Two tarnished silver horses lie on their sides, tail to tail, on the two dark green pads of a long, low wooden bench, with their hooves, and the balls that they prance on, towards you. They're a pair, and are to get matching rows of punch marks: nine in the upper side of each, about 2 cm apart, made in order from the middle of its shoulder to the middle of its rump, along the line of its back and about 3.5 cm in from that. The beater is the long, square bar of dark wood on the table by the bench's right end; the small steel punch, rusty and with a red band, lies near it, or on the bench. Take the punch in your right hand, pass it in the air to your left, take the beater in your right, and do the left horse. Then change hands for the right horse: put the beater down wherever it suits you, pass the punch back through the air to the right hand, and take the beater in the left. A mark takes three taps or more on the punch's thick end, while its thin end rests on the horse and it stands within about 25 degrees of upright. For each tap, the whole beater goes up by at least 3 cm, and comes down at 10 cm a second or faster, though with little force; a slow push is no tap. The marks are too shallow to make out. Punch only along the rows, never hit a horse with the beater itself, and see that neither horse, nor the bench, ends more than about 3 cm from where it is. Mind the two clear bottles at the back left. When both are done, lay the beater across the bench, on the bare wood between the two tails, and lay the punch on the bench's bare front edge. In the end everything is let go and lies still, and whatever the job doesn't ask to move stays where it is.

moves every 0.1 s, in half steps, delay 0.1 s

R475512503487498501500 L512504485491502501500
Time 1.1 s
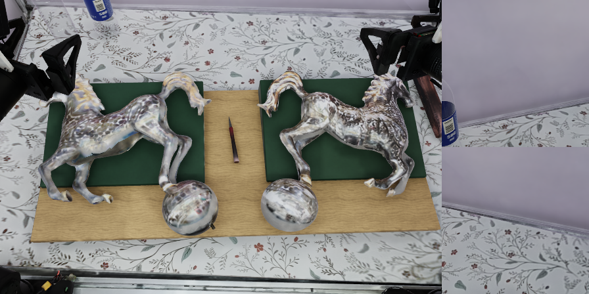C565 R566607355461535585592511537099 L435603347536511593593496464099

R450524507475498503500 L525508473485504501500
R430534510464498504460 L533508457478506502460
R419528506461500507460 L532496450478506500460
R424526497462504505460 L522484448478502500461
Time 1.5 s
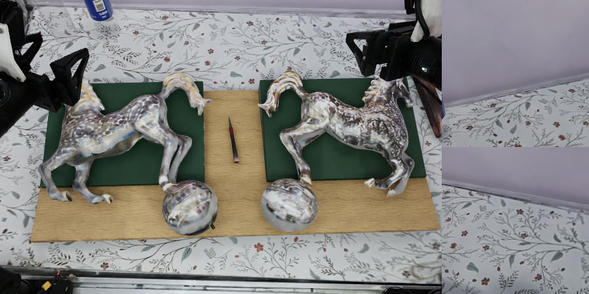C565 R557614356459547578591517538060 L440608342540521589592495460060

R430526493462506505478 L516484446478502500485
R432530487463508501485 L511492444478500502491
R434534483462508498500 L507498443477500504500
R434538477463508497500 L503498441479500505500
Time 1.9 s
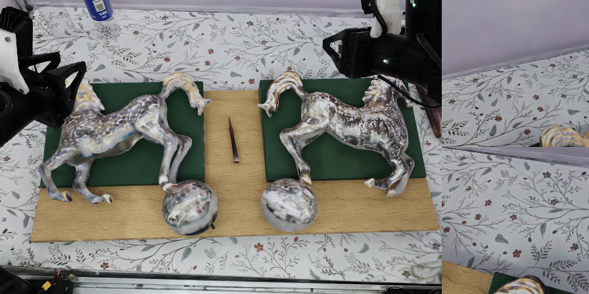C565 R544620355459561568591524534039 L444608333542532585590493458046

R435538473464510495500 L499496440479500505500
R439538468464510493500 L495494440480500507500
R440538467466512489500 L491496439480500507500
R444538462468512488500 L487496437482500508500
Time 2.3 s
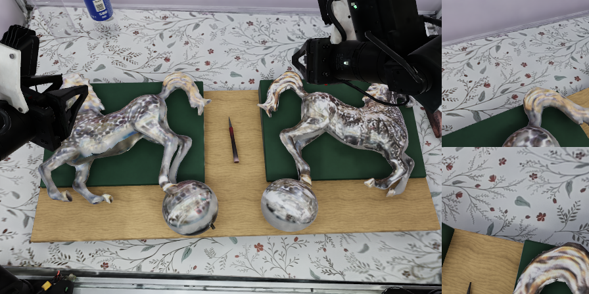C565 R534626352461572557592526530039 L445609325543541580589493456046

R448538457469512486500 L483498438484498509500
R452540452470512484500 L478498438483498511500
R455540449473512481500 L476496440485498511500
R459540446474512479500 L471494442485498511500
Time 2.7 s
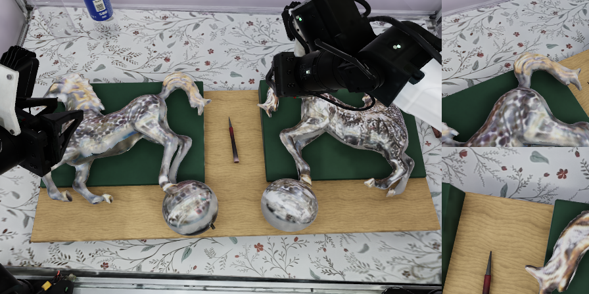C565 R523634345468583545594523524039 L444610314543550575588494453046

R463542441476514478500 L468496443487498512500
R468538443479514477500 L464498448487498512500
R479532447483514478500 L466496453489498511500
R487524456486512480500 L468494460493498508500
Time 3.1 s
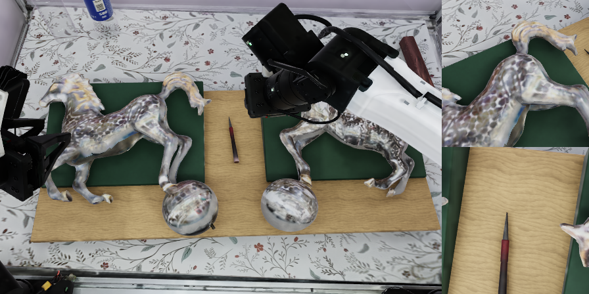C565 R515641336477591536597516520039 L441611306541558571588497452046

R500512472491510484500 L476490474496496505500
R502506477494510487500 L478490479497496503500
R503506480496508488500 L480486484
R500506478496508488500 L482484485499498502500
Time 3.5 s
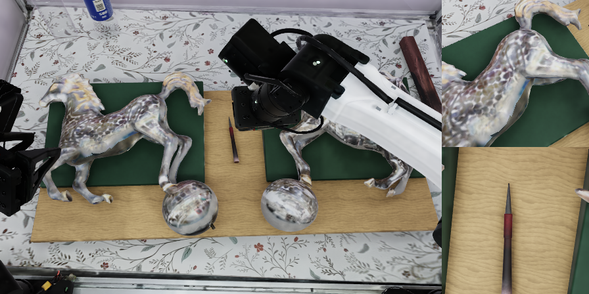C565 R513643332484593532598512516039 L438613302539562568588499452046

R496506477498506489500 L484480485
R497506480498506489500 L486480486
R501504481498506489500 L486480486502498501500
R499502485499506491500 L486480486
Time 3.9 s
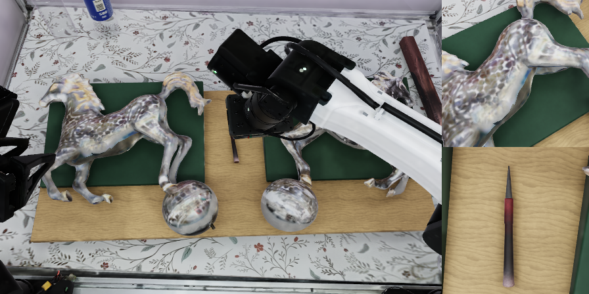C565 R512645329487595530598508515039 L437613300538564567587500451046

R499502487499504491500 L487480489
R502500490499504491500 L489480494
R505498493500504494500 L491480496
R506496496502504494500 L492480499503496497500
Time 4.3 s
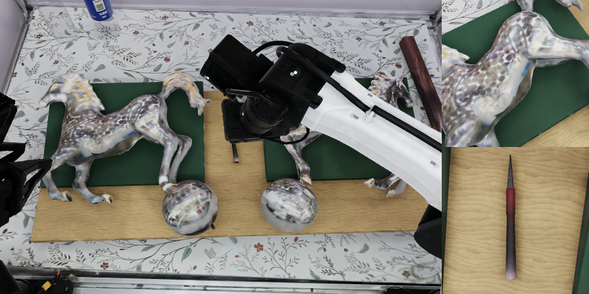C565 R511646327489595528599507515039 L436613299537565567587501451046

R508494497502504494500 L494478500503496497500
R508494497502504494500 L494478500504496495500
R508494497502502494500 L496480500504496495500
R505496498 L497490501
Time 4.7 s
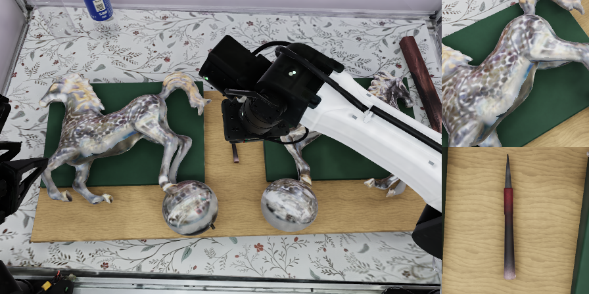C565 R511646327491595529599506514039 L435611299537563568588500452046

L498496499
hold
hold
hold
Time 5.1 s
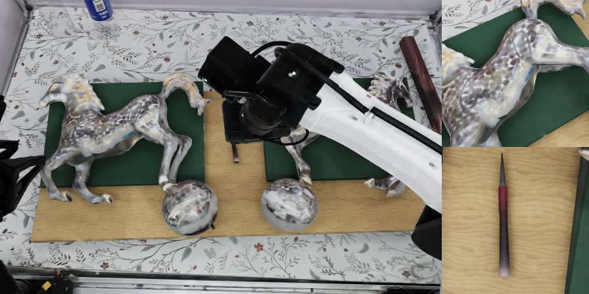C565 R512645327492595529599504513039 L435610299537563568588500452046

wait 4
R493524512
R488548525503500499500
R481570538503500497500
R480586546506500496500
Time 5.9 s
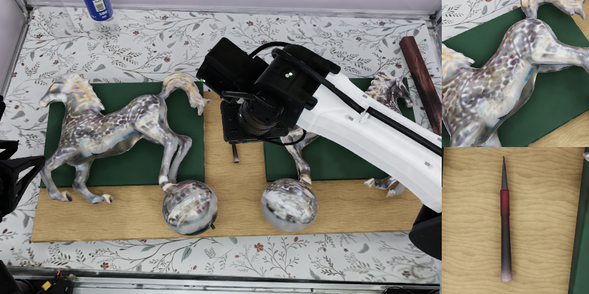C565 R510649328492595530599504513039 L435610299537563568588500452046

R481592550506500496500
R483588551508500497500
R486578553507500498500
R492572550506500500500
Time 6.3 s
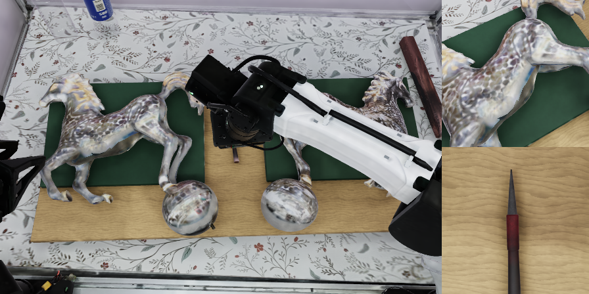C565 R507662333495595531599501513039 L435610299537563568588500452046

R497556542506498500500
R500550534
R499542530
R501538526
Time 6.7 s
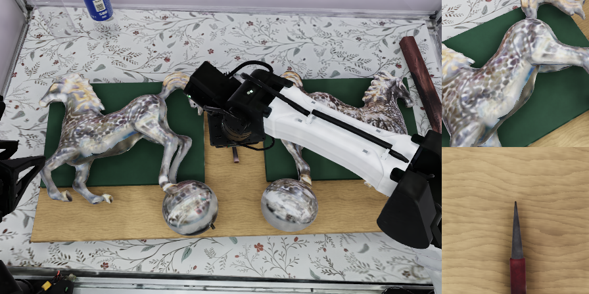C565 R506669337495595532599501512039 L435610299537563568588500452046

R503538525
R507536522
R507532520
R510530519
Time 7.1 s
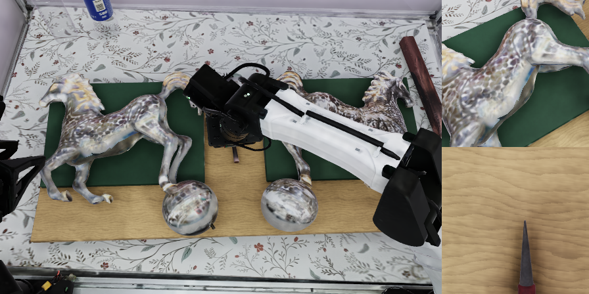C565 R505673338494594533599501512039 L435610299537563568588500452046

R510530519
R511530517
R511530517
R510526512
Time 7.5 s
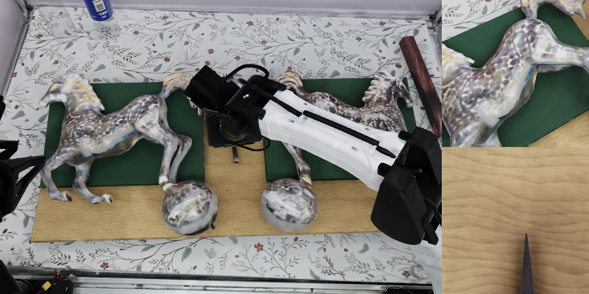C565 R505675340494594533599502512039 L435610299537563568588500452046

R510520512
R511516511
R511514511
R511516511
R511516511
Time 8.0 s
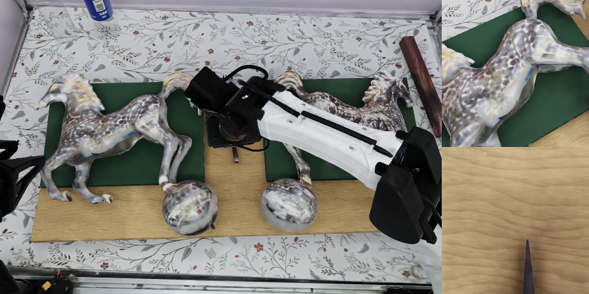C565 R505676340494594533599502513039 L435610299537563568588500452046

R512514509
R511512506
R509512504
R509512504
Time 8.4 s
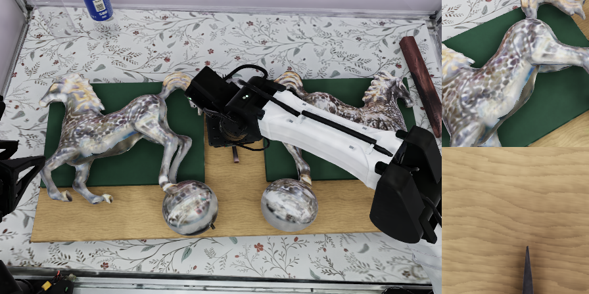C565 R505676341494594534599501514039 L435610299537563568588500452046

R509512504
R509512504
R509512504
R509512504
R509512504
R509512504
R509512504
R509510504
R509506504
R509506504499502497461
R509506504499502497461
R506506500496502499479
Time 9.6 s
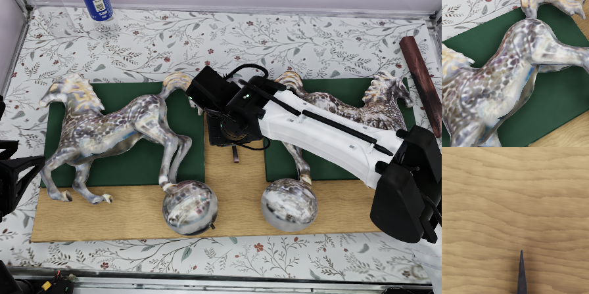C565 R506676341495594535599501514015 L435610299537563568588500452046

R502506494496500499494
R500504494496500499494
R500506494496500499494
R500504494
R500504494
R500504494
R500504494
R500504494
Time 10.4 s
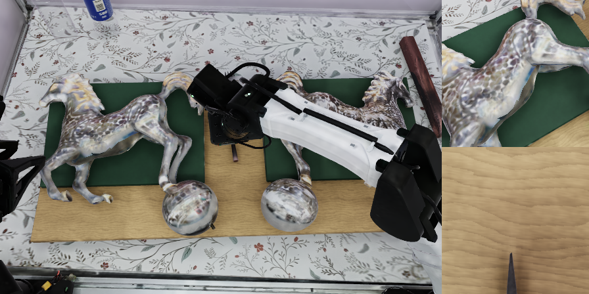C565 R506676342495594535599501513008 L435610299537563568588500452046

R500504494
R500504494
R500504494
R500504494
R500504496
R500502496
R499502497
R501502498
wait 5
R503484493 L527502513504512501500
R502466488 L553504524507524503500
R503450486 L578504536514536503500
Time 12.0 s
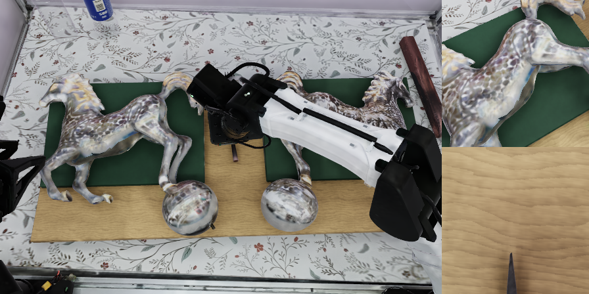C565 R506676342495594534599500513008 L435610299538562569587501451046

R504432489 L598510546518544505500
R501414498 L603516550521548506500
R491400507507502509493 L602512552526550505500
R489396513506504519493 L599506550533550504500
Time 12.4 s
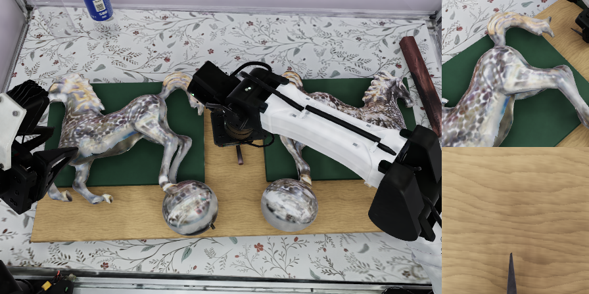C565 R508671339499596529599497513008 L448611305549559564575508435046

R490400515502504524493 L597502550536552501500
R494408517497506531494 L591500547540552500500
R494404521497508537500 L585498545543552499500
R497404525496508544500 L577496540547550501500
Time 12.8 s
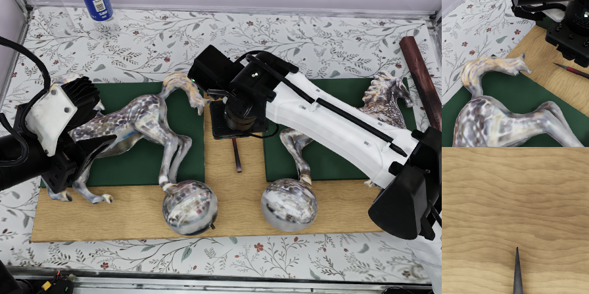C565 R507665338493597524599504513000 L459612311560552561561519423046

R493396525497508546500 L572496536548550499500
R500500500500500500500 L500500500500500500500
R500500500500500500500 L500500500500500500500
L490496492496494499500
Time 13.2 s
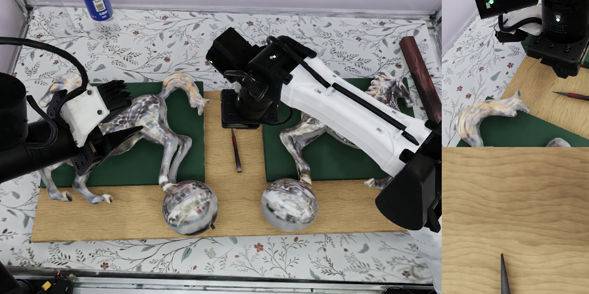C565 R510666340488598515599511507000 L465614316566548558550529418046

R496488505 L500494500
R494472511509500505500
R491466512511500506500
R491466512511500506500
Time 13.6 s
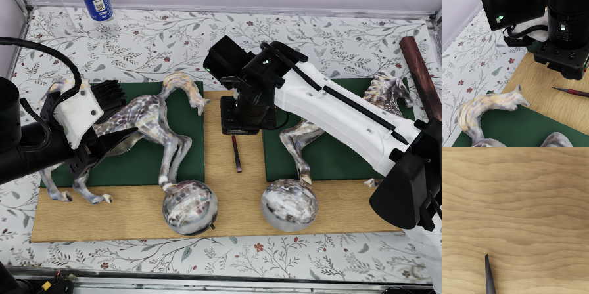C565 R511669339491599513599508507000 L465614315567547558550530418046

R493468512511500506500
R489474507509496504532
R485482499511492500532
R483488494510490495525
R479494488509486493500
R482504491509488493500
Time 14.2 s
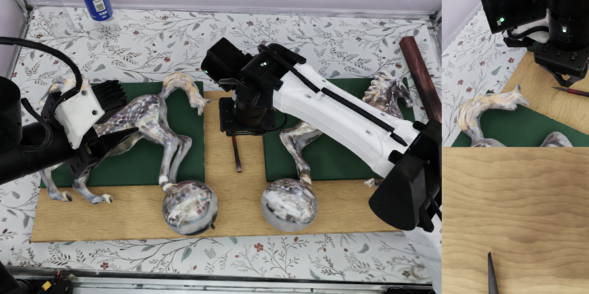C565 R510669338492599515599507509032 L465614315567547558550529418046

R489516496505490491500
R500526500503494493500
R503532503501494492500
R501538503501494492500
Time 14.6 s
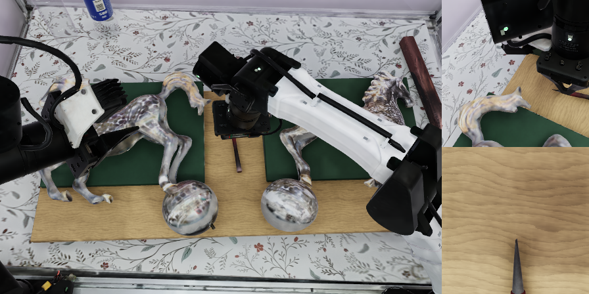C565 R507667337492598518599506512032 L465613316567546558550529419046

R501538503500496494500
R500542500500496494500
R500542500498496493500
R498536499500496494500
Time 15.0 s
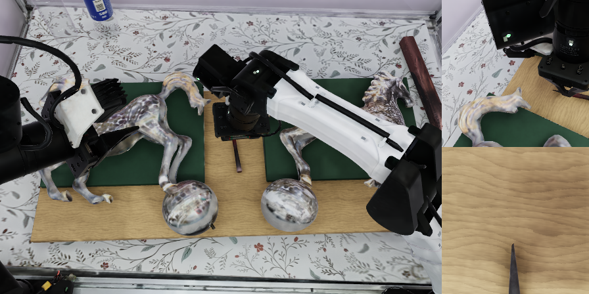C565 R508670337493598517599505512032 L465613316567546558550529419046

R497532501500494494500
R497534501500494494500
R498536499500494494500
R498534499500496494500
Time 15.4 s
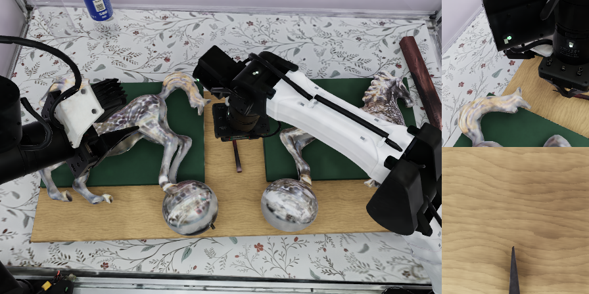C565 R507670337492598518599505513032 L465613316567546558550529419046

R499534497500496494500
R498530499500496494500
R500532500498496493500
R500528500498496493500
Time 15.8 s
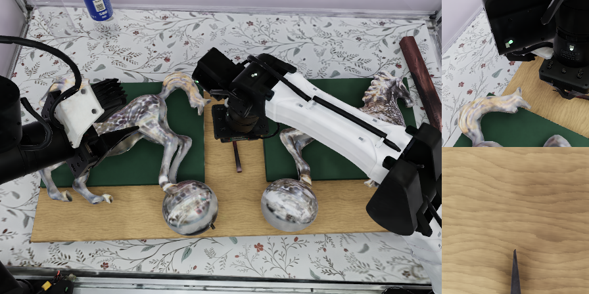C565 R507671337493598518599504514032 L465613316567546558550529419046

R502522501
R500508500
R497494501
R497490501
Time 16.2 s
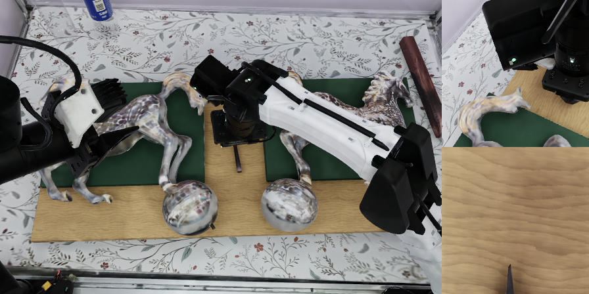C565 R508675337496599517599501515032 L465613316567546558550529419046

R497490501
R497490501
R497490501
R497490501
R497490501
R499492502
R500494500
R500494500
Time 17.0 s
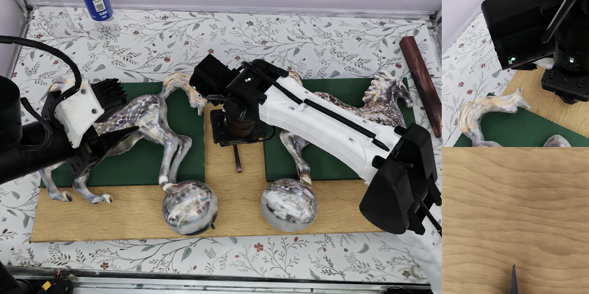C565 R507675337496598517599502515032 L465613316567546558550529419046

R500494500
R500494500
hold
R503500497
R503500497
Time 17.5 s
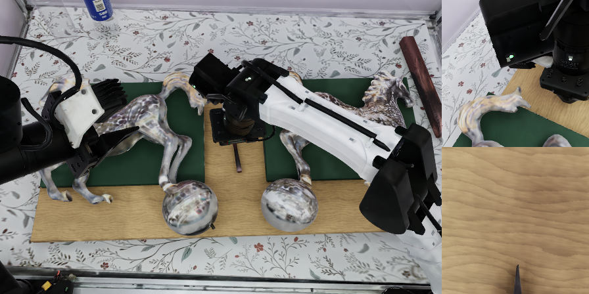C565 R507674337495598518599502515032 L465613316567546558550529419046

R505506493
R506512489496500499500
R508514490494502498500
R507516488494502498500
R507518488493502497500
R507518488493500497500
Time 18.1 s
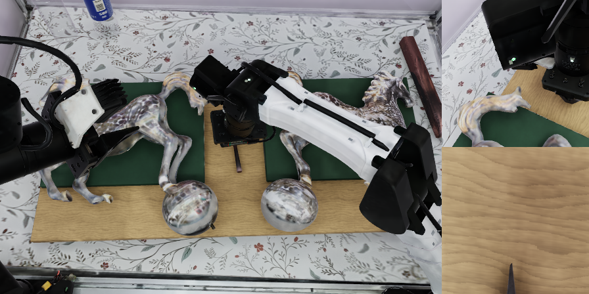C565 R508675337496599517599501515032 L465613316567546558550529419046

R508520486493500497500
R508522484493500497500
R506524483491502496500
R506520485493502497500
R502516488494502500500
R502516488494500500500
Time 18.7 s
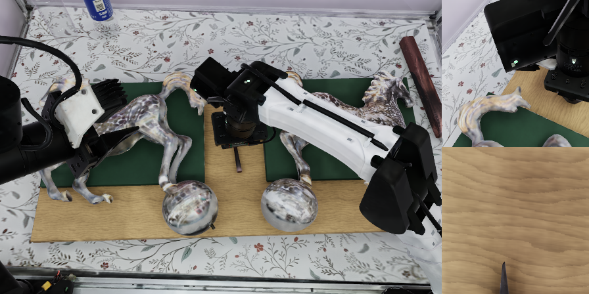C565 R509676336497599516599500515032 L465613316567546558550529419046

R502516488494500500500
R502516488494500500500
R502516488494500500500
R504516489494502498500
R504516489494502498500
R504516489494502498500
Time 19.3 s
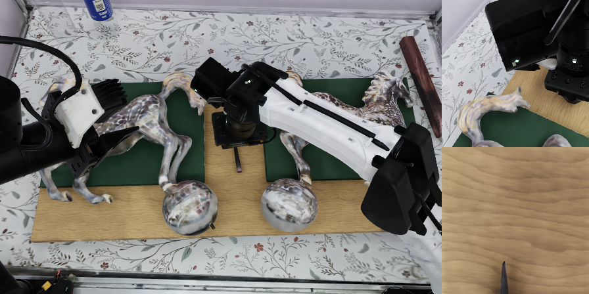C565 R508676336497599516599501515032 L465613316567546558550529419046

R504514489494502498500
R504514491493502497500
R504514491493502497500
R501514492494500498500
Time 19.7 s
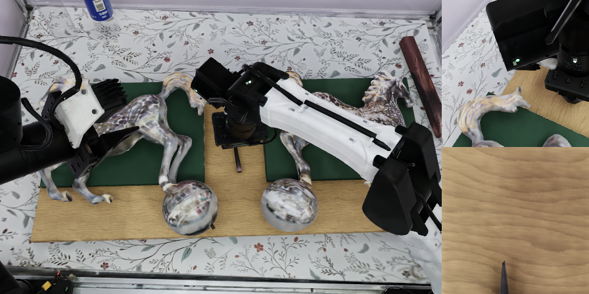C565 R508676336497599517599501515032 L465613316567546558550529419046

R501514492494500498500
R501514492494500498500
R501514492494500498500
R503514493494500498500
R503512493494500498500
R503512493494500498500
R501512492494500498500
R501512492494500498500
R501512492494500498500
R501514492494500498500
R503516493494500498500
R503516493494500498468
R501514492494500498468
R498514495496500499483
R500500500500500500493
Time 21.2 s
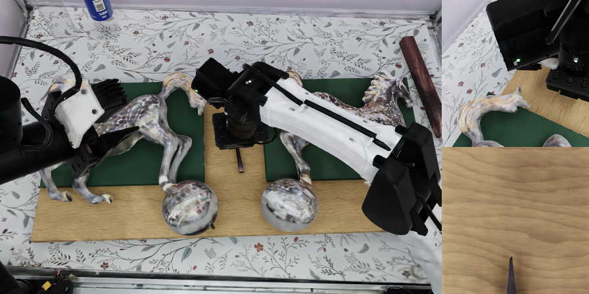C565 R509676335497599515599501514008 L465613316567546558550529419046

R500500500500500500493
R500500500500500500493
hold
R500496500
R501494498
R503490499
R503484497
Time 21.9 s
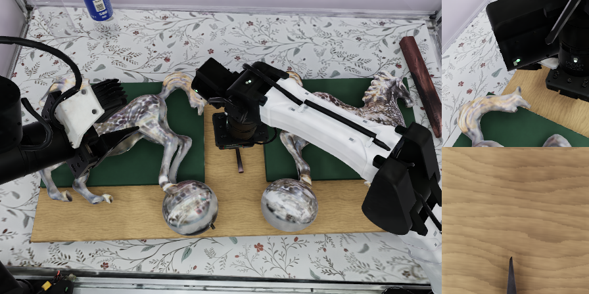C565 R509676335497599515599501513008 L465613316567546558550529419046

R503482497
R503476497
R504478500
R503478503
R501478509506498500493
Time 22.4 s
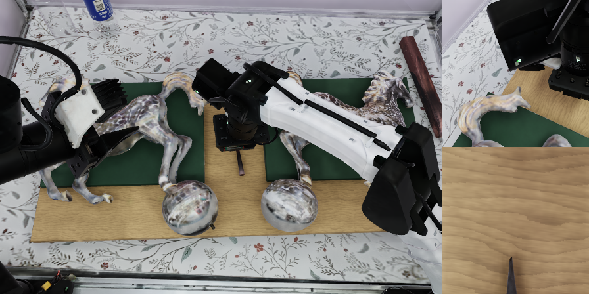C565 R509676333497599511599502513008 L465613316567546558550529419046

R500478511508498501493
R500478511508498501493
R499478513509498499493
R499478513509498499493
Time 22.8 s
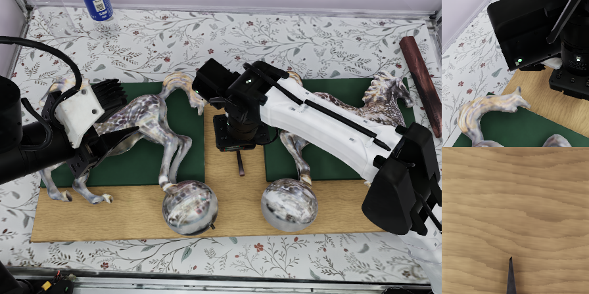C565 R509676333497599511599501513008 L465613316567546558550529419046

R499478513508498501493
R495480518509498504493
R495482519511500504493
R493482519511500504493
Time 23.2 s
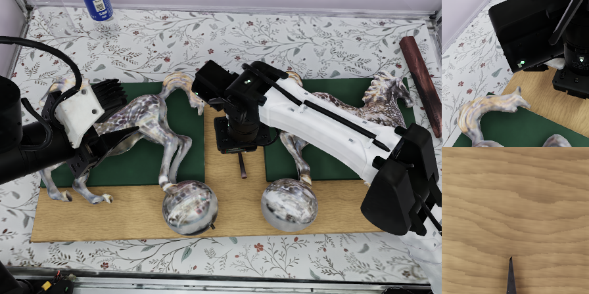C565 R510676331499600509599499514008 L465613316567546558550529419046

R493482519511500506493
R494482517509500505493
R493484512507500505493
R496484509505500504493
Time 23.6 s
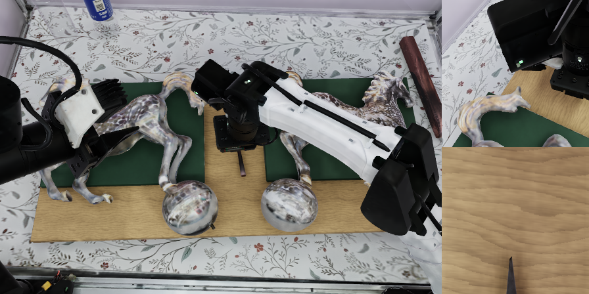C565 R510676333499599512599499514008 L465613316567546558550529419046

R498484506
R499486504
R499488502
R498488499
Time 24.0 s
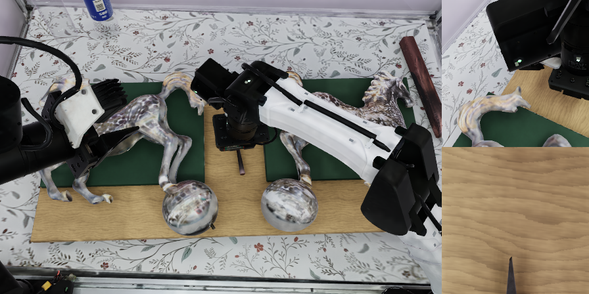C565 R509675334498599513599500514008 L465613316567546558550529419046

R498490499
R501494498
hold
hold
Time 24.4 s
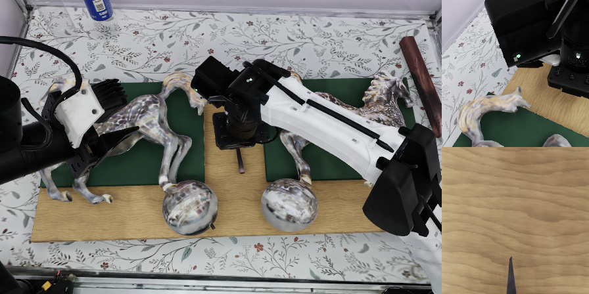C565 R509674334497599514599501514008 L465613316567546558550529419046

hold
R501504498
R501504498
R501504498
R501504498
R501504498
R501504498
R504492495 L510498508504508500500
R505480491 L522496515509516499500
R509468488 L535494522516522497500
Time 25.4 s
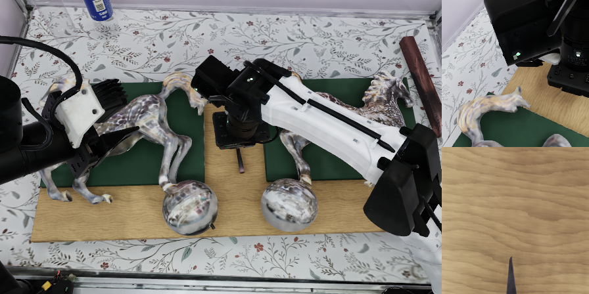C565 R509673334497599514599501514008 L466614316567547557549530418046

R509458486 L542486525521528495500
R513438483499502502493 L550478527531536492500
R513424482498502506493 L554468531538544491500
R511416487494508515493 L554464531545548489500
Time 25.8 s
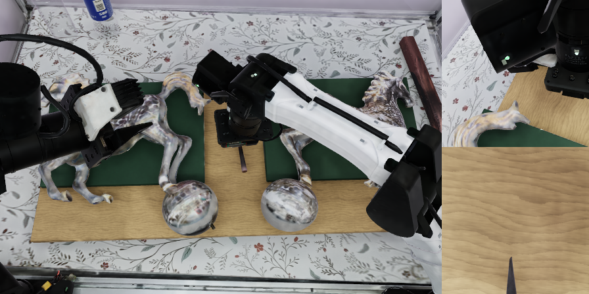C565 R510667333497599514599501514008 L472616321573543552539536415046

R509416493490514526493 L554466531549550489500
R503426499485518535493 L546464524551550489500
R503436510483522540493 L542462520554550488500
R501446515481522544493 L534464517556548489500
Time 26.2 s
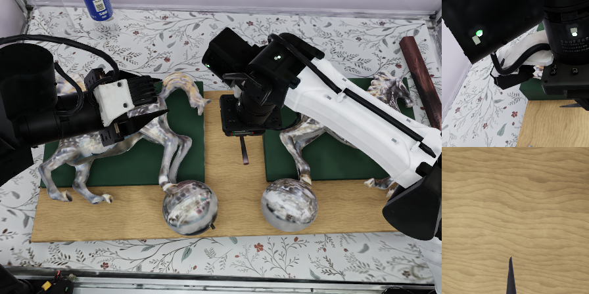C565 R511654333484598513598515509008 L478615327584534543523550417046

R494452517482520549493 L528468515558548488500
R486452514481518550493 L522474510560546489500
R481448516482516553493 L516476508560546489500
R480440520485514556493 L509480504559544490500
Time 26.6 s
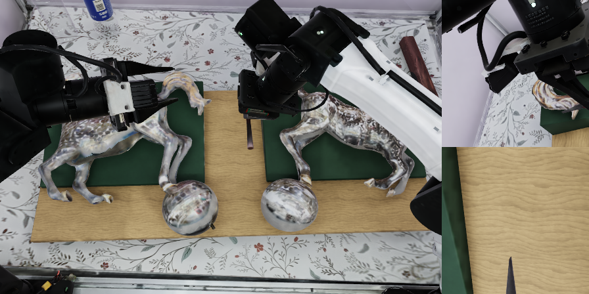C565 R512645336466593510594535498008 L481615332592522533510567427046

R484438520485512556493 L504480501561544491500
R488430519486510559493 L497486497561542491500
R488422519488508560493 L493492495561540491500
R490424515489506556493 L488498491559538492500
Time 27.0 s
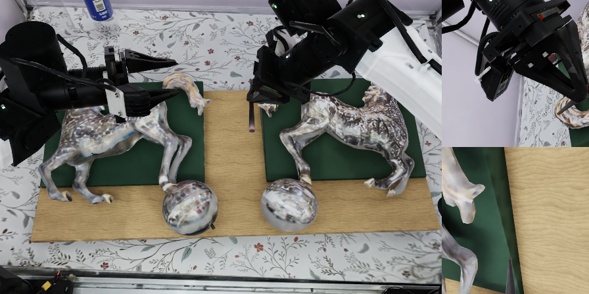C565 R514636340446584509583555490008 L482615334597512522502583445046

R489430511492502550493 L487500489552534492500
R489442507492500544493 L487500489546530492500
R486464503492498533493 L490496488534524494500
R487472501492496527493 L490498488527520495500
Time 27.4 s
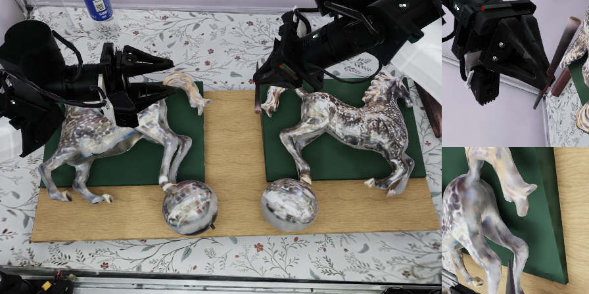C565 R515626341432572510571569486008 L480616335599506512499593463046

R489476502493496525493 L489500489525516497500
R493478502493496523493 L488504491520514497500
R495476502495498524493 L488510493518514498500
R497476501496498522493 L487510495515512499500
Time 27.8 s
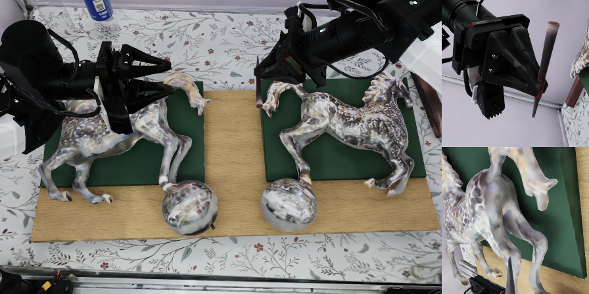C565 R515623342427568509567573485008 L480615334600503507499596473046

R496476500496496522493 L487510495515512499500
R495476502497496520493 L487510495513510499500
R493482502495496518493 L489510496511510500500
R491490501496496516493 L491508496506508500500
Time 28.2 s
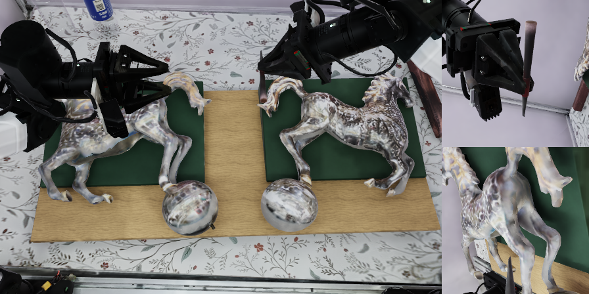C565 R515620342424564509563576486008 L479616334600502504499598479046

R490494498495496513493 L493506497502506501500
R492496499496496511493 L494504498
R492496499496498511493 L494504500
R491496501496498509493 L494504500
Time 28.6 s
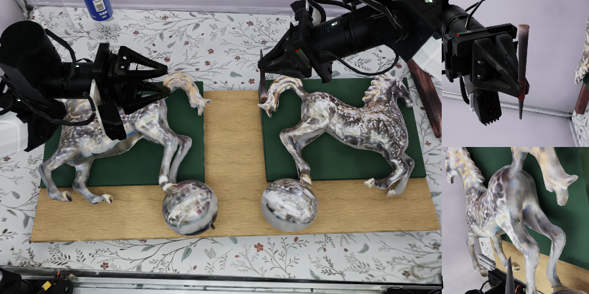C565 R515620342422563508561578485008 L478616334600502501499598481046

R493498502497498507493 L496504500
R495498502500498506493
R497500501
hold
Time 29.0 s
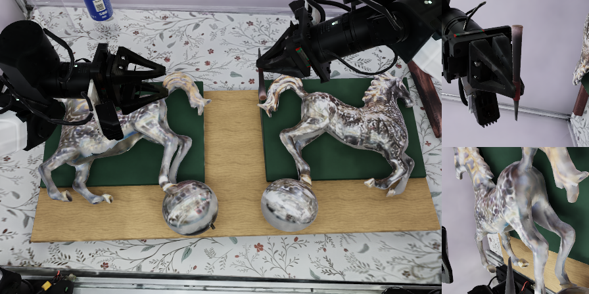C565 R514619342420560507558580485008 L478617333600502500498598481045

hold
hold
hold
hold
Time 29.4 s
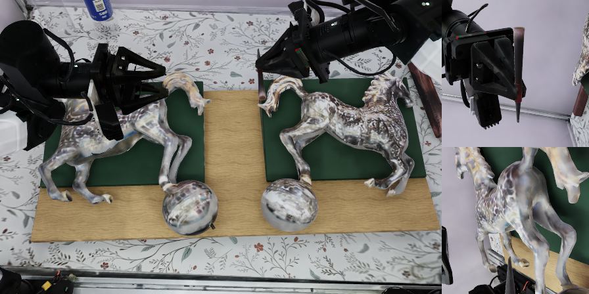C565 R514620342420559507558580485008 L478617333600502500498598481045

L528500500
L556498500
L581496501
L595488504503496497500
L593480514505492498500
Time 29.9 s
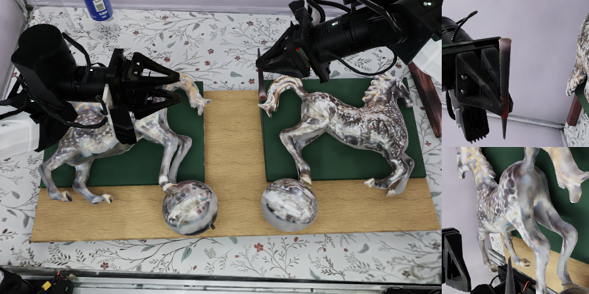C565 R514619342420559507558580485008 L485619332600503497497598479045

L589478519506488496500
L590474521506488496500
L590476517506488496500
L586478516503490497500
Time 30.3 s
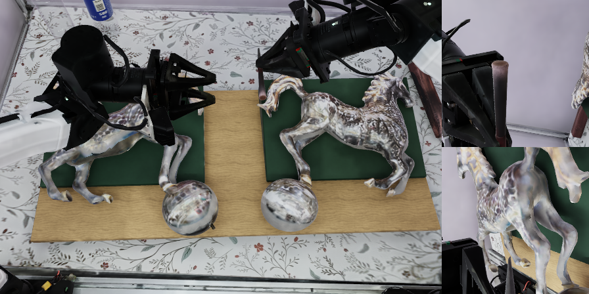C565 R514619342420559507558580485008 L500619332600502497497598480045

L576480514503490497500
L563480513503490497500
L541482511503490497500
L534480511503492497500
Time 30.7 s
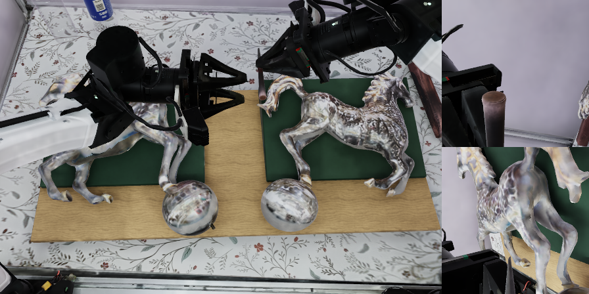C565 R514619342420559507558580485008 L510619332600502499497598480045

L532478510503494497500
L535476509503494497500
L535478505503496497500
L531480503
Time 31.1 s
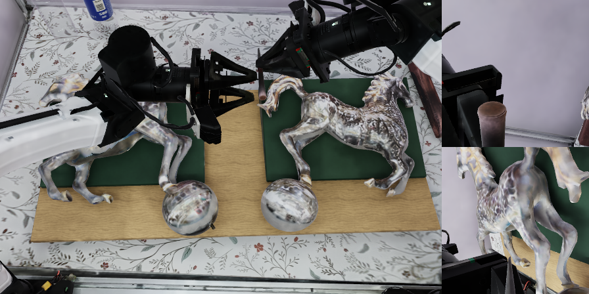C565 R514619342420559507558580485008 L514619333600503500497598480045

L528480504503496497500
L528480506503496497500
L526480505503496497500
L522478504503496497500
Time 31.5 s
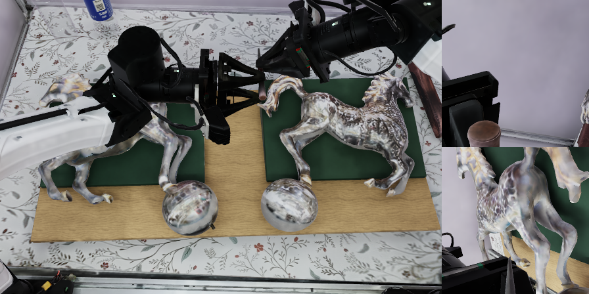C565 R514619342420559507558580485008 L517619333600503500497598480045

L516478504503496497500
L512476502503496497500
L512476502506496496500
L510476502506496496500
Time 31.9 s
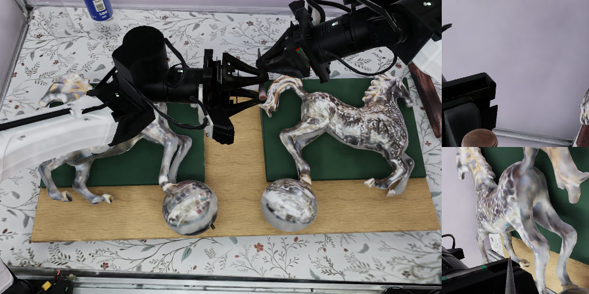C565 R514619342420559507558580485008 L517620333600503500497598480045

L510474502506496496500
L508478501504498495500
L506484502
L501492503
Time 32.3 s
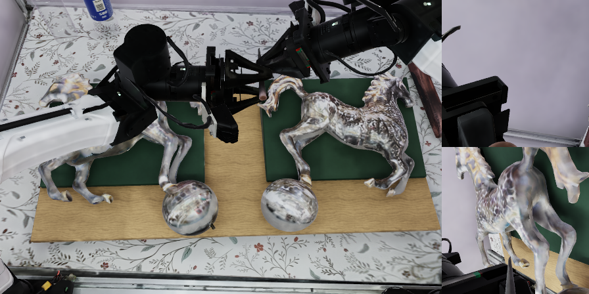C565 R514619342420559507558580485008 L519617333600502501498598481045

L499496502
hold
hold
L500498500500500500460
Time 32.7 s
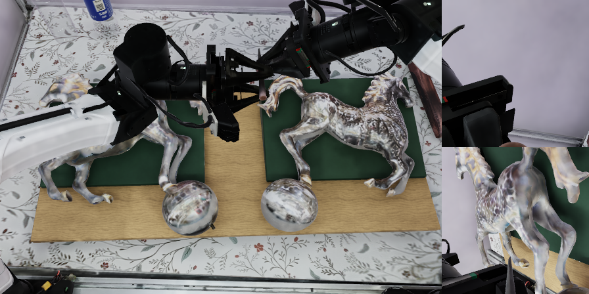C565 R514619342420559507558580485008 L519617334600502502499598482045

L500500500500500500460
L500500500500500500472
L500500500500500500491
L500500500500500500491
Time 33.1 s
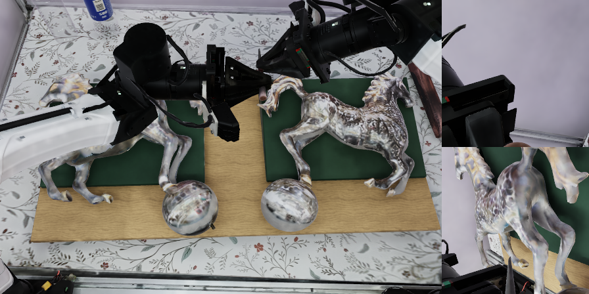C565 R514619342420560507558580485008 L519616334600501502499598482010

L500502500500500500491
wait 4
R498498499500500500534
R498498499500500500534
R498498499500500500527
R499498502
hold
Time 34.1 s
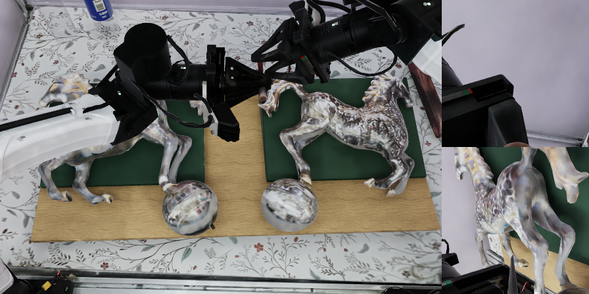C565 R514619342420560507558580485040 L519617334600502502499598482010

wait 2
R522482500
R546466498
R566456500503500499516 L475498499
R582448503509500499516 L451500499
R586458505514500497511 L446500496489492500491
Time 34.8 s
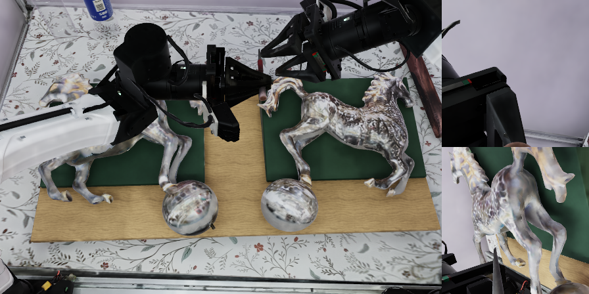C565 R522617344422561509559578481055 L518618334600502502499598481010

R584472504519500494500 L446488496481484499491
R582490510523502490500 L464466493477478493491
R582506514525502486500 L481460493473472492491
R585526519524504481500 L493470497469468492491
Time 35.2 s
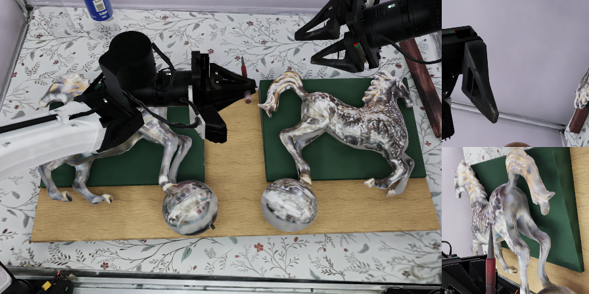C565 R535612346423562517560579486056 L512618334599503511500596472010

R584536526523506479500 L498482499464468493491
R586540526524508475500 L497486501460466491491
R586534528526508476500 L492488505461464490491
R586530528531508475500 L487488506461462490491
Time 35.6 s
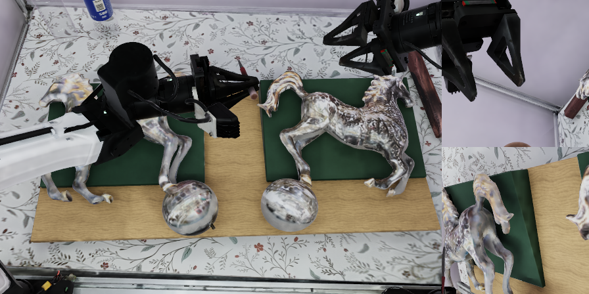C565 R548618348431568525567573488056 L514617334597503524508590457010

R588526527531506473500 L483486504462462488491
R589528525531506473500 L480486503463462486491
R589528525530506473500 L477488504461462485491
R588532521528506472500 L473490503461462483491
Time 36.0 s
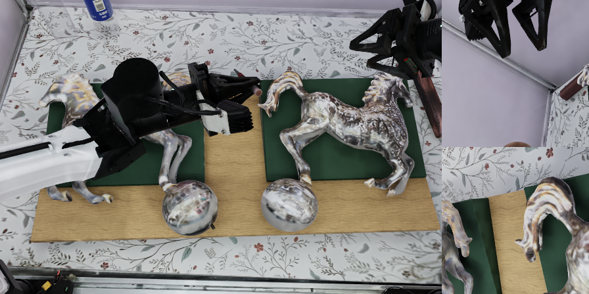C565 R560621350438571534573568491056 L514617334593503537518583447010

R589532519527506469500 L469492503464462482491
R589532514525506469500 L465492502465462480491
R589532513523506468500 L461490500465460480491
R591532509523506468500 L460488500465460478491
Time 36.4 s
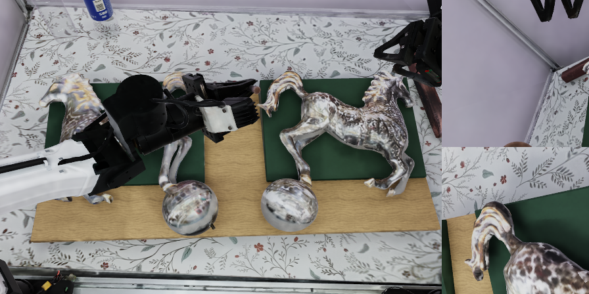C565 R574626351450575544581558492056 L512617333585504553535570438010

R591534507522506465500 L456490498468460477491
R591534502520506465500 L452492497469460475491
R590534500518504464500 L449496498469460473491
R591534496515504465500 L446496495471460474491
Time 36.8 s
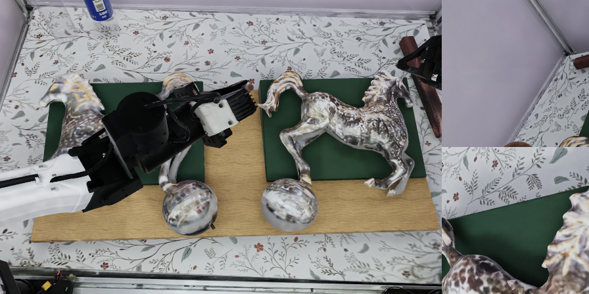C565 R586631349461578550587549491056 L509617332576505565550558436010

R590536494515504465500 L443494493472460472491
R590538489513504464500 L439494492475460471491
R589538487512504464500 L437494491475460469491
R587536484510504463500 L435496490478460468491
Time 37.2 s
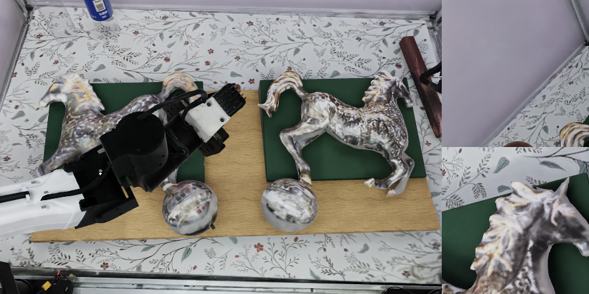C565 R598636346474580554592537489056 L504616330565505576567544440010

R588536482510506463500 L433498490478460468491
R586538477508504462500 L430498486480460469491
R585540474506504462500 L428498486480460467491
R561526487505502470500 L442498491486470475491
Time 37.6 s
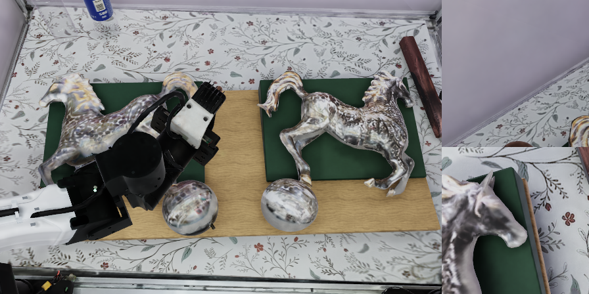C565 R612642340489582557596523486056 L496616328550504587583526451010

R556524487504502472500 L443500491488472476491
R552524488503502475500 L446504490489474479491
R554528482501502475500 L447506486490474481491
R543522488501502479500 L459504489492480486491
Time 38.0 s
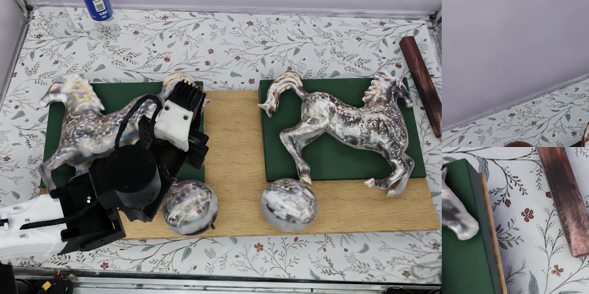C565 R618645337498582557598514484056 L491616326540504592591513460010

R537518493501500481500 L460504491493482489491
R532516495500500483500 L462506492495484492491
R533518491499502485500 L465506491495486492491
R531518491499502485500 L468506490495488492491
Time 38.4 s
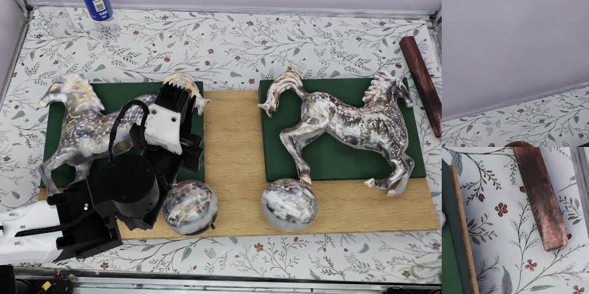C565 R622646335502582557598509483056 L487615325533503594594507467010

R529518492499500485500 L469506491496490494491
R526516493499500485500 L471508491496490494491
R526516493501500487500 L471508491495490496491
R526516495501502487500 L473508492495490496491
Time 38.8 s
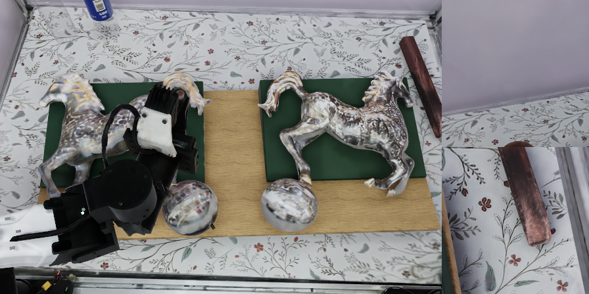C565 R624647333506583556598505483056 L485615324529503596596502470010

R522514498500502489500 L477508493496494499491
R516510502499500491500 L481508495
R514508503501500492500 L484508496
R514508503500500494500 L487508495
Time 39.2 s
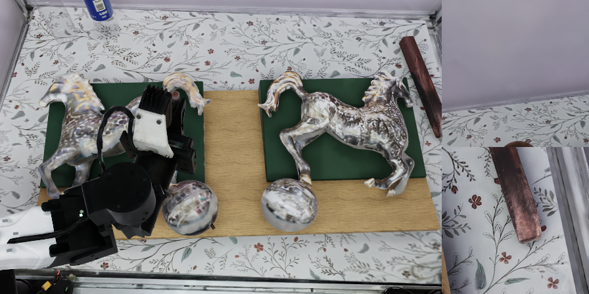C565 R625648332507582556598504482056 L484615324528503596596499472010

R514510503500500494500 L487508495
R512508502 L489508496
R506508502 L493504497
R504506501 L498504499
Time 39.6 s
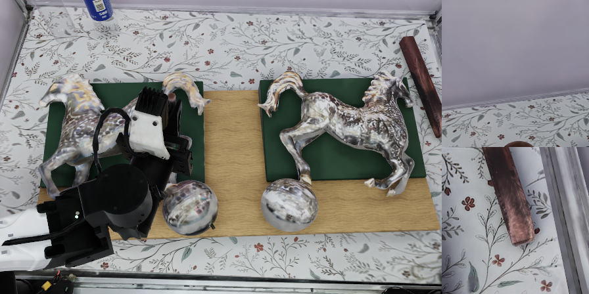C565 R627648332510582557598501482056 L482616324527504596596500473010

R502504501
R500504500
R500504500
R498504499
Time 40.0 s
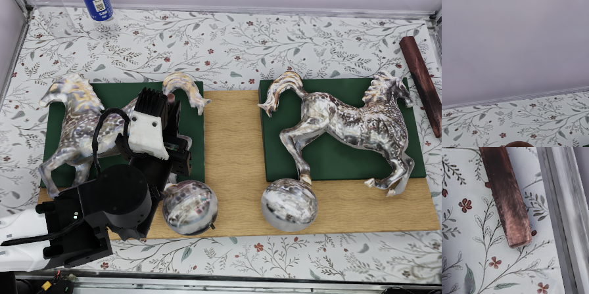C565 R627649333510582557598500482056 L482616323527504596596501473010

R498504499
R498504499
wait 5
R503506527497494501500 L479502516
R505508553496490500500 L459506534500498500491
R508512580496484499500 L443506543
R510496598501482496500 L432496549
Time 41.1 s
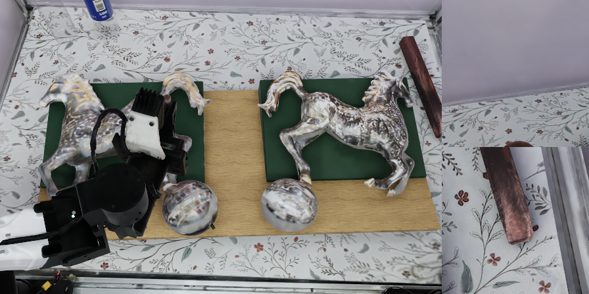C565 R628653335508585552599501483056 L479618326525506597597502475010

R510488602508480497500 L437492542503504497491
R504490602508478497500 L441494537503506497491
R498500600507476498500 L442498534503508497491
R493506598507476498500 L441500531503508499491
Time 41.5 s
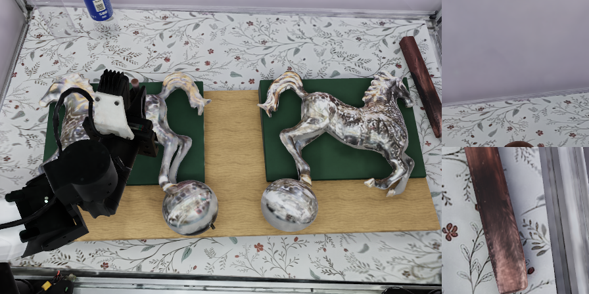C565 R631658349506587548599499489056 L464620334521507598598501479010

R492512595507476498500 L441498527505508498491
R490516593509476499500 L440496522505508498491
R490522588508476501500 L440500518505510498491
R490528584508478501500 L439500515507510498491
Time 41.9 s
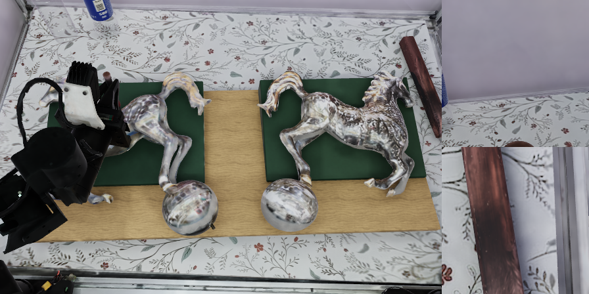C565 R632665359503588547600499496056 L454623338519508598598501481010

R488536577508480501500 L439500509506510500491
R486542570510480502500 L442500506506510500491
R486542554511484500500 L448500502509510499491
R487534544513486501500 L458502499506510500491
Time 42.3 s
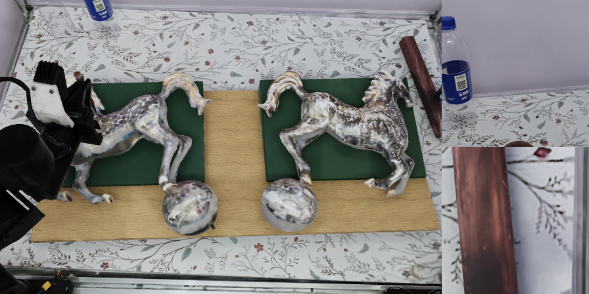C565 R632676366499590545600500503056 L441626340518508598598500482010

R488524538513490501500 L467502496506510500491
R487510529513490501500 L486490497508512501491
R485516518507492503500 L491488496508510501491
R482520513506492502500 L493490497508510501491
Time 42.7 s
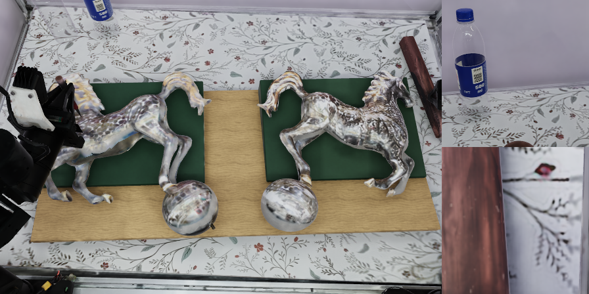C565 R633681370499588548600499505056 L434629339518508598598500481010

R482526508503492503500 L488492498508508501491
R485530505501494503500 L486488497508506501491
R489532502 L490484498509506499491
R488526504 L493482497509506499491
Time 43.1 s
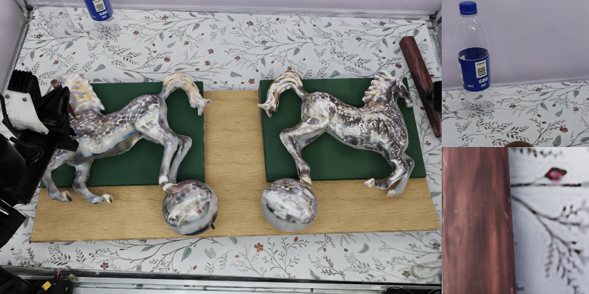C565 R632684371498587549600499506056 L431631339519509598598500481010

R491516507504494501500 L490486498508506501491
R490512509504494500500 L490488498508506501491
R490508509504494501500 L496486499508506501491
R489504507 L503484499508506501491
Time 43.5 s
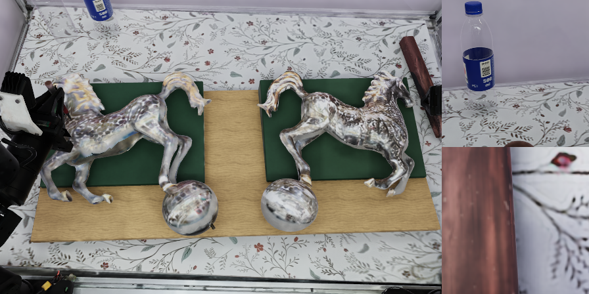C565 R632688370498587549600499506056 L428631339519509598598499481010

R489500507 L506480500508506501491
R489498507 L504478500508506501491
R490498505 L504478500508504501491
R490498505 L504480500508504501491
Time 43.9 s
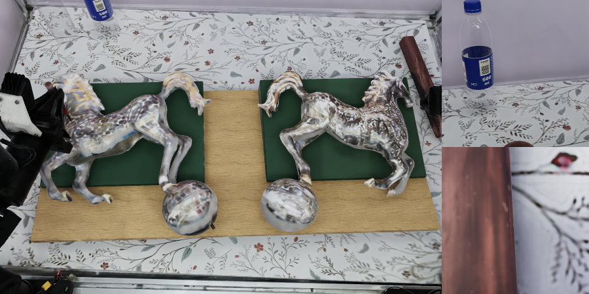C565 R632688371498587549600499506056 L429631338520509598598499480010

R490498505 L502482501508504501491
R490498505 L501484503506502500491
R490498503 L501488503
R493500502 L502492501
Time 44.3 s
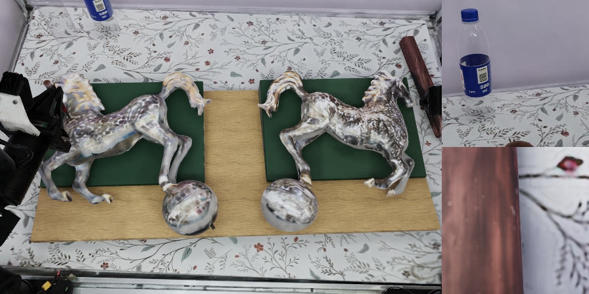C565 R631688371497587549600500507056 L429630338521506598598500479010

R496500500 L502496501
R500500500
hold
hold
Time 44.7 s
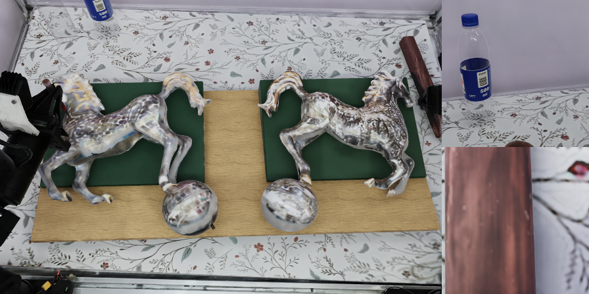C565 R631688371496587550600500508056 L429629338521505598598501479010

hold
R502500501498502499460
R502500501499502497460
R502500501499502497460
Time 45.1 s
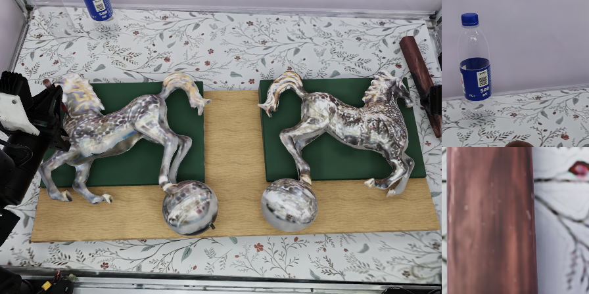C565 R630688371495587550600501509031 L429629339521505598598501479010

R504500500499502497470
R504500500499502497470
R504500500499502497470
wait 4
R502468505507502498490
R505438510513504499490
R505416515520506497490
R507388515525508497490
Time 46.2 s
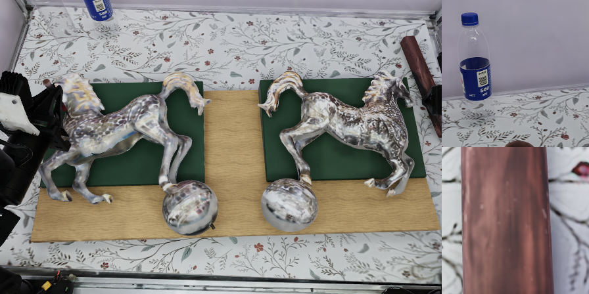C565 R630688371496587550600500509031 L429629339521505598598501479010

R507362515530508499490 L500500500
R504348517534508500490
R500346511536508501490 L500500500
R500350504533508502490 L500502500
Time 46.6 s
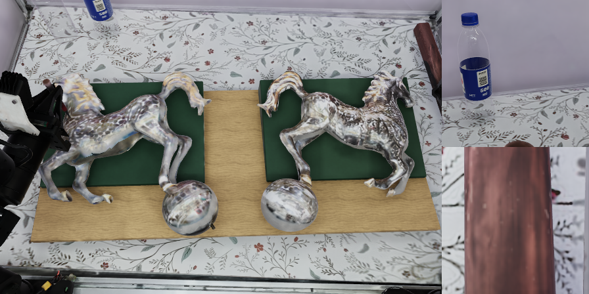C565 R631676372500583555600497505031 L429629339521505598598501479010

R499362497531508503490
R496362499529508502490
R496362500530506501490
R495362502530506501490
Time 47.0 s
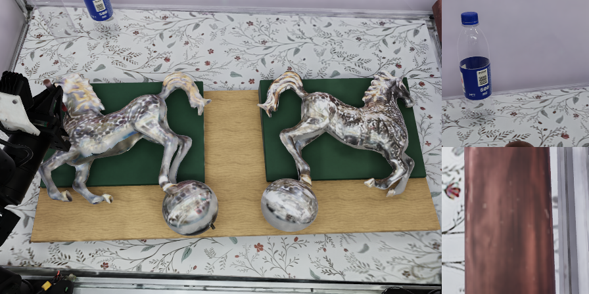C565 R631661371502578563600496501031 L429629339521506598598501479010

R481356516532498495490 L500502500
R467348530536492490490
R459346540537488486490
R444356547539482483490
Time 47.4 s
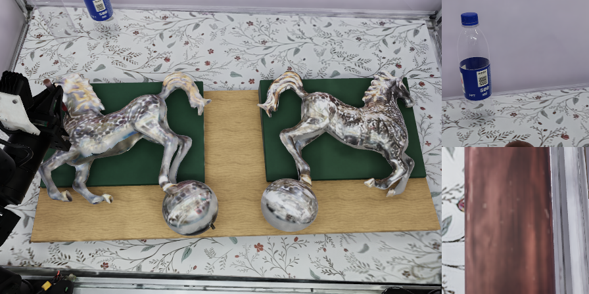C565 R628651372503575566600494502031 L429629339521505598598501479010

R436366551538478478490 L500504500
R436380551537476476490 L500506500
R430384555538472474490 L500508500
R430388559538472474490 L499508497
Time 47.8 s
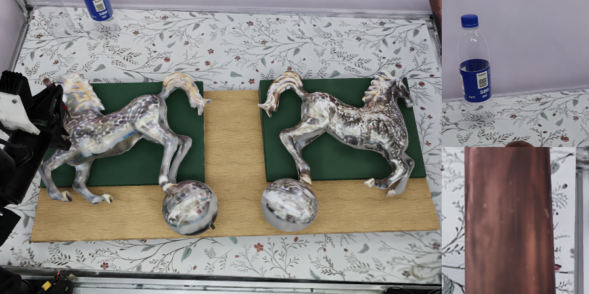C565 R616644377501571570598486513031 L429629339521505598598500479010

R433392562538472474490 L499508497
R429400563540472474490 L499508497
R425410563538472474490 L499508497
R424416559537474476490
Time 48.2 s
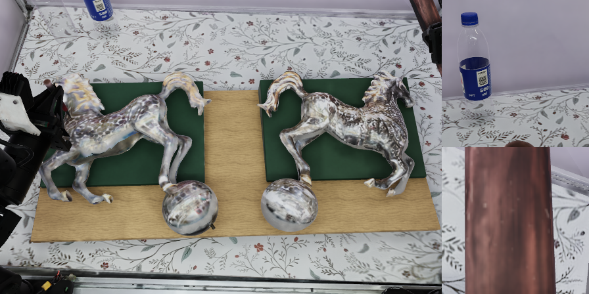C565 R605639382498566575593473526031 L429630339521505598598501479010

R420412557539474476490
R420406557540474479490
R424400554542476480490
R420398553543476482490 L500500500
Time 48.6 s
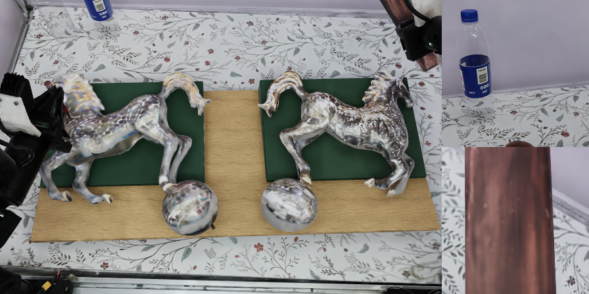C565 R591638387495564577585462537031 L429630339521506598598501479010

R415398549543476482490
R416400545542478484490
R413400542542478484490
R411400537542478486490
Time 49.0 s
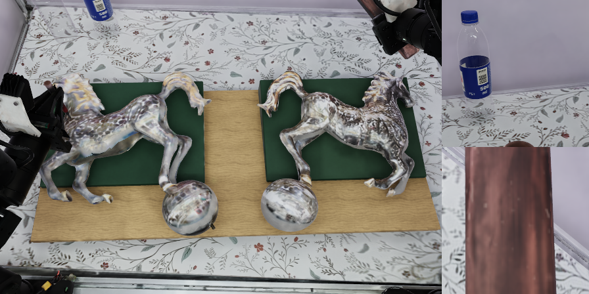C565 R578635390491559580575451545031 L429630339521505598598501479010

R416398535541480488490 L500502500
R413398531543480488490 L500504500
R412396529545480489490
R413398527544482491490
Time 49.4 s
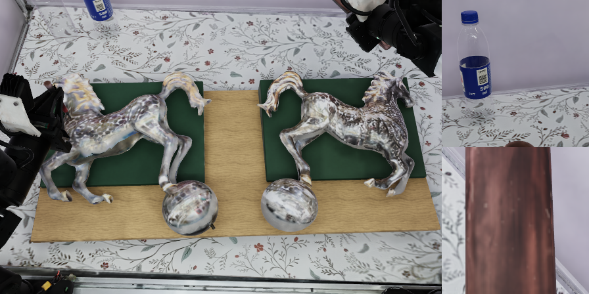C565 R566633391487556582566443549031 L429630339521505598598501479010

R410396523543482493490
R409394519543482493490 L502502501
R413392516543482495490 L501504503
R412392512542482497490 L499504502
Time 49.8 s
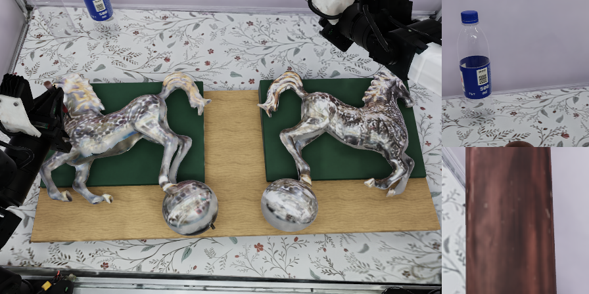C565 R552631391483551584555434552031 L429630339521505598598501479010

R411390509544482497490
R414392508543484499490
R411394503543484499490 L501500498
R408392499542484501490
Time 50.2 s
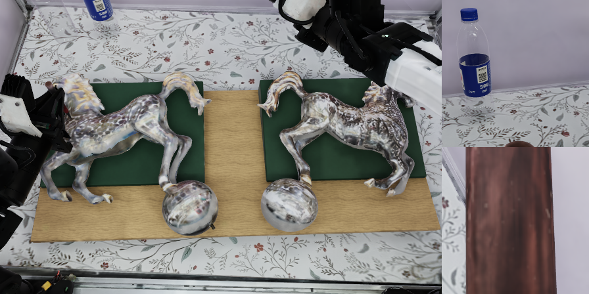C565 R538629390477547585544426552031 L429631339521506598598501479010

R413392497542486503490
R413390493542486503490 L500500500
R414390489542486503490
R419390488541486505490
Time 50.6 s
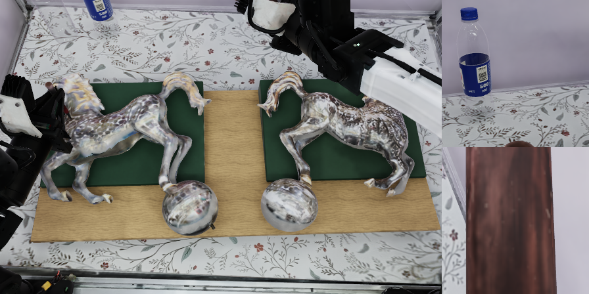C565 R524627386472542586533420550031 L429631339521506598598501479010

R416390485540486507490
R415390481540486507490 L500504500
R420390480540488509490
R420390474540488509490
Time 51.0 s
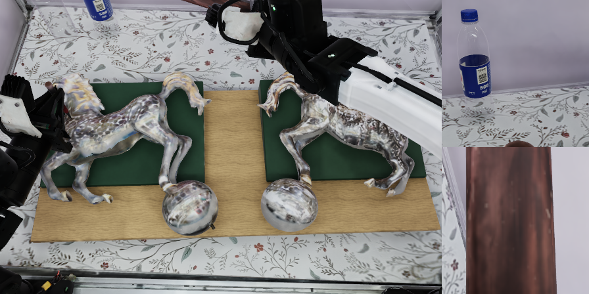C565 R509624381466537586522414546031 L429631339521505598598501479010

R419390471539488510490
R425390472538488512490
R424390469538488512490
R425390465537488514490 L500504500
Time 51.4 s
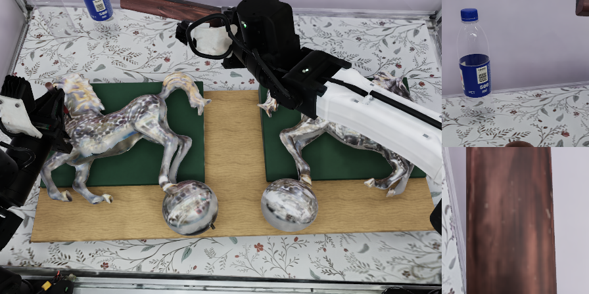C565 R497622374461533586514410541031 L429631339521505598598501479010

R428388464537490514490
R428390460537490516490
R429388456537490516490
R433390455536490518490
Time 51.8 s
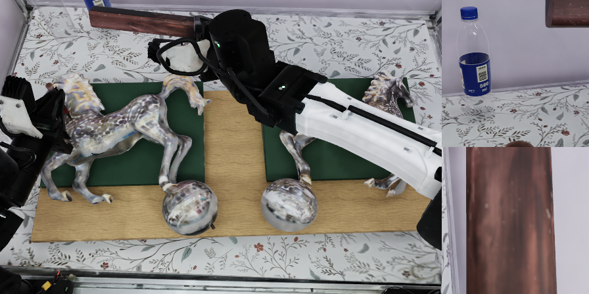C565 R486621367456529585507407535031 L429632339521505598598501479010

R435390452534490517490
R437390451533492519490 L500502500
R442390455533492521490
R461392468528494523490
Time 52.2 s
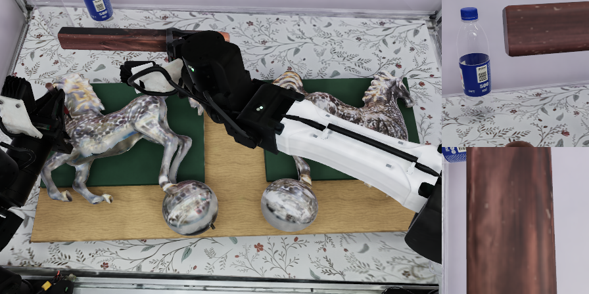C565 R474619357451523584500404527031 L429632339521505598598501479010

R469394473526496523490
R477396481525498524490
R479396481522498526490
R481400482522498526490
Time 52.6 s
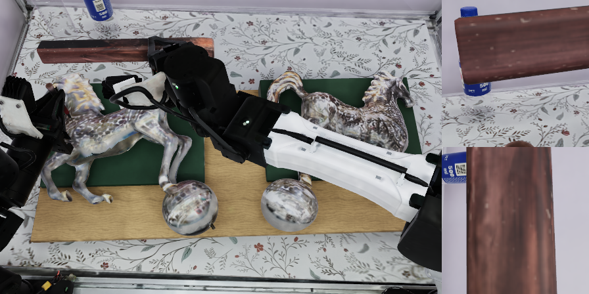C565 R470617353449521583498403523031 L429632339521505598598501479010

R482402480520498525490 L500502500
R483402483520498527490
R486402486519498529490
R487400489519498529490
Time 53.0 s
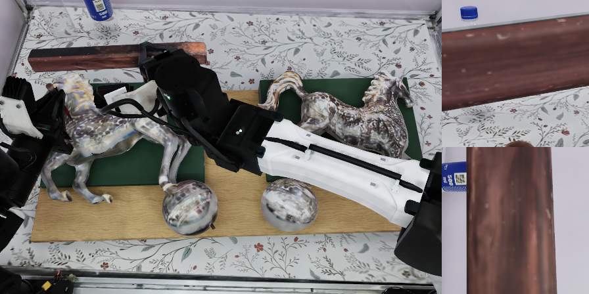C565 R466617349447519583496402520031 L429632339521505598598501479010

R488400491517498528490
R490402492517498528490
R494404493517498528490
R497406497515500527490
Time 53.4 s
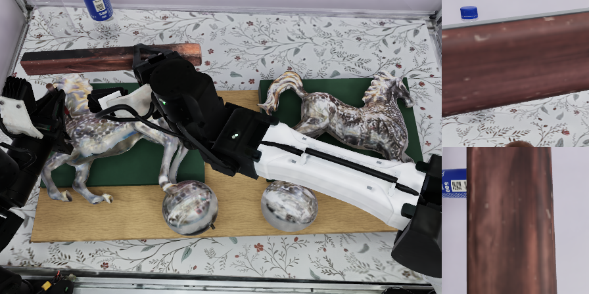C565 R465616348447518583496402519031 L429632339521505598598501479010

R500408500515500529490
R502410501513500528490
R500410500513500528490
R500410500513500528490
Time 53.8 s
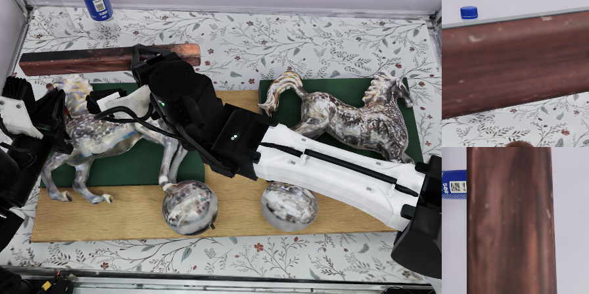C565 R464616348446517583496402518031 L429632339521505598598501479010

R502412501513500527490
R502424501512500524490
R503446499508500518490
R504462500504500512490
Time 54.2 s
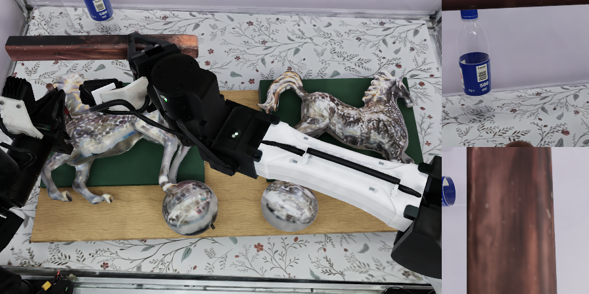C565 R464608348445509583504401513031 L429632339521505598598501479010

R505474498502500507490
R505480498
R505486498
R505488498
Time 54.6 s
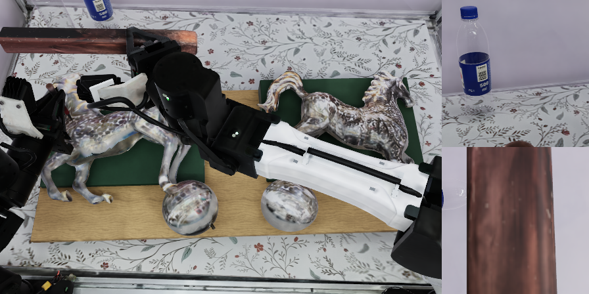C565 R464606348445507583506401513031 L429632339521505598598501479010

R505488498
R505488498
R505488498
R505490498
R504490500
R503496499
hold
R499510502
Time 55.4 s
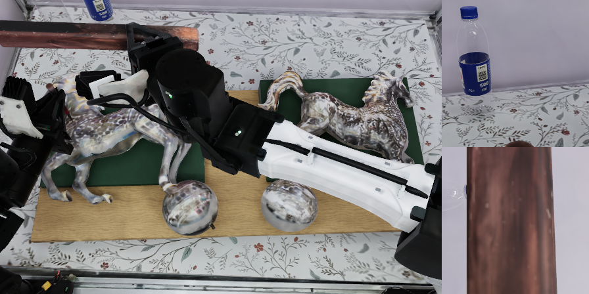C565 R464603348445505583509401512031 L429632339521505598598501479010

R499512502
R499512502
R497510501
R497510501
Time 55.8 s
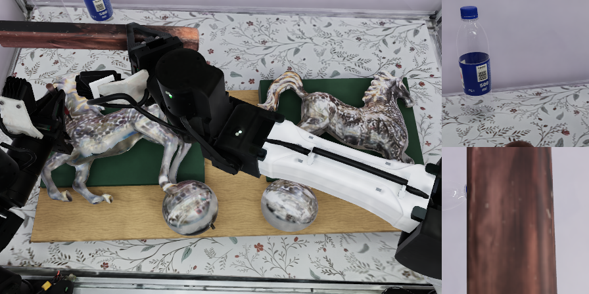C565 R464604348445506583508401512031 L429632339521505598598501479010

R497508501
R497506501
R497506501
R497506501
R498512495501498498490 L500508500
R497518486500498496490 L500516500
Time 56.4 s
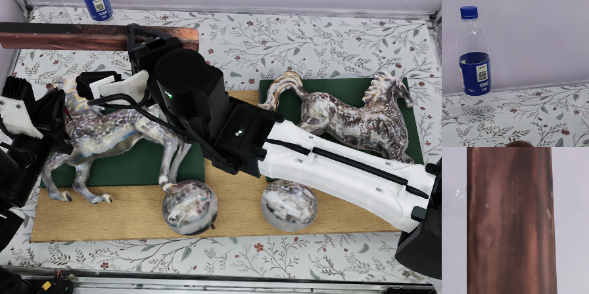C565 R464604348445506583508401513031 L429632339521505598598501479010

R496518488 L500516500
R498522482498496493490 L499512502
R497526480498496493490 L499506502
R498530476499496491490 L500502500
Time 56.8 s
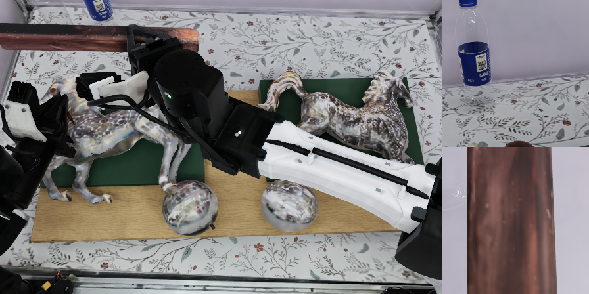C565 R464605347445507583507401513031 L429636339521507597598501479010

R497526473498496493490 L502506501
R497520473498496493490 L500510500
R499514474500496494490 L499514502
R501510479 L500514500
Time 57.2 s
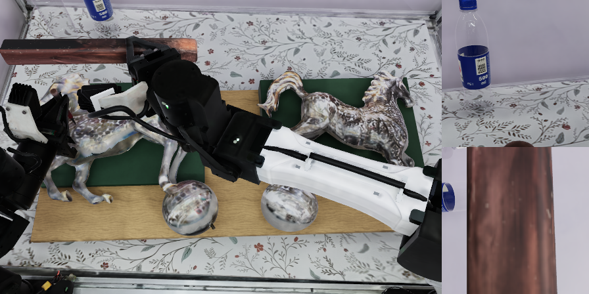C565 R463608345444510582504401514031 L429636339521504598598500479010

R504510484 L500514500
R504508489 L498514499
R504508491 L498514499
R504510491 L498514499
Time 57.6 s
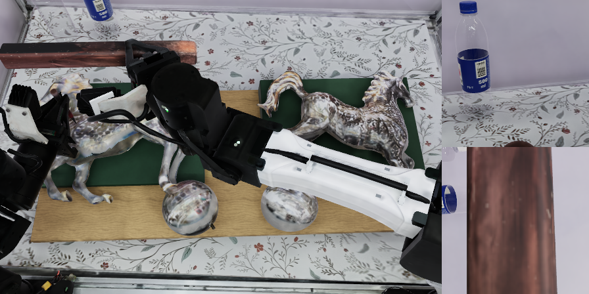C565 R463609344444511582503401515031 L429636339521503598598500479010

R502506490 L501514498
R500500494 L501514498
R500494496 L500514500
R500492500 L500514500
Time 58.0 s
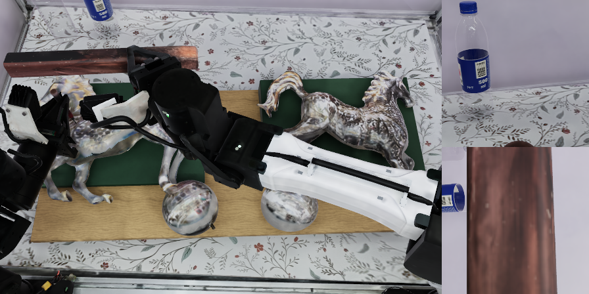C565 R463611342443512581500401515031 L429636339521503598598500479010

R501492503 L500514500
R501496503 L500512500
L500512500
L499510497
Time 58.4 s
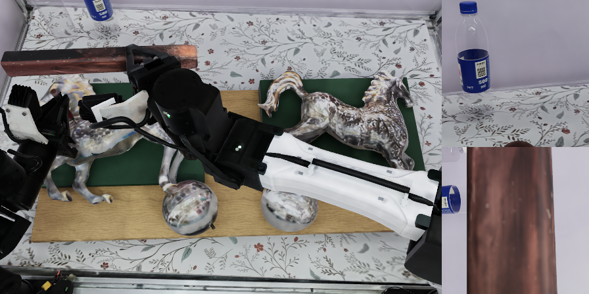C565 R463609342443511581501401514031 L429636339521503598598500479010

L501510498
L498510499
L500512500
L500512500
L501510498
L499510497
L498510499
L500512500
R499532502 L500512500495500502491
R499562502500500496490 L501510498492500503491
R499586502500500494490 L499508497492500503491
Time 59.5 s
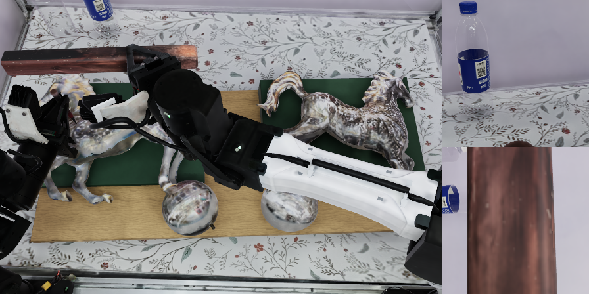C565 R464612342443511582502401514031 L429636339521503598598500479010

R497596503500500494490 L500514500490500505491
R495594502501500496490 L500520500488500504491
R490594503501500496490 L501518503490500505491
R490546505503500499490 L500514504492500503491
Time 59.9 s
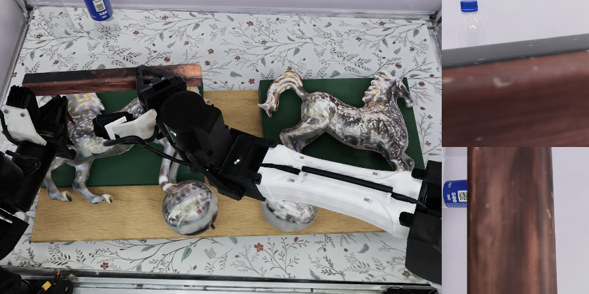C565 R465622342443511582500401514031 L429636338521504598598500479010

R490510505499500497490 L500510504492500503491
R488482504 L502508505495500502491
R488454504498500499490 L502504505
R490426505497498501490 L500500504497500501491
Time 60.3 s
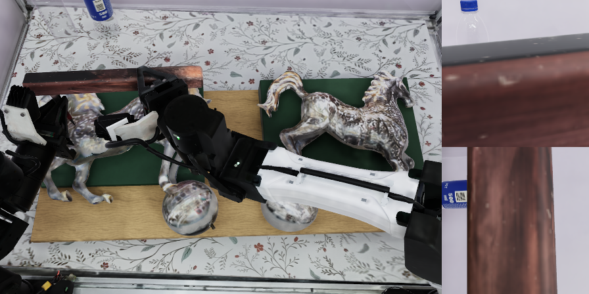C565 R465620342443511582500401513031 L429636338521504598598500479010

R492416503497498503490 L502498505
R496444500 L502494505500500500491
R496472499 L502488505503500499491
R496526499495498496490 L500494504
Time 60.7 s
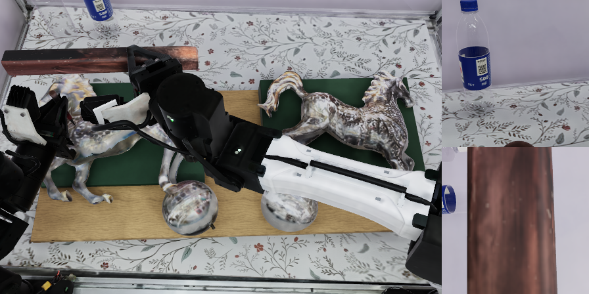C565 R464609342443508582503401512031 L429636338521504598598500479010

R496566500495498492490 L500498504498500499491
R494590500495498492490 L500506504496500500491
R494610500495498490490 L500512504495500502491
R491608501498498493490 L500512504492500503491
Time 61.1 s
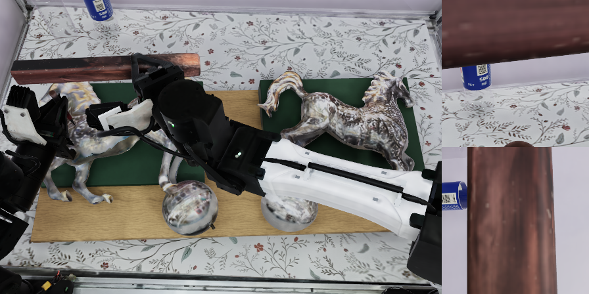C565 R465618342444513582498401514031 L429636338521504598598500479010

R488604504 L501516503492500505491
R487552506 L501514503492500503491
R485512505498500499490 L500510504495500502491
R485482505 L500508504
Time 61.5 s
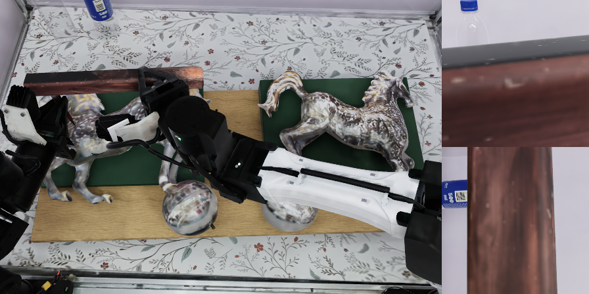C565 R465622342443510582501401513031 L429636338521504598598500479010

R487454506498500499490 L500504504
R488430504497498501490 L500500504497500501491
R492426503497498503490 L500498504
R495452502 L500494504500500500491
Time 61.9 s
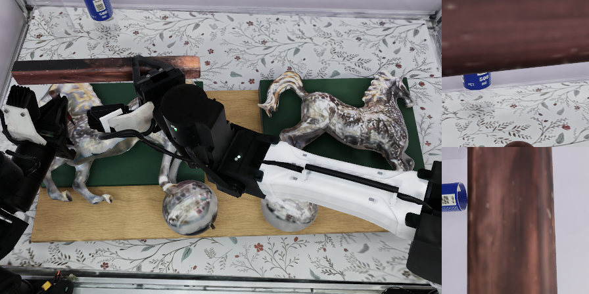C565 R464613342443508582503401512031 L429636338521504598598500479010

R496476500 L502490505503500499491
R496526499494498493490 L500494504
R494562498495498492490 L502498505500500500491
R494584498495498492490 L500506504495500502491
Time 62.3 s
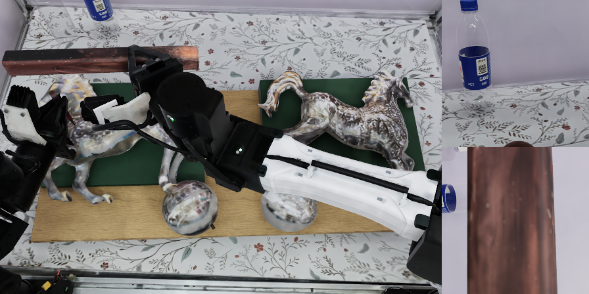C565 R464610342443509582502401512031 L429636338521504598598500479010

R494608500495498492490 L500512504495500502491
R492608503498500493490 L500514504492500503491
R490604505500500496490 L500516504492500503491
R488550504500500500490 L500514504492500503491
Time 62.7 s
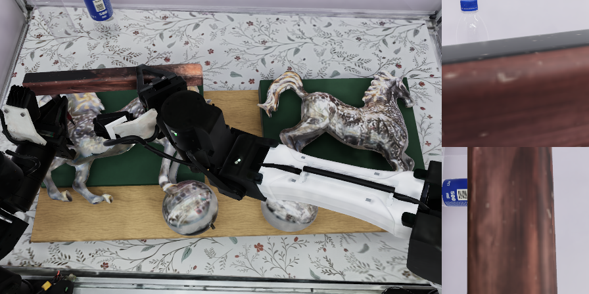C565 R465622342444512582499401514031 L429636338521504598598500479010

R487512506500498500490 L500510504495500502491
R487482506 L500508504
R488454504497498501490 L502504505497500501491
R488426504 L502502505
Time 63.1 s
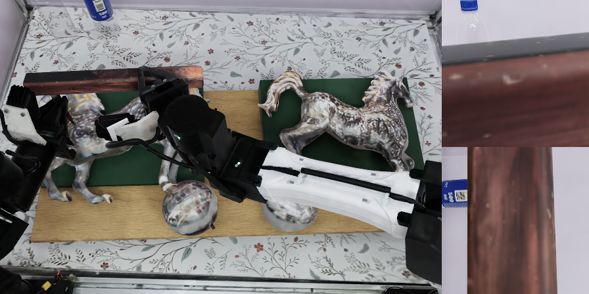C565 R465620342444511582500401513031 L429636338521504598598500479010

R489416502497498503490 L502498505500500500491
R493442502 L500494504
R494474498 L500488506503500499491
R496532499494498493490 L500494504
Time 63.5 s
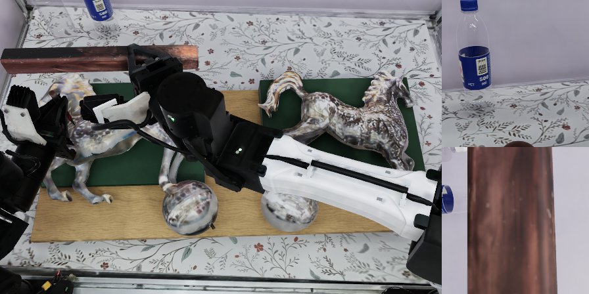C565 R464608342443507582504401512031 L429636338521504598598500479010

R494572500495498492490 L500498504500500500491
R494594500495498492490 L502506505497500501491
R493612502495498492490 L502512505495500502491
R491608501498498493490 L500516504492500503491
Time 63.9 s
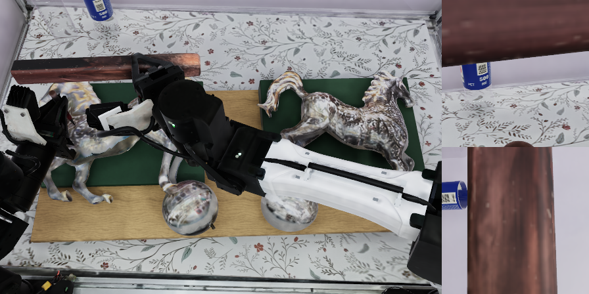C565 R465616342444512582499401514031 L429636338521504598598500479010

R488604504 L500520504490500505491
R487540506 L500486504497500501491
R485484505499498502490 L502454505503500499491
R485440505497498501490 L502422505
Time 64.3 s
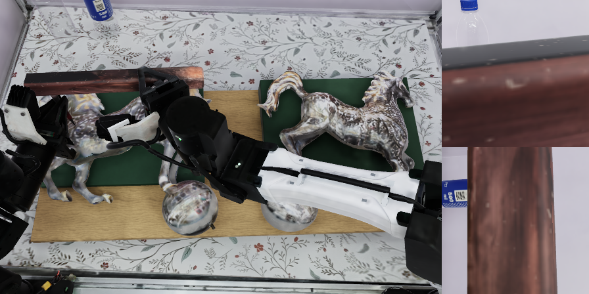C565 R466622342444511582500401513031 L429636338521506598598501479010

R488398504497498503490 L502396505
R509416499 L502400505508500497491
R532456495496500500490 L502404507517500494491
R531500492493500495490 L502416507523500491491
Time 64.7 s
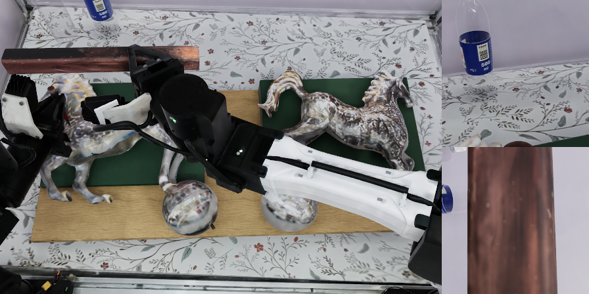C565 R466606341443506582505401511031 L428634338520516597598502479010

R517522496492500493490 L503416508525500490491
R501528503492500493490 L505406508530502488491
R498534506492500493490 L505400510533502487491
R498532506491500495490 L524404509531506486491
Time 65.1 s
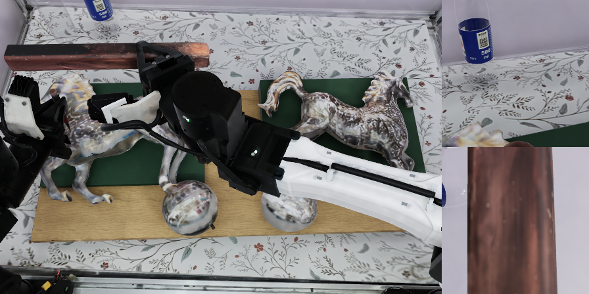C565 R468605340443507582504401511031 L428636337520519596598503479010

R496530505493500495490 L543412506530512488491
R496528505493500495490 L542432503525512490491
R496524505495500496490 L527466502520508493491
R496520505 L507482503516502491491
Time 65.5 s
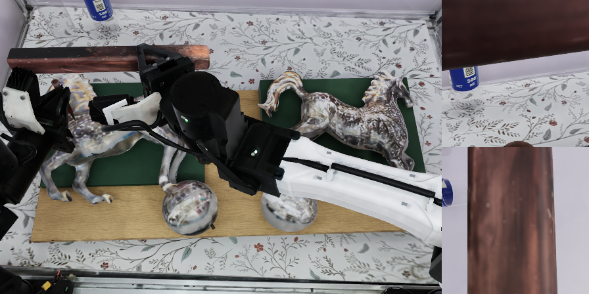C565 R468607340443509582503401513031 L433629338525512596597502474010

R496514505 L503488503516502491491
R496512505 L501496498515500493491
R494510504 L499500497514500492491
R495510502 L499500497513500494491
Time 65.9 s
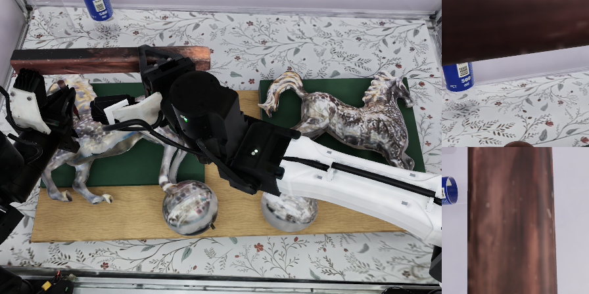C565 R469608340444510582503401514031 L434631339526511596596502474010

R493510502 L499500497513500494491
R496508500 L500500496513500494491
R496504500 L500498496513500494491
L497492497513500494491
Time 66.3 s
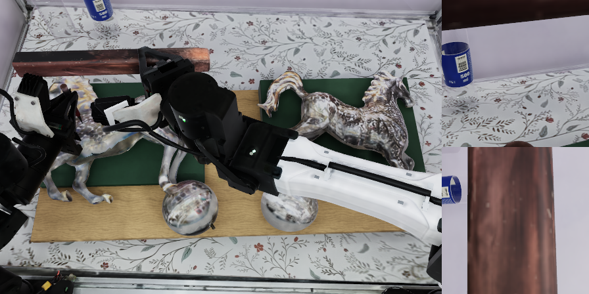C565 R468610341444511582501401515031 L434634339526511596596502474010

R500492500 L497486497513500494491
R500492500 L497484497513500494491
R500492500 L500486496513500494491
R500492500 L500488496510500495491
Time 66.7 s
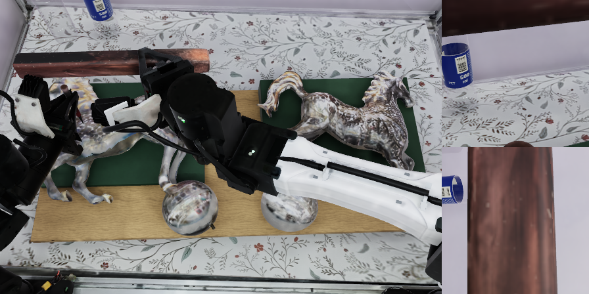C565 R468610341444512582501401515031 L434634339526510596596501474010

R500492500 L500490496510500495491
R500492500 L497488497510500495491
R500492500 L499484497508500495491
R500492500 L500484500508500497491
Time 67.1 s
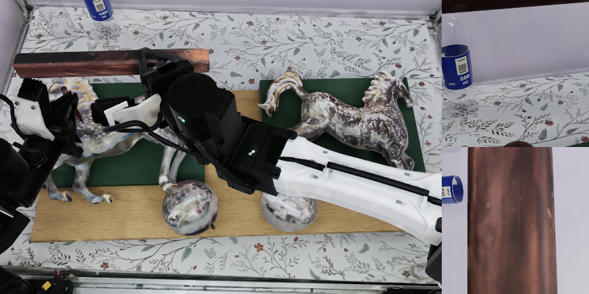C565 R468610341444512582501401515031 L434634338526507596596501474010

R500492500 L500486500
R500492500 L500492500
R500492500
R500494500
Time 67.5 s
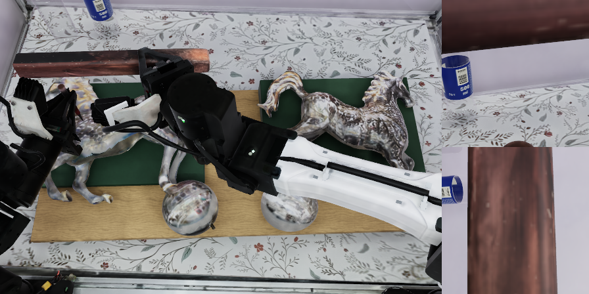C565 R468610341444511582502401515031 L434632338526504596596500474010

R500494500
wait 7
L500524500
L500546500496500500491
R501528498501500498490 L500542500
R498560499501500496490 L500518500
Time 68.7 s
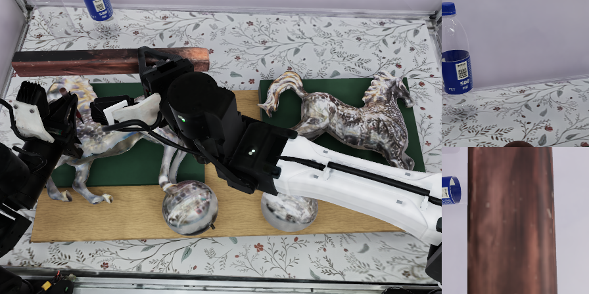C565 R468609341444511582502401514031 L434636338526505596596501474010

R498588499500500494490 L498510499
R498620499498498489490 L499514497
R498634499497498484490 L499514497
R496634499499500485490 L501514498
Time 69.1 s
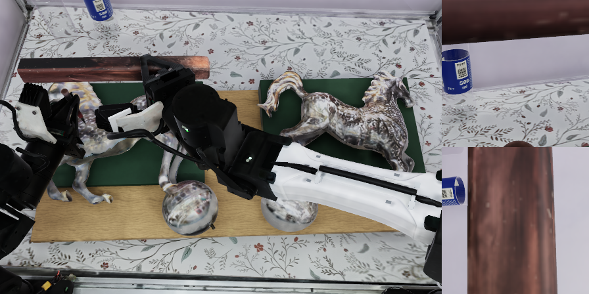C565 R468618341444510582502401514031 L434636339526504596596500474010

R499570497499500491490 L499514497
R501504496 L498514499
R505474493497498492490 L500514500
R505444493496498494490 L500514500
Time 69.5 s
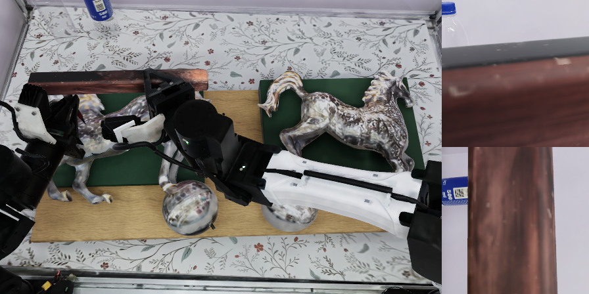C565 R467623341444509582502401513031 L434636338526504596596500474010

R507418494497498497490 L503514499
R509400493497500501490 L501512498
R512420490 L501512498
R517446489 L500512500
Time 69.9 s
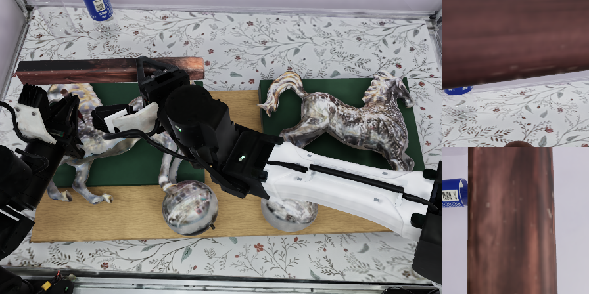C565 R466613342444509582503401513031 L434636338526503596596500474010

R517502489498500495490 L500516500494500504491
R516542491497500492490 L500518500492500503491
R514570490497500492490 L501518498492500503491
R512590492497500490490 L501524498492500505491
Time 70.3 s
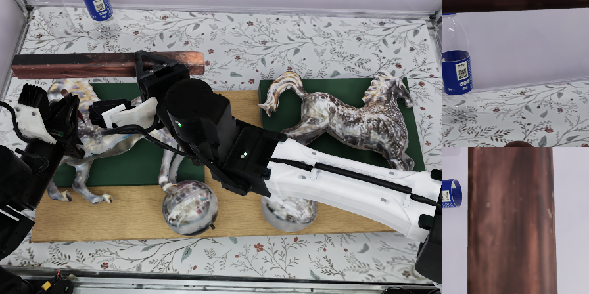C565 R466614342444510582502401513031 L434636338526503596596500474010

R509592493499500491490 L498530499489500507491
R505588493500498494490 L498534499486500508491
R502542494501498496490 L498528499489500507491
R502506494500498496490 L501524498490500505491
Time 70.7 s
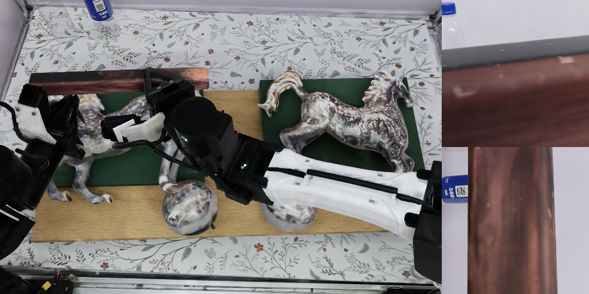C565 R468623341444509582502401513031 L434636338526503596596500474010

R504476495498500495490 L501522498492500505491
R504448495 L501518498492500503491
R504420495496500499490 L498516499494500504491
R507402494 L498514499
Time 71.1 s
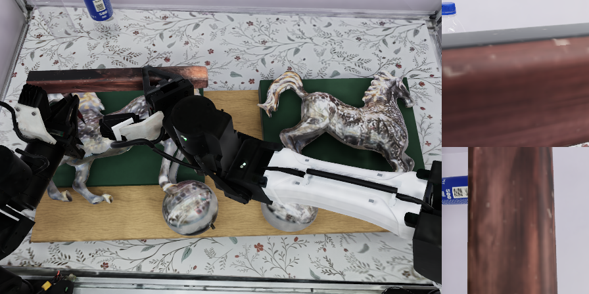C565 R467620342444510582502401513031 L434636338526503596596500474010

R510428491 L498510499497500503491
R514458490 L501504498499500502491
R517514489496500494490 L500512500497500503491
R514552490495500492490 L500516500494500504491
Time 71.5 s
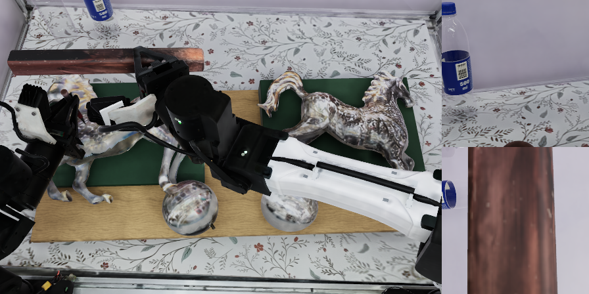C565 R466610342444508582503401512031 L434636338526503596596500474010

R514574490497500492490 L498518499492500503491
R512590492497500490490 L501520498492500505491
R509590493498500493490 L501526498489500507491
R505590493 L501534498486500508491
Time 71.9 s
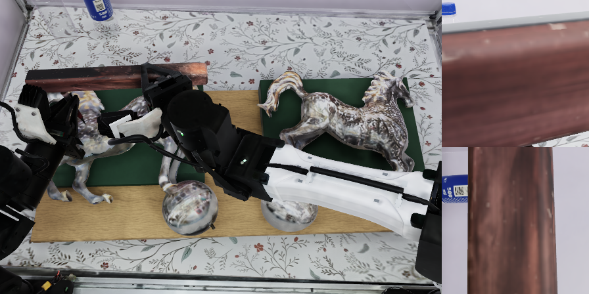C565 R468622341444512582499401514031 L434636338526503596596500474010

R502542494 L498530499489500507491
R502506494500498496490 L498526499489500507491
R502476494496498494490 L498522499492500505491
R502446494497498497490 L501518498492500503491
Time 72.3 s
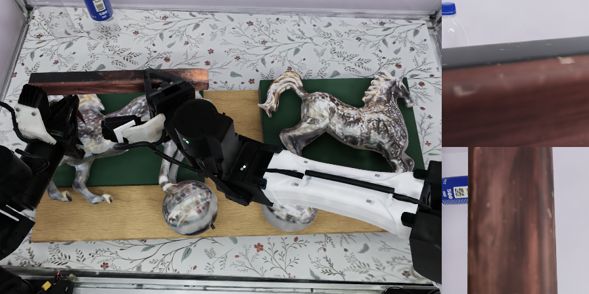C565 R468623341444510582502401513031 L434636338526503596596500474010

R505420493 L500518500492500503491
R507404492497500501490 L500514500495500502491
R512428492 L498510499
R514454490 L500504500497500501491
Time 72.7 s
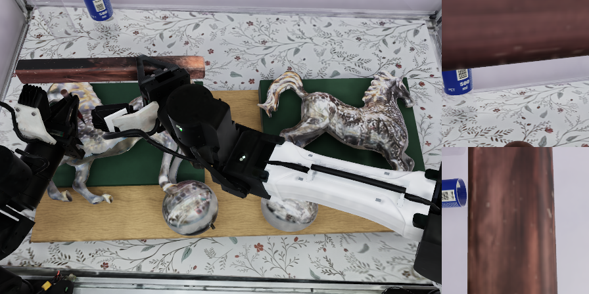C565 R466612342444508582503401512031 L434636338526503596596500474010

R517506489496500494490 L500508500
R514546490497500492490 L500518500492500503491
R514570490497500492490 L500520500492500503491
R512590492497500490490 L500522500492500505491
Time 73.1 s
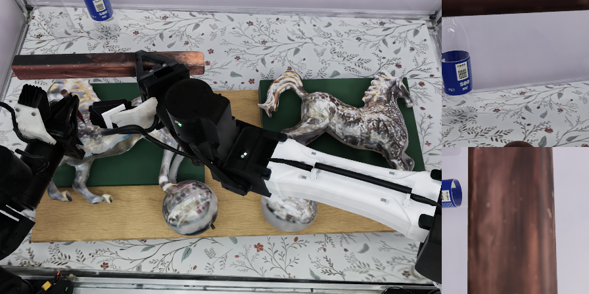C565 R466614342444510582502401513031 L434636338526503596596500474010

R509592493498500493490 L500530500489500507491
R505588493500500494490 L499530497487500506491
R502528494501498498490 L500496500494500504491
R502478494499498497490 L500462500500500500491
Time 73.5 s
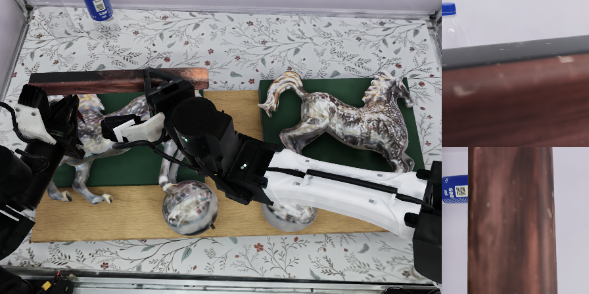C565 R468622341444510582501401513031 L434636338526503596596500474010

R503432493497498497490 L502434501
R505392493496500500490 L501408503
R527402491 L502410505
R551432489497502501490 L502418505508502497491
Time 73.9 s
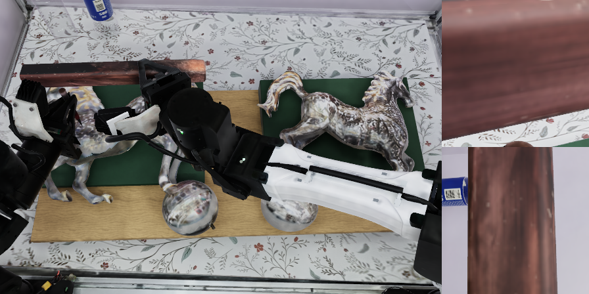C565 R466612342444508582504401512031 L434631338526509596597501474010

R552474488495502496490 L522450504508506497491
R540500492494502493490 L536460505510510495491
R522512493494500493490 L542446507515512493491
R514522492493500491490 L529442507521508491491
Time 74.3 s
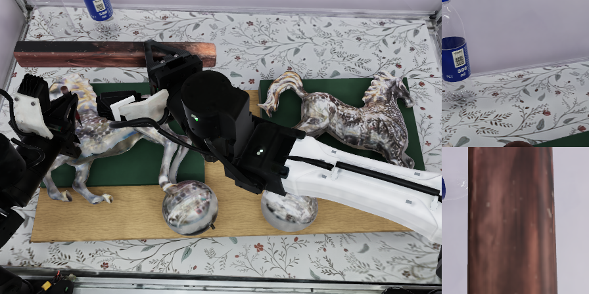C565 R471606342444506583506401511031 L435635337528515595596502471010

R514520490492500493490 L515438510526504488491
R514518490494500493490 L510446508524502488491
R514512492493500495490 L509452505523502490491
R511498493 L507458503521502489491
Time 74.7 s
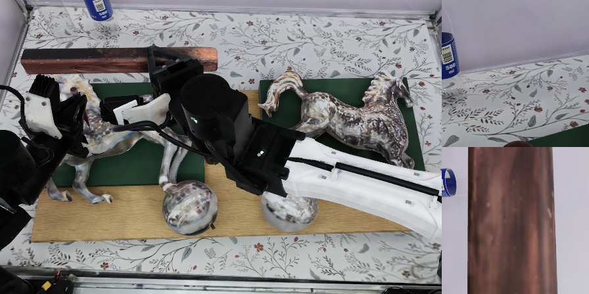C565 R472611341445511583501401514031 L438636338529514594595502470010

R506486496 L506464500519502490491
R503484497 L506470500518502492491
R501490498 L506474500515502493491
L506472500513502494491
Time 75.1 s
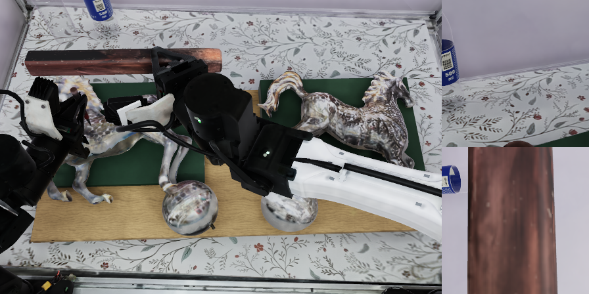C565 R473608340445511583503401515031 L438636338530510595595501470010

R496506500 L506470500513502494491
R496506500 L506472500510502495491
R496506500 L506474500510502495491
R496506500 L506474500510502495491
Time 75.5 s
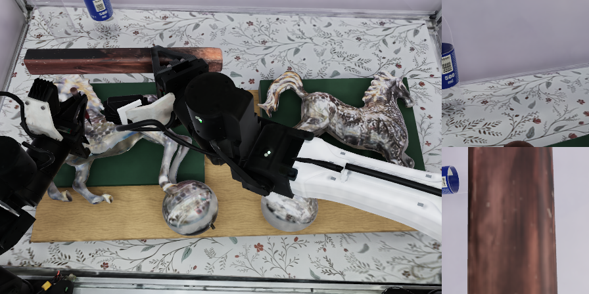C565 R473608340445511583503401515031 L438636339530509595595501470010

R497504501 L504474500510502497491
R497506501 L502474501508500497491
R497504501 L502476501508500497491
R497504501 L502476501508500497491
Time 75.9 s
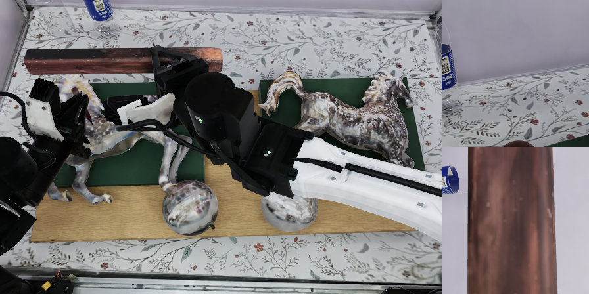C565 R473608340445511583503401515031 L438636338531509595595501469010

R497504501 L499476502508500497491
R497504501 L497478501508500497491
R497504501 L497482501505500498491
R497504501 L499486502
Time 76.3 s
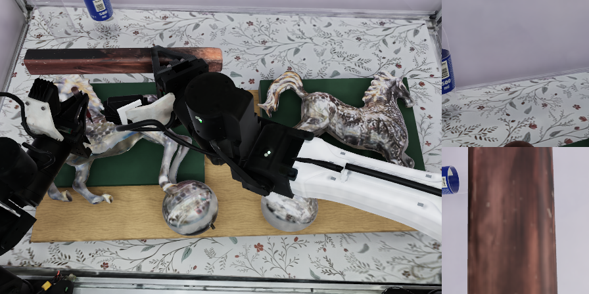C565 R473608340445511583503401515031 L439634338531507595595501469010

R497504501 L502492501
R497504501 L501494503
R497504501 L501496503
R497504501 L501496503
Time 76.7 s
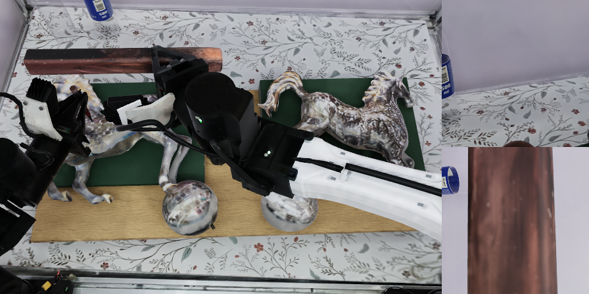C565 R473608340445511583503401515031 L439633338531506595595500468010

R497504501 L501496503
R497504501 L499496502
R497504501 L499496502
R497504501 L499496502
hold
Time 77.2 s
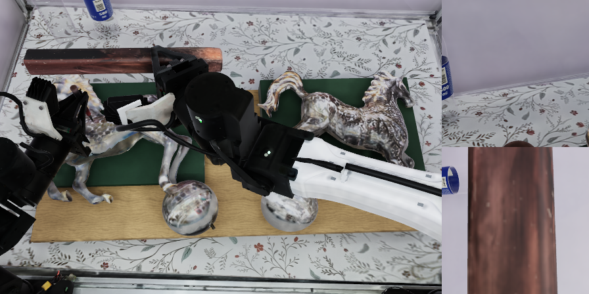C565 R473608340445511583503401515031 L439633338532505595595500468010

hold
L497504501
L497504501
L497504501
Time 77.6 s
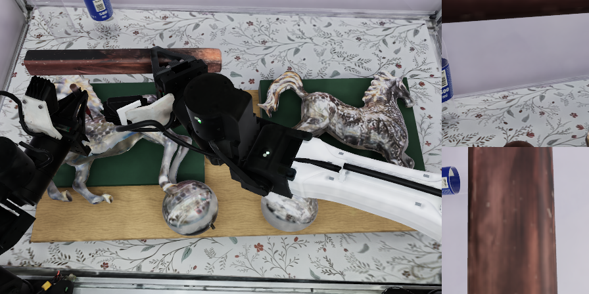C565 R473609341445511583503401515031 L439632338532505595595500468010

L500504500
L500504500
hold
hold
hold
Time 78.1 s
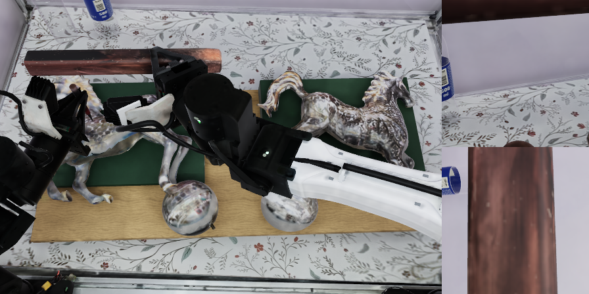C565 R473609341445511583502401515031 L439633338532505595595500468010

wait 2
L501520498
R501496498 L501540498
R500526500501500498490 L501540498
R500556500501500496490 L500534496
R500584500501500492490 L497514490
R500612500500500489490 L497516490
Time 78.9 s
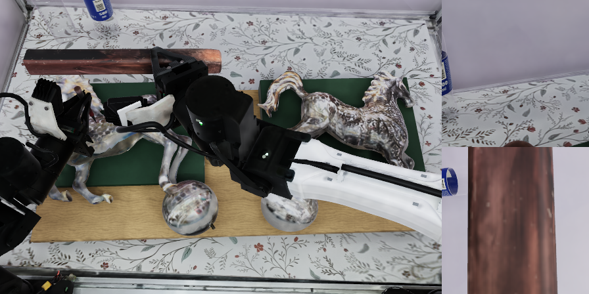C565 R473612341445510583503401514031 L439635340532505595595500468010

R497618501501500487490 L497518490
R499610502502500490490 L497518490
R502540501501500496490 L498516493
R504500500498500493490 L500516496
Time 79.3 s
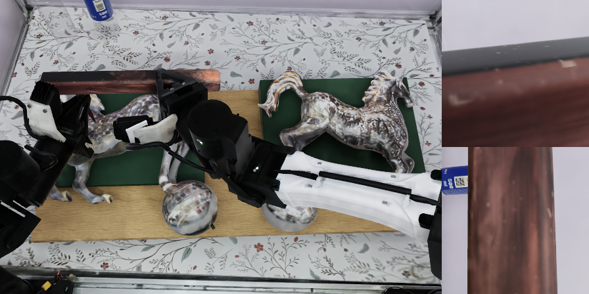C565 R473623341444508583504401513031 L439636339532503595595500468010

R507470498497500490490 L499516497495498502491
R507442498497500492490 L498516499494498504491
R508414497498500495490 L498516499494498504491
R510392495498500499490 L498514499494500504491
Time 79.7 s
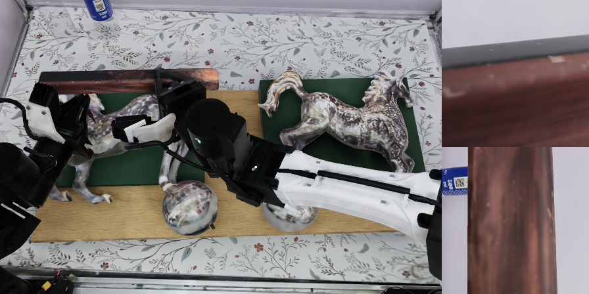C565 R472621341444510583502401514031 L439636339532503595595500468010

R512406492 L498514499494500504491
R516426491 L498514499494500504491
R519478490 L498518499492500503491
R516520491500500496490 L498522499492500505491
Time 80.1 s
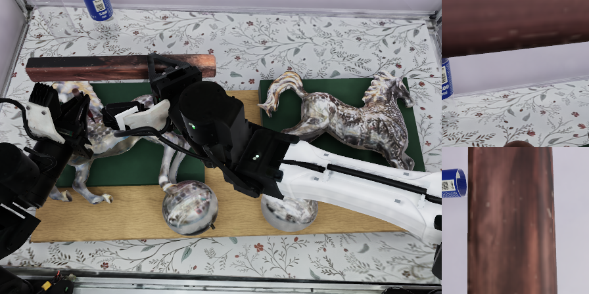C565 R471614342444511583502401514031 L439636338532503595595500468010

R514548490 L500524500490500505491
R514570492500500494490 L500530500489500507491
R511574493502500494490 L498534499486500508491
R507572498 L498538499485500507491
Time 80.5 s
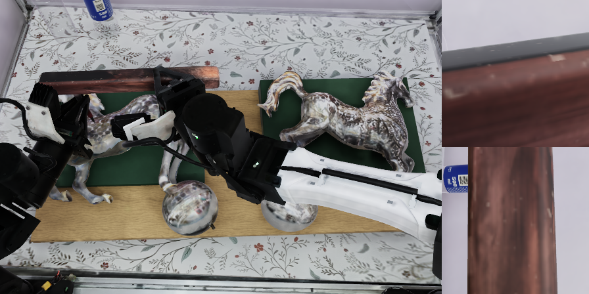C565 R472621341445512582500401515031 L439636338532503595595500468010

R505538498 L500534500486500508491
R504502500498502493490 L500532500487500506491
R504470500495502490490 L500530500489500507491
R506442500497500492490 L500526500490500505491
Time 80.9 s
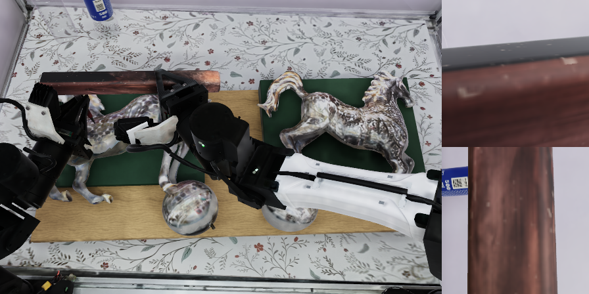C565 R472623341444509583503401513031 L439636338532503595595500468010

R507416498495500496490 L500522500492500503491
R510398495 L499520502492500503491
R512412492 L499516502495500502491
R516430491 L501510503
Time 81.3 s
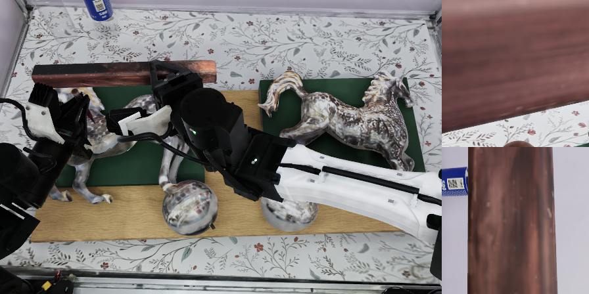C565 R471616342445511582501401514031 L439636338532503595595500468010

R519482490 L499516502495500502491
R516522491499500497490 L499520502492500503491
R516548491 L500524500490500505491
R514568492500500496490 L500530500489500507491
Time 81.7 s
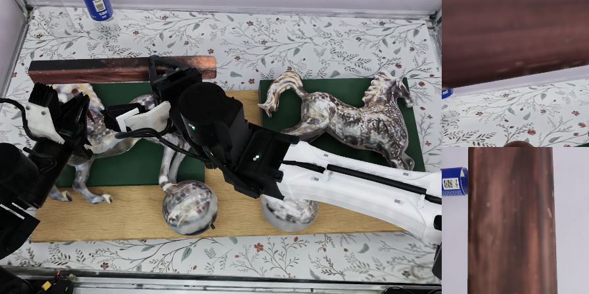C565 R472618341445513582499401515031 L439636338532503595595500468010

R511570493 L500534500487500506491
R506572496503500497490 L500538500485500507491
R505538498 L500536500486500508491
R504500500498502493490 L499532502487500506491
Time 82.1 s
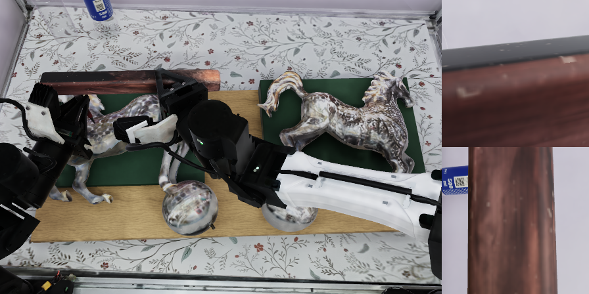C565 R473623341444508583504401512031 L439636338532503595595500468010

R506470500497502490490 L499528502490500505491
R507442498497500492490 L499526502490500505491
R507416498497500497490 L499522502492500503491
R510394495 L499520502492500503491
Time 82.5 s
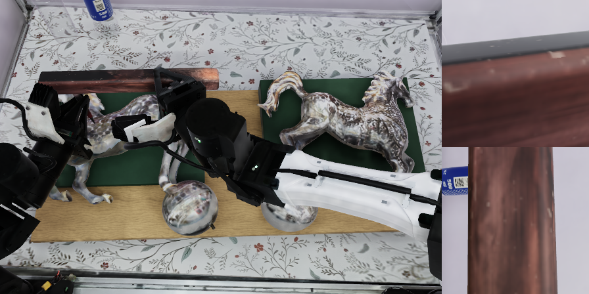C565 R472620341445511582501401514031 L439636338532503595595500468010

R511408493 L499516502495500502491
R516428491 L499510502
R519480490 L499516502495500502491
R516522491499500497490 L499520502492500503491
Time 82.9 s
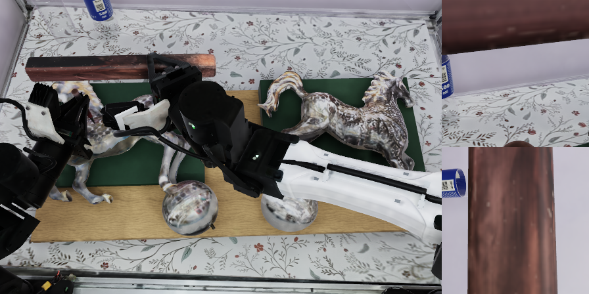C565 R471614342444511583501401514031 L439636338532503595595500468010

R516548491500500496490 L499524502490500505491
R514568492500500496490 L499530502490500505491
R511570493501500496490 L499534502487500506491
R506572496501500496490 L499538502485500507491
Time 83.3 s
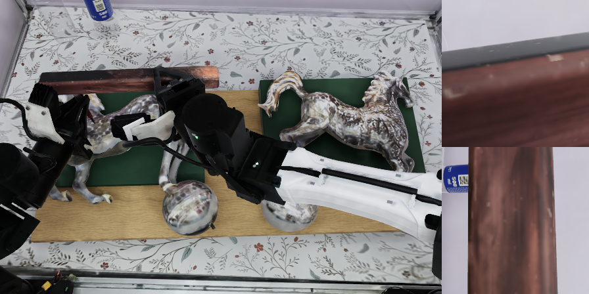C565 R472622341445511582501401514031 L439636338532503595595500468010

R505524498500500496490 L497502501492498503491
R504474500498502495490 L499468502497498501491
R507428498496502494490 L499438502
R507388498497500497490 L502410505
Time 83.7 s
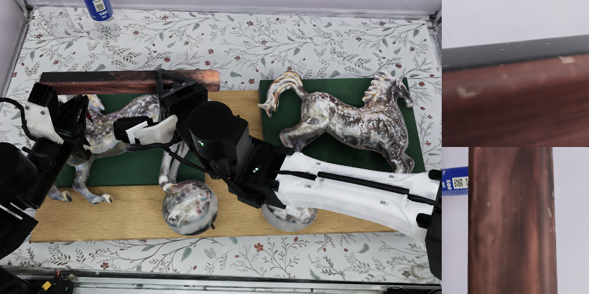C565 R472622341444510582502401513031 L438635338531507595595501469010

R529396496497502501490 L503412508
R553422495499504502490 L503426508507500494491
R555452491 L521462508506504496491
R544472496 L535476509506508496491
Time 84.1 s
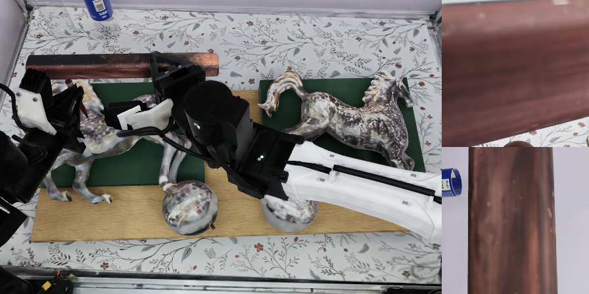C565 R474610340444509583503401513031 L439630338531511594595502468010

R530486501 L539464510511510493491
R522496498495502496490 L525456512517506489491
R522496498495502496490 L513448511522502487491
R522494498495502496490 L507446509523500485491
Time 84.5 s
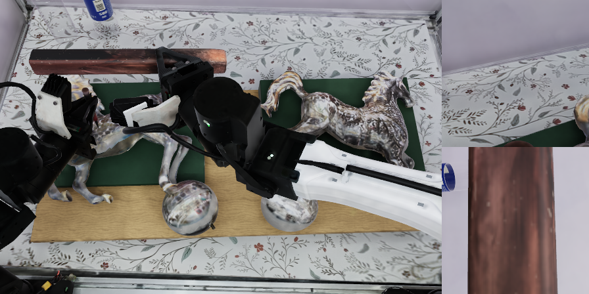C565 R475609341445509583503401513031 L443635338534516592594503465010

R520492499 L506454507522500487491
R516484497 L504462506520500486491
R509484499 L502466505519500488491
R503492499 L502470505518500487491
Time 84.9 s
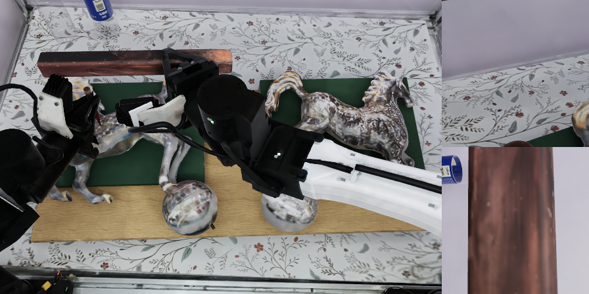C565 R478608341446511583502401514031 L443636339535513593593502464010

L500474504517500489491
R497508501 L501474503514500490491
R497510501 L501474503511500493491
R497508501 L501476503509500493491
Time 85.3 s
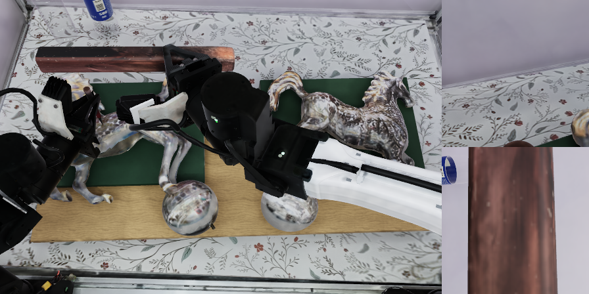C565 R478607340446510583503401514031 L444635339535510593593501464010

R497508501 L501476503508500495491
R497506501 L501476503509500493491
R497506501 L501476503508500495491
R497506501 L501476503508500495491
R497506501 L501476503508500495491
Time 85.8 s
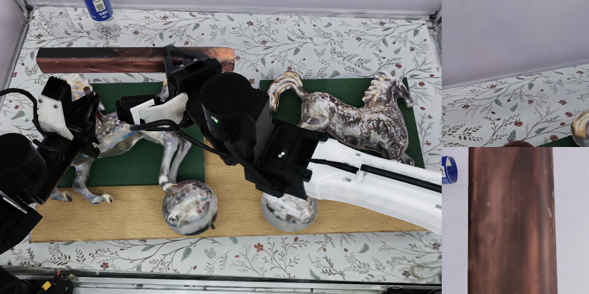C565 R478607340446511583503401514031 L444635339535509593593501464010

R497506501 L501478503508500495491
R497504501 L501480503506500496491
R497506501 L499486502
R497504501 L499490502
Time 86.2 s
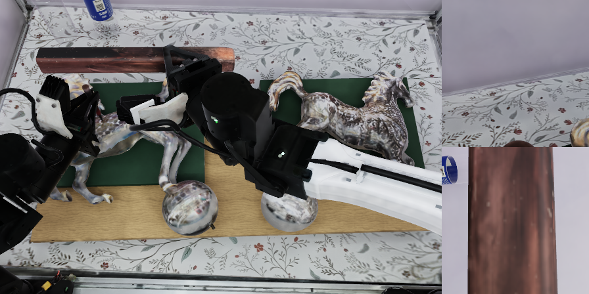C565 R478607340446511583503401514031 L444634339535507593593501464010

R497504501 L500490500
R497504501 L502492501
R497504501 L502492501
R497504501 L499492502
R497504501 L499492502
R497504501 L500492500
R497504501 L502492501
R497504501 L502494501
R497504501
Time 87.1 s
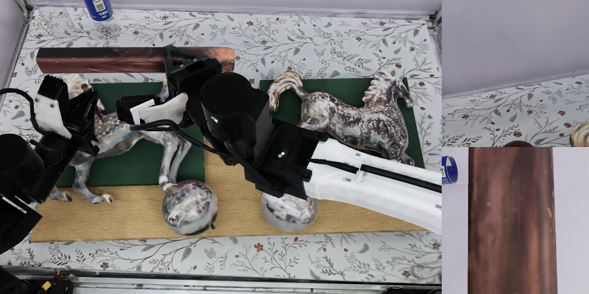C565 R478608340446511583502401514031 L444632339535505593593501464010

hold
hold
L500504500
R500496500 L500506500
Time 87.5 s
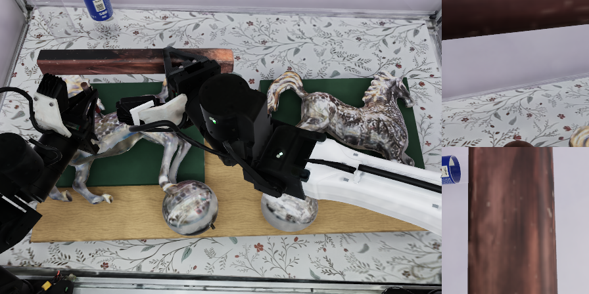C565 R478609341446511583502401515031 L444632339535505593593500464010

R501496498 L500504500
R501496498
R500496500
R501496498
R500496500
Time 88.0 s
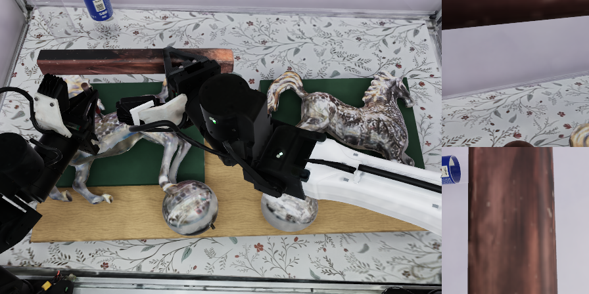C565 R478609341446511583502401515031 L444632339535506593593501464010

R500496500
R501496498 L500520500
R500494500 L500540500
R500526500 L500540500
R500556500501500496490 L498534495
R498582499 L497514492
R498602499501500492490 L495516492
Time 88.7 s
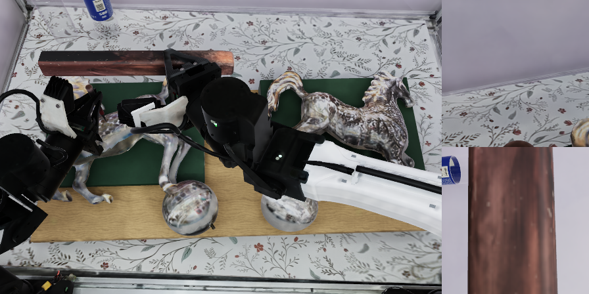C565 R478611340446511583502401515031 L444635340535506593593500465010

R496606500501500492490 L495516492
R496600500503500493490 L495518492
R496538499 L497514492
R499500497501500492490 L498514495
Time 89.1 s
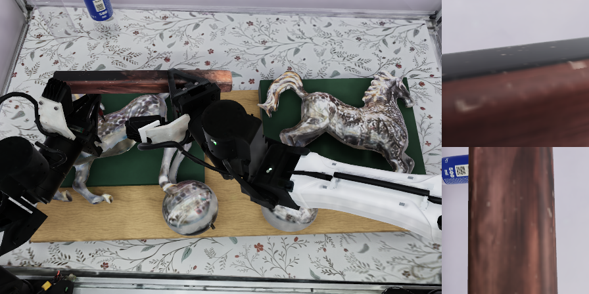C565 R477623341445509583504401513031 L444635339535504594594500465010

R503468497499500491490 L499516497
R503440497498500493490 L499516497496500505491
R504414495 L500516500494500504491
R507392494500500500490 L500514500494500504491
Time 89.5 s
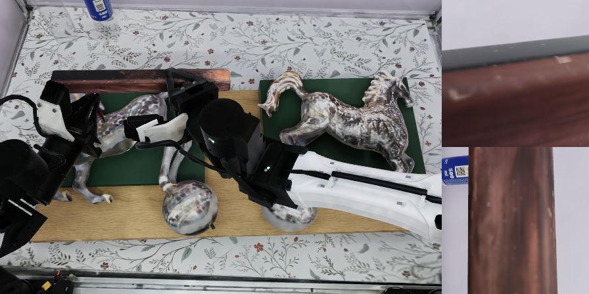C565 R477621341446512583501401515031 L444635339535503594594500465010

R509402493 L500514500494500504491
R514420490 L500514500494500504491
R515472489502500501490 L500518500493500506491
R512516490 L500522500492500505491
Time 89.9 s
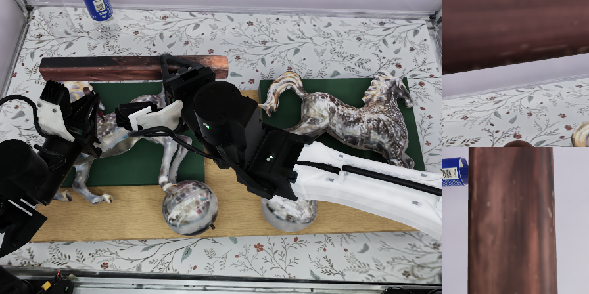C565 R476614341446512583501401515031 L444635339535503594594500465010

R512544492501500496490 L500524500491500507491
R509566493 L500528500489500507491
R507570494504500495490 L500534500486500508491
R501572496 L501538498486500510491
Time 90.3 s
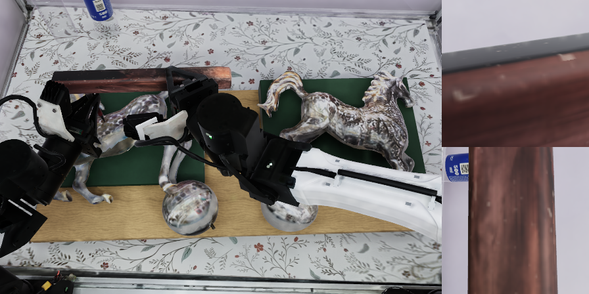C565 R477621341446513583500401516031 L444635339535503594594500465010

R501536498 L500534500486500508491
R501500498500500494490 L500532500488500508491
R501468498497500490490 L500528500489500507491
R501440496498500493490 L500526500489500507491
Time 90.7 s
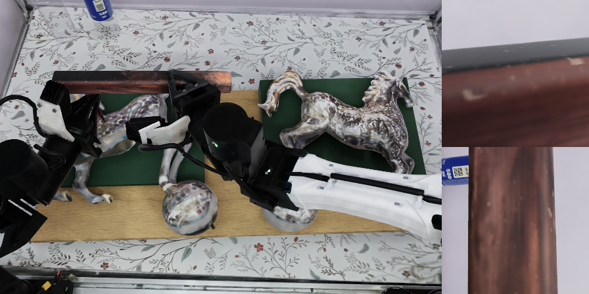C565 R477623341445509583504401513031 L444635339535503594594500465010

R502414494 L500522500492500505491
R507392494500500500490 L500520500492500505491
R510404491 L500516500494500504491
R512422490 L500510500497500503491
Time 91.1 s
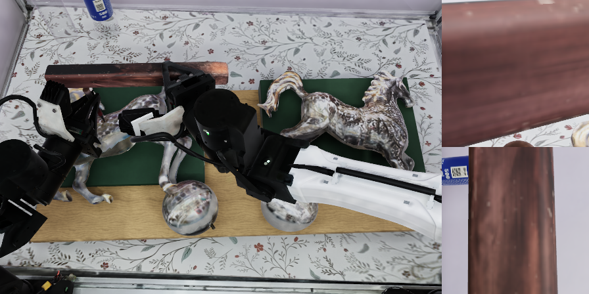C565 R476617342446512583501401515031 L444635339535503594594500465010

R515474489 L500516500494500504491
R512516492501500498490 L500520500492500505491
R512544492 L500524500492500505491
R509566493501500496490 L500530500489500507491
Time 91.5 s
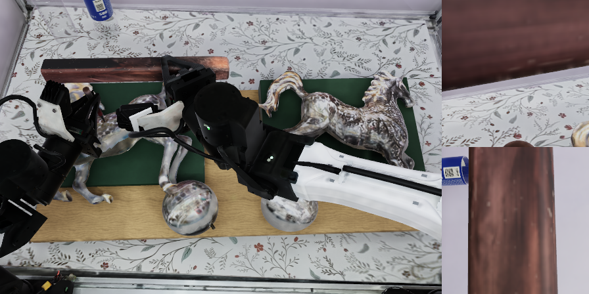C565 R477617341446513583500401516031 L444635339535503594594500465010

R507574494503500497490 L500534500486500508491
R500572496505500498490 L500538500486500510491
R499536497 L500534500486500508491
R501500498500500494490 L500532500488500508491
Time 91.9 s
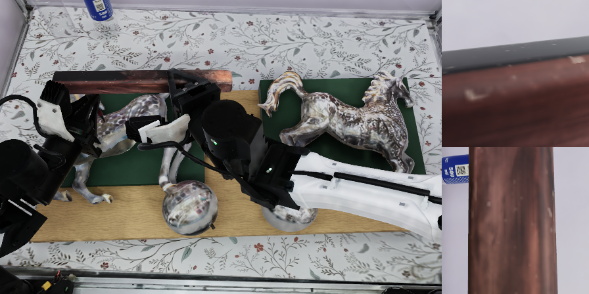C565 R478622341445510583503401514031 L444635339535503594594500465010

R503468499499500491490 L500528500489500507491
R503440497498500493490 L500526500491500507491
R504412495500500496490 L500522500492500505491
R507392494500500500490 L500520500492500503491
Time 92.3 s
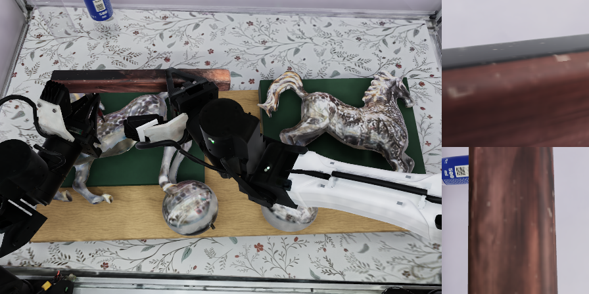C565 R477621341446511583502401515031 L444635339535503594594500465010

R510402491 L500516500494500504491
R512420490 L500510500497500503491
R515472489 L500516500494500504491
R512514490501500498490 L500520500492500505491
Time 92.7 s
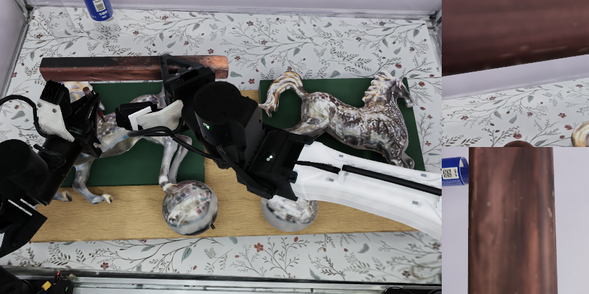C565 R476614341446512583501401515031 L444635339535503594594500465010

R512544492 L500524500492500505491
R509566493501500496490 L500530500489500507491
R505572493503500497490 L500534500486500508491
R500572496505500498490 L500538500486500510491
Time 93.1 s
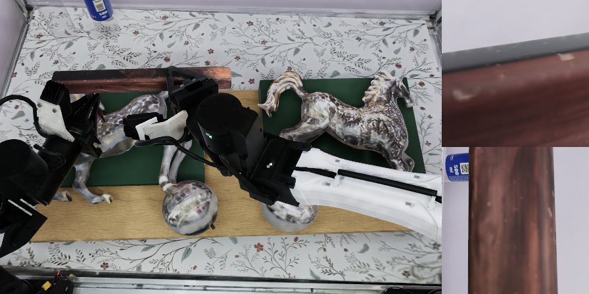C565 R478621341446513583500401515031 L444635339535503594594500465010

R501522498503500497490 L500504500492500505491
R501472498501500496490 L500468500497500503491
R503426497498500493490 L500438500
R504384495499500497490 L501410503
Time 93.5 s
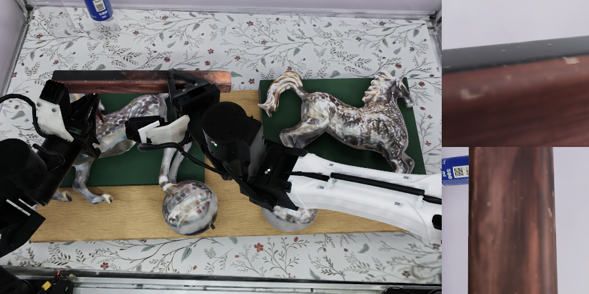C565 R477622341446511583503401514031 L443635338535507593594501465010

R525392497500502500490 L503412508
R549410495501504503490 L503428508506500496491
R552440494 L520464510506504496491
R541464499 L536476513506508496491
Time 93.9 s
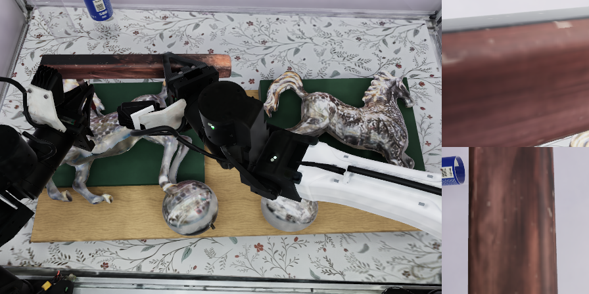C565 R478611341446510583503401514031 L443629339535509593594501465010

R527484497 L539464515511508493491
R517498496 L529456513517506489491
R515498493 L515438512525502486491
R515494493 L509446510523502485491
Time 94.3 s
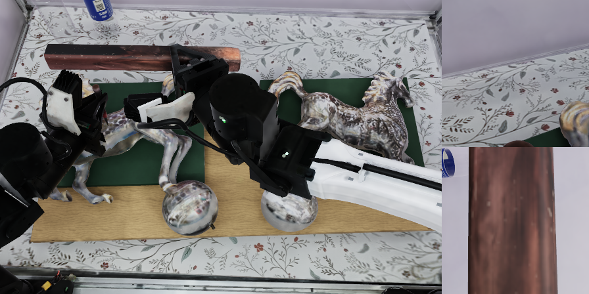C565 R480609342447509584504401514031 L447635339537516591592502462010

R513490494 L508452507522502487491
R510482495 L505460504519500488491
R508480497 L505466504519500488491
R504486500 L503468503517500489491
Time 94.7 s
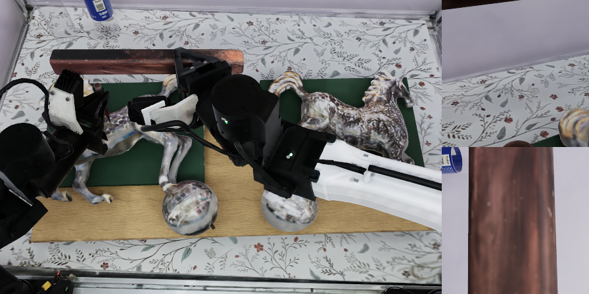C565 R482609341447511584502401515031 L448635340537514592592502462010

L504472501517502489491
R497504501 L504472501514502492491
R497508503 L504472501512502492491
R497506503 L504474501511500493491
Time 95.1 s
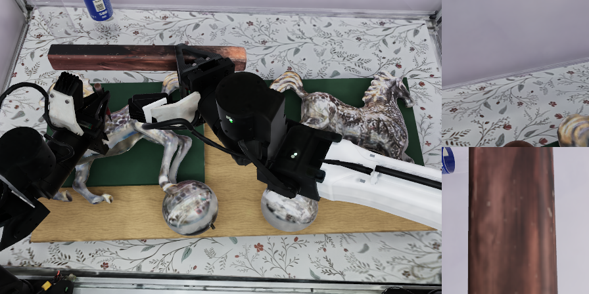C565 R483607341447510584503401514031 L448635340538510592592501462010

R497506503 L502474501511500493491
R497506503 L502474501511500493491
R497506503 L502474501511502493491
R497506501 L502474501508502495491
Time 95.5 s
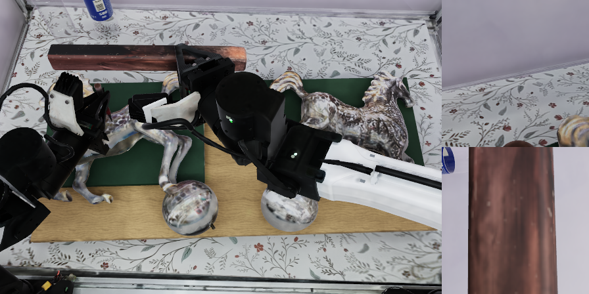C565 R483607341447510584503401514031 L448635340538510592592501462010

R497506501 L502474501508500495491
R497506503 L502476501508500497491
R497506501 L501480503506500496491
R497506501 L501484503
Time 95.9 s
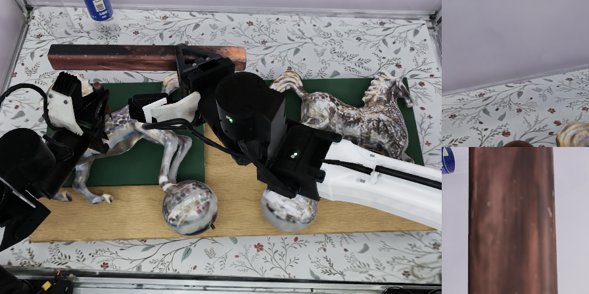C565 R483607341447510584503401514031 L448634340538507592592501462010

R497506501 L501488503
R497504501 L501490503
R497504501 L501492503
R499506502 L501492503
R499504502 L501492503
R497504501 L501492503
R497504501 L502492501
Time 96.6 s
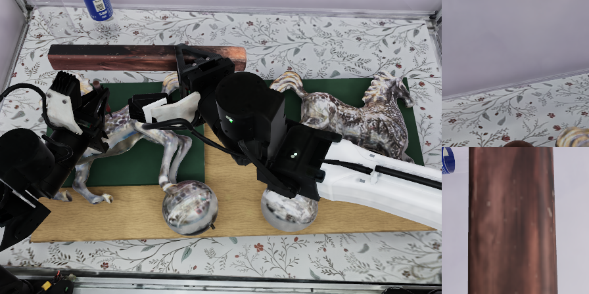C565 R482607341447510584503401514031 L448633340538506592592501462010

L500496500
hold
R500496500
R502494501
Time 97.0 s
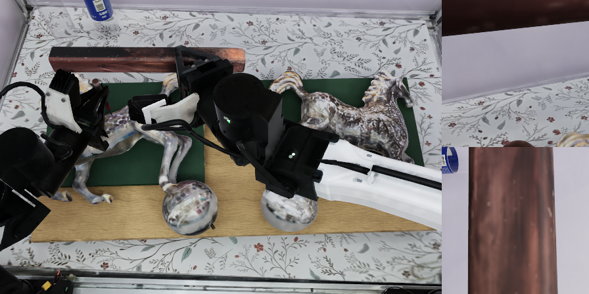C565 R482608341447511584502401514031 L448632341538505592592500462010

R502494501
R502496501
R502494501 L500524500
R502494501 L500544500
R500524500501500498490 L500542500
R500554500 L498540495
R500582500500500494490 L497520492
R499608502499500491490 L497518492
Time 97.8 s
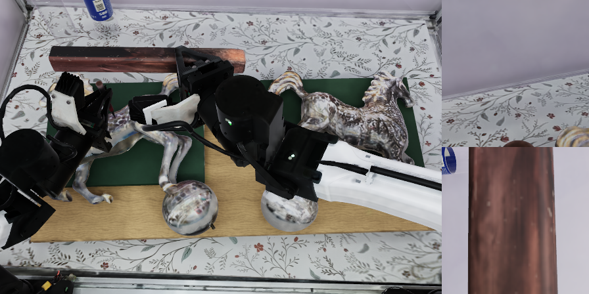C565 R482610341447510584503401514031 L449635341538505592592500462010

R497614503500500489490 L497520492
R497608501502500490490 L495522492
R498540499504500495490 L496520494
R503498499501500492490 L497516497
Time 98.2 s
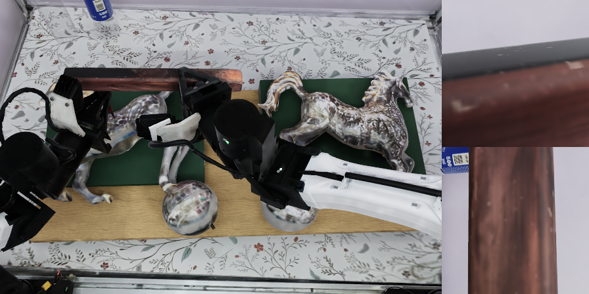C565 R482622341447509584504401514031 L448635341538504592593500462010

R503468497498500489490 L499516497494500504491
R503438497499500491490 L500516500494500504491
R506412496498500495490 L500516500494500504491
R508392495 L500516500494500504491
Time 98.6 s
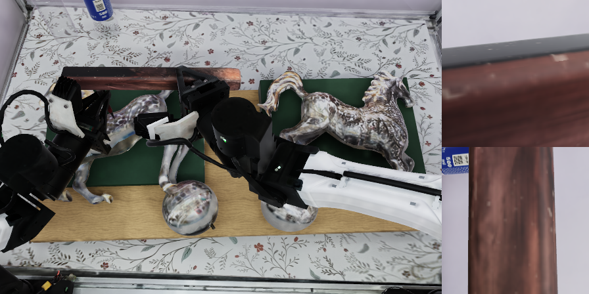C565 R481620342447512584502401515031 L448635341538503592593500462010

R514404492 L500516500494500504491
R516424491 L500516500494500504491
R517478489 L500518500493500506491
R514526492501500496490 L500522500492500505491
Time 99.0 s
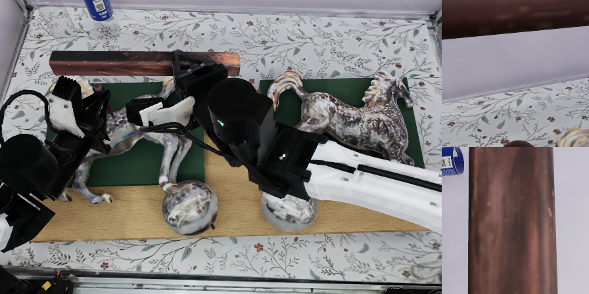C565 R481612342447511584503401514031 L448635341538503592593500462010

R512554492500500494490 L500524500491500507491
R511578493501500492490 L500530500488500508491
R506582496503500493490 L501534498488500510491
R501582498504500495490 L501538498486500510491
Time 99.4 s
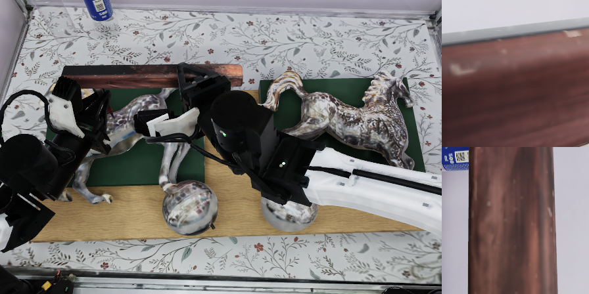C565 R482621341447513584501401516031 L448635341538503592593500462010

R498536499504500495490 L500534500486500508491
R499498497501500492490 L500528500489500507491
R502468494499498491490 L500526500491502507491
R504438495498500493490 L500522500492502505491
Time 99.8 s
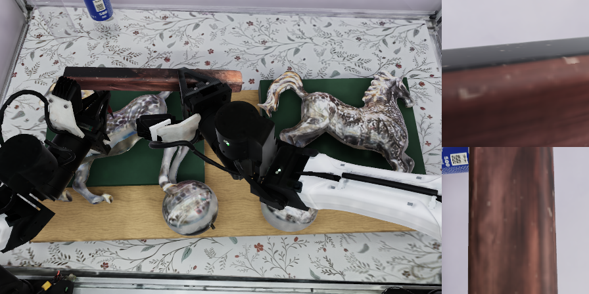C565 R482622342447510584504401514031 L448635340538503593593500462010

R505412493 L500520500492502505491
R507388492500498500490 L503518499494502504491
R510400491 L503516499494502504491
R515422489 L503510499497502503491
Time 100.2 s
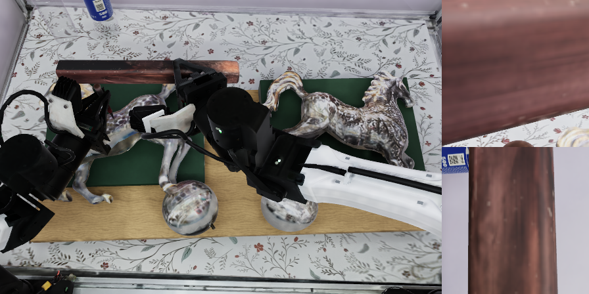C565 R480614342447511584502401515031 L448635340538503593593500462010

R514478490501498498490 L502516501494502504491
R512526492 L500520500493502506491
R509556493501498492490 L500524500492502505491
R507580492501498492490 L502530501489502507491
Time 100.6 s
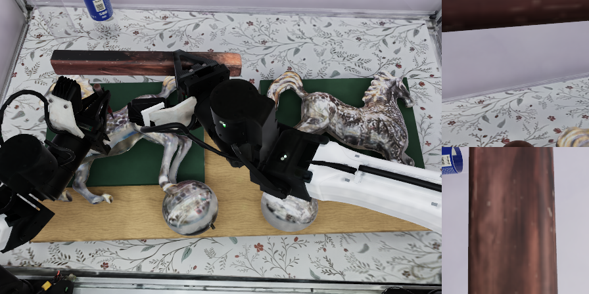C565 R482615342447512584502401515031 L448635340538503593593500462010

R503586493501498492490 L503534499488502508491
R497584497505498493490 L503538499486502510491
R497536497504498495490 L500534500488502508491
R498498495501498492490 L500532500488502508491
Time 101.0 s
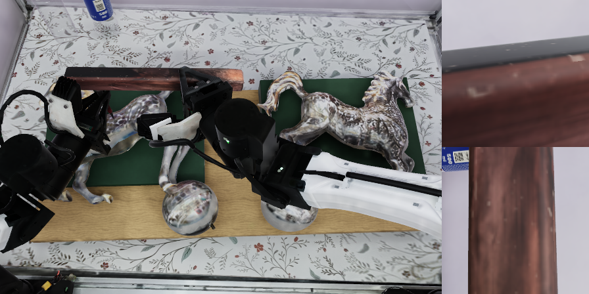C565 R482622342447509584505401513031 L448635340538503593593500462010

R500466494499498491490 L500526500491502507491
R502438494498498493490 L503524499492502505491
R503410493 L503522499492502505491
R505388491500498500490 L503520499492502503491
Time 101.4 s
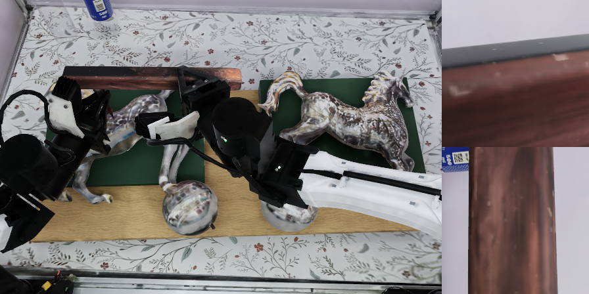C565 R481620342448512584502401515031 L448635340538503593593500462010

R510400491 L502516501494502504491
R513422488 L502510501497502503491
R513478488501498498490 L502514501494502504491
R510526491 L502520501493502506491
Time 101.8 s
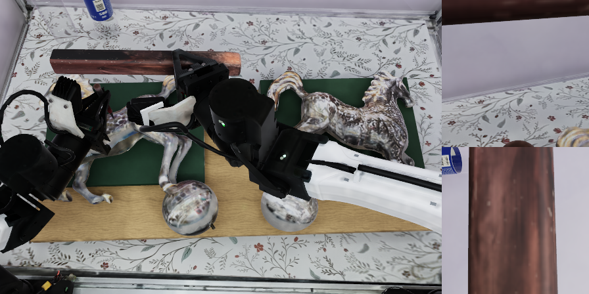C565 R481612342447510584503401514031 L448635340538503593593500462010

R508556490500498494490 L502524501492502505491
R507580492501498492490 L502530501489502507491
R505588493501498492490 L500534500488502508491
R498584495503498493490 L501538498486502510491
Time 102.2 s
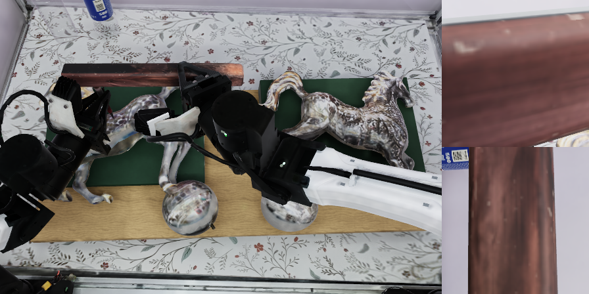C565 R482620342448513584501401515031 L448635340538503593593500462010

R497520497503498497490 L503504499492502505491
R498470495500498494490 L504468500497502501491
R500424494498498493490 L502436501
R502382494499498497490 L503410503
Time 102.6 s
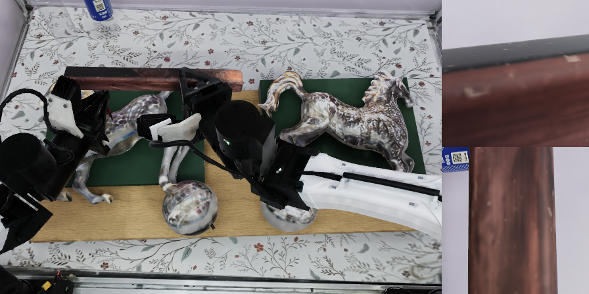C565 R482622342447510584503401514031 L448635340538506592593501462010

R522390498500502500490 L504410506
R548412499 L504418506508502495491
R548444497 L521450512508504495491
R537468497 L536464518509508493491
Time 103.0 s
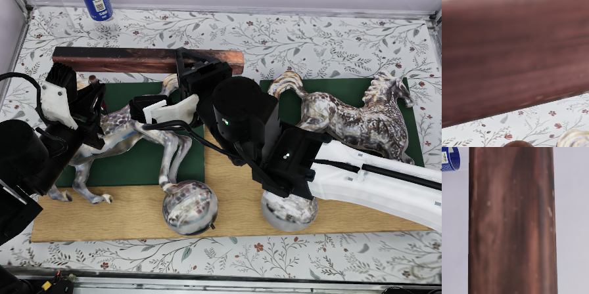C565 R484608343449509585505401513031 L448631340537512592593502462010

R520490493 L541452522514508490491
R508504486498498493490 L530448518519506488491
R508504486498498495490 L518436513525504484491
R506502485498498495490 L512442509523502483491
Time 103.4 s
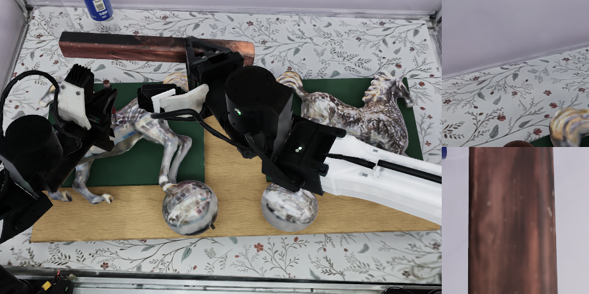C565 R486607344450509586505401513031 L451635342539517591592503460010

R508498486 L511448506523502485491
R506488489 L509454504523502485491
R505482493 L506462502520502486491
R501484496 L503468503519502488491
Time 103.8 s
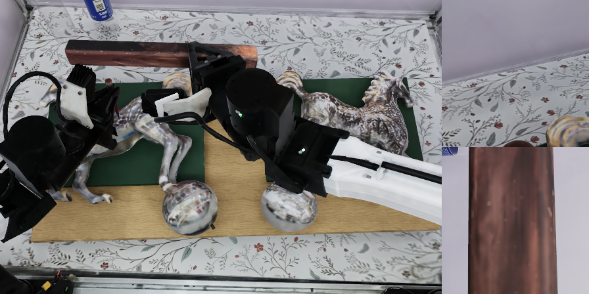C565 R488608343450511586503401515031 L452635342540513591592502460010

R499494497 L503472503517502489491
R496502500 L504472501514502490491
R496504500 L504472501512502492491
R496504500 L502472501512502492491
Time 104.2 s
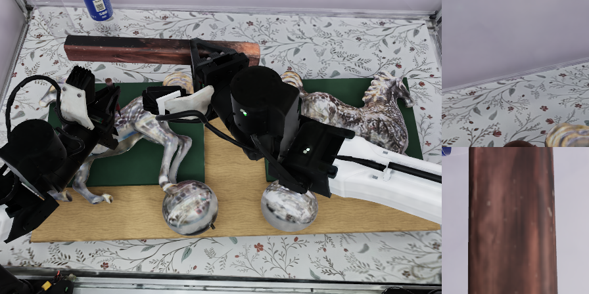C565 R488607343450510586504401514031 L452635342540511591592502460010

R496504500 L502474501511502493491
R497504501 L502474501511502493491
R496504500 L504474501511502493491
R497504501 L504474501509502493491
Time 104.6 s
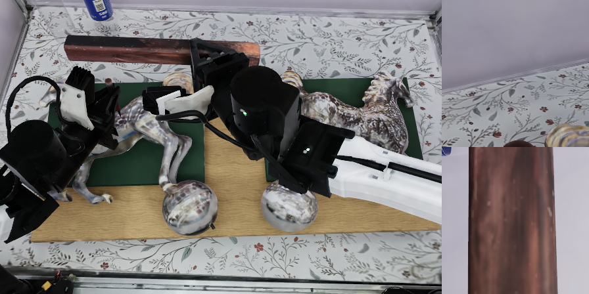C565 R488607343450510586504401514031 L452635342540510591592501460010

R497504501 L504474501509502493491
R497504501 L503476499508502495491
R497504501 L502478501507500494491
R497502501 L500484500
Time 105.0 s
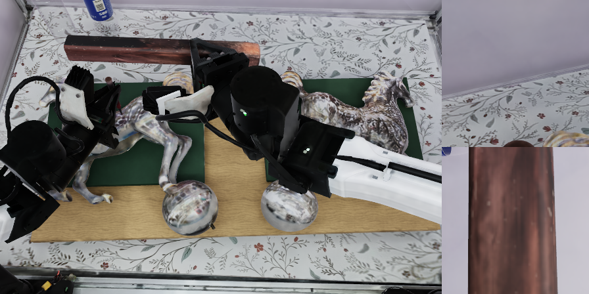C565 R488607343450510586504401514031 L453633342541507591591501459010

L500490500
L497494501
L500496500
L497496501
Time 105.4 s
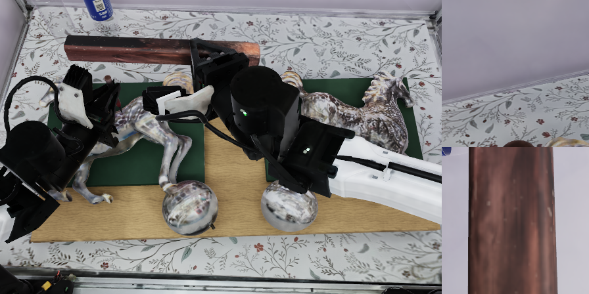C565 R488607343450510586503401514031 L453632343541505591591500459010

L498496499
L497496501
L498496499
L497496501
L497496501
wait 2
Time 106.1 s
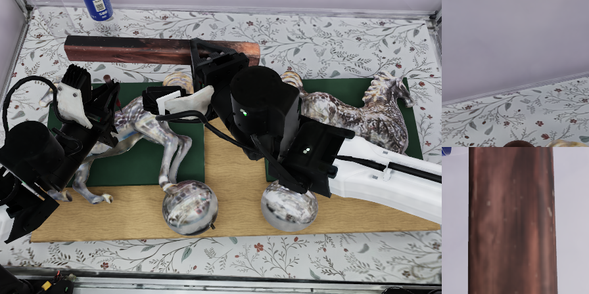C565 R488607343450510586503401514031 L453631342541505591591500459010

hold
hold
hold
hold
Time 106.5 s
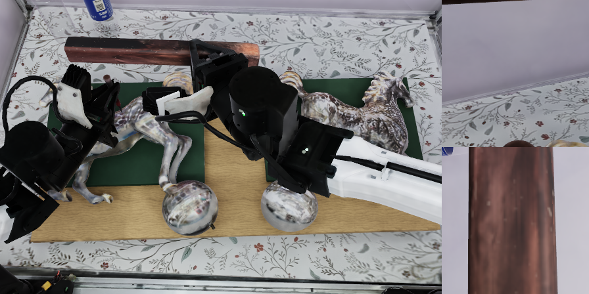C565 R488607343450511586503401514031 L453632342541505591591500459010

hold
L502520501499500502491
R498498499 L502540501
R498528499501500498490 L502538501
R498556499 L499534497
R498584499500500494490 L498516495
R498612499499500491490 L498516495
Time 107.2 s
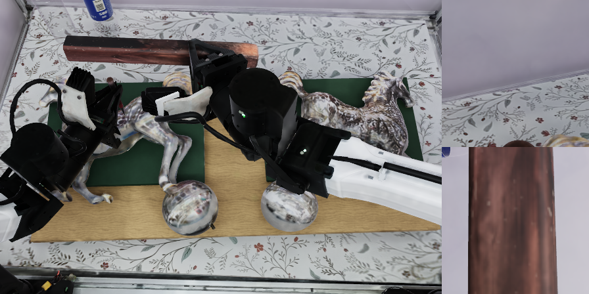C565 R487608343450509586504401513031 L453634343541505591591500459010

R500624500498500489490 L498516495
R501616498499500491490 L498518495
R505546498 L497516497
R508500497498500493490 L499516497
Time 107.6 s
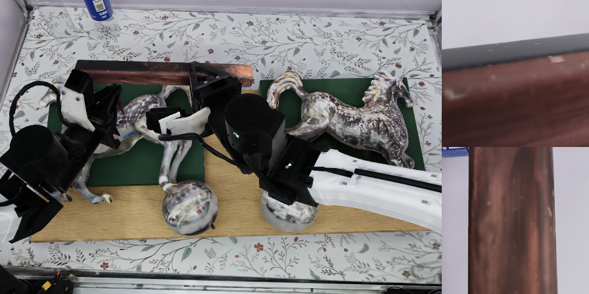C565 R486621344449509586504401513031 L453634343541504591591500459010

R510470497497500492490 L501516498496500505491
R510440497496500494490 L500516500496500505491
R512416496497500497490 L500516500493502506491
R515394493499500502490 L500516500494502504491
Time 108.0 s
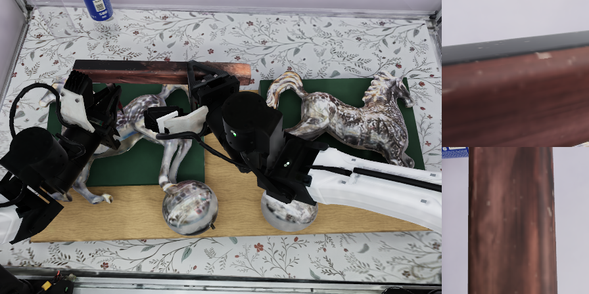C565 R485620344450511586502401514031 L453634343541503591591499459010

R520408493 L500516500494502504491
R523430491 L500516500494500504491
R522488493 L500518500493500506491
R519536494497502497490 L501522498491500507491
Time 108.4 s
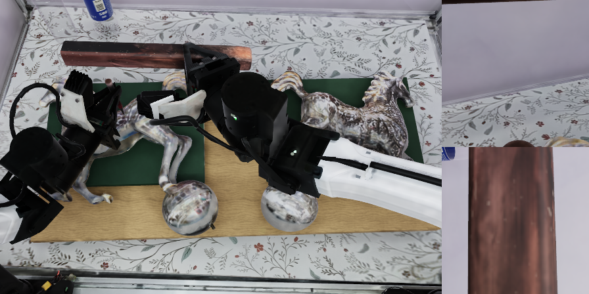C565 R485610344449509586503401513031 L453634343541503591591499459010

R517566496498502495490 L500524500491500507491
R517588496497502492490 L500530500490500509491
R511594498498500493490 L498534499488500510491
R507598498500500494490 L498538499486500510491
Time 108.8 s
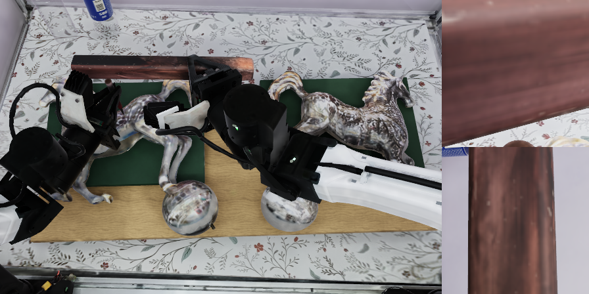C565 R487619343450512586500401514031 L453634342541503591591500459010

R504546500501500498490 L500534500488500510491
R507502498 L500528500491500507491
R510472497496500494490 L500526500491500507491
R510442497495500496490 L500522500492500505491
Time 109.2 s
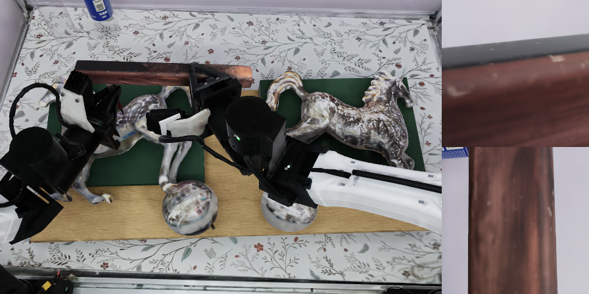C565 R486621344449509586503401512031 L453634342541503591591500459010

R512416496 L500522500493500506491
R515394495499500504490 L500520500493500506491
R520408493 L500514500494500504491
R523430491 L500510500497500503491
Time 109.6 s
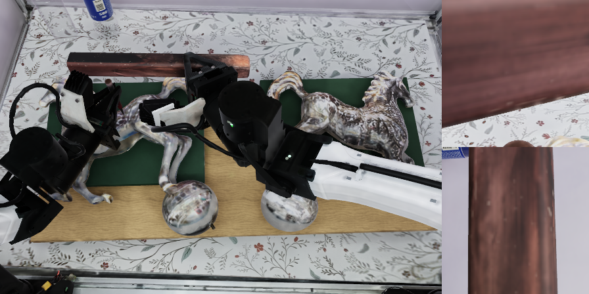C565 R485612344449510586502401513031 L453634342541503591591500459010

R522488493497502501490 L500516500494500504491
R517536496497502497490 L500520500493500506491
R517564496498502495490 L500524500491500507491
R515590495497502492490 L500530500490500509491
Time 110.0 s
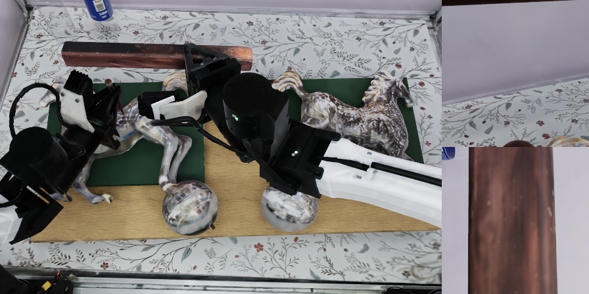C565 R486611344449510586503401513031 L453634342541503591591500459010

R511602498497500492490 L500534500488500508491
R506600500500500494490 L498538499486500510491
R504546500501500498490 L500534500488500510491
R507502498 L500530500488500508491
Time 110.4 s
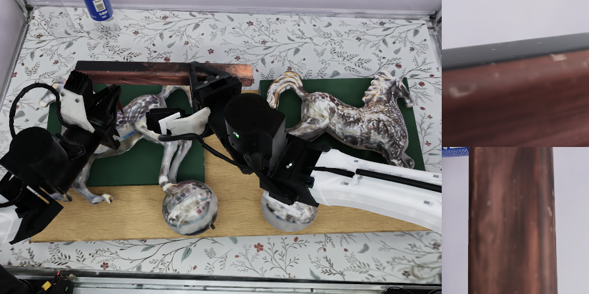C565 R486621344449510586503401513031 L453634342541503591591500459010

R510470497496500494490 L500526500491500507491
R510442497495500496490 L499522502492500505491
R512416496 L499518502493500506491
R515394495499500504490 L500518500494500504491
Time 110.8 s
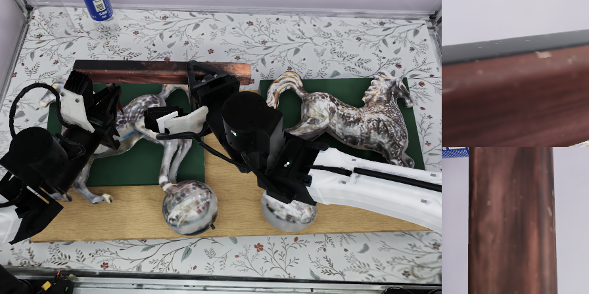C565 R485619344450511586501401514031 L453634342541503591591500459010

R520408493 L502514501494502504491
R523430491 L502510501497500503491
R523488491497502501490 L502516501494500504491
R519536494497502497490 L503520499493502506491
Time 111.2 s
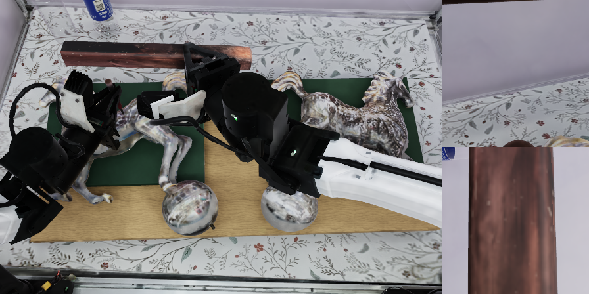C565 R485610344449509586503401513031 L453634342541503591591500459010

R517566496496502494490 L500524500491500507491
R515590495497500492490 L500528500490500509491
R512598496498500493490 L500534500488502508491
R507598498 L500538500486500510491
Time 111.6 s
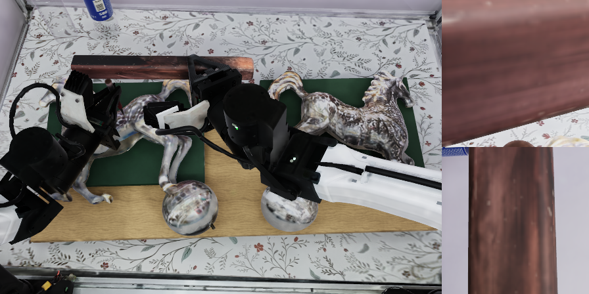C565 R487619343450512586500401514031 L453634342541503591591500459010

R504532500 L500502500492500505491
R507474498499500497490 L502468501497502501491
R510428497495500496490 L502436501
R510386497496500500490 L503410503
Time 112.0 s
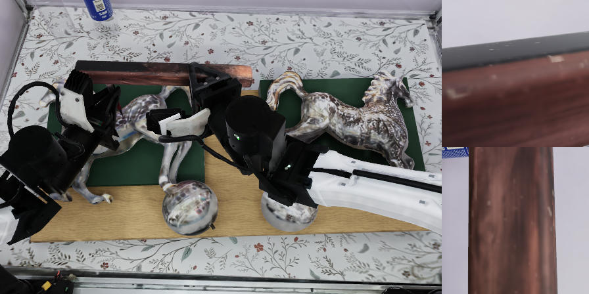C565 R486620344449511586502401513031 L453634342540508591591501459010

R531394503499504504490 L505410504
R555416508499508504490 L505414504511502493491
R556454504497508503490 L520444514511502493491
R544480504496506500490 L534458524512504492491
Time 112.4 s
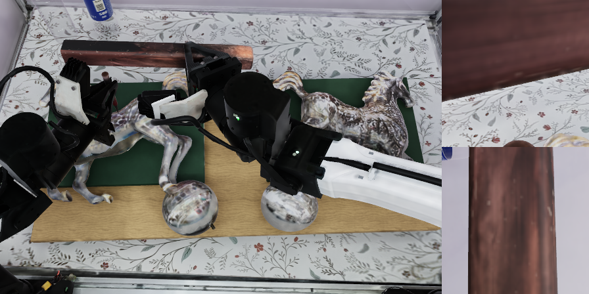C565 R486608344449509586504401512031 L453630342540512591591502459010

R532496506494504498490 L539448528515504489491
R527502502494502498490 L528444521520504486491
R527500502 L516434515523502483491
R527498502 L509442510523502483491
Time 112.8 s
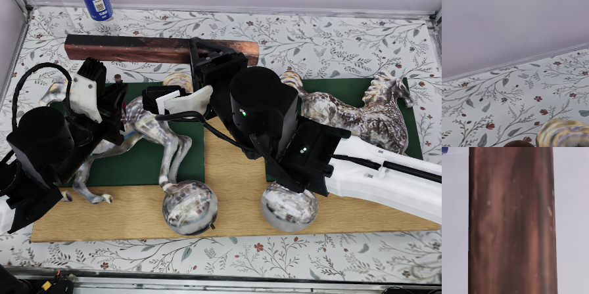C565 R488607344450509586503401512031 L456635344541517590591502458010

R525496501 L508448507523502483491
R518494498 L507454505521502484491
R508494497 L507460503520502486491
L506468502518502487491
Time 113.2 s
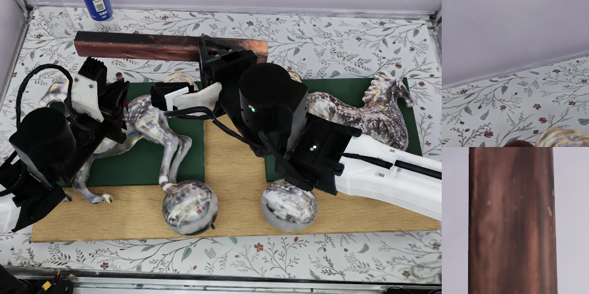C565 R492606345452510587504401513031 L456635345541514590591502458010

R496508499 L506472502517502489491
R496510500 L504472501514500490491
R496508500 L504472500512502492491
R496506500 L502472501512500492491
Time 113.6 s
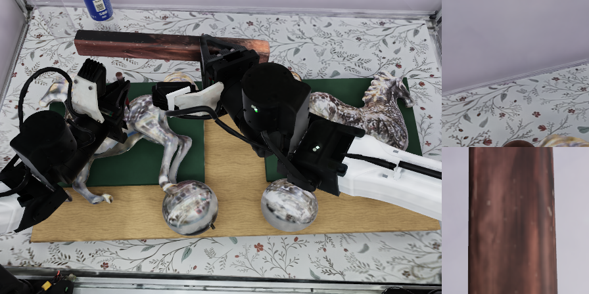C565 R492606344451510587504401514031 L457634345542510590591501458010

R496504500 L502474501509500493491
R496504500 L502472501509500493491
R497504501 L502474501509500493491
R497504501 L502474501509500493491
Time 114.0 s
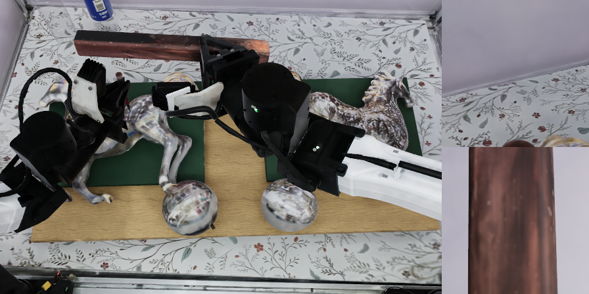C565 R492606344451510587504401514031 L457634345542510590591501458010

R497504501 L502474501509500493491
R497504501 L502476501508500495491
R497504501 L502482501506500496491
R497504501 L500488500
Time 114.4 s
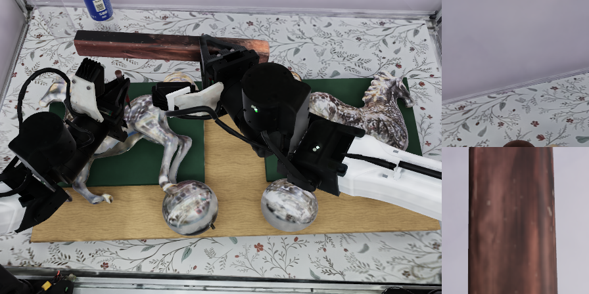C565 R492606344451510587504401514031 L457632345542506590591501458010

R497504501 L500494500
R497504501
R497504501
R497504501
R497504501 L500516500
R497504501 L500536500497500501491
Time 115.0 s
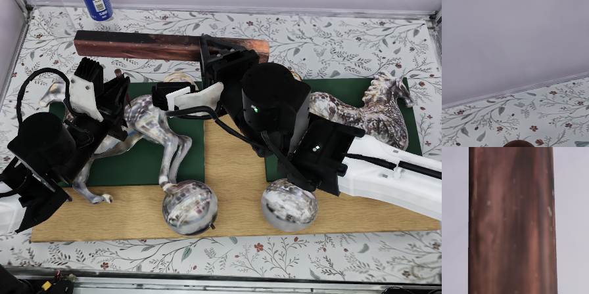C565 R492606344451510587504401514031 L457631345542505590591500458010

R497534501500502496490 L500536500
R497564501 L498532499
R497588503500502494490 L498514499
R499602504501502492490 L499516497
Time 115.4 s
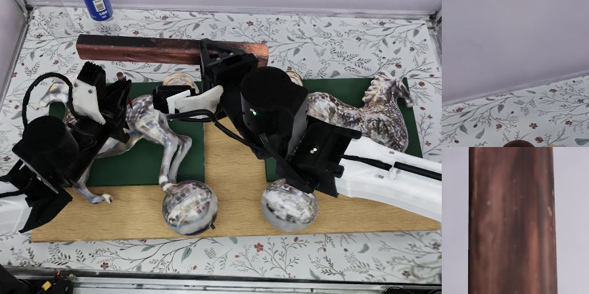C565 R492613345451512587502401515031 L457634346542505590591500458010

R499596504502500494490 L498516499
R499578504505500498490 L498516499
R501534503504500495490 L498514499
R502496501501502492490 L498514499
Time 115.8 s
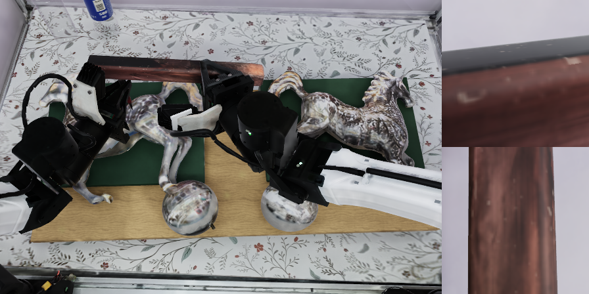C565 R491621345451510587505401514031 L457634345542504591591500458010

R504466500497502490490 L498514499
R506436500499502491490 L498514499
R507410498500502496490 L498514499
R510388495 L500514500
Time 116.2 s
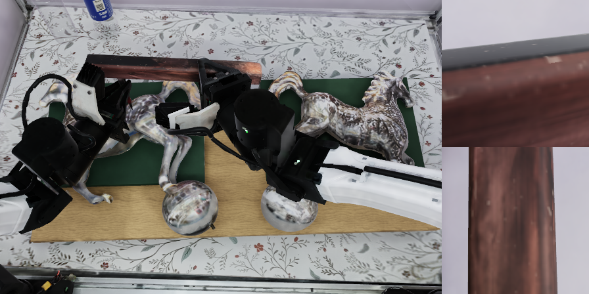C565 R490620346451513587502401516031 L457634345542504591591500458010

R513396494 L500514500
R515408493504500506490 L500514500
R518460492505500504490 L500518500
R514506492504500500490 L500520500494500504491
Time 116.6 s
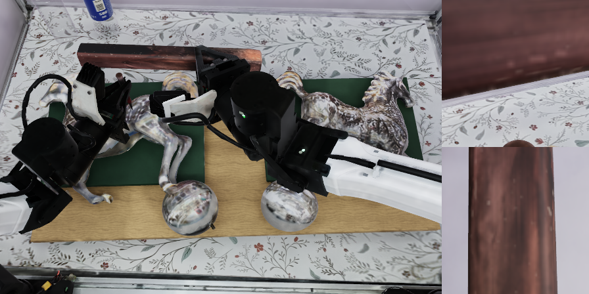C565 R490613346452513586501401516031 L457634345542504591591500458010

R511536493 L500524500492500505491
R511558493505502498490 L498528499491500507491
R507562498505502498490 L498534499488500508491
R502570501506502496490 L499538497486500510491
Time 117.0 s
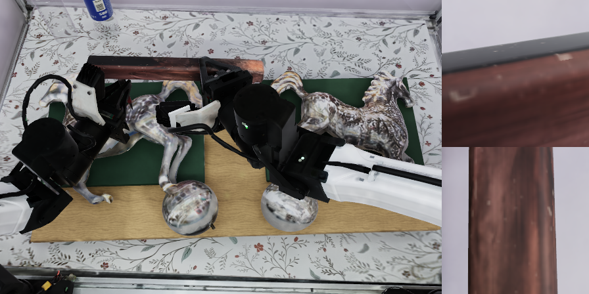C565 R491620345451513587502401515031 L457634345542503591591500458010

R501534503504502495490 L501534498488500508491
R504498501500502494490 L501532498488500508491
R506466500497502490490 L498528499491500507491
R506436500498502493490 L498524499492500505491
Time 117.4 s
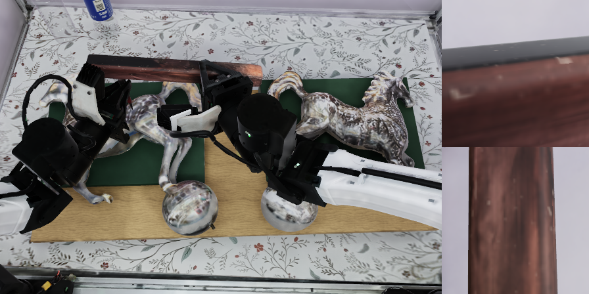C565 R491621345451509587505401513031 L457634345542503591591500458010

R507410498 L500522500492500505491
R510388495500500500490 L500520500494500504491
R514396492 L500514500
R516410491504500506490 L500510500497500503491
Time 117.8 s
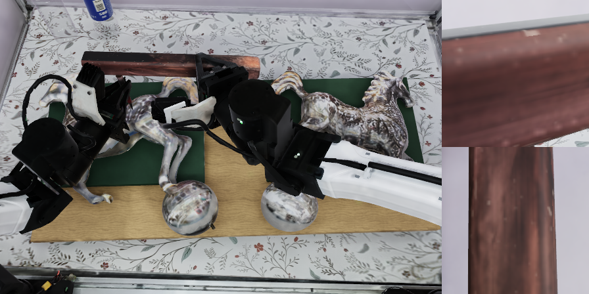C565 R489616346452514586501401516031 L457634345542503591591500458010

R516460491505500504490 L500514500
R514506492504502501490 L500520500494500504491
R511536493504502500490 L498524499492500505491
R508560495505500498490 L498528499489500507491
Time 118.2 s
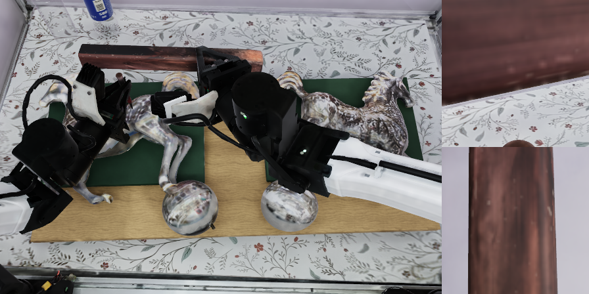C565 R490617345452514586500401516031 L457634345542503591591500458010

R507566498505500498490 L498534499488500508491
R501570503505500498490 L499538497486500510491
R501534503504502495490 L501534498488500510491
R502496501501502492490 L501530498488500508491
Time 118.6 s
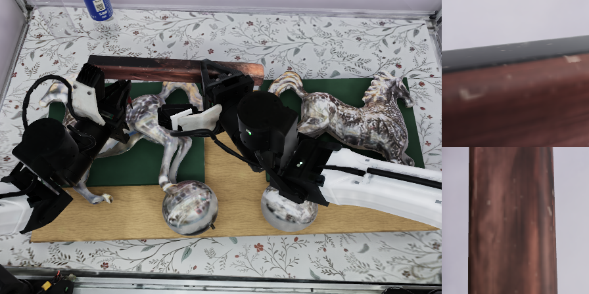C565 R491621345451509587506401513031 L457634345542503591591500458010

R504466500499502491490 L498528499491500507491
R506436500498502493490 L498524499491500507491
R507410498 L498522499492500505491
R510388497500500500490 L500518500494500504491
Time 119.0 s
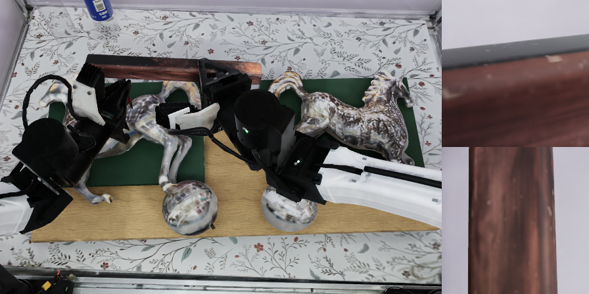C565 R490620346452513587502401515031 L457634345542503591591500458010

R513396494 L500514500494500504491
R516410491504500506490 L500510500497500503491
R515462489505500504490 L500514500494500504491
R512508492504500501490 L500520500492500505491
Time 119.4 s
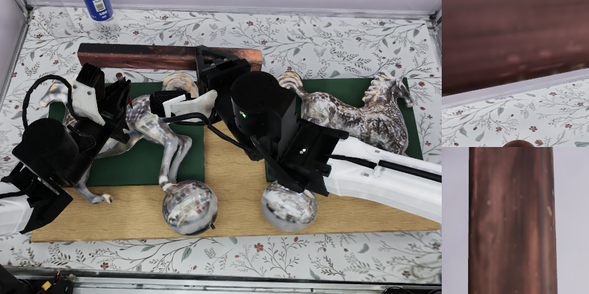C565 R490613346452513586501401516031 L457634345542503591591500458010

R511536493504502500490 L500524500492500505491
R510560495505502498490 L498528499489500507491
R505566498505502498490 L498534499488500508491
R501570503505500498490 L498538499486500510491
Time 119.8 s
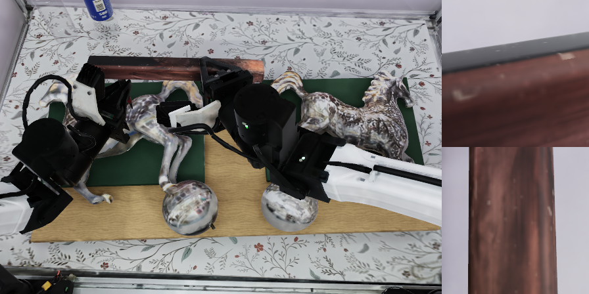C565 R491620345452513587502401515031 L457634345542503591591500458010

R501520503503500497490 L501504498492500505491
R504470501500502494490 L501468498497500501491
R506422500498502493490 L500438500
R507380498499502497490 L501408503
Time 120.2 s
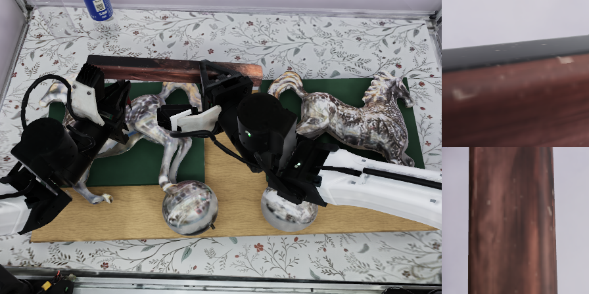C565 R491621345451510587504401514031 L457634345542505590591500458010

R526386504502504501490 L502408505
R547402507503506503490 L505416504508500495491
R548428503503506503490 L518446513508502495491
R538450506503506503490 L532462523508504495491
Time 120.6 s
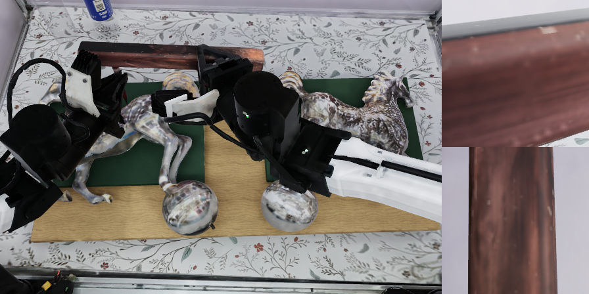C565 R492611346452512587503401515031 L457629345542511590591502458010

R525462503 L534454528512504492491
R519468496 L526452521514504490491
R517466496 L517444511518502486491
R515464495 L512440507521502484491
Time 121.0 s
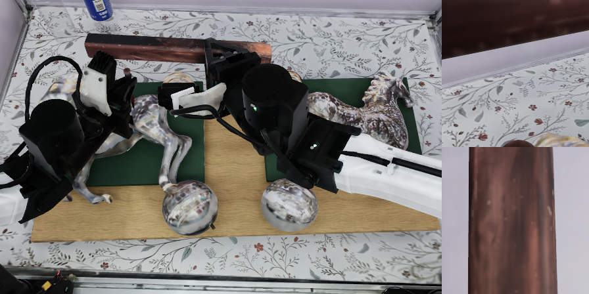C565 R493611347453513587502401515031 L460635347542516589590502457010

R515466495 L511446506521502484491
R512466496 L509452505520502486491
R509476499 L507458503518502487491
R504490501 L506464502517502489491
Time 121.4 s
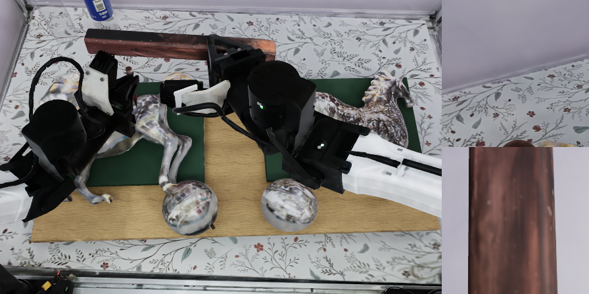C565 R495607346453511588504401514031 L460634348543513589590502457010

R500502504 L504470500515502489491
R499506504 L504470500512502490491
R499506504 L504470500512502492491
R499506504 L504470500509502493491
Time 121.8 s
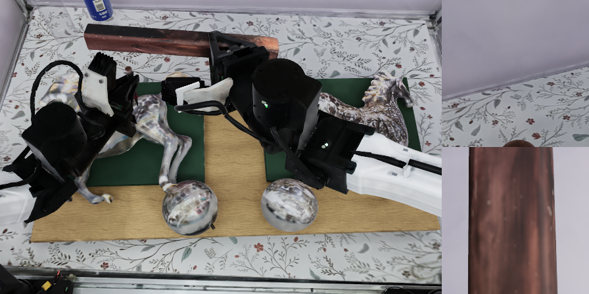C565 R495605346453510588505401514031 L460634348543510590590501457010

R497506503 L504470500509502493491
R497506503 L504472500509502493491
R497506503 L504470500509502493491
R497506503 L504472500509502493491
R497506503 L504472500508502495491
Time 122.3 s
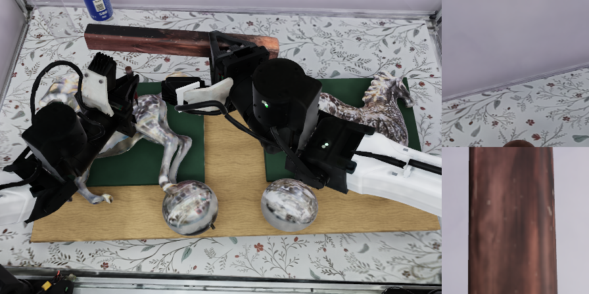C565 R495605346453510588504401514031 L461634348543509590590501457010

R497504503 L504476500507502494491
R497504501 L504480500506502496491
R497504501 L504484500
R497506501 L503488499
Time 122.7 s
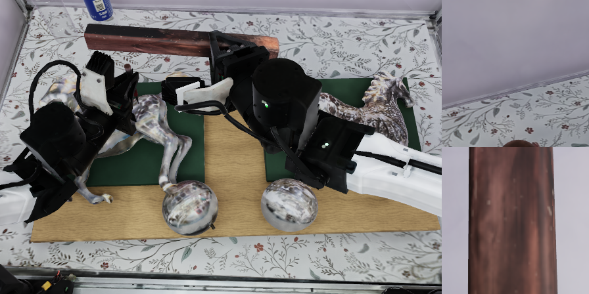C565 R495605346453510588504401514031 L461632348543506590590501457010

R497504501 L502492501
R497504501 L502494501
L500494500
L500494500
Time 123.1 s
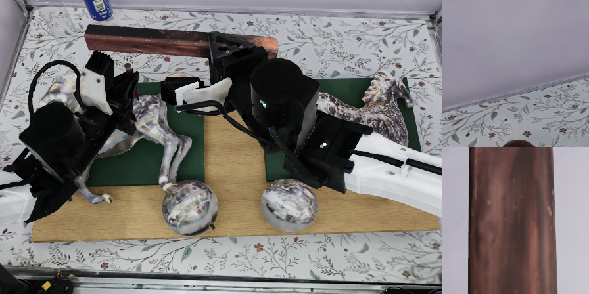C565 R495606346453510588504401514031 L461631348544505590590501456010

L499496502
L499496502
L500494500
L499494502
L499494502
L500496500
L500496500
L500514500
R500500500 L500534500499498502491
R500530500499500497490 L500534500
R500560500500500496490 L500540500
R500586500500500494490 L496536499494498504491
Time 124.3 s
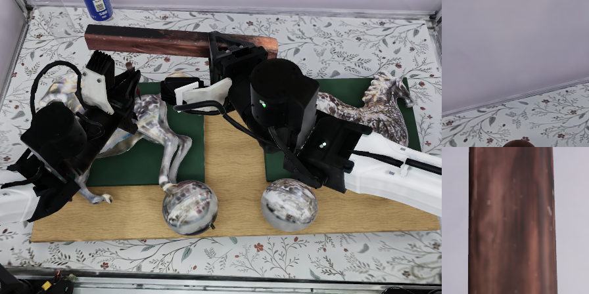C565 R495606346453510588504401514031 L462631349544503590590500456010

R500614500499500491490 L493532497494498504491
R497626501498500489490 L493534497494498504491
R500618500499500491490 L493534497494498504491
R503550499501500496490 L494528498
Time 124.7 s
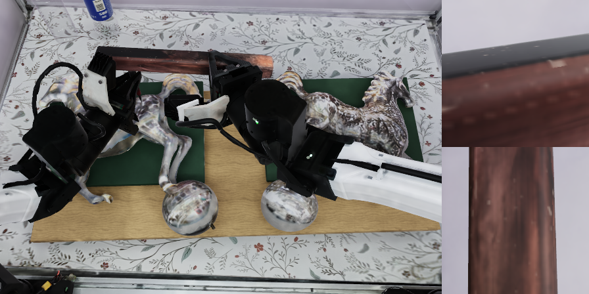C565 R494620347454511588503401514031 L462633348544505590590500456010

R506504496500500496490 L496516499
R508472497498500495490 L496514499
R508444495 L498514499
R509418493498500499490 L498514499
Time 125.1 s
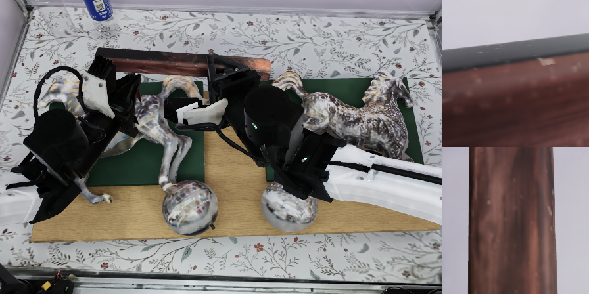C565 R494620347454511588503401513031 L461633348544503590590500456010

R510396491 L498514499
R515408489500500506490 L500514500
R518432487502500507490 L500514500
R518492487499500502490 L500518500494500504491
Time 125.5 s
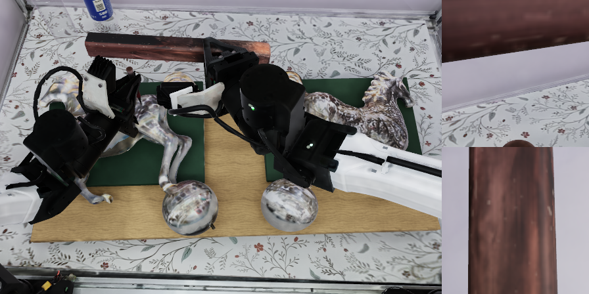C565 R493608348454510588503401513031 L461633348544503590590500456010

R512542490 L500520500493500506491
R512574492498500495490 L500524500492500505491
R509596493498500495490 L498528499491500507491
R507600494500500496490 L498534499488500508491
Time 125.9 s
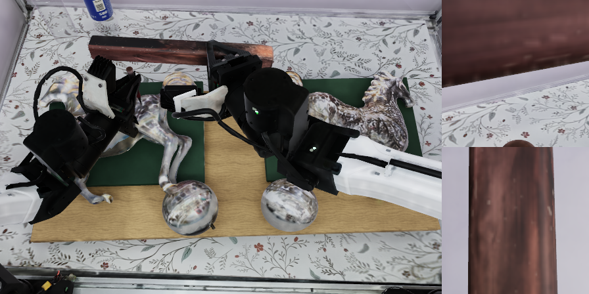C565 R495616347454513588500401515031 L461633348544503590590500456010

R503598497501500496490 L498538499488500510491
R503544499503500499490 L498534499488500508491
R505502498499500497490 L500530500489500507491
R506472496 L500528500491500507491
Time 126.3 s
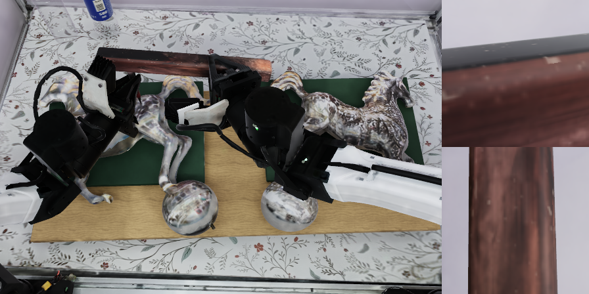C565 R495620347454509588504401513031 L461633348544503590590500456010

R507444494497498497490 L500526500492500505491
R507418492497498501490 L500522500493500506491
R510398491 L500520500494500504491
R513410488502498507490 L500514500
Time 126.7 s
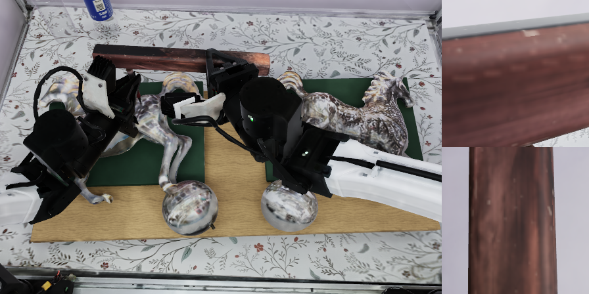C565 R493615348455513588501401515031 L461633348544503590590500456010

R514430486502498507490 L500510500497500501491
R516490487501498503490 L500514500495500502491
R511540489499498497490 L500520500494500504491
R510570491 L500524500492500505491
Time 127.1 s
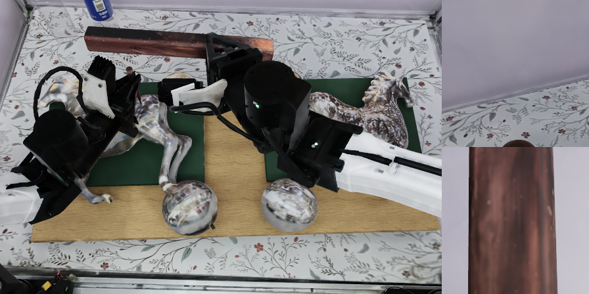C565 R494609347454510588503401513031 L461633348544503590590500456010

R507592492498498495490 L500528500491500507491
R505598493500498496490 L500534500488500508491
R500596496501498496490 L498538499488500510491
R500544496502498501490 L500534500488500508491
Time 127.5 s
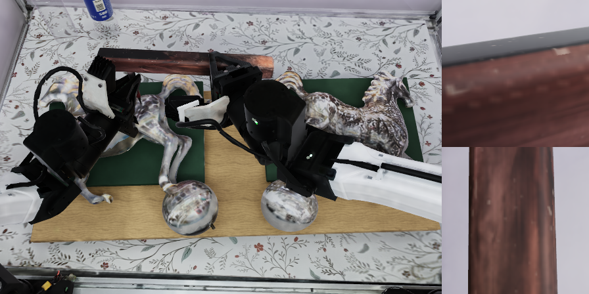C565 R495620347454511588502401513031 L461633348544503590590500456010

R501502496 L500530500488500508491
R504472495496498494490 L500528500491500507491
R504444495497498497490 L500526500491500507491
R505418491497498501490 L500522500492500505491
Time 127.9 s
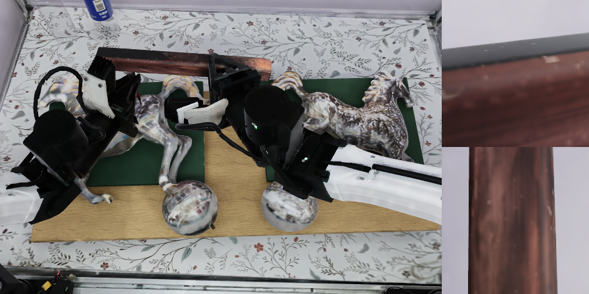C565 R494619347454511588502401513031 L461633348544503590590500456010

R508398490 L500518500494500504491
R513412488500498506490 L500514500
R516432487500498506490 L500510500497500503491
R516490487 L500514500494500504491
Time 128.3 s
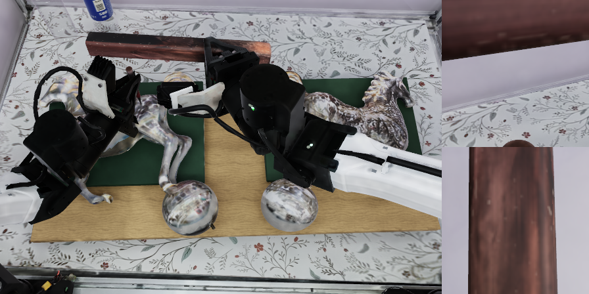C565 R493610348454511588502401513031 L461633348544503590590500456010

R511540489498498499490 L500520500494500504491
R510572491497498497490 L500524500492500505491
R507594492498498495490 L500528500491500507491
R505598493 L500534500488500508491
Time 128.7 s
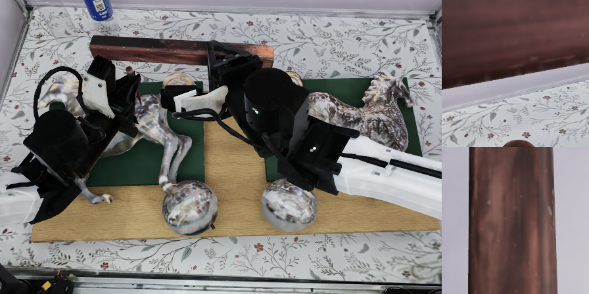C565 R495616347455513588500401515031 L461633348544503590590500456010

R500596496501498498490 L501538498488500510491
R500530496502498501490 L500504500492500505491
R502476494500498500490 L500468500497500501491
R507430494496498499490 L502438501
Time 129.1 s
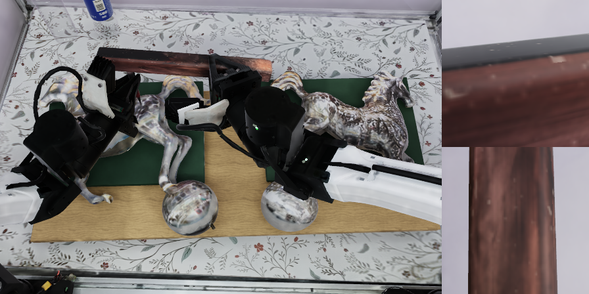C565 R495620347454510588503401513031 L461633348544504590590500456010

R507388494497498501490 L502408501
R526392495500500504490 L505408504
R550412493502502507490 L503418503506502496491
R550450491 L521452508506504496491
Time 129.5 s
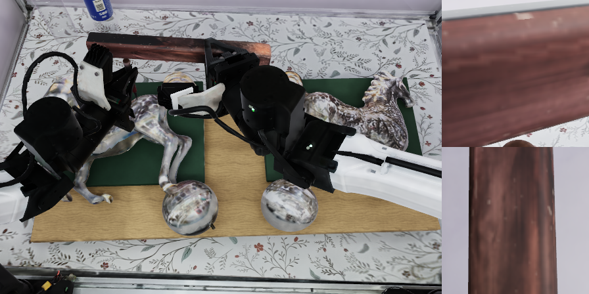C565 R495608348455510589504401513031 L461626348543507590590501456010

R538482495 L534472513503506497491
R522506493 L539464515507506494491
R512518492493498495490 L530466511509504493491
R510518491495498496490 L516464508512502490491
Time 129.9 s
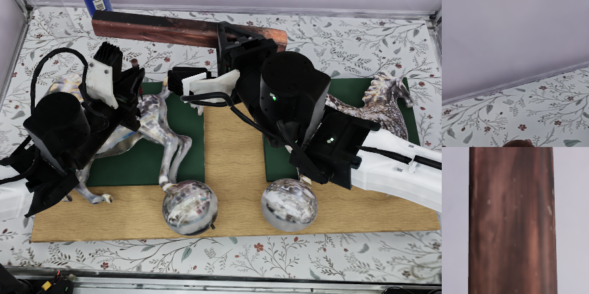C565 R498603348456508589506401511031 L464630349545512589589502455010

R510514491 L508464507514502490491
R510508491 L506464507515502489491
R507498492 L505466504515502489491
R507486494 L504472501512500490491
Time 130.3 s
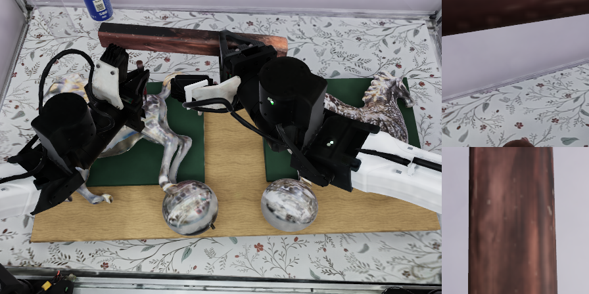C565 R499607348457512589502401514031 L466632350545512588589502454010

R503484497 L504478501512500490491
R500490500 L502478501512500492491
L502472501512502490491
R497504503 L502472501509502493491
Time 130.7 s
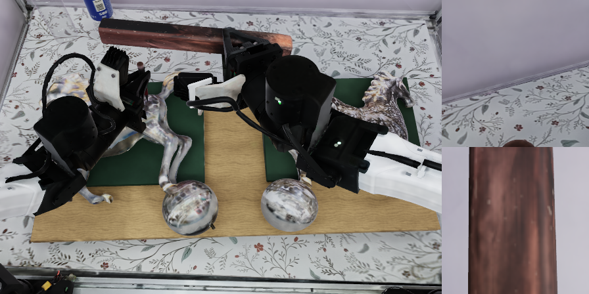C565 R500605347456510589504401513031 L466633350546510589589501454010

R497504503 L502472501509502493491
R497504503 L502474501508500495491
R497504503 L502474501508500495491
R497504503 L502472501508500495491
R497504503 L502474501507500494491
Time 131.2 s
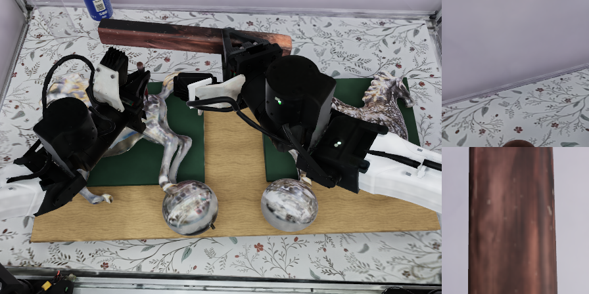C565 R500605347456510589504401513031 L466633350546509589589501454010

R497504503 L502476501507500494491
R497504503 L502480501506500496491
R497504503 L502482501
R497504501 L502488501
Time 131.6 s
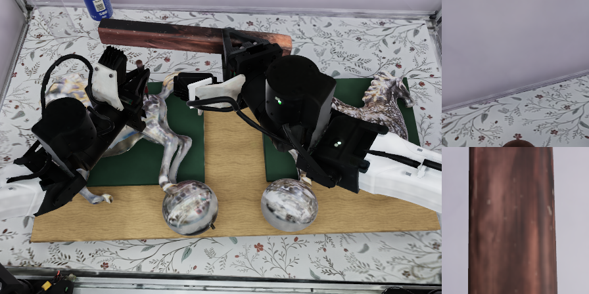C565 R500605347456510589504401513031 L466631350546506589589501454010

R497504501 L502490501
R497504501 L502492501
R497504501 L502492501
R497506501 L502492501
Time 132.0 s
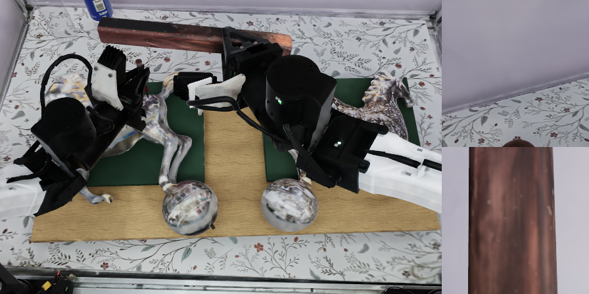C565 R500604347456510589505401513031 L466631350546506589589501454010

R499506502 L502492501
L502492501
L502494501
L500494500
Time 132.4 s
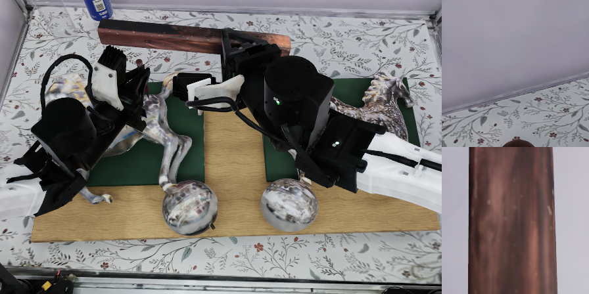C565 R500605347456510589504401513031 L466630350546506589589501454010

L500496500
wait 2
L500516500
L500538500497500501491
R500530500499500497490 L498536499
R500560500 L498542499
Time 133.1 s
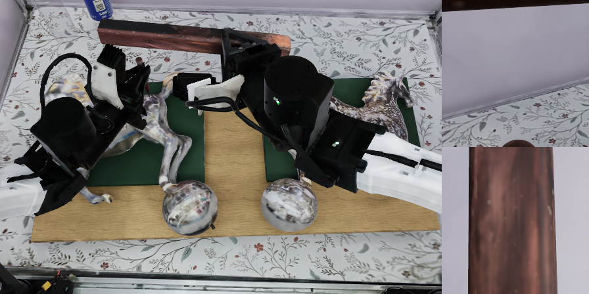C565 R500605347456510589504401513031 L466629350546503589589500454010

R499586502498500493490 L497540497494500504491
R497604501497500490490 L495538496494500504491
R495602502499500491490 L495540496494500504491
R497592501502500494490 L495542496493500506491
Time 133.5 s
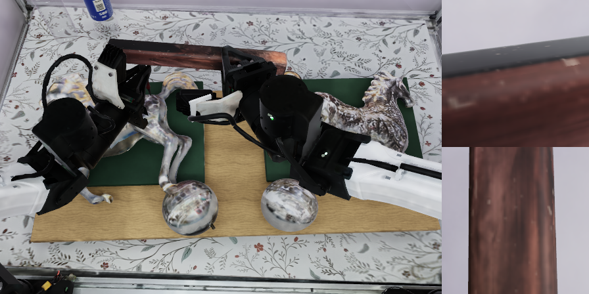C565 R500616347456512589503401515031 L466630350546503589589500454010

R498542499501500492490 L497526497
R499496497499498491490 L497514497
R501464496496498488490 L499514497
R501436496497498490490 L499514497
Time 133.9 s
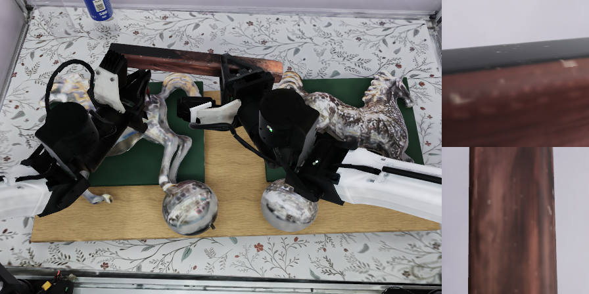C565 R499620348456509589506401513031 L466633350546504589589500454010

R504408495498500495490 L500514500
R509388493 L500514500
R512398490 L500514500
R515418489 L500514500
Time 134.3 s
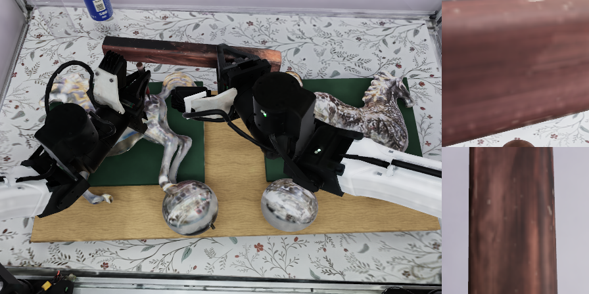C565 R498612349456511589504401514031 L466633350546503589589500454010

R515478489 L500516500494500504491
R510528491500500496490 L500520500494500504491
R509558493498500493490 L500522500492500505491
R507580494499500491490 L500528500491500507491
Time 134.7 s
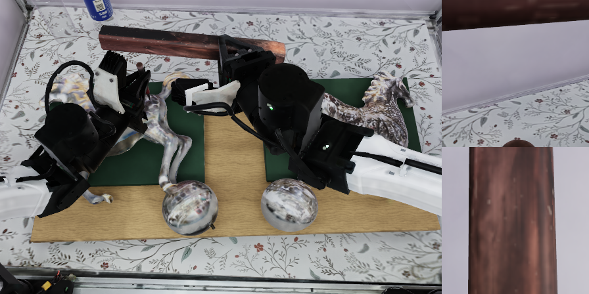C565 R499611348456511589504401514031 L466633350546503589589500454010

R501584496501498492490 L500532500488500508491
R496584499503498493490 L498536499488500510491
R496534499504498495490 L500532500488500508491
R499494497501498492490 L500530500489500507491
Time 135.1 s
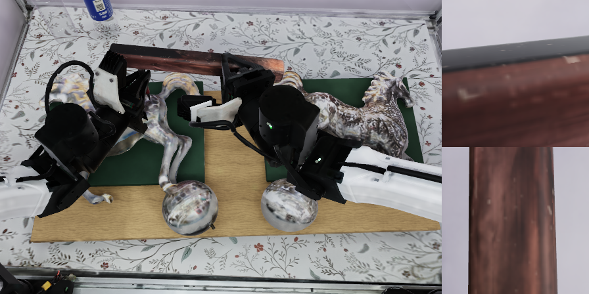C565 R500620348456509589506401513031 L466633350546503589589500454010

R501464496497498490490 L500526500491500507491
R501436496497500490490 L500524500492500505491
R504408495498500493490 L500520500492500505491
R507386492501500498490 L500518500494500504491
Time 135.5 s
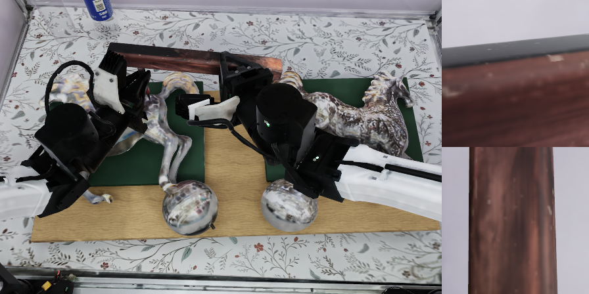C565 R499618348456512589503401515031 L466633350546504589589500454010

R511400489 L500512500495500502491
R513422488 L500508500497500501491
R513480488 L500514500495500502491
R510528491500500494490 L500518500494500504491
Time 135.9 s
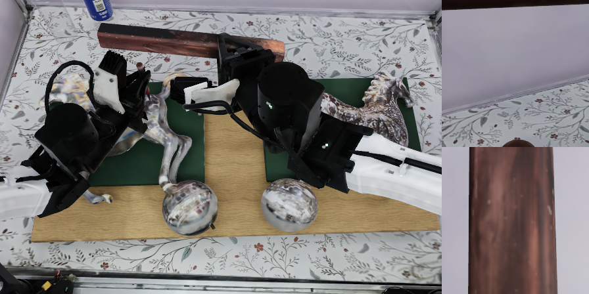C565 R499609348456510589505401514031 L466633350546503589589500454010

R509558493499500491490 L500522500492500505491
R507578492499498491490 L500528500491500507491
R502582494501498492490 L500532500488500508491
R496582499503498493490 L498536499488500510491
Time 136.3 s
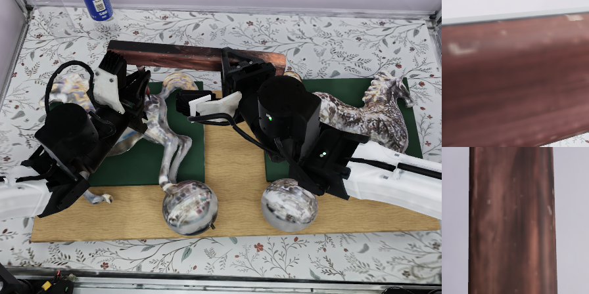C565 R500619347456513589503401515031 L466633350546503589589500454010

R496532499504498495490 L500532500488500508491
R499494497501500492490 L500530500489500507491
R501464496498500489490 L500526500491500507491
R501434496497500490490 L500524500492500505491
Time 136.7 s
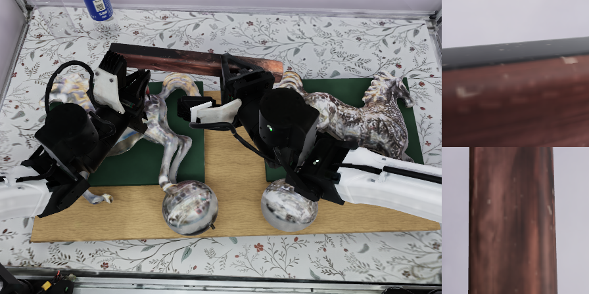C565 R500620348456509589506401513031 L466633350545504589589500454010

R502408494498498493490 L500520500493500506491
R505386491501498498490 L500518500494500504491
R511402489 L500514500495500502491
R513422488 L500508500497502501491
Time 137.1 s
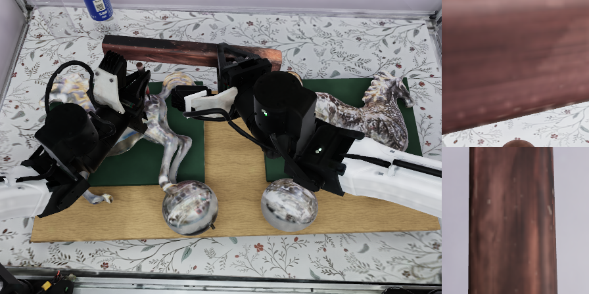C565 R498613349456512589504401515031 L466633350545504589589500454010

R512480490 L500514500495500502491
R510528491500500494490 L500518500494500504491
R509556493501500492490 L503522499492502505491
R507580494499500491490 L500528500491502507491
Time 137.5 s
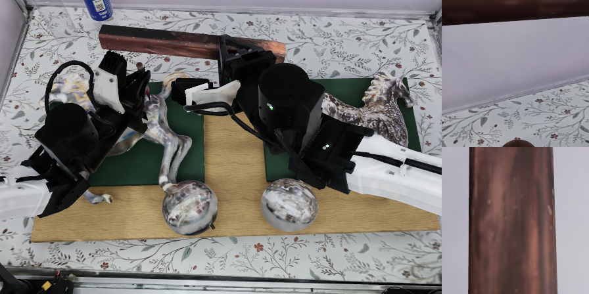C565 R499613348456512589504401515031 L466633350545503589589500454010

R502584494501500492490 L500532500488500508491
R496582499503498493490 L501536498488502510491
R496518499504498495490 L503504499492502505491
R500466496500498494490 L500472500497500501491
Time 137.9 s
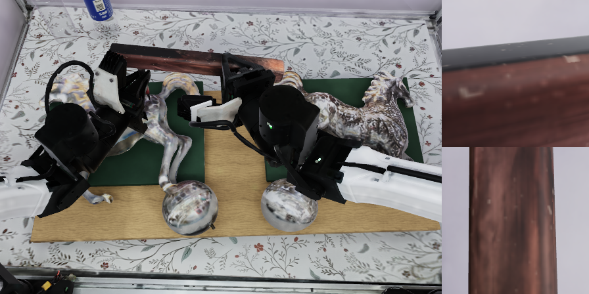C565 R500620348456509589506401513031 L466633350545504589589500454010

R500446496497498490490 L502466501
R502436494499500491490 L502464501
R505430493 L501460503
R507430492501500498490 L503456503
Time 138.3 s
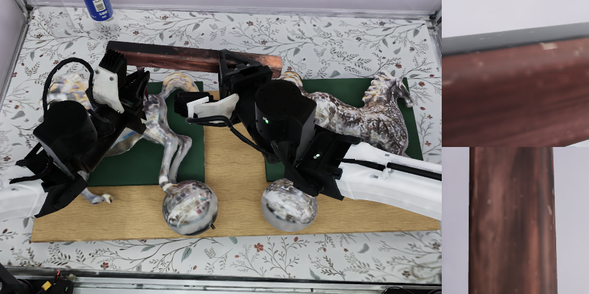C565 R499618348456512589503401515031 L465633350545508589589501455010

R510428491 L503454503504502495491
R511428489 L503452503507502494491
R511428489 L503448503507502494491
R511430489505498504490 L506446502507502492491
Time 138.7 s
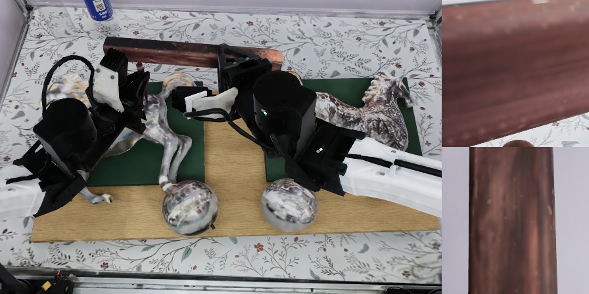C565 R499615348456513589502401516031 L465633349545510589589501455010

R510430491505498504490 L506444502509502493491
R511432489505498504490 L506442502509502493491
R510434491505500504490 L506442502510502491491
R511438489505500504490 L506442502510502491491
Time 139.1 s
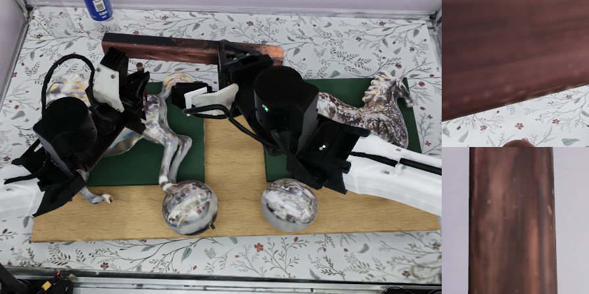C565 R499613348456513589502401516031 L465633349545511589589502455010

R512442490505500504490 L506442502510502491491
R512444490505498504490 L506442502510502491491
R511446489505498504490 L506442502512502492491
R511444489505498504490 L506446502512502490491
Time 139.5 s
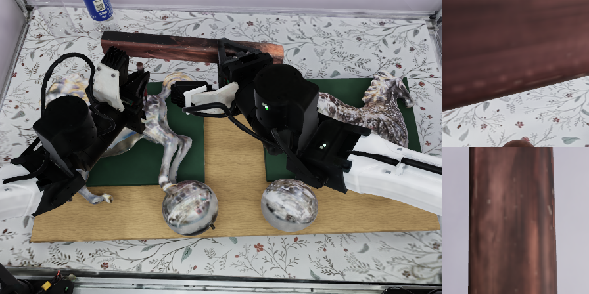C565 R499612348456514589502401516031 L466631350545511589589502455010

R510448491505500504490 L504456501510502491491
R507460494 L502474501507502494491
R501484496 L503486499
R497512501 L503490499
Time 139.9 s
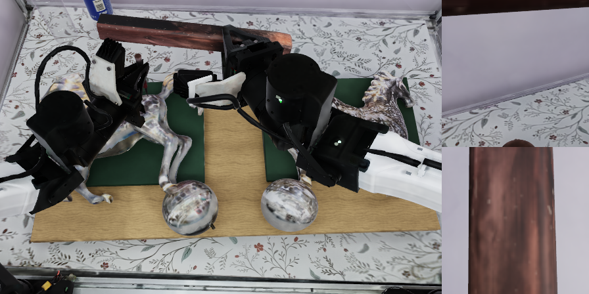C565 R501602347456508589507401512031 L466627350546507588589501454010

R495526502496500494490 L500494500
R495524502498500495490 L500496500
R495520502
R495518502
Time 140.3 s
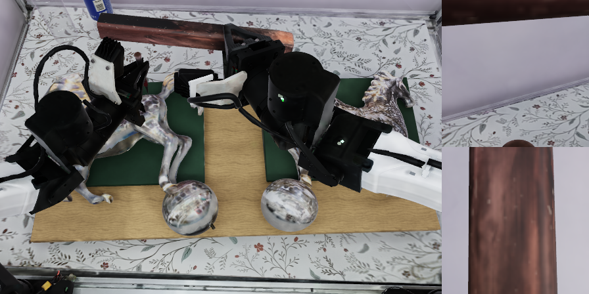C565 R501603347456509589505401513031 L466626350546505588589501453010

R495518502
R495518502 L500506500
R495518502 L500506500
R495516502 L500506500
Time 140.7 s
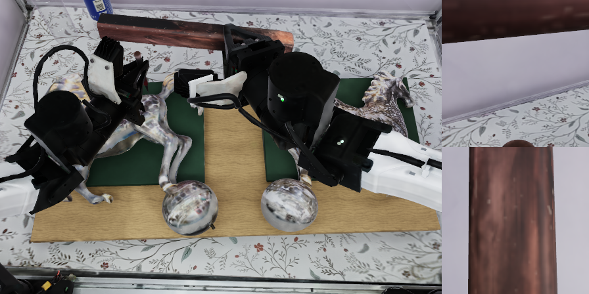C565 R501603347456510589505401513031 L466625350546504588589500453010

R496514500 L500506500
R498508499 L499506502
L499506502
L500506500
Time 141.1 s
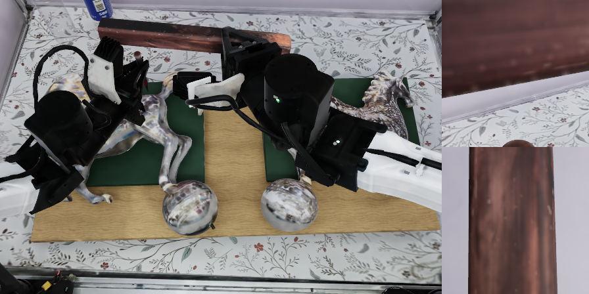C565 R500605347456511589504401514031 L466625350546504588589500453010

L500504500
L500504500
L497506501
L500504500
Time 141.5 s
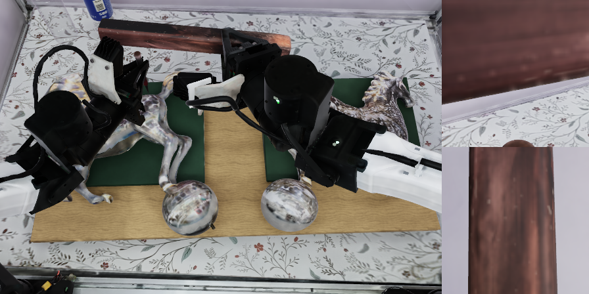C565 R500605347456511589504401514031 L466625350546504588589500453010

L500504500
L500504500
R523484513497500501490 L500504500
R545472523 L500504500
R540482524483500511490 L500504500
R532490518471502521490 L497504501
R509500499459504529490 L499504502
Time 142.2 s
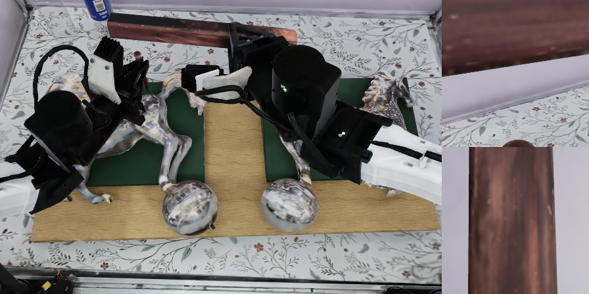C565 R505607353458515589505402519031 L466625350546504588589500453010

R490500488454504536490 L500504500
R480502484453506540490 L500504500
R477520483451510539490 L500504500
R473544481446512535490
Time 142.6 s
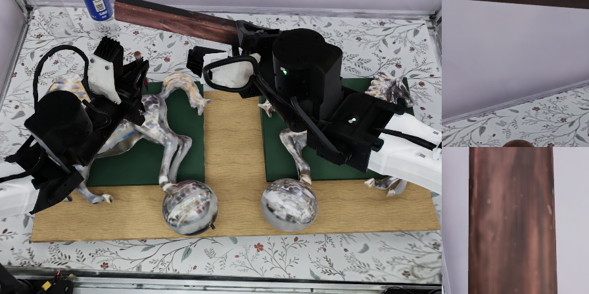C565 R505607352458523588523409535031 L466625350546504588589500453010

R474560479444514530490
R478560479444516530490
R483552477446520531490
R488544474447524531490
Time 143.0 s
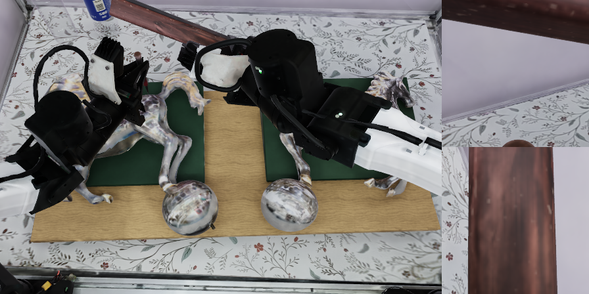C565 R501615351459536583535422552031 L466626350546505588589500453010

R489540472448526530490
R492542471449528528490
R497544469450530526490
R502548467450534524490 L500496494500506500491
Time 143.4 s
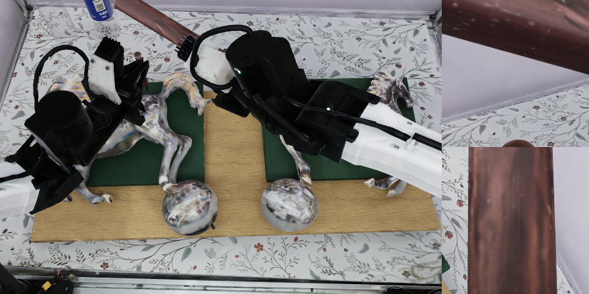C565 R499621348462548579552441562031 L466626350546505588589500453010

R505548465450536524490 L503490486500514500491
R507544464451538522490 L504486478500522500491
R510542463452540520490 L502478471503526499491
R515540461455542517490 L500474466503528497491
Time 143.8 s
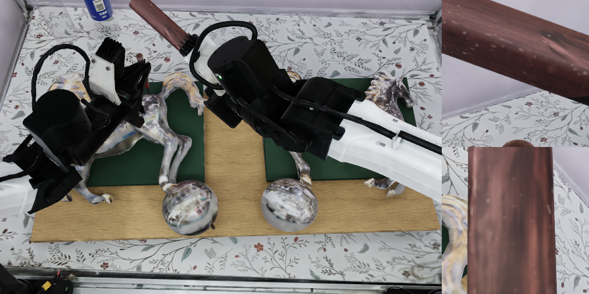C565 R499628344467561572570464562031 L467625348552505585585500448010

R518540458456544515490 L504480461503528499491
R523542455456546513490 L505490459500530500491
R528540455457548512490 L506496457499530502491
R532540454460550510490 L504496456499530502491
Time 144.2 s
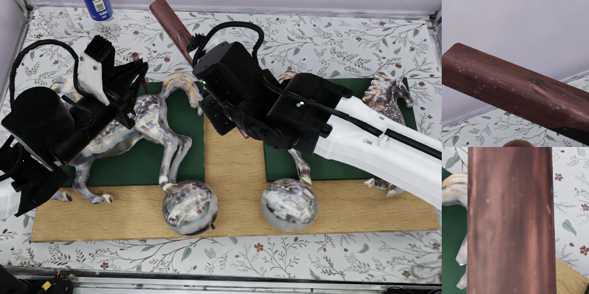C565 R499633340473570566582481554031 L467621345560503580580500440010

R537538454461552507490 L502496456499530502491
R540536451464554505490 L502496456500528500491
R541534449465554502490 L501500458499526502491
R545546449468556501490 L502502462499522502491
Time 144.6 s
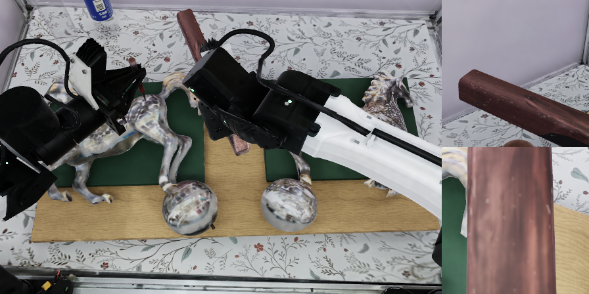C565 R501638335482579559594498533031 L468618339570502571571500430010

R547558449469556497490 L501504464499520502491
R547576456474548495490 L499504470499518502491
R544590463479540492490 L498506471499516502491
R542600469485528488490 L497506473499514502491
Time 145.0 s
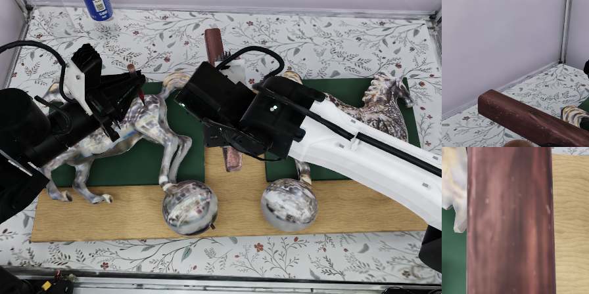C565 R503645330489584553599505513031 L468617336575502566566500425010

R540602474490520488490 L497508475499514502491
R526588482497512492490 L496508477499512502491
R517572489500506496490 L496506481499510502491
R511546493 L496508481499508502491
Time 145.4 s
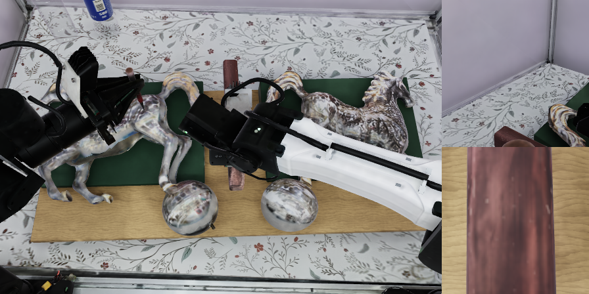C565 R507663327497588548600502503031 L468617334579501562562500421010

R508532495 L496508483499508502491
R510526495502502494490 L495508485499506502491
R516528491501502492490 L494508487
R521530489500502489490 L494508487
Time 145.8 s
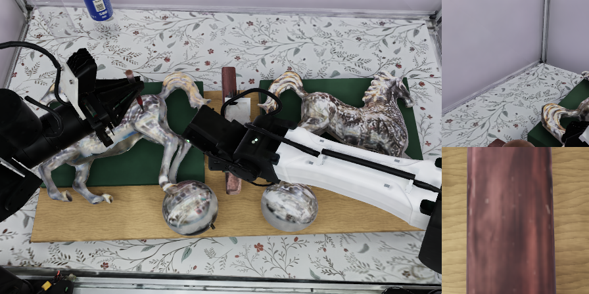C565 R506668328493586550600506503031 L468616332580501560560500420010

R524530488499502487490 L494508487499504502491
R524528488499502487490 L496510488
R521526489499502487490 L496510488499506502491
R524528488497502484490 L494510487
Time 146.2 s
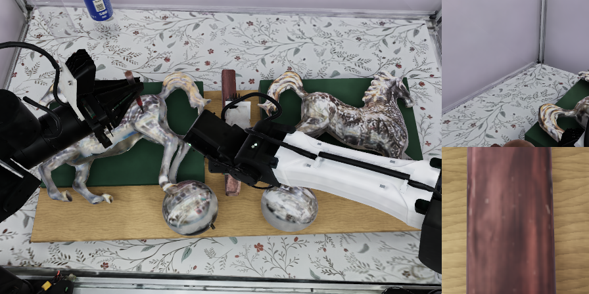C565 R506670328492586550600507503031 L468616332581501559559500419010

R524530488497502484490 L494510487
R527532487496502481490 L494508487499506502491
R529530485496502481490 L493510489
R529526485496500481490 L495510492
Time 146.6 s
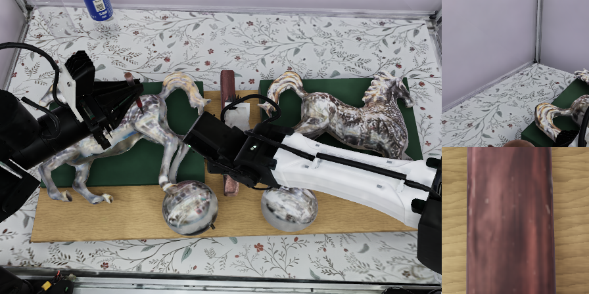C565 R505672328492586551600508503031 L468616331582501557557500418010

R529522485496500481490 L495510492
R529518485496500481490 L497510492
R528516487496500481490 L496508494
R528516487496500481490 L497504497
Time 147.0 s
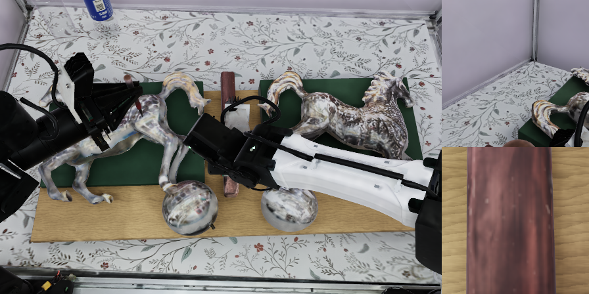C565 R505673328492586551600507503031 L468617330583502556556499417010

R528516487498500482490
R528514489497502484490
R524510492499502487490
R520506497500502489490
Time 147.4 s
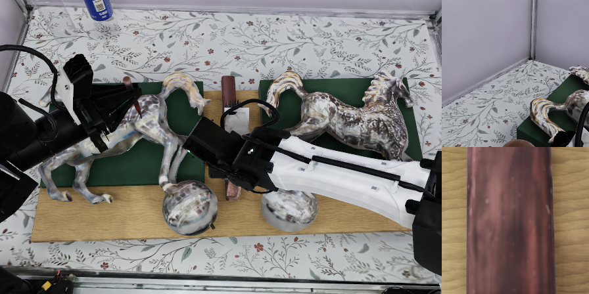C565 R507674326496587549600503503031 L467617330583502556556499417010

R515502501501502492490
R510500502
R504500501
hold
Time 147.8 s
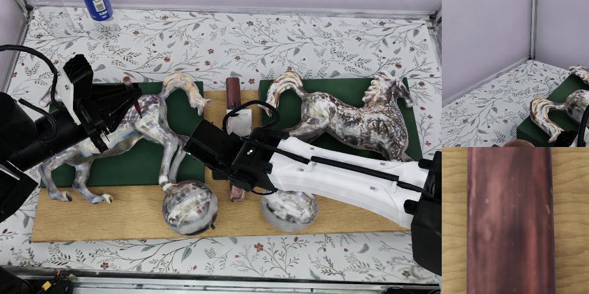C565 R509675326499587549600499503031 L467617330583502556556499417010

hold
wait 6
R497498501499500502528
R497498501499500502528
R497498501499500502527
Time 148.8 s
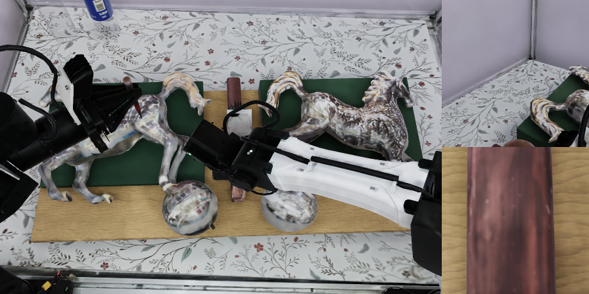C565 R509674326500587550600499503056 L467617330583502556556500417010

hold
hold
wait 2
R496486499
R498474499
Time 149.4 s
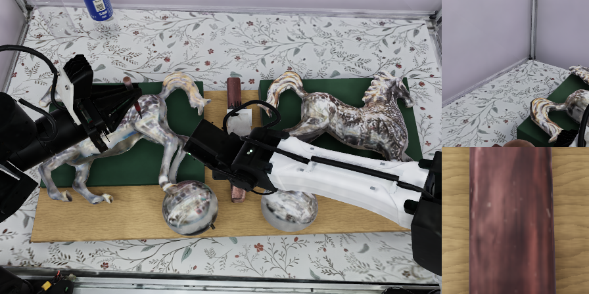C565 R509674326499587550600499503058 L467617330583502556556500417010

R499458497
R504448495
R505432493496498499500
R505418493496498500500
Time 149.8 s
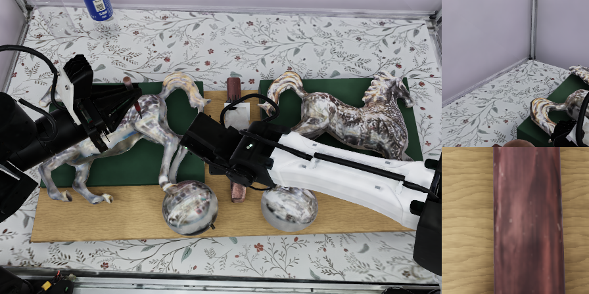C565 R507668327498586551600501503058 L467617330583502556556500417010

R493416495496488511500
R484422496495478519500
R475440497496466528500
R464446504499460536500
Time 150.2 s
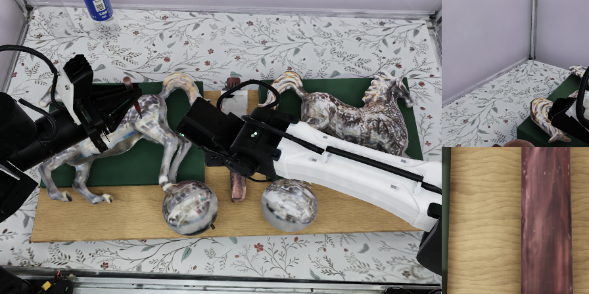C565 R504660328492586550600506506058 L467617330583502556556500417010

R459452508506456541500
R450456507509452544500
R447452505515450544500
R445440505521448546500
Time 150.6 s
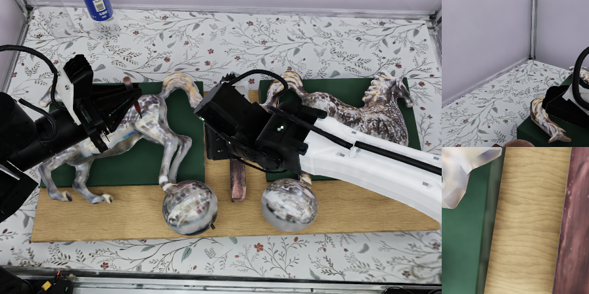C565 R501657329472584547596520521058 L467617330583502556556500417010

R449426504527448547500
R452416501531448548500
R460410498534448545500
R464406495539450545500
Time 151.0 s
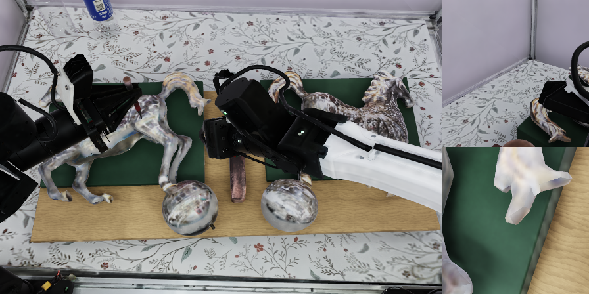C565 R496653331448572546584534543058 L467617330583502556556500417010

R469404491541450543500
R475402486544452542500
R484398481548452542500
R490394477551454541500
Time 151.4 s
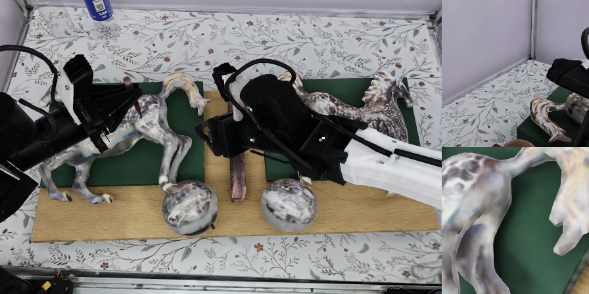C565 R494646331430557544569538561058 L467617330583502556556500417010

R496392471553454540500
R499392468556456538500
R505394464559458537500
R512396457561458536500
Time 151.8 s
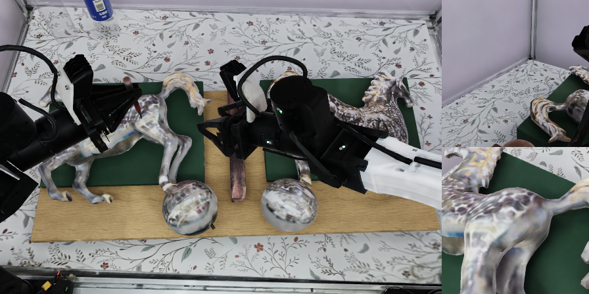C565 R494638330419541541555534576058 L467617330583502556556500417010

R518398453562460534500
R524398449564462535500
R528400442566464534500
R532402437567464532500
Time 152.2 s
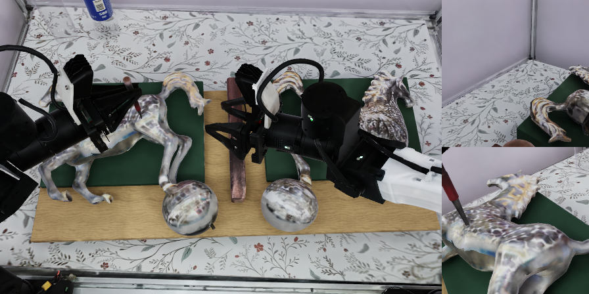C565 R497629325409520535539520590058 L467617330583502556556500417010

R524420447555472525500
R515434461540478519500
R509452471527484514500
R509468476520488510500
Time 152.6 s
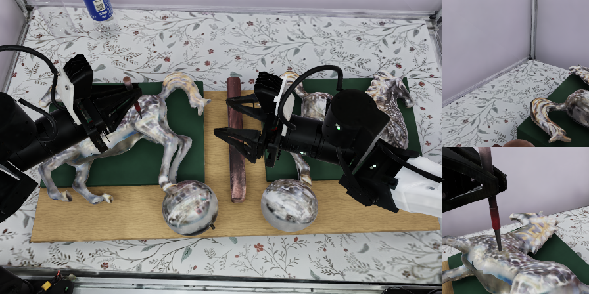C565 R499622322405508530531508595058 L467617330583502556556500417010

R510476478517490506500
R510480478515492506500
R509480482511492504500
R505482487507494505500
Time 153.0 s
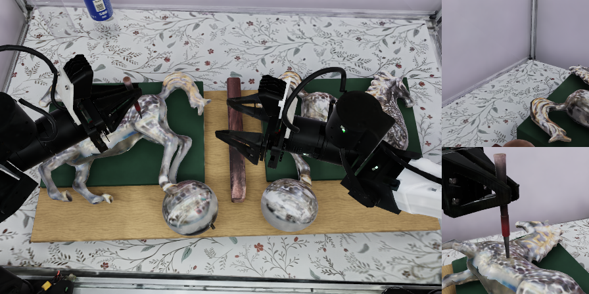C565 R499620320404504527527503596058 L467617330583502556556500417010

R502488494
hold
R499506502
R499508502
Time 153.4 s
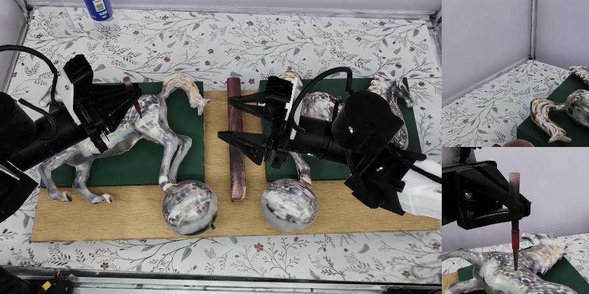C565 R500617319403501525525501597058 L467617330583502556556500417010

R501508503
R501508503
R501508503
R499506502
R499504502
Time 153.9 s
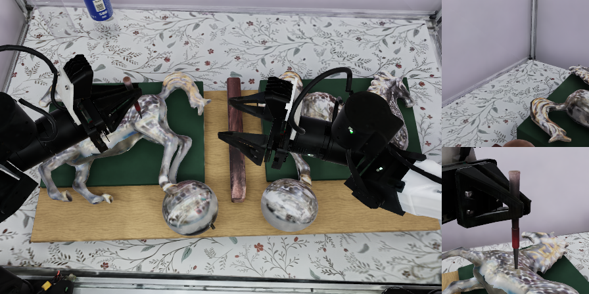C565 R500618319403502525525501597058 L467617330583502556556500417010

R499504502
R499504502
R473510509
R447516516500502500500
R422522524
R408518529
R404502528504502506500
R408488529507502509500
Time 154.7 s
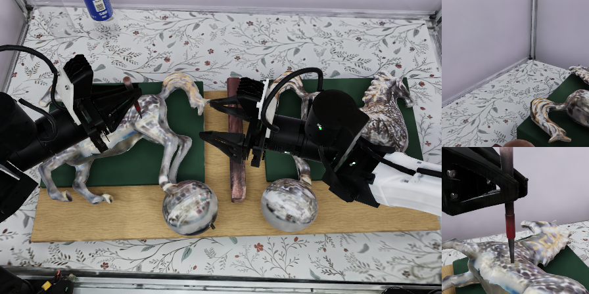C565 R489625323403506525525503597058 L467617330583502556556500417010

R408484529508502512500
R406488527507502511500
R432492517505502508500
R437490514504502506500
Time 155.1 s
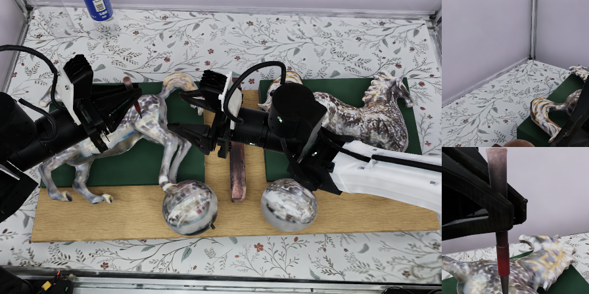C565 R476626327403503525525502597058 L467617330583502556556500417010

R442488512504502506500
R437486514503502508500
R450496509
R456506504
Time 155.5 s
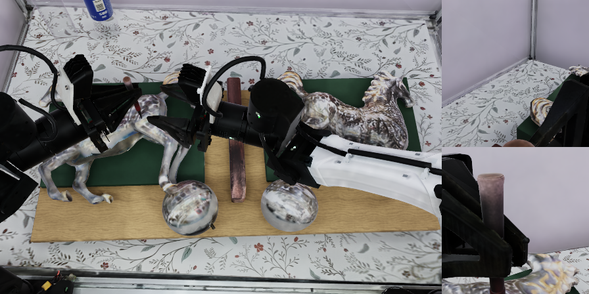C565 R470625329403500526526501597058 L467617330583502556556500417010

R462504505
R459496506
R462498505
R463502503
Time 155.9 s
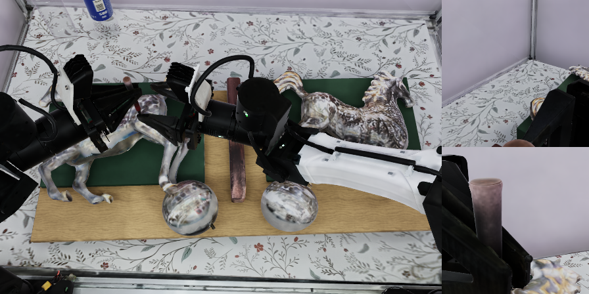C565 R466624330403499526526500597058 L467617330583502556556500417010

R464506504
R464506504
R467508502
R472506500
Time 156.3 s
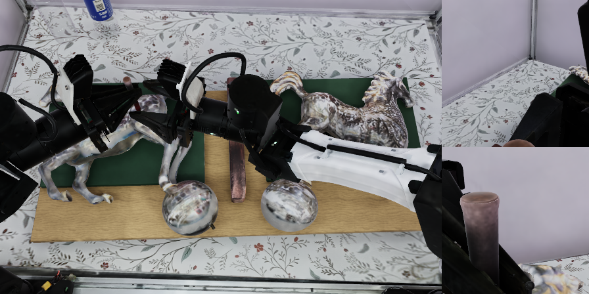C565 R463624331403499526526501597058 L467617330583502556556500417010

R477506498
R482504497
R482504495
R482502495
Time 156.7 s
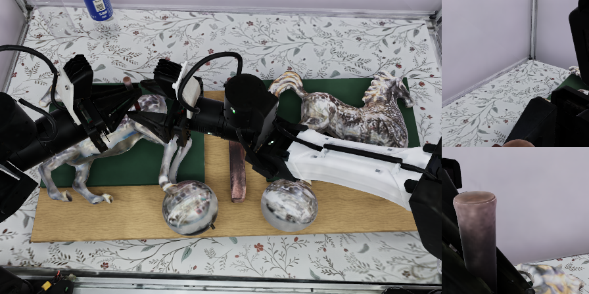C565 R463625331404500526526501596058 L467617330583502556556500417010

R482502497
R484502496
R490504498
hold
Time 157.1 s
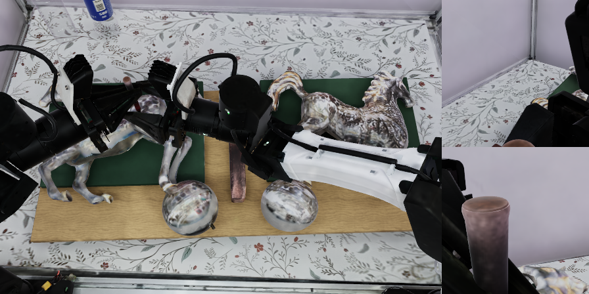C565 R461625331403500526526501597058 L467617330583502556556500417010

hold
hold
hold
hold
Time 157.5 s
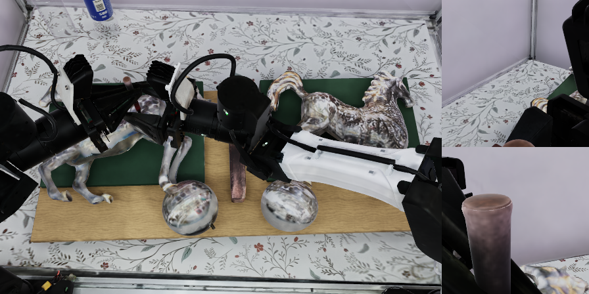C565 R460625331404500526526501596058 L467617330583502556556500417010

R502500501500500500460
R502500501500500500460
R502500501500500500460
R502500501500500500480
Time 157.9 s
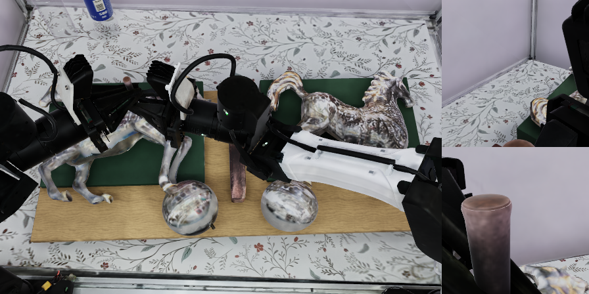C565 R460625330403500526526501597012 L467617330583502556556500417010

R503500503500502500489
R502500501500500500493
R502500501500500500493
R502500501500500500493
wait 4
L501500498500500500531
L501500498500500500531
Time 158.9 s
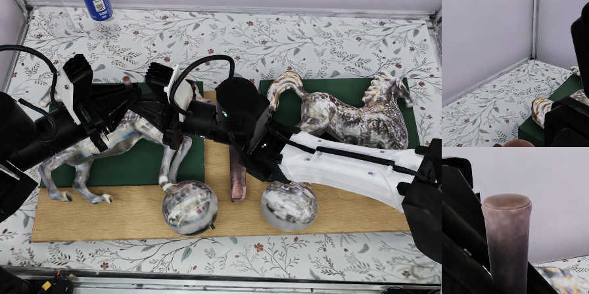C565 R460625330403500526526501597008 L467617330583502556556499417012

L501500498500500500527
hold
hold
hold
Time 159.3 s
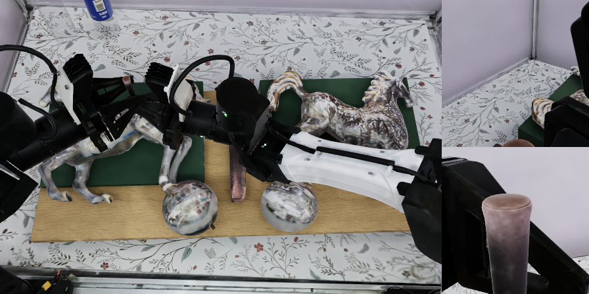C565 R460625330403500526526501597008 L467617330583502556556499417040

hold
L485500490
L469502480
R528500494 L456504468498500499516
R554500488 L451508466496500500516
R577496499502506501493 L469516475482502502510
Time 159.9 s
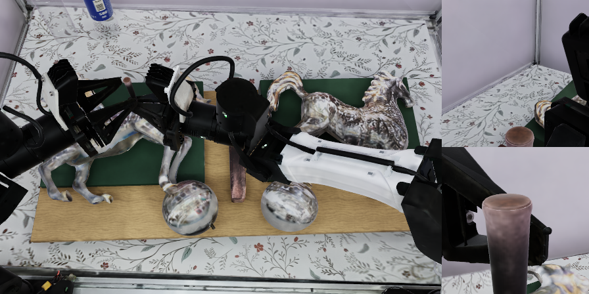C565 R462631329404505526526503596008 L461614326581498558558501419055

R589458514506512507493 L489524483470504501500
R587422529513516516493 L510532497457504501500
R585414535514520518493 L521530506451502500500
R582428538513522516493 L531516509453500499500
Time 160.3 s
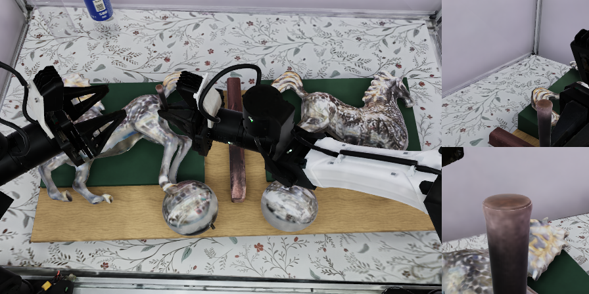C565 R475632333406507533533504594008 L460618324581507558558492419056

R581446539511524511493 L536510513453498499500
R582456542509526510493 L535514515454494502500
R586456543509526510493 L534518517452492501500
R588452540511528511493 L537520516454490504500
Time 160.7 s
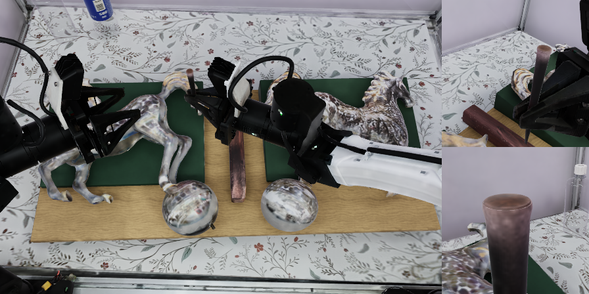C565 R485631338409507542542503591008 L465619324583516554556479420056

R588450538511528511493 L537520514456488504500
R590452534512528509493 L540520513457486507500
R590452532512528509493 L540520509457486507500
R591458530512528509493 L540522507458484510500
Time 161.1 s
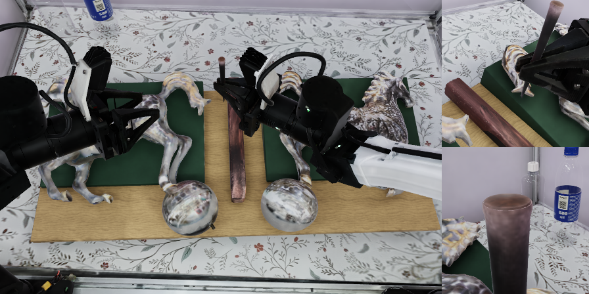C565 R500630345417507555555503583008 L473622325580531551560465428056

R592460528512528509493 L539524504459484512500
R593464527512528509493 L539526500460482515500
R594464523512528507493 L537526497460482515500
R593464520512530507493 L537528493461480517500
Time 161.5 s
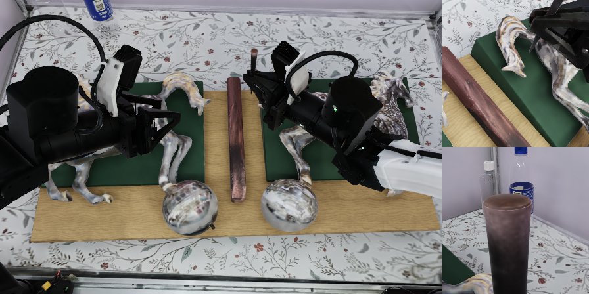C565 R514631350425507565566503575008 L481625323576544548565457437056

R594464517512530507493 L537530488463480518500
R593466514512530507493 L534530483466478521500
R596470513512530507493 L533532480467478524500
R596472511513530505493 L530530477471476525500
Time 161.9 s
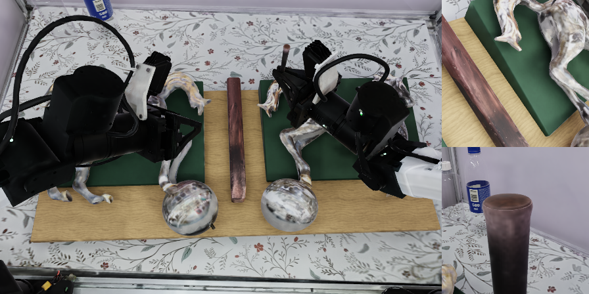C565 R526631352433506574574502567008 L487628320570556544571454446056

R596474506511528504493 L526530476473476526500
R595474504511528504493 L522530470477476528500
R595474502513528505493 L518530468478474530500
R595478498513530505493 L517526466482474532500
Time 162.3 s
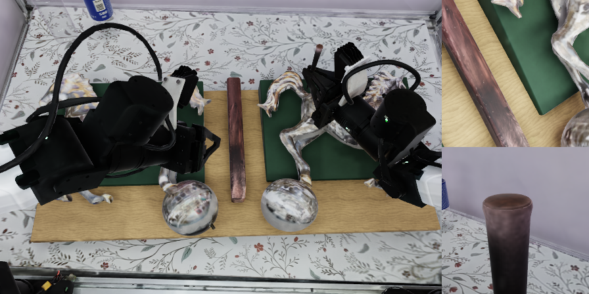C565 R542632353446506584584502554008 L495632314559570540580458457056

R594482495511530504493 L513526464485474533500
R593484492512530502493 L508526462490474532500
R593482491512530502493 L502524460494474534500
R594484489512530502493 L500520460498476533500
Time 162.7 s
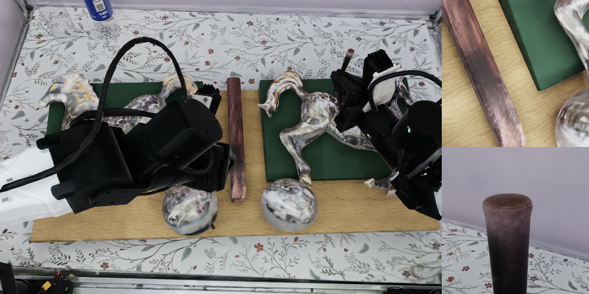C565 R556634352458506590591502542008 L500636306546579539587467464056

R594486484512530502493 L498516461502476535500
R593488482512530502493 L494512459506476534500
R591490479512530502493 L492510460510476536500
R585490479510528502493 L486508463513478533500
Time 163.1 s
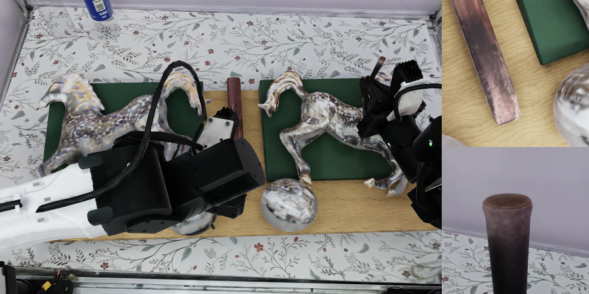C565 R568636350470506595595501530008 L504637299535584542592477468056

R574490479510526502493 L484504470515480529500
R563488481511522500493 L478502479515482527500
R541486488511516500493 L477498493514484520500
R536488490509514499493 L480498497513486518500
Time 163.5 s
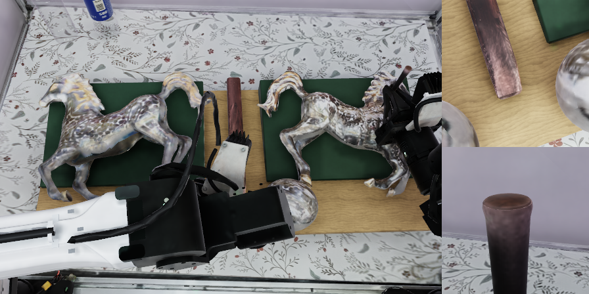C565 R579637346482505598598501518008 L505638291524585547595490471056

R531486491509512499493 L479498499513488516500
R533488487508512501493 L486494497512490513500
R532486489508510501493 L489496496512492513500
R528486489509510499493 L488496498512492513500
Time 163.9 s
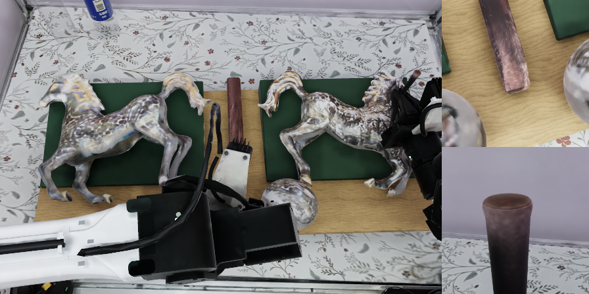C565 R583638345486505599599501514008 L504638289520584550596494473056

R525486490509508499493 L487496499512492513500
R523488490509508499493 L487496499512492513500
R523488490509508499493 L487496499510492512500
R518484492509508499493 L488496504511492511500
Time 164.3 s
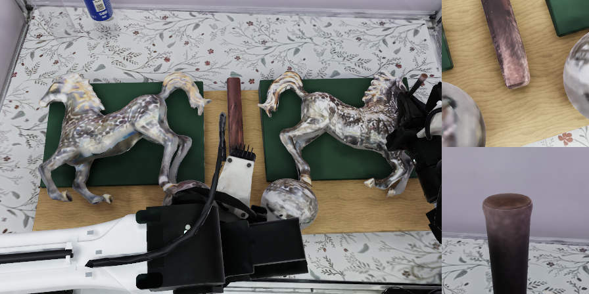C565 R586639344489505599599501511008 L505637287517584552596497473056

R513482494509506499493 L486496508509492510500
R510480497509504499493 L486496510510494508500
R508482497509502499493 L488496510508494507500
R508484497509502499493 L488496508508494507500
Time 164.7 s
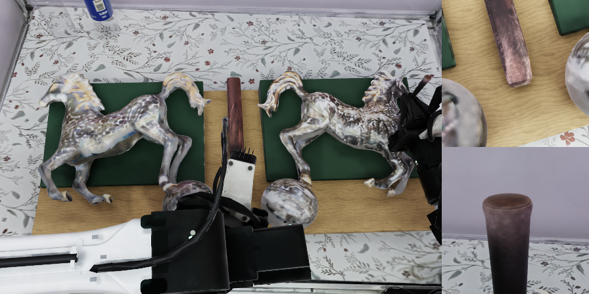C565 R586639344490504599600501510008 L504637287516583553597498474056

R505484498509502499493 L491496507506496507500
R503486497506502500493 L493498506504498506500
R503488499 L495500502
R503494499
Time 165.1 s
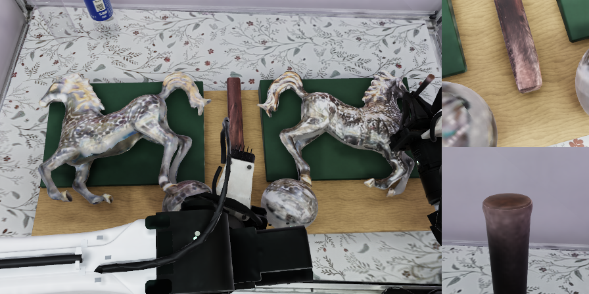C565 R587637344491501600600501509008 L503637288512582556597502476056

hold
hold
hold
R500504500
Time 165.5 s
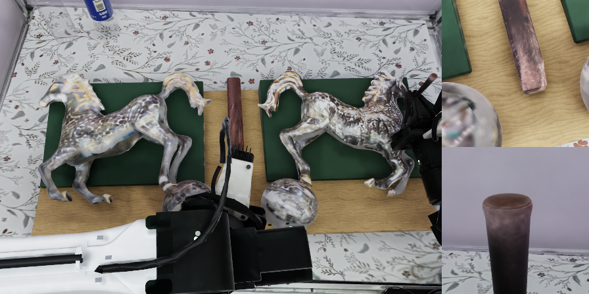C565 R587636344491500600600501509008 L503637288512582556597502476056

R500504500
R500504500
R500504500
hold
R500504500
hold
L511516521498494499500
L520532544496490499500
L525546565494486498500
L523552579492484499500
L521550581491484496500
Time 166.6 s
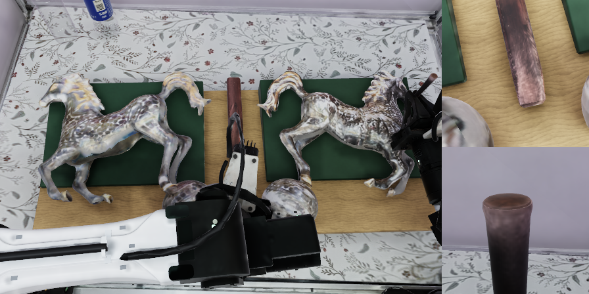C565 R587636344491500600600501509008 L505643296507583556598504483056

L525546574489488494500
L521548570489490494500
L521548570489490494500
L515552572489490494500
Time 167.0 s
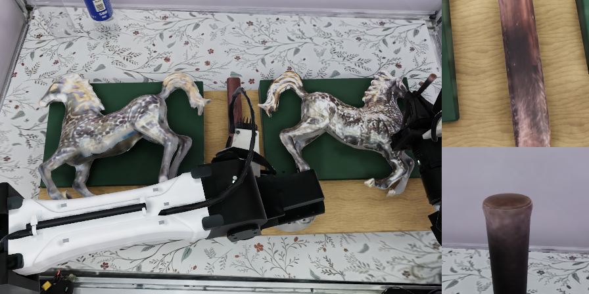C565 R587637344491501600600501509008 L507649306503584554599503490056

L515552572489490494500
L510558568489492494500
L511558566492492493500
L509542544494496493500
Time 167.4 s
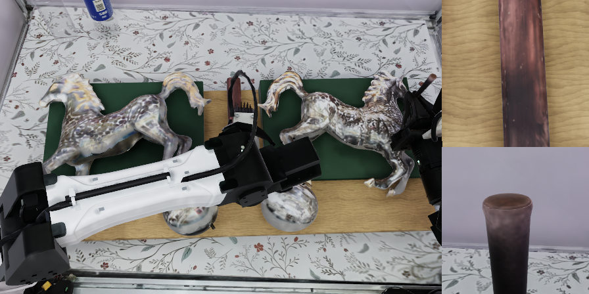C565 R587637344491501600600501509008 L508659318499586552600502498056

L508544535494498493500
L506544528494500493500
L505550527493500495500
L497548520494500500500
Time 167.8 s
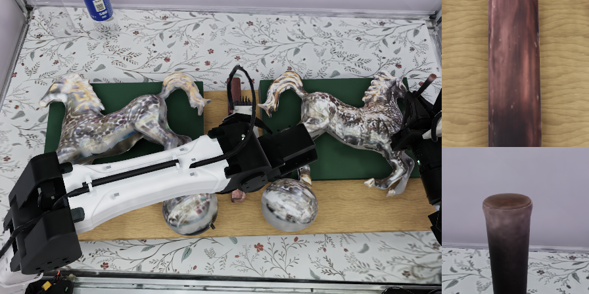C565 R587637344492501600600501508008 L509663323500586552600499500056

L492552514493502502500
L493548508493502502500
L495544507494504500500
L495540507494502500500
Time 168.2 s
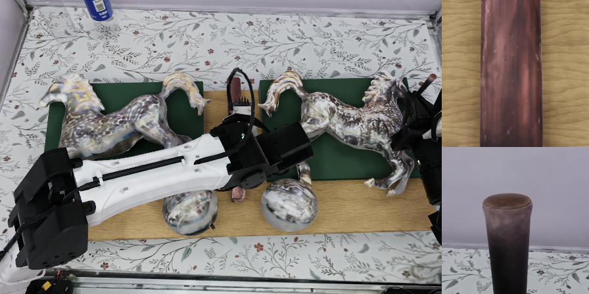C565 R587637344492501600600501508008 L510668325500586551600499501056

L493542508493502502500
L493542506493502502500
L492542505493502502500
L490540505493502502500
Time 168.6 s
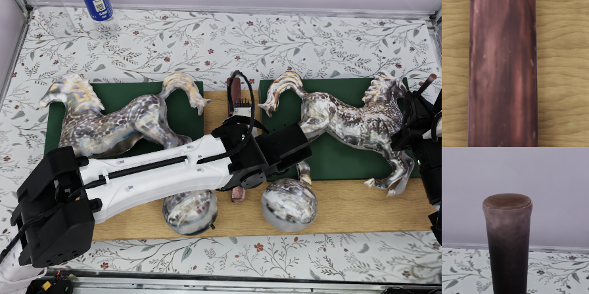C565 R587637344492501600600501508008 L510671326501586551600499501056

L490534503495502502500
L490528503495502502500
L489524502495502502500
L489522500495502502500
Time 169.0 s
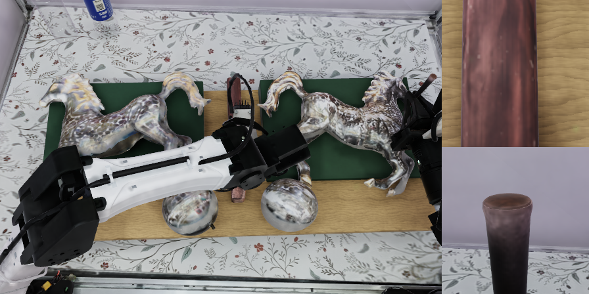C565 R587637344492501600600501508008 L510672327501586551600498500056

L487522499492502503500
L487520499492500503500
L489518500495500502500
L492514499
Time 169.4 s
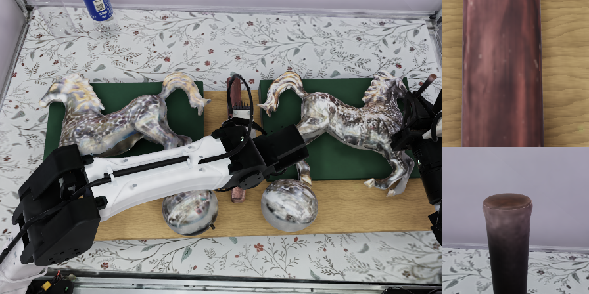C565 R587637344492501600600501508008 L510674327501586550600499500056

L496510499
hold
hold
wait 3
L503500499498502499460
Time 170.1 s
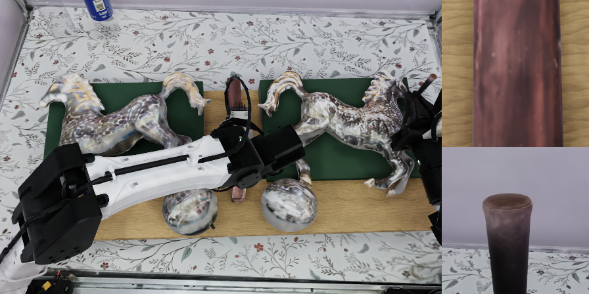C565 R587637344492501600600501508008 L508675327500587549600500500056

L503500499498502499460
L500500500500500500460
L498498499500500500470
L498498499500500500470
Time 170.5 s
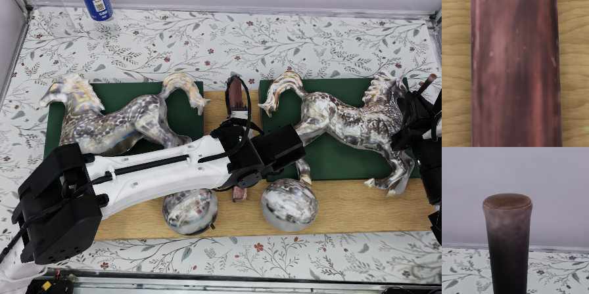C565 R587637344492501600600501508008 L509675327501587549600499500031

L498500499500500500470
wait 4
L500472504504500500490
R500502500 L503444510510498497490
L505418510515498495490
L508390514519498494490
R499502502 L509364516523498491490
R499502502 L513342518528498489490
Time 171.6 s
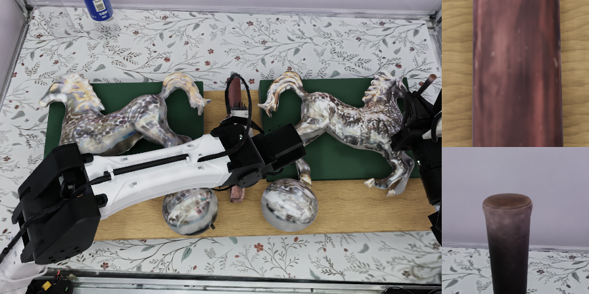C565 R587637343492501600600501508008 L508672327499588548600501500031

R499504502 L509332516530498490490
R499504502 L503354514529498492490
R499506502 L499348515529496492490
R499504502 L503346514532504495490
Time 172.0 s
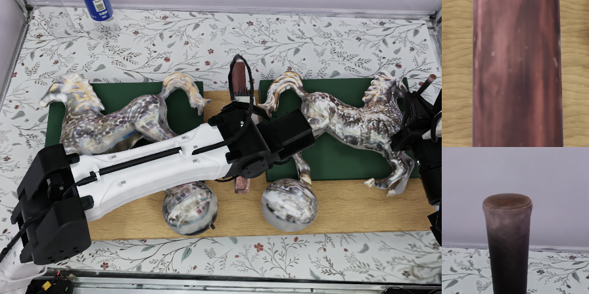C565 R587637343492501600600501508008 L510662328500586552600500500031

L513334518534510496490
L513358518532508495490
R499504502 L520378520532518499490
R499504502 L528400523534528506490
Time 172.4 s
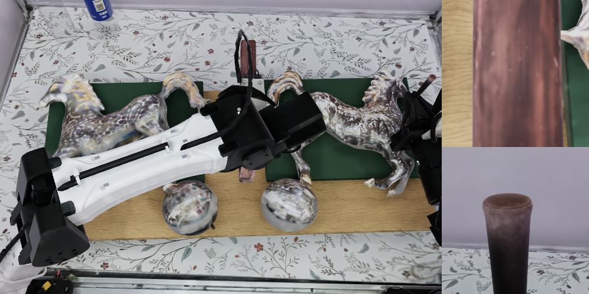C565 R587637344492501600600501508008 L513648330505582558600498494031

R500504500 L542412529537540510490
R500502500 L557416537540544507490
R500502500 L568422541543546506490
L572422542545546504490
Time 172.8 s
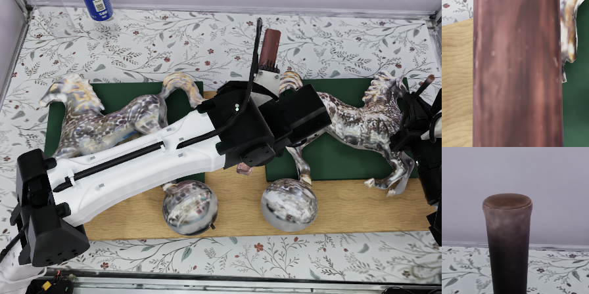C565 R587638344492501600600501508008 L516645332511579561597506475031

R500504500 L574424541547546505490
L574424541547546505490
R500504500 L572426540549544506490
L571428540551542507490
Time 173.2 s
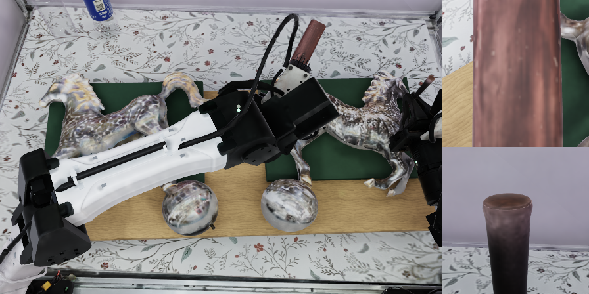C565 R587638344492501600600501508008 L525641336524571566585518450031

L569426537551540507490
R500504500 L567424536553538507490
L564418535554534505490
R499504502 L561412536555534506490
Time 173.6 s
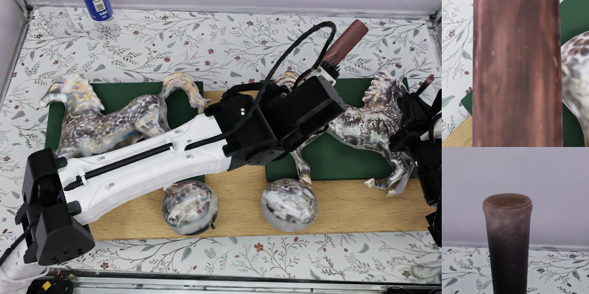C565 R587639344492501600600501508008 L533639339533563571569535437031

R499504502 L557408535556530504490
L556404534556530504490
R500502500 L552402533559526503490
L548400531559524503490
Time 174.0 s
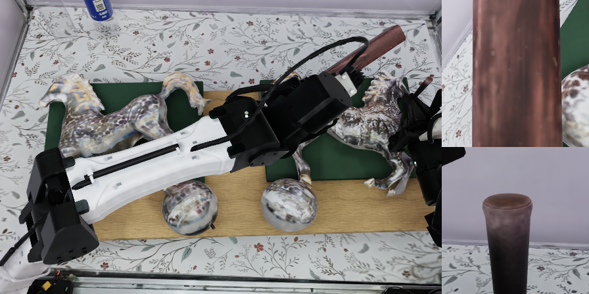C565 R587639344492501600600501508008 L539635342540555574553552433031

L544396532561522502490
R500504500 L542392531561520502490
R500504500 L535388531561518502490
R500504500 L534386530562516500490
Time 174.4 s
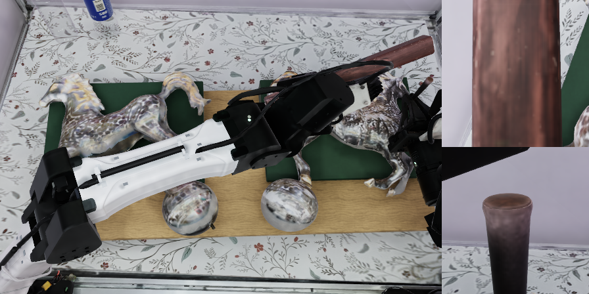C565 R587639344492501600600501508008 L544631344546544577535571439031

R500502500 L528382528562514500490
R499500502 L525380524565512499490
R499502502 L522380521565510499490
R499504502 L519378518565510499490
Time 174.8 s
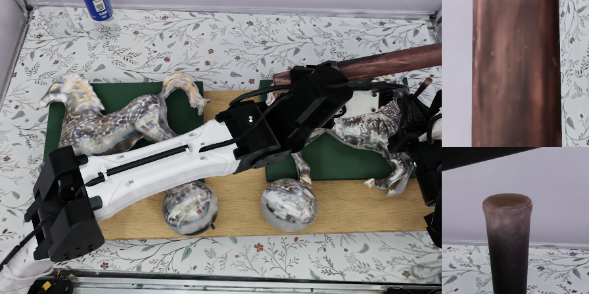C565 R587640344492501600600501508008 L548626347551531580519587454031

L512388513550504491490
L508388512547502490490
L505390508543502488490
R500502500 L503394508543502488490
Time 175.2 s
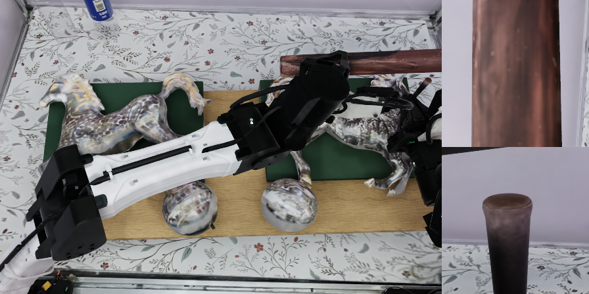C565 R587640344492501600600501508008 L550620349554519582506596473031

L502402507534500483490
L500404506532500482490
L499404504532498482490
L497402503534500483490
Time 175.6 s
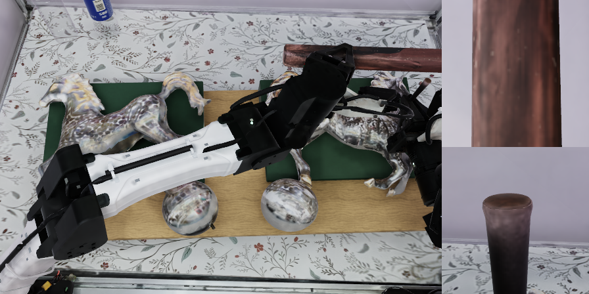C565 R587640344492501600600501508008 L551617350555514583500599484031

L497402501536500484490
L496408500529498479490
L496410500524498477490
L494416500517498472490
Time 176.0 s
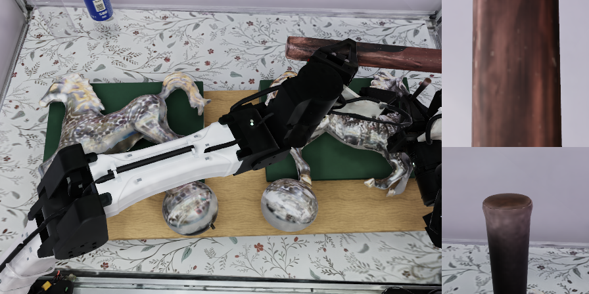C565 R587640344492501600600501508008 L551614351555507583495600495031

L494420500513498473490
L494422500511498470490
L494424500511498470490
L494426498511500472490
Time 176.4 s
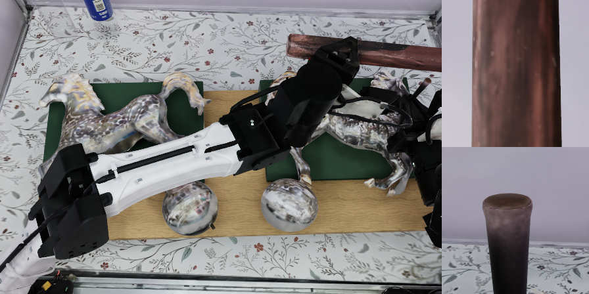C565 R587640344492501600600501508008 L551613351555506583495600497031

L494432498509500476490
L494444498506500479490
L494454498504500484490
L494462500502500488490
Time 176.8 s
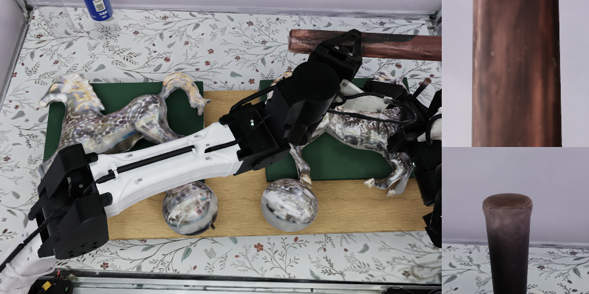C565 R587640344492501600600501508008 L552609351556499583502600500031

L494472498501500492490
L496484499
L496492499
L496494499
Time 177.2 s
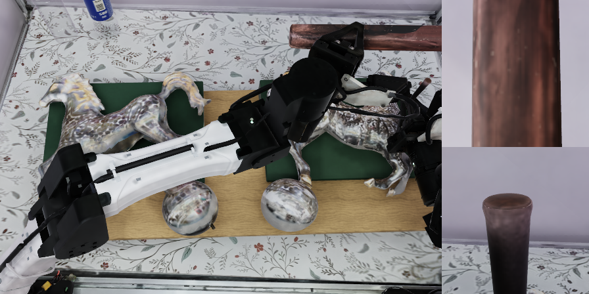C565 R587640344492501600600501508008 L551606351556496583507600501031

L496494499
L496494499
L496494499
L496494499
L496494499
L496494499
L499494497
L498496499
L499494497
L499494497
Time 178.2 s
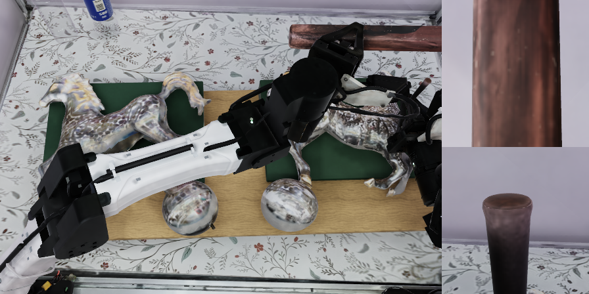C565 R587640344492501600600501508008 L551606351556496583506600500031

L498494499
L498494499
hold
hold
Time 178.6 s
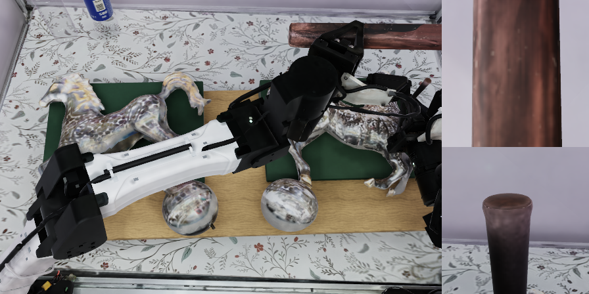C565 R587640344492501600600501508008 L551605351555496583507600500031

L502504501
L502504501
R500510500 L502514494499500504490
R500518500 L504522489498502506490
R501516498 L504522489498502506490
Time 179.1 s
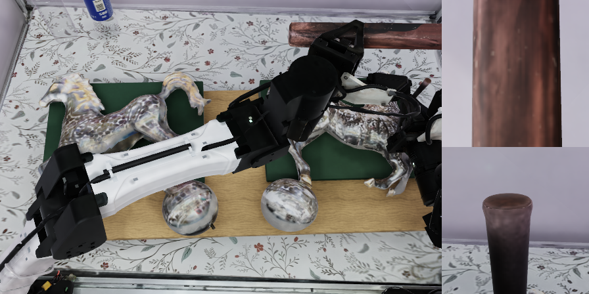C565 R587642344492502600600501508008 L551605351555496583507600500031

R501510498 L506528485499504508490
R499502497 L507534481498504510490
R498508499 L510542478498504512490
R500508500 L512538481498504510490
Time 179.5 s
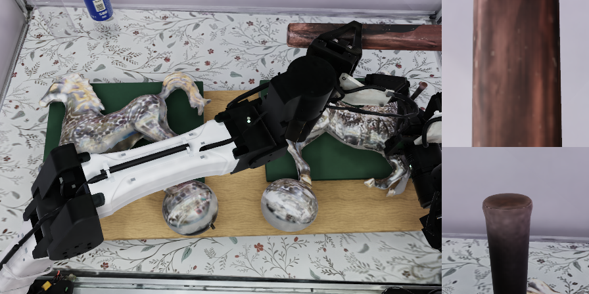C565 R587644344492501600600501508008 L550605350555497583506600500031

R499514497 L511532483499504508490
R500520496 L510526485499504508490
R500524496 L509524486500504506490
R499524497 L509522486500504506490
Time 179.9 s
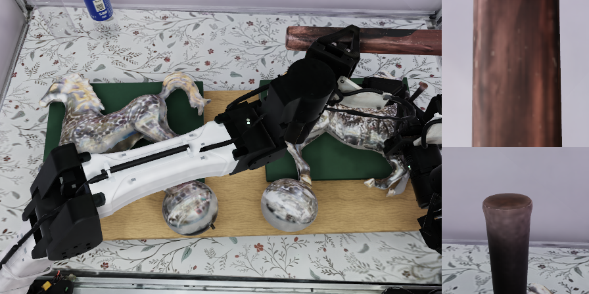C565 R587643344492497600600502508008 L550607350555498583505600499031

R499524497493500497493 L509522486500504506490
R499524497491500496493 L509520486500504506490
R499524497491500496493 L506512489
R499524497491500496493 L505504493
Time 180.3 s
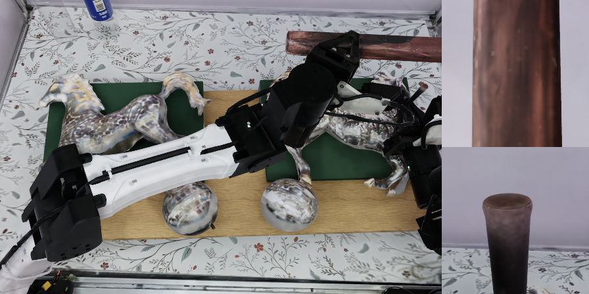C565 R587643344492497600600502509008 L551610349556501583501600498031

R499524497491500496493
R501524498491500496493 L499494502
R501524498491500496493 L499494502
R503524499491500496493 L499494502
R501522498491500496493 L500494500
R501522498491500496493 L501496498
R499522497491500496493 L501496498
R501522498491500496493
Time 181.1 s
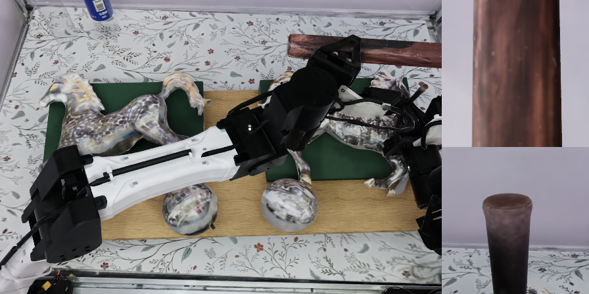C565 R587643344492497600600502509008 L551610348557501582501600499031

R501522498491500496493
R503520499493500497493
R501518498493500497493
R501518498493500497493
R499518497493500497493
R501518498493500497493
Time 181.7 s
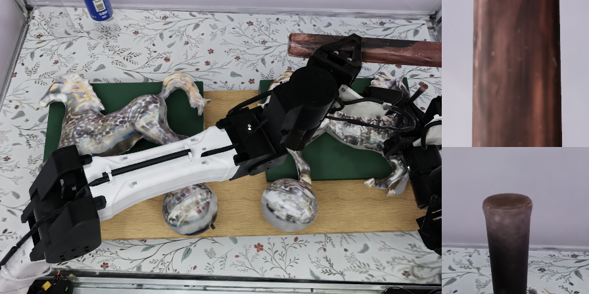C565 R587643344492497600600501509008 L551609348557500582502600499031

R501518498492500499493
R503518499494500500493
R500518500494500500493
R500518500494500500493
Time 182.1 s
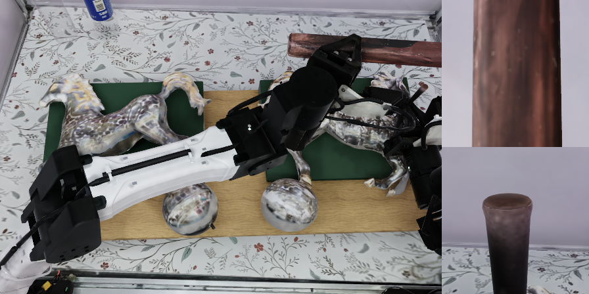C565 R587643344492497600600501509008 L551609348557500582501600499031

R500518500494500500493
R500518500494500500493
R500514500492500499493 L502532501
R500510500488500498493 L502562501500498504490
R500508500486500497493 L504582500
R499516502486500497493 L504594501500498506490
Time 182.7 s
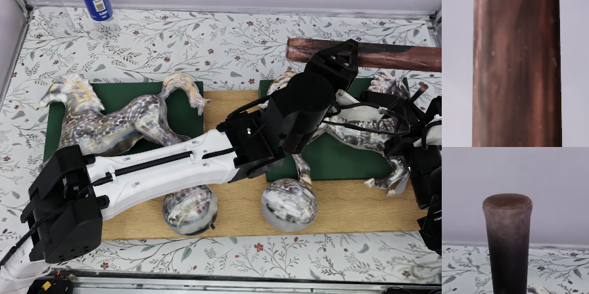C565 R587643343492499600600501508008 L551616348557501582500600498031

R499522504486500497493 L505596504502498505490
R499524504488500498493 L506600507502498507490
R499520504490500498493 L508554507500498504490
R499516504492500499493 L510512508
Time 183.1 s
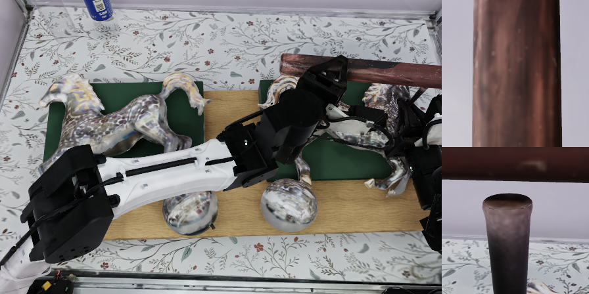C565 R587643343492501600600500508008 L550622348557501582500600499031

R500514504494500500493 L508480507499498502490
R500510504 L508450507498498499490
R499506504496500500493 L506426507499498497490
R498504506497500501493 L504416506497498497490
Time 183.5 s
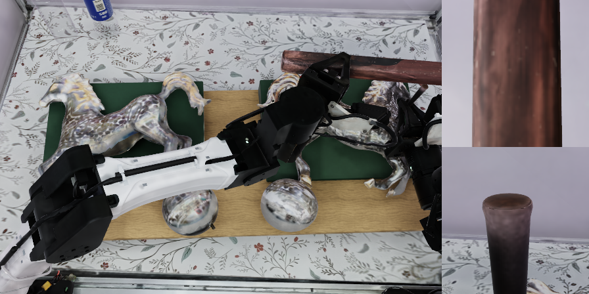C565 R587643343492501600600500508008 L550618348557500582501600500031

R498500506499500502493 L503442503
R500496504502500501493 L501470503
R499500504 L501526503496498505490
R499504504497500501493 L502566505495498509490
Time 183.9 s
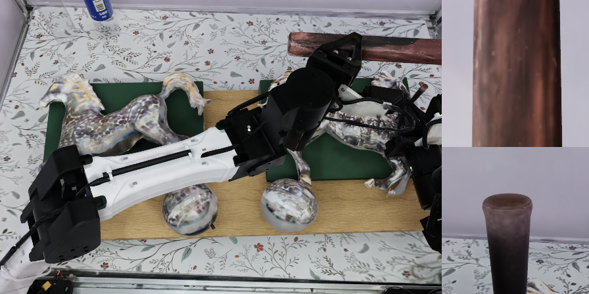C565 R587643343492501600600500508008 L551608348557498582503600501031

R498508506 L502590505496498509490
R499514504494500500493 L504608506496498509490
R499518504492500499493 L505608504499498508490
R499524504490500498493 L507604505
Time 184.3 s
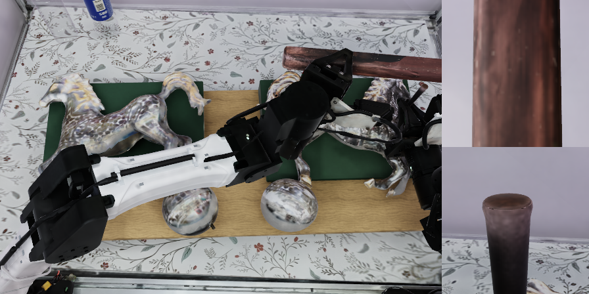C565 R587643343492501600600500508008 L550620348557502582499600499031

R500520504492500499493 L508556507
R500516504494500500493 L508514507499498502490
R500514504 L510480508
R499510504 L508450507498498499490
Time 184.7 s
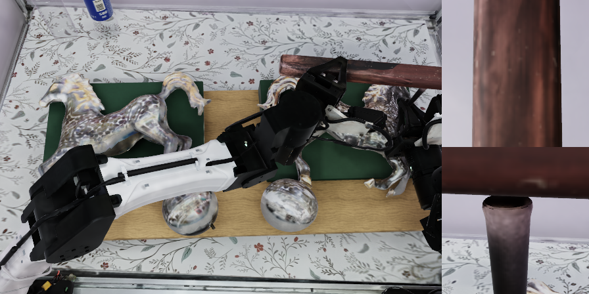C565 R587643343492501600600500508008 L550622348557501582500600499031

R499506504497500501493 L506424507
R499504504 L504416506497498497490
R498500506499500502493 L502444505
R498496506501500503493 L501472503
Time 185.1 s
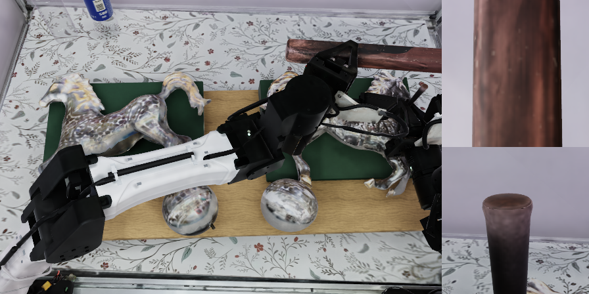C565 R587643343492501600600500508008 L551611348557498582502600501031

R498500506 L501528503496498505490
R499504504497500501493 L503568503495498509490
R500508504 L502592505496498509490
R500514504494500500493 L502608505496498509490
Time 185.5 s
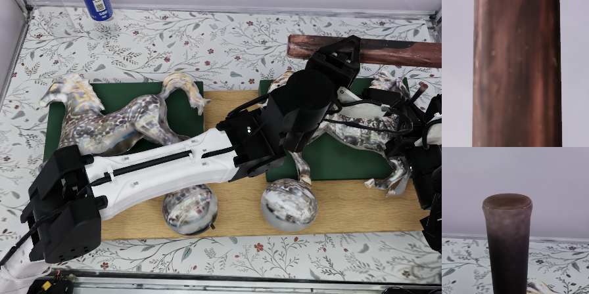C565 R587643343492501600600500508008 L551612348557499582501600500031

R499518504492500499493 L505606504500498506490
R499524504490500498493 L507604505502498505490
R499520504492500499493 L508552507501498503490
R499516504494500500493 L510512508500498500490
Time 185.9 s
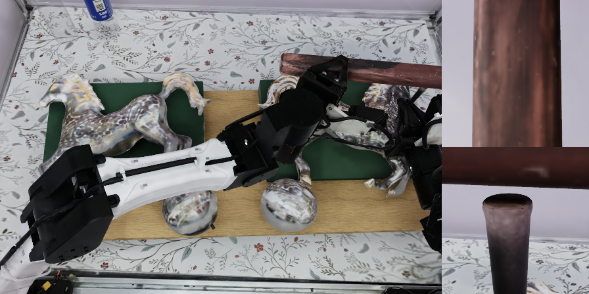C565 R587643343492501600600500508008 L550622348557501582500600500031

R499514504 L510480508
R499510504 L508450507498498499490
R500506504497500501493 L508426507499498497490
R499504504 L504420506497498497490
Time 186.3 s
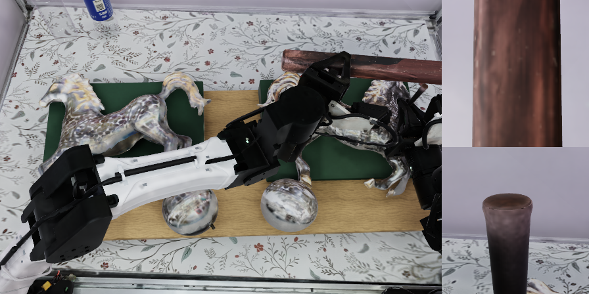C565 R587643343492501600600500508008 L551616348557499582501600500031

R498500506499500502493 L502446505
R498494506501500503493 L500474504
R498500506 L501528503493498506490
R500504506497500501493 L503566503495498509490
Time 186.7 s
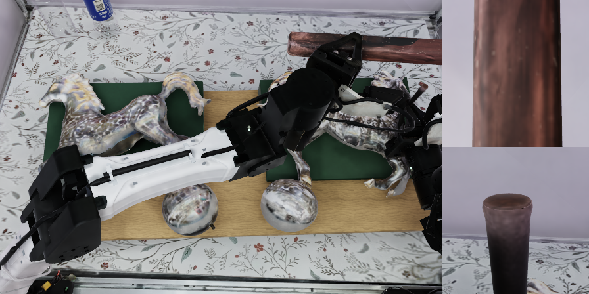C565 R587643343492501600600500508008 L551609348557498582503600501031

R500508506 L503588503496498509490
R500514504494500500493 L502608505496498509490
R499518504492500499493 L504610506499498508490
R499522504490500498493 L507604505
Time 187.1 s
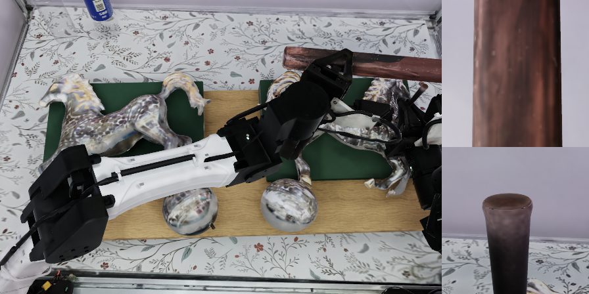C565 R587643343492501600600500508008 L550620348557502582498600499031

R498492506496500500493 L508538507
R498460506503500503493 L508484507500498500490
R498428506 L507436509499498497490
R498396506507500503493 L508394507498498495490
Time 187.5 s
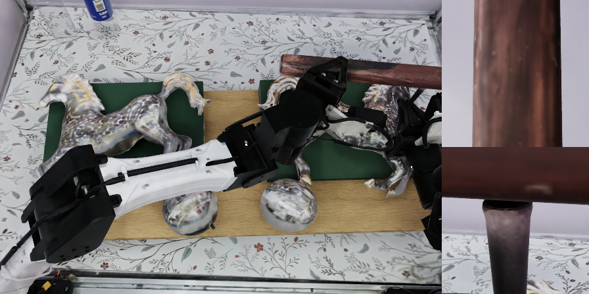C565 R588644343492506599600499508008 L550620348557501582500600500031

R497398507511500504493 L486412503
R496400511519500507493 L465452497
R494402517526500510493 L467498498494498504490
R495398519532500510493 L480522501493498508490
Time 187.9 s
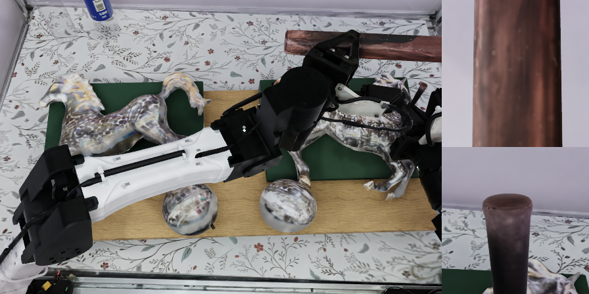C565 R588644342492516598600497508008 L548606347557496582504600501031

R495396519534500511493 L496526509494498504490
R495396518534500511493 L500532511493498506490
R475400514536492513493 L500530511493498506490
R458408510534488513493 L500528511494498504490
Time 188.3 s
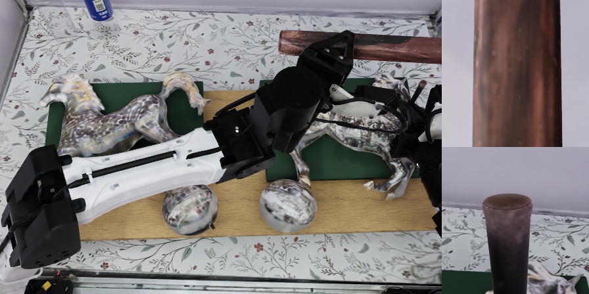C565 R588642343492516598600497508008 L547605346557497582504600501031

R460424504530488511493 L500528511496498505490
R469446503528490511493 L500524511496498505490
R483458504528496511493 L500522511496498505490
R490466505528498511493 L501522509
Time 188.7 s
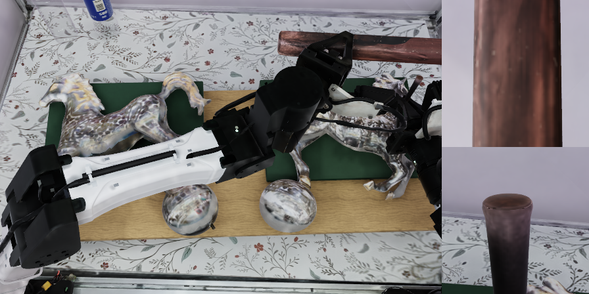C565 R584640343489513598599497512008 L546606346557498582503600500031

R493468502526498510493 L502516505
R493470495526496510493 L506512502
R495468496526498510493 L506510500
R495470496524498509493 L506510500
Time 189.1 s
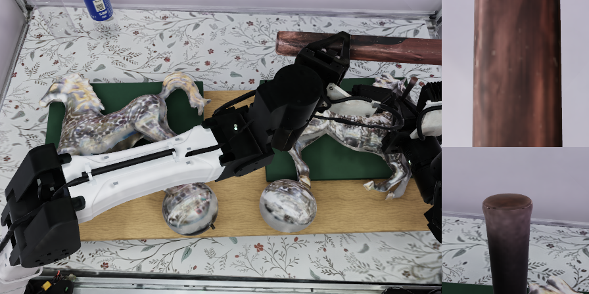C565 R584643344488512599599498512008 L546607347556500583502600499031

R495470496524498509493 L504508500
R494468493524498509493 L504504500
R495466492522498509493
R495466492520498510493 L501494498
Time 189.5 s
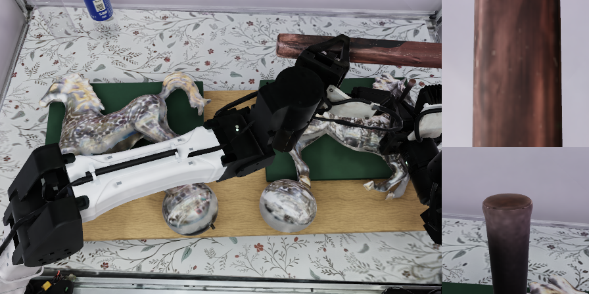C565 R584644345488510599599498512008 L546609347556501583501600498031

R497466492520498510493 L501492498
R497466492518498509493 L501492498
R497466492519498507493 L501492498
R497466492519498507493 L501492498
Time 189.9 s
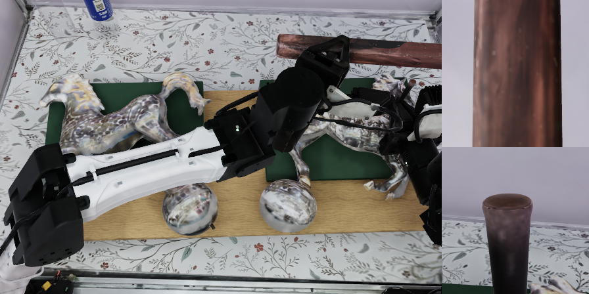C565 R583644345488509599599498512008 L546609347556501583501600498031

R496466494519498507493 L501492498
R495468496517498506493 L501492498
R496468499515498506493 L501492498
R498470499513498505493 L501492498
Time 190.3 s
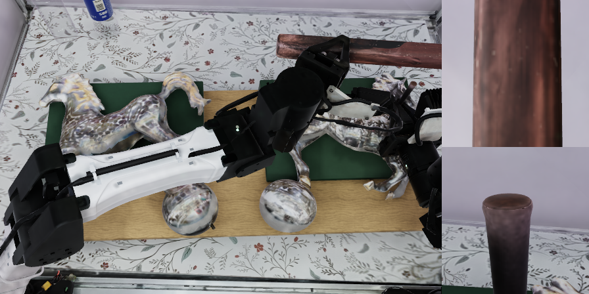C565 R583643344487506599599499513008 L546609347556501583501600498031

R499474502511500504493 L501494498
R500482500507500505493 L500494500
R502492501
hold
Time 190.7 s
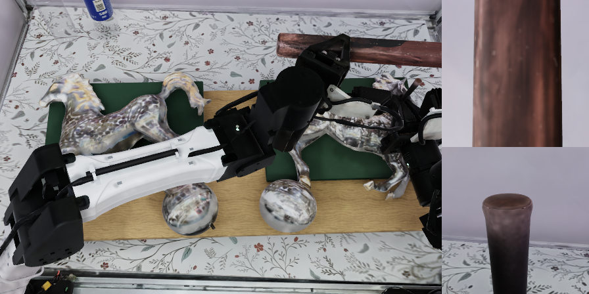C565 R583640344487501599599500513008 L546608347556501583502600498031

hold
hold
hold
hold
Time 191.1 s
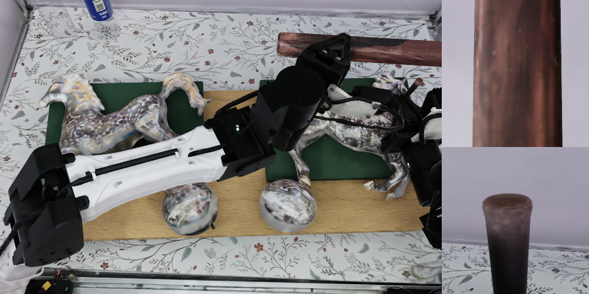C565 R583640344487500599599501513008 L547608347556500583502600498031

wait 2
R500524500 L501502498
R500546500497500497493
R500542500 L501532498501500503490
R501518498 L500562500
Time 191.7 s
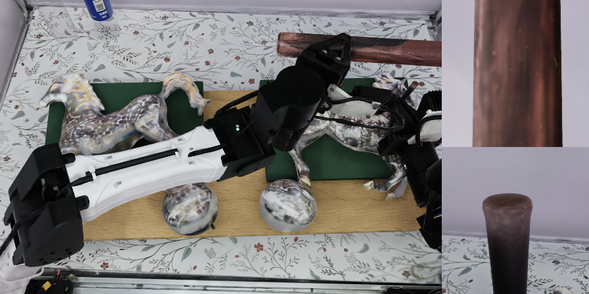C565 R583644344487501599599501513008 L547608347556500583502600498031

R502510494 L502588501502500507490
R501512496 L502616501500500511490
R501512496 L504624501501500513490
R501512496 L502620501502500511490
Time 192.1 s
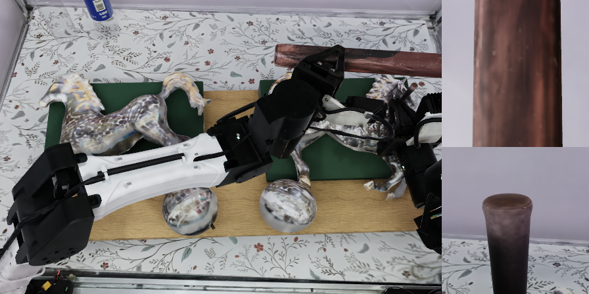C565 R583644344487500599599501513008 L547620348556502583500600498031

R501512498 L498552499502500505490
R501512498 L496494499501500503490
R501512498 L494464500
R501512498 L494436498499500504490
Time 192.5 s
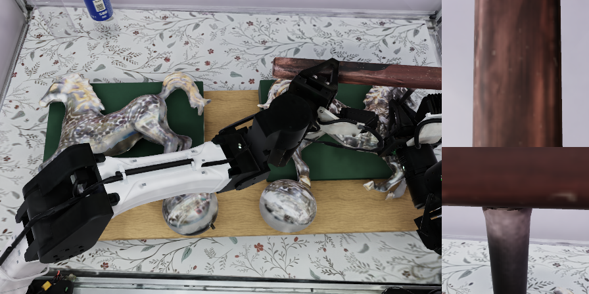C565 R583644344487500599599501513008 L547623348557500583501600499031

R500512500 L493408497499500502490
R500512500 L489388494501500496490
R500510500 L488404493
R500512500 L484426492
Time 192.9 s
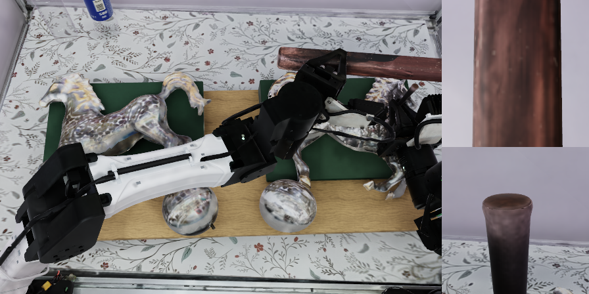C565 R583644344487499599599501513008 L548617348556501583500600498031

R500514500494500498493 L484476492500500500490
R500518500493500497493 L486516492
R500520500491500496493 L486542492501500503490
R500526500489500496493 L488568493500500504490
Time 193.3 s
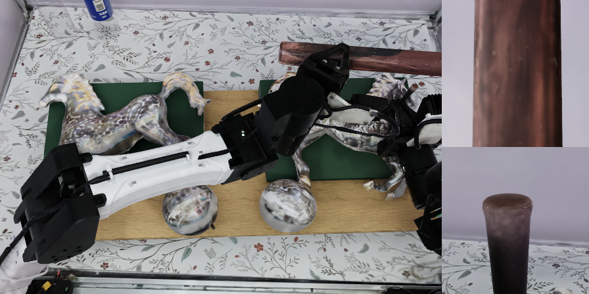C565 R583644344487499599599501513008 L548618348556502583499600498031

R500530500486500497493 L489574494502500505490
R500534500484500496493 L493574495
R500532500486500497493 L495530496
R500528500488500498493 L496494499501500503490
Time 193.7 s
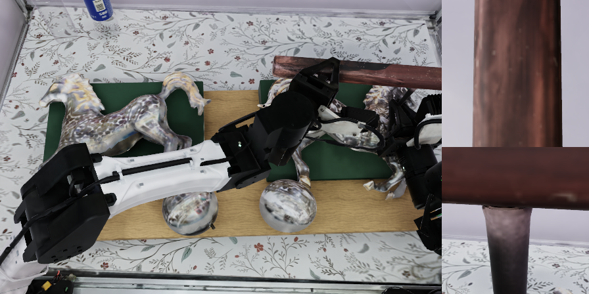C565 R583644344487499599599501513008 L547624348556500583502600499031

R500524500488500498493 L494464498
R500522500490500498493 L494436500499500504490
R500518500492500499493 L493408497500500500490
R500516500492500499493 L491388495
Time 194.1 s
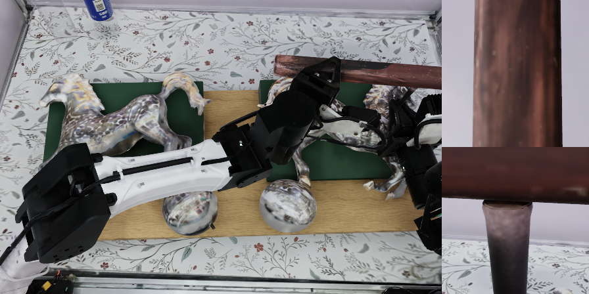C565 R583644344487499599599501513008 L548622348556502583500600498031

R500512500494500500493 L488404493
R500506500496500499493 L486426492
R500512500 L484480492
R500516500492500499493 L486520492499500502490
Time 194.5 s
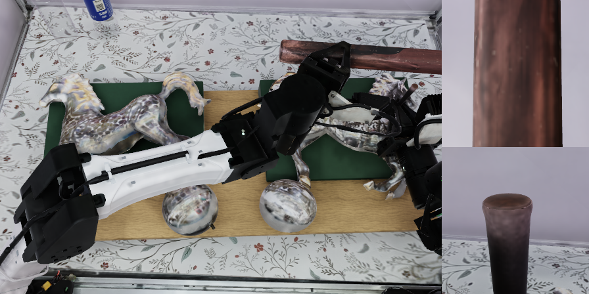C565 R583644344487499599599501513008 L548614348556501583500600499031

R500520500490500498493 L488546491
R500526500488500498493 L488568493500500504490
R500530500486500497493 L489574494503500503490
R500534500484500496493 L493576495504500501490
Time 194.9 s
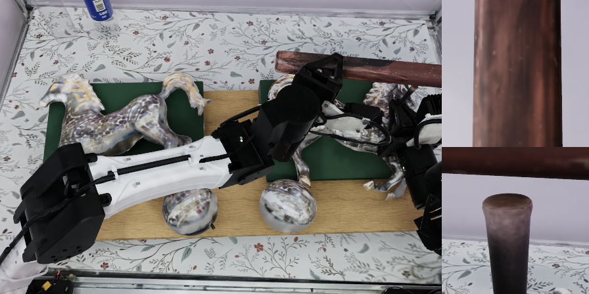C565 R583644344487499599599500513008 L547622348556503583498600498031

R500532500486500497493 L495532496
R500528500488500498493 L496496499501500503490
R500524500488500498493 L494466500
R500522500490500498493 L494436500499500502490
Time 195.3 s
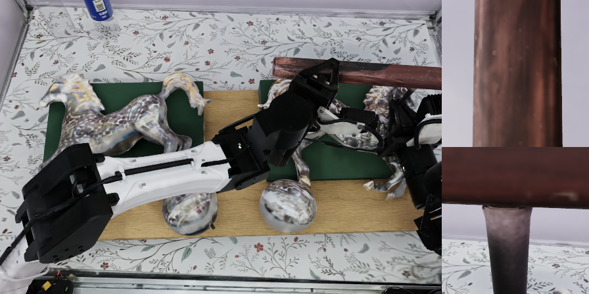C565 R583644344487499599599500513008 L547623348556500583501600499031

R500518500492500499493 L494408498
R500516500492500499493 L491388495500500496490
R500512500494500500493 L488406493
R500506500496500500493 L486430492
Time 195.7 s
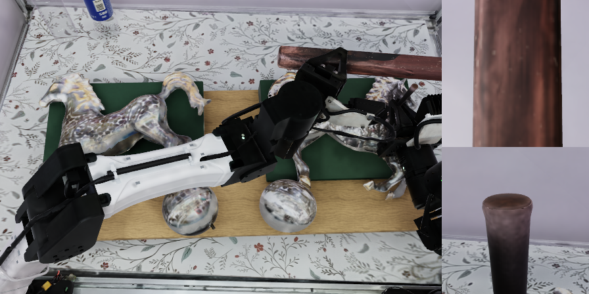C565 R583644344487499599599500513008 L549615349556500583501600499031

R500512500 L484484492500500500490
R500516500492500499493 L486522492501500503490
R500520500490500498493 L488546493501500503490
R500526500488500498493 L488570493500500504490
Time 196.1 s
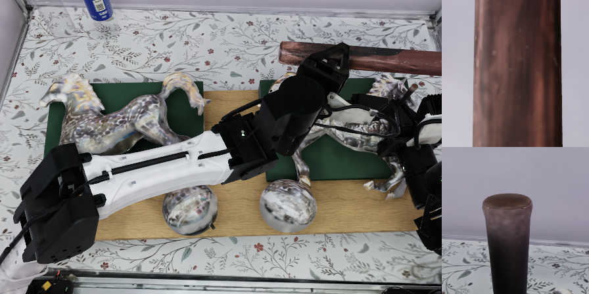C565 R583644344487499599599500513008 L548618348556502583499600498031

R500530500486500497493 L491574495502500505490
R500534500484500496493 L493576495
R500500500490500498493 L494516498504500501490
R500466500497500501493 L496468499502500501490
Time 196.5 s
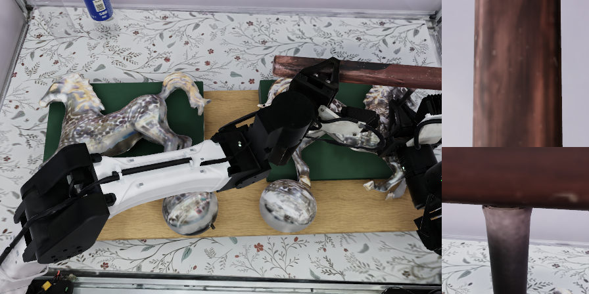C565 R583644344487500599599500513008 L547623348556500583501600499031

R500434500 L494422498499500502490
R499408504 L494382498498500499490
R498408510505500504493 L472394494
R498424512507500503493 L449420489501498496490
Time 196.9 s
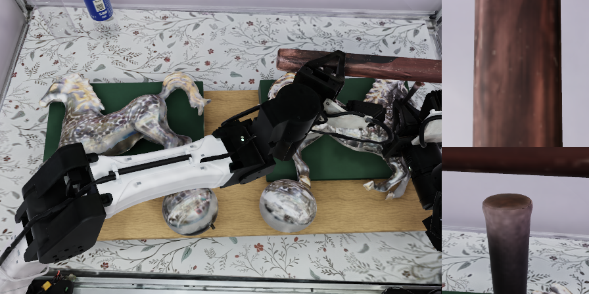C565 R583637343487503599599500513008 L548615348556500583501600499031

R479464509505494504493 L449456487
R463482507505490504493 L460478493
R459470508511490506493 L477484500
R467466507516492508493 L480490503
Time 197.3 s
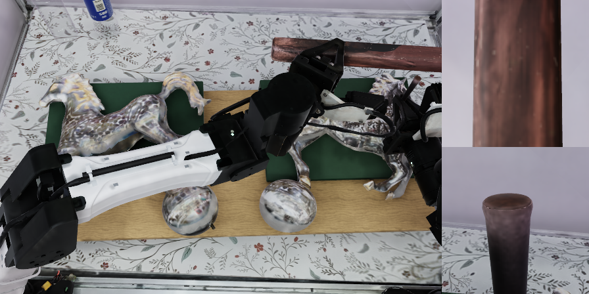C565 R580641343485511598599498516008 L545610347556500583501600499031

R482458508520496510493 L480488503
R493454508524498511493 L480488501
R493456506524498511493 L480484501
R494456504524498511493 L484476503
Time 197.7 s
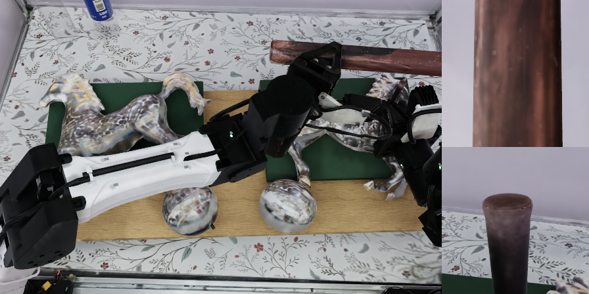C565 R579644343483512598598498517008 L544612347556501583500600498031

R495462502522498510493 L489472502
R495468502520500510493 L494480500
R497472501518500509493 L501494498
R497472501514500508493 L505506498
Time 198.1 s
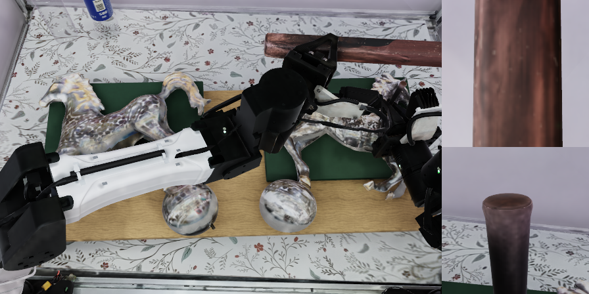C565 R578644344483507598599499517008 L541607347556499583502600500031

R496472500512498507493 L504510500
R496472500511498506493 L504510500
R496472500511498506493 L504510500
R496472500511498506493 L504510500
R496472500511500506493 L504510500
R497472501511500506493 L504510500
R497472501511500506493 L504510500
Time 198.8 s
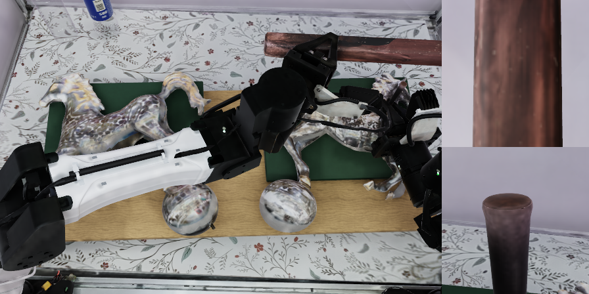C565 R578643344483506598598499517008 L541607347556499583502600500031

R497474501509498505493 L504510500
R497480501507498503493 L504508500
R497486501 L504508500
R500488500 L504508500
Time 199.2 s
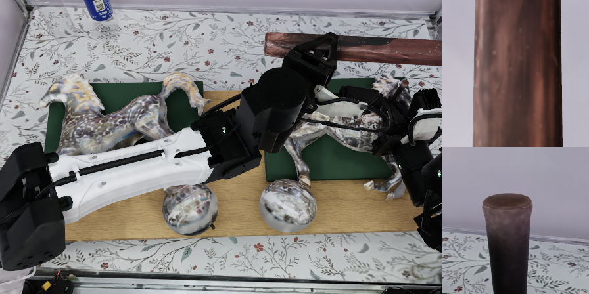C565 R578641344483502598598500517008 L541607347556499583502600500031

R500492500 L504508500
R500494500 L504508500
R500496500 L504508501
R500496500 L502508501
R500496500 L502508501
R500496500 L502506501
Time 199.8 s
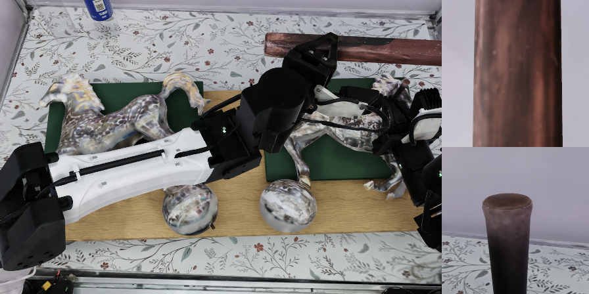C565 R578641344482501598598500518008 L541608347556499583502600500031

L502506501
hold
hold
hold
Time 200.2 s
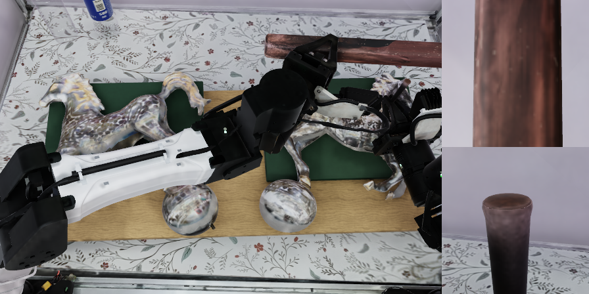C565 R578640344482501598598500518008 L542609347556500583502600499031

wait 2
R499522502
R499542502498502499493
R499540502 L500528500499500502490
R503532497 L500558500499500504490
R503510493 L500584500500500506490
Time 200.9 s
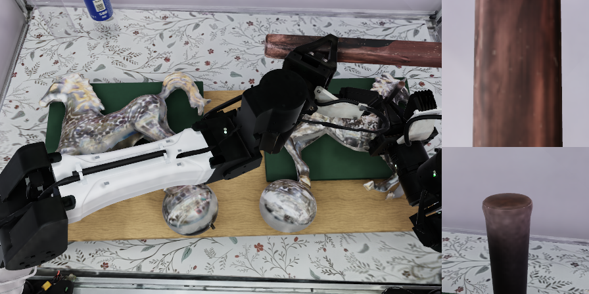C565 R578644345482502598598500518008 L542609347556499583502600500031

R503512493 L502604501498500510490
R503512493 L504608501500500511490
R502512494 L504598501502500507490
R502512494 L500528500
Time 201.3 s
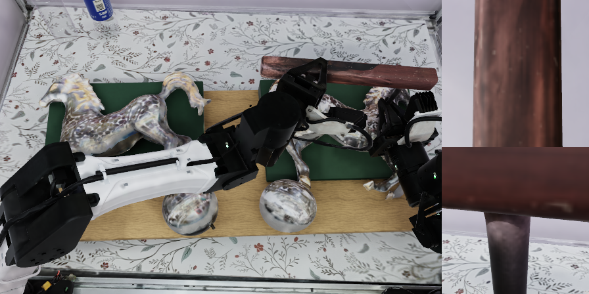C565 R578644344482500598598500518008 L542623347556502583500600498031

R501512496 L498490499502500507490
R501512496 L498460499499498508490
R501512498 L496432499499498508490
R500512500 L496404499500500506490
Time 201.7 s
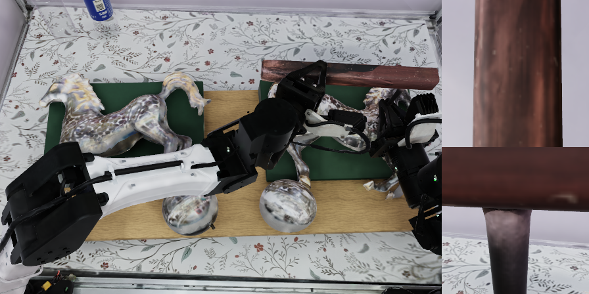C565 R578644344482499598598500518008 L542624347556500583503600499031

R500512500494500498493 L493382497500500500490
R500512500494500498493 L489390496
R500512500494500498493 L486404492
R500516500493500497493 L484452492503500497490
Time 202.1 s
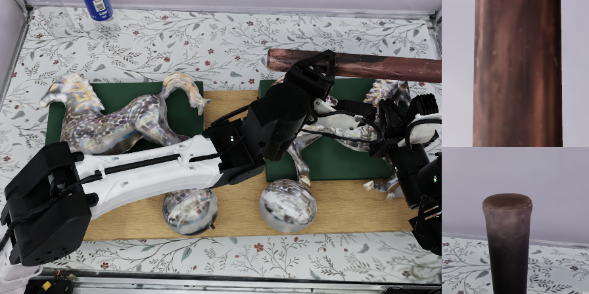C565 R578644344482499598598500518008 L544617348556502583500600498031

R500520500491500496493 L486496491504500501490
R500522500491500496493 L488526491
R500526500489500496493 L489552494503500503490
R500532500485500494493 L493560495505500504490
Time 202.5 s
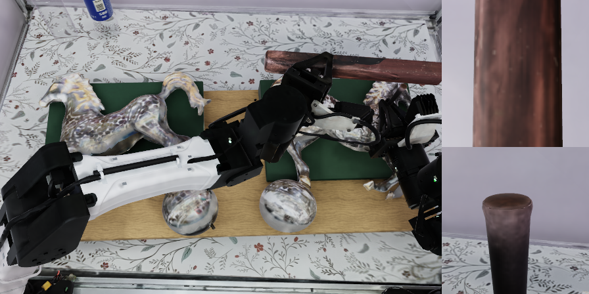C565 R578644344482499598598500518008 L543621347556503583499600497031

R500536500483500494493 L496564499505500504490
R500532500485500494493 L498526499504500506490
R500530500487500495493 L498490499502500507490
R500526500489500496493 L498460499501500509490
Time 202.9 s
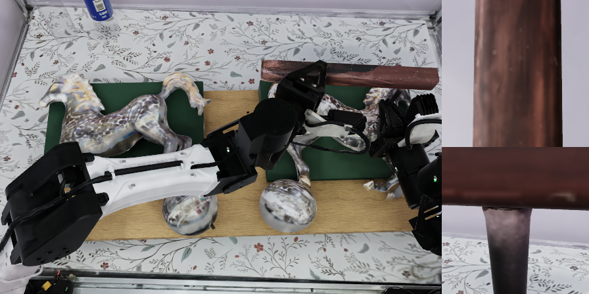C565 R578644344482499598598500518008 L542624347556499583503600499031

R500524500491500496493 L498432499500500506490
R500520500491500496493 L496404499
R500518500493500497493 L493380497500500500490
R500514500494500498493 L489390494
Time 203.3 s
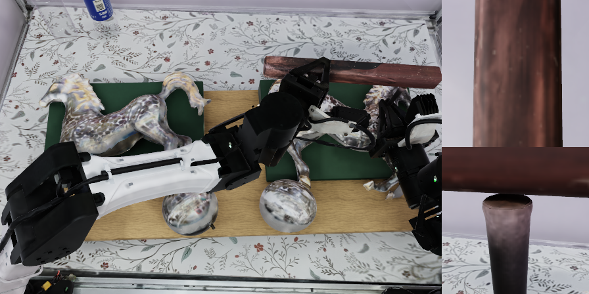C565 R578644344482499598598500518008 L543622348556502583500600498031

R500508500496500499493 L486406492
R500512500494500498493 L485456490503500499490
R500518500493500497493 L488498493
R500522500491500496493 L489528494503500503490
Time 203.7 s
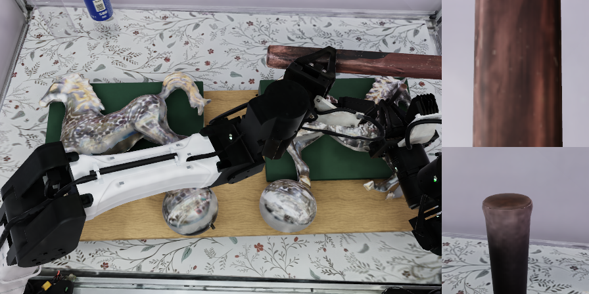C565 R578644344482499598598500518008 L543617348556502583500600498031

R500526500489500496493 L489554494502500505490
R500532500487500495493 L493564495504500506490
R500536500485500494493 L497570497505500504490
R500532500485500494493 L498528499505500504490
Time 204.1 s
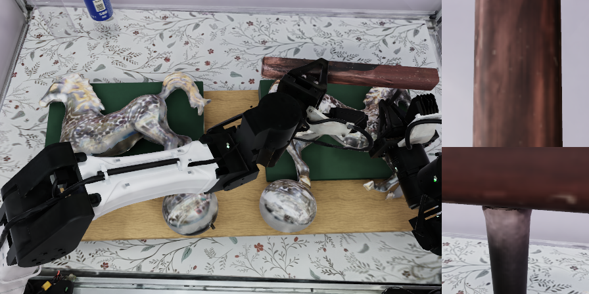C565 R578644344482499598598500518008 L542624347556501583502600498031

R500530500487500495493 L500490500502500507490
R500526500489500496493 L498460499501500509490
R500524500491500496493 L498430499499500508490
R499520502491500496493 L496404499500500504490
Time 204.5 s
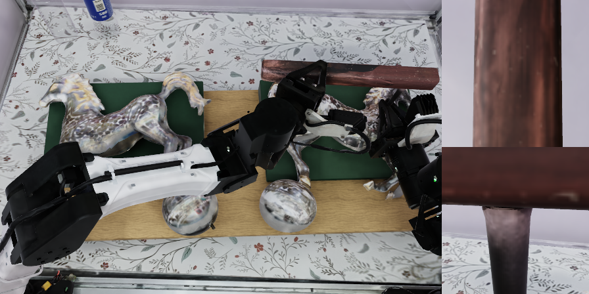C565 R578644344482499598598500518008 L542624347556500583503600499031

R499518502493500497493 L493380497
R499512502494500498493 L489390494
R499508502496500499493 L486406492
R499512502494500498493 L484454492
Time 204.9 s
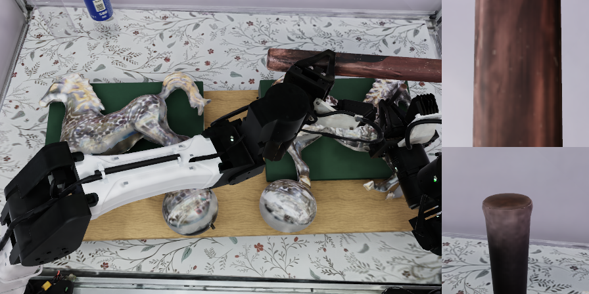C565 R578644344482499598598500518008 L544617348556502583500600498031

R499518502493500497493 L486498492502500501490
R499522502491500496493 L488528493503500503490
R500526500489500496493 L489552494
R500532500487500495493 L493560495505500504490
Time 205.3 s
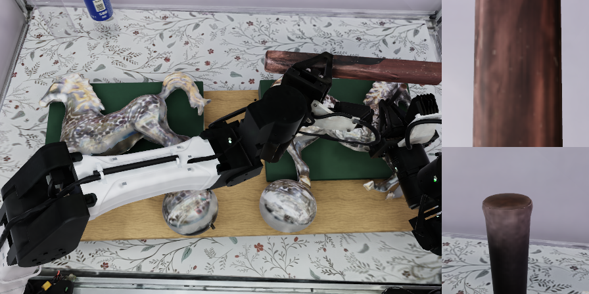C565 R578644344482499598598500518008 L543621347556503583499600497031

R500536500485500494493 L497564497505500504490
R499502502491500496493 L499512497505500504490
R499466502496500499493 L498462499502500505490
R499436502 L497416501500500506490
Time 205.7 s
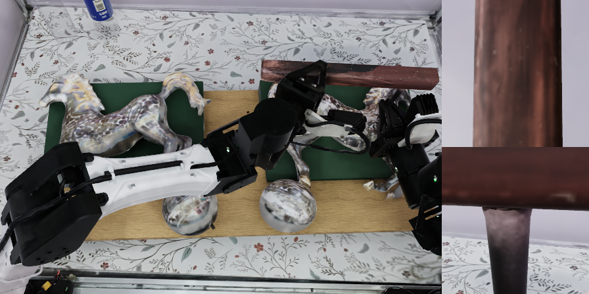C565 R578644344482500598598500518008 L542624347556499583503600499031

R499408504 L496376500499500504490
R496410509 L474384495499498502490
R496432511507500505493 L450408492
R479474509503494503493 L448442491
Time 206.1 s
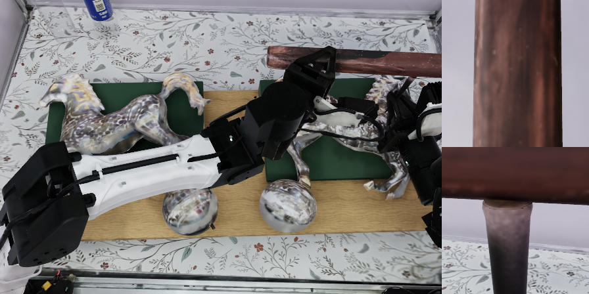C565 R578635343482502598598500518008 L543614347556499583503600499031

R464494510501490503493 L461468496
R460484508505488504493 L475482503
R471480508511492506493 L481490504
R486470510516496508493 L481488504
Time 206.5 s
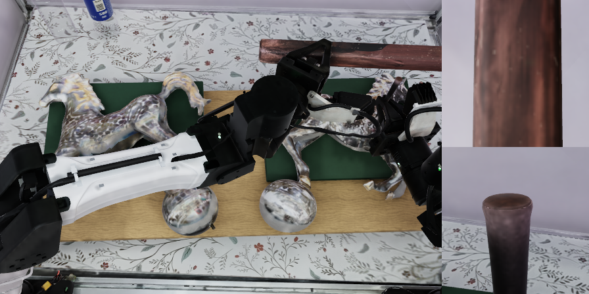C565 R574640343479509597598498521008 L540610346556499583503600499031

R492470510518498509493 L481486504
R495470507518498509493 L481484504
R497468503518500509493 L485476501
R497470501518500509493 L490474498
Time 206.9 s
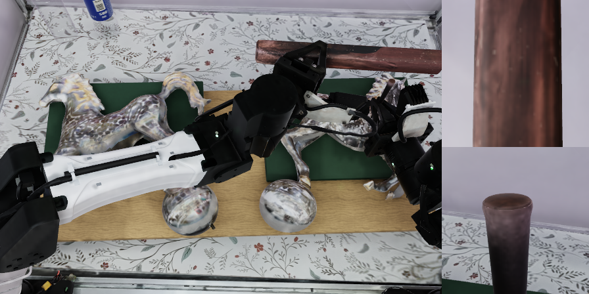C565 R573643344478510597598498522008 L537611347555502584500600497031

R497472501518498509493 L498482495
R499472502518500509493 L503496497
R499472502514500508493 L505508498
R501472503512500507493 L507510498
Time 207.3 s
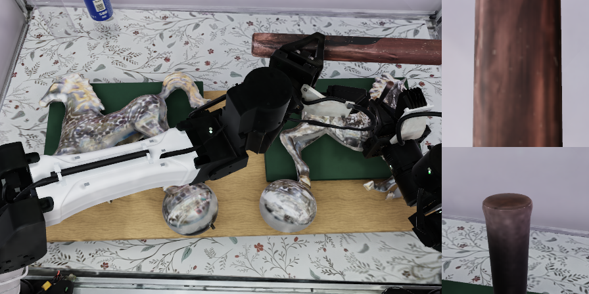C565 R573644344478506597597499522008 L536607347554500584502600498031

R499472502511500506493 L506510500
R499472502511500506493 L506510500
R499472502511500506493 L506510500
R499472502511500506493 L507510498
R499474502511500506493 L504510500
R499478502509500505493 L504508500
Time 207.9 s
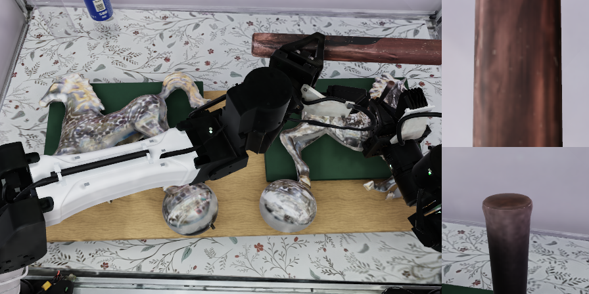C565 R573642344478504597597499522008 L536607347554500584502600498031

R500484500507500505493 L504508500
R502490501 L504508500
R502496501 L504508500
L504508500
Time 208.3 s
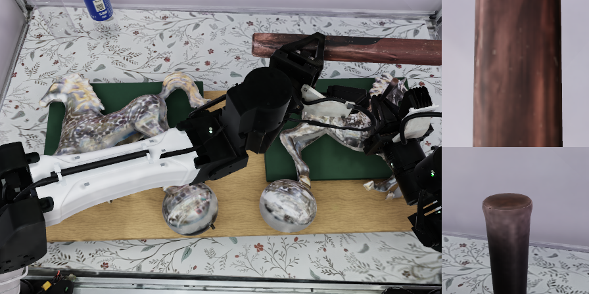C565 R573640344478500597597500522008 L536607347555500584502600498031

L504508500
L504508500
L504506501
L502504501
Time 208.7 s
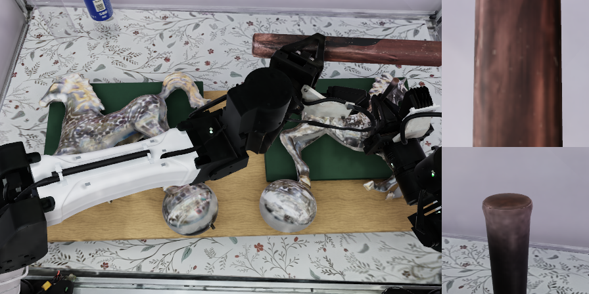C565 R573640344478500597597501522008 L537608347555501584502600498031

hold
L500496500
L498494499
L498496499
L500496500
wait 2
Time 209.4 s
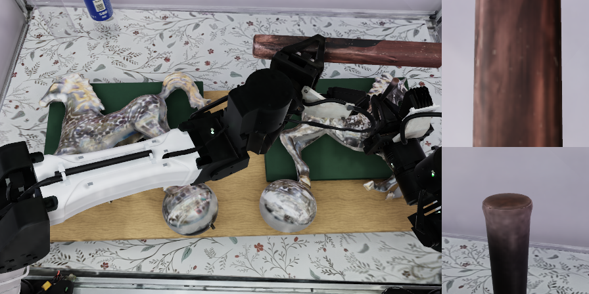C565 R573640344478500597597501522008 L537609347555501584501600498031

hold
R500522500
R500542500496500499493 L498498499
R500538500 L500528500502498501490
R501510498 L500558500501498503490
R501510496 L500584500502498505490
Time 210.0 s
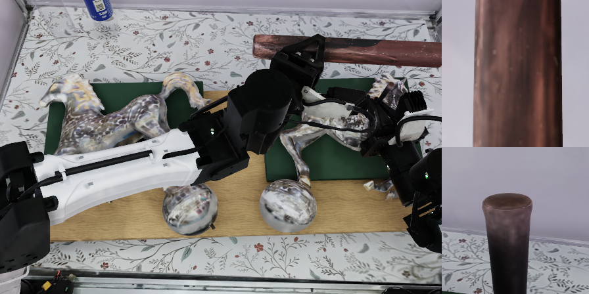C565 R573644344478501597597501522008 L537609347555500584502600499031

R501510496 L501606503501498509490
R501512498 L500608504501498509490
R501512498 L501598503502498507490
R501512498 L499528502502498501490
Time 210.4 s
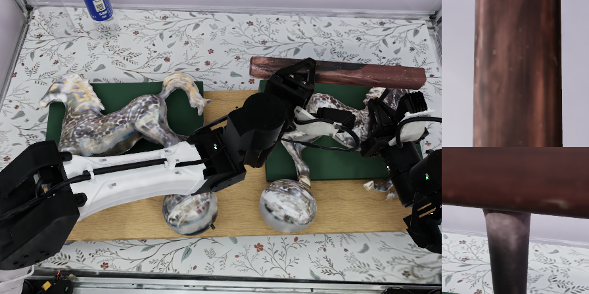C565 R573644344478500598598501522008 L537623347555500584501600499031

R501510498 L497492501499498504490
R501510498 L497462501497498507490
R501510498 L496432500498498506490
R501510498 L496404500497498503490
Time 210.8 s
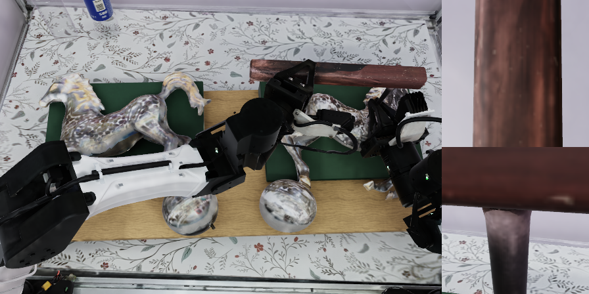C565 R573644344478500598598501522008 L537623347555499584502600500031

R501510498 L490384498499498497490
R501510498 L487390495
R501510498 L483404494501498492490
R500514500495500496493 L486456492502498494490
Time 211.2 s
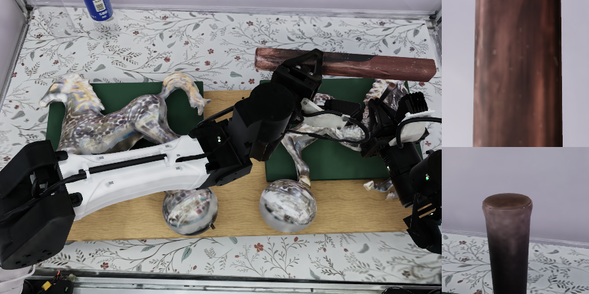C565 R573644344478500598598501522008 L538617348555502584499600499031

R500518500493500495493 L487504495501498498490
R500520500493500495493 L489536496500498500490
R501526498489500494493 L488564498501498503490
R501530498488500493493 L492576499500498504490
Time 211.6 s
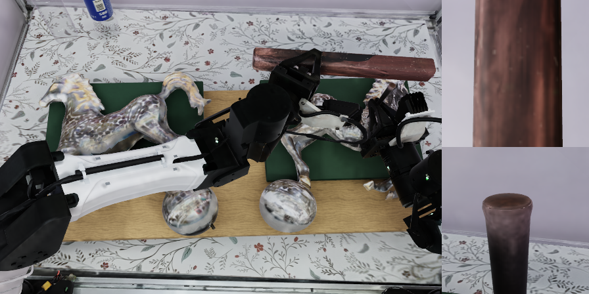C565 R573644344478500598598501522008 L537620347555502584498600498031

R501534498486500492493 L497580501
R501532498488500493493 L499532502
R501528498489500494493 L499494502499498504490
R500524500491500495493 L497462501498498506490
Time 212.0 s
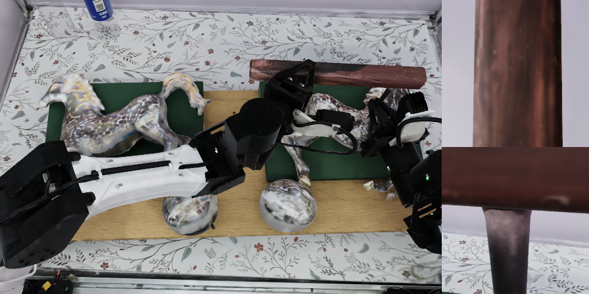C565 R573644344478500598598501522008 L537624347555499584502600500031

R500522500491500495493 L496434500497498503490
R500518500493500495493 L494406500
R500516500495500496493 L492384499499498497490
R500510500 L489390496500498494490
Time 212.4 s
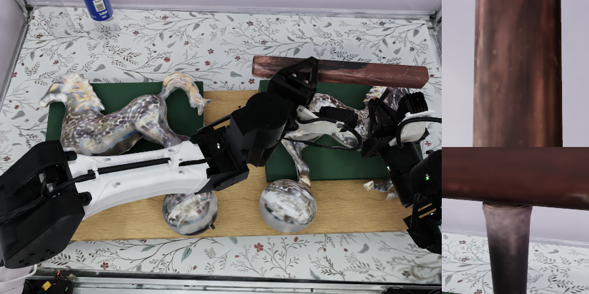C565 R573644344478500598598501522008 L538621348555503584498600498031

R500506500499500497493 L485404494501498492490
R500512500497500497493 L484458492
R500516500495500496493 L487506495501498498490
R500520500493500495493 L489538496500498500490
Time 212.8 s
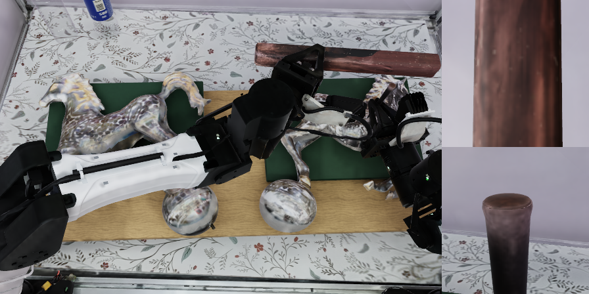C565 R573644344478500598598501522008 L538615348555501584499600499031

R500526500491500495493 L488562498499498502490
R500530500488500493493 L492572499501498503490
R500534500486500492493 L496580500501498503490
R500532500488500493493 L497532501
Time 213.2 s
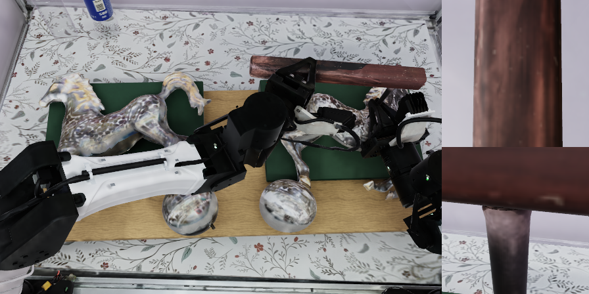C565 R573644344478500598598501522008 L537623347555501584499600499031

R500528500489500494493 L497494501499498504490
R500524500491500495493 L497464501498498506490
R500522500491500495493 L497434501497498503490
R500518500493500495493 L496406500
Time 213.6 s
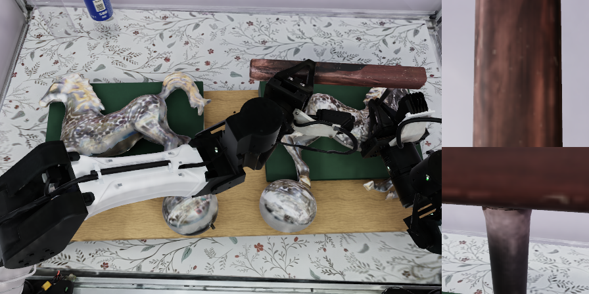C565 R573644344478500598598501522008 L537623347555500584500600500031

R500516500495500496493 L492384499499498497490
R500512500 L489392496500498494490
R500506500499500497493 L483408494501498492490
R500512500497500497493 L484460492500498494490
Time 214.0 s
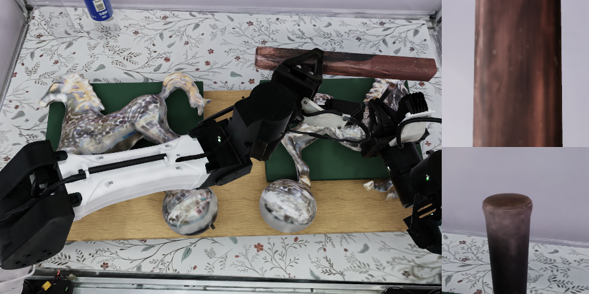C565 R573644344478500598598501522008 L538615348555501584499600499031

R500516500495500496493 L487506495501498498490
R500520500493500495493 L489538496500498500490
R500526500489500494493 L488562498499498502490
R500530500488500493493 L492574499501498503490
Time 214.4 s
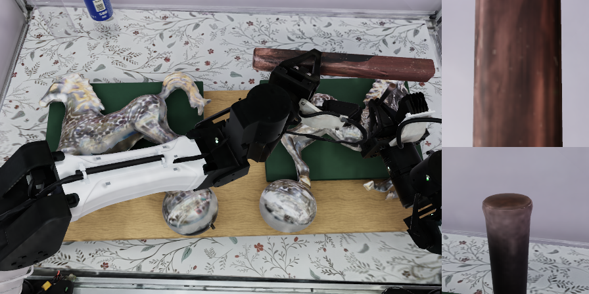C565 R573644344478500598598501522008 L537620347555503584498600498031

R500534500486500492493 L497578501501498503490
R500500500493500495493 L499518502503498499490
R499466502499500497493 L497466501499498502490
R499434502 L496420500497498503490
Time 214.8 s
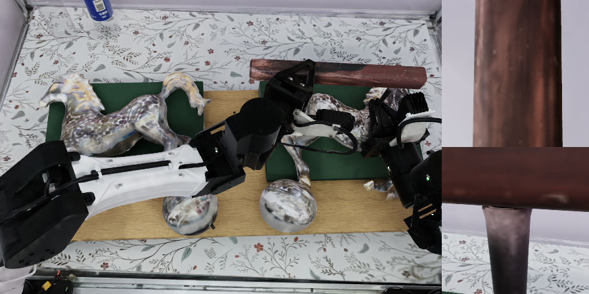C565 R573644344478501598598501522008 L537623347555499584502600500031

R498406506 L494380500496498500490
R496408511506500502493 L473388498498496499490
R492418514511500504493 L448404495500494496490
R475454516509494504493 L448434495500496496490
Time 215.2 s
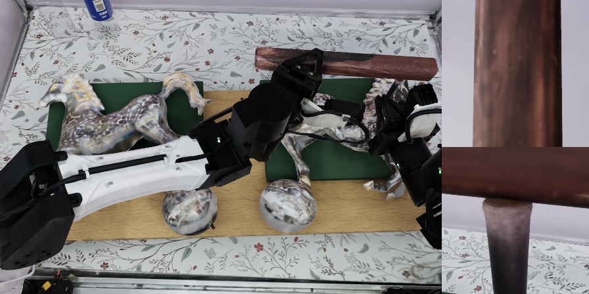C565 R573637342478505597598500522008 L538615347555501584500600499031

R460472515509490504493 L460462498
R457462518515490506493 L473482503
R462456516519492507493 L478494507
R473442515525494512493 L479492505
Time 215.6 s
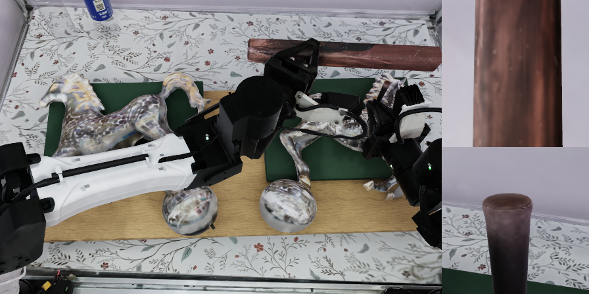C565 R571644343476513596597498524008 L535610346555499584502600500031

R482446514525496512493 L481486506
R485450511524496511493 L484478503
R486456508522496510493 L490476498500498494490
R487462506520496510493 L497484497
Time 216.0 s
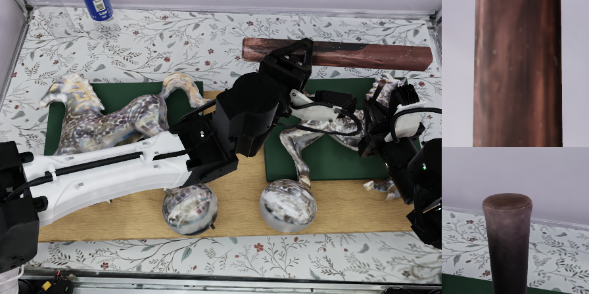C565 R570644344475510596597499525008 L532609347554500584501600499031

R488468504521496508493
R488472504519496507493 L504506500
R489470502517496506493 L504508500
R489470502513496505493 L504508500
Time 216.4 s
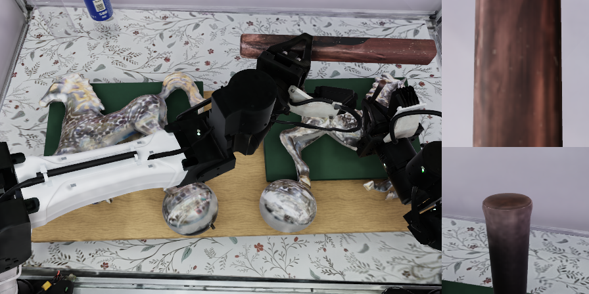C565 R570644344475507597597500525008 L532608347554500584502600499031

R489472502511496504493 L504508500
R489472502511498504493 L504508500
R489472502511496504493 L504506500
R490472503511498504493 L504508500
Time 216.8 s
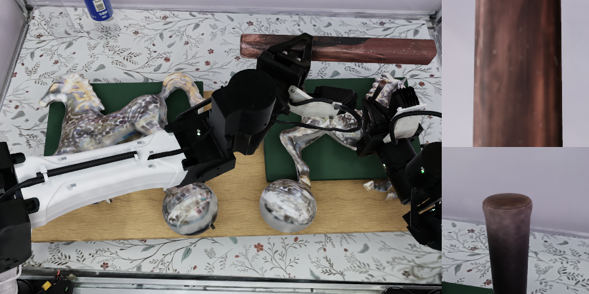C565 R569644344475506597597500525008 L532608347554500584502600499031

R493472502509498504493 L504506501
R495472502509498504493 L504506501
R497474503509500504493 L503506503
R499476504507500503493 L504506501
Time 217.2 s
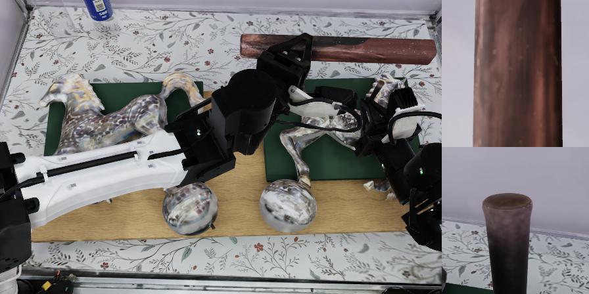C565 R568643344474504596597500526008 L532608347554500584502600499031

R499478504507500503493 L503506503
R499484504 L503506503
R499486504 L501504503
R499490504 L502502501
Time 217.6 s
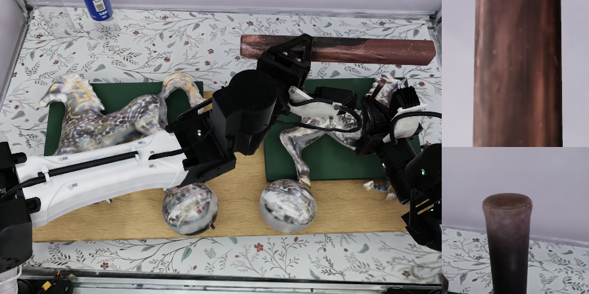C565 R568642344474502597597500526008 L532609347553500585502600499031

R499492502
R499496502 L500496500
L500496500
L500494500
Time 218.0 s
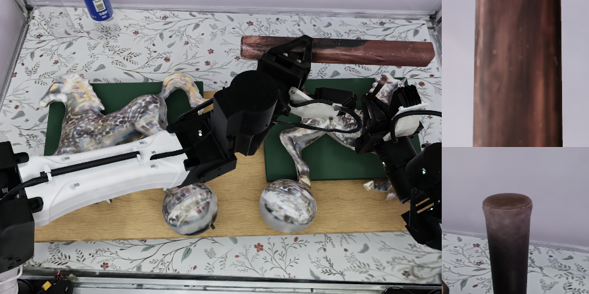C565 R568640345474501597597501526008 L532609347553500585502600498031

L500494500
L500496500
L500496500
L501496498
R503522499 L500494500
R503542499496500499493 L500496500
R503542499 L500526500501500503490
R504536495 L502556501
R505518491 L502582501502500507490
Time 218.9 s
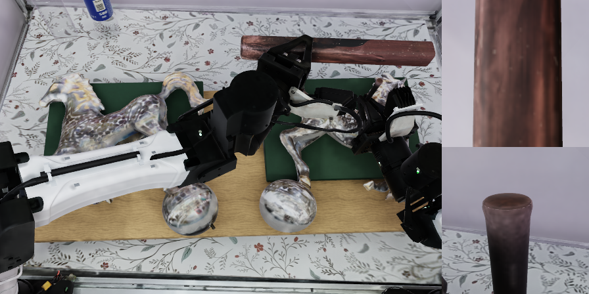C565 R567644346474502597597500526008 L532608347553499585503600499031

R506514489 L502614501500500511490
R506518489 L500628500499500515490
R506522489 L498622499499500515490
R505522491 L494550498502500507490
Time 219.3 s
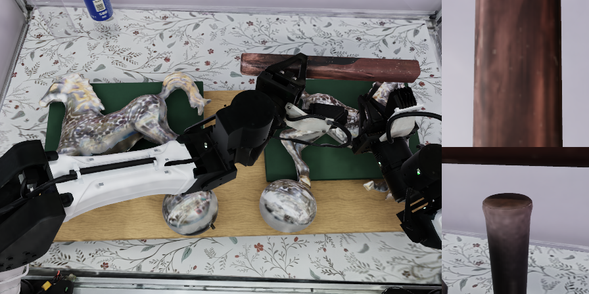C565 R568644345474501597597500526008 L533624347553501585501600499031

R503510497 L493490497500500504490
R501510496 L493460497500500506490
R501510498 L493432495
R501510498 L491404495499500502490
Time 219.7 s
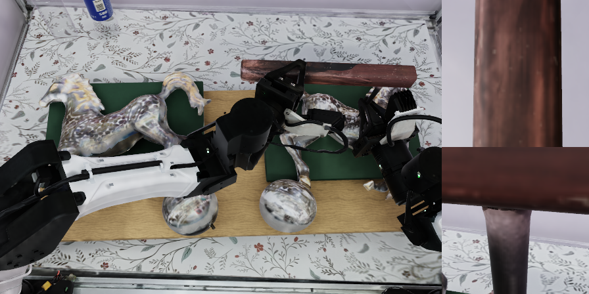C565 R568644345474500597597501526008 L533624347554500584501600499031

R500510500 L488382491
R500510500 L484394492
R500510500 L485418490
R500514500 L484482492
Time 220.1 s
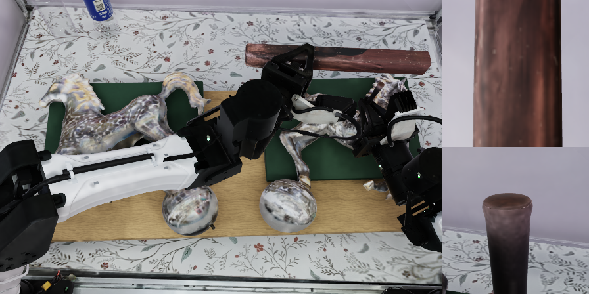C565 R568644345474500597597501526008 L534612348554499584502600500031

R500518500493500497493 L488536491498500506490
R500520500493500497493 L489568494497500507490
R500526500489500496493 L491592495498500510490
R500530500488500493493 L493602497498500510490
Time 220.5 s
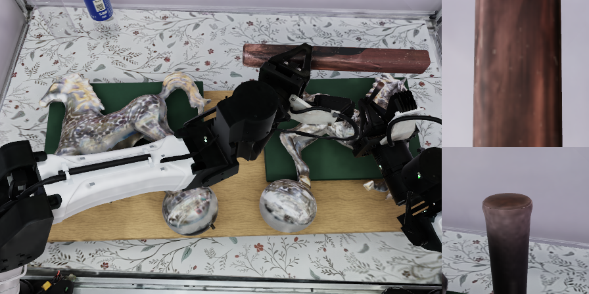C565 R568644345474500597597501526008 L533617347553500585501600499031

R501534498486500492493 L497608497500500511490
R501532498488500493493 L496554499500500506490
R500528500489500494493 L494494498
R500524500491500496493 L493462497500500506490
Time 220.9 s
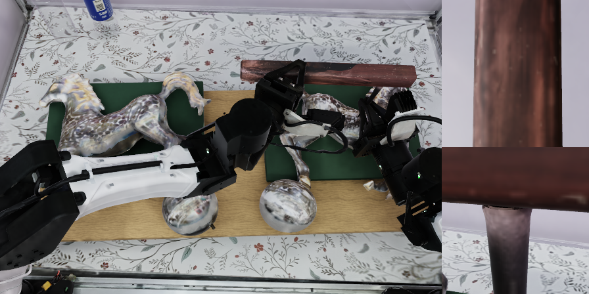C565 R568644345474500597597501526008 L533624347553499585502600500031

R500522500491500496493 L493432495499500504490
R500518500493500497493 L491404495
R500516500494500498493 L488382493501500498490
R500512500 L484394492
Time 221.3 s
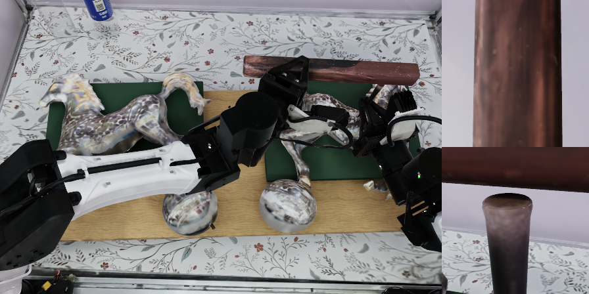C565 R568644345474500597597501526008 L534619348553502585500600498031

R500506500498500499493 L483418489
R500512500496500499493 L485482490500500500490
R500516500494500498493 L489534494498500506490
R500520500493500497493 L489566494496500509490
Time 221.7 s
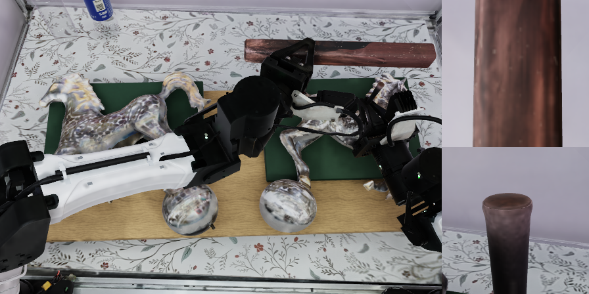C565 R568644345474500597597501526008 L534611348553498585503600500031

R500526500489500496493 L491592496498500510490
R500530500488500493493 L493606495498500510490
R500534500486500492493 L496610499500500511490
R500532500488500493493 L496556499499500508490
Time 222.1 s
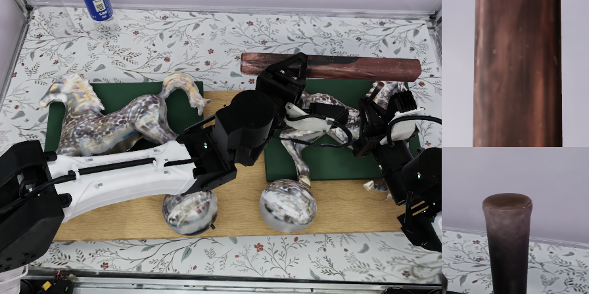C565 R568644345474500597597501526008 L533621347553500585501600499031

R500528500489500494493 L494494498500500504490
R500524500491500496493 L493460497499500508490
R500522500491500496493 L493432495498500506490
R500518500493500497493 L491404495499500502490
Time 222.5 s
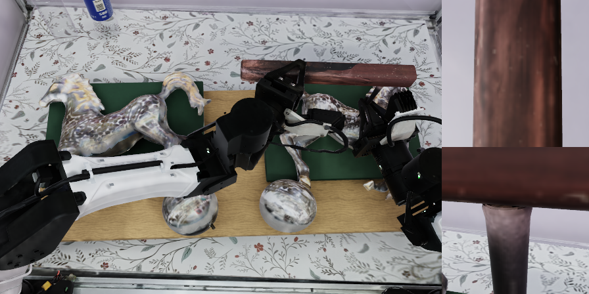C565 R568644345474500597597501526008 L533624348553500585501600499031

R500516500494500498493 L488382493
R500512500 L484394492
R500506500498500499493 L483418489
R500512500494500498493 L485480490
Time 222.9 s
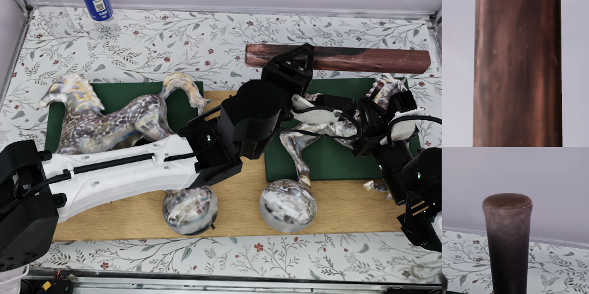C565 R568644345474500597597501526008 L534613348553500585502600499031

R500516500493500497493 L488534491498500506490
R500520500491500496493 L489566494499500508490
R500526500489500494493 L491592495498500510490
R500530500488500493493 L493604497500500511490
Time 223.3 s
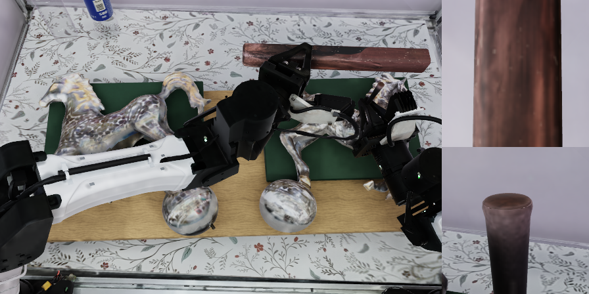C565 R568644345474500597597501526008 L533616347553500585501600499031

R500534500486500492493 L498608499500500511490
R500500500493500497493 L496542499500500506490
R500466500498500499493 L495466496499500502490
R500436500 L491418496499500504490
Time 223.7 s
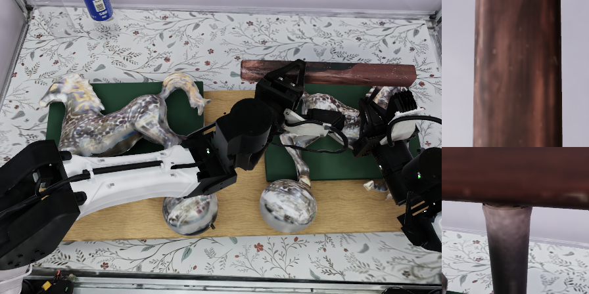C565 R568644344474501597597501526008 L533624347553499585502600500031

R499408504 L491378495497500501490
R496412509 L469386497
R496432511 L448410497501496498490
R479480516500496500493 L448450495
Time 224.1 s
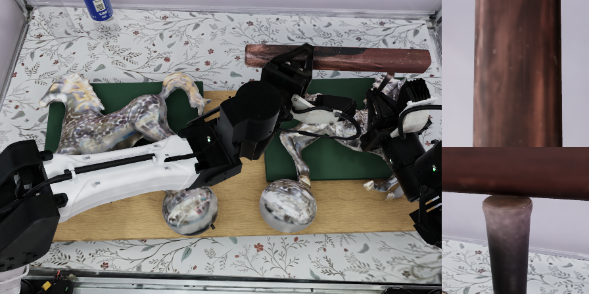C565 R568633344473499596596501527008 L533610347553498585504600500031

R465504519496494499493 L461484500496498505490
R462492520502494501493 L474510505495498509490
R470484516507496505493 L480518503495498509490
R482474513512498507493 L480514501495498507490
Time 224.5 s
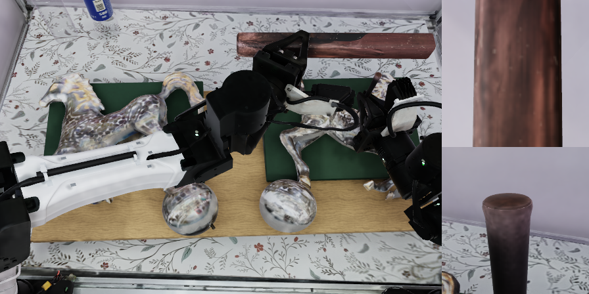C565 R565640345471509595596499529008 L530607347552497585505600501031

R491472512514500508493 L480512501495498507490
R493470508516500508493 L482504502496500505490
R493472506516500508493 L485490501
R494474504516500508493 L490480498
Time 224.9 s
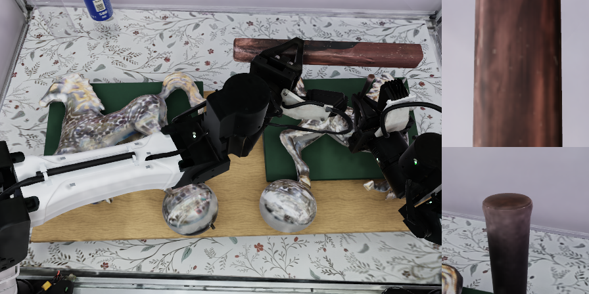C565 R564642346471507595596499529008 L528611348552502586500600498031

R497482503512500507493 L497482497
R497484501512500507493 L503494497
R497476501512500507493 L505506498
R497472501512500507493 L506508500
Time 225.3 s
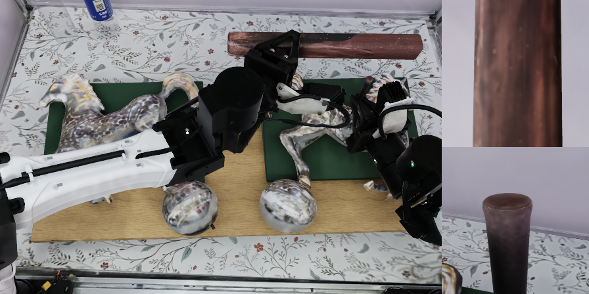C565 R564644346471506595596500529008 L527607348551500586502600499031

R497474501511500506493 L507508498
R497474501509500505493 L506508500
R497474501509500505493 L506508500
R497476501509500505493 L506508500
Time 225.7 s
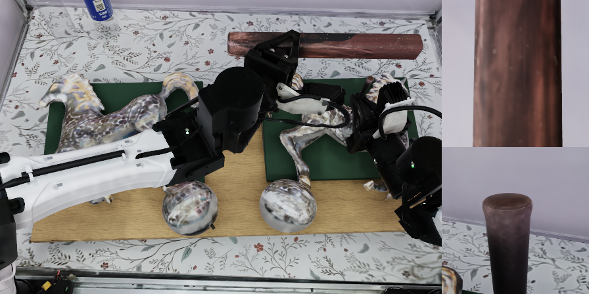C565 R564643346471505595596500529008 L527607348551500586502600499031

R497476501509500505493 L506508500
R497480501507500505493 L506508500
R497486501 L504508500
R497492501 L504508500
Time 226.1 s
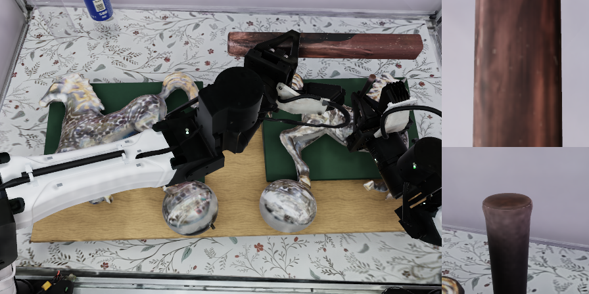C565 R564641346470502596596500530008 L527607348551500586502600499031

R499494502 L504506500
R499496502 L504506500
R499496502 L504506500
R499496502 L504506500
R499496502 L504504500
R499496502 L502502501
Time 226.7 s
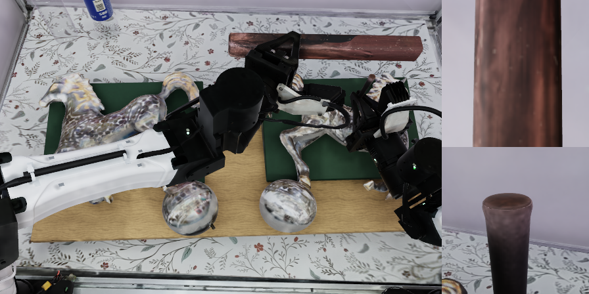C565 R563641346470502595595500530008 L527608348552500586501600499031

R499496502
R499496502 L500494500
R499496502 L501494498
R499496502 L500496500
L498496499
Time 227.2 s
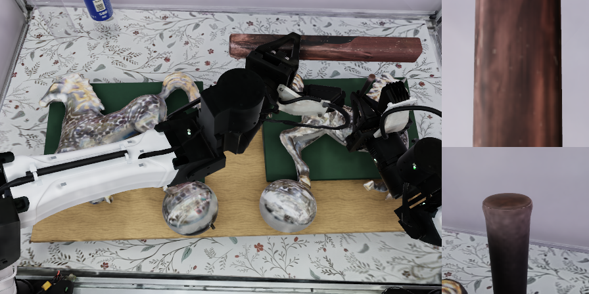C565 R563641346470501595595500530008 L527609348552500586501600499031

L498496499
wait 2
R501520498
R503540499498500499493
R503540499 L500528500501498503490
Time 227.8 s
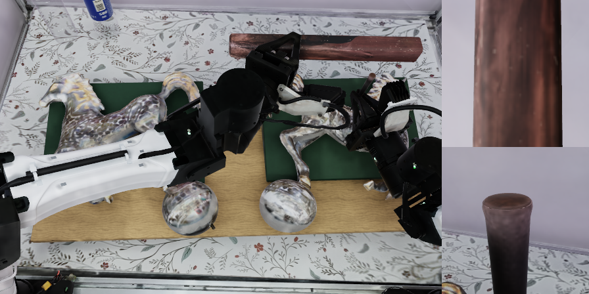C565 R563641347470500595595501530008 L527608348552500586502600499031

R504534495 L500558500
R505516491 L499586502500498506490
R506516489 L500610504500498511490
R506518489 L500616504499498513490
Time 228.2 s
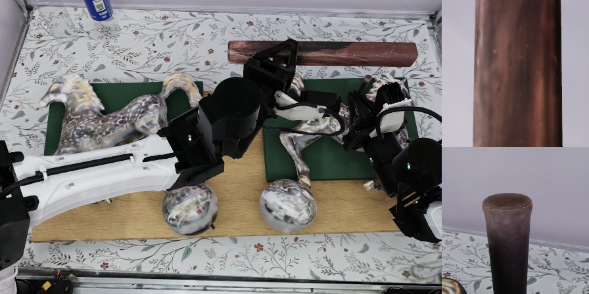C565 R563643347470500595595501530008 L527617348552501586501600498031

R506520489 L501606503502498511490
R505520491 L497534501503498503490
R504514495 L495490502502498507490
R501514496 L495462502499498508490
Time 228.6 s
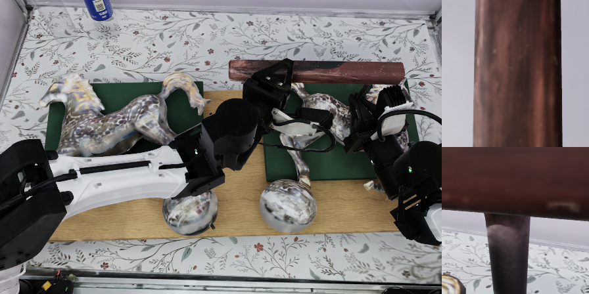C565 R563643346470500595595501530008 L528624348552499585503600500031

R501514498 L496432500499498508490
R500514500495500496493 L494404500499498504490
R500514500495500496493 L490382498
R500514500495500496493 L486392497
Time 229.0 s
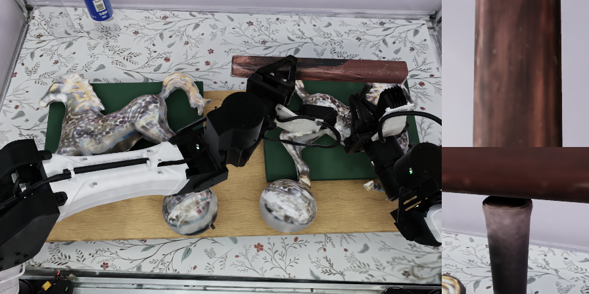C565 R563643346470499596595501530008 L529621348552502585500600498031

R500514500495500496493 L485416494
R500516500493500495493 L486478497
R500520500491500495493 L490530498500498504490
R500524500491500495493 L492560499499498508490
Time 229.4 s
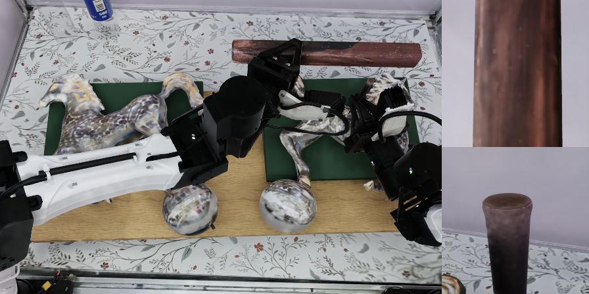C565 R563643346470499596595501530008 L528612348552499585503600499031

R500528500489500494493 L494586500501498509490
R500532500488500493493 L497598503500498511490
R500536500486500491493 L500602504503498510490
R500534500486500492493 L499546504502498507490
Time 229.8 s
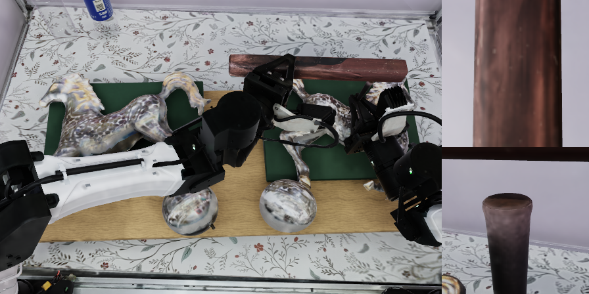C565 R563643346470499596596501530008 L528622347552501585501600498031

R500530500488500493493 L497492501502498507490
R500528500489500494493 L496460500498498510490
R500524500491500495493 L496432500499498508490
R500520500491500495493 L494404500498498506490
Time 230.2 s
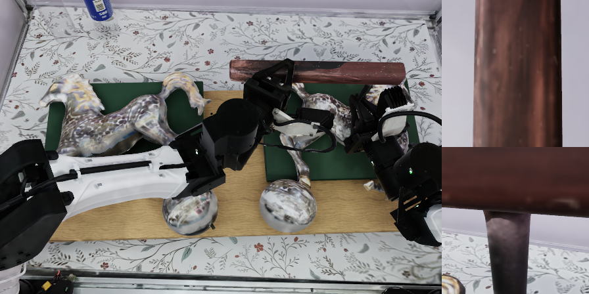C565 R563643346470499596596501530008 L529623348552500585502600499031

R500518500493500495493 L490382498500498500490
R500514500495500496493 L486392497
R500508500 L485416494
R500514500495500496493 L486478497502498501490
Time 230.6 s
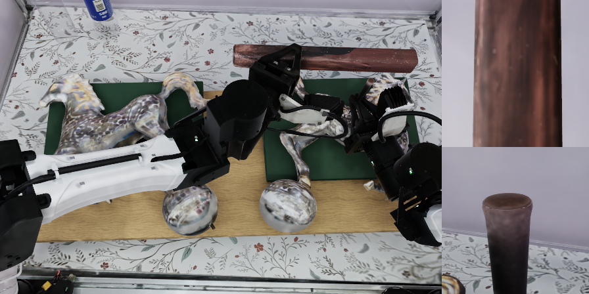C565 R563643346470499596596501530008 L529612348552500585502600499031

R500518500493500495493 L490528498
R500522500491500495493 L492560499499498508490
R500528500489500494493 L492586499501498509490
R500532500488500493493 L497598501500498511490
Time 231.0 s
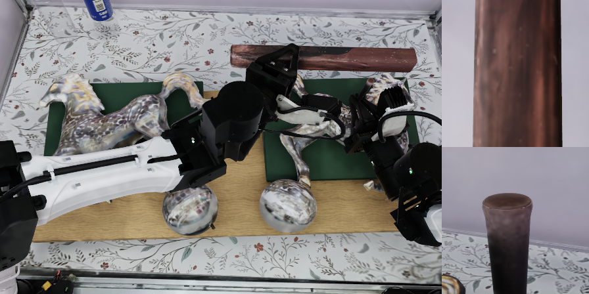C565 R563643346470499596596501530008 L528617347552501585501600498031

R500536500486500491493 L499602504503498510490
R500534500486500492493 L499544504502498507490
R500530500488500493493 L495492502502498507490
R500528500489500494493 L496460500498498510490
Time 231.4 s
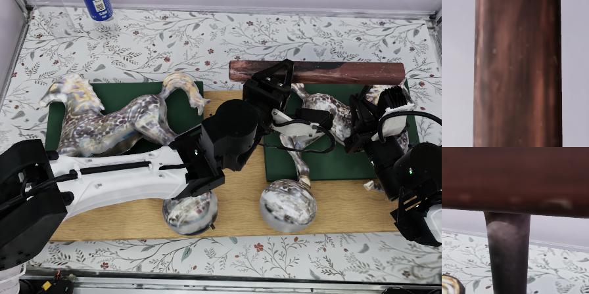C565 R563643346471499596596501529008 L528624347552498585504600500031

R500524500491500495493 L496432500499498508490
R500520500491500495493 L494404500500498506490
R500518500493500495493 L490382498500498500490
R500514500495500496493 L488392498
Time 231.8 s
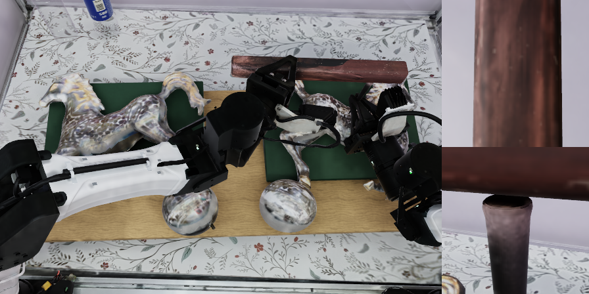C565 R563643346471499596596501529008 L529619348552502585500600498031

R500510500 L487416495
R500514500495500496493 L486476497502498501490
R500518500493500495493 L490530498500498506490
R500522500491500495493 L490560498499498508490
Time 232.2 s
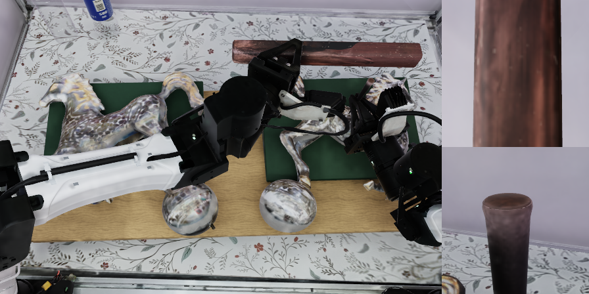C565 R563643346471499596596501529008 L529612348552499585503600499031

R500528500489500494493 L492584499500498511490
R500532500488500493493 L496596500501498509490
R500536500486500491493 L501600503503498510490
R500502500491500495493 L499530504502498505490
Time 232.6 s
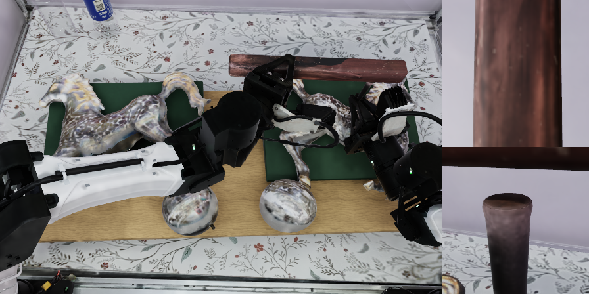C565 R564643346471499596596501529008 L528623347552500585502600498031

R500468500497500497493 L495464502500498504490
R499438502 L493418502500498506490
R499408504 L494376500499498504490
R495410507 L473382505502496501490
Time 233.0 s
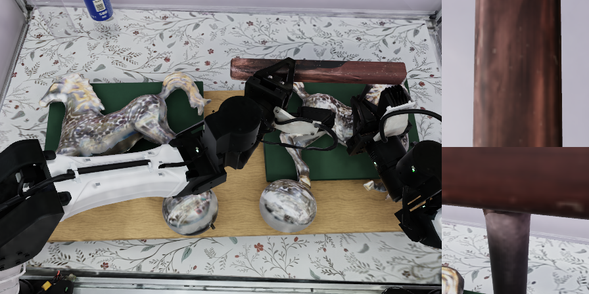C565 R564642345471506595596500529008 L529621348552501585501600498031

R495422509509500504493 L452400508503492499490
R481462516506498502493 L450438507502492501490
R467482524506494502493 L462470511499494504490
R462472526509494504493 L474494512498494506490
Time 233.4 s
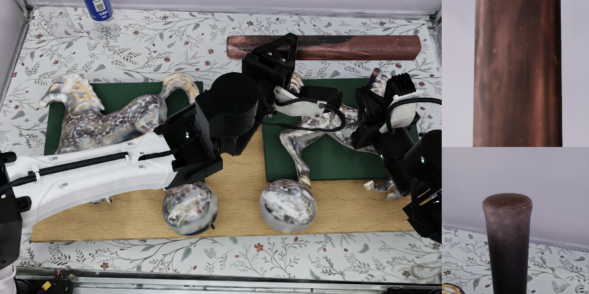C565 R563639346470508595595499530008 L526608348551497586505600500031

R471466521514496508493 L480502507497496507490
R482454514520498510493 L483500504498496506490
R489450511523498513493 L483498504498496506490
R492450510523498513493 L484496503498496506490
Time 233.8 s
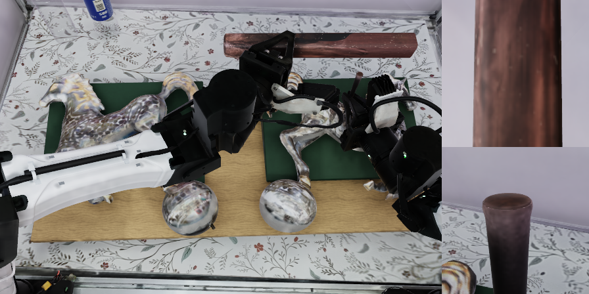C565 R560643348469511594595499531008 L525609349551499586503600499031

R493456508521498512493 L484492503
R496462505520500510493 L487486501
R497468503518500509493 L494488500
R497472501516500508493 L498494499
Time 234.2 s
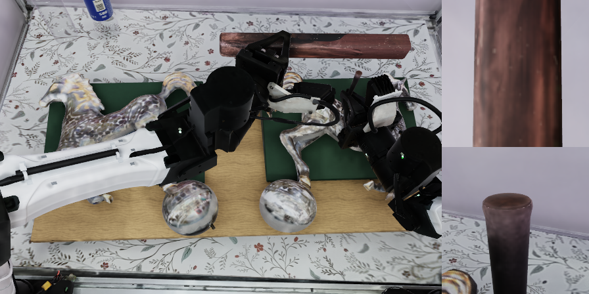C565 R559643349469508595595499531008 L523608349550500587502600499031

R497472501514498508493
R497472501512498507493 L502504501
R498472499511498506493
R498472499509500504493
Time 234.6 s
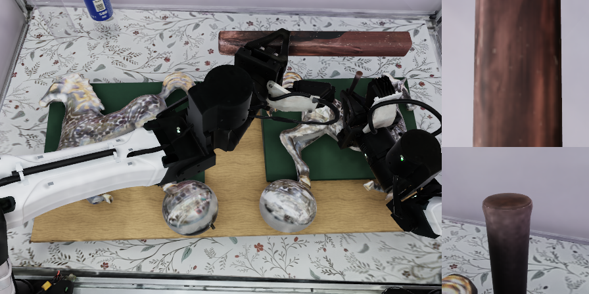C565 R559643349469506595595500531008 L523608349550500587502600499031

R498472499509500504493
R498474499509500504493 L502504501
R498474499509500505493 L502504501
R498474499509498505493 L502504501
R498476499509500505493 L502502501
R500478500507500503493
R500484500506500502493 L502502501
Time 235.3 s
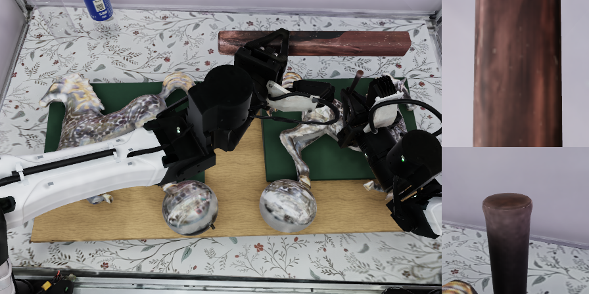C565 R559641349468503595595500532008 L523608349550500587502600499031

R500488500 L502502501
R500492500 L503502499
R500494500 L502502501
R500494500
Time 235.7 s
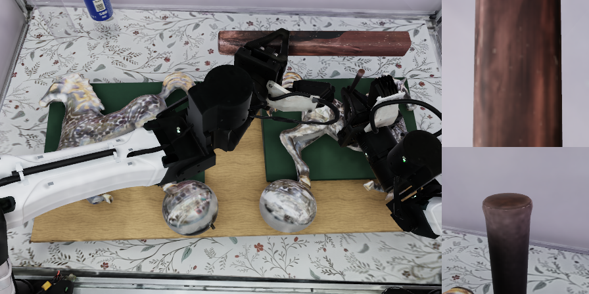C565 R559641349468502595595501532008 L523608349550500587502600499031

R500496500
hold
hold
hold
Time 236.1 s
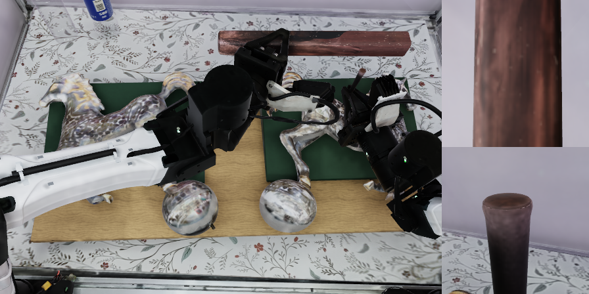C565 R559640348468501595595501532008 L523608349550500587502600499031

hold
R499520502 L502502501
R499540502 L502502501
R499540502 L504532500
R500542500495500496493 L504562500500500504490
R503522499 L504590501
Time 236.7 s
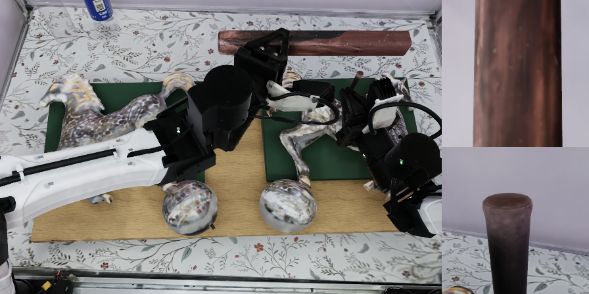C565 R559643349468500595595501532008 L523608349550499587503600500031

R501516498 L506612502498500510490
R501516498 L506612500498500510490
R503516499 L504598500502500507490
R501514498 L503530497504500501490
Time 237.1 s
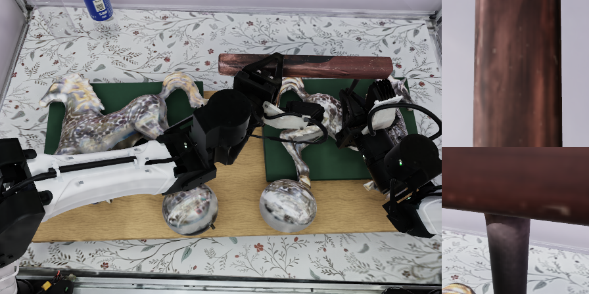C565 R559643349468500595595501532008 L523622349550501587500600499031

R501514498 L501494496500500504490
R501514498 L501464496497500507490
R500514500 L501434498498500506490
R500514500 L500406496497500503490
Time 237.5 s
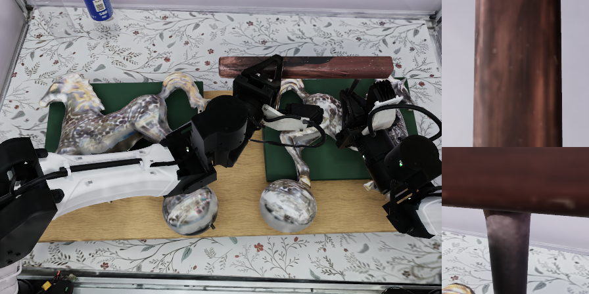C565 R559643349468499595595501532008 L524623350550500587501600500031

R500514500 L496384494
R500514500 L492394493
R500514500 L490414492502500494490
R500516500493500497493 L490474492
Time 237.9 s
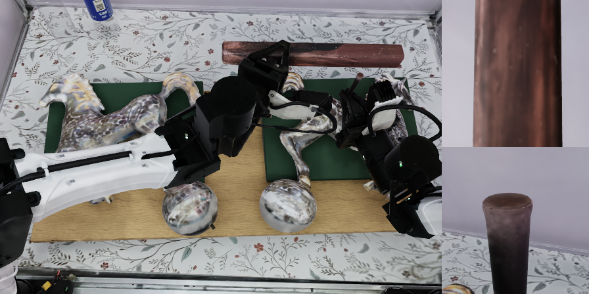C565 R559643349468499595595500532008 L524612350550500587501600499031

R500520500493500497493 L494526493499500502490
R500522500491500496493 L495558496499500504490
R500528500489500496493 L497582497500500506490
R500532500488500493493 L501592498500500506490
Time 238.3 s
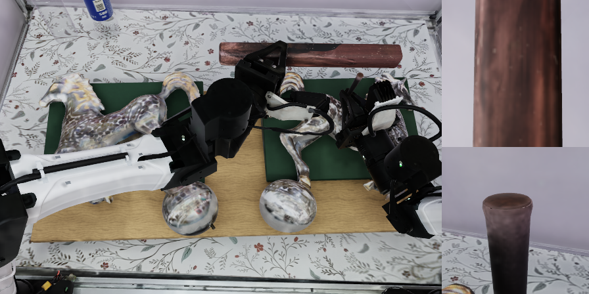C565 R559643349468499595595500532008 L523618349550501587500600499031

R500536500486500492493 L504596500500500506490
R500534500488500493493 L503538499501500503490
R500530500488500493493 L501494496499500504490
R500526500489500494493 L501464496497500507490
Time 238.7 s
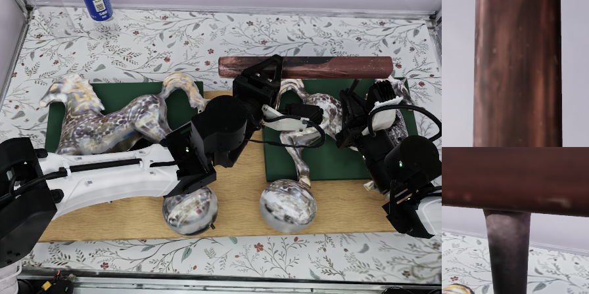C565 R559643349468499595595501532008 L523623349550498587503600501031

R500524500491500496493 L501436498496500505490
R500520500491500496493 L499408497497500503490
R500518500493500497493 L496386494498502499490
R500514500494500498493 L492394493
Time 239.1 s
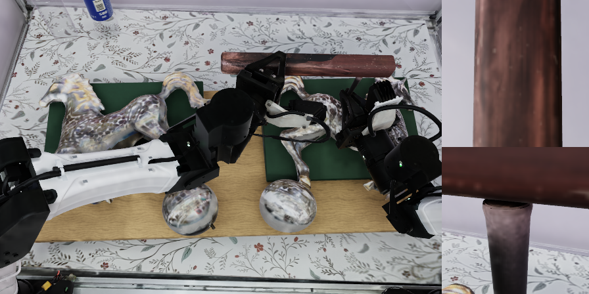C565 R559643349468499595595501532008 L524621350550502587499600498031

R500508500496500499493 L490414492501502492490
R500514500494500498493 L492472493501500496490
R500518500493500497493 L495524496499500502490
R500522500491500496493 L495554496
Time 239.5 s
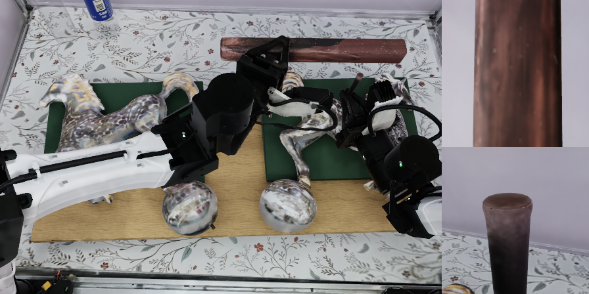C565 R559643349468499595595501532008 L524612349550500587501600500031

R500528500489500494493 L497582497498500506490
R500532500488500493493 L503596499500500506490
R500536500486500492493 L506600500500500506490
R500534500488500493493 L504540500
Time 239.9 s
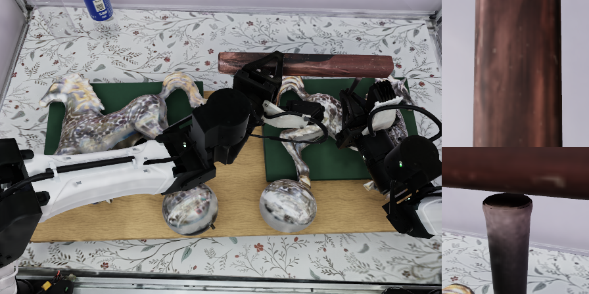C565 R559643349468499595595501532008 L523622349550501587500600499031

R500530500488500493493 L501494496499502504490
R500526500489500494493 L500464496497502507490
R500524500491500496493 L500434496498500506490
R500520500491500496493 L499406497497500503490
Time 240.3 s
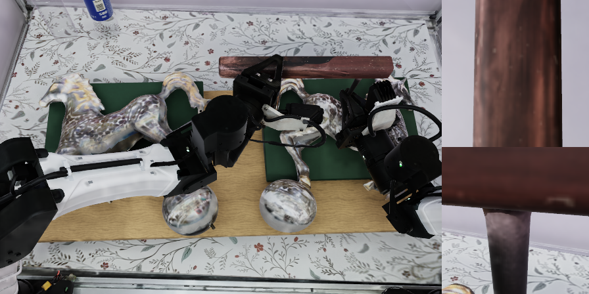C565 R559643349468499595595501532008 L523623349550499587502600500031

R500518500493500497493 L498384495
R500514500494500498493 L494394493
R500508500496500499493 L490416492500502494490
R500514500494500498493 L490476492501502498490
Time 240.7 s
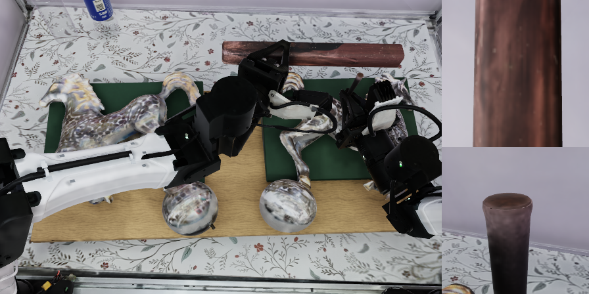C565 R559643349468499595595501532008 L524612350550500587501600499031

R500518500493500497493 L494526493
R500522500491500496493 L495556496499500504490
R500528500489500494493 L497580497
R500532500488500493493 L501590498500500506490
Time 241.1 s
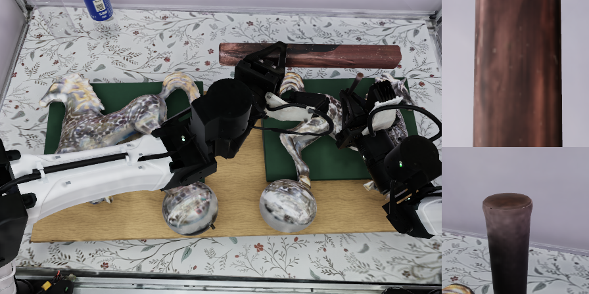C565 R559643349469499595595501532008 L523618349550502587499600499031

R500536500486500492493 L504596500
R500502500491500496493 L503526499501502503490
R500468500496500499493 L501466496499502502490
R500438500 L501420496497502503490
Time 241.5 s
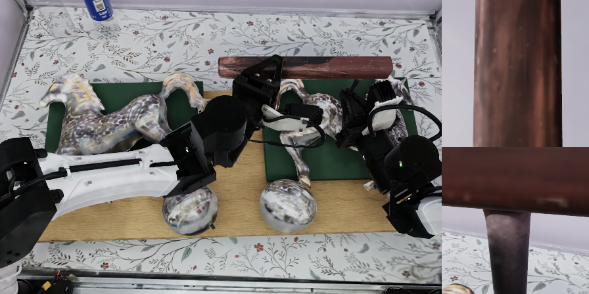C565 R559643349469501595595500531008 L523623349550498587503600500031

R497408501 L499380497497500501490
R495408507 L480386503498498499490
R495420509509500505493 L459404508501494496490
R480462518507496505493 L459438506
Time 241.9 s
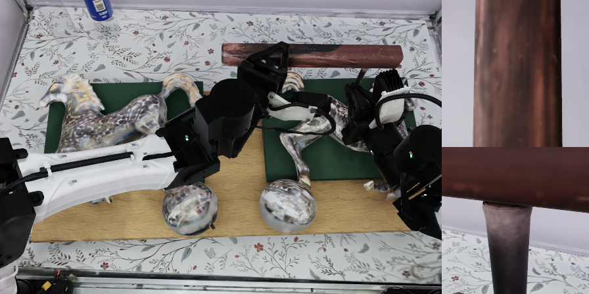C565 R559636348469503595595500531008 L524614350550500587501600499031

R469484525503496503493 L469468508
R464478527507494505493 L484486503
R471470521512496509493 L491492496
R482464513515498510493 L491488496
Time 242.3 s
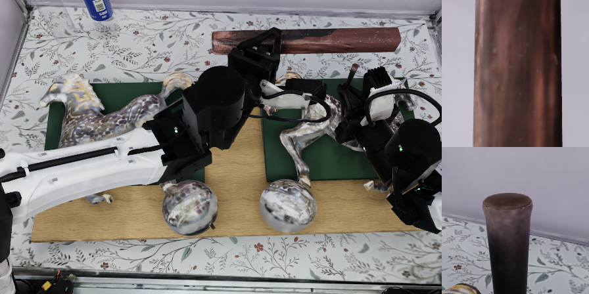C565 R557641350467509594594498533008 L520610351548499588502600500031

R490462509517498511493 L491486496
R493458508518498513493 L491484495
R495458507518500513493 L491482495
R496464505517500511493 L493482497
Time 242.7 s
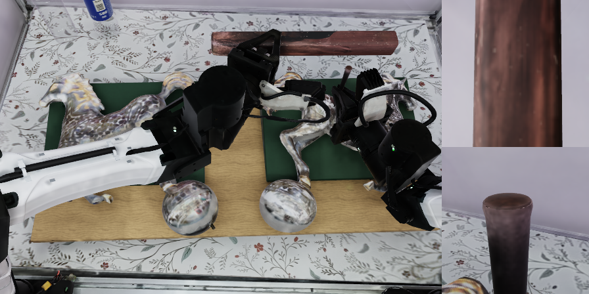C565 R555643351467510594594498533008 L520610351548501588500600499031

R497470503515500510493 L496490499
R497474501514500509493
R497474501514500509493 L501508503
R498474499512500509493 L501510503
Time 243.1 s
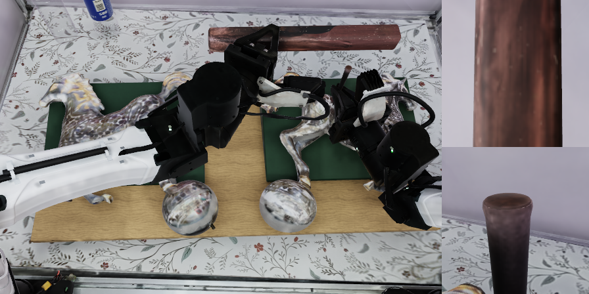C565 R555643351467506594594499533008 L519607350548499588502600500031

R500474500510500508493 L501510503
R500474500509500505493 L501508503
R500474500509500505493 L501508503
R498474499509500505493 L501508503
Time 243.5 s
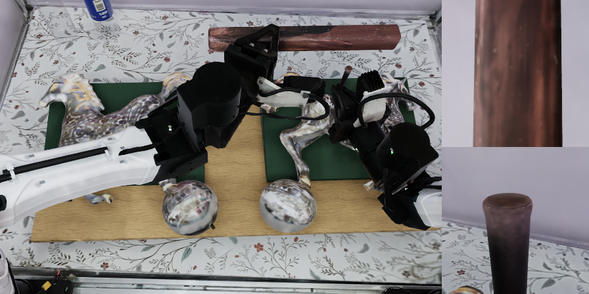C565 R555643351467505594594499533008 L519607350548499588502600500031

R498474499509500505493 L501508503
R498476499507500505493 L502508501
R500478500507500505493 L502508501
R501482503505500504493 L502508501
R501484503 L504506501
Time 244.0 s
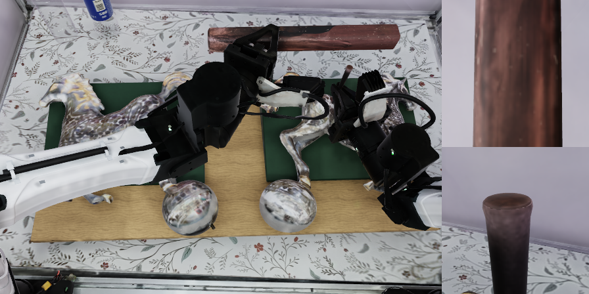C565 R555641351466503594594500534008 L519607351548499588502600500031

R501488503 L504506501
R502490501 L502504501
R502492501 L502504501
R502492501 L502504501
R501492503 L502504501
R499492502 L502504501
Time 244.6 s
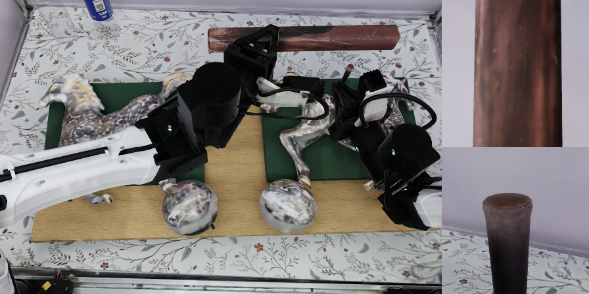C565 R555641351466502594594500534008 L519607351548499588502600500031

R499494502 L502504501
L502504501
L502504501
hold
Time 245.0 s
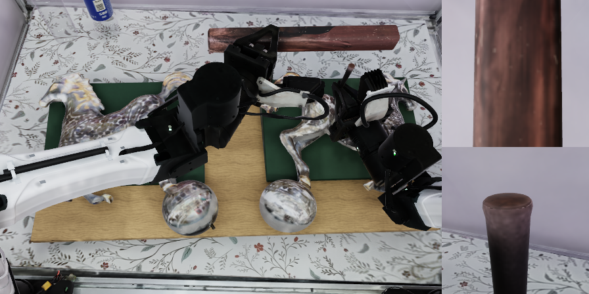C565 R555640351466501594594500534008 L519608351548500588502600500031

hold
hold
hold
hold
hold
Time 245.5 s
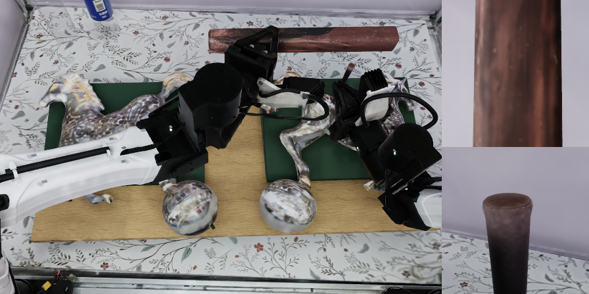C565 R555640351466501594594500534008 L519608351548500588502600499031

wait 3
R500524500
R500542500496500499493
R500542500 L502528501499502502490
R501540498 L502558501
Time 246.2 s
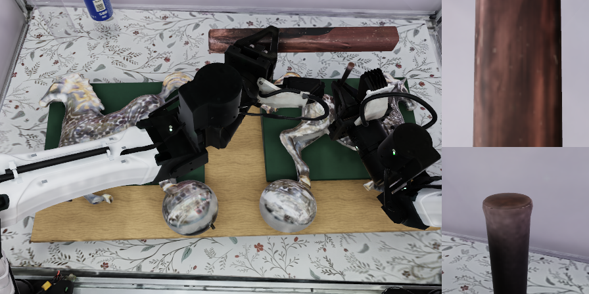C565 R554641352466500594594500534008 L519608351548500588502600499031

R504526495 L502582501500500506490
R505518493 L504598501499500508490
R505522493 L504596501502500507490
R505524493 L503582499502500505490
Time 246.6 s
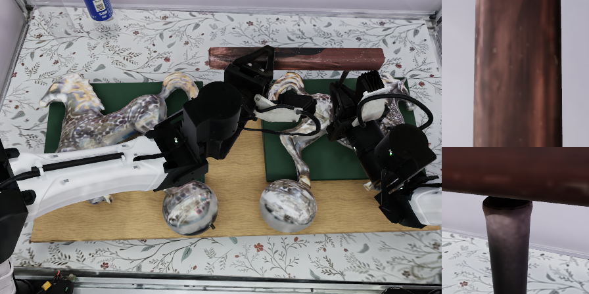C565 R554643352466501594594500534008 L519622351548502588500600498031

R504518495 L501530498502500505490
R504516495 L501492498499500508490
R503516497 L501462498498500512490
R501516498 L501432498498500510490
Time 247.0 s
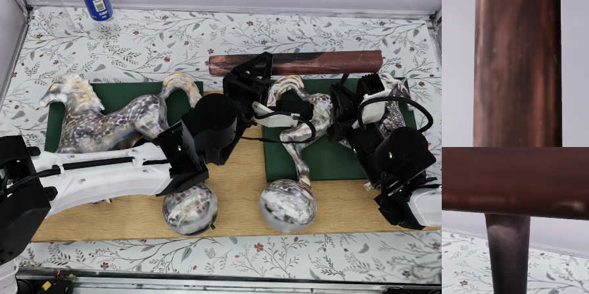C565 R555643351466500594594501534008 L519623351548498588504600500031

R501516498 L499404497499500508490
R500514500 L495382496501500503490
R500514500 L492390493
R500514500 L490406492504500495490
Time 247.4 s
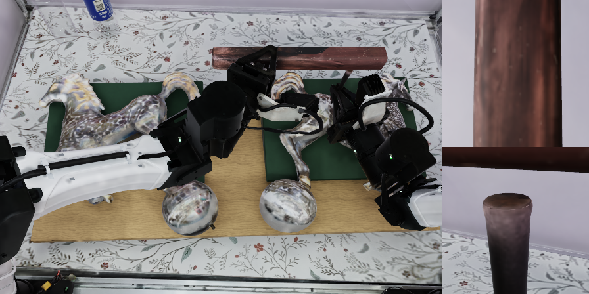C565 R555643351466499594594501534008 L520617352548502588500600497031

R500518500495500496493 L490462492503500499490
R502522501493500495493 L493510495503500503490
R500524500491500495493 L495538496
R500530500489500494493 L495566496502500507490
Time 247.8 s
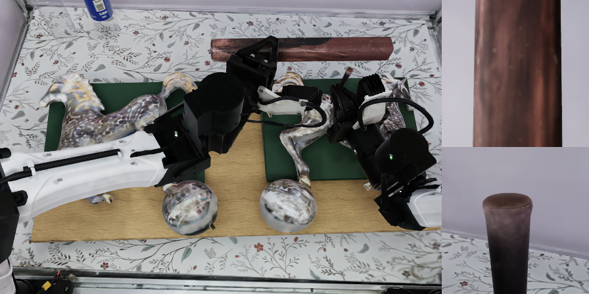C565 R555643351466499594594501534008 L519616351548501588501600498031

R500534500488500493493 L501580498503500508490
R500538500486500491493 L503586499503500508490
R500534500488500491493 L503528499505500504490
R500532500488500491493 L501490498501500509490
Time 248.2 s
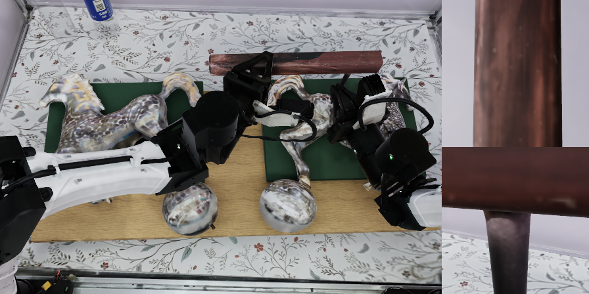C565 R555643351466499594594501534008 L519624351548498588505600500031

R500528500490500492493 L501458498498500512490
R500526500491500495493 L501430498498500510490
R500522500491500495493 L499402497499500508490
R500520500493500495493 L496382494501500503490
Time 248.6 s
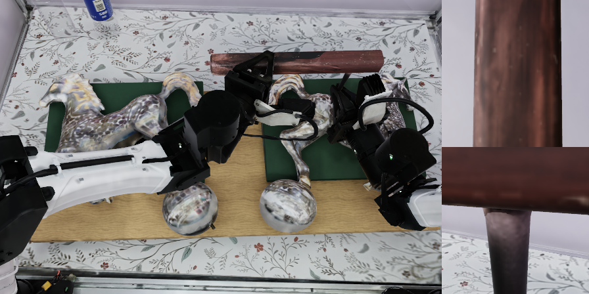C565 R555643351466499594594501534008 L520622351548502588501600498031

R500516500495500496493 L492390493
R500510500497500497493 L490406492
R500516500495500496493 L490462492504500500490
R500520500493500495493 L493510495503500503490
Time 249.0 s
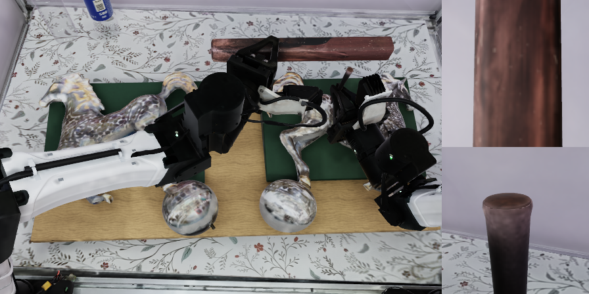C565 R555643351466499594594501534008 L520614351548501588502600498031

R500524500491500495493 L495540496502500505490
R500530500490500492493 L495566496502500507490
R500534500488500491493 L501580498503500508490
R500538500486500491493 L503586499503500508490
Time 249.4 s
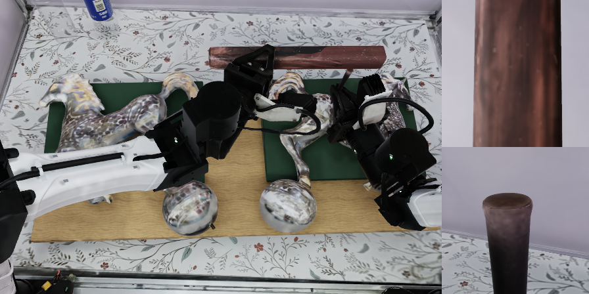C565 R555643351466499594594501534008 L519622351548502588500600497031

R500534500488500491493 L503528499504500506490
R500532500488500491493 L501490498501500509490
R500528500490500492493 L501458498498500512490
R500526500492500493493 L501430498498500510490
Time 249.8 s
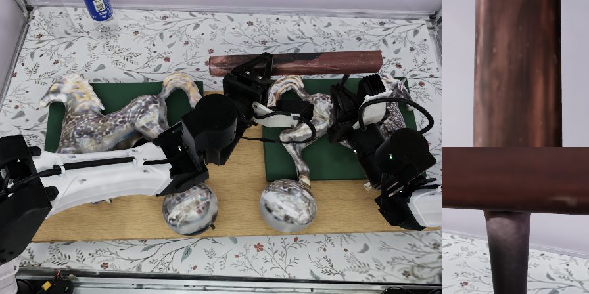C565 R555643351466499594594501534008 L519624351548498588505600499031

R500522500491500495493 L499402497499500508490
R500520500493500495493 L496380494501500503490
R500514500495500496493 L492390493
R500510500497500497493 L490406492505500498490
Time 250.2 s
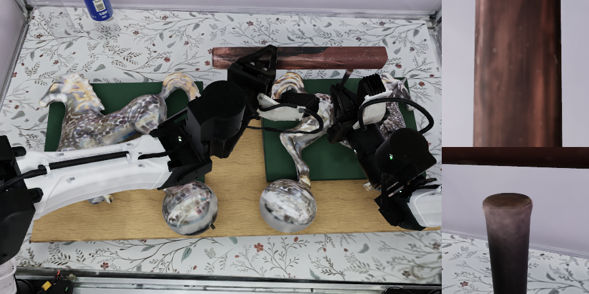C565 R555643351466499594594501534008 L520617352548502588501600497031

R500516500495500496493 L490462492
R500520500493500495493 L494510493503500503490
R500524500492500493493 L495540496502500505490
R500530500490500492493 L495566496503500508490
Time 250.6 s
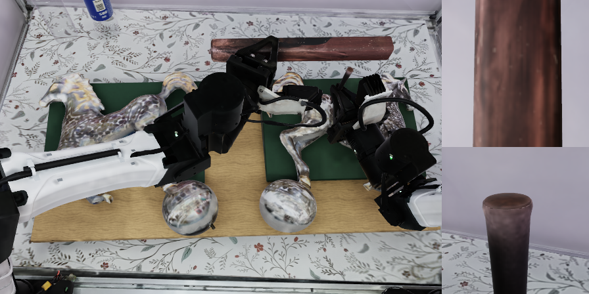C565 R555643351466499594594501534008 L519616351548502588501600498031

R500534500488500491493 L499580497503500508490
R500538500486500491493 L503586499503500508490
R500504500492500493493 L503514499503500503490
R500470500497500497493 L501462498502500507490
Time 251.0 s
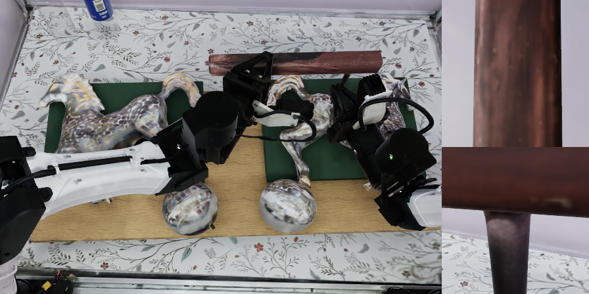C565 R555643351466499594594501534008 L519623351548499588504600499031

R500440500 L501416498499500508490
R499410502 L499376497500500506490
R496410505 L477380500500498504490
R493420508509500504493 L454394502503496499490
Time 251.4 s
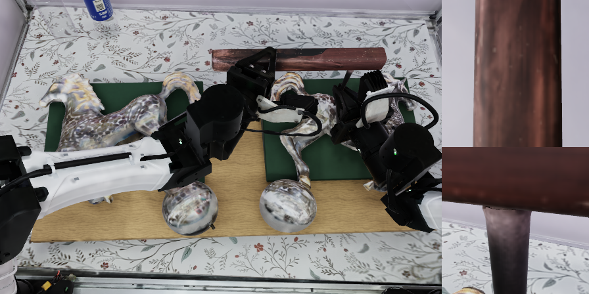C565 R555637350466504594594500534008 L520617352548501588501600498031

R476456512507496503493 L455426500
R465480519504494501493 L467454502
R462474522507494503493 L484478498
R466474515509496504493 L492486493
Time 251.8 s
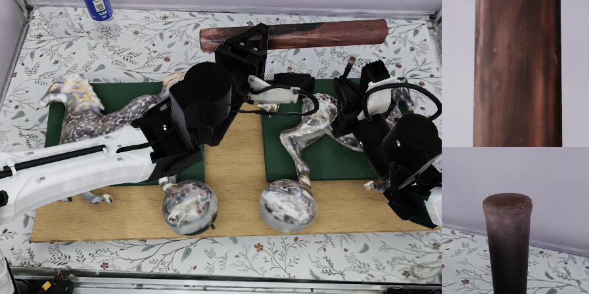C565 R553638352465507594594500535008 L515609353545499589504600499031

R477474509512496507493 L492484493
R485472507514498508493 L492482493
R489468507516500508493 L492480493
R492464503516500508493 L492476493
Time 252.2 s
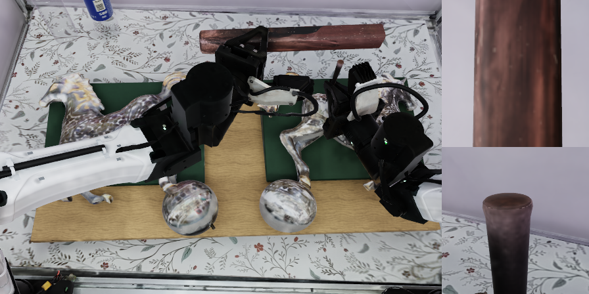C565 R551643353465510593593499536008 L515610353545501589501600498031

R493464502518500509493 L494478493
R493468502516500508493 L497488497
R494476500514500508493
R494472498514500508493 L504510500
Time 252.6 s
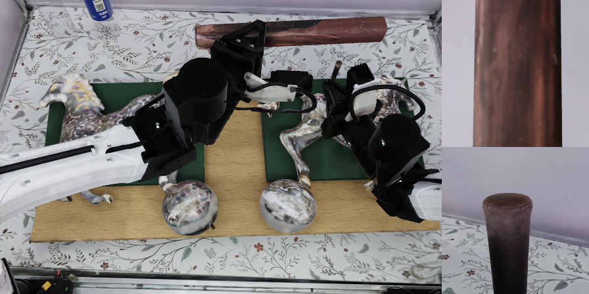C565 R551643354464507593593500536008 L514606352545499589503600499031

R494472498512500507493 L504510500
R496472499511500504493 L504510501
R494474498509500504493 L504510501
R496474499509500504493 L504510501
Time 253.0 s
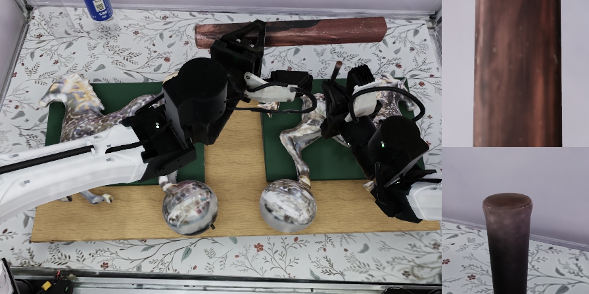C565 R551643353464505593593500536008 L514606352545499589503600499031

R496474499509500504493 L504508501
R496474499509500504493 L504508501
R498476499507500503493 L504508501
R498482499506500502493 L504508501
R500486500 L504508501
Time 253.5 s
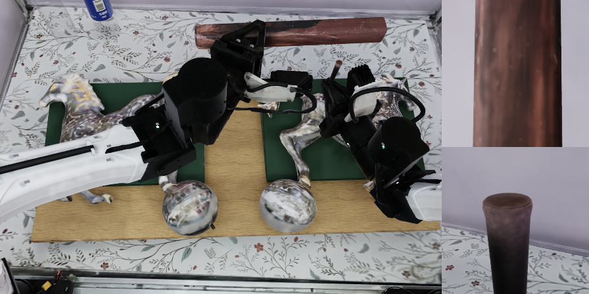C565 R550641353463503593593501537008 L514606352545499589503600499031

R499488502 L504508501
R499490502 L504508501
R500490500 L504508501
R500490500 L504506501
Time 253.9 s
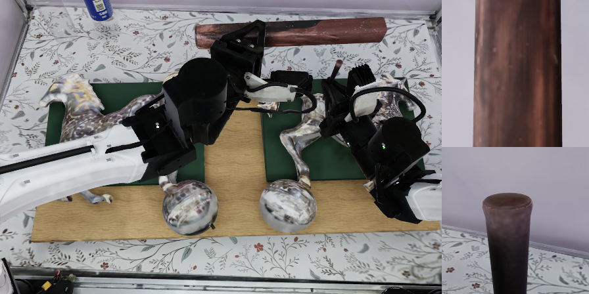C565 R550641353463502593593501537008 L514607352545500589503600499031

R500492500 L502504501
R501492503 L503502499
R501492503
R501492503
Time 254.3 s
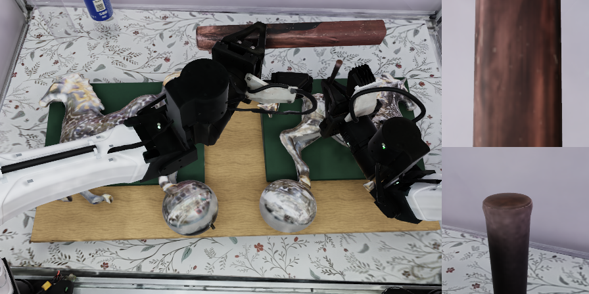C565 R550640353463502593593500537008 L514608352546500589502600499031

R501492503
R501496503
hold
hold
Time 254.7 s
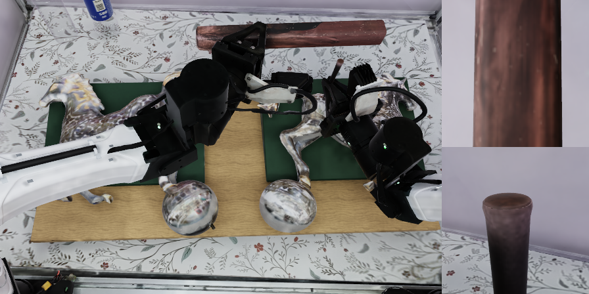C565 R550639353463501593593500537008 L514608352546500589502600499031

hold
R501520503 L500498500
R501540503 L499498502
R502540501 L499528502501500503490
R502540501 L500558500500500504490
R503528497 L502582501500500506490
R504520495 L504596501499500508490
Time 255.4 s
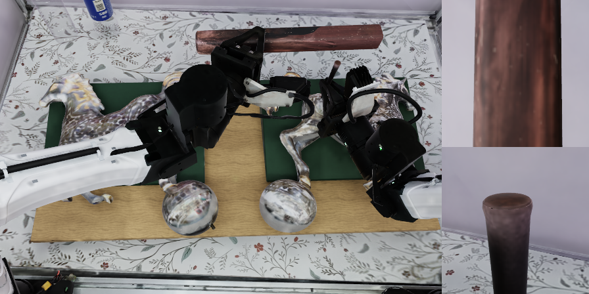C565 R549641354463500593593501537008 L514614352546502589500600498031

R504524495 L504590501502500505490
R504528495495500496493 L502576501506500502490
R504520495 L500532500
R504516495 L499492502499498508490
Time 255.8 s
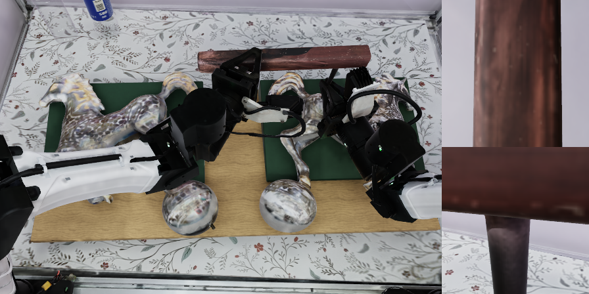C565 R550642354464500593593501536008 L514623352546497589505600501031

R504516495 L497460501496498511490
R501516498 L497432501496498509490
R500516500 L494404500498498506490
R500516500494500498493 L493384497
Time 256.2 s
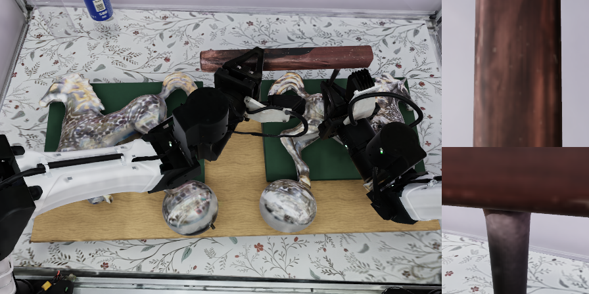C565 R550642353464499593593501536008 L515621352546501589500600498031

R500514500494500498493 L489392496
R500514500494500498493 L487406495502498494490
R500518500493500497493 L487462495
R500522500491500496493 L491508496502498501490
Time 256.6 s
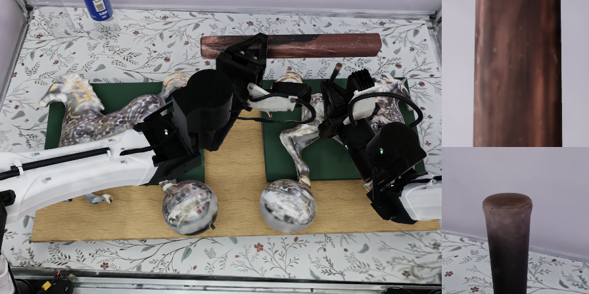C565 R550642353464499593593501536008 L515614352546502589500600498031

R500524500491500495493 L493538497
R500530500489500494493 L493564497501498503490
R500534500488500493493 L496578500502498505490
R500538500486500492493 L499582504
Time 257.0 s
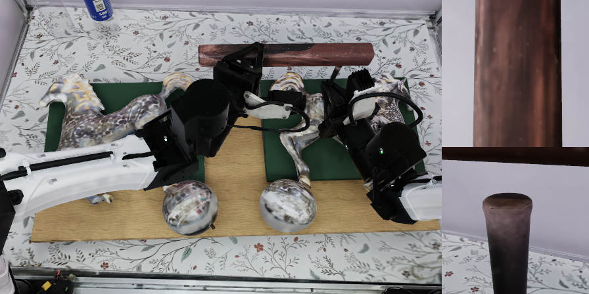C565 R550642353464499593593501536008 L514621352546502589500600498031

R500536500486500492493 L497530501
R500532500488500493493 L497492501500498506490
R500528500489500494493 L495460502496498509490
R500526500489500494493 L495432502495498507490
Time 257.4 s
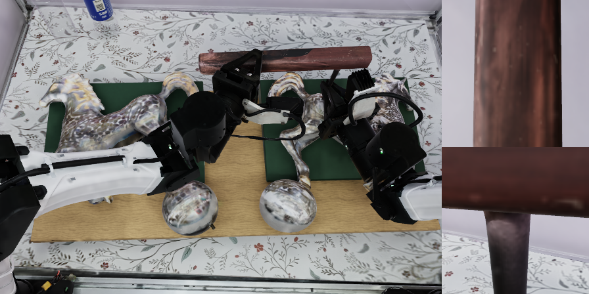C565 R550642353464499593593501536008 L515623352546497589504600501031

R500522500491500495493 L496404500495498507490
R500520500493500497493 L493384497497498501490
R500516500494500498493 L491392496
R500510500 L488410493503498493490
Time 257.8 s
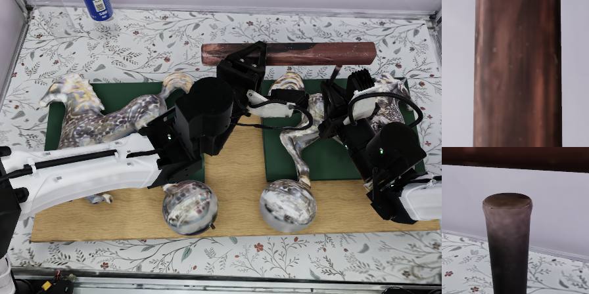C565 R550642353464499593593501536008 L516616353546502589499600498031

R500516500494500498493 L487466495503498497490
R500520500493500497493 L491512496
R500524500491500495493 L491540496502498501490
R500530500489500494493 L493564497501498503490
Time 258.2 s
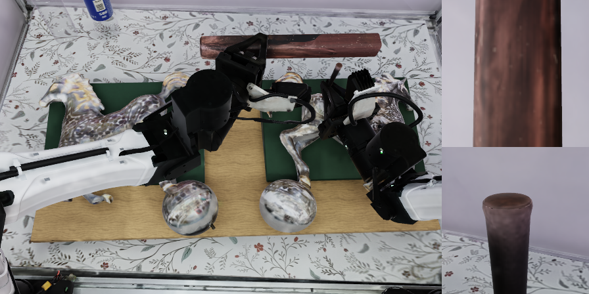C565 R550642353464499593593501536008 L515616352546502589500600498031

R500534500488500493493 L497578501502498505490
R500538500486500492493 L499580504
R500534500486500492493 L497530503
R500532500488500493493 L497492501497498507490
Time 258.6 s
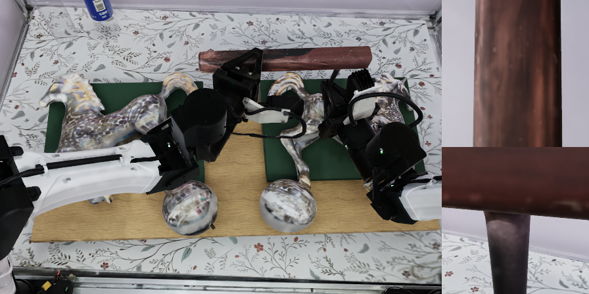C565 R550642353464499593593501536008 L515623352546497589504600501031

R500528500489500494493 L497462501496498509490
R500526500489500494493 L496432500495498509490
R500522500491500495493 L494406500496498505490
R500520500493500497493 L492384499
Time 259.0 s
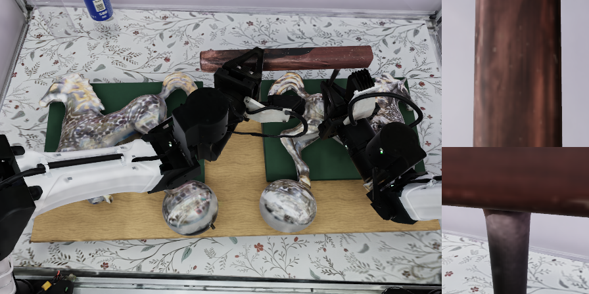C565 R550642353464499593593501536008 L515622352546500589501600499031

R500516500494500498493 L491392496
R500510500 L489410496502498494490
R500516500494500498493 L487464495
R500520500493500497493 L489512496503498499490
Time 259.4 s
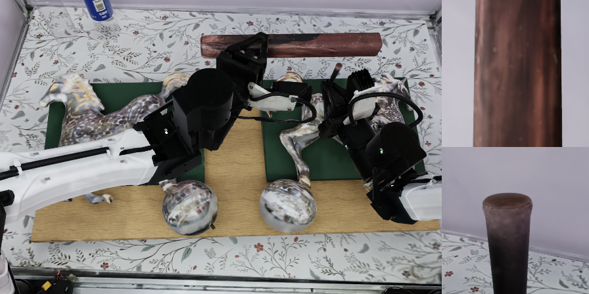C565 R550642353464499593593501536008 L516614352546502589500600498031

R500524500491500495493 L491540496502498501490
R500530500489500494493 L493564497501498503490
R500534500488500493493 L497574501503498503490
R500538500486500492493 L499578502503498503490
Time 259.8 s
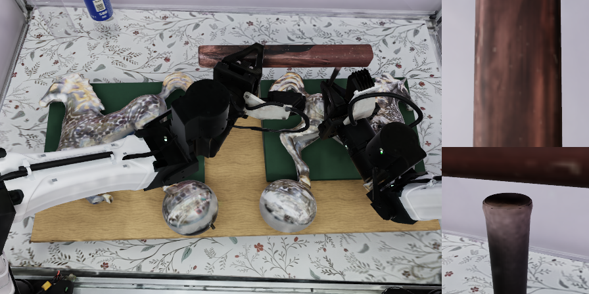C565 R550642353464499593593501536008 L515621352546502589500600498031

R500506500491500495493 L497516501501498503490
R500474500496500499493 L495464502498498506490
R500468500 L495444502497498507490
R499466502 L495434502497498507490
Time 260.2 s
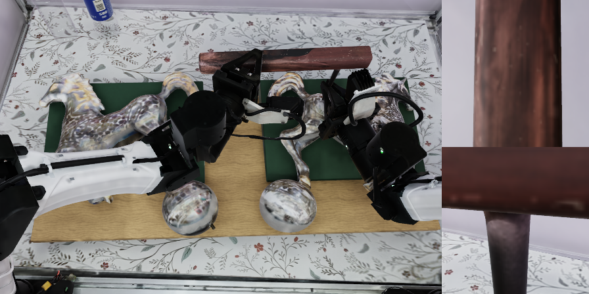C565 R550642353464502593593500536008 L515622352546499589502600500031

R497462503 L494428498
R496456505 L493422497
R494454504505500504493 L491418496
R493452506507500505493 L491416496505498493490
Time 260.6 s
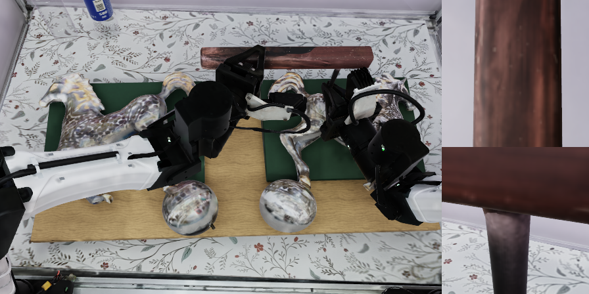C565 R550643352464505593593499536008 L515621352546504589497600497031

R493450506508500507493 L491414496505498491490
R495446507508500507493 L489412496505498491490
R495444507510500508493 L489410496506498489490
R496444505510500508493 L487410495506498489490
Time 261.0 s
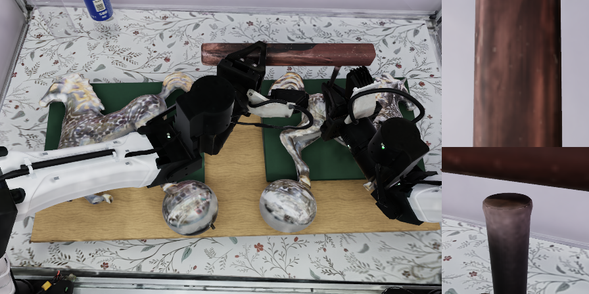C565 R550643352464507593593499536008 L516619353546505589497600497031

R495444507512500509493 L488414493506498489490
R495442507512500509493 L488420493506498489490
R495444507512500509493 L487426495506498489490
R495442507512500509493 L489428496506498489490
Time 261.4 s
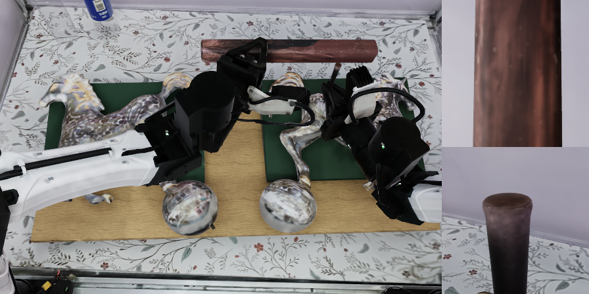C565 R550642353464507593593499536008 L516617352546504589497600497031

R496446505512500509493 L489428496506498489490
R497458503508500507493 L489428496506498489490
R498480499505500504493 L489432496506498489490
R500496500 L489450496503498493490
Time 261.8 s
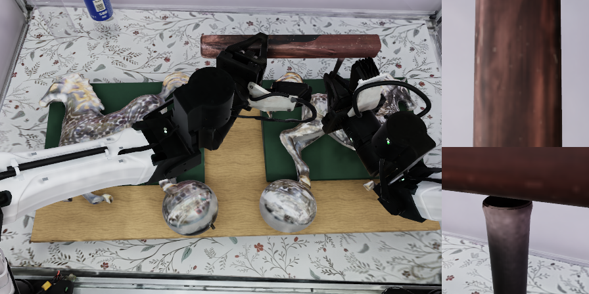C565 R550635353464501593593500536008 L515610352546501589500600499031

R500504500 L494480500
R500504500 L499510502
R500504500 L503528503
R500504500 L505528504
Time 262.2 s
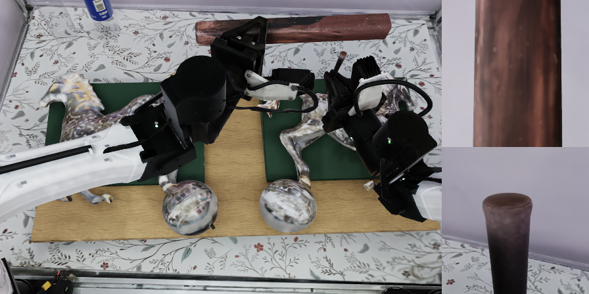C565 R550635353464501593593500536008 L514605351546498589503600500031

R500504500 L503524503
R500504500 L503520503
R500504500 L503518503
R500504500 L503518503
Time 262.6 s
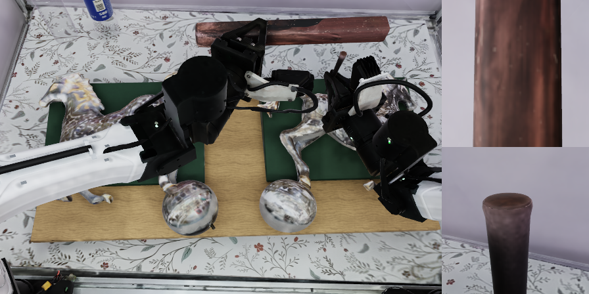C565 R550635353464501593593500536008 L514605351546499589503600500031

R500504500 L503518503
R500504500 L503518503
R500504500 L504514501
R500504500 L502508501
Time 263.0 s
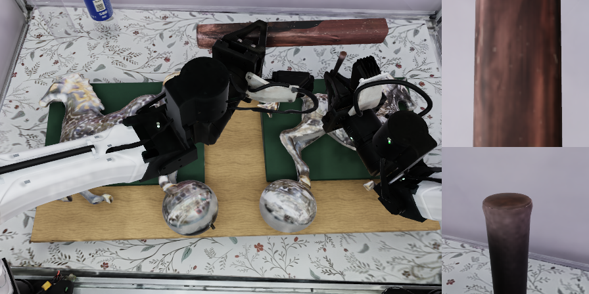C565 R550635353464501593593500536008 L515607352546500589502600499031

R500504500
R500504500
R500504500
R500504500
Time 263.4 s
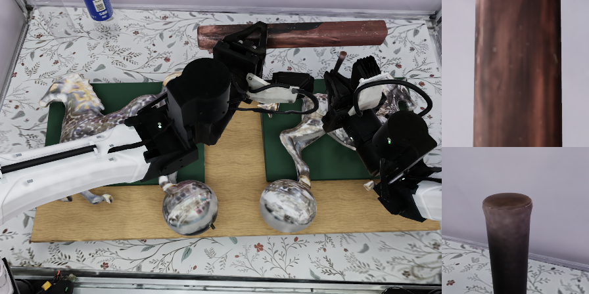C565 R550635353464501593593500536008 L515607352546501589501600499031

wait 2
R518490481 L477486510499502497490
R537478465 L455472522497502497490
R547470460494500487493 L461480524483502487490
R550462463490500475493 L473482520472502477490
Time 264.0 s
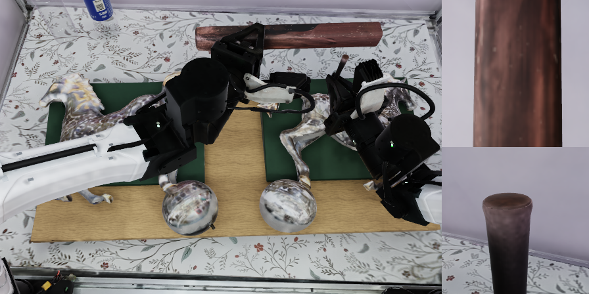C565 R553634350464501593593500536008 L512610355544503590501600496031

R540474479483500461493 L497488501461502468490
R528504487473498447493 L520494486456504464490
R519522494467496440493 L528494483454502459490
R519528496466494438493 L532506482453500461490
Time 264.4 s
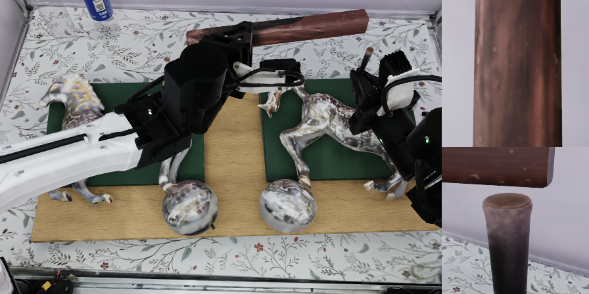C565 R559626348466510594593488535008 L510612357543514589515596478031

R523530490466494438493 L533526480450496464490
R526526482466492438493 L532542482446494467490
R531522475467490440493 L527550480446490469490
R533520470469488441493 L520550480445486471490
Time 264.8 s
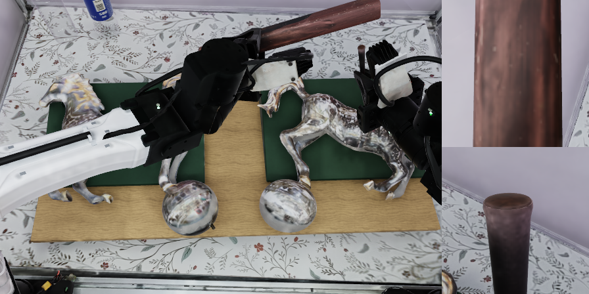C565 R561628348470531590587469540008 L515617354543526586532585458031

R538520463468486443493 L517542477447482469490
R538522457467484445493 L516538476447480469490
R540524451465482446493 L508536473449476470490
R544524446465480446493 L504538472451472471490
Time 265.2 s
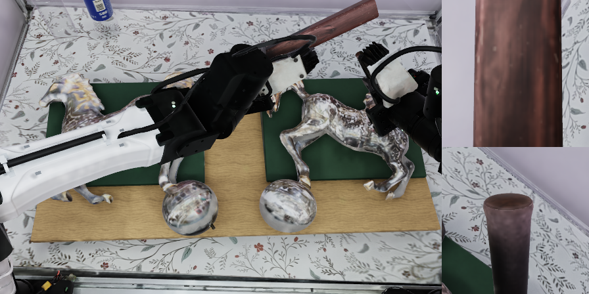C565 R566630345475549583575455549008 L518624350541540582548567443031

R544526440464478448493 L499538470452470473490
R546528434463478450493 L495538468452466475490
R547534426463476452493 L489536468455462477490
R549534420462474453493 L482532468457460477490
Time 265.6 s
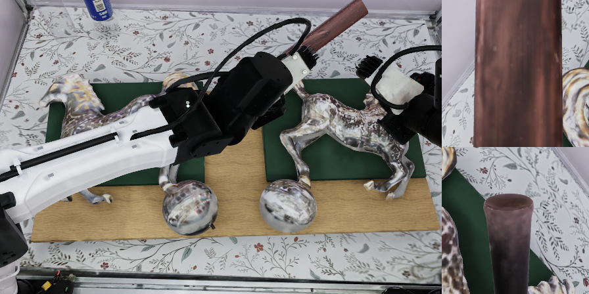C565 R571633340482566573560448561008 L520631346537553576564545438031

R552534415461472455493 L476532467458456480490
R550534412462472458493 L472530466460454483490
R550534408461470462493 L468528466463452484490
R550536403460470464493 L463530462464450487490
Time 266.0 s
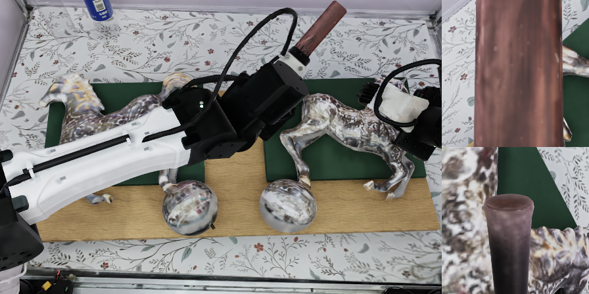C565 R578639331489580560542449575008 L520636341531563571580524444031

R548534401460470465493 L457528460466448489490
R547532400461468468493 L455524461469446491490
R545532397460468470493 L448520461473442492490
R547536394459468474493 L443520459474442495490
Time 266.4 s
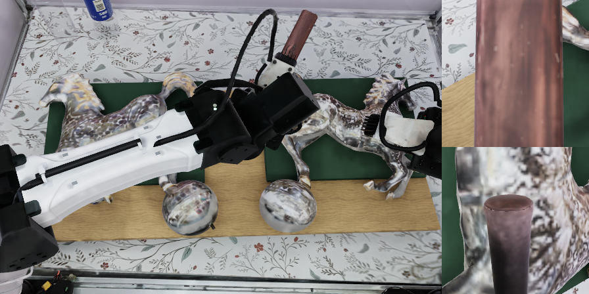C565 R583644322495588547527455585008 L519639335524571566591509458031

R546542389456470475493 L440526460477440498490
R543548386454470476493 L436532461478440500490
R542560383453470478493 L436554465480446503490
R541566387452472480493 L439570470482452508490
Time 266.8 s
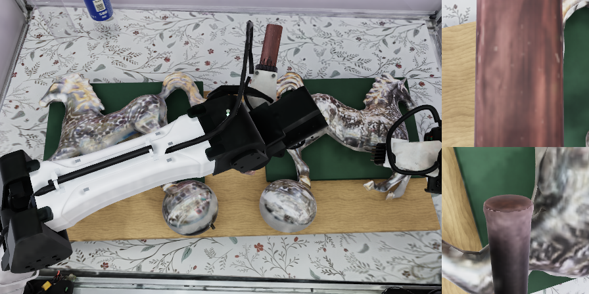C565 R588648312500594535512465593008 L516644330514578561598496483031

R536576398457476484493 L444584479483466511490
R532580411463478486493 L447600482484476515490
R522582431471484491493 L454608485485486518490
R515574450480488497493 L470594489486494514490
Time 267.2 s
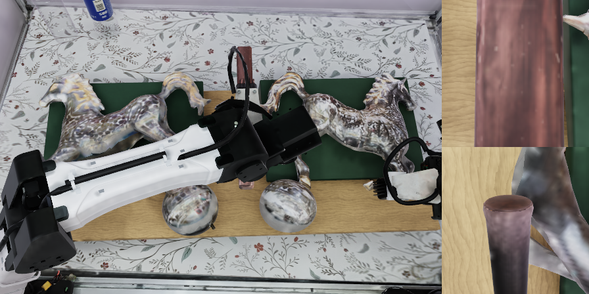C565 R593661300506598518499482598008 L510657326504583556600495501031

R507554471487492499493 L481566493489498511490
R503544480493494502493 L482556495491500512490
R502536484493496502493 L477548498491500512490
R503536480491498501493 L473548498492500514490
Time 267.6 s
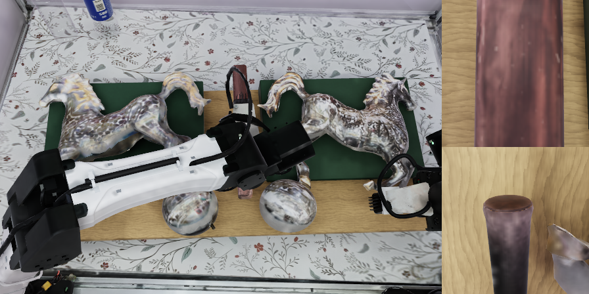C565 R594668299506598518497482598008 L512665325505584554600493502031

R504534478489498500493 L469546497492500516490
R505532476489498500493 L468542499492500516490
R505530474487498499493 L468538499492500516490
R506522472487498499493 L466530500494500517490
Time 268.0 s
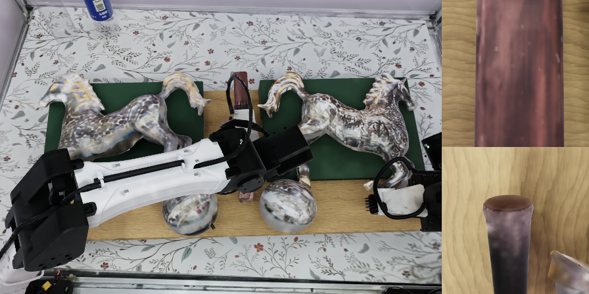C565 R594671300505598519498481598008 L512670325506585552600492502031

R504522474487496499493 L466528500494500517490
R504524472487496499493 L464530499493500519490
R505528470485496499493 L464532499493500519490
R506528468485498499493 L462534498493500519490
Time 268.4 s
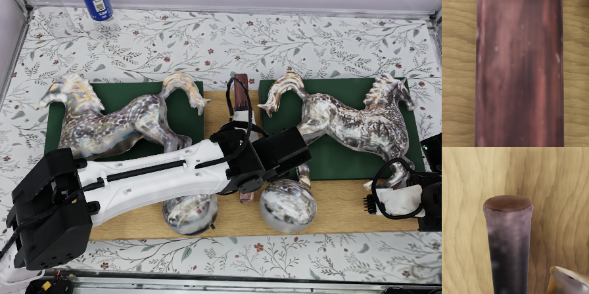C565 R594673301505598520497480598008 L513672325506586551600491502031

R505522470485498499493 L462530498493500519490
R505516470485498499493 L462524498493500519490
R505512470485498499493 L464518499495500519490
R506512468485498499493 L464516499495500518490
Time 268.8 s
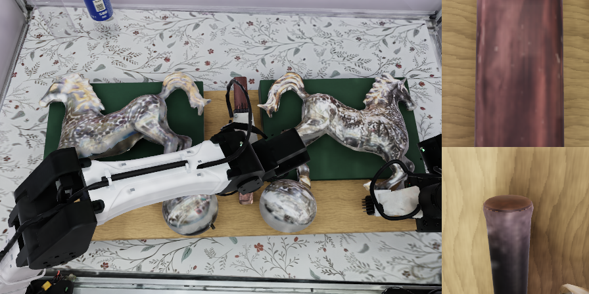C565 R594674301505598520497480598008 L512673325506586551600492502031

R506512468485498499493 L463514497495500519490
R506512468485498499493 L465514497495500518490
R507508471487498499493 L465514497495500518490
R506506479490498498493 L467512496495502518490
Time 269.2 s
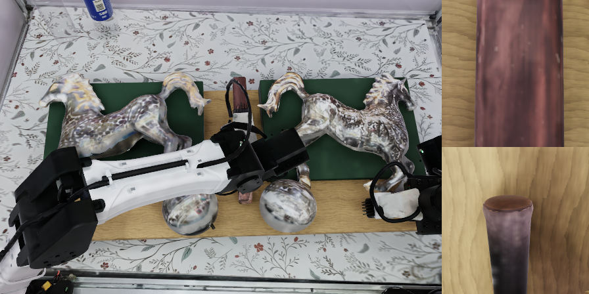C565 R594675298505599516497484599008 L511674326505586550600493503031

R503502486494498500493 L472510496496502516490
R500500494 L481506495498502512490
L489502496500502506490
L494502498
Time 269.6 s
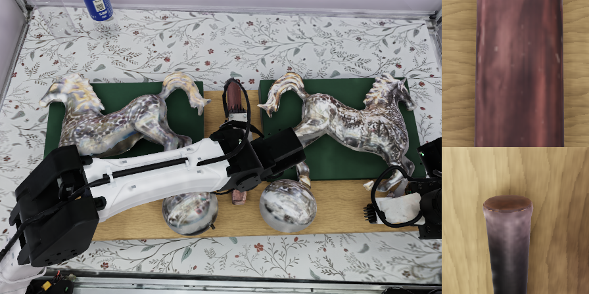C565 R595676296505599513496487599008 L509675325501587549600498503031

L494500498
R500498504 L497500497
L496500499
L496500499
L496500499
L496500499
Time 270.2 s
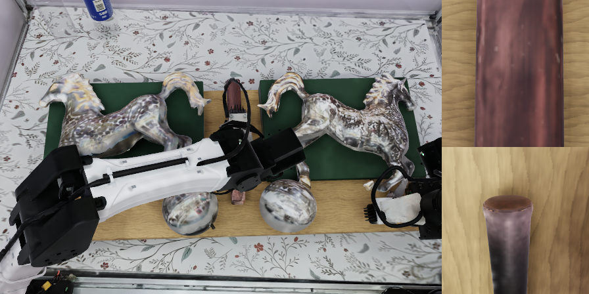C565 R595676296505599513496487599008 L508675325500587549600498502031

L496500499
L497500497
hold
R499498504503500499521 L498500499499500502528
R499498504503500499521 L498500499499500502528
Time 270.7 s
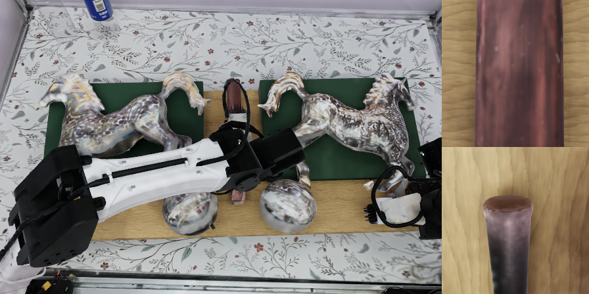C565 R595676296505599513496487599009 L508675325501587549600498502031

R499498504503500499518 L500500500500500500526
R501502496 L509500499
R502502494 L511500500
R502502494 L509500499
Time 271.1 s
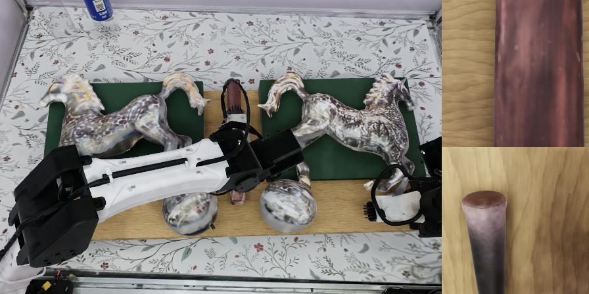C565 R594675298505599515496485599028 L507675325498587549600501503058

R502502494 L509500499
R502502494 L509488499
R502502494 L509478499
R502488494 L509466499
R502476494 L509456499
R501460496 L509436499
R496444505 L511420500
R494422511506502502500 L509408499
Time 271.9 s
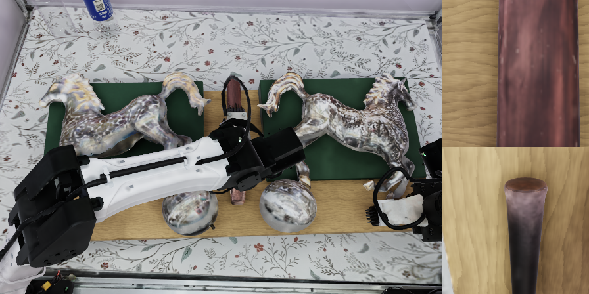C565 R595674295506599511496489599028 L507672325497587549600502503058

R495412509 L507402498
R497406503 L501400496
R499406497 L498400495
R498406493 L494404493
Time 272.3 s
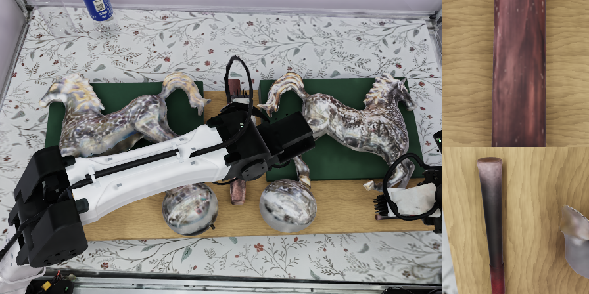C565 R594660297505599514497486599028 L509659326500587550600499503058

R499406491 L494408493
R500434494 L492438493
R500462494 L490476492493502506500
R502488494 L488510491492502510500
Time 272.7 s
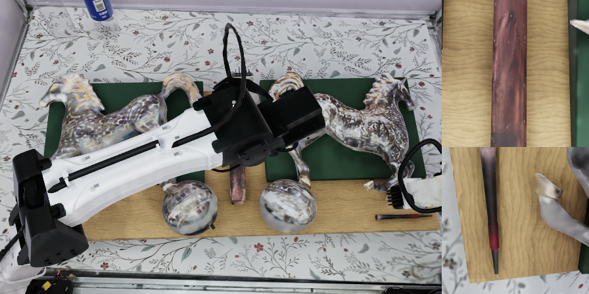C565 R594649296505599514497486599028 L509646326503586552600495503058

R499492502 L492516493493502508500
R497490507 L499510497494500504500
R496490511 L501506498
R496490511 L503504499
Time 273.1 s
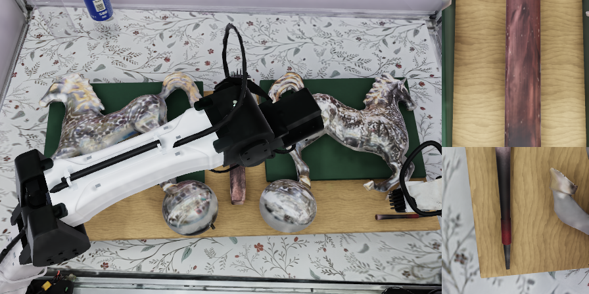C565 R595649295505599512497488599028 L508647325499587550600500502058

R496492509
R498496506
R499498504 L502496501
L501496503
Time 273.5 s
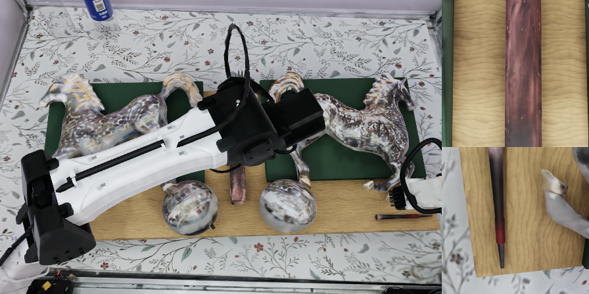C565 R594648295505599513497487599028 L508648325499587548600500502058

hold
hold
hold
hold
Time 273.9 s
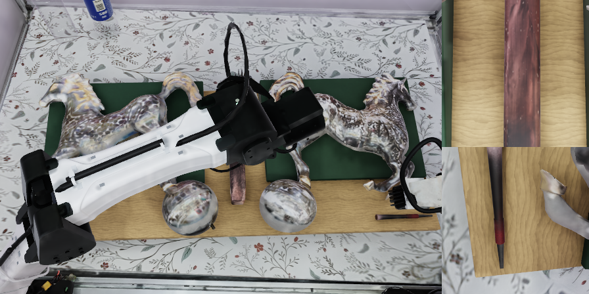C565 R594648296505599513497487599028 L508647325499587548600500502058

hold
hold
hold
hold
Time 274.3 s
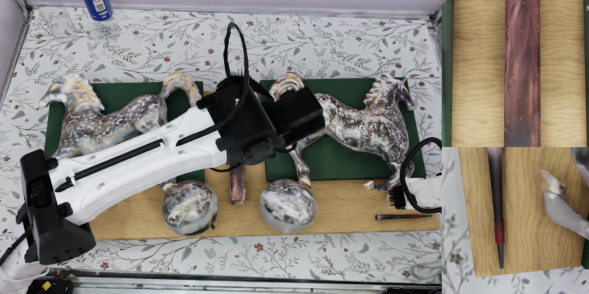C565 R594648296505599513497487599028 L508647325499587548600500502058

hold
hold
hold
hold
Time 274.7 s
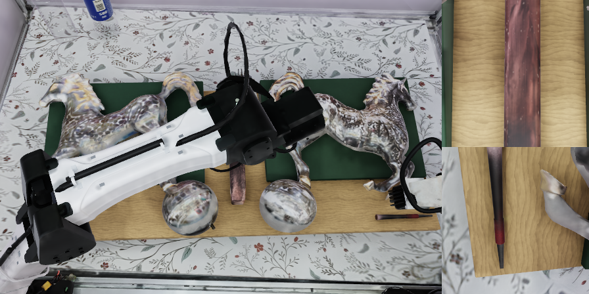C565 R594648296505599513497487599028 L508647325499587548600500502058

hold
hold
hold
hold
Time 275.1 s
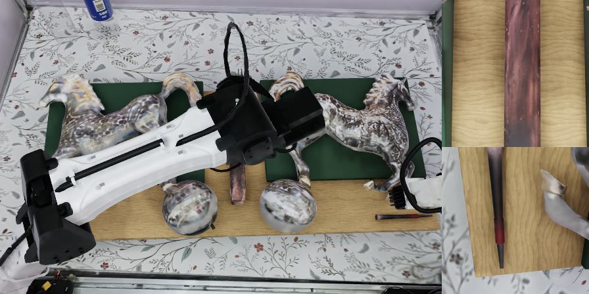C565 R594648296505599513497487599028 L508647325499587548600500502058

done
